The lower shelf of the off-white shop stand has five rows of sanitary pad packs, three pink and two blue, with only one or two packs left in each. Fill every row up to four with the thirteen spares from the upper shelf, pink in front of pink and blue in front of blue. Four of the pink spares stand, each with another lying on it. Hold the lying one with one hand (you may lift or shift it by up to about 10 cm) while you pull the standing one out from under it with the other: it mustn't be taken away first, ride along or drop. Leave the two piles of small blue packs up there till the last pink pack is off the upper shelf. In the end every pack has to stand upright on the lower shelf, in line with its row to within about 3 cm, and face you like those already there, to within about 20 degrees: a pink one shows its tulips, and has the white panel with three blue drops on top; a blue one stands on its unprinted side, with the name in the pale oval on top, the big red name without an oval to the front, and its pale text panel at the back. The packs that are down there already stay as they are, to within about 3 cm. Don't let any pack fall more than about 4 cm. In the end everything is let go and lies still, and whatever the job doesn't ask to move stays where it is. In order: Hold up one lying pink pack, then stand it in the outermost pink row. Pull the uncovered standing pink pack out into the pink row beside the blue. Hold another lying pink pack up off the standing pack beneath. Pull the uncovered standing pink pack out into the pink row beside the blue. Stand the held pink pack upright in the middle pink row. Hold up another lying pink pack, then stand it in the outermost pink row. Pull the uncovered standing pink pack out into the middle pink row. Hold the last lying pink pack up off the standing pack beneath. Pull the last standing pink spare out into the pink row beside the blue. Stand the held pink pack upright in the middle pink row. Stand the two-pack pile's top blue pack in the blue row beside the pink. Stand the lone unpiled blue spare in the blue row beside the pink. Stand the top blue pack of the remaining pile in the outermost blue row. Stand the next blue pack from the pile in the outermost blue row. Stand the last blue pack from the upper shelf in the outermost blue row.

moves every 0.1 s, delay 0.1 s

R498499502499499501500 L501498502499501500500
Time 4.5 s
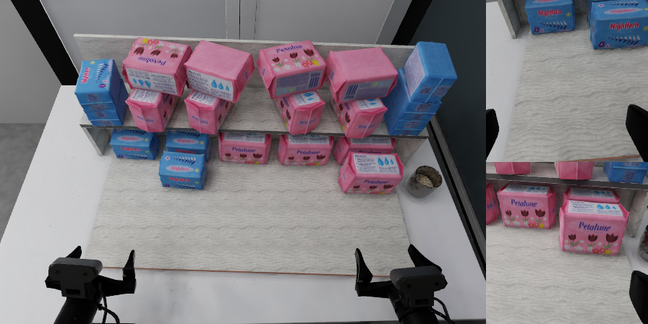C558 R580669300495533594599492509104 L434679300500546589600508496105

R496497504499499503500 L502495503498501500500
R490493509498498506500 L505489509496502499493
R485488513498496509500 L509480515495504499493
R476480523497495515500 L516470528494507498495
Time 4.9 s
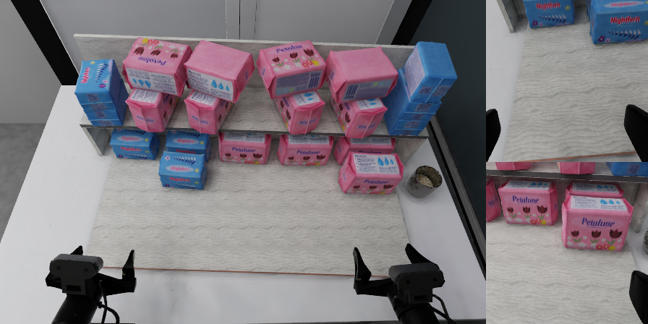C558 R578669301493536593599495510104 L434679301501551586600508494101

R469474531497495521500 L521464538493508497500
R462469541497497526500 L528460550493509497500
R457466547497498530500 L532458557493509497500
R453465552498501532500 L536460563494508497500
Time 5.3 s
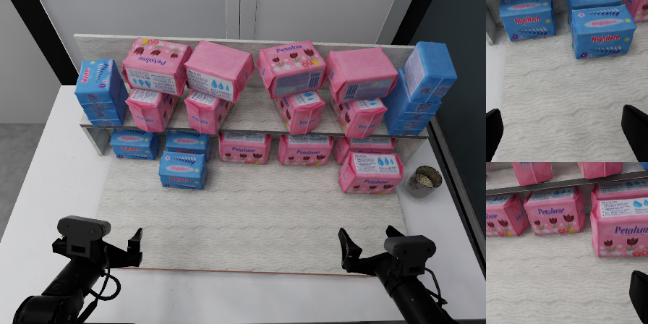C558 R569663310480539590597517514104 L441669313510560580599505484098

R450466555498503533500 L538462565495508498500
R449467556499506533500 L540466566496508498500
R448468556500508534500 L541469565496507499500
R447470555501510534500 L543472564496507499500
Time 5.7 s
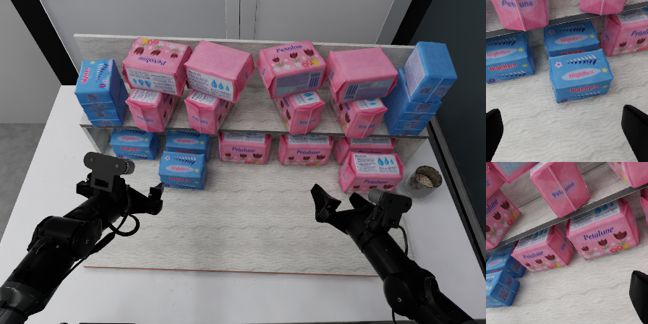C558 R552653328469534589585551511104 L453656334518564575597502475098

R446471554501511534500 L545476563496507499500
R445474552502512534500 L544477561498506499500
R444475550503514534500 L544479559499506499500
R444477546504515535500 L538489551500504499500
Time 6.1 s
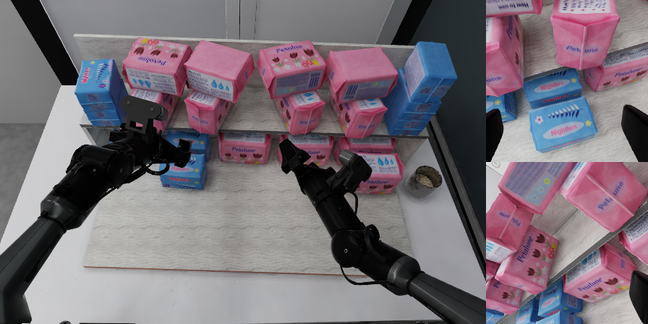C558 R533646346469523592561579501104 L467648356524566571595501468098

R444479543504515535500 L532497544500503499500
R447481538505515534500 L522505531
R451484534505514533500 L514507521
R461489530504512527500 L508505511
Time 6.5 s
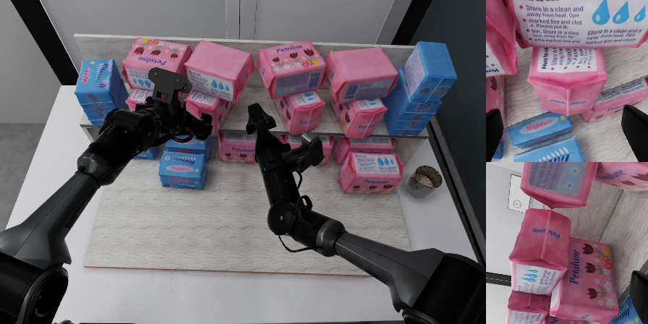C558 R513640360478508597527596498104 L476647370526566570594500465098

R470494528503509521500 L505502505
R483497523502506513500 L504499503
R491499519501503507500 L504498502
R497500511501502503500 L504498502
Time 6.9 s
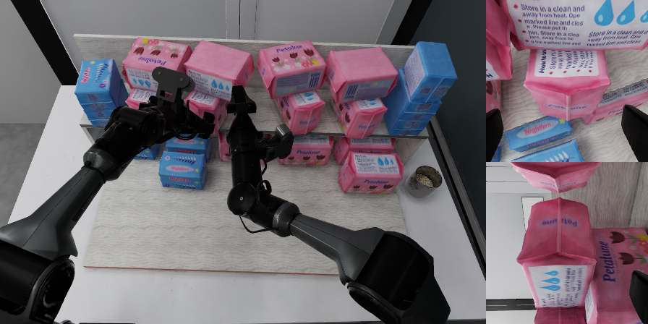C558 R503638369487502599504600499104 L476649371526567570594500465098

R500500507 L504499502
R501500504 L503499502
R501500503 L502500501
R501500503
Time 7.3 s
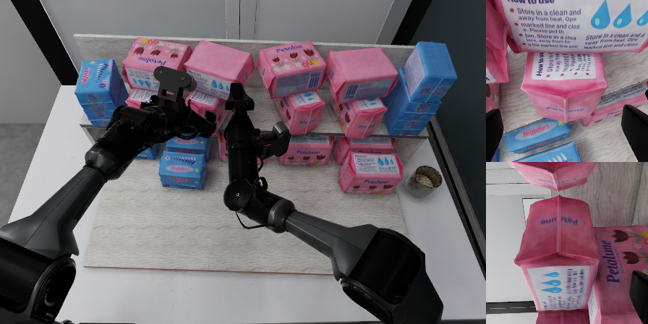C558 R503638370487501599502600499104 L477648372527567570594499465098

R501500503
R501500502
hold
hold
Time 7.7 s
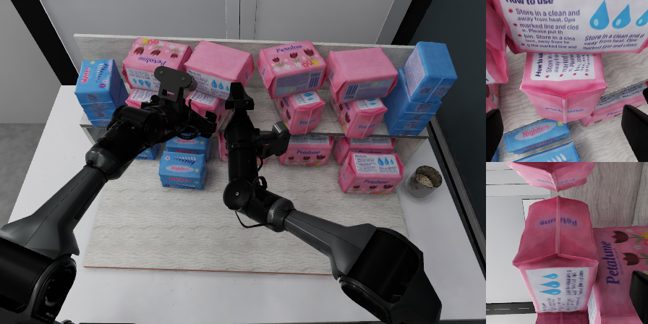C558 R503638371488501599502600499104 L477648372527567570594499465098

hold
hold
R500499508
R500499515501500499500
R499499529
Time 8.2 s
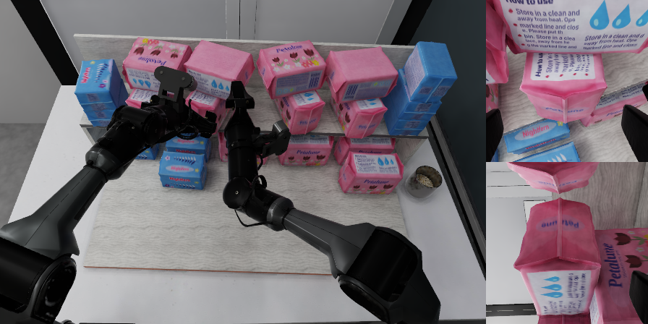C558 R503638372489500599502600500104 L477648372527567570594499465098

R495500538500498497500
R493500538500497497500
R492501534500497497500
R492501524499497497500
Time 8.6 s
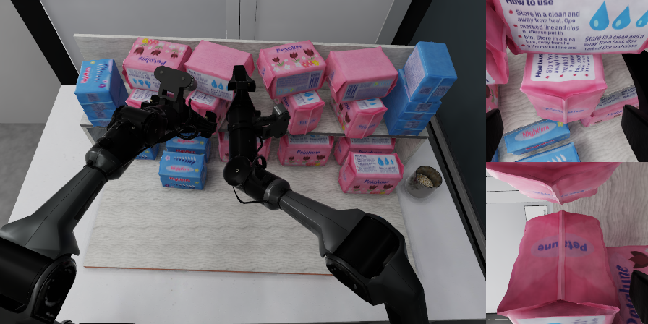C558 R504637384490499600501600501104 L477648372527566570594499465098

R492501517499497497500
R494501509499498498460
R495502504499498499460
R496502501499498499460
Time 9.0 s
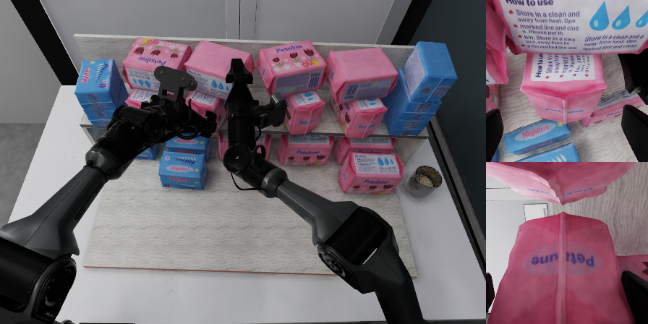C558 R503637390489499599503600501082 L477648372527566570594499465098

R496501499499498499468
R496502500499498499470
R496502500499498499471
R496495500499497499471
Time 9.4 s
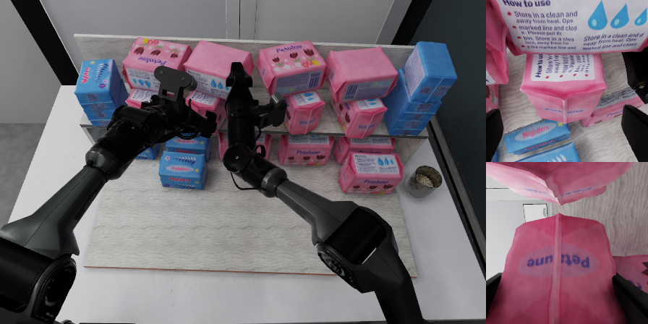C558 R503637390489499599503600501070 L477648372527566570594499465098

R497490500499497499490
R500481499500492499490 L502504504
R503472499500488500490 L504507508
R504473498501488500490 L508514516
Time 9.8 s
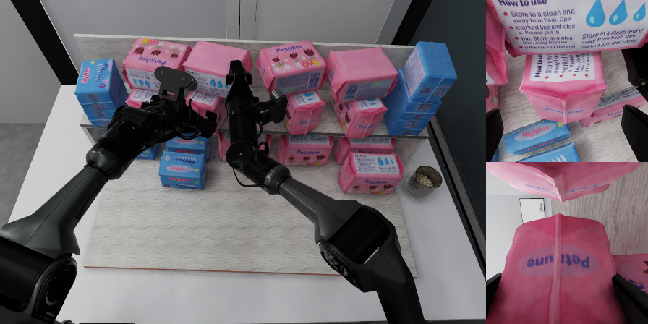C558 R502637391484502599504600499070 L478649372527567570594499465098

R505475497501491501490 L510518523
R504478495502495502490 L510517524
R503482495502498502490 L509514521501499499500
R503483495503499502490 L507509516
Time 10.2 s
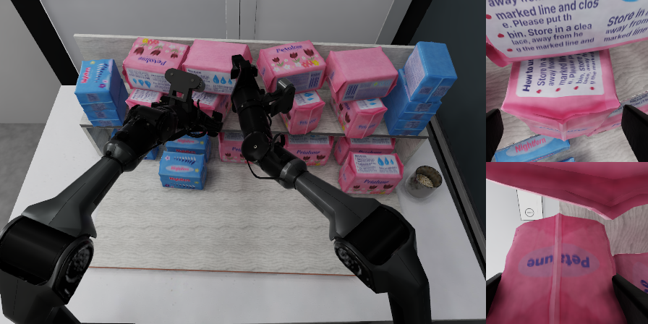C558 R503634392474504597506600497070 L480656378526567569594499465098

R503484496503500502490 L505504512
R504483496503500503490 L503501508502500499460
R504483497503501503490 L502498505501500500460
R503485497503501503490 L501497503501500500460
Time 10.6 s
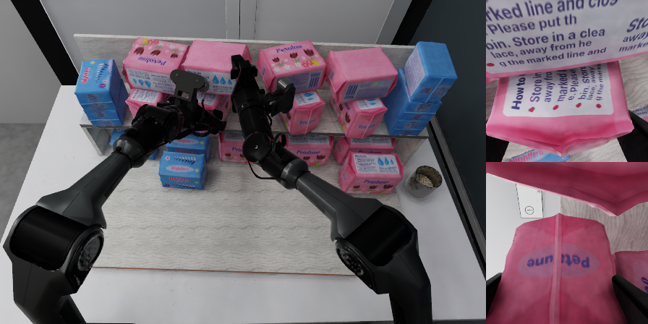C558 R503633391473504596506600498070 L482659382526567569594499465077

R503490498 L500496502501500500471
R502494500 L500497501501500500473
R502497500 L500497501501500500474
R501499500 L500492501501500500474
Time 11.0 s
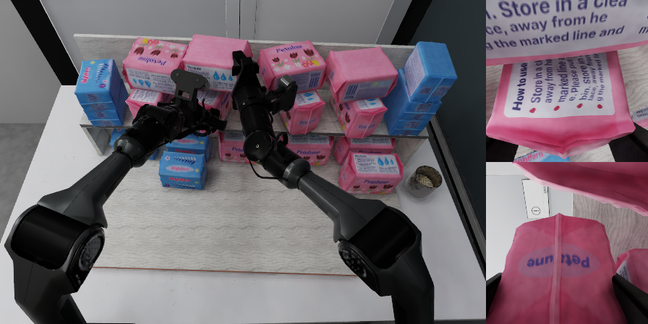C558 R503630390473501596504600499070 L482659382526567570594499466067

L500488501
L500489501
L500490501
L500492500
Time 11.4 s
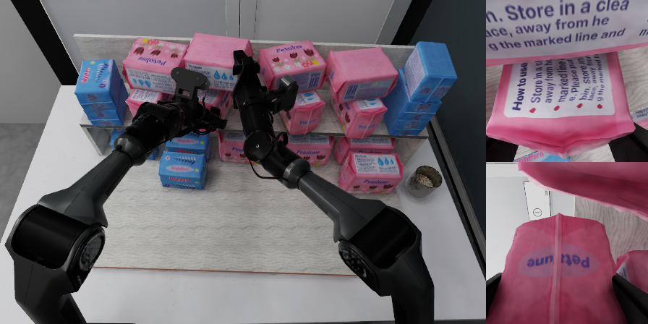C558 R504630391474501597503600500070 L482658382526567569594500465067

L500493500
L500493500
L500493500
L500493500
L500494500
L500495500
L500496500
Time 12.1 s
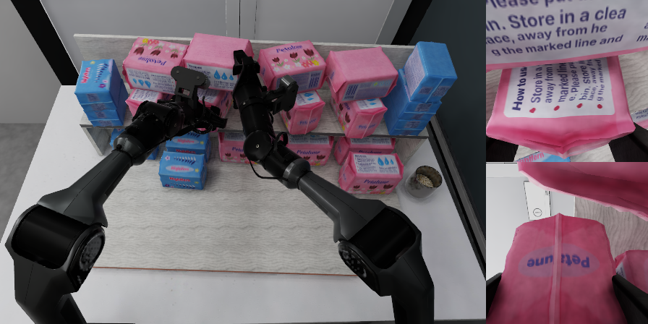C558 R504630391474501597503600500070 L482658382526567569594500465067

L500496500
L500497500
L500497500
hold
hold
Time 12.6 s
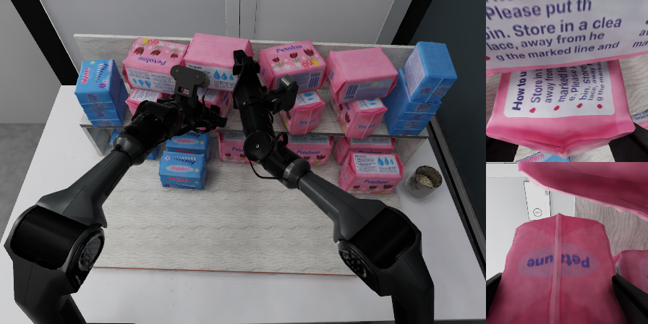C558 R504630391474501597503600500070 L482657382526567570594500465067

hold
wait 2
L497500494
L495500487
L488502469
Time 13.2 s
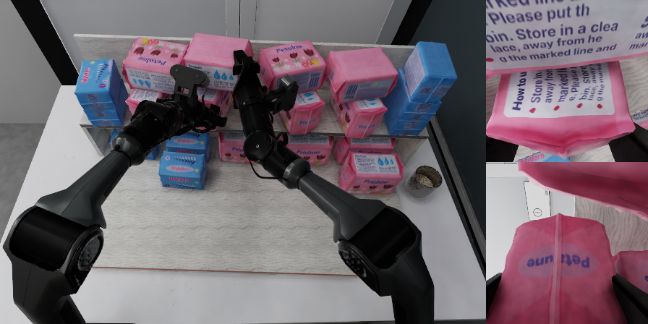C558 R504630391474501597503600500070 L482656382526566570594500465067

L483504456
L480505442499501500490
L478504435
L489502434501508501490
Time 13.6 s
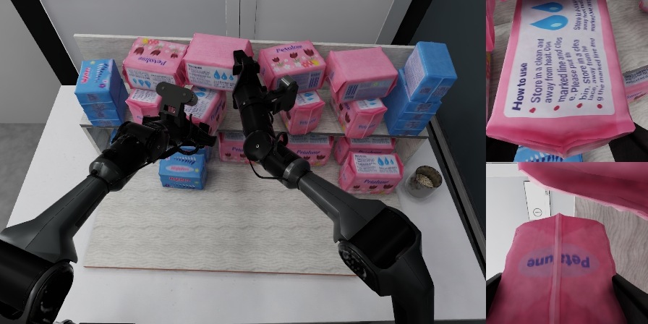C558 R503630391474501597503600500070 L476656366526567569594500465067

L502501436502514501490
R501500496497497499490 L516504443502522503490
R501500491495495499490 L523508448501527504490
R504502477489488498490 L524519461498529504490
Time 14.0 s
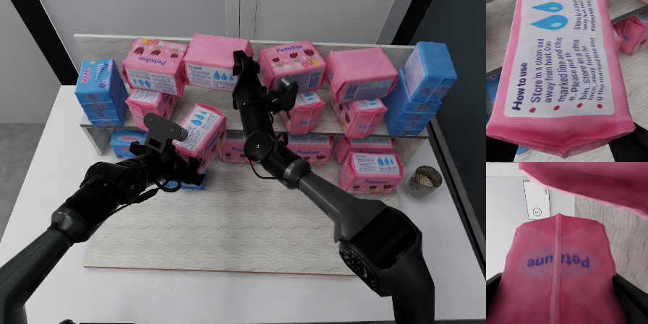C558 R503630390473502596504600499070 L476654345536566566587503450067

R508503466484483498490 L522529470494530503490
R516507453478478498490 L521536483492531501490
R522510443474475498490 L521541492492532500490
R533517438472477497490 L524546504494535498490
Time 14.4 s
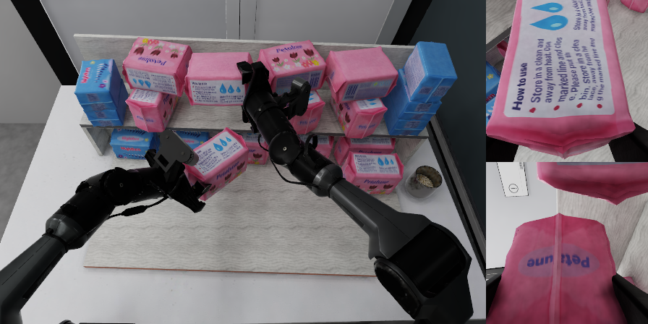C558 R507630378456519588507598482070 L483660337553569548565503424067

R541522437471479496490 L528544512497538496490
R551529443471485496490 L528540524501538496490
R558534448470490496490 L527538530505536496490
R564539455470496497490 L522534529506530497490
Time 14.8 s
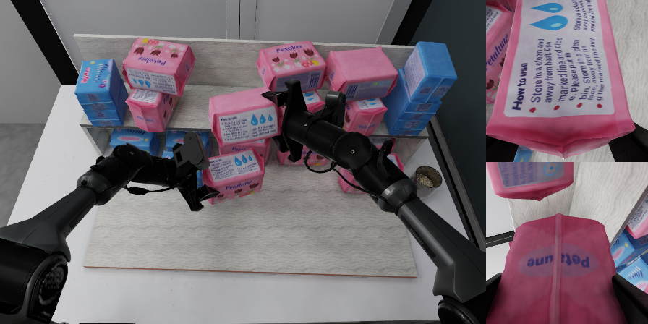C558 R522634359441544568517589457070 L491674343567570523529504404067

R568542459470499497490 L518531526506524497490
R569545463471502498490 L513527521503517498490
R569546465471504498490 L509525517501512498490
R569546466471506498490 L506524512498507497490
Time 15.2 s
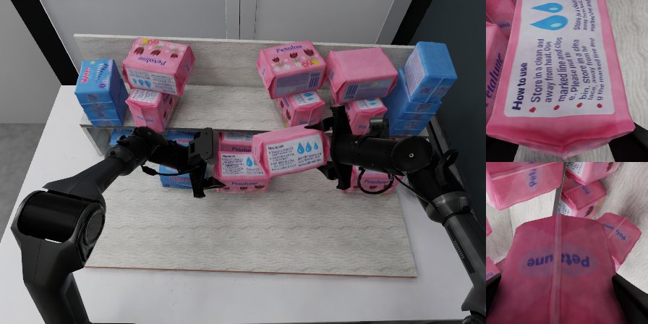C558 R546647347445565552520571432070 L496683354572569512505513401067

R568546467471507499490 L503524507497505497490
R568548471471508500490 L502521502496504497490
R569551474471509502490 L502516499496502497490
R569554478472510503490 L503510497496501497524
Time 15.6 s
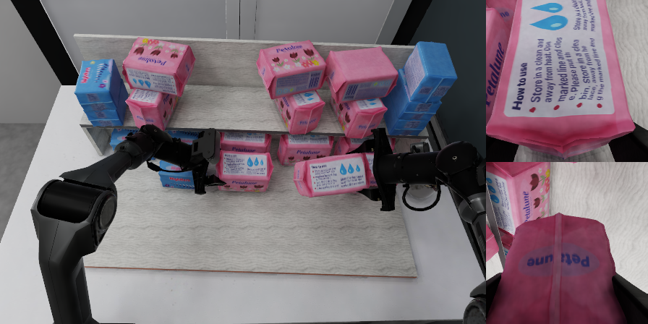C558 R570659339453580537514548414070 L496690358572569510500514401067

R568554481474510504490 L503507495496501497524
R560550487478509504490 L503505495496501497518
R551545490482508504490 L503507494496501497500
R537538495487505505490 L502507493495501497500
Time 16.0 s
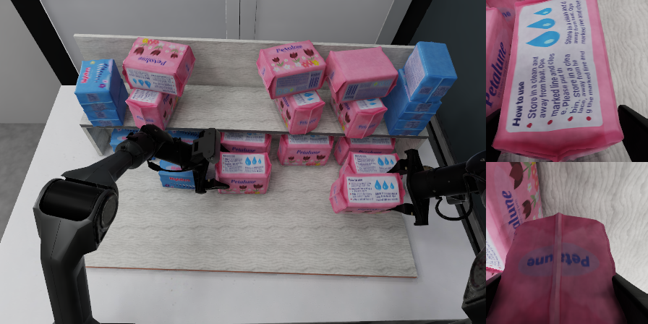C558 R594676335457588523501525403070 L496690359572569510500515401089

R527533497489503505490 L502508493495501497500
R515528501492501505490 L501508494495501498500
R508525503495501505490 L500507495497501499500
R501520503497500505490 L500504497
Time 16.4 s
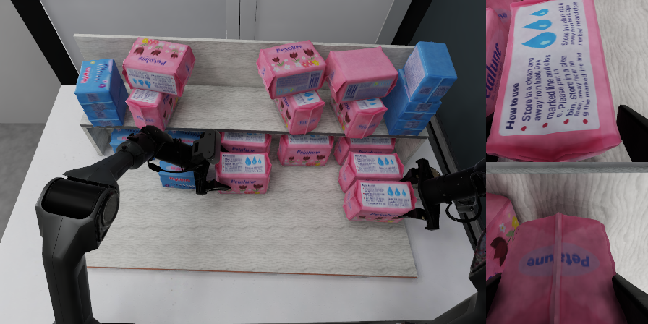C558 R603685335457589516496516401070 L497691358573567508500513401089

R499516503498500504490 L500502498
R497510501498500504521 L499502498
R495506500498500504521 L499502498
R494504499499500505516
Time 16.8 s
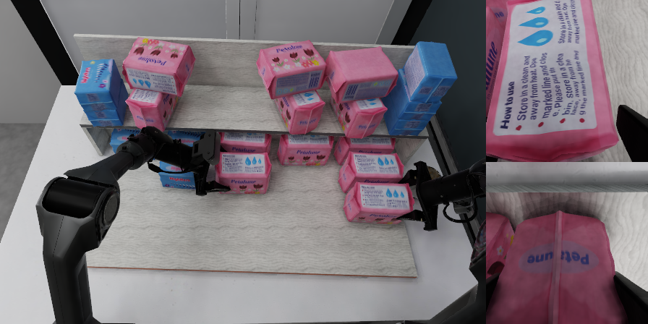C558 R605690337458589515496514401080 L497692358574567507499511401089

R493505498498500505500
R493505498498500505500
R494505497498500505500
R495504497498499504500
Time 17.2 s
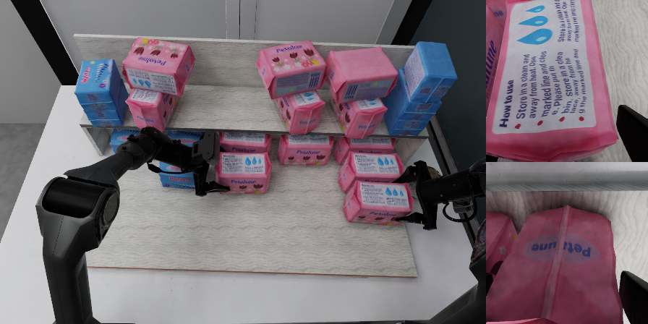C558 R605691337457589515495515401089 L497692358574567507499511401089

R496503497498499503500
R497501497
R498500498
hold
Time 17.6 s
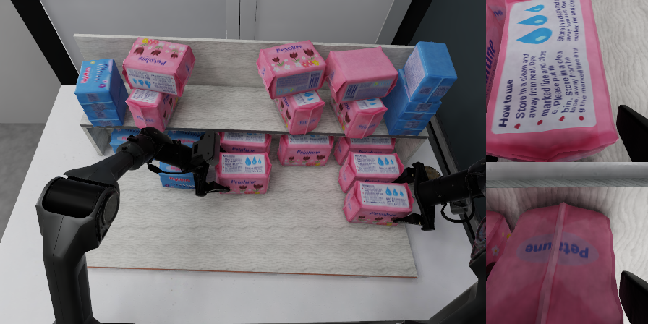C558 R604692337454588514495513401089 L497692358574567507499511401089

hold
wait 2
R502494500 L498493501
R503487500501501499500 L495486501
R506476500503502498500 L490473500
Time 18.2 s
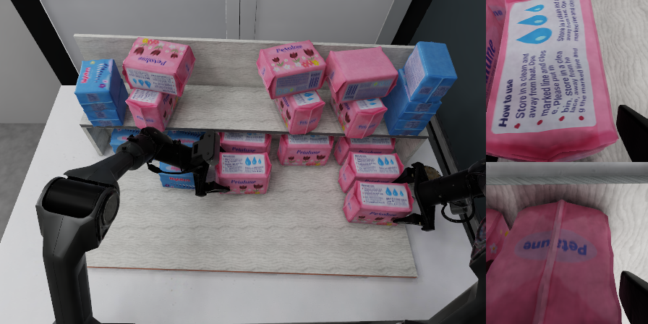C558 R604691337453587513496513401089 L497692357574567507499511401089

R508466500505503496500 L486461501
R509460500507504494500 L484452503
R509459500508505492500 L483449504503499500500
R504461502510501489500 L489452506507497504500
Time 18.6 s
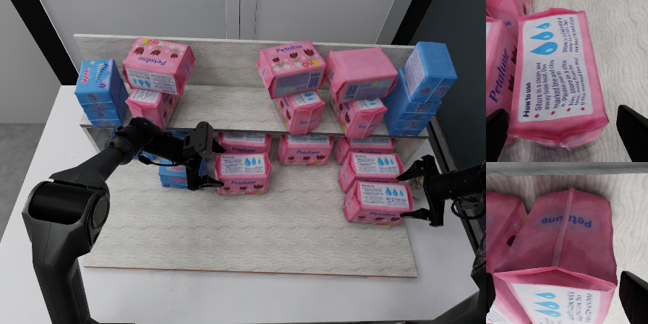C558 R605681337456588520493518402089 L493682357574567506499510400089

R500462505512498486500 L494454509512495508500
R488467511515489481508 L505456516522492513516
R479471516517482476508 L514457523530489517516
R471477520519476473500 L520458527537487518508
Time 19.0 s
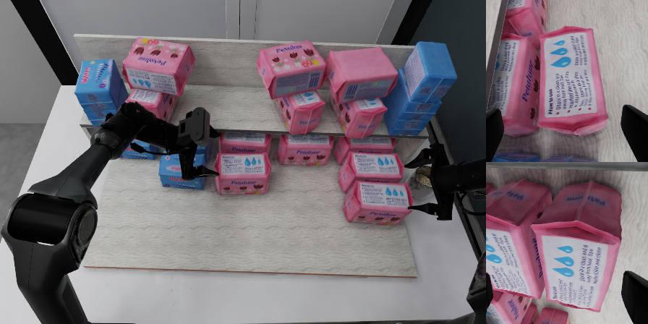C558 R604670338467590529501531405094 L491669359567572517501522403100

R467481521520474471500 L521458528540486517500
R466484521521473470500 L519460526542488513500
R466484522522473470500 L518460526543490510500
R466484522523473471500 L519458525545495506500
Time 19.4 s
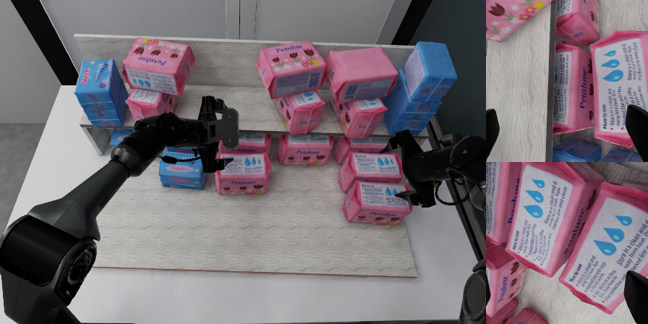C558 R591665345483590540539543419097 L499659366549569553503560420104

R465483523523473471500 L521455523546500502500
R464483523524472472500 L517457521541503500500
R476486516517481480500 L517462514532507497500
R475485516518480481500 L519463512532513496500
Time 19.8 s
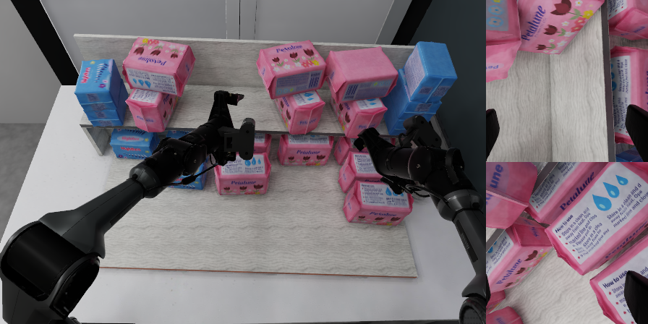C558 R580662351494583555572542445097 L504651373545544578498588452104

R470484517520477479500 L522466509531520494500
R461483520523472476500 L524468506532526494500
R457482521525470475500 L523472506526525494500
R455481520526469476500 L523475505520522495500
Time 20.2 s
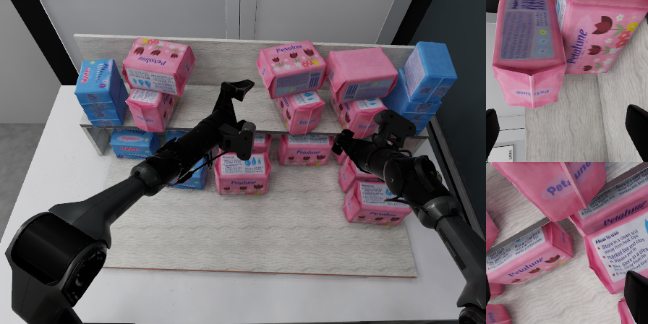C558 R570660356495573568591531473097 L509643377561517578494598483104

R456483520525469477500 L522479506513515495500
R455485519524469477500 L520481506509510496500
R458492519520472481500 L514484503506506496500
R462497520516476485500 L509486501504504497500
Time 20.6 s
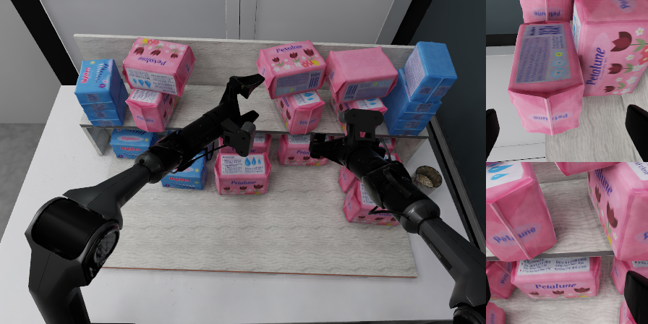C558 R557656362487557581599509509097 L515641380571507570494600495104

R472500518511484491500 L507487498503503497500
R479500516507489495500 L506487498503503497500
R485496510505494499500 L505487497503503497500
R489493506504495500500 L505487497503503497500
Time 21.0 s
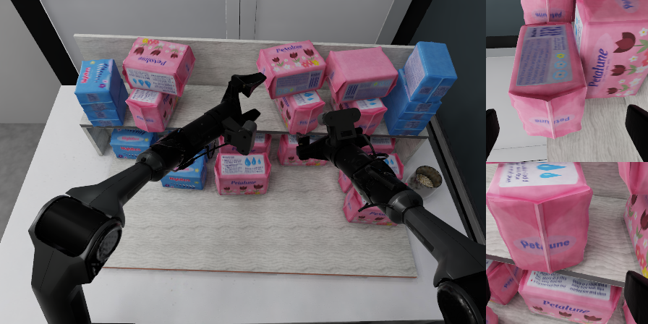C558 R551658368480552583597497525097 L516640380572507569495600496104

R490492503504496501500 L505490498502503497500
R491492502504497501500 L503493498
R492492502504498501500 L501497499
R492492501503498501500
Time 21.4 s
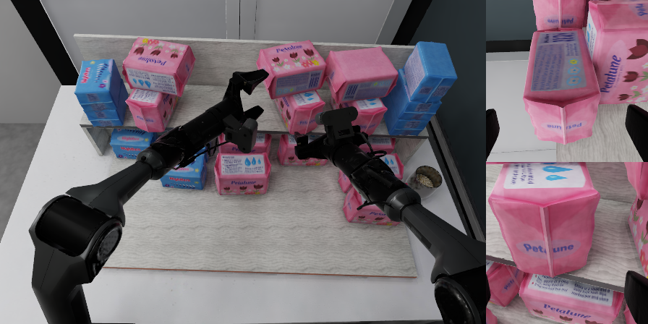C558 R550658368479552583596496527097 L517637380574503567497600498104

R494494501503498501500
R496496501
R497497500
hold
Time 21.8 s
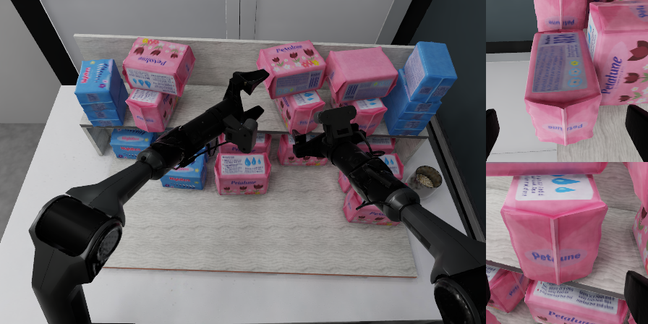C558 R549657369477549584596496528097 L517637380574503567498600498104

hold
hold
hold
hold
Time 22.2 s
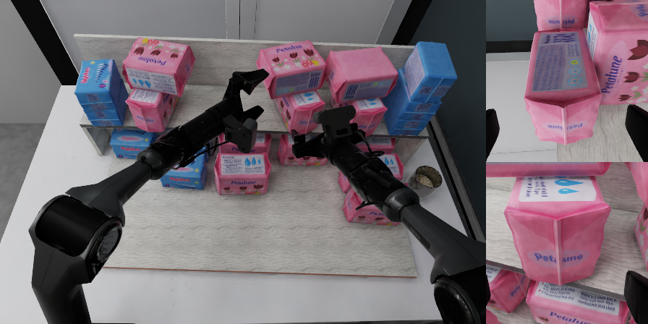C558 R548657369477549584596496528097 L517637380574503567498600498104

L504500505
L508499510
L516498518501499500500
L522498525
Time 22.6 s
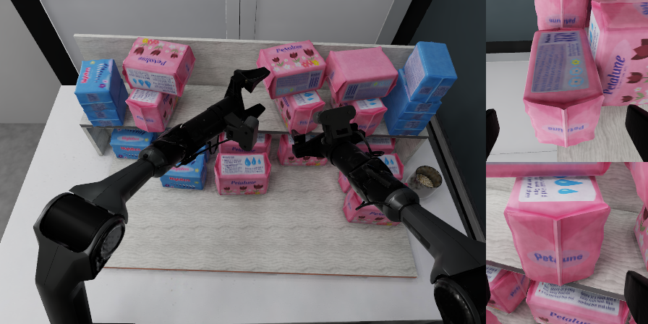C558 R548657369477549584596496528097 L518637382574502567498600499104

L523500525
L523502520
L518502514
L514501510
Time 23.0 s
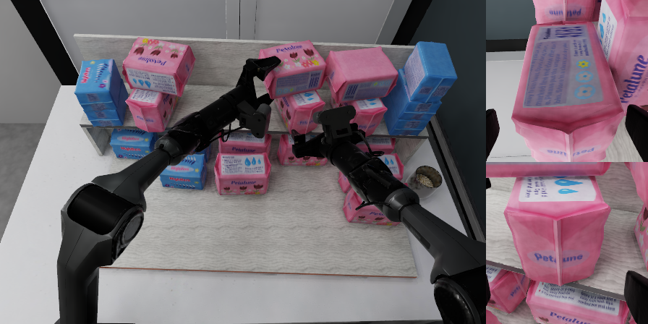C558 R548657369477549584596496528097 L524636390574501568499600500104

L508501505499499501460
L505501502499499500460
R498503507 L503501501499499500460
R495506513500499500500 L502500500500499501468
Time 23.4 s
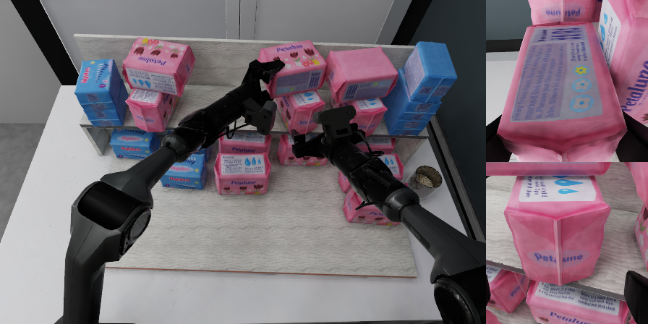C558 R548657369477549584596496528097 L527637392574502568498600499071

R491511525 L502499500500499500472
R488516534501498501500 L502499500500499500474
R488516535 L501492498500498501474
R489514531 L500484496500498501474
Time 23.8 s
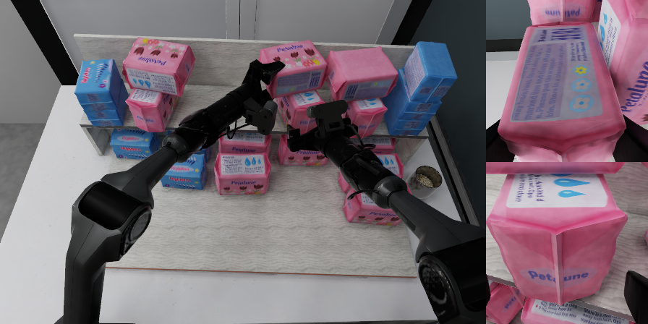C558 R546661376477550584596496529097 L527637392573502568498600499067

R492510523 L498479493499497500490
R494507518 L496475490500497500490
R496504511501500501460 L496478491
R497501507501500501460 L497481492
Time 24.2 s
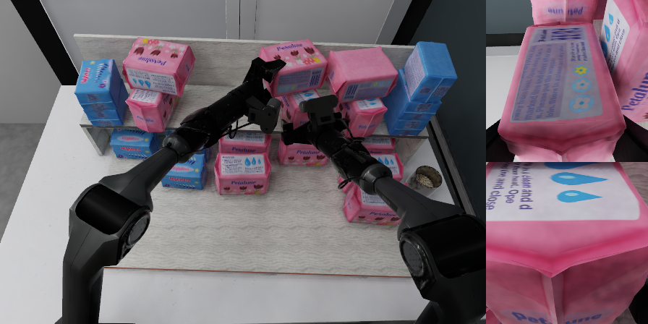C558 R544665383476550583595496530090 L527635391571505571496600496067

R498500504501500501460 L498484494
R498499503501500500470 L499487495
R498499502501500500471 L499486495
R498499502501499501472 L499486495
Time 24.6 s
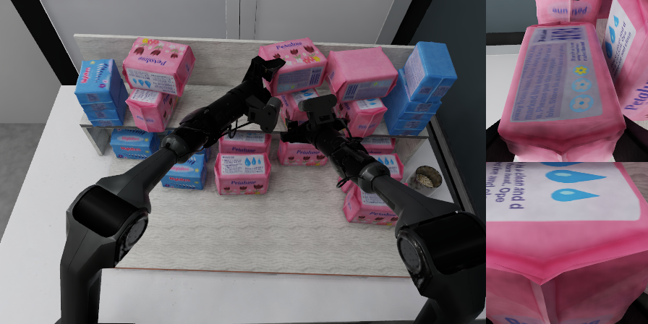C558 R543665384476549584596496529069 L526634391570505571496600496067

R499495502501500501472 L499487496
R499490501 L500491497
R500491501 L500496498
R500492501
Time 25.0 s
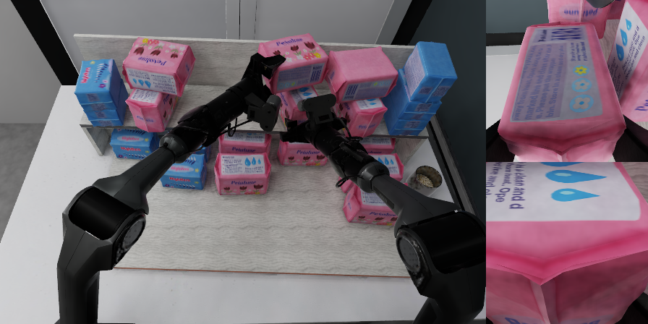C558 R543665384476549584596497529068 L526631390570504571497600498067

R500492501
R500492500
R500492500
R500492500
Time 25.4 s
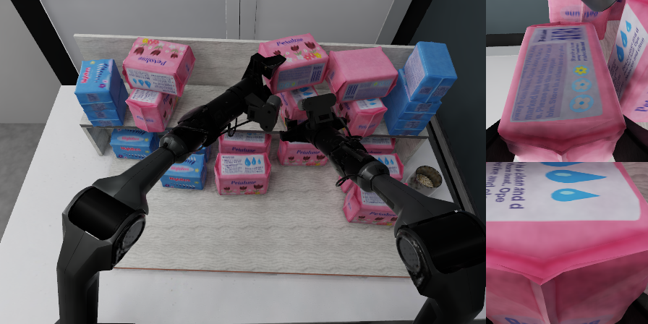C558 R543665385476550583596497529068 L526631390571503571497600498067

R500493500
R500494500
R500494500
R500496500
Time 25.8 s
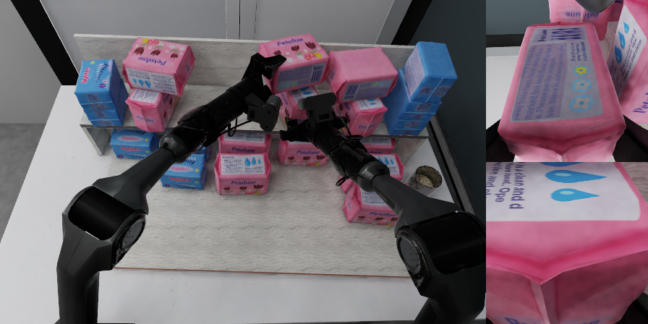C558 R543664385476549584596497529068 L526631390571503571497600498067

R500498500
hold
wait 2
R502500494
R504499488
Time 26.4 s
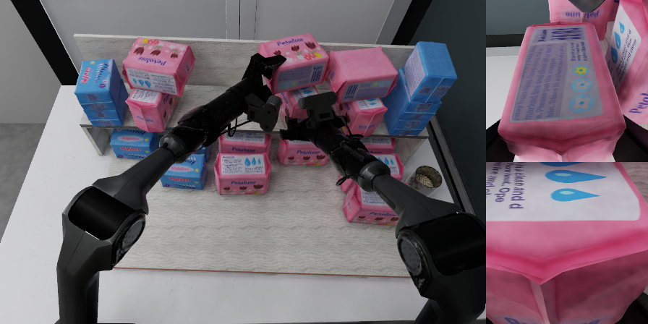C558 R543663385476549584596497529068 L526631390571503571497600498067

R509501470
R513503456
R517504443500499499490
R518504436
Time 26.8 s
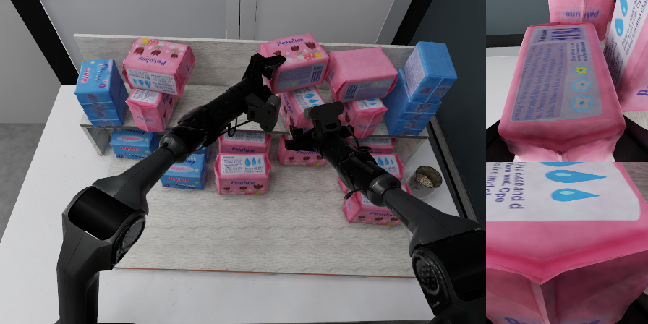C558 R546663374476549584596497529068 L526631390571503571497600498067

R511503439504495499490
R504503446507491498490
R486504451510480497490 L499499499497499498490
R472505453512472496490 L498498497495497496490
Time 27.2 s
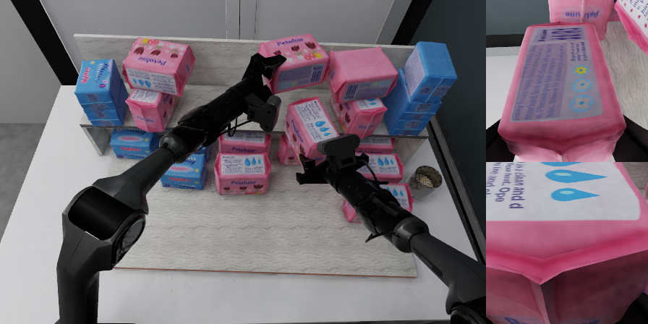C558 R549663354471546584593494535068 L526631390571503571497600498067

R461511453510464498490 L494496494487494490490
R457517451507461498490 L490495491481491485490
R456522453502459499490 L485496488473488480490
R456529455498458499490 L481497486468486477490
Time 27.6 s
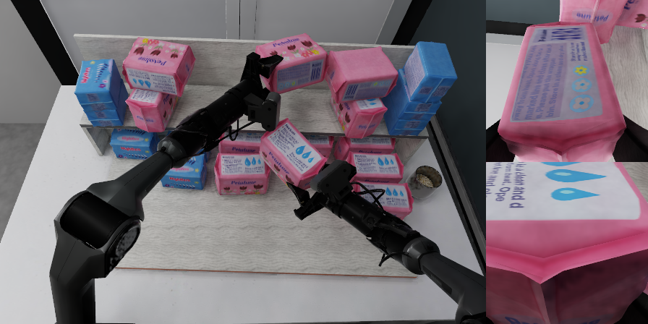C558 R537664340442538572572483567068 L525629387567505574508599486067

R460537461494458498490 L479501485465486474490
R463540468492458498490 L478503485465486473490
R469544481491463497490 L478507485465486472490
R474548491490468497490 L479509484466487472490
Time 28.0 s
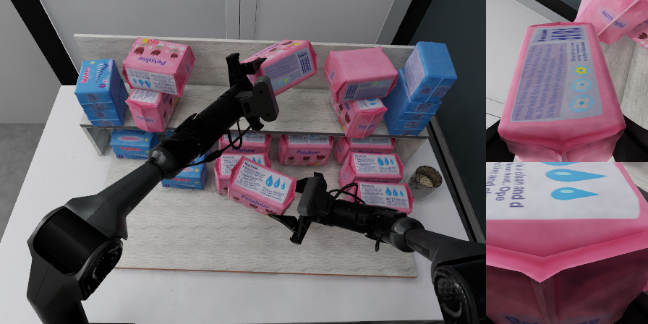C558 R524674329417542537533484593068 L518628381557515581538582458067

R481548500491476497490 L479510483466487471490
R485545504492482497490 L481511483466488471490
R491538506493489498490 L482512483466488471490
R494533507494493499490 L483513482466488471490
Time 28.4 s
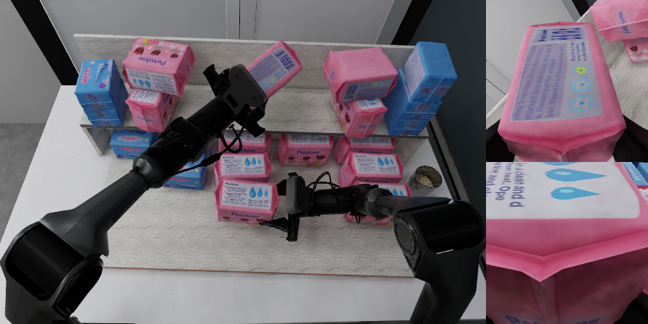C558 R518688331413548511506489599068 L511630375551527581567547442067

R496528506495496500490 L483514482466489471490
R497525504495498501490 L483514482466489471490
R498520501496499501490 L482515482466488471490
R499516498497499501490 L483515482466488471490
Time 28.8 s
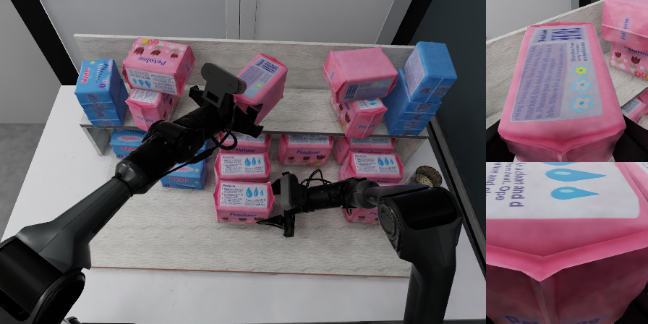C558 R517696334413549506502492600069 L506633368551539576583501444067

R499511497497499501519 L485514481466488471490
R499509497497500501519 L486514480467489471490
R498507496497500501514 L487512479467489471490
R500509495497500501500 L488511479467490471490
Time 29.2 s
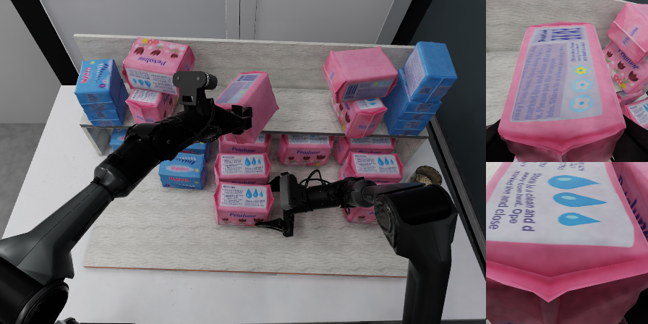C558 R517697335413548505501492600086 L501636362555548568583457464067

R500510495497500500500 L488510479466490471490
R500510496497500500500 L489510478465491471490
R501509497497501500500 L489509477465491471490
R501506497 L489509476465492471490
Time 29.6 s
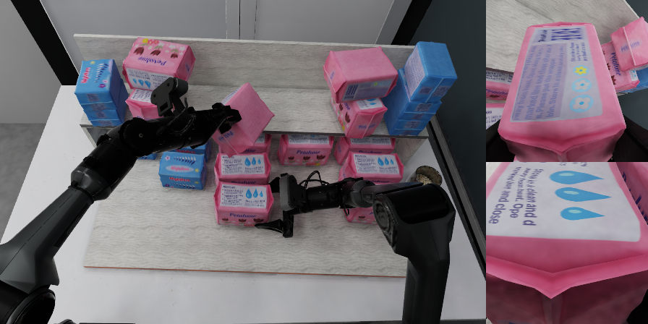C558 R517698335412548505501493600087 L497638355563551559566425495067

R500503497 L489508476466493471490
R500502497 L489507476467494472490
R500502498 L491505478471496475490
L493503481475497478490
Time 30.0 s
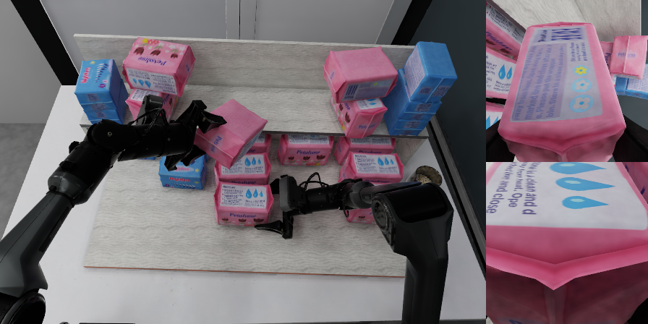C558 R517699334412548505502494600087 L492639349571550550542413527067

L496501485482499483490
L498501488487500487490
L501500491492502492490
L503500493495503495490
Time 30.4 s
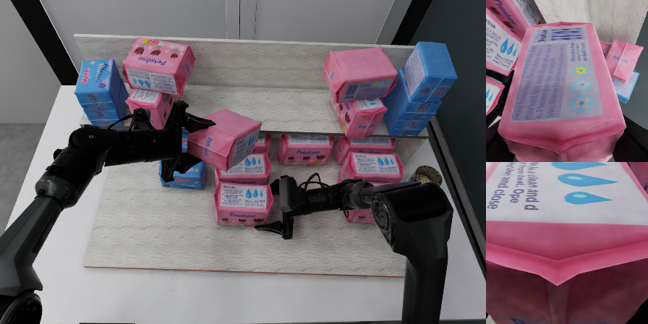C558 R517699334412548504502494600087 L489639346577545545523415547067

L504500494497503497490
L504501495497503498490
L503501495497503498490
L503501495497503498490
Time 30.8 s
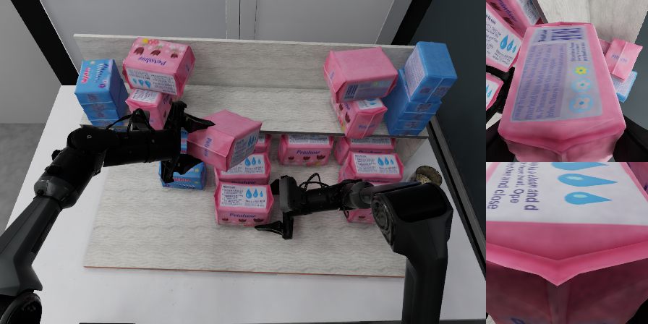C558 R517699334412548504502494600087 L489639345578544544521415548067

L503501496498502498490
L502501498
hold
L500502500
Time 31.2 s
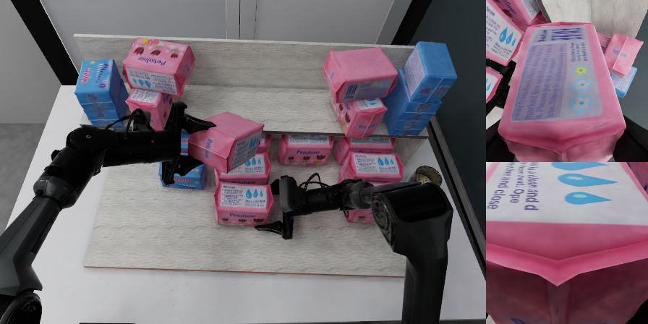C558 R517699334412548504502494600087 L490639344580544542521415549067

L500502500
L500502501
L500502501
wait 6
R503494500 L499501498500500498490
R506488500 L498502496499499497490
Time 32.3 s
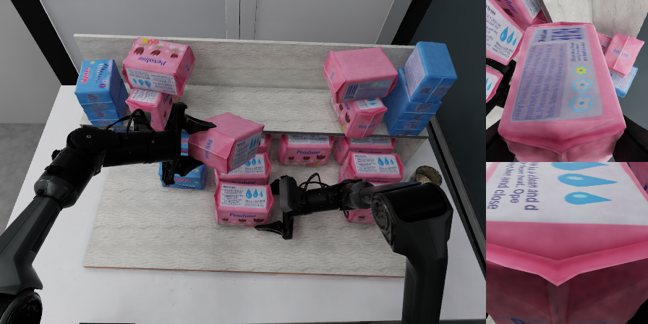C558 R517699334412548504502494600087 L490639344580544542521415549067

R512476500 L497502495499499496490
R518466500501501499500 L497500495500499495490
R520461500501502499500 L498497496501499497490
R521460499502503499500 L499494496
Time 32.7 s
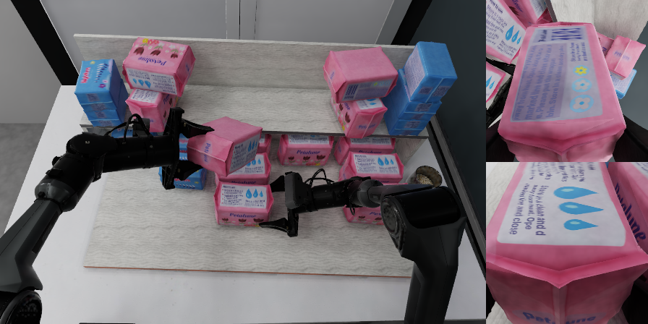C558 R520692334412548505502493600087 L489642343581542542516416552067

R521461499502505499500 L500493497
R521462498503506499500 L500493497
R520457499507508500509 L500494497
R519452499511508501509 L500494497
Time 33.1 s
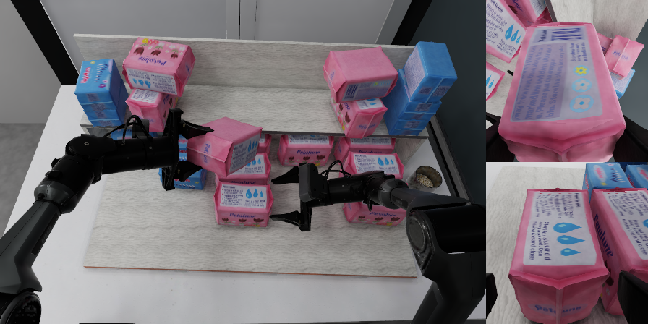C558 R526680334413548511508490599089 L489642343581541542516416551067

R512449502521506501514 L500495498
R504448505530504501510 L500497499
R496449508538503501505
R492451511542503501500
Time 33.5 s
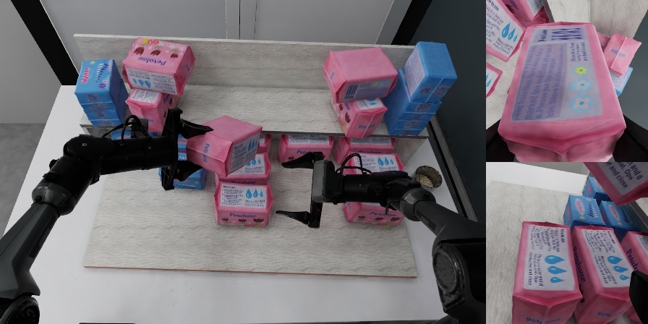C558 R528664333412541525512468594104 L489640343581540543516415550067

R488454511543502501500
R485456511543502500500
R484460511538502500500
R484464512534503499500
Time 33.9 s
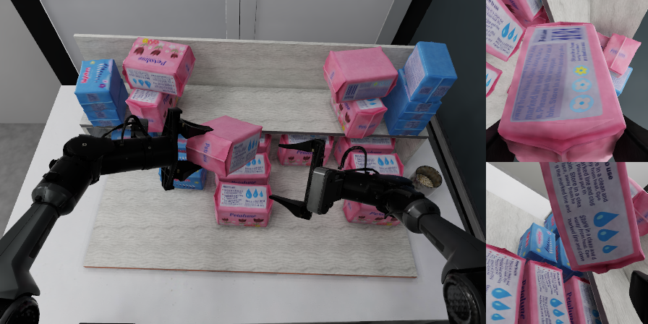C558 R523650336411523540513429570104 L489640343581540543516415550067

R477475516523503499500
R469482520516503499500
R465489523509502500500
R465497525504502500500
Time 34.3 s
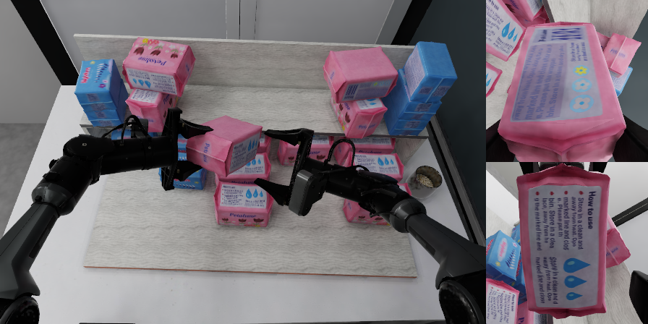C558 R514643339411512544513414549104 L489640343581540543515415551067

R471501523501503500500
R476501520500503499500
R484500515
R489499512
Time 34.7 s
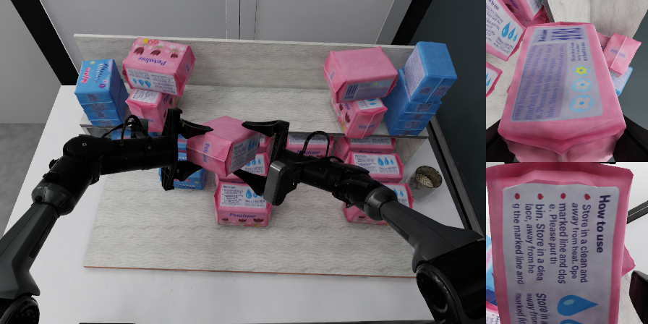C558 R504644344411512545513413548104 L489640343581540543515415551067

R494498509501502500460
R497497507501502500460
R499497506501502500460
R500497505500502499468
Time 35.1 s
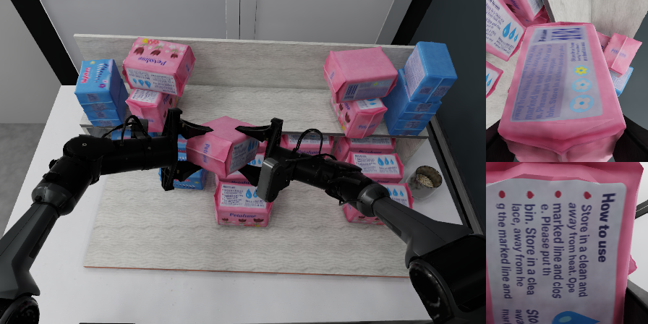C558 R502644346412511545513413547072 L489640342581540543516415551067

R500498504500501499470
R500498504500501499471
R500499504500501499471
R501499503
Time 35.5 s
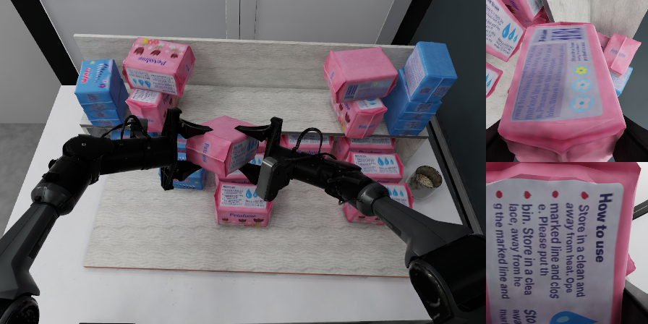C558 R501644346412511546513413547070 L489640343581540543516415550067

R501500503
R501500502
R501500502
R502501502
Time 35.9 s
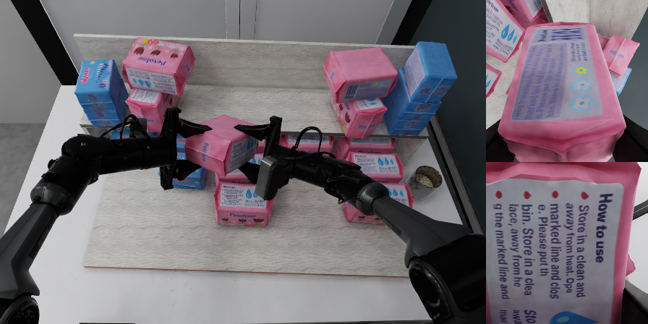C558 R501644347412512546513413547070 L488640343581540543515415550067

R502500502
R502500501
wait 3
L500501500500501500539
L500501500500501500539
L500501500500501500530
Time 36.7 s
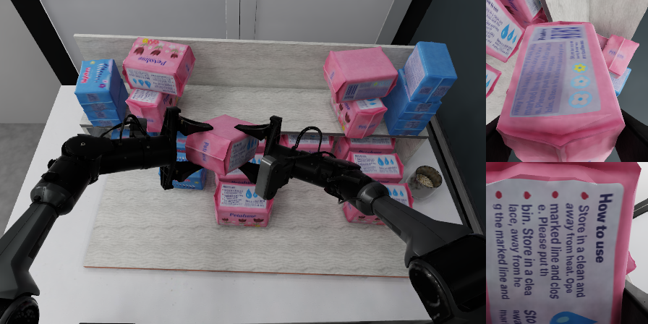C558 R502645348413513547512413547070 L488640343581540543515415550084

R498496496 L500502500500500500510
R496495495501498502490 L500503500
R496495495501498502490 L500503500
R497496495501498502490 L499503500
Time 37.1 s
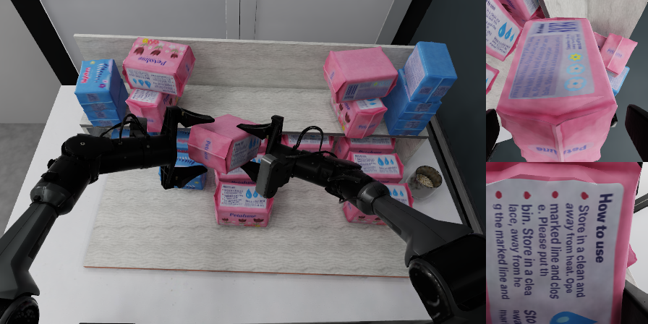C558 R502645348413514548512413548070 L489639343581539543514415550104

R497497496 L499503500
R498498497 L499503500
R499499498 L494500497
L489497495
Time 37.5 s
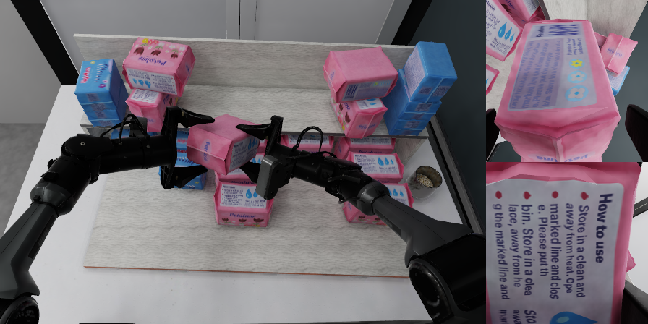C558 R502644347412513547512413547070 L489639343581539543515415550104

L480491488
L472487484
R501500501500503499490 L469488484500502504500
R502500502500506498490 L469491486502503506500
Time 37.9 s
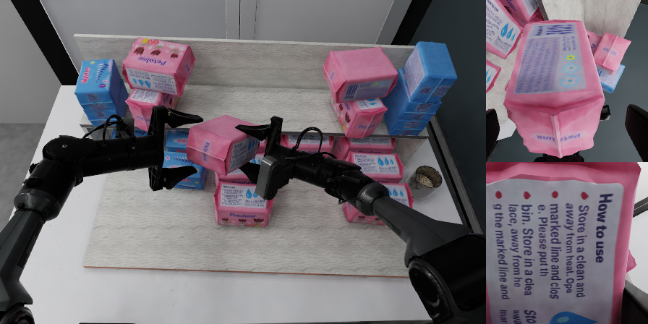C558 R502645347412513547513413547070 L482636340581538544514414549104

R510503505499515493490 L472495497506504514500
R517504508499523490490 L473497507511506520500
R530507512497530485490 L473500518516509529500
R540510515496533482490 L470505526517511534500
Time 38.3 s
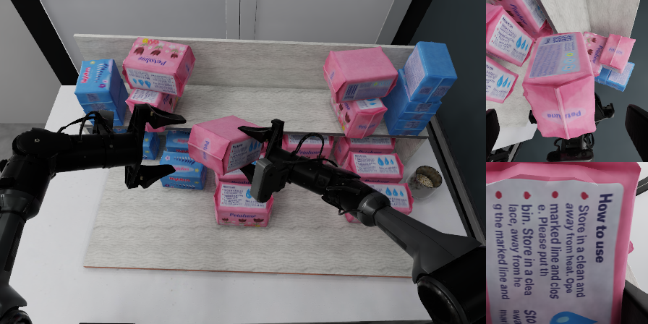C558 R504646348422519560514412546070 L474633339577546543529414541104

R550511516492533478490 L468508533517511537500
R556512514488532477490 L468508535517512538500
R560512510483528476490 L468507537516512539500
R562509507481525477490 L470506537516513539500
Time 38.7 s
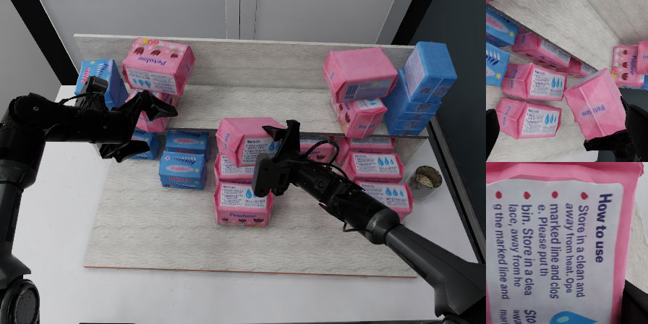C558 R519650352454540579510414550070 L464635349561565545565426518104

R560511501476518476490 L469506539515513539500
R560515497472514478490 L469506540514513539500
R558522496468509480490 L469505541513513539500
R554532495463505482490 L470504540512512538500
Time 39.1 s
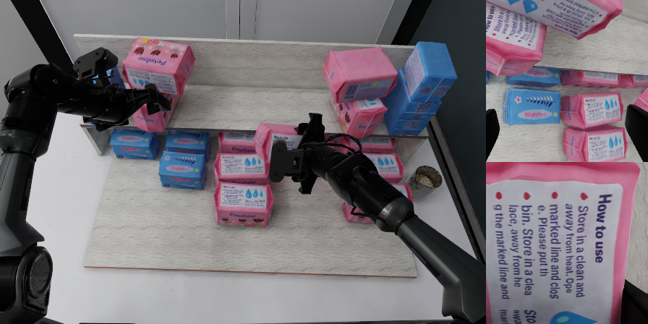C558 R537653353484568571503428569069 L455636362538578549591459495104

R542547497460501488490 L474505537511510533500
R531556498459499493490 L478507534509508528500
R520555501466498497490 L486508528507505518500
R513551503471499500490 L492508523505502510500
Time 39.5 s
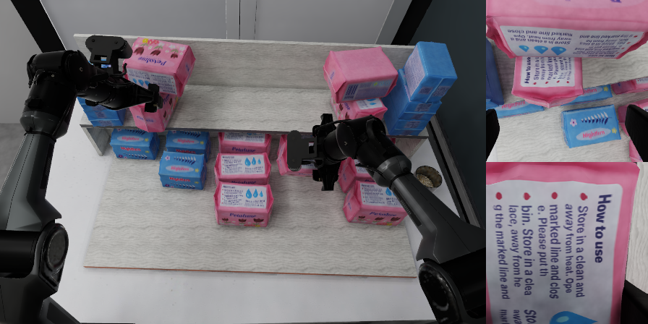C558 R549667353494592538498462593069 L447639372518583553598492480104

R509541505479499501490 L495505516504500505500
R507533506485499501490 L497500511503499503500
R506527507490499500490 L497497508503499502500
R506523507493499500490 L497497507503499501500
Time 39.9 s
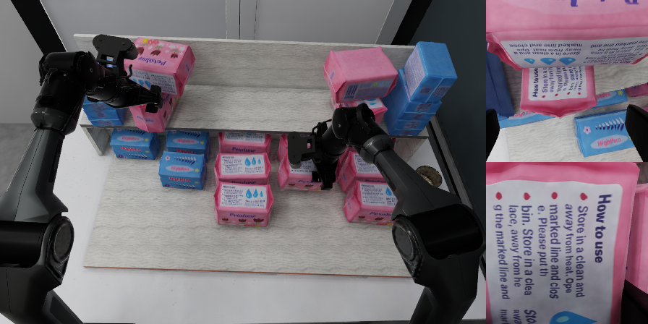C558 R551681356492598517498483599069 L447641375514583554597498478104

R506517505495499499490 L497497506503499501500
R506513503497500499490 L497498506503499501500
R506508501498500499521 L497498505
R506504501499500499521 L498499503
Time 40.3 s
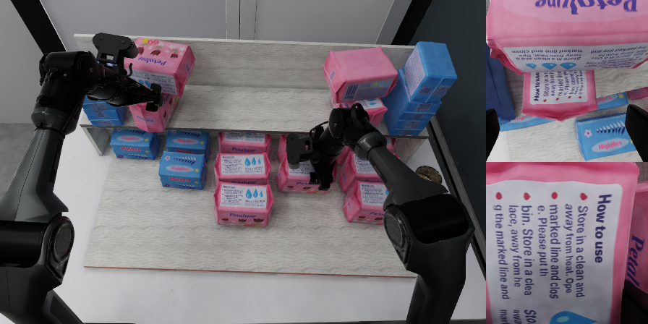C558 R551687357492599513498487599069 L447641376514582555597498478104

R506503500499500499516 L498500502
R506503499
R506503498
R506503498497500498500
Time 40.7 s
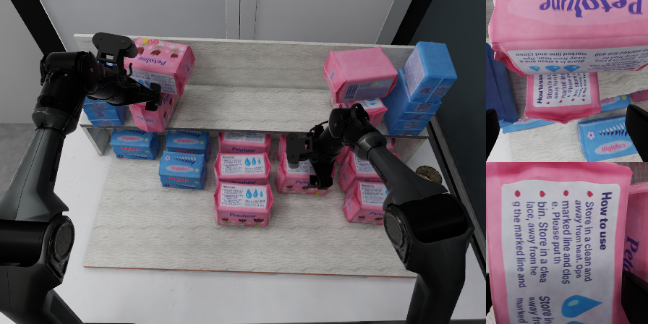C558 R551687358491599514498486599089 L446641376513582556598499478104

R506503498497500498500
R504503498
R503502497
R502502498
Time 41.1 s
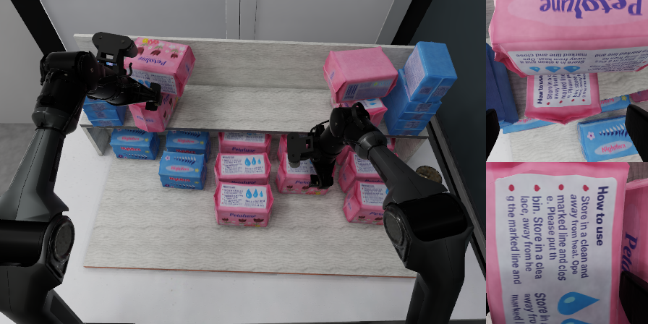C558 R552687359491599513498487599089 L446641377513582556598500478104

R502501499
hold
hold
hold
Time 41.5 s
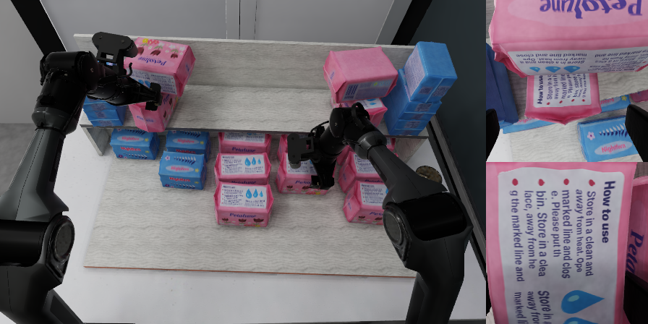C558 R552687358492599512498488599089 L446641377513582556598500478104

hold
R500492500 L501500497500499500500
R500485500 L502501494500498500500
R501472499503500501500 L501501495
R502463498504500501500 L501500495
R494459499506505505500 L501498496
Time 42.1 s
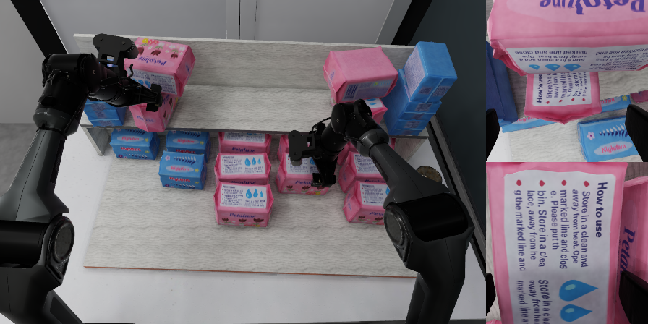C558 R552683358492599512497488599089 L446642376512582556598500479104

R486459499507510509500 L501498496
R470465500506519517516 L501498496
R456468500505526524516 L501499497
R446471501502531529508 L500499498
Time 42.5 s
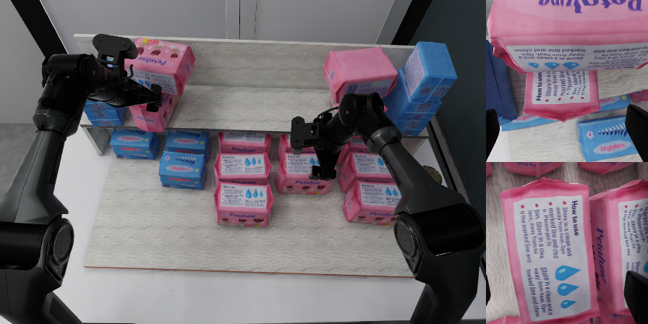C558 R549672358485597519511483598100 L446641376512582556598499480104

R441472502501533532500
R440472504499534533500
R441471506498535534500
R442470509498535534500
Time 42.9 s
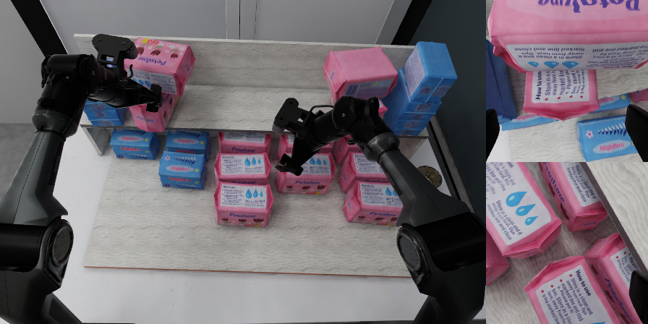C558 R532665359465589528550493586104 L446641375512582556598499480104

R444470510498535534500
R445469511498534535500
R447468512497533536500
R449468512497532537500
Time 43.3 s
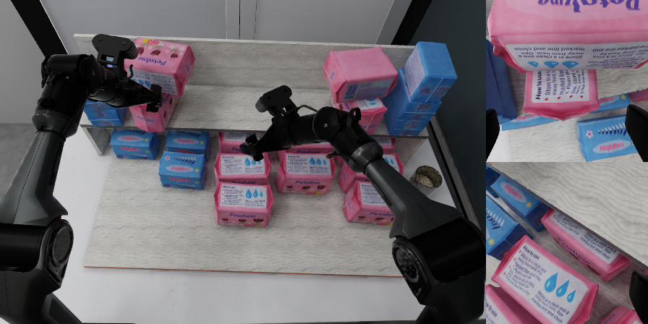C558 R514658363450576542577518561104 L446641375512582556598499480104

R452468512497532538500
R455469512497530539500
R457470511497529540500
R461474512497528541500
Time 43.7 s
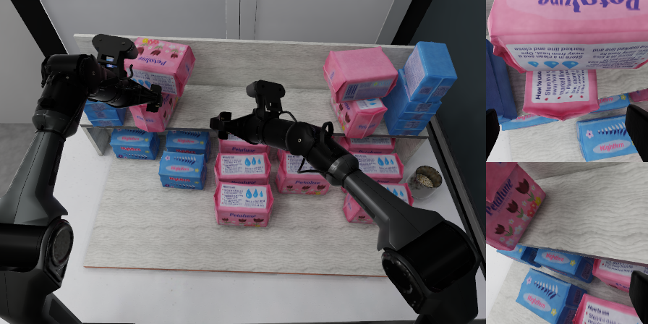C558 R500651366442558557581547535104 L446641375512582556598499480104

R463479511496527541500
R467481511497525541500
R469480510499524542500
R471476508501522544500
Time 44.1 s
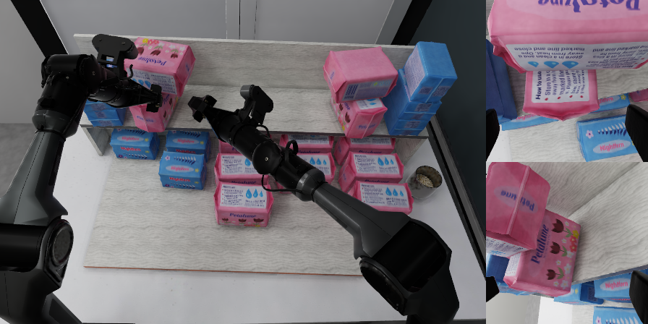C558 R486645370442533574556583507104 L446641375512582556598499480104

R474475506503520542500
R478478508503517537500
R482482511503514532500
R488487512503509521500
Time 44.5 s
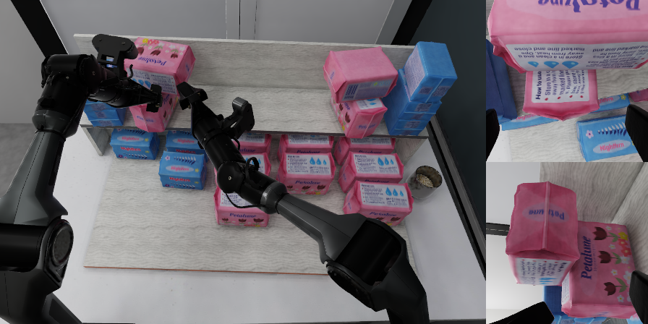C558 R476640373450509586517599499104 L446641375512582556598499480104

R493491512502506512500
R497493507502503505500
R500494502502502502500
R502494500
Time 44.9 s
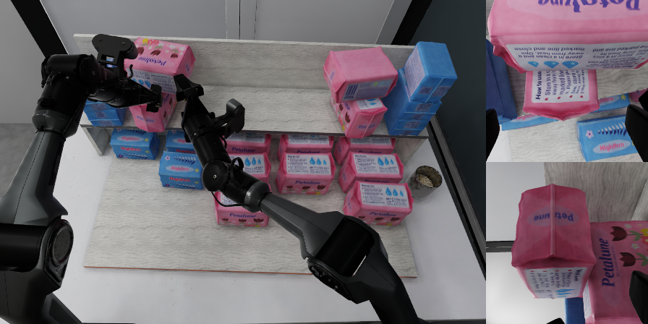C558 R472639377454502589503600499104 L446641375512582556598499480104

R502495499
R502495499
R502494499
R501495499
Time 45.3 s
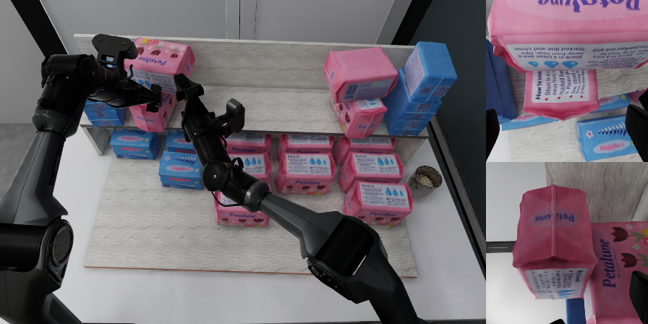C558 R473639377455501589503600500104 L446641375512582556598499480104

R500497499
R499497498
R499498498
R499499499
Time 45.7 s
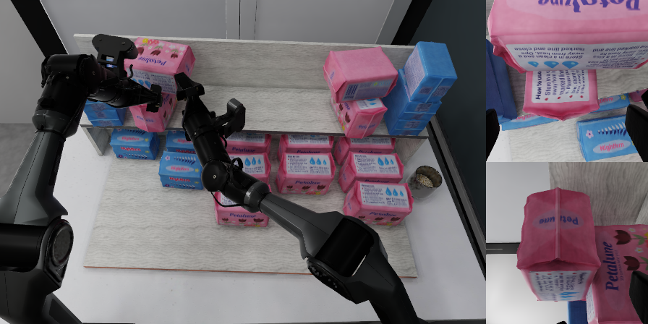C558 R473638377455500589503600501104 L446641375512582556598500480104

hold
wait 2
R498499504
R496499509
R492500519
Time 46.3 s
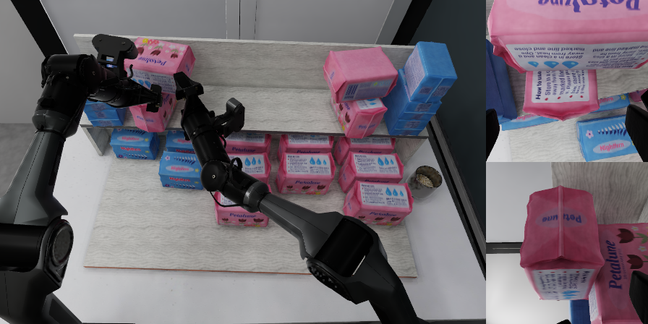C558 R473637377455500589503600502104 L446641375512582556598500480104

R488505528
R488508531
R490509530
R492508523499499498500
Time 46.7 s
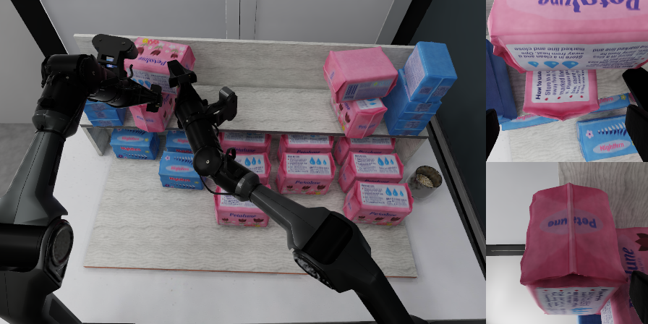C558 R468635384456498590501600503104 L446641375512582556598500480104

R493507518
R495507512
R496506508499498499500
R497506506499498499460
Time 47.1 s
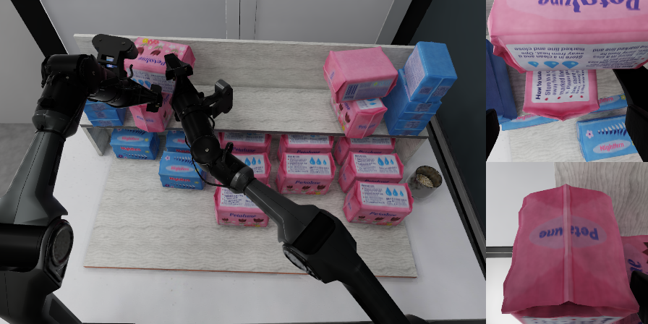C558 R466636389456498590502600503104 L446641375512582556598500480104

R498505505499498499460
R500505504499498499460
R500502503500498500467
R500502503500498500469
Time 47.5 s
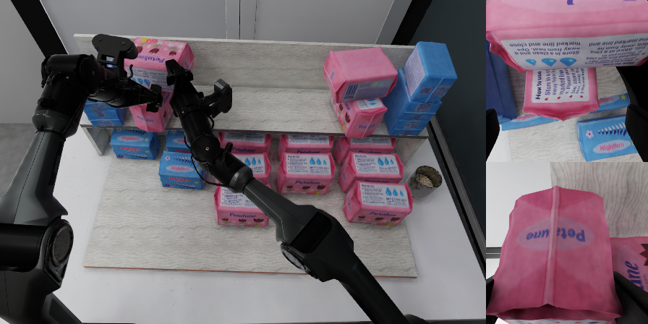C558 R466637390456498590502600503072 L446641375512582556598500480104

R500502503500498499469
R502498503500499499470
R504493503
R512486505 L501505503499500500493
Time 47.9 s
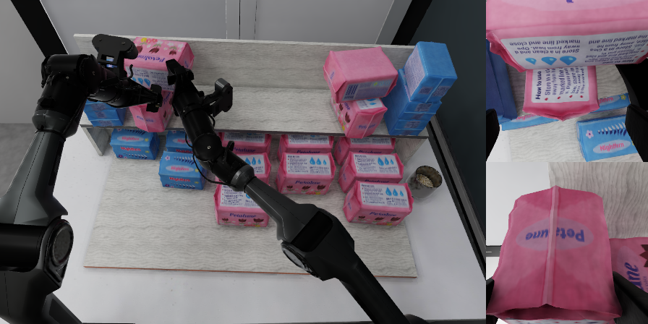C558 R466637391455499589502600503071 L446641375512582556598500480104

R520480508499500499490 L502509507499499500493
R523480509 L503518514
R523481508 L505526520
R514483503 L505528522
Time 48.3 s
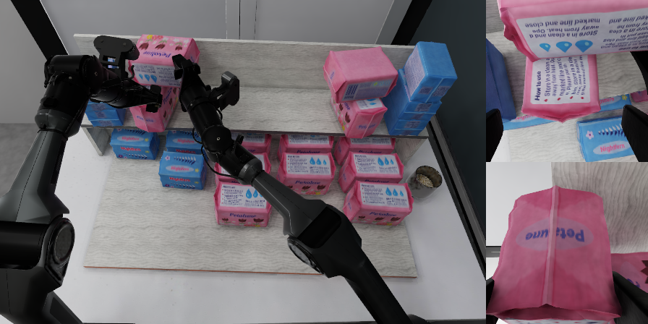C558 R471636394455502589504600500071 L447643377512582556598499480098

R506484499 L505527521
R501484496 L504521517
R499485495 L503517514
R500485495 L502512509500499500460
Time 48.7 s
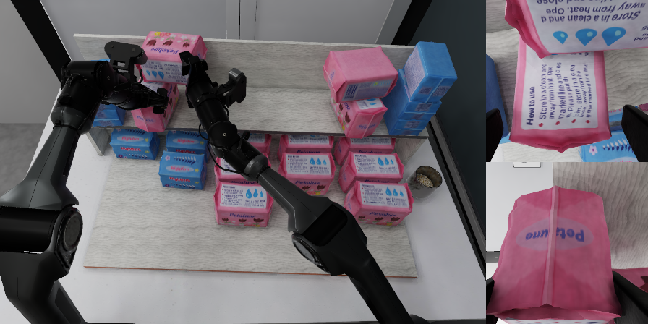C558 R474635395456502590505600500071 L448650382512582555598499480098

R500485495 L502508507500499500460
R500487496 L502506505500500500460
R499491497 L502506505500500500471
R499496499 L502506505500500500475
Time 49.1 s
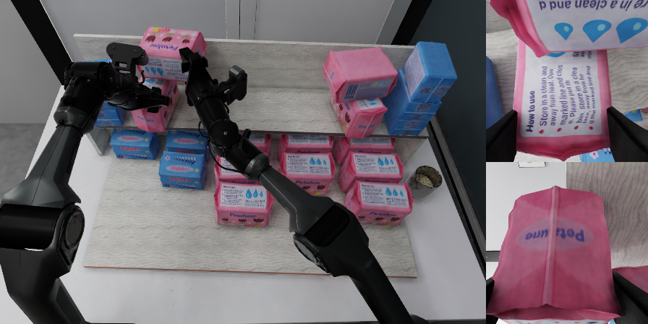C558 R474632395455501589503600501071 L448651382511582555598500481066

L502506505500500500475
L502501505500500500475
L502496504
L501496502
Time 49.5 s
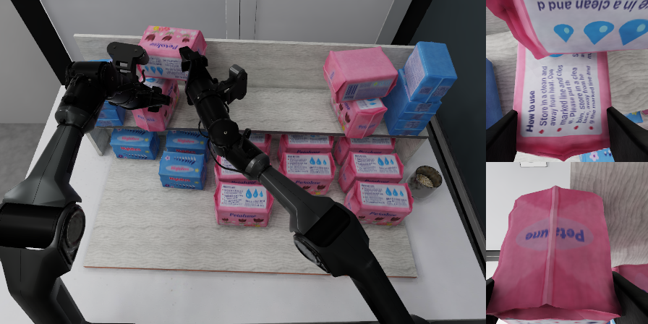C558 R474631395455500589503600501071 L448651383511582556598500481066

L500497500
R499502500 L500498498
R499502500 L500497498
R499502500 L500497498
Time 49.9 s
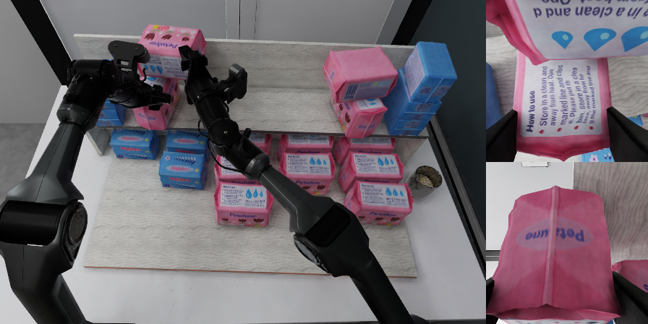C558 R474631394455500589503600502071 L448651384511582556598500481066

R500502500 L500498498
R500502500 L500498498
R500502500 L500498498
R500502500 L500498498
R500502500 L500498499
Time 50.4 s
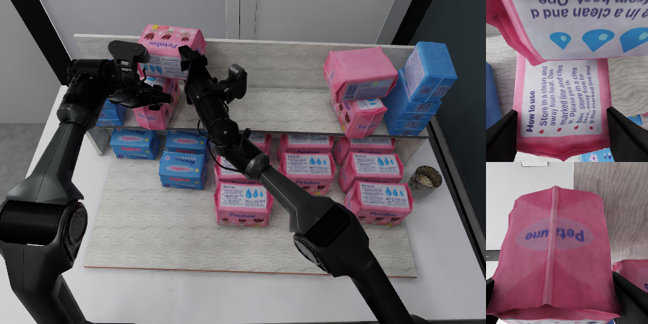C558 R474631394455500589503600502071 L448651384511583555598500481066

R500502500
R500502500
R500502500
hold
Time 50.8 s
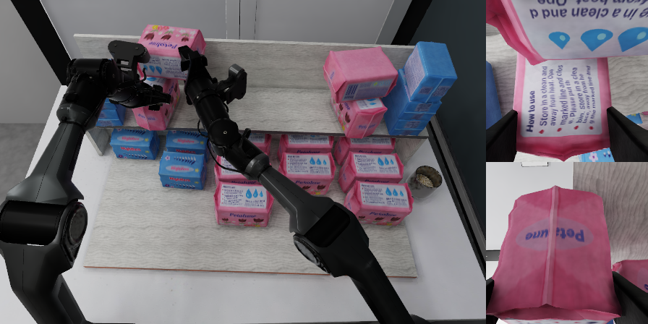C558 R473631394455500589502600501071 L448651384511583555598500481066

hold
hold
hold
L500499500500500500523
L500499500500500500523
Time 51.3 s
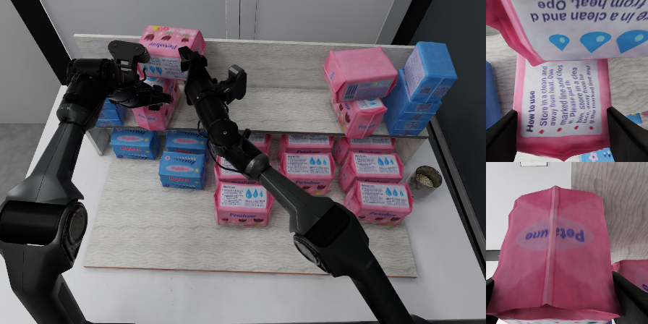C558 R473631394455500589503600501071 L448651384511583555598500481069

L500499500500500500517
hold
hold
hold
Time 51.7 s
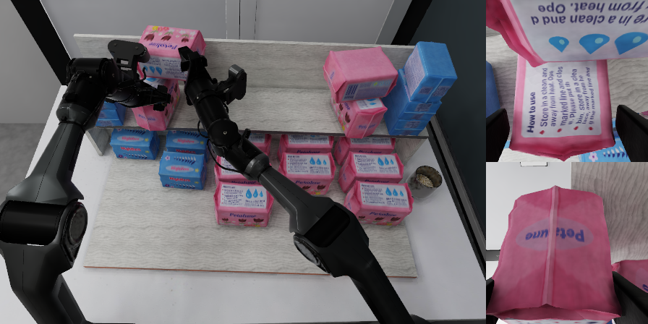C558 R473631394455500589503600501071 L448651384511583555598500481088

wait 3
L500504502502500500500
L501507503503499500500
L502512505506499499500
L502514506509499499500
L502511506509499499500
L501507506508499499500
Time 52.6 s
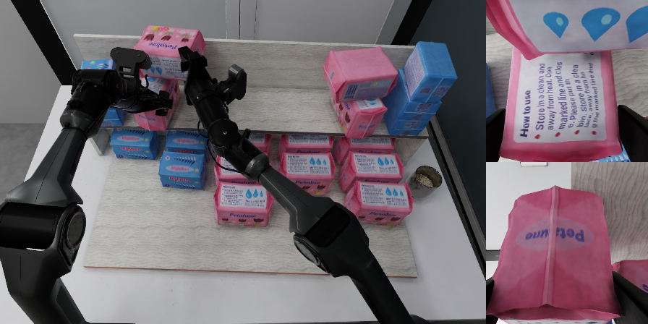C558 R473631394455500589503600501071 L448655384511580559598500482088

L501502504505499499460
L501499503504499499460
L501499501502500499467
L501499501502500499472
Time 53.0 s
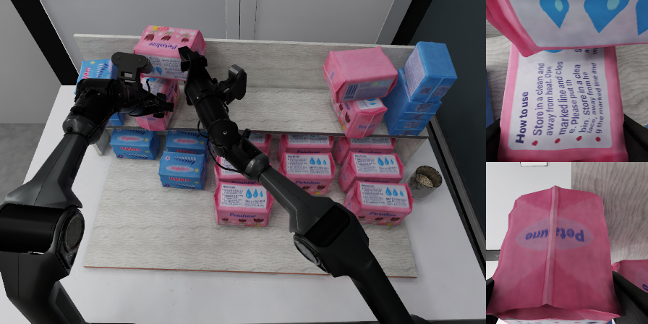C558 R473631394455500589503600501071 L449657385510578562599501483069

L501499501502500499473
L501499501502500500473
L501494501502500500474
L501490501
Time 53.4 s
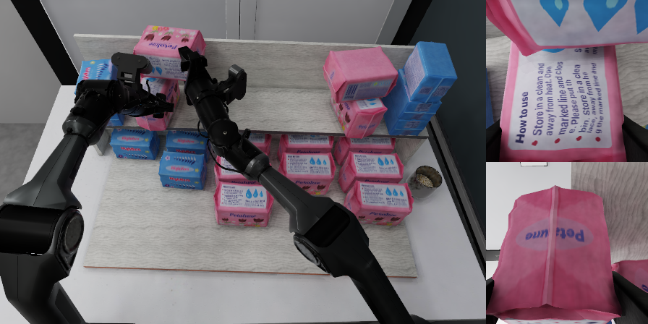C558 R473631394455500589503600501071 L449657385510577563599501483067

L500491501
L500491501
L500491501
L500491501
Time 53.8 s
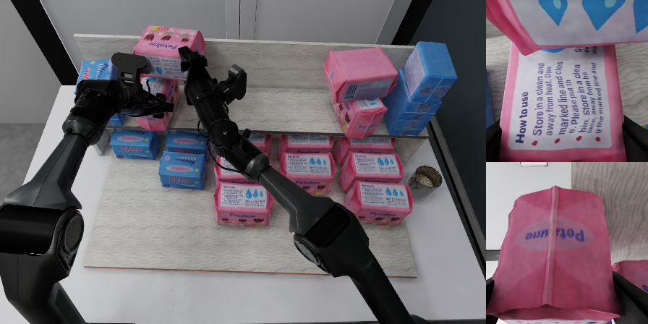C558 R473631394455500589503600501071 L449657385510577562599501483067

L500491501
L500491501
L500492501
L500494501
L500497500
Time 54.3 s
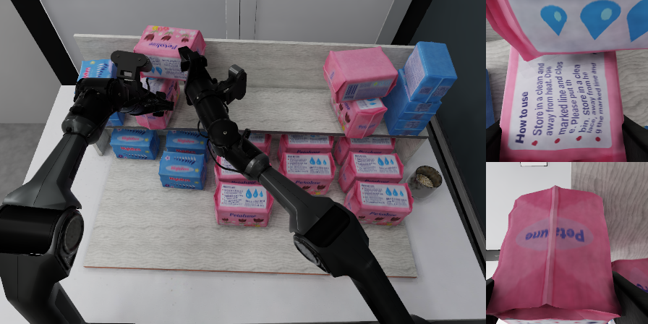C558 R473631394455500589503600501071 L449655385511577563599501483067

hold
hold
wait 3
L499500494
L498500487
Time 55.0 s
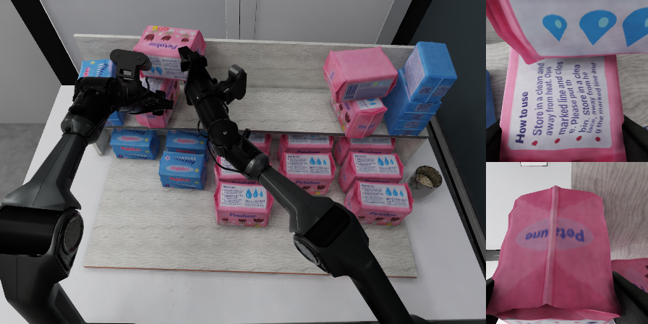C558 R473631394455500589503600501071 L449654385511576564599501483067

L494500469
L491502455
L491503443500501500490
L491503437
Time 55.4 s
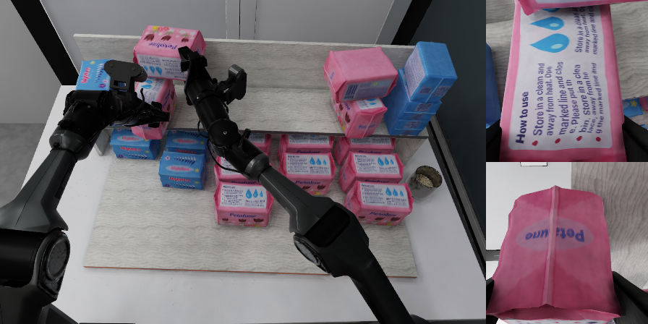C558 R473631394455500589503600501071 L448654374510577563598501483067

L505500439501506499490
L519498443501510499490
R504499499500498497490 L541496448502518498490
R507497498500497494490 L557495448502523497490
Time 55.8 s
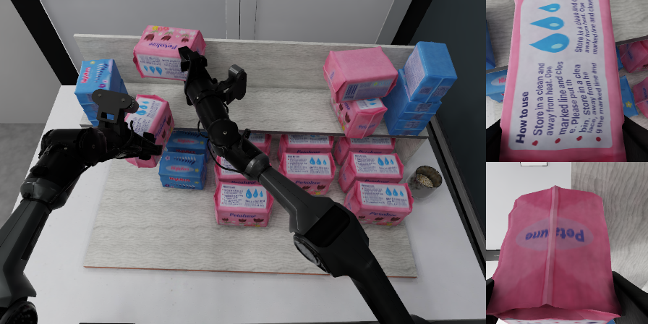C558 R473631394455500589503600501071 L448653355513577562598501478067

R519493493501495487490 L568500449500528497490
R531486490502493482490 L571505450497529496490
R549483479504490473490 L572511452495530496490
R561482470505487467490 L573515453494530495490
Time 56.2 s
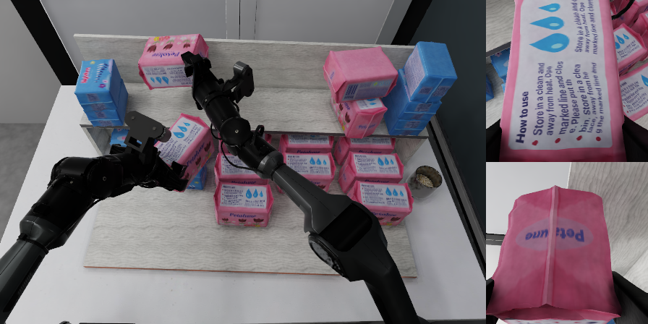C558 R478632390448509585520598502071 L471650337536574556585498448067

R570484461506486462490 L575517455494531495490
R573486456507485461490 L575517456494531495490
R573488451508486460490 L576521459494530496490
R572490449509487459490 L576523461494530496490
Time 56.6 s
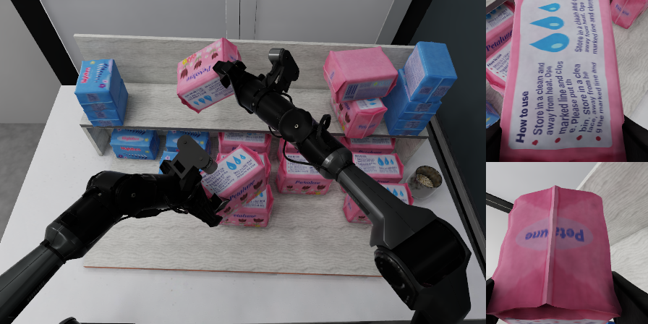C558 R500626377441528576557581514070 L496653322557574536561491421067

R572492446509490459490 L577525467496529497490
R572494446509491460490 L577526472498529498490
R573498444508493460490 L570531487502526499490
R572501444507494460490 L562534499505523500490
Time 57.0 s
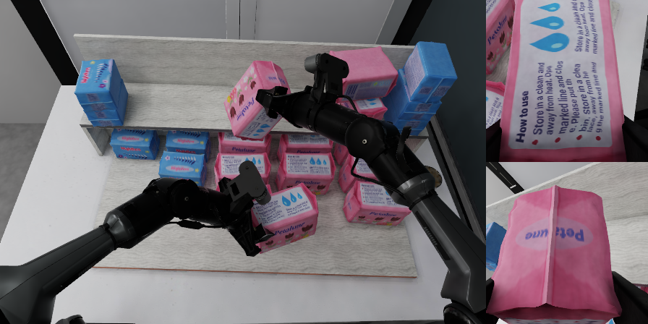C558 R524622357447547571583546532070 L520661311566574511530487406067

R571508443505496460490 L550538522511519502490
R570514443503497459490 L543540540515516503490
R568524443500496460490 L530538549516512503490
R567531443497496460490 L520535551515509503490
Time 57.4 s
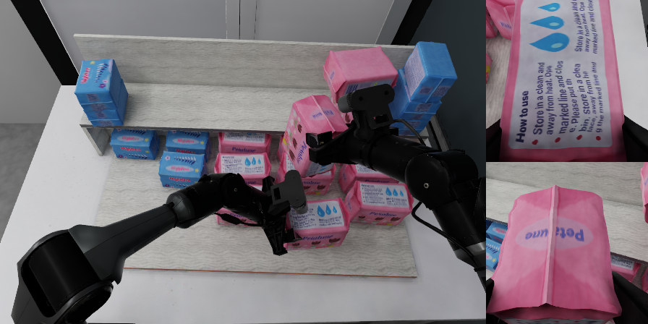C558 R547623337468563570592502540070 L537673317566575505508499400067

R563540447492494460490 L510531544511506502490
R560547450489493460490 L506527537508504501490
R553554460483490460490 L503525527504502501490
R547558467479488460490 L502523520
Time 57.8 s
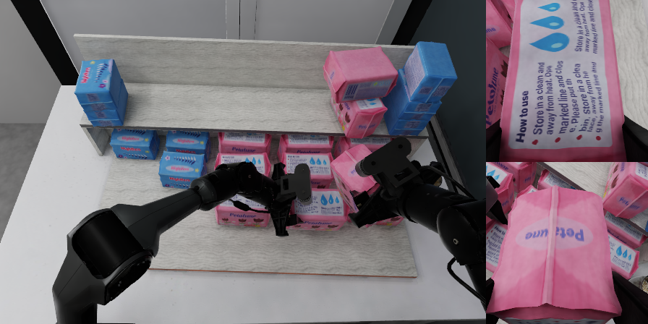C558 R564634319491576564583470548070 L541681329565576509499512401067

R536559478475484462490 L501519513
R527560486473481464490 L500516509
R518559495471479466490 L500512506499499499524
R513561501469478466490 L500509505499499499524
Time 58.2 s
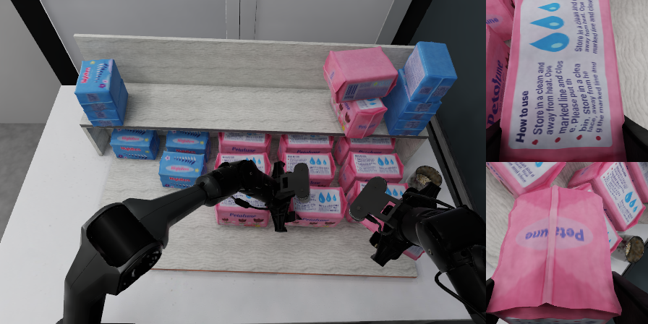C558 R578654309521588542551454572070 L541687334565576510498514401070

R508558503470477468490 L500507504499499500518
R505555504470477470490 L499508502
R503546504475481475490 L498510501
R503539505478484479490 L497511500
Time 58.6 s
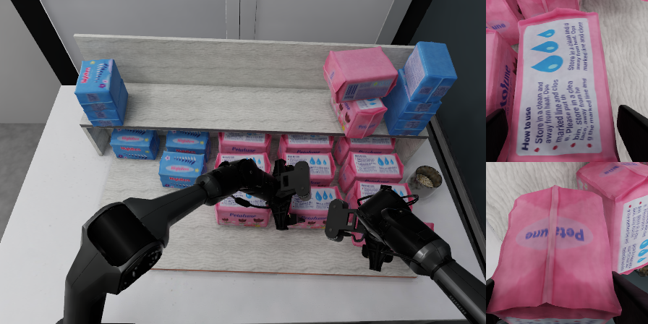C558 R580672310544588520515471594070 L542686335566574511498516401090

R502532505484489484490 L497510500
R502527506488493487490 L498508499
R501522506492496491490 L499505499
R500518506494499494490 L499503499
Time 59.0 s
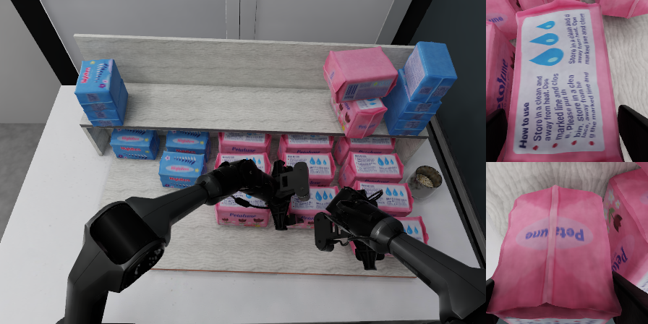C558 R581682312557582512498487599070 L542688335565575510499515401090

R500514506496500496490 L499502499
R500512505498501498490
R500509503498501498520
R500507502499501499520
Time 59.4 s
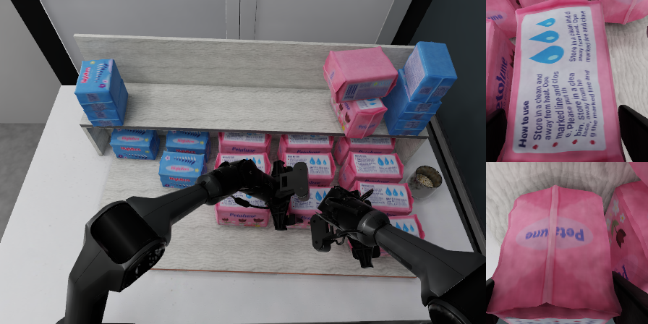C558 R581685313559580510496491599072 L542688335565575510499515401090

R500506501499502499516 L500501498
R501506500
R501506499
R501506499
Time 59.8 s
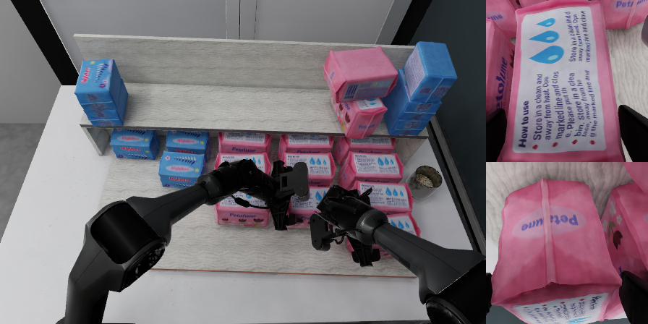C558 R580685314559580510496490599089 L542688335565575510499515401090

R500505499
R500503499
hold
hold
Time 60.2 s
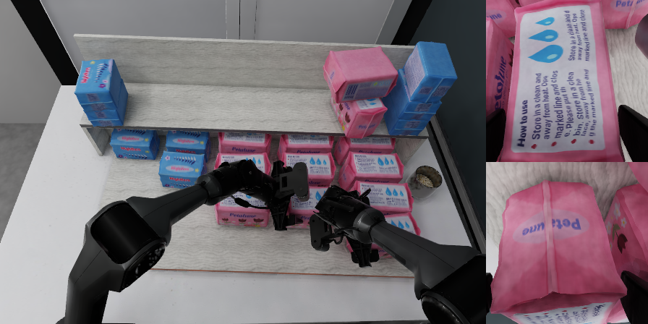C558 R581687314560579508497491600089 L541688335565576510499514401090

hold
R498495500501499501500 L498493500
R496489501502498502500 L496486500
R494480501504496505500 L491472500
R493473501506495506500 L487459501
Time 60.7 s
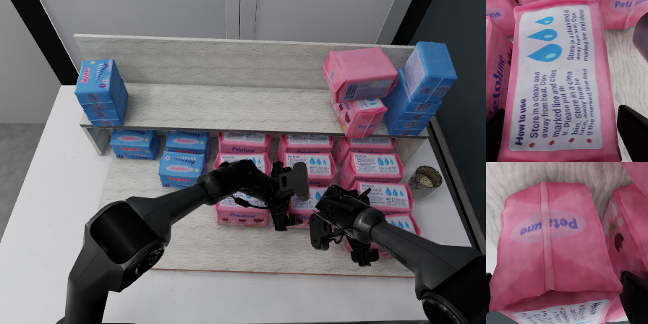C558 R580685314559580510497490599089 L541688335564576509500512401090

R493468502509495509500 L486451504502498498500
R493466504511497511500 L487448506501496497500
R496465512515505517508 L493452512497487494509
R498464520518513522508 L499456518494478491509
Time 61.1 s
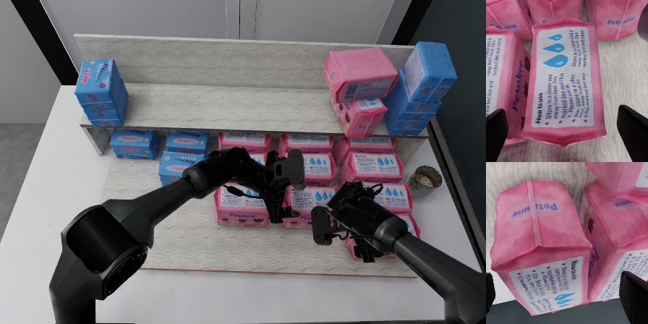C558 R578676316550584521495479598091 L537675335565575510503510401092

R500465527521518527500 L504460524490470486511
R500466532522520529500 L507461528488465483507
R501467535522521530500 L510461530488463480500
R501468536522521530500 L511460530489462478500
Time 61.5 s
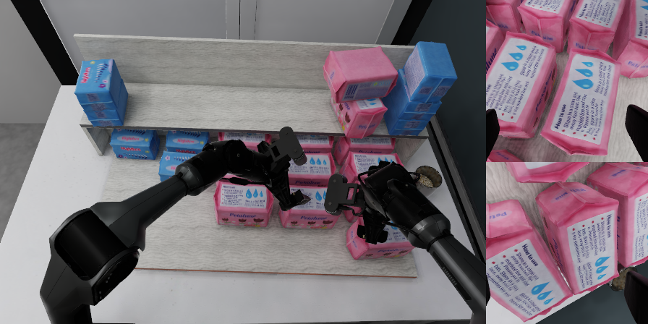C558 R579666324532590530524462589097 L538666341569569521536493407104

R500468538522521531500 L512460529490463476500
R499467539523521531500 L513460527490465475500
R499467542523522532500 L513460526490467472500
R500467543522522533500 L513460526491469471500
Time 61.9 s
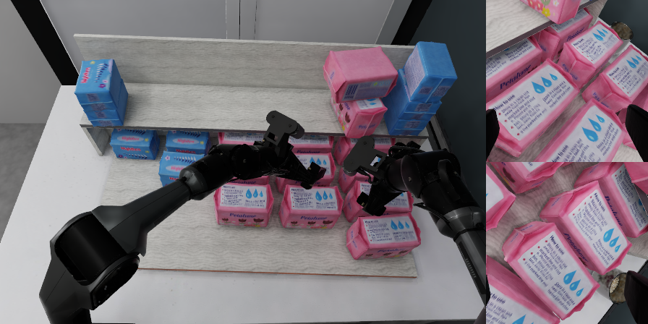C558 R580657336512589545558457569097 L541659349570559541566467433105

R501468545521522533500 L512462526491472468500
R502471547520522533500 L512464527491474467500
R503472546519521532500 L512469527491477465500
R504472545518521532500 L512471527491479463500
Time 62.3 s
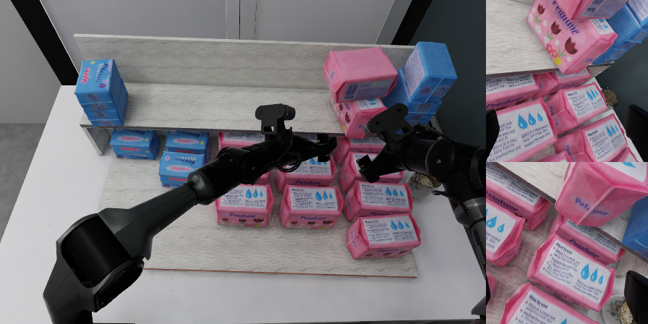C558 R581649350495578562586471543097 L545651356570543557568437463105

R504478542516518527500 L509473525494483467500
R503485528511511517500 L507476519496490473500
R503490526509509513500 L507475519496492470500
R503495522506506508500 L508473521495495466500
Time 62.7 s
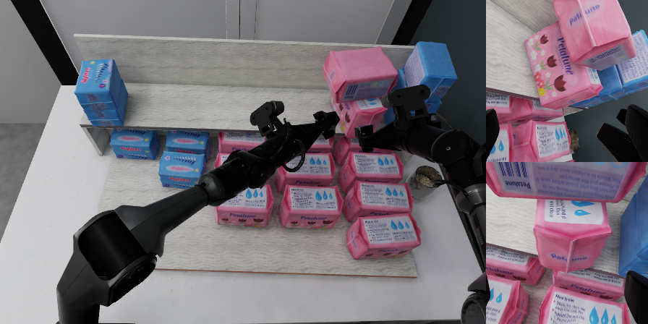C558 R581645362488567574597492523097 L548647363569527567549414485105

R502498520505505505500 L509471524494495462500
R502498513504502502500 L510472526495497465500
R500497507503501501500 L512473527497499471500
R499495503 L512477522500500481500
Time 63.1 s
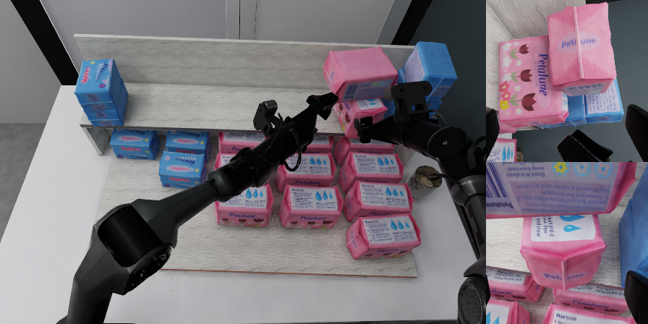C558 R582646367488564576598497518097 L552643370570509571514401499105

R499494502 L511481516503501490500
R499494502 L506484508505501496500
R499494502 L503486504505501498500
R499495502 L501488502505500500500
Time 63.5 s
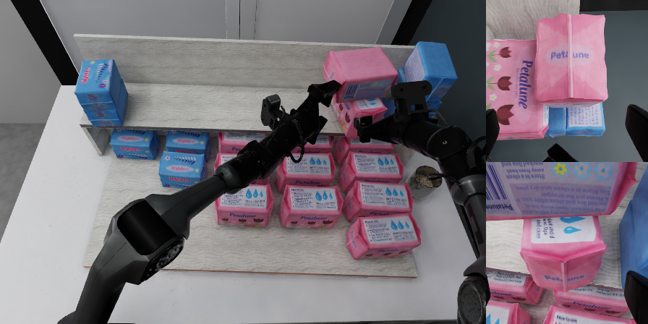C558 R582646367488564576598498518097 L555641375571502571502400502105

R499496501 L500489502505500500500
R499498500 L500489501505500500500
L500490501504500500500
L500491501504500500500
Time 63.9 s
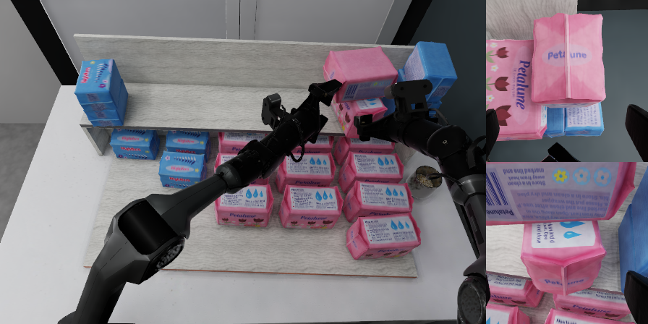C558 R582645368488562577598497518097 L556640375571502571501400501105

L499493501503500500500
L499495500
L500497500
L500498499
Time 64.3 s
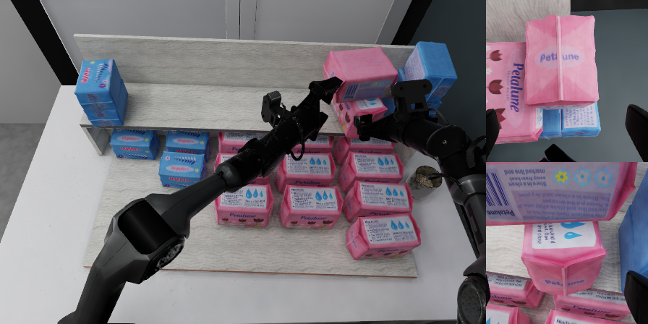C558 R582645368488562577598497518097 L555638376571500571502400499105

L500498499
hold
hold
hold
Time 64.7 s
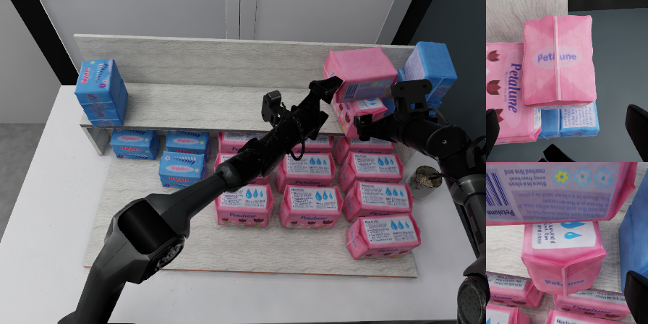C558 R582645368488562577598497518097 L556638376571499571501400498105

L504500504
L507500507
L516500516
L522504523
L522507523
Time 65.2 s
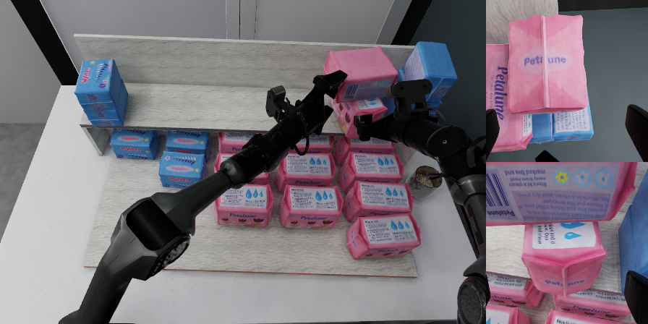C558 R582645368488562577598497518097 L559635379571496571499400495105

L520509521498500503500
L514509516498500503500
L510508512497500502500
L506508508497500502500
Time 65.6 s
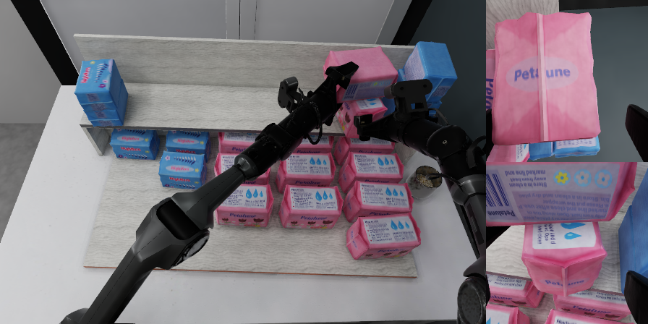C558 R582644368488562577598497518097 L565636385571497570500400495105

L503508505
L502507503498500501460
L501507502498500501460
R500503506 L501506502498500501460
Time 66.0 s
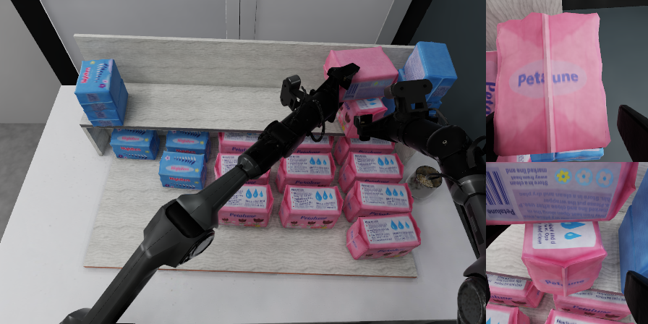C558 R582644368488562577598497518097 L567637387571498570501400496082

R499507513 L500502501499500501467
R497515525 L500503501498500501470
R496522535499499500500 L500503501499500501470
R496523535 L498499501499500501470
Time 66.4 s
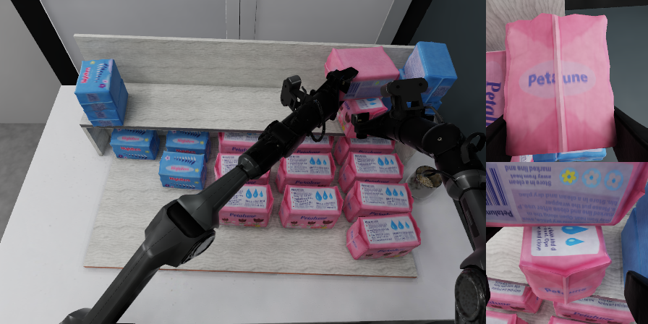C558 R581647372488562577598497518097 L567637387571498570501400496071

R497521531 L497494501
R497516523 L490488501499499500490
R498512518 L484482502499498500490
R499507512500500500460 L482482502
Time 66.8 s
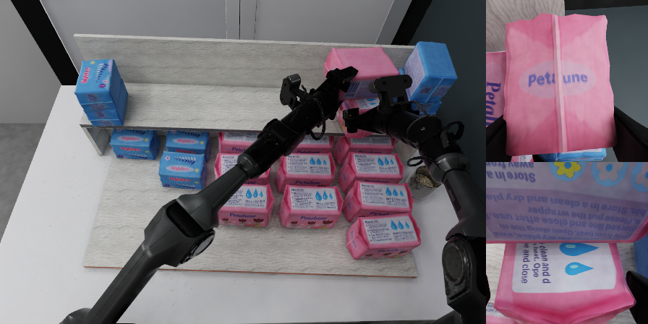C558 R580654380487563577598497519097 L566636387571500571503400498071

R500504508500500500460 L484483501
R500502506500500500460 L489486500
R500502505500500500470 L495487498502499497490
R500502505500500500472 L497487498502500497490
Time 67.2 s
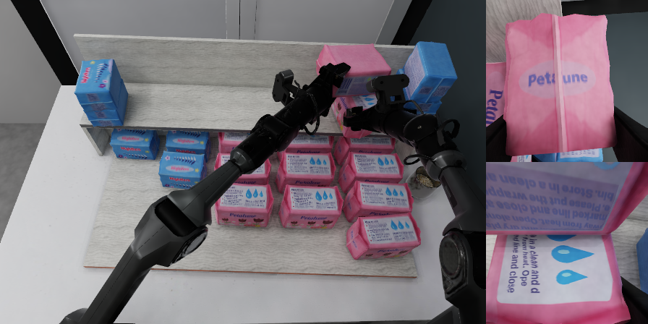C558 R580655382487563577598497519069 L562635388570503572505400500071

R500502504500500500472 L498486498502500497490
R501498503500500500473 L498486498502500497490
R501493502 L498486497502500497490
R500494501 L499487497502500497490
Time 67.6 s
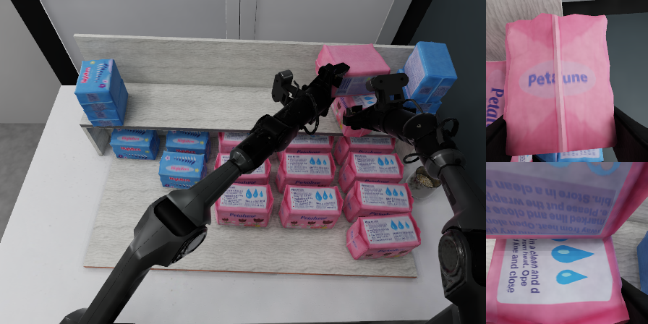C558 R579655383487563577598497519068 L561635388569503572505400500071

R500494500 L499488498502500497490
R500495499 L500489498502500498490
R500495499 L500491498
R500495499 L500494499
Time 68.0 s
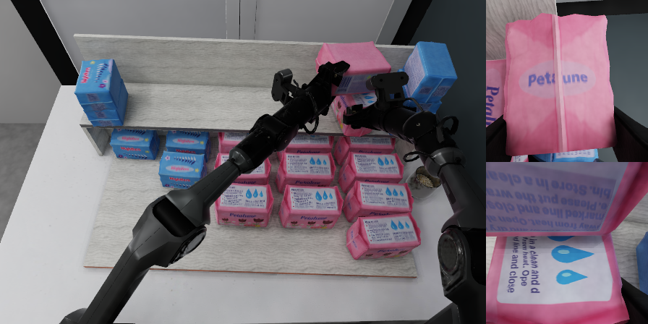C558 R580654383487563577598497519068 L561634388569502572503400499071

R500495499 L500496499
R500495499 L501497499
R500496500 L501498500
R501496500
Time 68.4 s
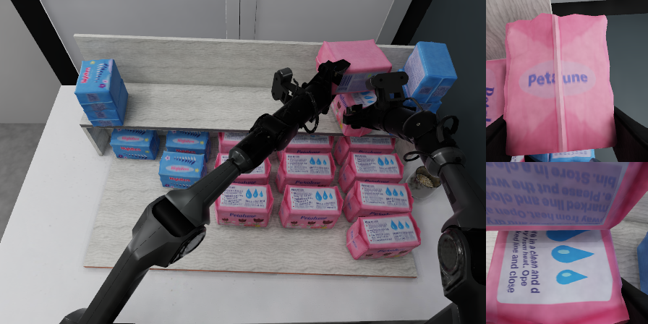C558 R579654383487563576598497519068 L561632388569500572503400498071

R501496500
R501497500 L501504500
R501497500 L501505500
R501498500 L501505500
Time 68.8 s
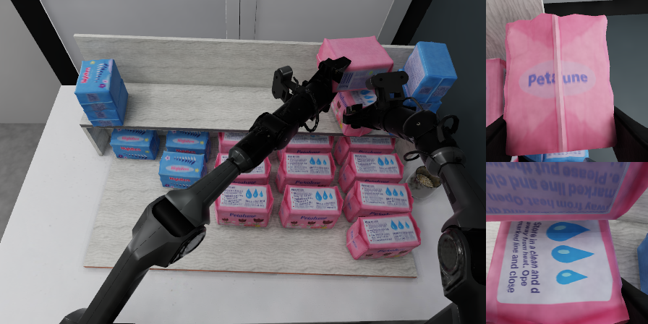C558 R579654383487563576598497519068 L561631388569499572501400498071

R501498500 L500505501
R501498500 L500505501
L500504500
L501504500
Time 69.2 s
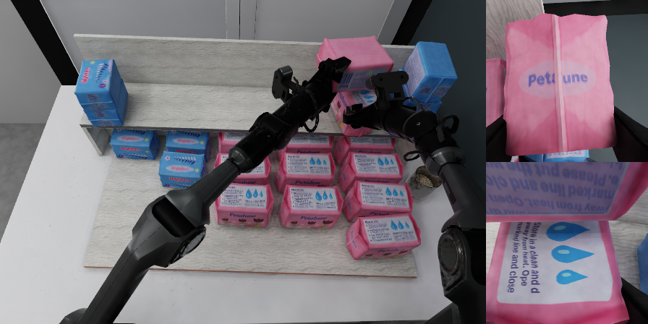C558 R579654383487563576598497519068 L561631388569499572501400497071

L500504500
L500503500
L500503500
hold
hold
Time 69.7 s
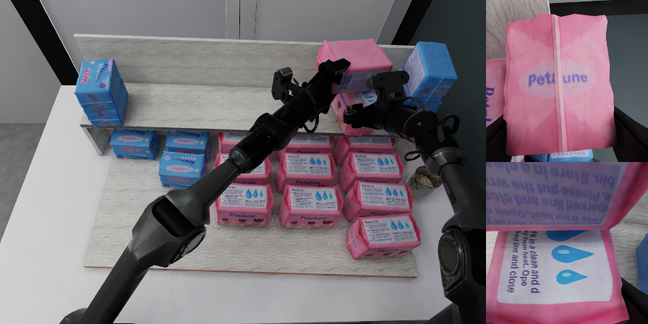C558 R579654383487563576598497519068 L561632388569500572502400498071

hold
L500498500
hold
R501500493 L500498500
R502499487 L500498500
R506501469 L500498500
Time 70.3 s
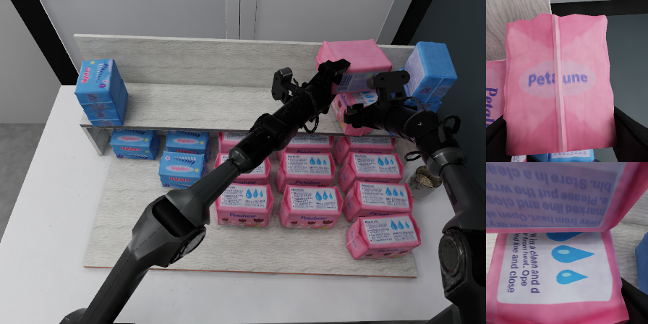C558 R580653382487563577598497519068 L561632388569501572503400498071

R509504454
R510506440
R509507433
R495506435499498499490
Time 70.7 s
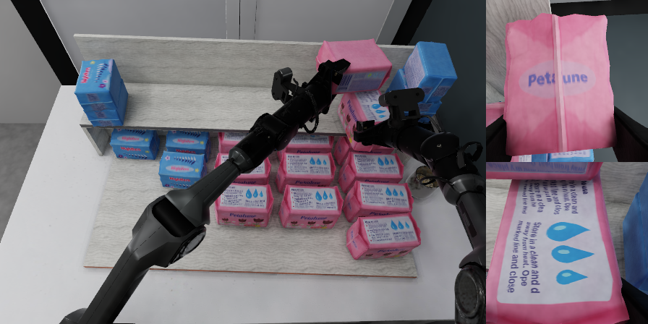C558 R583651367488562578598496518068 L561632388569501572502400498071

R481505441500497497490
R461503445503494495490 L498500499503499502490
R448503446506492493490 L496500498505499504490
R442506449510488492490 L490501494512499510490
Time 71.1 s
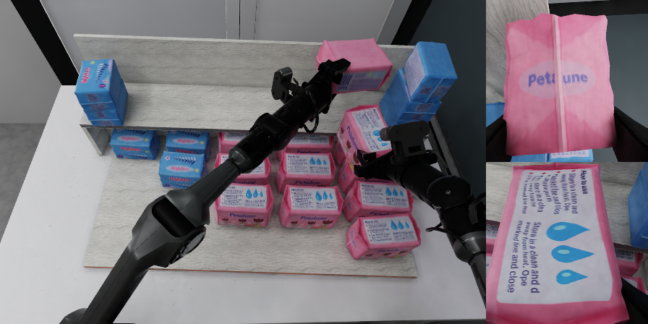C558 R576650347487559579597491522068 L561633388569501572503400498071

R442509452513485492490 L485498490518499515490
R443512458514481493490 L479495485526501521490
R444512461515478495490 L474493482531502524490
R446513464514477496490 L469493481534503527490
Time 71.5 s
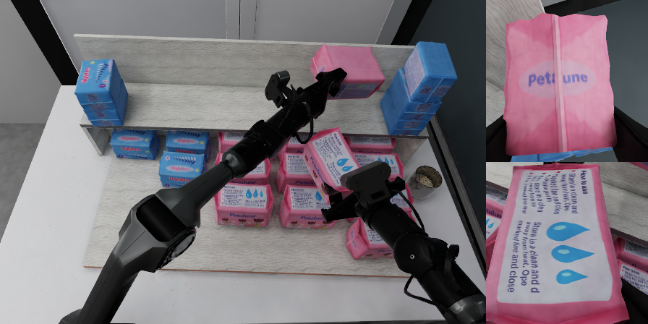C558 R556652330476550583590479539068 L557635384570501571522405480071

R465509477510482499490 L477494487524502518490
R464510476508479500490 L477495487525503519490
R457512471506473501490 L475498484527505522490
R445516462505465501490 L470501481531506527490
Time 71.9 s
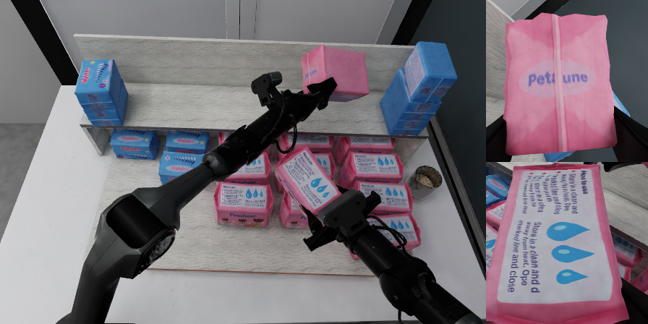C558 R545655323463542583581471551068 L550633380573498568539419456071

R441522457500460499490 L467503479533507529490
R441527455496459497490 L468504477534507529490
R448536460489460494490 L468505475534508529490
R456541467485461491490 L468506475533509528490
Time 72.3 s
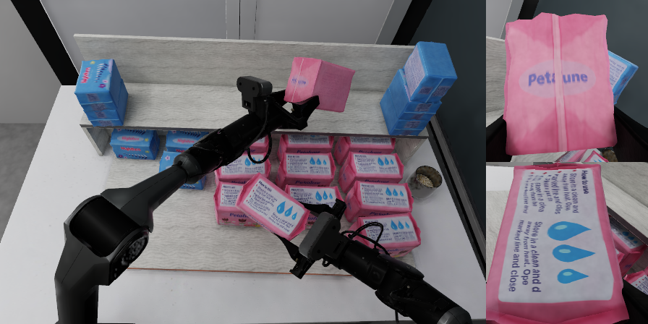C558 R529659312434538565556467576068 L539634374579500561554455429071

R467543481483466489490 L466508474533510528490
R477545490483471488490 L465509473533510528490
R488543498485478490490 L464511472533510528490
R495540503487484491490 L463512471533510528490
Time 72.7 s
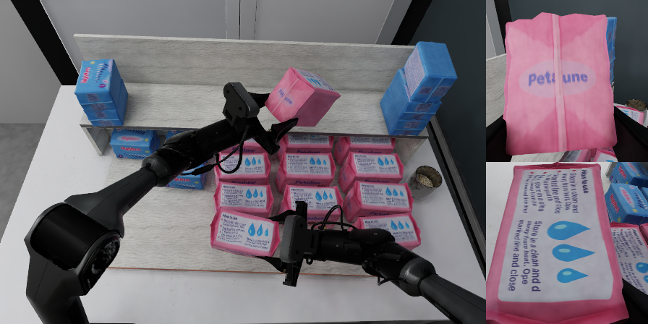C558 R516672306421555526515476596068 L527636364586506550549509413071

R498534505489490494490 L461513470532511527490
R499529505491493496490 L459515470532511527490
R500525504494496498490 L457515470531511525490
R500522504496498499490 L456515470530510524490
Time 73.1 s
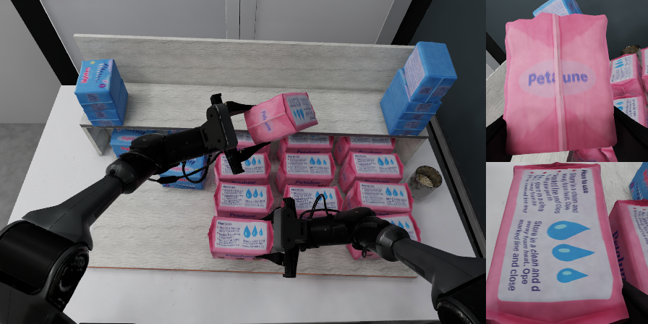C558 R515681309423562512503485599068 L515638355590516541527555421071

R500518502497499500490 L461514473525509521490
R500515501497499500490 L466513477521508518490
R499510500497500501522 L475511484514505512490
R499508498497500501522 L482509489509503507490
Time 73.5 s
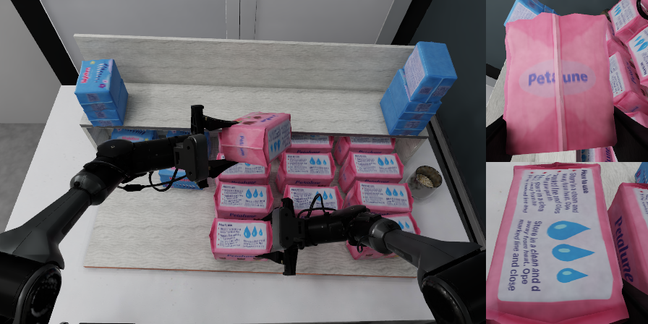C558 R516685310423563510501486599070 L502641346589526537502580440071

R499506497497500501517 L490506495503500503490
R500508497497500500500 L494504498
R501509497496500499500 L496504500
R501509497496501499500 L497504501498498499490
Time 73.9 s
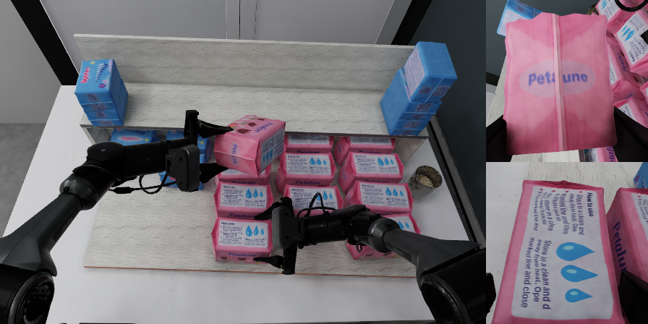C558 R515685310422562510501485599089 L500641344589528536495584446071

R501508497497501500500 L497504502498498499490
R501506497 L497504502498498498490
R501504497 L497504502498498498490
R501503497 L498502502
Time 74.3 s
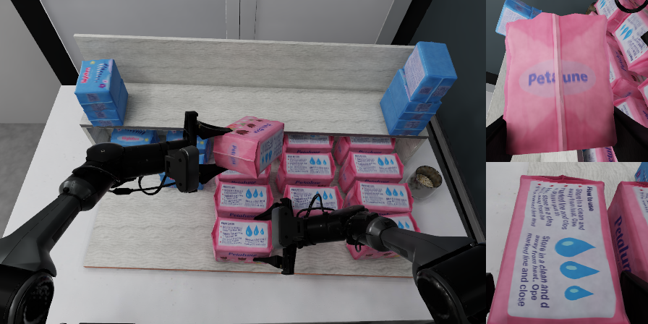C558 R515686310422562509501487599089 L499642344589529536495584445071

R501502497
R501501498
hold
hold
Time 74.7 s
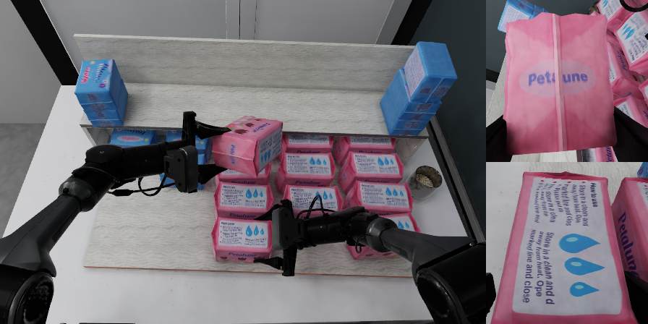C558 R515687310422562509501488599089 L499642344589528537497583445070

hold
hold
R503494500 L497501497501500501490
R505488500 L493500495503499502490
R510476500501501501500 L494500496503500502490
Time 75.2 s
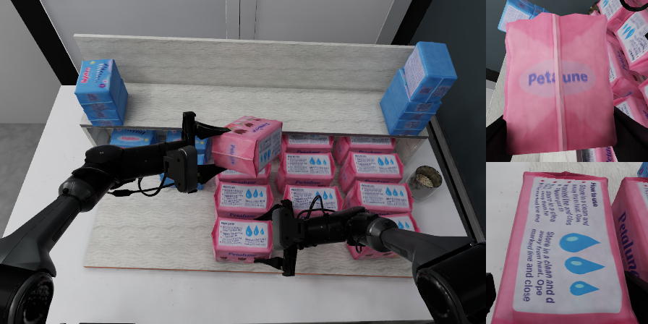C558 R516687310422563508502488599089 L498643344589528537497583444070

R513466500502501502500 L496497497503500501490
R515458501505502504500 L499497498
R515455503508503506500 L500497498
R515449513520501505516 L500497498
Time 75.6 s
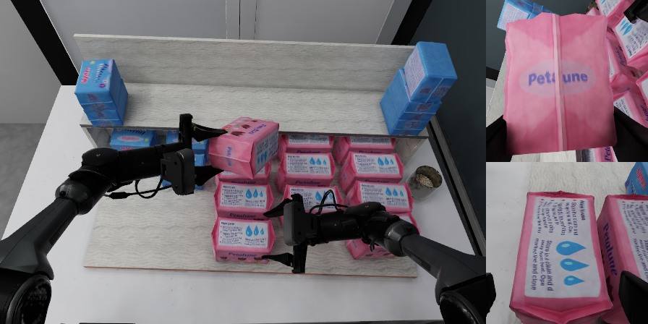C558 R520677310421560512504486599089 L497643343588528538497584446070

R515445522529500504516 L500496498
R515441530537498501508 L500497498
R513437535542496498500 L500498499
R510436538543496497500
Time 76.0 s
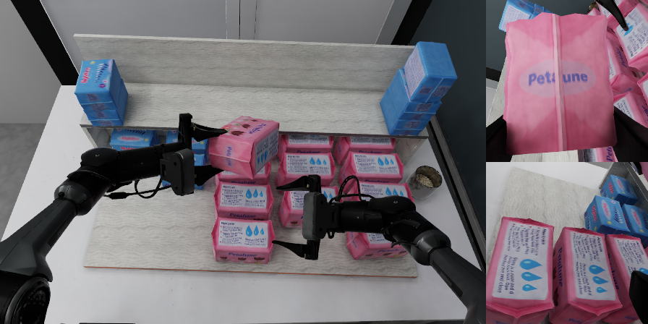C558 R525660317418550528506459591104 L497642343588527538497584447070

R507438538543496496500
R502447534537497495500
R498453530532498496500
R487469528522500498500
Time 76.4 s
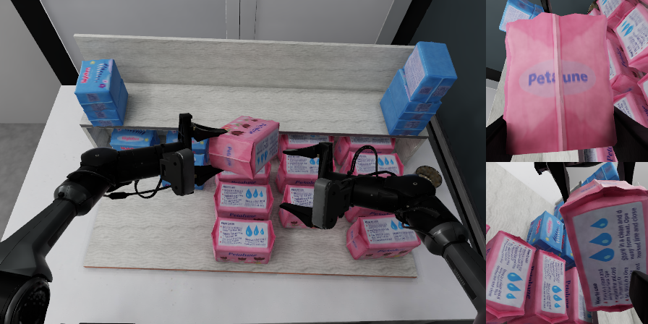C558 R526643328418538542498424565104 L497642343588527538497585447070

R478483529515502499500
R470498529508502500500
R468505528504503500500
R471506524502503500500
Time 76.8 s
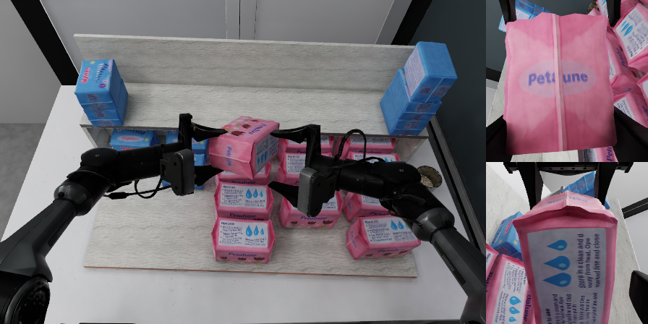C558 R519640335417532546496415553104 L497642343588528538497585447070

R475504520502503500500
R482501516502502500500
R488499512
R493497509502502500460
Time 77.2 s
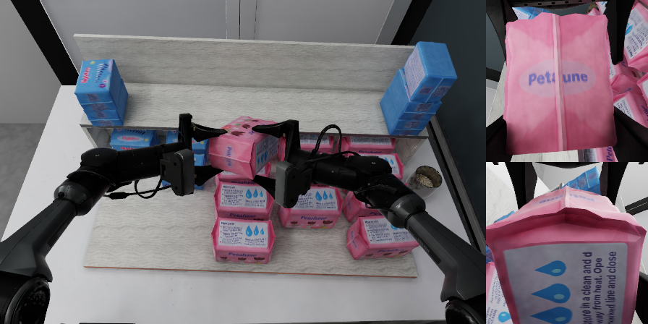C558 R511643340418532547496415552104 L497642343588528538496585447070

R496496507502502500460
R498495506502502500460
R498499503501501499468
R498499503501501499470
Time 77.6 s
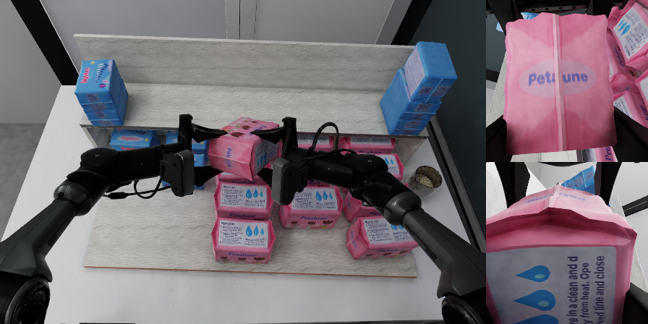C558 R510642342418532548497414552071 L497643343588528537495585447070

R498498503501501499471
R499498503501501499471
R499498503
R500498502
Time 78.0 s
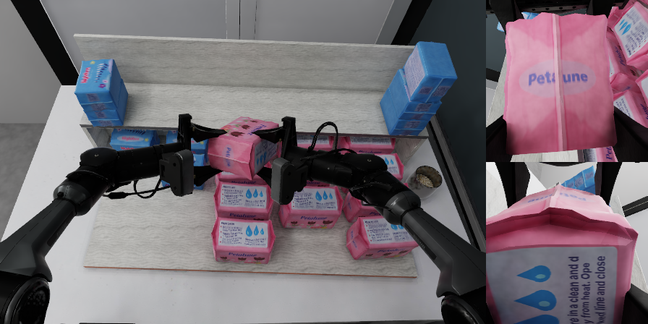C558 R510642342418532548497414551070 L497642343588528538496585447070

hold
hold
hold
hold
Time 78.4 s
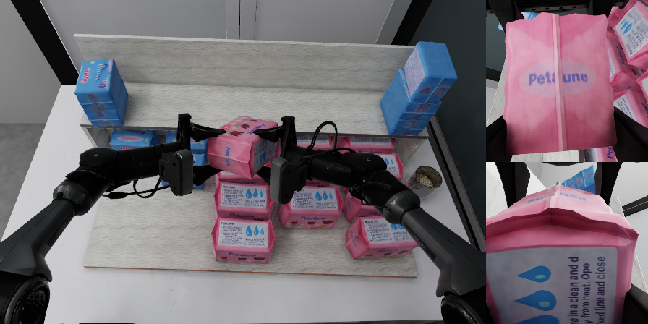C558 R510642342418532548497414551070 L496642343588528538496585447070

L501500500500500500535
L501500500500500500535
L500501499500500500528
R499498498 L499504499501500502508
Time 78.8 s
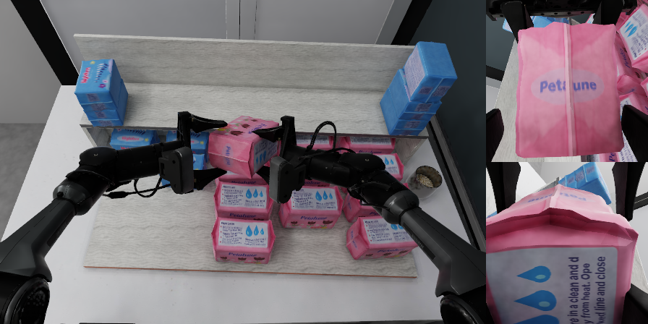C558 R510643343420533549496414551070 L497641343588526539498584446100

R499497497 L499505499
R499497497 L499505499
R499497498 L499505499
R499498498 L499505499
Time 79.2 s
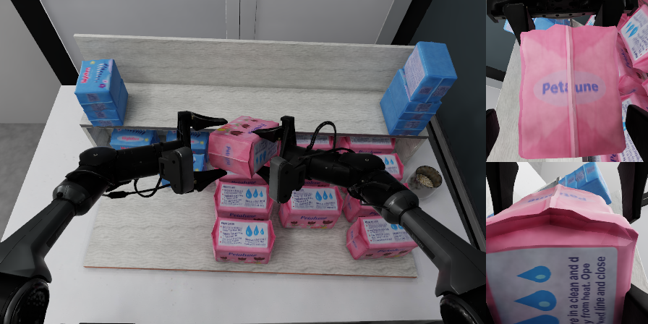C558 R510643343419533549496414551070 L497640343588526539498585447104

R500498499 L499505500
L493503497
L487500495
L476495490
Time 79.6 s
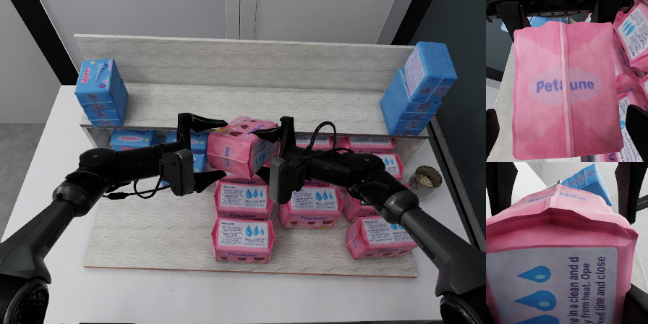C558 R510643342419533548496414551070 L496641343588527539497585448104

L468491487
R501499499498504502490 L463491492495496496500
R502499498496507503490 L462492499492490492500
R505499495491515506490 L458496512488480487500
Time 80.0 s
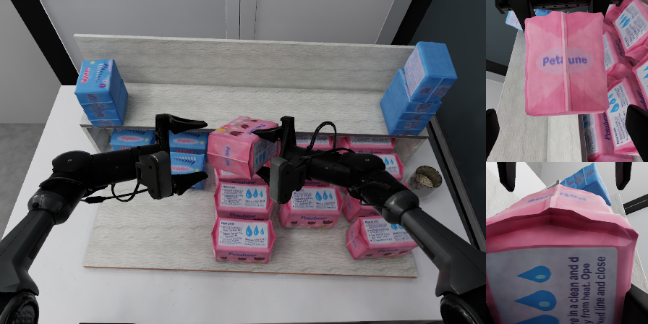C558 R510643342419532549498415552070 L485639341587527542499585447104

R508499492486521509490 L455497521485473482500
R514501489480528512490 L451497528483468478500
R520502488477532515490 L447498533483464476500
R525503487475535517490 L444499533484463475500
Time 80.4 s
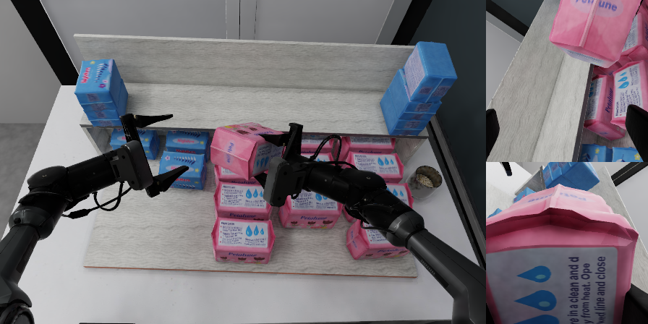C558 R512642339428533562519424562070 L471639346576521562530573439104

R529504487474535518490 L442500531485463475500
R531505486473534520490 L440501529485463474500
R532506485473533521490 L438502528486463474500
R532508483473532521490 L437504526486464473500
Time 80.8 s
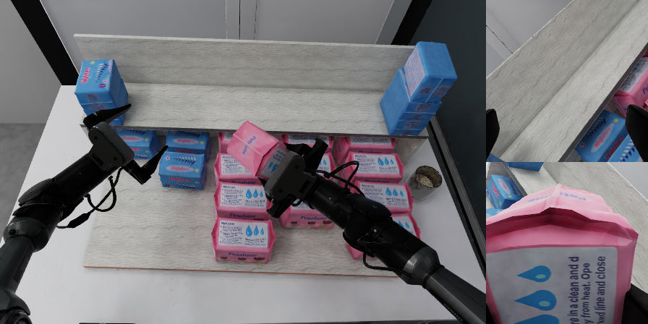C558 R521641335448539576557450565070 L453640356550518585569551449104

R533509481473532521490 L436505525487464473500
R533511478473531521490 L436507523488465473500
R534513477473531521490 L436507523488465473500
R533514475473531520490 L444507524490470476500
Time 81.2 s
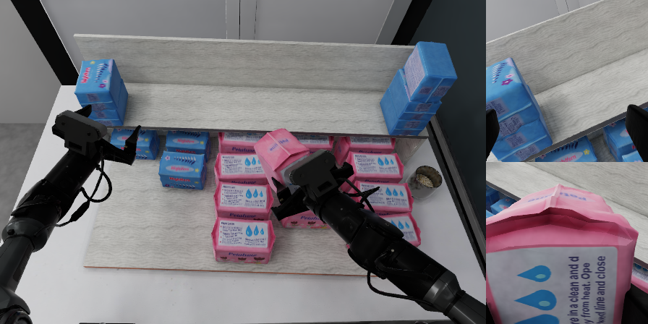C558 R531643330465551579587485548070 L434643362519522596595522476104

R532515474473531520490 L452508524492474479500
R530515472473531519490 L468507523495483485500
R527515471474531519490 L481506521498490491500
R525517470474532518490 L491502514499496496500
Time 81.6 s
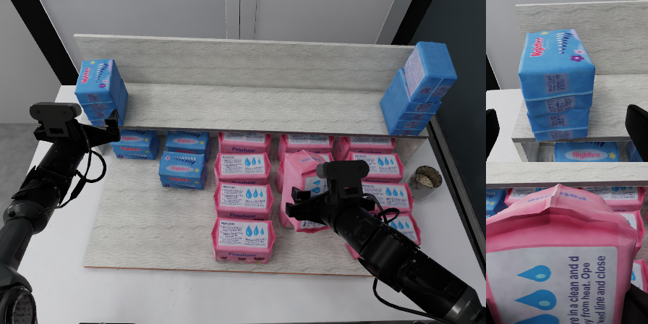C558 R542648322479568570598517513070 L420646369498529596600501502104

R524519469474532517490 L495500509
R521521470474533516490 L498498505
R519522470474533515490 L498498505
R516523473474535514490 L499499504
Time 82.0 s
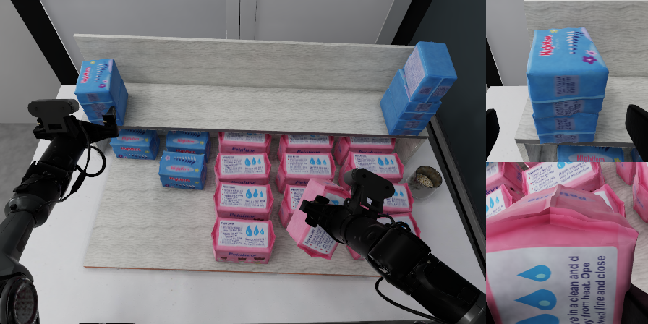C558 R548653313486582556592532476070 L419646371496530595600499505104

R514525476474536513490 L499499504
R510530482474536511490 L499499503
R507534487474537510490 L499499502
R504538494474537509490 L499499501
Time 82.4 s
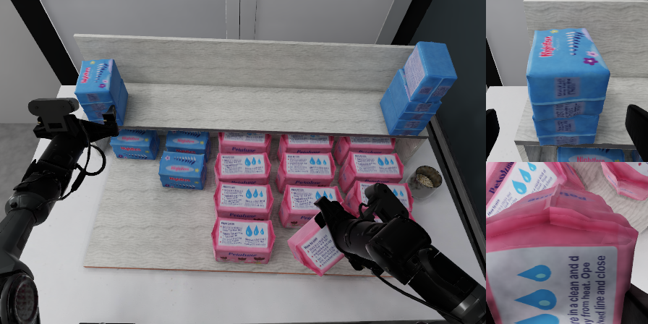C558 R552662305490594534563532429070 L418646371496530595600499505104

R503540499475538508490
R503541503478535507490
R503540506480533506490
R503536509485526504490
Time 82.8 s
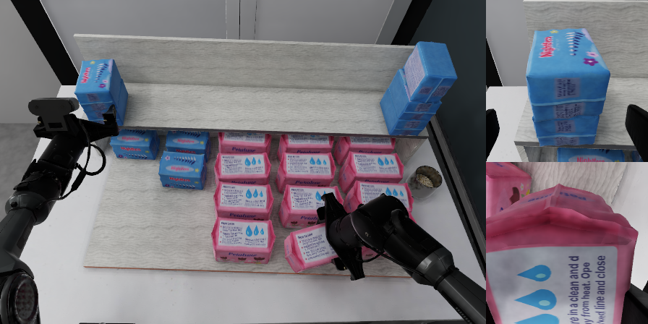C558 R552673305489599514525516404070 L418647372496530595600499505104

R504534509488520502490
R504530508492513500490
R504527506494508500490
R504523503495504499490
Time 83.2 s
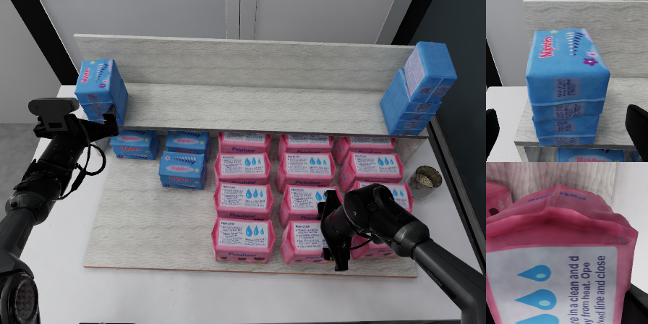C558 R552682310487599506503507400070 L419647372496530595600499505105

R504520500496502499490
R504515497496501498519
R504511495497500498519
R504508494497500498514
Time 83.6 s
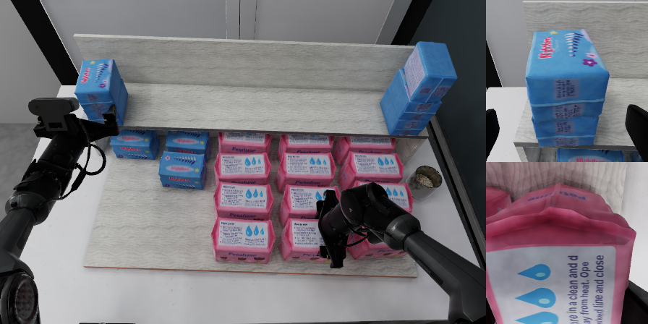C558 R552686312487599506500506400080 L419646372496530595600499504105

R505508493496500498500
R505508492496500498500
R505508492496500498500
R504507493496499498500
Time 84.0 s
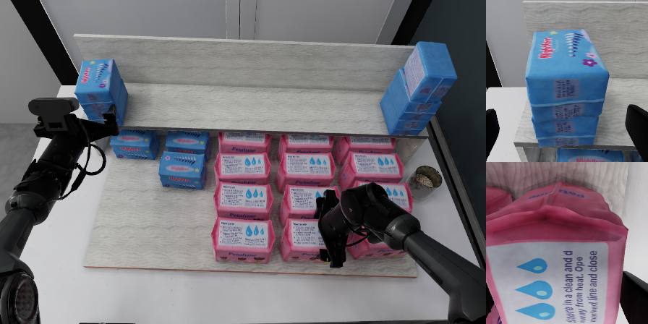C558 R552687312487599506499506400087 L419646372496530595600499504105

R503505495497499498500
R502503497
R501501498
hold
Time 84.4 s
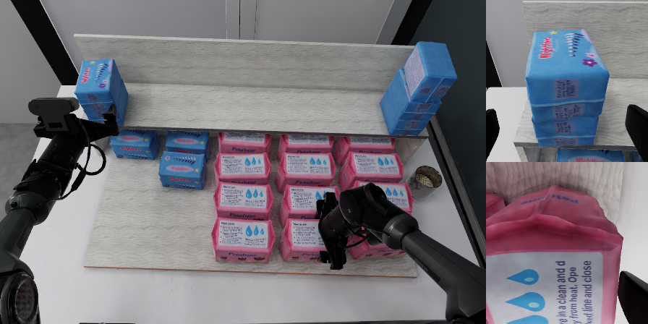C558 R553688311488599504499504400087 L419646372496530595600499504105

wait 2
R501493499 L500501507
R501486499 L500503514
R501472500 L499506525
R501459503502500501500 L499508534
R499456506506495502500 L500508534
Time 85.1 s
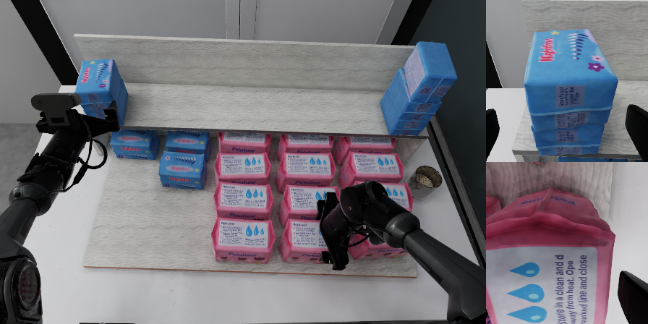C558 R553684310489599501500501400087 L418648377496530595600499505105

R497458508509490502500 L500507530
R492463513513478502512 L500504522
R488465517516470501512 L500503516
R485467519519463501512 L501501509501500500460
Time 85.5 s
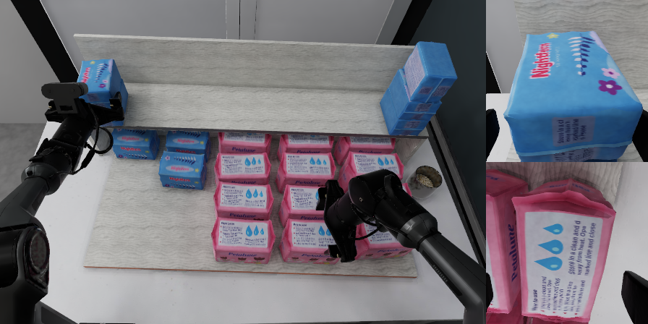C558 R552673312486599507515509401096 L417651386496530595600499505105

R482467520521460500506 L501500505501500500460
R479467520522458500500 L501499502501500500460
R476466522523458500500 L501498501501500500466
R474466521524458501500 L501498501500500500469
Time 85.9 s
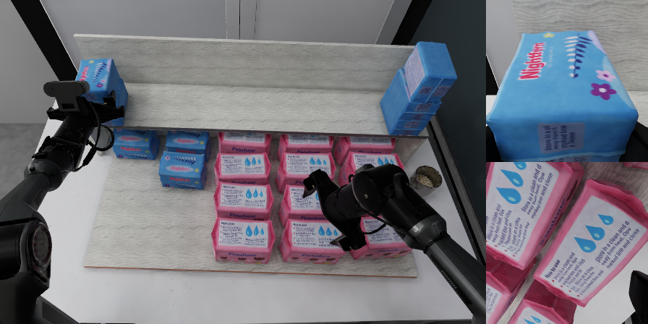C558 R549667316483597514550521416104 L417652388496530595600499505072

R472466520524459501500 L501498501500500500469
R471465519525459501500 L501492500501499500469
R471465519525459501500 L501487499
R471464518526460500500 L501480491
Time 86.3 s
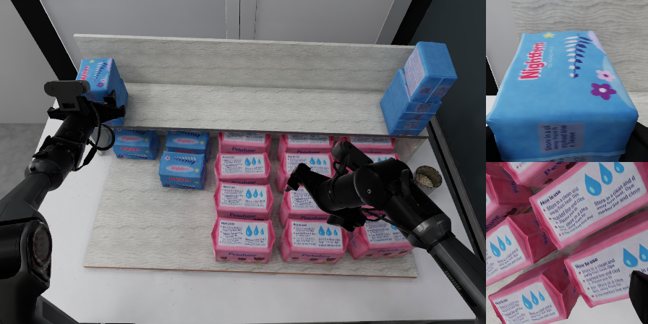C558 R541659322473593525584535460104 L418652388496530595600499505072

R471464518526460500500 L500473482
R472466518526462500500 L505473470502503506490
R473467518526462499500 L510478461502506511490
R473469517527463499500 L520487463504513521490
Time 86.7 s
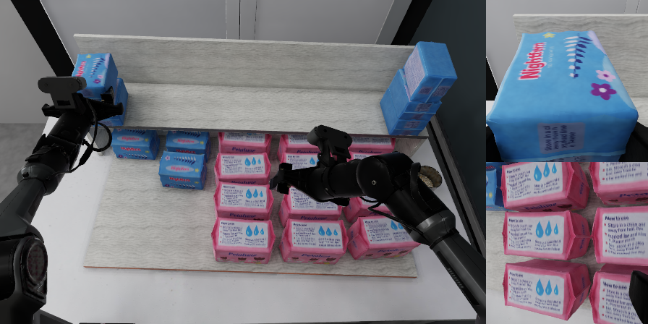C558 R532651326460587530592538511104 L419645383497529596600501503072

R473469517528464499500 L527488469506518527490
R472470517528465499500 L535487475509522534490
R472470517529465499500 L539487478511524536490
R472471516529465500500 L541489478512524537490
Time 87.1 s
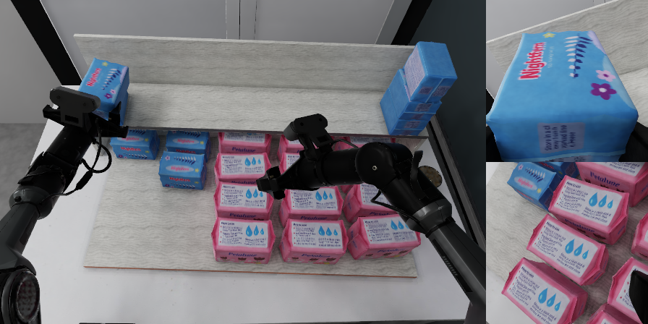C558 R524645329449580532578527557104 L427642374508524597594530485072

R473472515529466500500 L542491478513525537490
R473473514530466501500 L543493477514525537490
R473475511529466501500 L543494476515525537490
R474476509529466501500 L543496475516524536490
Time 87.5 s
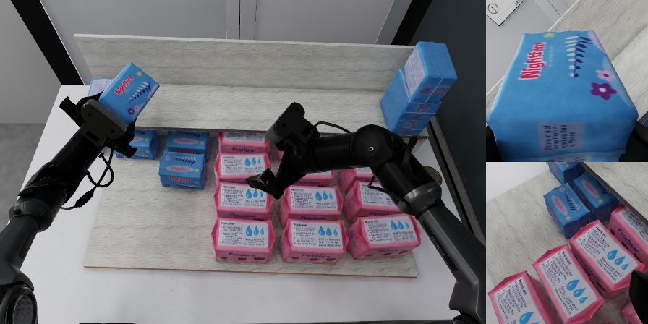C558 R515639333436571531548505588104 L440639369526518595567567468072

R474477507529466501500 L543497474517524535490
R475478505530467502500 L542499474518524535490
R476479503530467503500 L541500473519524534490
R476483503527472504500 L541502473520524533490
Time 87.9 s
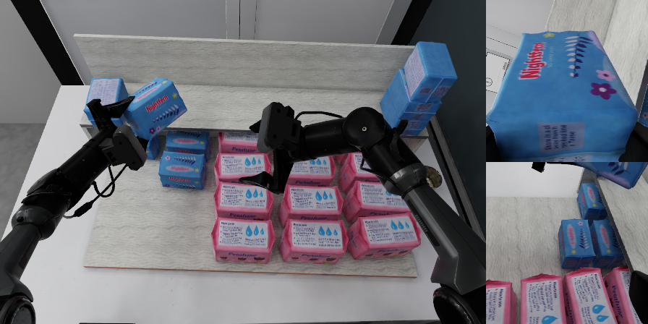C558 R507635335426563523510476597104 L454638362545516588526592470072

R477486503523476504500 L540503472520524533490
R479490502516485504500 L539505471521524532490
R480493501510490504500 L537506471522524532490
R486493500505495503500 L535506472522524530490
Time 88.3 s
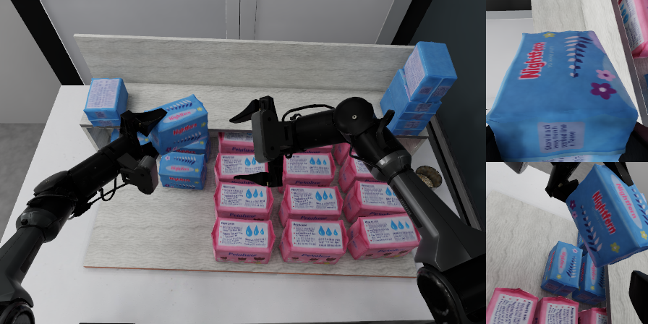C558 R501634337419557517487455588104 L467639354562517576484598491072

R491491500503498503500 L534507472522524529490
R495490500502500503500 L529505476520520525490
R495490500502500503500 L524502480518517521490
R495490500501500503500 L516500487513512515490
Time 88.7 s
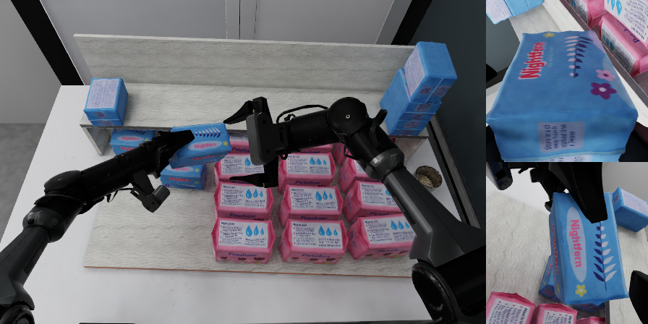C558 R500635337419556516485453587104 L478642346574523563456588520072

R496490499501500503500 L511498491510509510490
R497491500 L506497494506505506490
R498494500 L503497496503502503490
R499496500 L501497498
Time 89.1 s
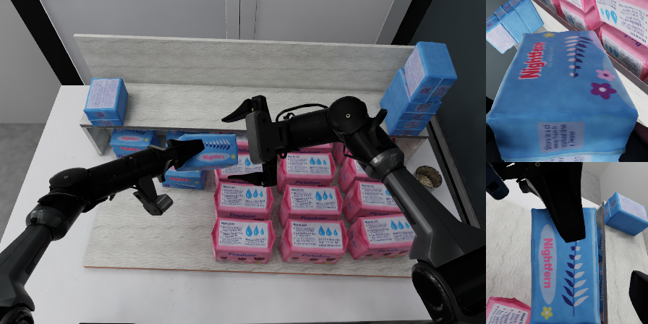C558 R499633336417554516486453587104 L481643344578526557449580532072

L500497499
L499496499
L499496499
L499497499
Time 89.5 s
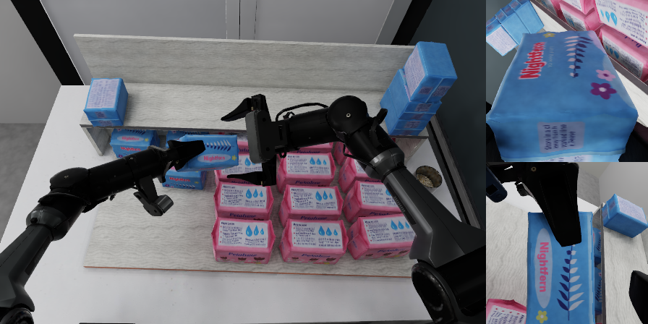C558 R498632336417554516486452587104 L482643344578526557449579533072

L499498500
hold
hold
hold
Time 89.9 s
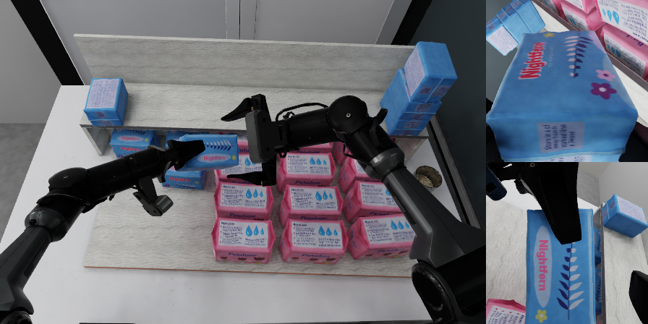C558 R498632336417554516486452587104 L482642343578526557449579534072

hold
R494503501
R488506503502500501500
R478513506
R470520510502501501500
R470522511
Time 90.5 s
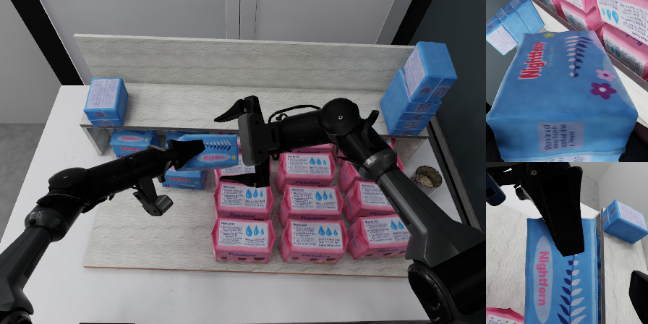C558 R494634336416553516485450585104 L482642343578526557449579533072

R473520511
R480515509
R485511507
R492507506500502501460
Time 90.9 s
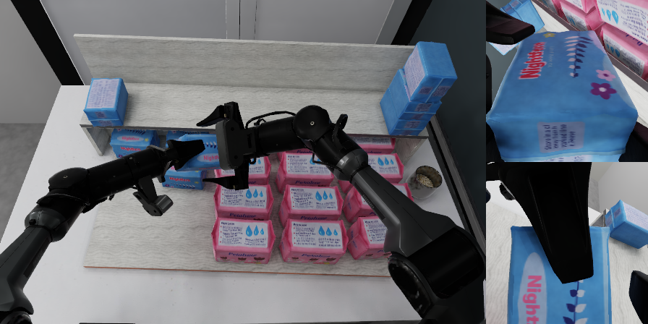C558 R485639338416552516485450585104 L482642343578526557449579533072

R495505505500502501460
R498504504500502500460
R499505503500501499470
R500506503500501499480
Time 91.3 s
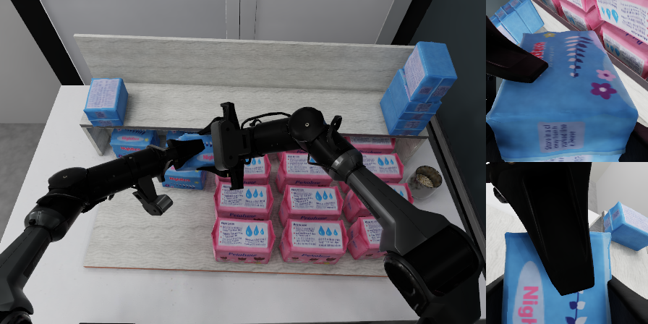C558 R484640339416551517486449585059 L481642344577526558449579533072

R500505504500501499483
R500505504500501499483
R500504503500501499483
R500504503
R500504503
R501504503
R501503502
R501502502
R501502502
R501502502
R501502502
R501502502
R501501502
R501501501 L502500499
hold
L501499499
L501499499
L501499499500501499534
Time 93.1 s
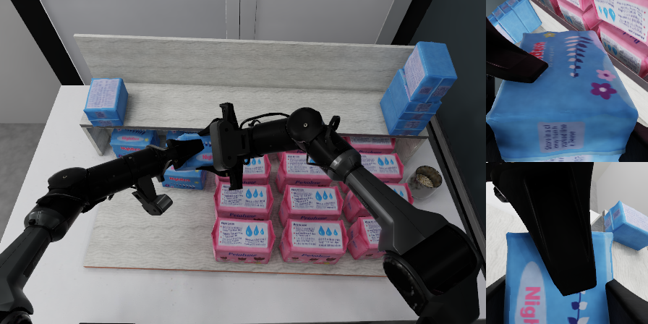C558 R483640339416552517486450585057 L481642344577527558448579533072

L501499499500501499534
L501499499500501499527
R500497498 L499501501500499500507
R500495497 L498501503
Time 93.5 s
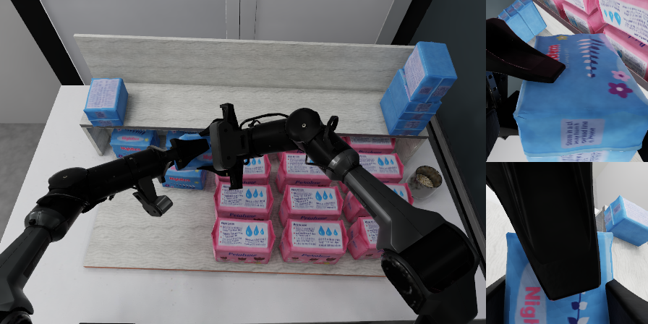C558 R484642340417553518486449585057 L482641343579526556450579534104

R500496497 L497502503
R500496497 L497502503
R500496497 L498501502
R500496497 L498501502
R500497497 L492500499
R500497497 L487498495
R500497497 L479495487
R499497497 L474493481
R497499498498500499490 L470493478498499500500
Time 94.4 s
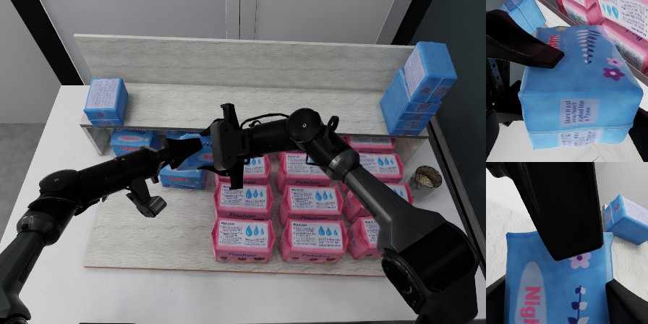C558 R484642340417553518487450586057 L478640341577525558449579534105

R495502498497501497490 L468494478497498498500
R486512498491504491490 L465498490491492491500
R476522497486506487490 L463502501487487484500
R463540491480508483490 L460505513482481476500
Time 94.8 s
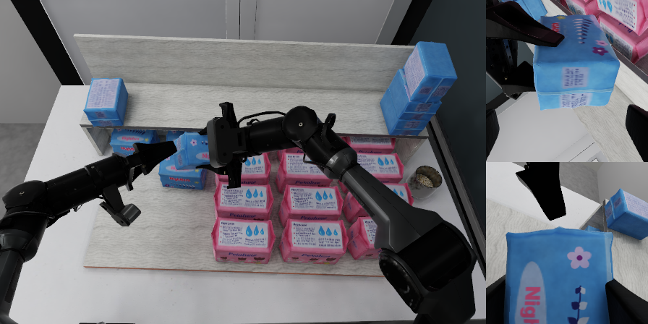C558 R482643341420557519488455588057 L467636337575522562452583528105

R454554485476510481490 L458505520481478470500
R454566482477511480490 L457507524480477466500
R457573482480512478490 L457509525480477464500
R469572489486511479490 L458512525481477462500
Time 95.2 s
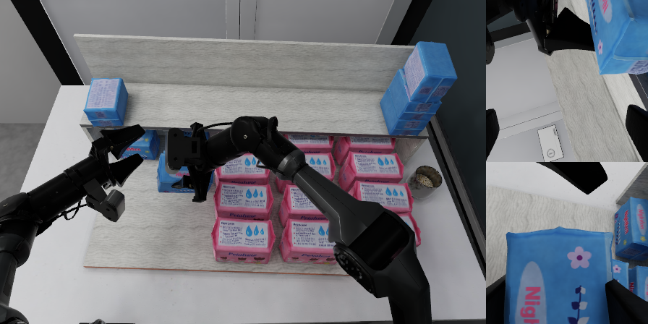C558 R468660336435576509490480597057 L454637343565513575478597503105

R479568495491509481490 L459514525481477461500
R489556503496507485490 L460517525481478461500
R494545508499504489490 L461518524481478460500
R496533510500502494490 L463520523482479460500
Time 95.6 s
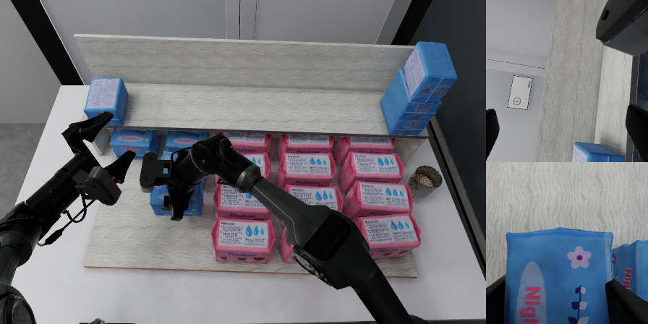C558 R462682334453588505497493600057 L442640350548504587521596484105

R497526511501501497490 L465522522483479459500
R497519508 L469523521484480458500
R498514507 L472525520484481458500
R498508507502500500520 L474525520485482458500
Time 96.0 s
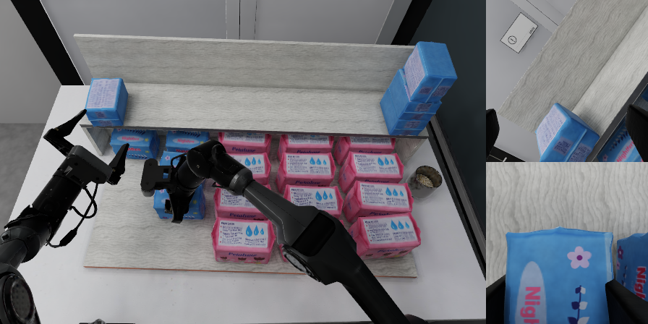C558 R461690336457590504498494600057 L432645357530502595560577479105

R497503507502501500520 L476527519486482458500
R498503506502501500514 L479527518487481458500
R499504504 L480526518488481459500
R500505503 L482523519490483464500
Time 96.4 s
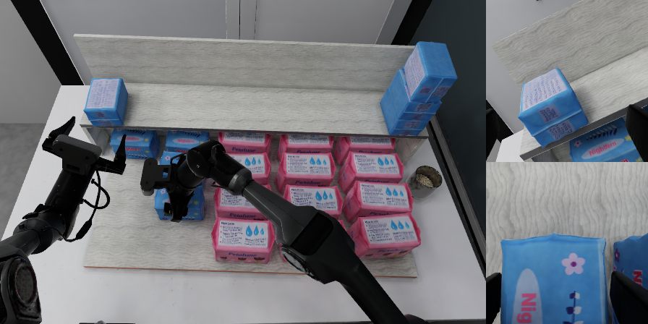C558 R461690337456590505498494600076 L424653363509508599594534489105

R500505503 L485520521493486469500
R500504503 L490514520495491479500
R499502502 L494510519497494487500
L497506513498498494500
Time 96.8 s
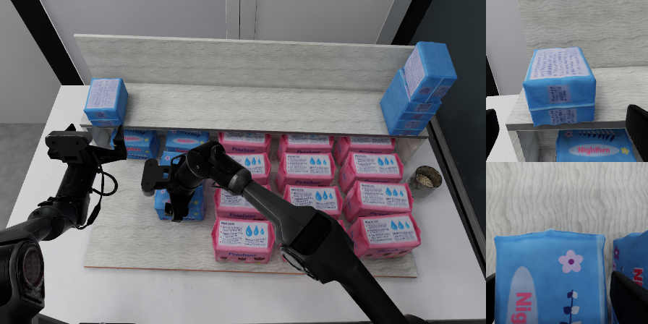C558 R461692338458590505498493600076 L420659369497515599600502503105

L499504508
L500503504
L501502503
L501502502
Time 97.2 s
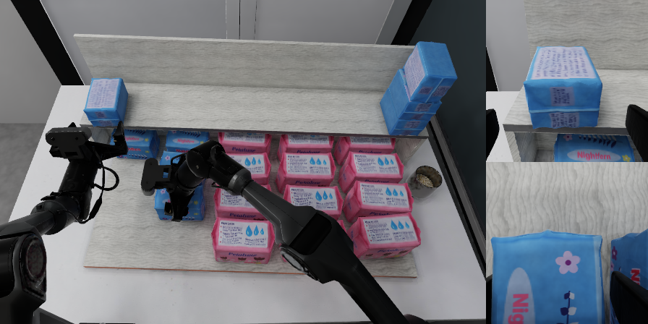C558 R461692338457590506498493600076 L419660371495515599600499505105

L501502502
L501502502
L501502501
hold
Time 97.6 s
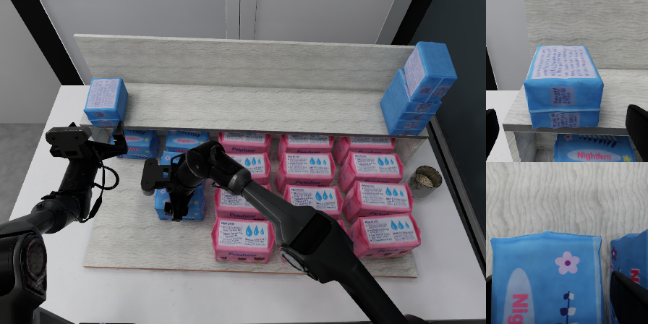C558 R461692338457590506499493600076 L419660371495516599600498505105

hold
hold
hold
hold
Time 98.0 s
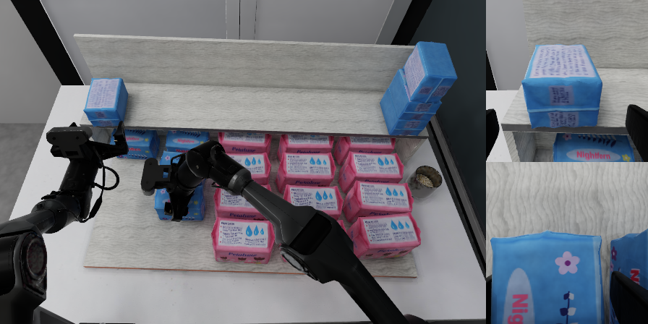C558 R461692338457590506499493600076 L419660371496516599600498504105

R501493499 L499500506
R503487499 L499501512501499501500
R506474499501500501500 L499502524
R510463498 L500503532
R513454498498505502500 L499502533
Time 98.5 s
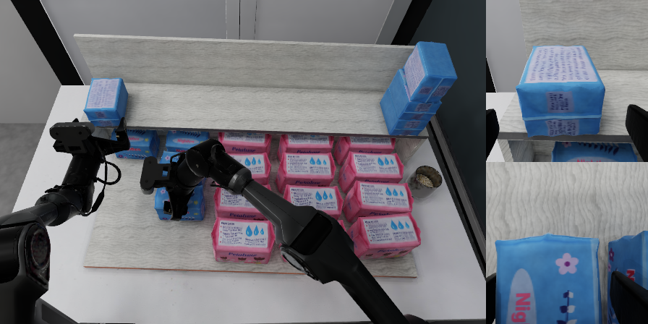C558 R461689338457590507499492600076 L419661377496516599600499504105

R517452500496511504500 L498502529
R519454502490522505525 L498502521
R520458503485530507525 L498502515
R520463502480536508517 L499501509501499500460
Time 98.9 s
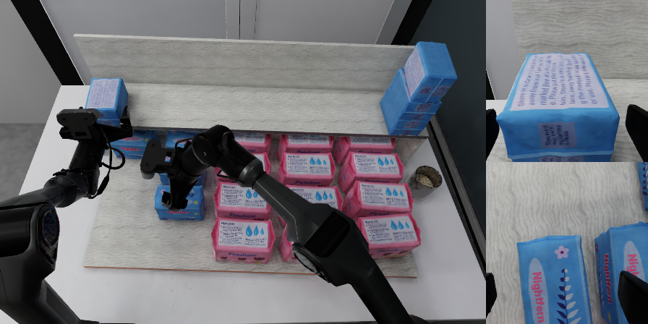C558 R464674338454588509513497599093 L419662386496516599600499504105

R520466502479539508505 L499500505501499500460
R519466502479540509500 L499499502501499500460
R518465501479540510500 L499498501501499500465
R520465501480540510500 L499498500501499500468
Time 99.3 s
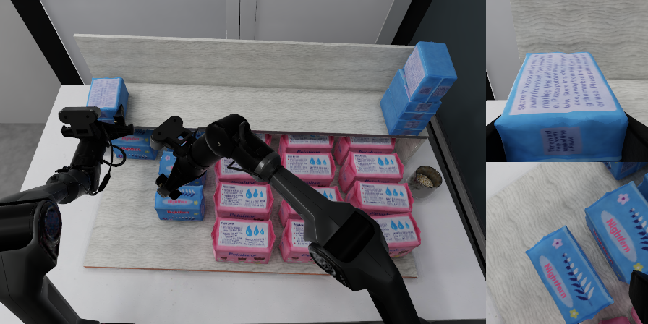C558 R470664339451587510553520582104 L419663387496516599600499504073

R521465502481540510500 L500498500501499500468
R522466502482540510500 L500492500501500500469
R523467502482540511500 L500486499
R524469502482540511500 L500479491
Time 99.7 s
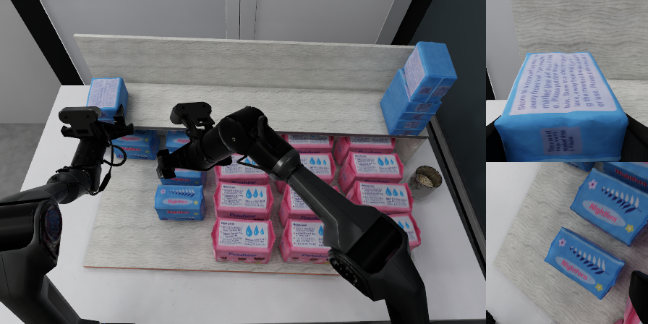C558 R475653338448584515579541545104 L419663387495516599600499505073

R524470502482540512500 L500473483
R524472501483540512500 L506472470502503506490
R524473501483540513500 L511477460501505512490
R525474501483540513500 L520482461502510523490
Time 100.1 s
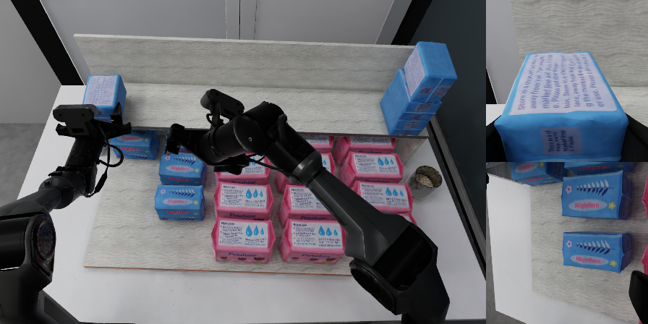C558 R481644338447581523583555498104 L420657382496516599600501504073

R526475501483539514500 L527482466503514532490
R526477501485538514500 L533482472505517538490
R526479500485537513500 L537480475507519540490
R520485502488531512500 L539481476508519541490
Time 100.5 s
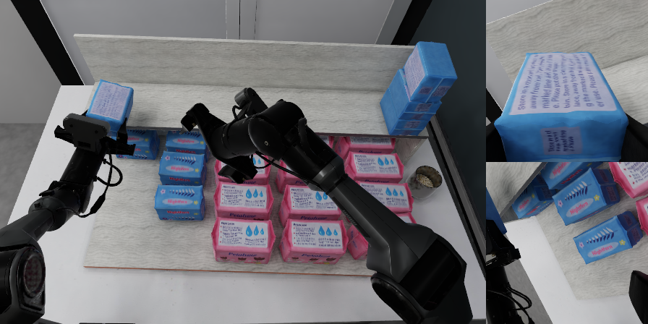C558 R488636338447578532564562454104 L428653372506516599593534489073

R516491503490525510500 L540483477509519541490
R509500504494516506500 L540486476510519541490
R504505506497510503500 L540487475510519541490
R502504504499505501500 L540489474511519541490
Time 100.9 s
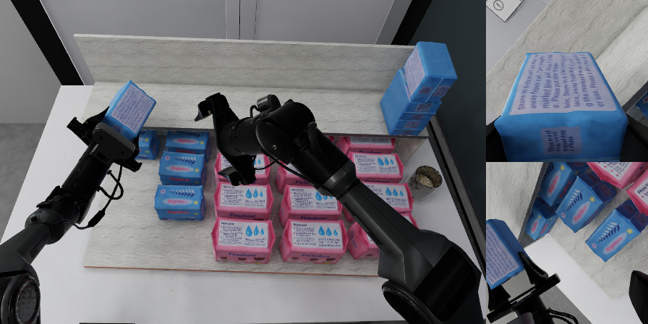C558 R491633339448577538542562433104 L439649366521515597565572475073

R502503502 L539490474512519541490
R502503500 L537494474512518540490
R502503500 L535496474512518540490
R502504499 L534498474512518540490
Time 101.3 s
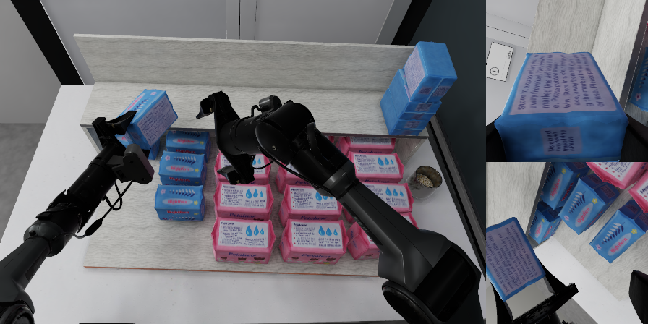C558 R491633340448576540539562432104 L452645359535515592521595477073

R502503500 L534498474513517540490
R502503500 L533500473514517540490
L531500473514517539490
L529501473514516538490
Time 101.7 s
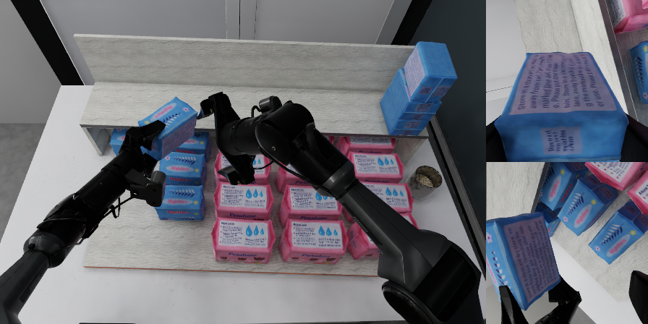C558 R492634340449576540539562431104 L464644351547520586474596492073

L527502474514516538490
L523501478513513533490
L518500482512511528490
L512497488510507520490
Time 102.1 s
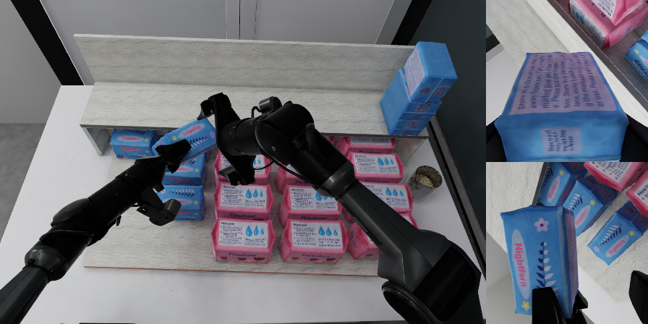C558 R492634340449577539539561431104 L474645343553529580439579512073

L507495492508505514490
L502494496505502508490
L499494498503501504490
L498494499
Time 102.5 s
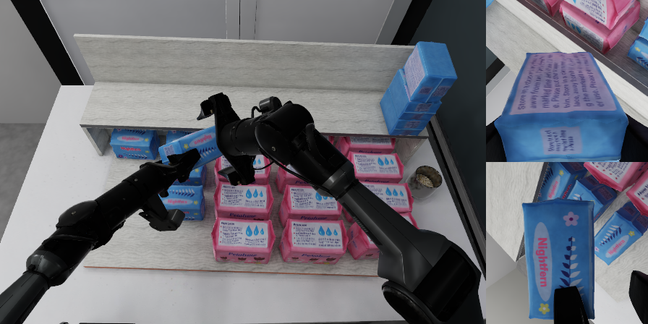C558 R492634340449577539539561431104 L477646341554532578430568521073

L498494499
L498493499
L498493500
L498494500
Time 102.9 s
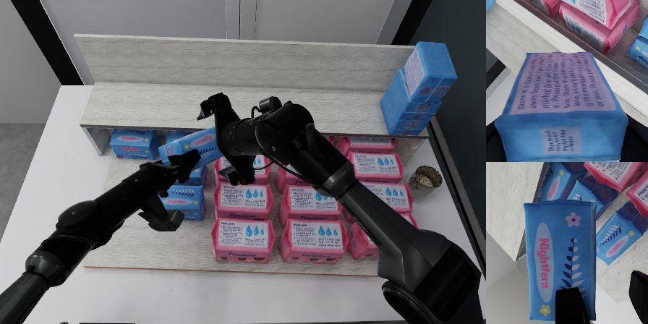C558 R492634340449577539539561432104 L477645340554532578429567522073

L498497500
hold
hold
hold
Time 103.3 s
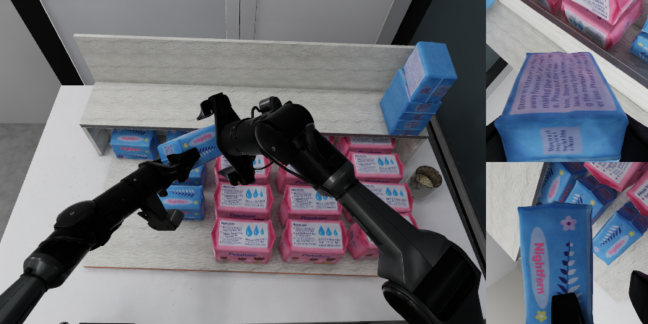C558 R492634340449577539539561432104 L477644340554531579429567523073

hold
R498505503
R495509507501500498500
R490518513
R485526518501500497500
R481527517
R481524515
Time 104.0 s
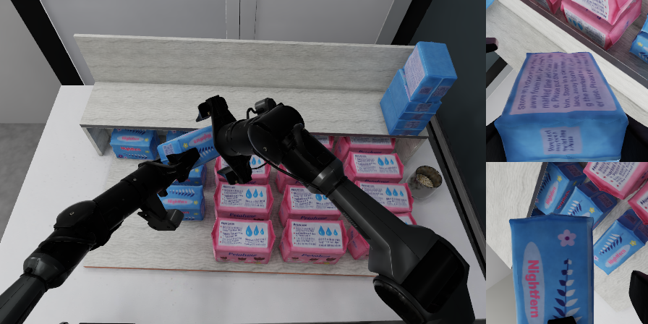C558 R490640343452578540541560432104 L476644340554531579429567522073

R484516511
R487511509
R490505506501500502460
R492502504501500502460
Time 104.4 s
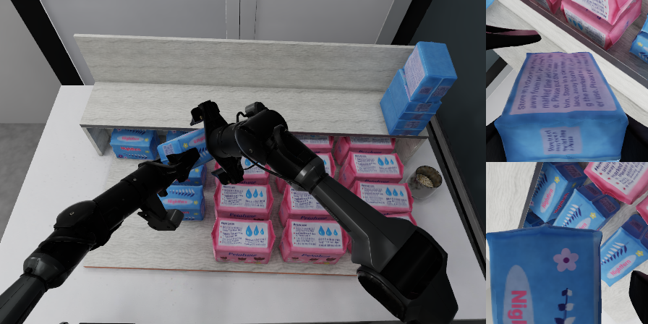C558 R487646346453579540542560432097 L476644340554531579429567522073

R494500502501500501460
R494501502501500501470
R495503499499500500480
R496504499499500500483
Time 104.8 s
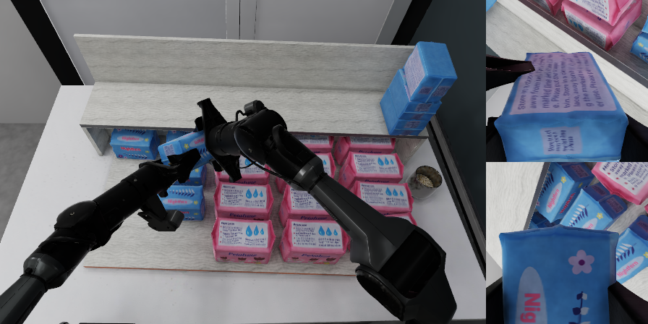C558 R486645348452577541541562433057 L477644340554531578429566523073

R496504499499500500484
R497504499499500500484
R498503499
R499503499
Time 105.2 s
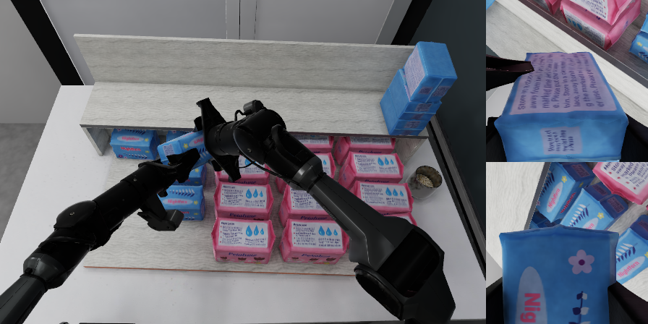C558 R486645348452577541541562433057 L476644340554531579428566523073

R499502500
R499503499
R500502499
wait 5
L501499500500500499533
L501499500500500500533
L500500500500500500526
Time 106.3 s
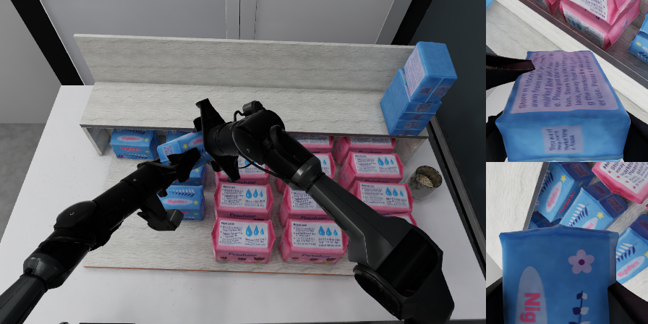C558 R485647347452578540542561432057 L476644340553531579429567522088

R501495502 L500501500501500501507
R502491504
R502491504
R502492504 L500503499
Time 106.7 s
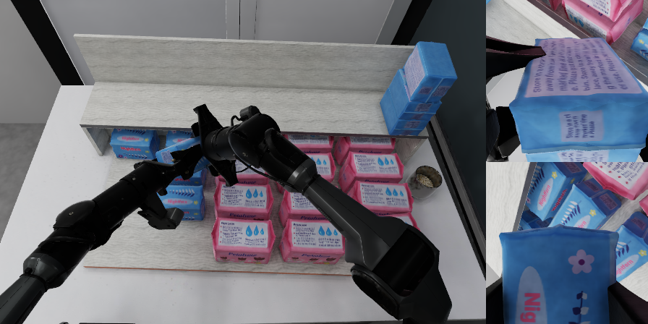C558 R484649346453579539542559432057 L476643341553530579429567522105

R502493503 L500503499
R501494502 L500503499
R500495500 L497501495
R500496500 L494499491
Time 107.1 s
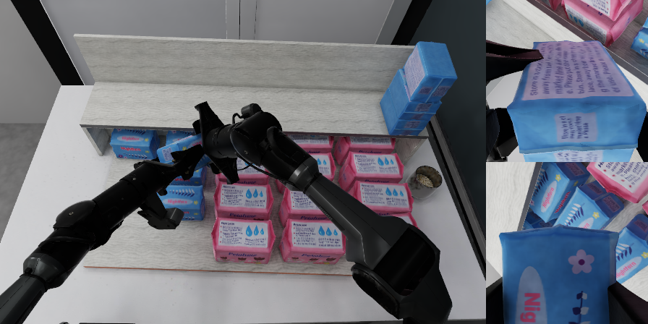C558 R485648347452578540542560432057 L476643341553530579429567523105

R500498499 L487495483
R500498499 L482492477
R500499498501497499490 L480491475499499498500
R500500498502494498490 L479492474499498496500
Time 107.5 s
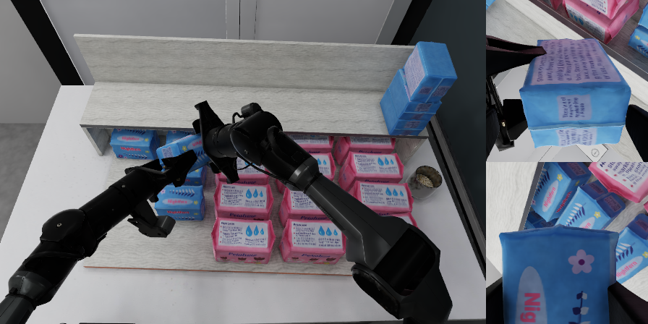C558 R485647347452578540542560432057 L472640335553529580429567523105

R499503494503486495490 L478492481497493489500
R498505491505479493490 L478492488495488483500
R495509485507471490490 L476490496493483475500
R492512481509465489490 L472488500493479468500
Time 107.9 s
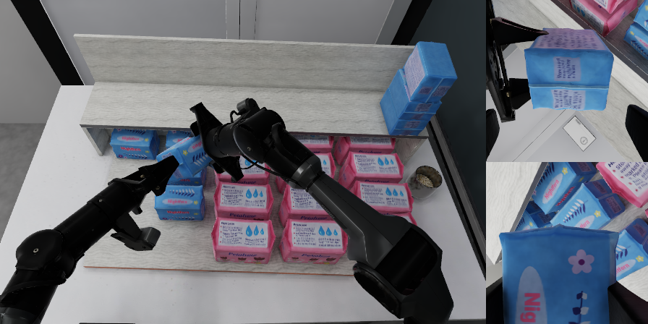C558 R484647346450579536556561444057 L466637329551524583436575517105

R488516476511462488490 L468487502493476463500
R486518474511461487490 L465488503492475461500
R483520472512460488490 L464488503492476460500
R480522468512459488490 L465489502492478459500
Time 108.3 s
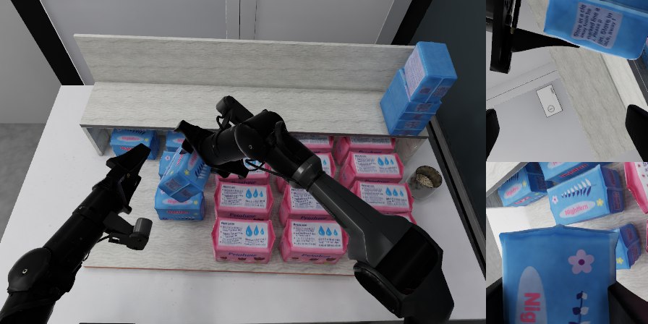C558 R481649340447581524579558480057 L457632329537513592468595500105

R477524467512459489490 L466490501493479459500
R476525466512459490490 L467490500493480458500
R475526466513459490490 L468492499492481458500
R476528466513459491490 L469493499492482457500
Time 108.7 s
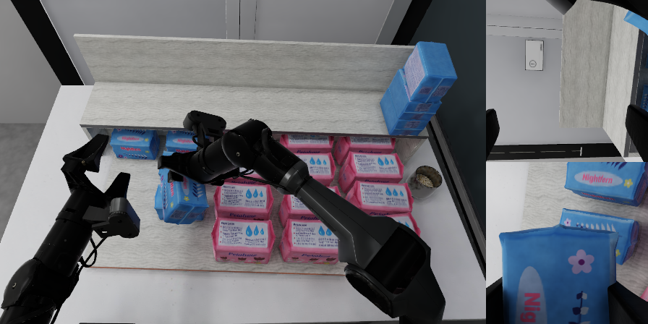C558 R476653331447584513584550520057 L448629329521507598507599491105

R477531466513459491490 L471492498492483457500
R478533467514459490490 L473490498492484457500
R481537471515460490490 L477492497492485457500
R483539474516460489490 L480494497491486457500
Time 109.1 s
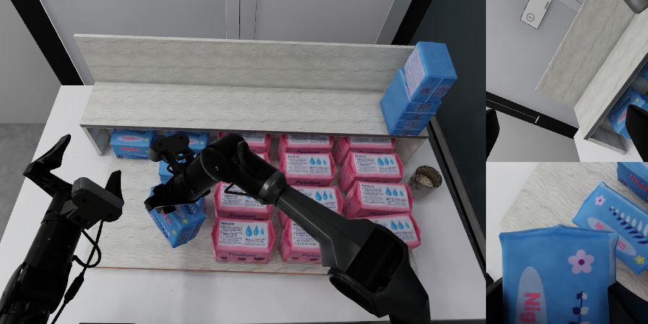C558 R468661321451587503568536563057 L438627328505510599552585489105

R486543481518461488490 L485498498490488456500
R489545485519462487490 L488502499489489456500
R491545490518465487490 L493508501489490458500
R493544494517467488490 L496513504488491459500
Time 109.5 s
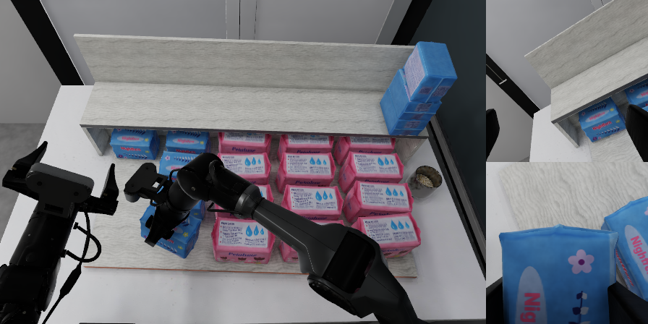C558 R463671314459591500536516592057 L434626326497518598586550493105

R495540499514474490490 L499516510489493465500
R497537503511480491490 L501516514490494469500
R497532506507487494490 L501512516494496480500
R497528507504492496490 L500509517496498488500
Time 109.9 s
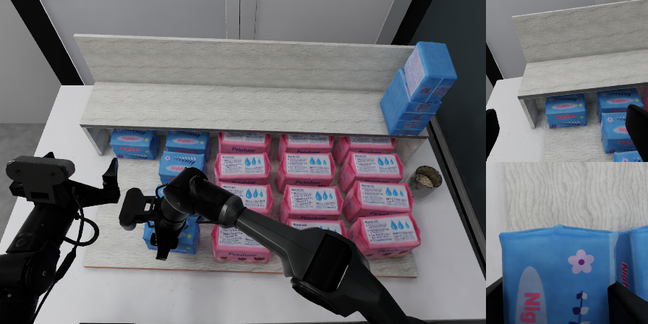C558 R462684314470595504504497600057 L434632328500532595600508498105

R498523506502496498490 L499504512498498494500
R498519505 L498499508
R498513504501499500520 L497495505
R499512503501500499520 L497495504
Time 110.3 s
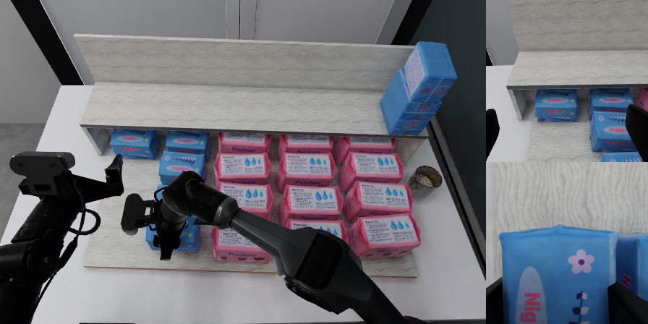C558 R461689315471596505498494600060 L434634331501535594600499499105

R501511502500500499514 L497495504
R501512501 L497496504
R501512501 L498497504
R502512500 L499498502
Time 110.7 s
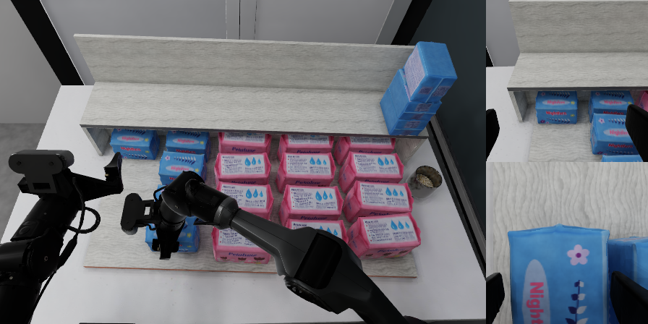C558 R460689316470595506497493600076 L434634331501535594600499500105

R502511500
R502508500
R501505500
R501502500
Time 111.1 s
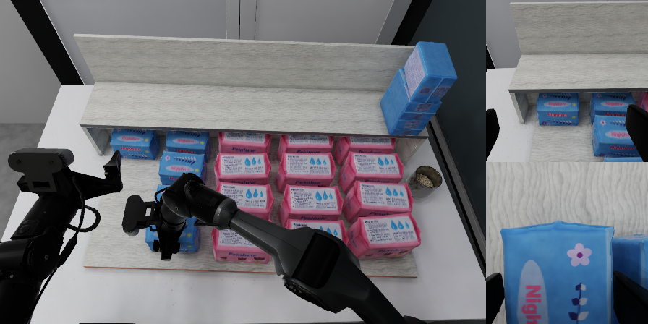C558 R461691316471596505497494600076 L433633332500534594600499500105

hold
hold
hold
hold
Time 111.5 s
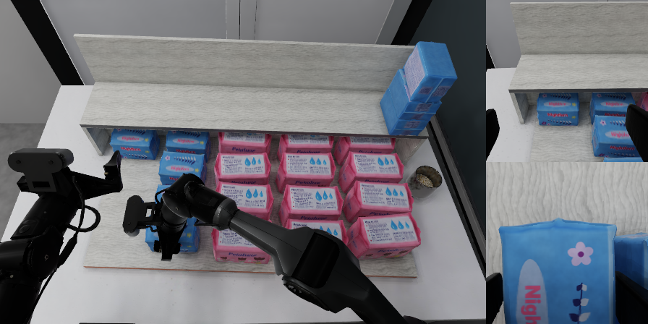C558 R461692316471596505498494600076 L433633332500534594600499500105

R501492500
R502485500
R505472500
R507460499500501501500
R515452507501505502508
R524450515502508503508
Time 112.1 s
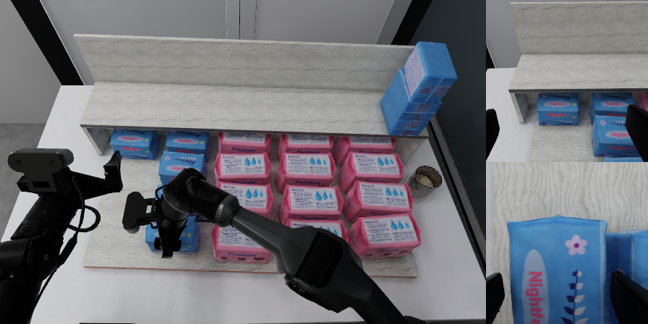C558 R462686316472596505498494600078 L433633332500534594600499500105

R539451527502514503525
R553454535501519502522
R563458538501522501511
R567459538501523501500
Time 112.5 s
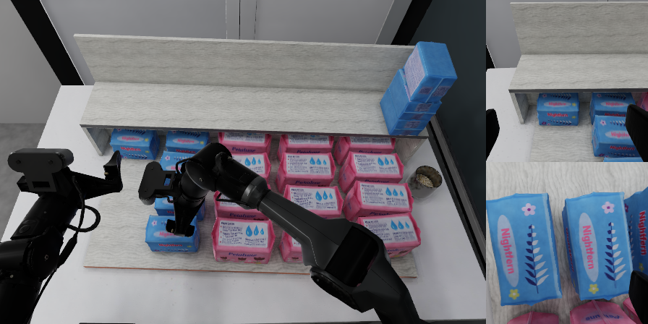C558 R474671326469594512513492599104 L433633332500534594600499500105

R569460534501523502500
R570460532502523503500
R571461529502523503500
R571461528503523504500
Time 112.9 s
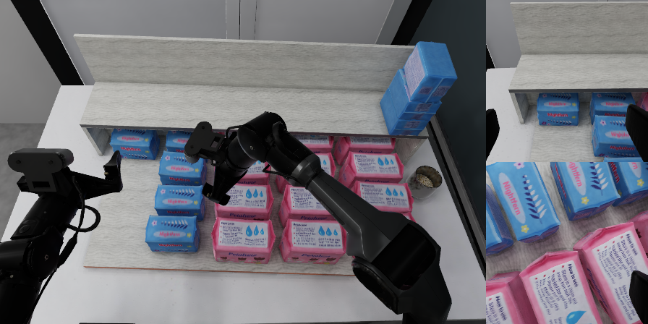C558 R497659339471593522539490592104 L433633332500534594600499500105

R572462526504523504500
R573462524504523504500
R573463523505523504500
R573463521505523505500
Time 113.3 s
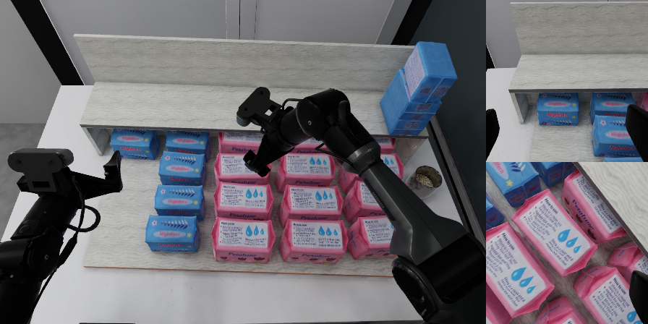C558 R520646349474590534562488578104 L433633332500534594600499500105

R575464519506524505500
R575465517506524505500
R575466515507524505500
R575467515508523505500
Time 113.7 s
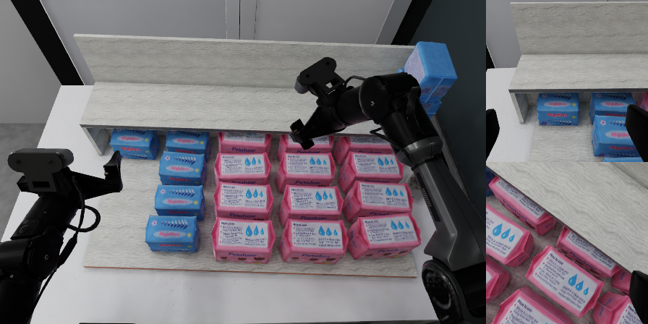C558 R546635357481586547581487557104 L433633332500534594600499500105

R576467515509523506500
R575466515510523506500
R575463516512524507500
R573461516513523508500
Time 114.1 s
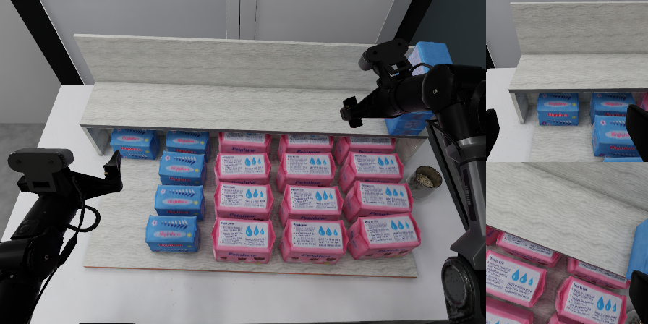C558 R572627363492582557594487532104 L433633332500534594600499500105

R570463516514522508500
R569466517515521508500
R559478519513517507500
R550486521511514507500
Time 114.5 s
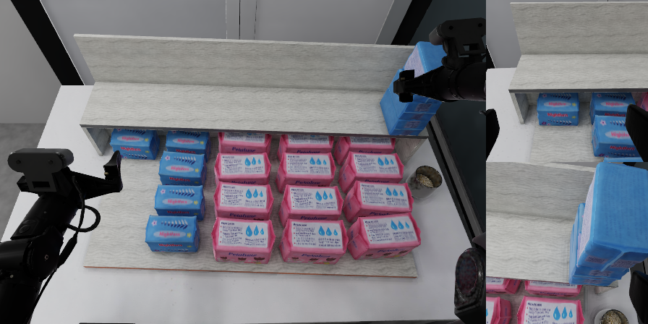C558 R597617367503572569599490506104 L433633332500534594600499500105

R530495519508509505500
R516500517505505504500
R505499512503502502500
R500498507
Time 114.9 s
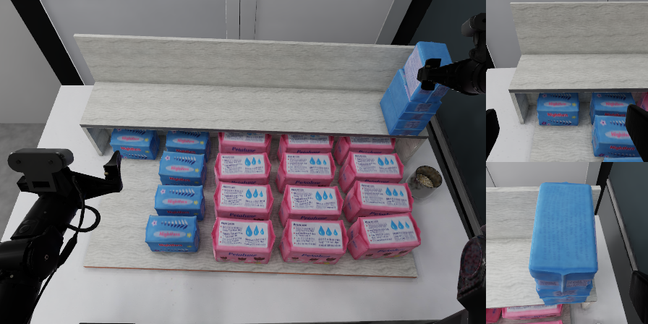C558 R608616373508567573600494495104 L433633332500534594600499500105

R499495504
R498494503
R498494503
R498495503
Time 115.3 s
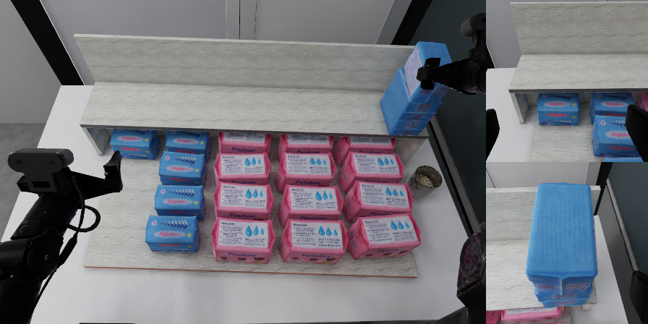C558 R608617373508567573600494495104 L433633332500534594600499500105

R499496502
R498498502
R498499501
hold
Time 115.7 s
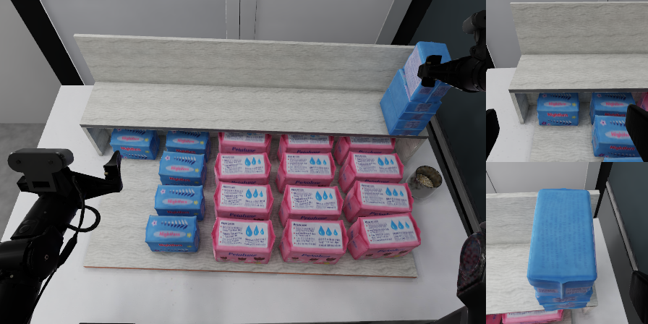C558 R608616374508566574600495494104 L433633332500534594600499500105

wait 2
R500505506501500500500 L503500502498501498500
R501510511502500500500 L507500503496501495500
R503519521503501500500 L518502507488502486500
R505529529503501500500 L528506509482502477500
R504531530 L539510509475502470500
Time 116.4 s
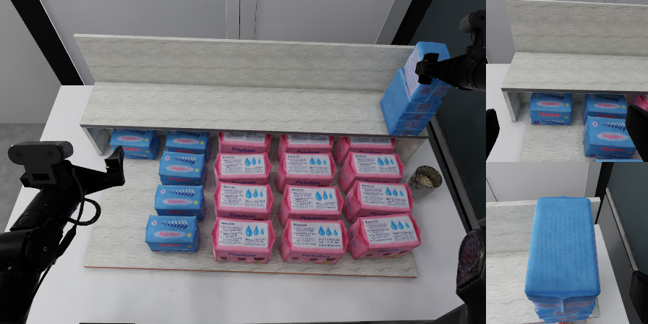C558 R609618378508563577600496493104 L436632334504539592600491500105

R503529527 L546512509472501466500
R502521519 L553513507470499462500
R501514513 L557513505469499461500
R500507507500499500460 L560512503468498462500
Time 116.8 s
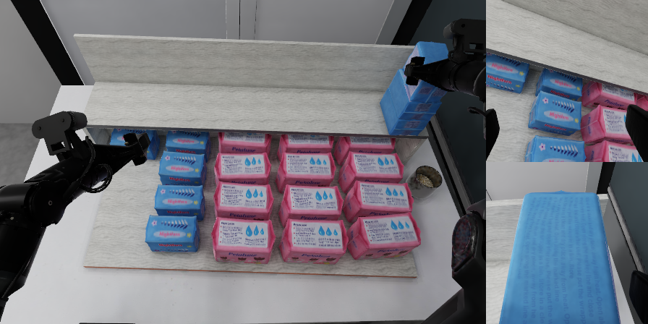C558 R610627387508563577600497492104 L450635338522559578590456508105

R500501504500499499460 L562510502468498463500
R500499501500499499460 L563507501468497464500
R500498500500500499469 L563506500467497464500
R500499499500500499480 L564504499466497466500
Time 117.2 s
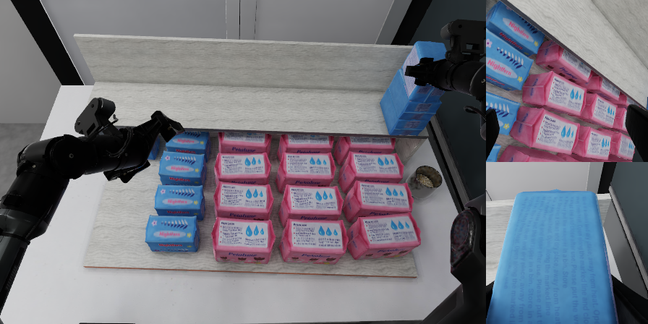C558 R610628388508563577600497492059 L469638341545568557565431531105

R500500499500500499483 L564502499465497466500
R500494499500499499483 L564500498464497468500
R500489498500499499484 L563498498464497469500
R500482492 L559499498469498473500
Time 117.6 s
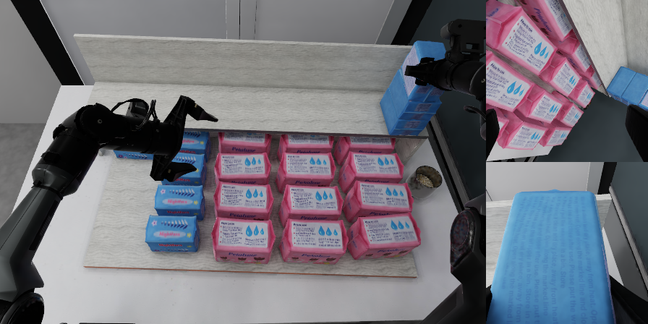C558 R610628389508563577600497493057 L489639343567565536535430562105

R501478485 L553500498473499477500
R497482473499501503490 L541502498482501485500
R493483461499502506490 L530503497489501491500
R476488457499503516490 L518501495495502495500
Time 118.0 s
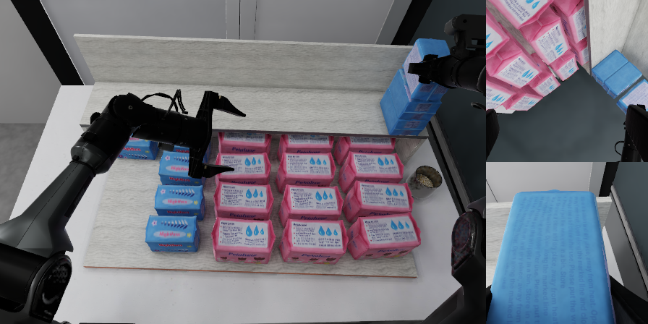C558 R608624385506564576600498494057 L504640345579557523518442580105

R459496459498503526490 L510499495497502497500
R446504464495504535490 L505497497
R438508469493504539490 L504497497
R436512471489504540490 L504497496
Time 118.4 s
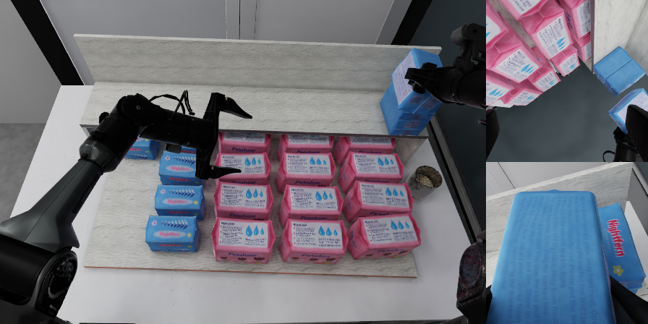C558 R597623373492566574597524489057 L507640345580556521518444581105

R436514472487505541490 L504498496
R438516472484506540490 L503498496
R440518472483506540490 L502499496
R441519472481506539490 L502500497
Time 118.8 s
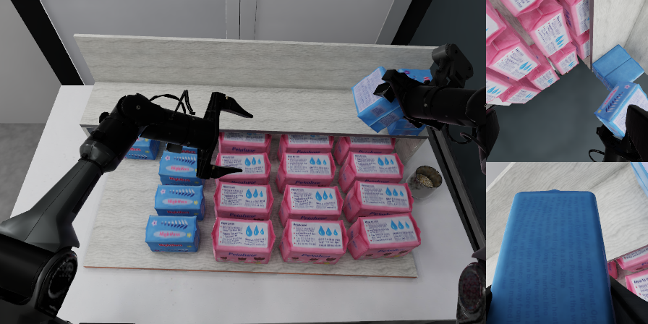C558 R577628365467568566576560476057 L507640345581555521517444581105

R441519472480505538490 L501500498
R441517472478505538490
R442515472478505538490
R443514472477506537490
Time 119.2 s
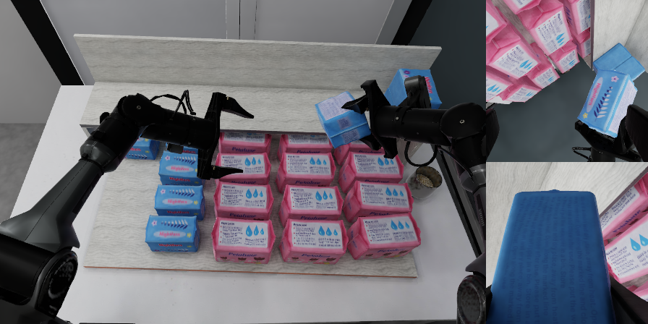C558 R558636357445563554545578455057 L508640344581555520517445582105

R444513472476506537490
R446511474476506535490
R449509476477507534490
R456506480481507530490
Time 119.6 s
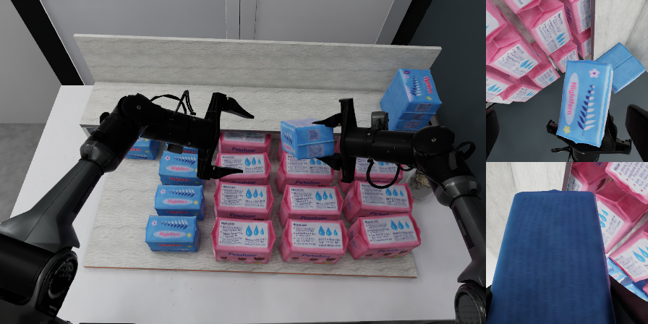C558 R540642349426551543511573432057 L508640344581555520517445581105

R463504482484507526490
R475501487489505518490
R484499490493504513490
R492496494496502508490
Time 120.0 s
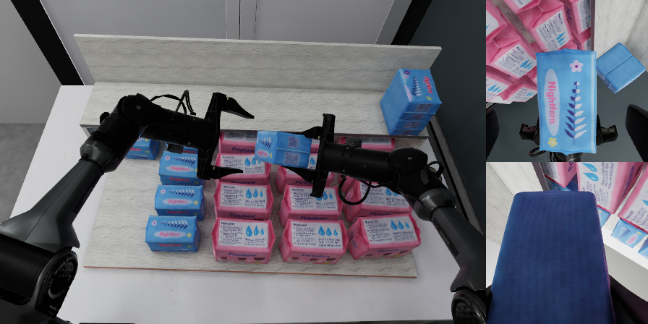C558 R529646345418540542489560421057 L508640344581555520517445581105

R495495495498501505490
R497495495
R498496495
R499496495
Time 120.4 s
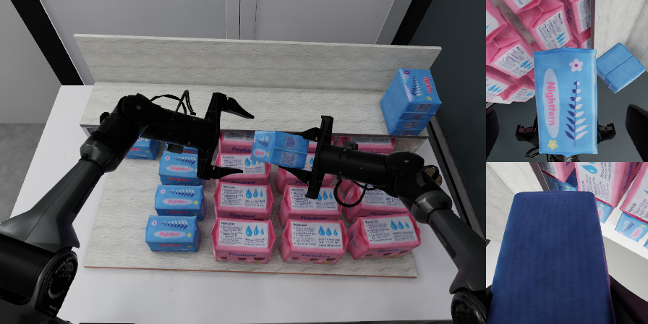C558 R528646344418537542485558420057 L508640344581555520517445581105

R499496495
R499496496
R499497497
R499498498
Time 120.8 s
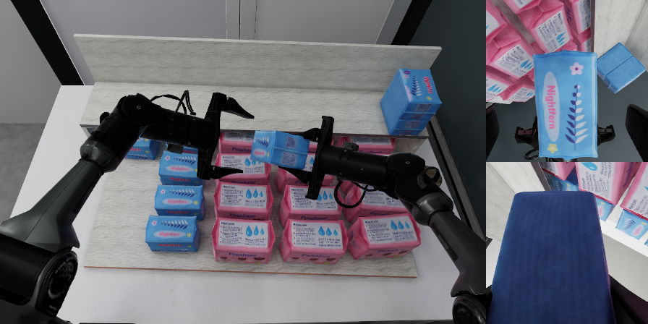C558 R528645344417537543484558420057 L508640344581555520517445581105

R499499498
hold
hold
hold
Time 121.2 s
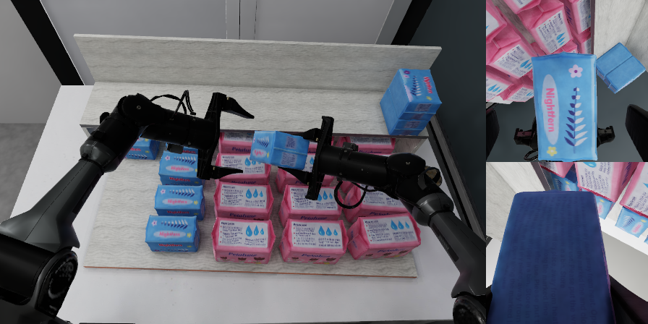C558 R528645343417536542484558420057 L508640344581555520517445581105

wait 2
L504503502
L509506504501499500500
L520513508
L529518512
L532521514501497499500
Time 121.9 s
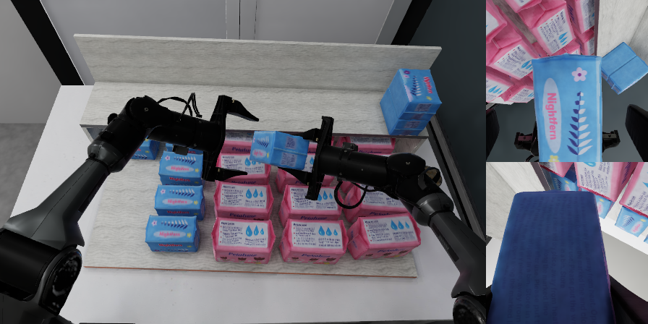C558 R528645343417536542484557420057 L511643344581555519519445581105

L532520514502497499500
L527515512502497499500
L523512510502498499500
L516507509
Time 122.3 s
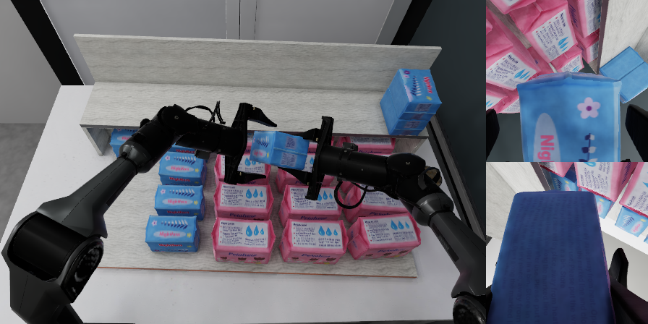C558 R528645343417536542484557420057 L521650347581555519518445582105

L512505507
L507502506502498500460
L504500505502498500460
L502498504501498500460
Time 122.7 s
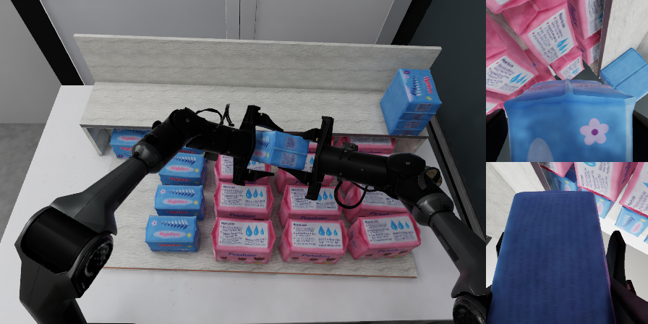C558 R528645343417536542484557420057 L525652348581555520518445581081

L501498504501498500469
L501500503500499500480
L501499503501499500483
L500499503501499500484
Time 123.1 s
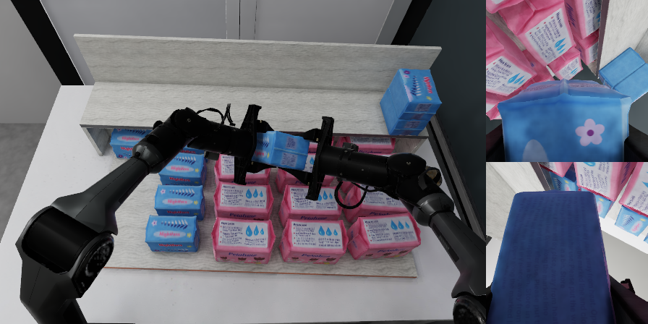C558 R528645343417536542484557420057 L525652348581555520518444581058

L500499503500499500484
L500500502
L500499502
hold
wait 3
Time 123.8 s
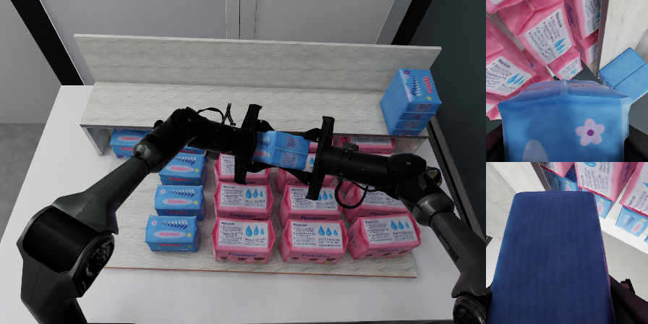C558 R528645343417536542484557420057 L525652349581555520518444581058

R499500500500500500540
R500501500500500500540
R500501500500500500538
R501500501500500500518 L500500497
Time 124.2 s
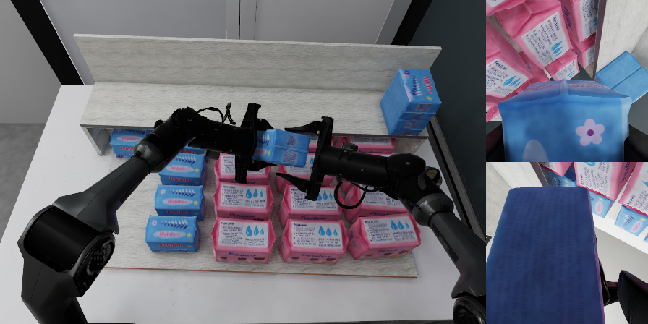C558 R528645343417536542484557420093 L525652350581555522515445582058

R501500501500500500505 L500500497
L500500497
L500500497
L500500497
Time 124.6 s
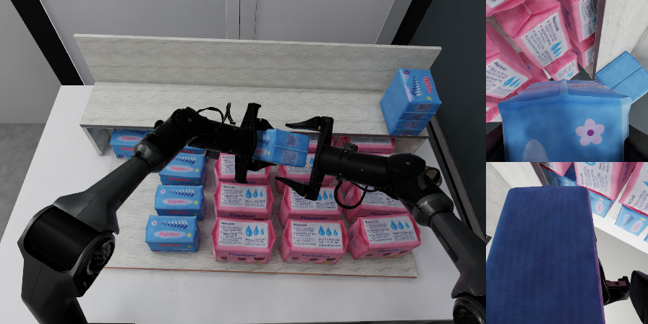C558 R528645343417536542484557420104 L525652350580555522516444582057

L501500497
L500500498
R507498498
R513496495
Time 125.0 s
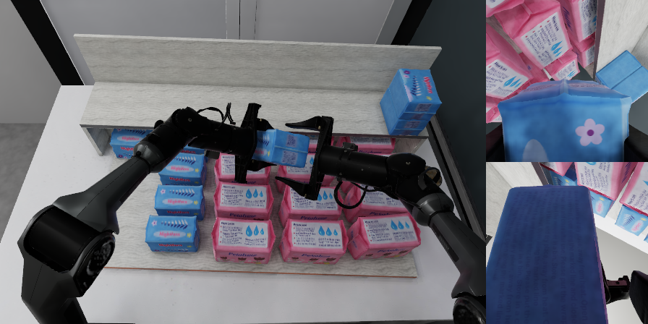C558 R528645343417536542484557420104 L525652350581555522516444581057

R522491488
R529489482
R533489478499500499500 L493501500500499502490
R534491476 L485502501499498504490
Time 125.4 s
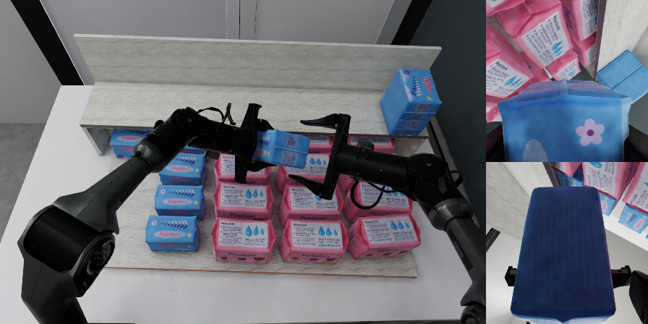C558 R536640341417534544482559421104 L525652350581555522517444581057

R537493481497505499500 L465506503497496510490
R540494485496510500500 L446510505496494515490
R548497501492520504500 L426514507495491520490
R554500514489527509500 L416518507495489523490
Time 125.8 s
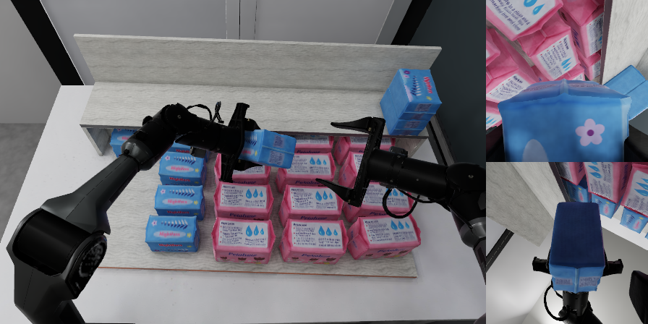C558 R547636337420535549478559422104 L517654350576562522519447583057

R560503524487533513500 L411520506495488525490
R564504530487537514500 L409520505495487526490
R568503533488539516500 L408520504495487527490
R569504533488539518500 L407520504495486527490
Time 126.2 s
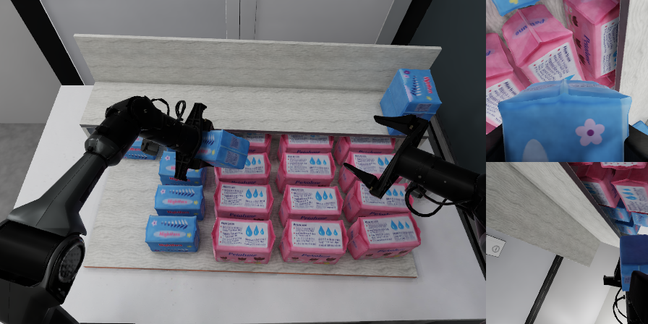C558 R568635344438533571443544430104 L486660352551582526523458588057

R570505533489539519500 L407520503495485528490
R572507535490539519500 L407519502495485528490
R572508534492539519500 L407519501495484529490
R572509533493538519500 L407520501495484529490
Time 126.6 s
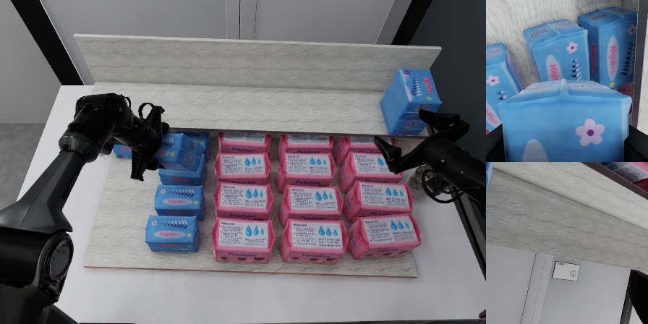C558 R589635354466533588412523458104 L457666354521594526520470593057

R562510531495532517500 L414528501494483528490
R552511529497527514500 L422536501492484527490
R534511524498517509500 L441548502491485523490
R519511520499510505500 L457554504491487519490
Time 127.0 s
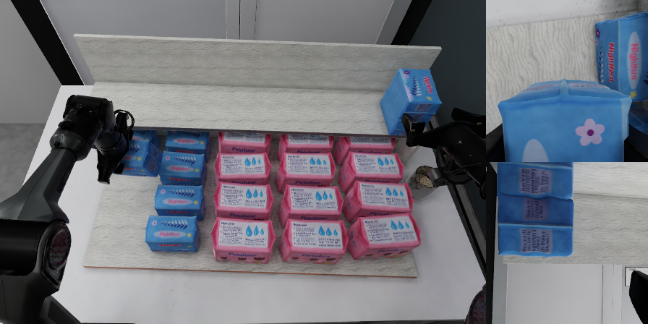C558 R608637364492534594401506489104 L432674353488597520511482598057

R507508513499505503500 L473551508494491514490
R501506507 L483546510496494510490
R500505504 L491536512499497506490
R500505503 L495529513500498504490
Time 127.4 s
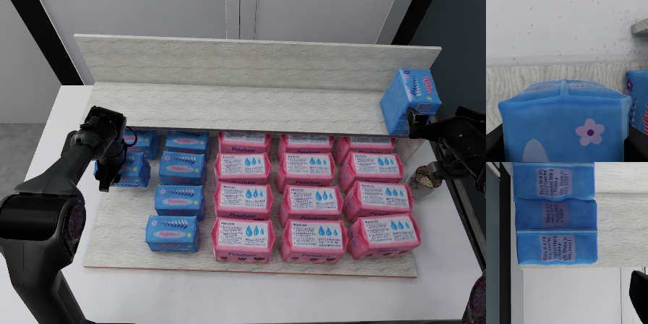C558 R610639367497534594400504495104 L423690355473596509502491600057

R501505502 L497521511
R501505502 L497516510
R500504502 L498508509502501502521
R500503501 L498504508502501502521
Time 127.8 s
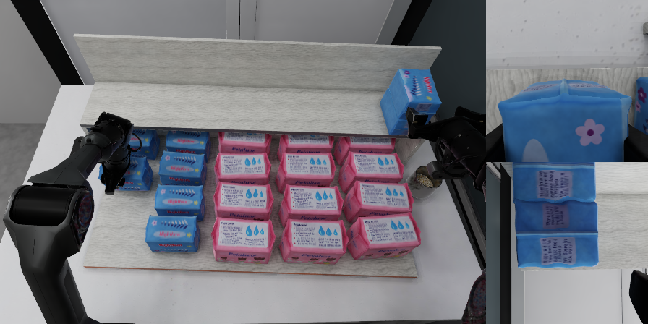C558 R611640368497535594400503496104 L422697356472596507501493600060

L498501507502501502514
L498502506
L498502505
L498503504
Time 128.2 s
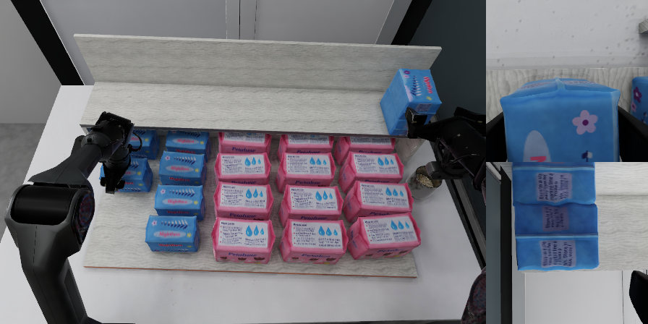C558 R611640368497535594400503496104 L422697357472596508501492600077

L498502503
L499501502
hold
hold
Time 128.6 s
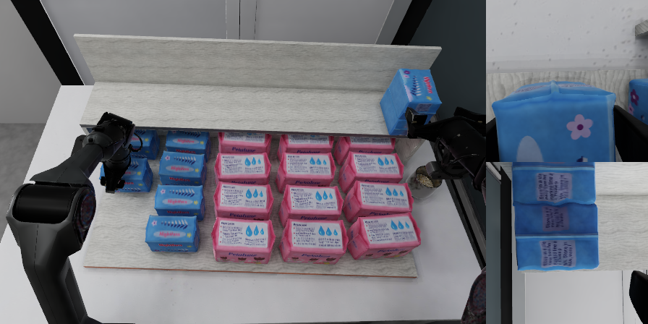C558 R611640368497535594400503496104 L422698358470595509502491600077

hold
R500503507498500500500 L500493500
R500506514497500500500 L501487499
R500511528496500500500 L503474497
R500515537496500499500 L505462493
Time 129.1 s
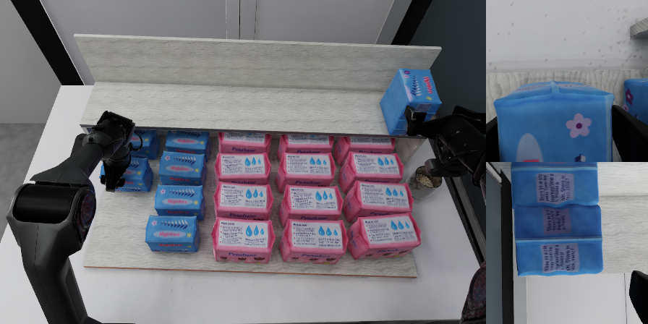C558 R611641371497536593400502497104 L422696359470595510502490600077

R499515538497500498500 L507454491501501499500
R499514533 L508453490503502499500
R500509524 L512455490504510499510
R501506517 L516455491504518500510
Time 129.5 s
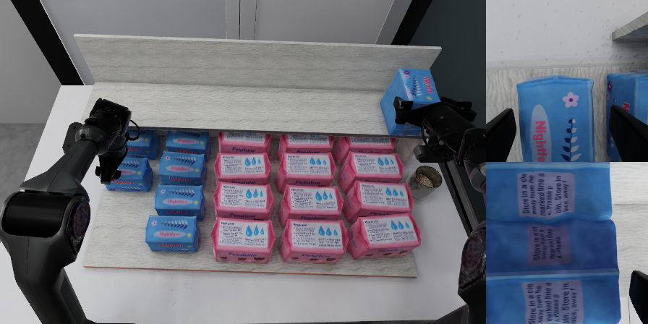C558 R610647383497540592400502496104 L424683358470594514504487599079

R500502510500500499460 L521459493503530502524
R500499505500499499460 L525465492501537504519
R500497502501499499460 L527470492500542506510
R499497501500499499465 L528473493501543506500
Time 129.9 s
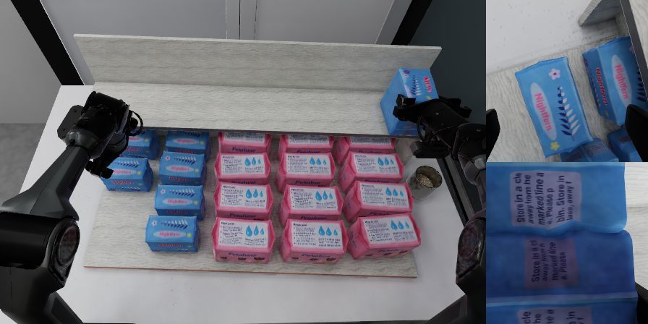C558 R610649386497540591400502496076 L430670357473593526535484592104

R499497501500499499465 L528474494503544507500
R499497500500499499465 L529474494503544507500
R499492500 L530474494504544508500
R499487499501499500490 L531474493505544508500
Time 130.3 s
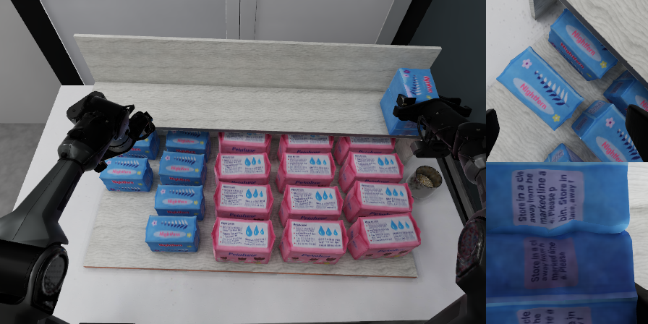C558 R611649386498541591400503496075 L438661356482590539576487564105

R500480493 L531474491506544508500
R500475487 L532475491506544508500
R495474475501498496490 L533475490507543508500
R489476466501497492490 L533476489507543508500
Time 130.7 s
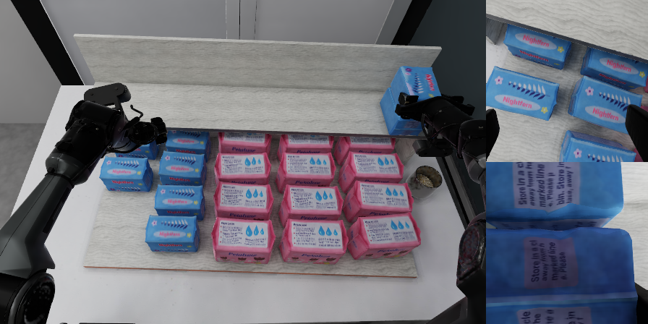C558 R610645384497541591400503496075 L447653354496587550598493520105

R473482465501492483490 L533476488509542509500
R460488469501487475490 L534477487510543509500
R448490476502483467490 L535477487511542509500
R444490481503481462490 L535478487511542509500
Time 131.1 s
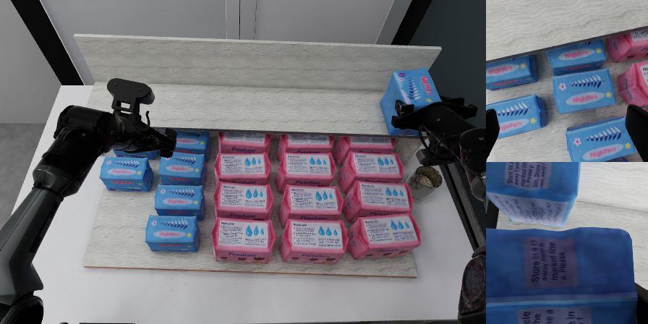C558 R601640375494542591403519485075 L456646352512583555596504473105

R444490483506481460490 L535479486512541509500
R445490484508481460490 L535479486513542508500
R447491484511481461490 L535478486514541508500
R447491485512480461490 L535478485515541508500
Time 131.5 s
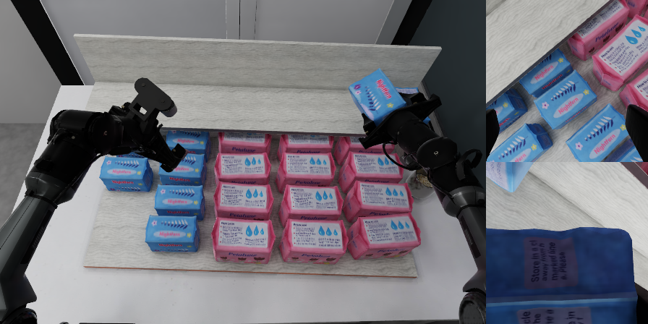C558 R583639370489542590421552467075 L465642349527580554577517438105

R446492484514480462490 L534478483515541507500
R445492484516479463490 L534479481515541507500
R445493483518478464490 L534481479515541506500
R445493482519477465490 L533483479516540506500
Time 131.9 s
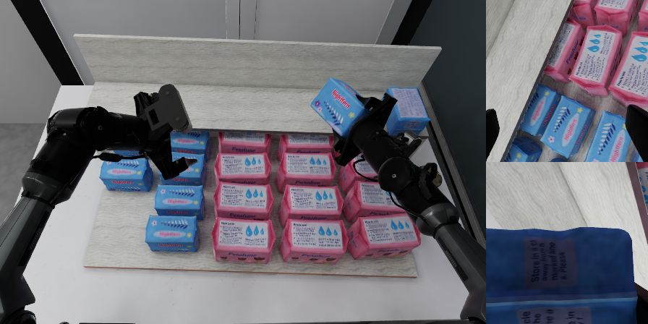C558 R561639365480536591464584459075 L477636345545575549534536413105

R444493481521476467490 L532488482514535504500
R442494480522475468490 L530492485512530503500
R442494478523475470490 L525499491507520501500
R442496477523474470490 L520504496504513500500
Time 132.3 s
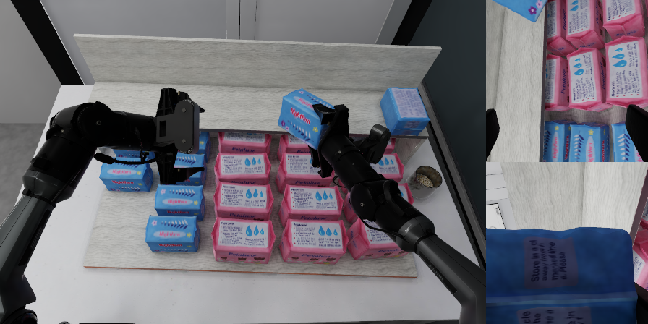C558 R542640359466529590506596472075 L486632341557571541499551414105

R442500476524473471490 L513504498501507499500
R442504475524473472490 L508501499500503498500
R443507474524472474490 L505499499
R444507474524472475490 L504498499
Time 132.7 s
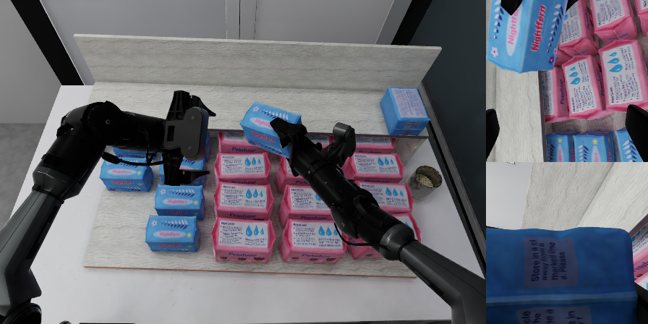C558 R524641352448522582540591501075 L489634341559571538491553416105

R453506477522476480490 L504498499
R459505479520479483490 L504498499
R471502485515484489490 L503499499
R480499490511488492490
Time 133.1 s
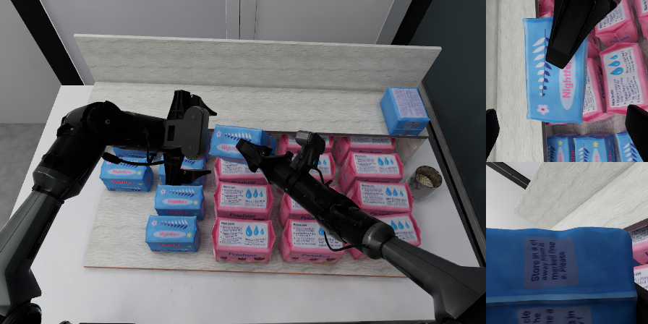C558 R509645345432521571556577530075 L490633341561570538492553416105

R488495494508493496490
R493493496506496499490
R495492497505497501490
R496492498504498501490
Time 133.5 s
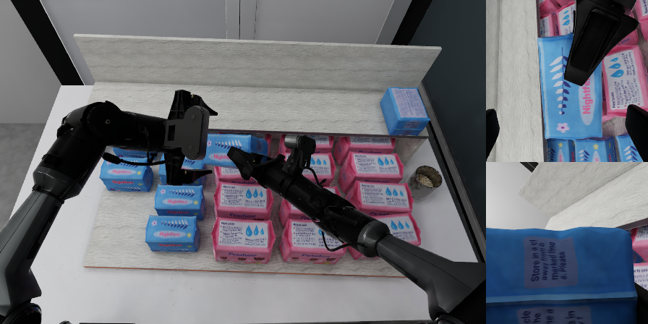C558 R506646343429522567558572538075 L490633340561569538492553416105

R497493498503498501490
R497494499503499501490
R497494499503499501490
R498495499
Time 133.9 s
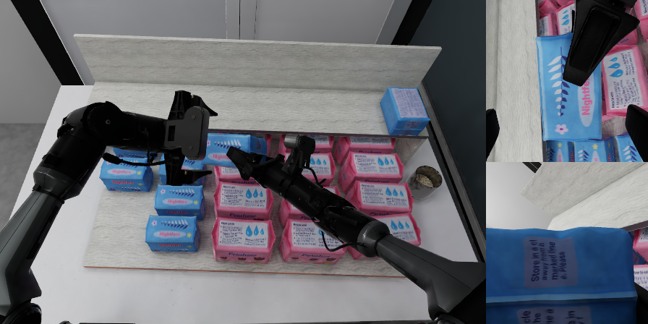C558 R505646343428520567557571540075 L490633340561570538492553416105

R499497500
hold
hold
hold
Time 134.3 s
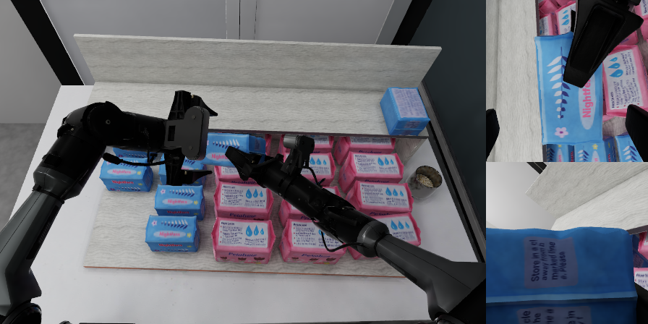C558 R505645343428519566557571542075 L490633340561570538492553416105

hold
L503505501
L506510503
L512518507
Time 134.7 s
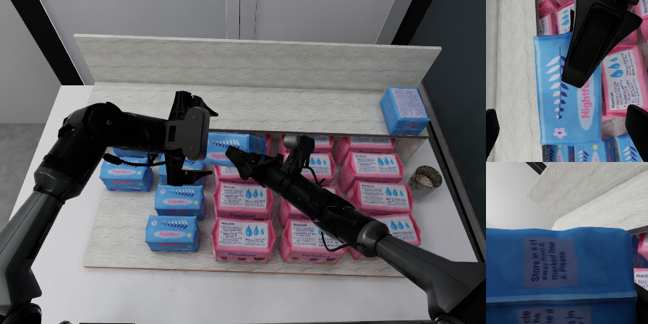C558 R505645343428519566557571542075 L491634340561569538492553416105

L517525511
L519525512
L518523512
L513515509
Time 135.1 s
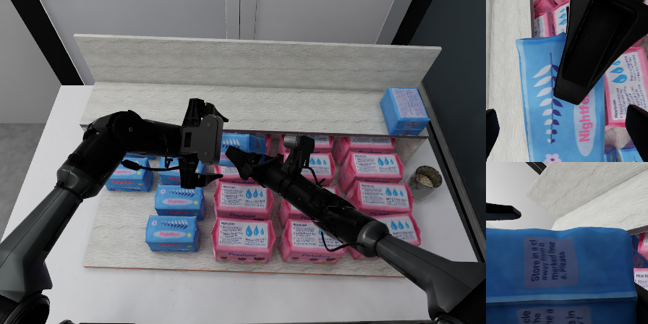C558 R505645343428519566557571542075 L496641343561570537491553416105

L510511507
L505506504501499500460
L503504503501499500460
L501502502500499500460
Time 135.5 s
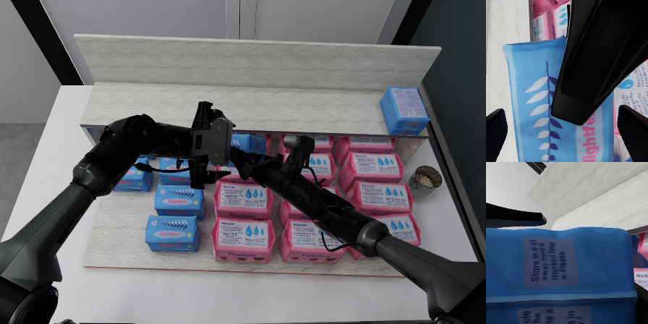C558 R505645343428519566557571542075 L499645345561569538492554416081

L500501501500500500469
L500500502500500500480
L499499502500499500484
L500499502500499500484
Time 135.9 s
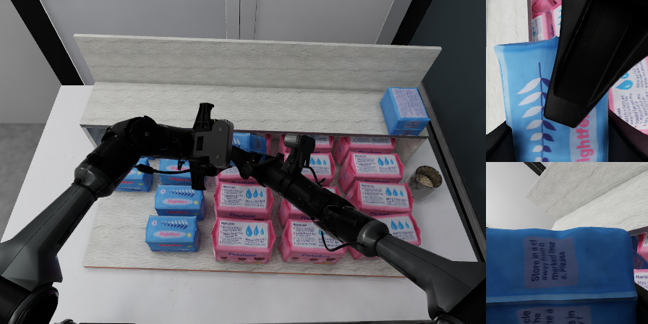C558 R505645343428519567557571541075 L499645345561570538491553416057

L499499502500499500484
L500499502
L500499502
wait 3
R500500499500500500530
R500500499500500500530
R500500500500500500524
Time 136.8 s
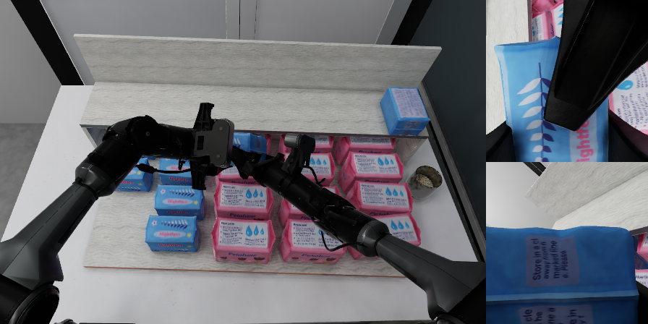C558 R505645343428518567556572541090 L499646345561570538492553415057

R502500501500500500506 L500498499
R502501501 L500498498
R502501501 L499498498
R503501502 L499498499
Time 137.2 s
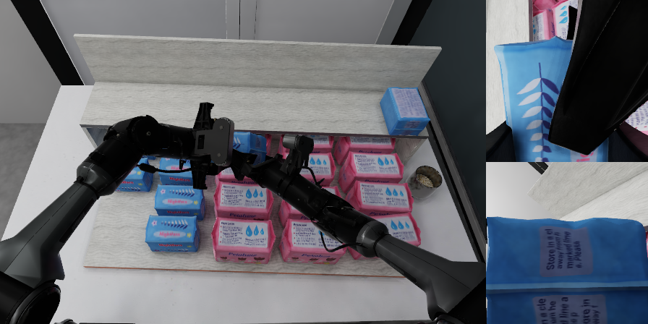C558 R504644343427518566556571542104 L499646346560570538493552415057

R503501502 L500498499
R502501501 L500498498
R506500496 L500499498
R510499491
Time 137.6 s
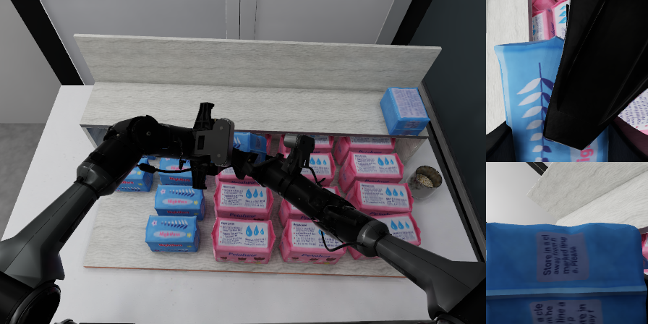C558 R505644343427518566556571542104 L500646346560570538492553416057

R519497483
R525494476
R529493473 L492502499499500501490
R530493472500500500500 L485504499498500502490
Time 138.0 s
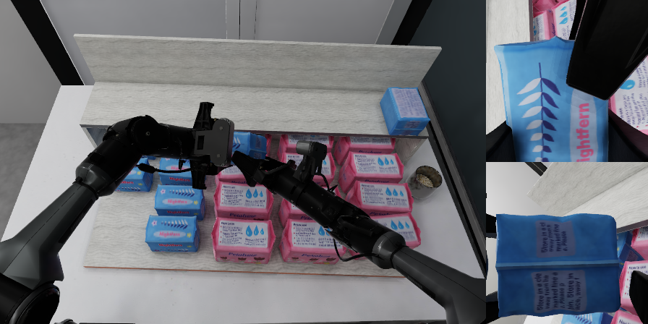C558 R511643338428518567556572541104 L499645345561570539492554416057

R536498481501503497500 L464511496495498507490
R541503490501506493500 L447517494492497510490
R554512508503511487500 L429524491489495515490
R565518520503516483500 L419528490488494518490
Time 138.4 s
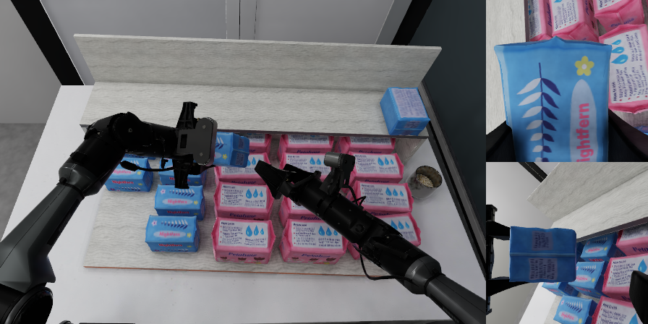C558 R523641333431519570560569541104 L487647345555575538491550414057

R573522528504518479500 L414531487487493520490
R576522530504518477500 L412532485487492520490
R578521531504518476500 L413534483487492520490
R578521531503517475500 L414536482486491520490
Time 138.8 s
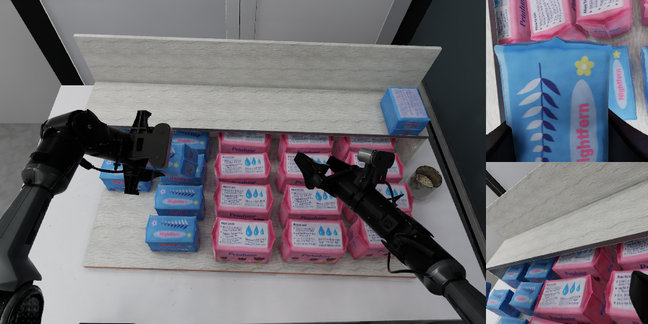C558 R547645341450526583579552531104 L459655343535588533491538408057

R580522531501516475500 L422543480484493518490
R581520531500515476500 L429549479482493516490
R581517530500514476500 L449559480480496510490
R581515529500512477500 L466566481479497505490
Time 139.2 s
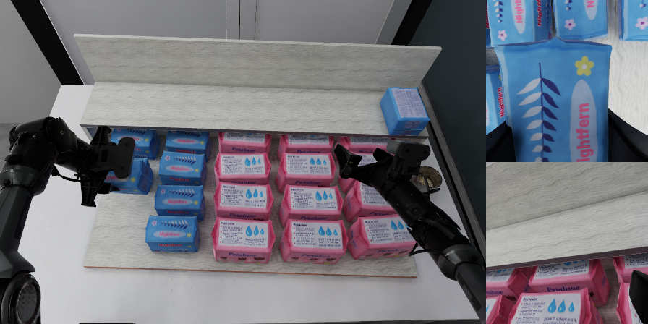C558 R573651351473534590594529517104 L434666338514596523494524403057

R580513527500511478500 L482561488483498501490
R578512526500509479500 L490553495487499500490
R564510525500507483500 L495542502492500500490
R551510524500505486500 L497535505494500500490
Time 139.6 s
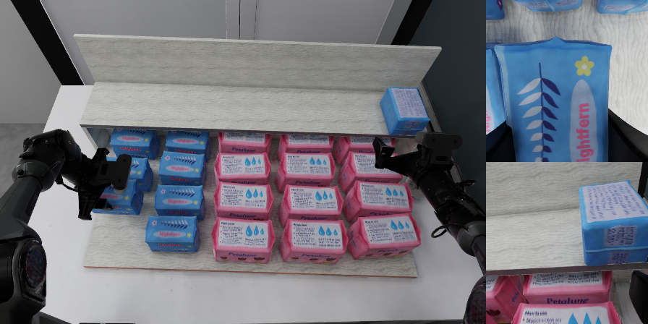C558 R599656360493538592600507504104 L428684335512599507496508400057

R531509521500503491500 L498527503496500500490
R518507519501502495500 L499522501496500500490
R508504512 L499516498497501500520
R504501507 L500512497497501500520
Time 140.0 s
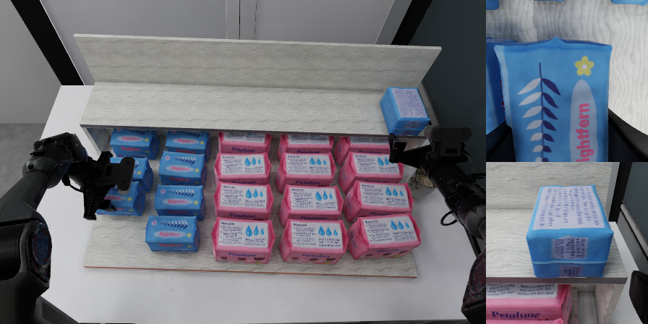C558 R609659366500539592600497502104 L427690338512599506497506400060

R501500504 L500510495497501500514
R501500503 L501509494496500499500
R500500503 L500509494496500499500
R500500503 L500509493496500499500
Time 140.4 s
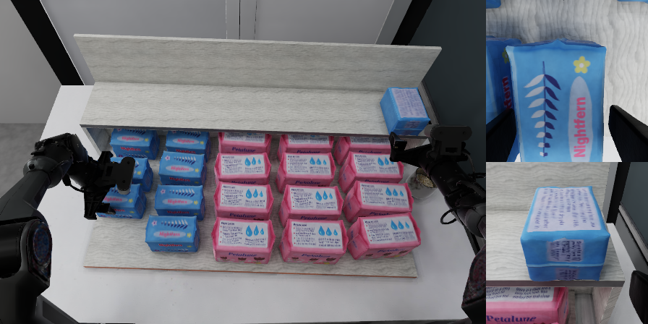C558 R609659367501538592600496501104 L427691338511599506497507400076

R500500502 L501508494496501500500
L501505496
L501502498
hold
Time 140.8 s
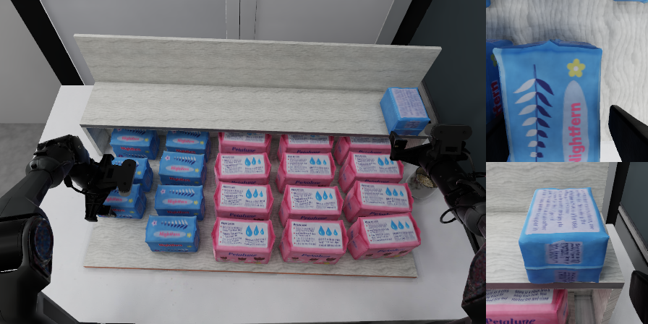C558 R610659367501538593600496501104 L427693337512599504496504400076

hold
hold
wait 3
R501503507 L500493500
R502504513 L499486500
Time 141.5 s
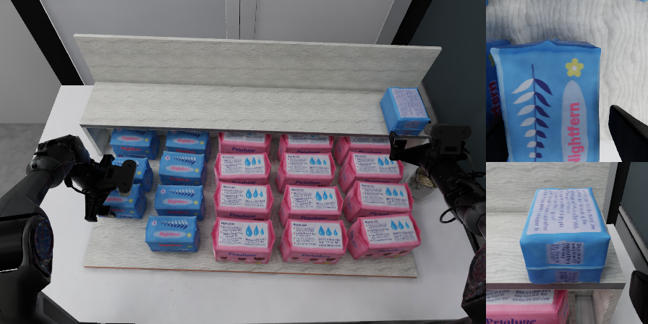C558 R609659367501538593600496501104 L427693337512599503496504400076

R503508526 L499473500501499500500
R503512534 L498461501503499500500
R502513534 L507454501507497500507
R502513530 L516453501510495500507
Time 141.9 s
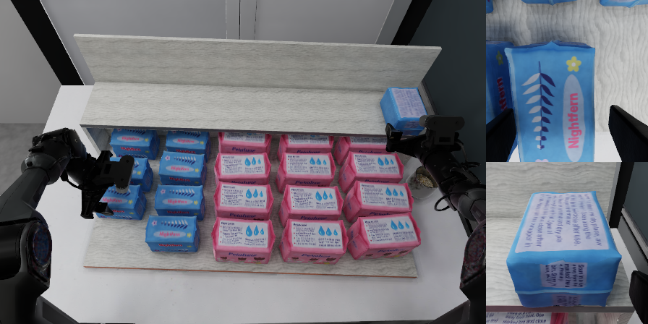C558 R610661376500537593600497502104 L427686336512599502495503400078

R502510521 L536451498515491498526
R502508515 L553449495519489496523
R502505508500501500460 L563449491523487493512
R502503504500501500460 L567450489526486491500
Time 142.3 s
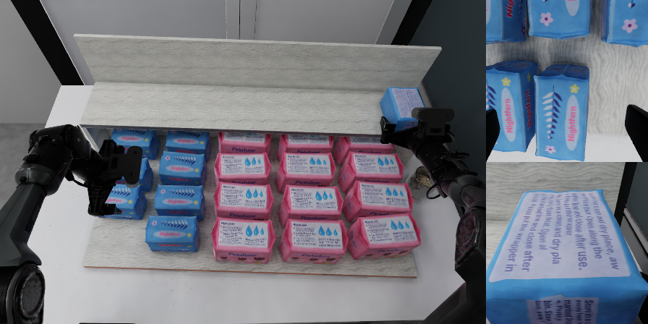C558 R610665384500537593600497501097 L439671334512598517502517402104

R501501501500501500460 L565450489528486487500
R501501500500501500466 L562449489529487485500
R500501500499500500469 L558450488529489481500
R500501500499500500470 L557450488528491479500
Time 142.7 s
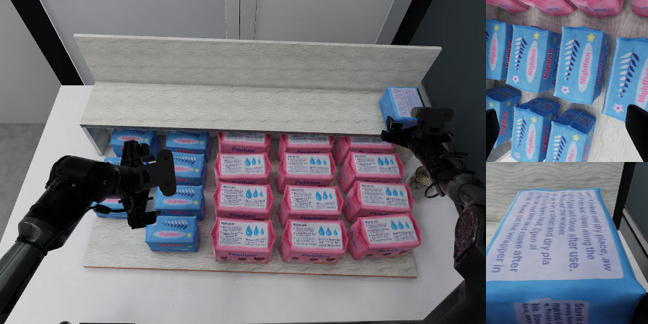C558 R610665384501537593600497501071 L461656329518587545517543411105

R500494499499500500470 L551452490526495477500
R500488498 L546453491525497477500
R500482490 L539461496521500479500
R501475481 L535468499517501481500
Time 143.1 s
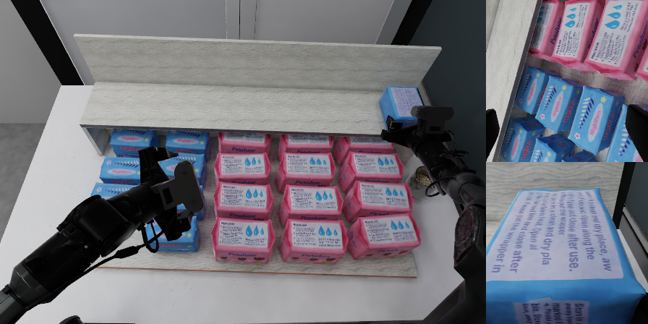C558 R610665384501539592600497501071 L478644325531567567531560426105

R493473472503496495490 L527479505512502487500
R486476466505493491490 L520488508508502490500
R470477470508485482490 L512492507505502494500
R457475476511478475490 L508496504502501496500
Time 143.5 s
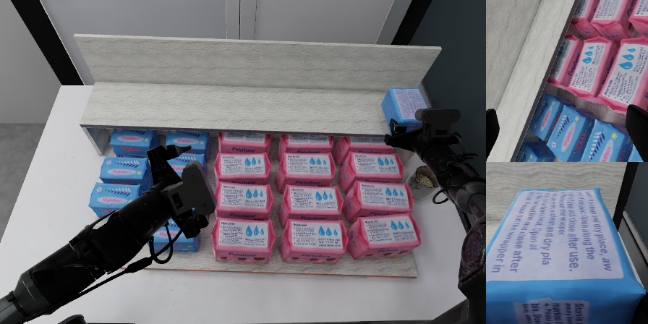C558 R607659376499538593599491505071 L485639326538555574538564433105

R447473482515473470490 L505496502502501497500
R440473485517471469490 L504495502502500497500
R438475485519471468490 L504495502501501497500
R438476484520471468490 L504495501501501497500
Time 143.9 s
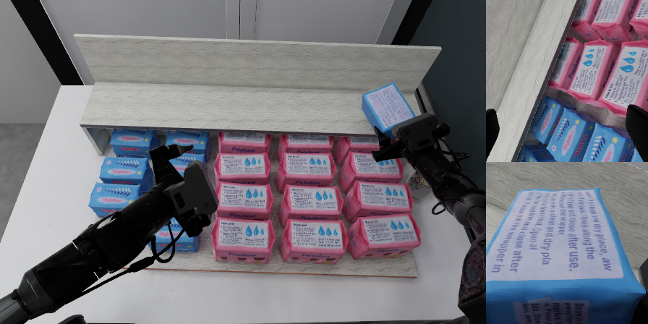C558 R592653371482528594587460528071 L486639326538554575538564434105

R438478482521472468490 L504496501
R439479481522473469490 L503496500
R439482480523473470490 L501498500
R439483479524474471490 L500498501
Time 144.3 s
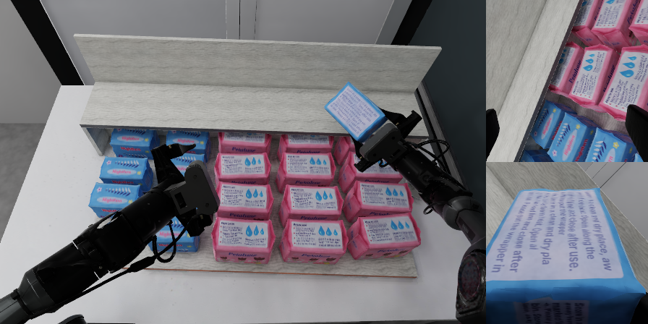C558 R573647367461519590555426539071 L487638326540553575538564434105

R440485477525474472490 L500499500
R440486476526474472490
R441487475527474473490
R441486475529475474490
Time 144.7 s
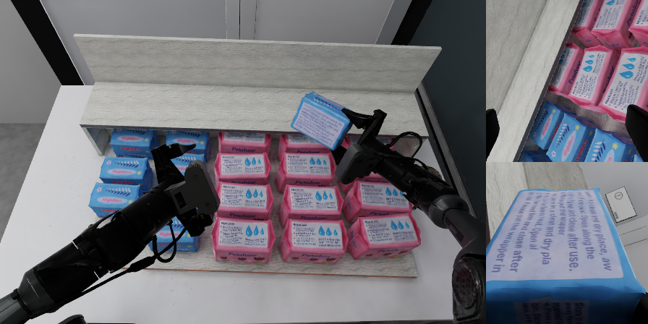C558 R554645361441513579517406528071 L487638326541553575539564434105

R443485474530475475490
R444486474530475475490
R444488473531475476490
R445490473531475477490
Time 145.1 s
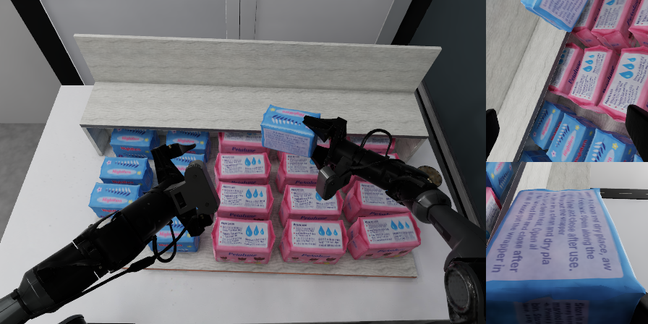C558 R536643355424511564483401498071 L487638326541553575539564434105

R446492472531475477490
R447495473531475478490
R449498474530476478490
R451501476529478479490
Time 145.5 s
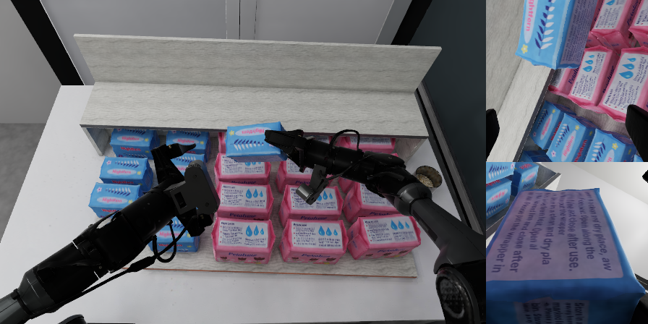C558 R517641346411514543466416457071 L487638326541553575539564434105

R458503481526482481490
R465503486522485484490
R477503492516490488490
R485502495511494492490
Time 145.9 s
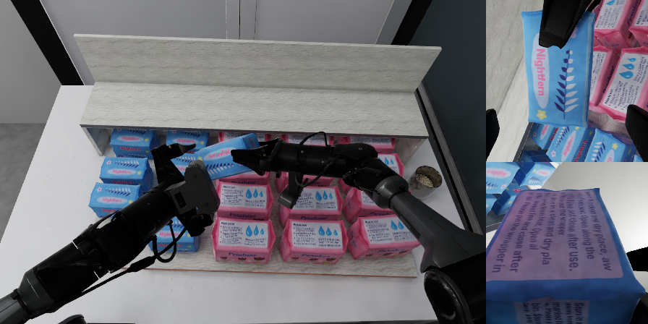C558 R503641340406523527465440428071 L487638326541553575539564434105

R493501498506498496490
R498501501503500498490
R500500502
R501500502
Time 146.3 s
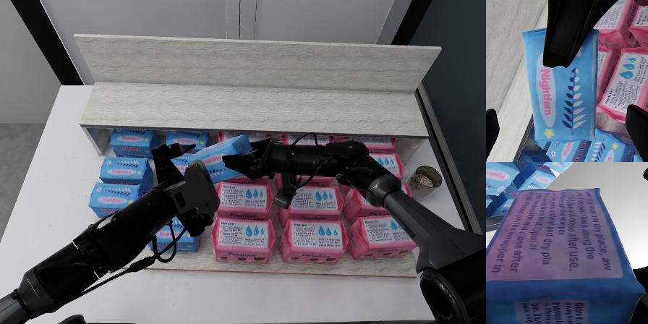C558 R500642338407525525465447423071 L487638326541553575539564434105

R501499502
R501499502
hold
hold
hold
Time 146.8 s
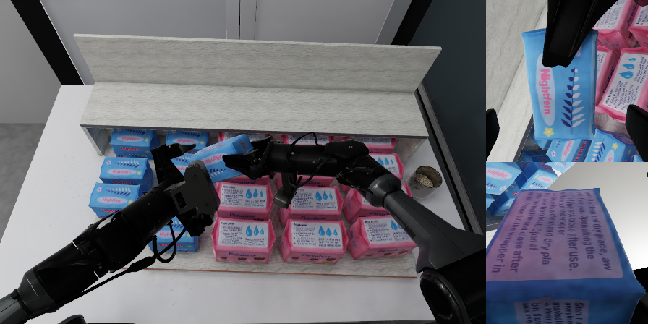C558 R500642339407526526464447423071 L487638326541553575539564434105

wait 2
L502503505
L504507509499500501500
L508513517
L512518523498501501500
L513517523
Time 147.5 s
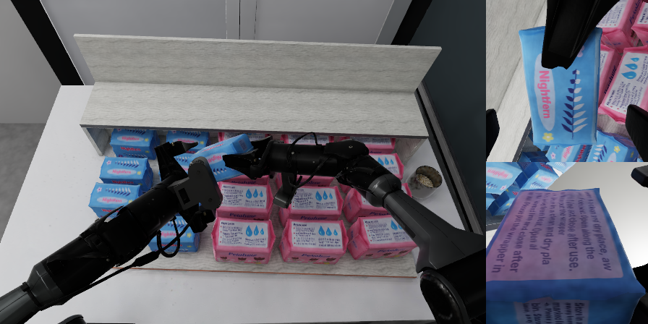C558 R501642339407526526464447423071 L488641330540554574539563433105

L512515521
L510510516
L508508512
L505504508500501500460
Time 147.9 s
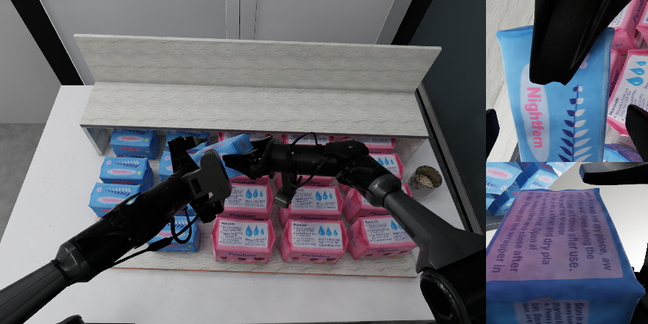C558 R501642339407526526464447423071 L491646335540555573538562432105

L503502505501501501460
L501501504501501501460
L501501502500500500469
L501502501500500501480
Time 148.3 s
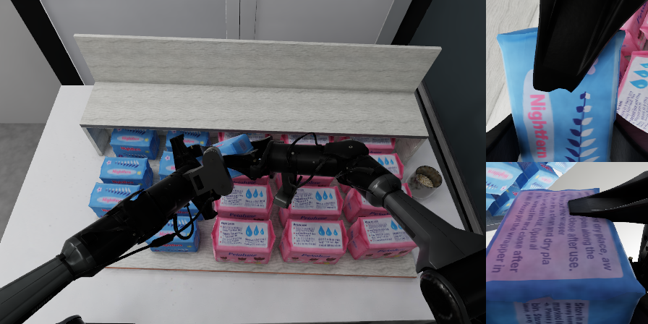C558 R501642339407526526464448423071 L492646337540555573539562432060

L502502501500501501482
L501502501500500500483
L501502501500500500483
hold
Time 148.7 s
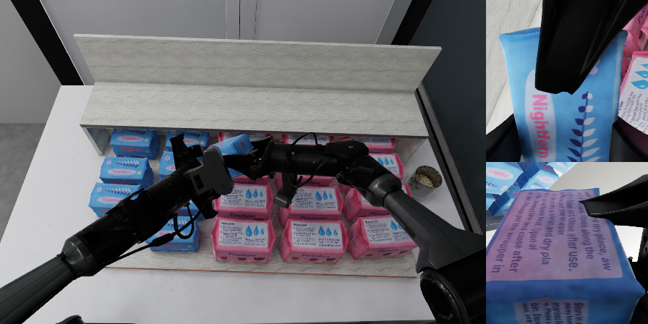C558 R501642339407526526464448423071 L492646338541554573539563432058

hold
hold
hold
hold
R499500499499499500534
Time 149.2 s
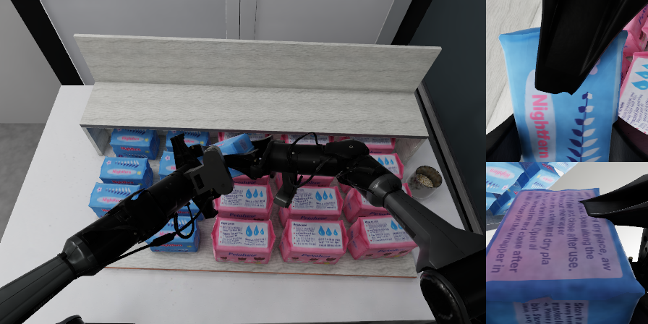C558 R501642339407526526464448422071 L492646338541554574539563432058

R499500499499499500534
R499500499499499500527
R500502498500499500507 L499498499
R500503498 L499497499
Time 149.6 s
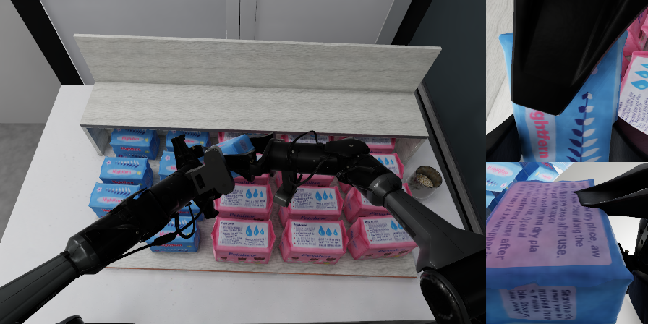C558 R501641339407525526464447423104 L492647338540555573539562432058

R500503498 L499498499
R500503499 L499498499
R500503499 L499498499
R500503500 L500497499
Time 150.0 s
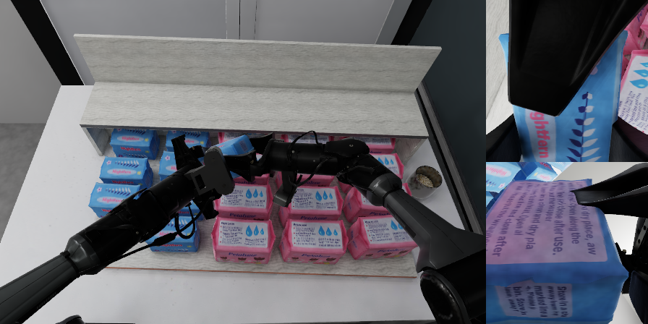C558 R500641339407525526465447423104 L492648338540555573539562432058

R507501498 L500497499
R513499497 L500497499
R525495494
R535489492
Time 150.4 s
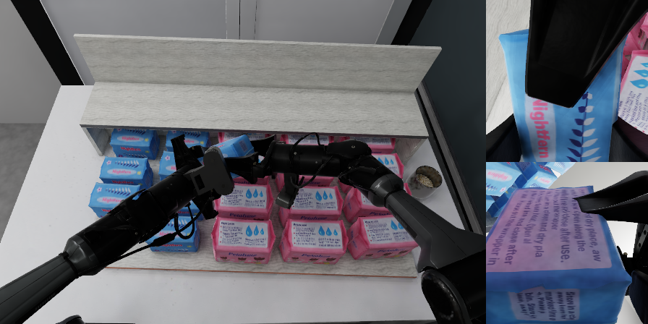C558 R502642338407525525465446423104 L492647338540555573539562432058

R539487490499503501500 L496501499498497499490
R540486490497505503500 L491501498496495497490
R536487494490513509500 L478504496491486493490
R534487497484519514500 L467507494487479490490
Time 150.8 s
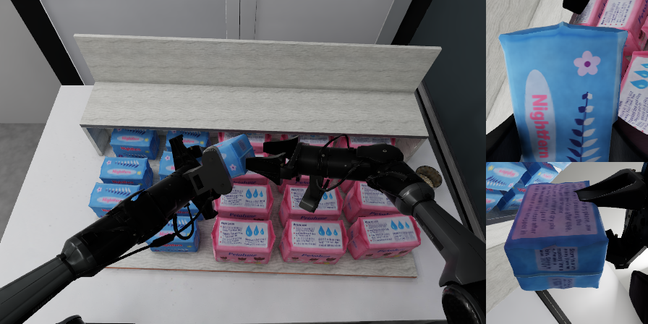C558 R514638336407523528463444426104 L491647337540555573541561432058

R533487501480524519500 L455512492482470485490
R535487505478528522500 L447514491481465483490
R538490507478530524500 L444516490481462482490
R540493508477531525500 L444516488481461482490
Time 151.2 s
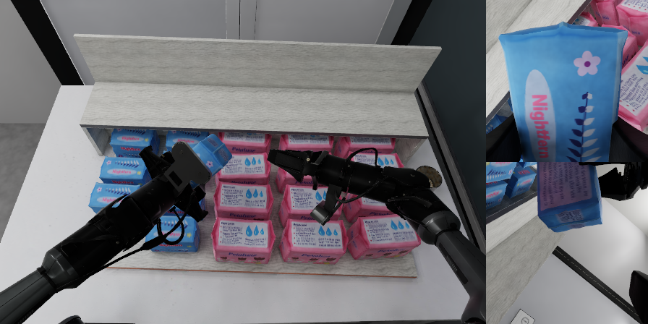C558 R524635334413513547462423449104 L478649334526562574570541441058

R543495506478531526500 L445517486481460482490
R546496505479531527500 L447518484482460482490
R548498502480531528500 L450519481482459482490
R550499500481530529500 L451519480483459483490
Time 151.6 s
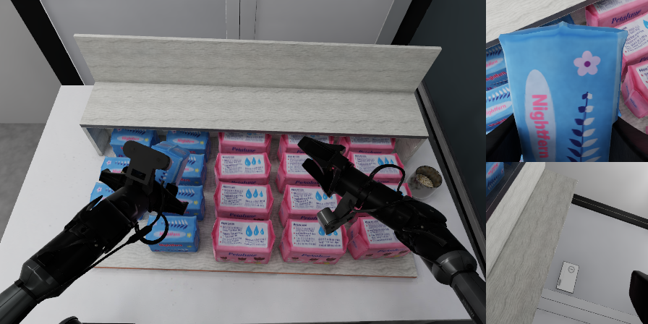C558 R536633334430504571475405481104 L461653329508572569595516472058

R552501498481530530500 L453520478484458484490
R554503496482529531500 L455521477485457484490
R555505494483529532500 L457522476485457485490
R555507492484529532500 L459523475485457486490
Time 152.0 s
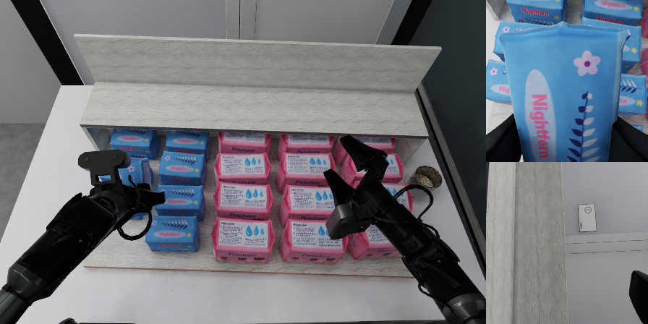C558 R552633333456502590504400504104 L446658323493582557598497517058

R555509491484528533500 L464524475485457487490
R554511489484527534500 L468527476485456487490
R552512487485526534500 L475532478484456487490
R552513485486526534500 L480535481484457486490
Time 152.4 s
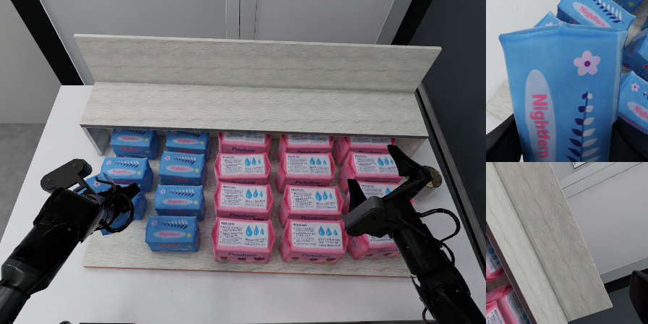C558 R569636329484507599542410513104 L435664316483590540578487562058

R549514483486526535500 L488540485484457485490
R547515481487526536500 L493543489484458484490
R542515478487525536500 L498543494485461484490
R539512476488525535500 L501542498486465485490
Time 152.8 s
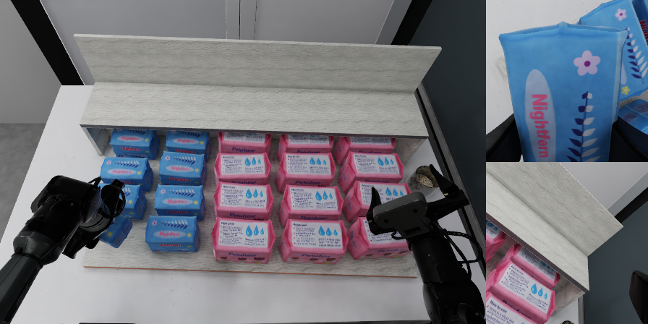C558 R584641324509521597575434508104 L432675313484597519539489591058

R534509474488525535500 L503537503489472488490
R532508473488525535500 L503533506492478491490
R527507474489523532500 L502528507495486495490
R522507475489520529500 L501525508496491496490
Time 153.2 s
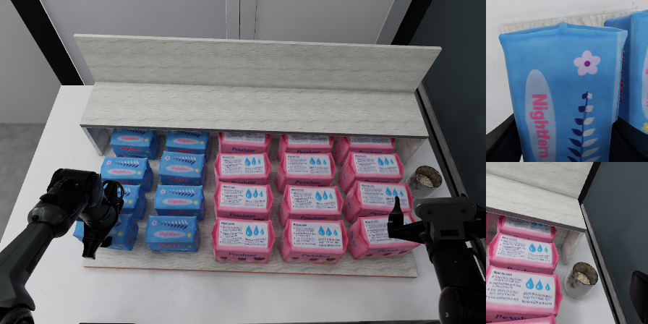C558 R595643317523538590593463491104 L432685314492600506511495599058

R515504480492514522500 L500521505497495498490
R509502484494510517500 L500519502497497498490
R505500489496507512500 L500514499497498499519
R504499492496505509500 L500510497496498499519
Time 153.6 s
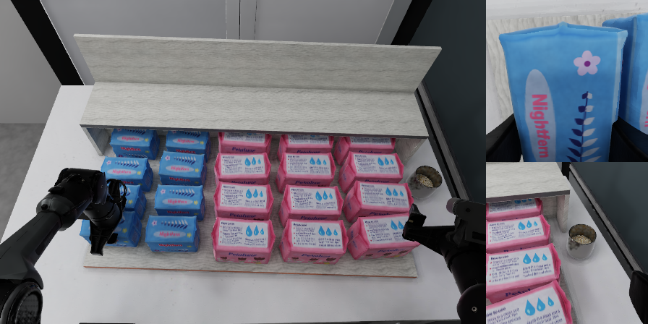C558 R602646309527554579596491473104 L432691317494600505505495600060

R503499496497503505500 L500508496496498499513
R502499499498501502500 L500507495496498499500
L500506495496498499500
R502498500 L500506495497498499500
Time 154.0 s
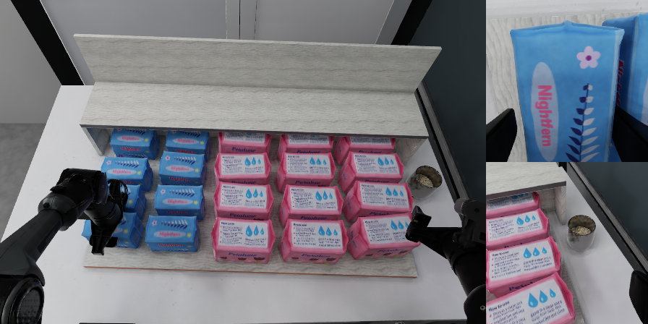C558 R602646308527558577595496470104 L432692318494600505505495600075

R501498500 L500505496497499499500
R501498500 L500503497
L500502497
hold
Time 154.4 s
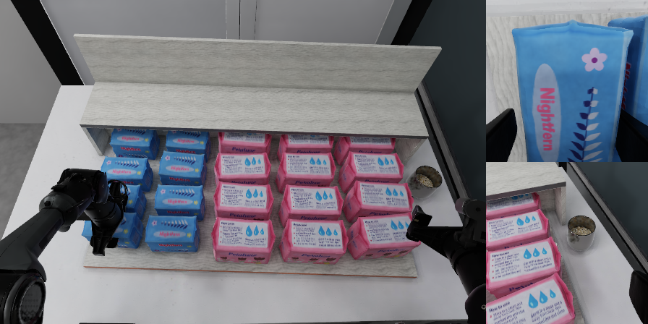C558 R602646308526558577595496470104 L433693317495600503503497600075

hold
hold
hold
L500493499
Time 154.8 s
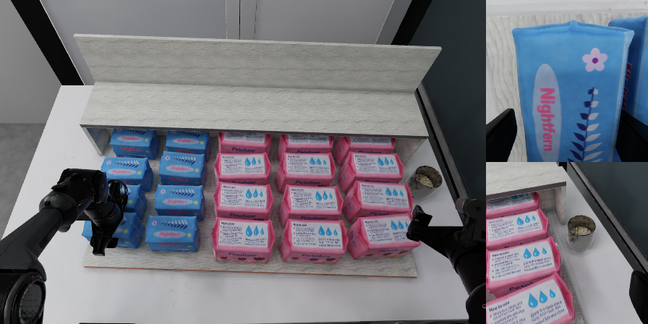C558 R602646308526558577595495471104 L432693317495600503503497600075

L500487499
L501473499
L501459501
L496454501505506503506
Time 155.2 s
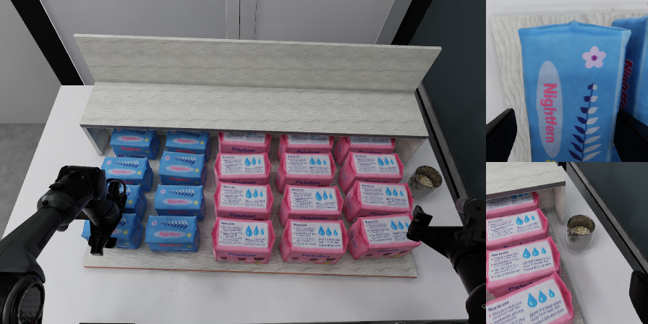C558 R602646308527558577595495470104 L433689316495600501503499600075

L491454500508513505506
L483457498512523509527
L476457498516531514525
L473458497518535517512
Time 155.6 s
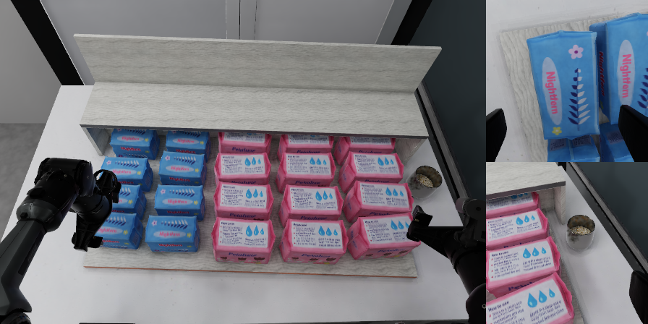C558 R602646308527558577595495470104 L430676316492599510518491598098

L474461495519537519500
L476462495520537521500
L479462496521536523500
L482462496522534525500
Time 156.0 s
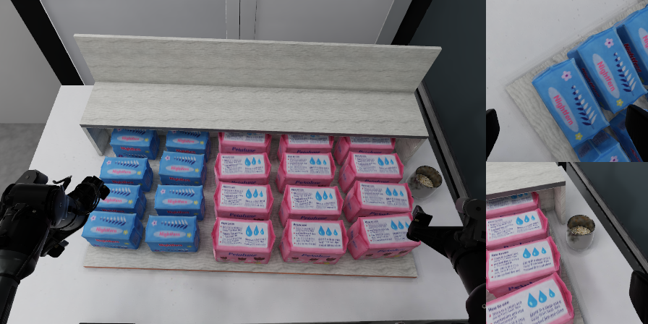C558 R602646308527558577595495470104 L422665313484593534557481580104

L484462495522533527500
L488464495521530528500
L492465495521528528500
L497471496518522523500
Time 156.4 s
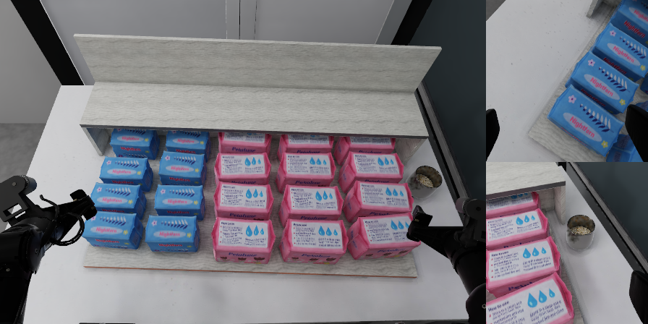C558 R602646308527558577595495470104 L417655310477577559585487550104

L500475498516518520500
L501480499512511514500
L501485501509507510500
L499488501507503506500
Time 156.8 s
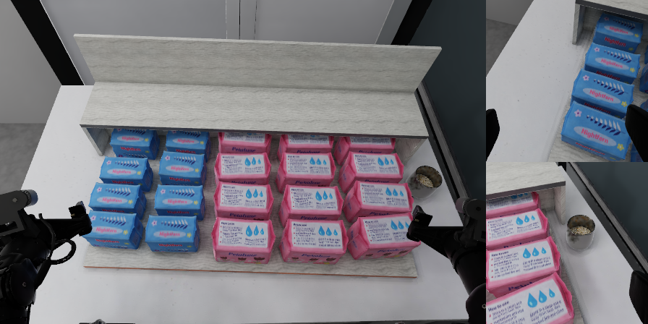C558 R602646308527558577595495470104 L416649308476564573595498532104

L499489502506502504500
L500491502505501502500
L500491502504500502500
L500491502504500501500
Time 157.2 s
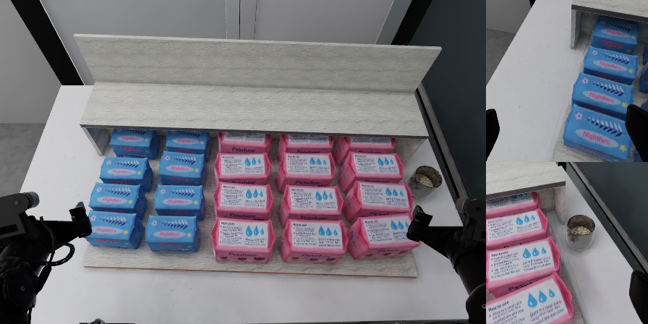C558 R602646308527558577595495470104 L416649308477561575596500529104

L499491502504499501500
L498492501503500502500
L499494501
L499496501
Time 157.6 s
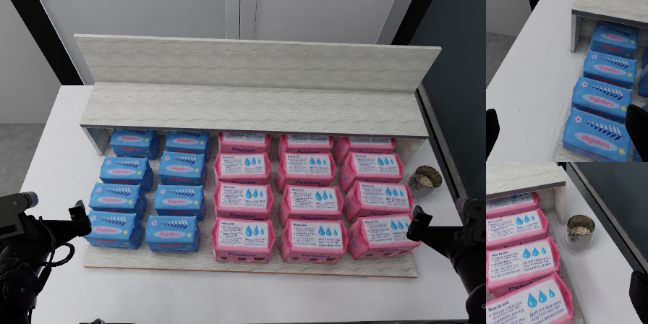C558 R602646308527558577595495470104 L416648309476560577595500530104

L500497501
L500498501
L500498500
L501498500
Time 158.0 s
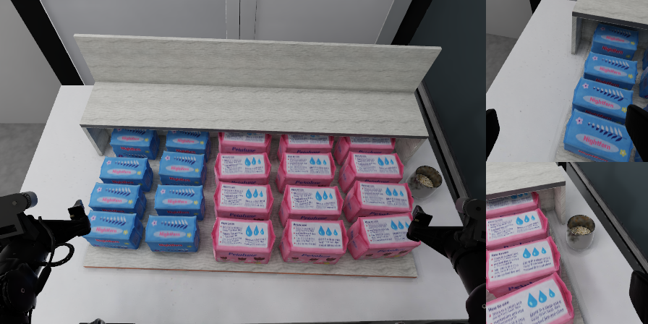C558 R602646308527558577595495470104 L416647309476559577596501530104

hold
hold
hold
hold
hold
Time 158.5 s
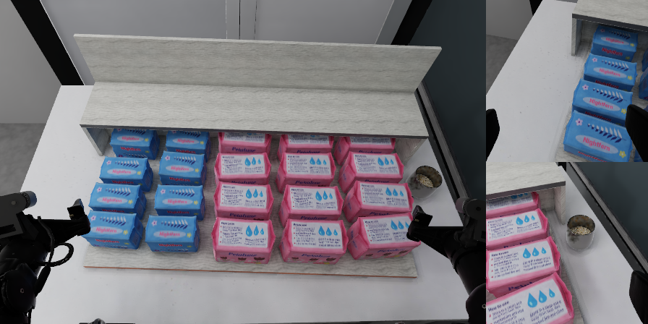C558 R602646308527558577595495470104 L416647309476559577595500530104

hold
hold
hold
hold
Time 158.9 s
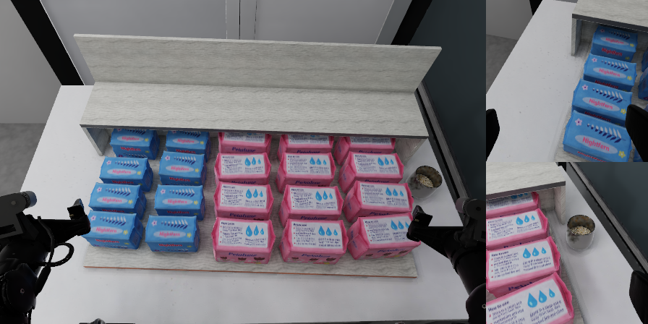C558 R602646308527558577595495470104 L416647309476558577595500530104

hold
hold
hold
hold
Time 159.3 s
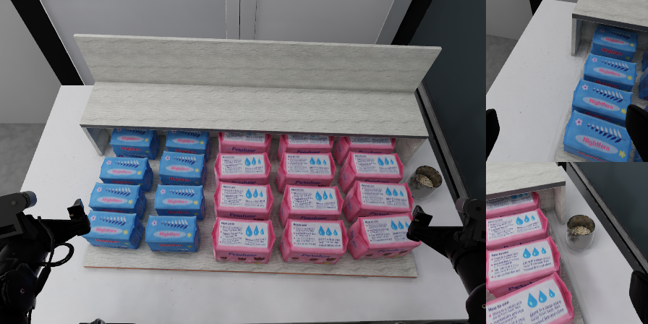C558 R602646308527558577595495470104 L416647309476559577595500530104

hold
hold
hold
hold
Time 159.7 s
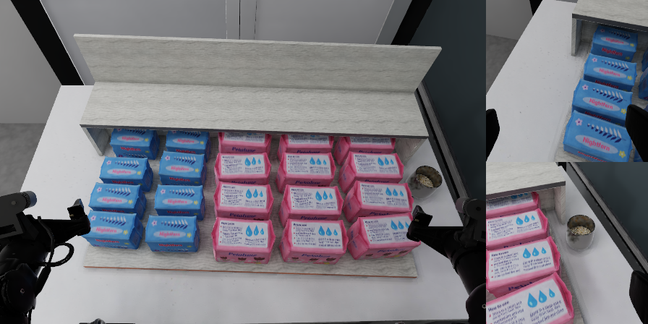C558 R602646308527558577595495470104 L416647309476559577595500530104

done
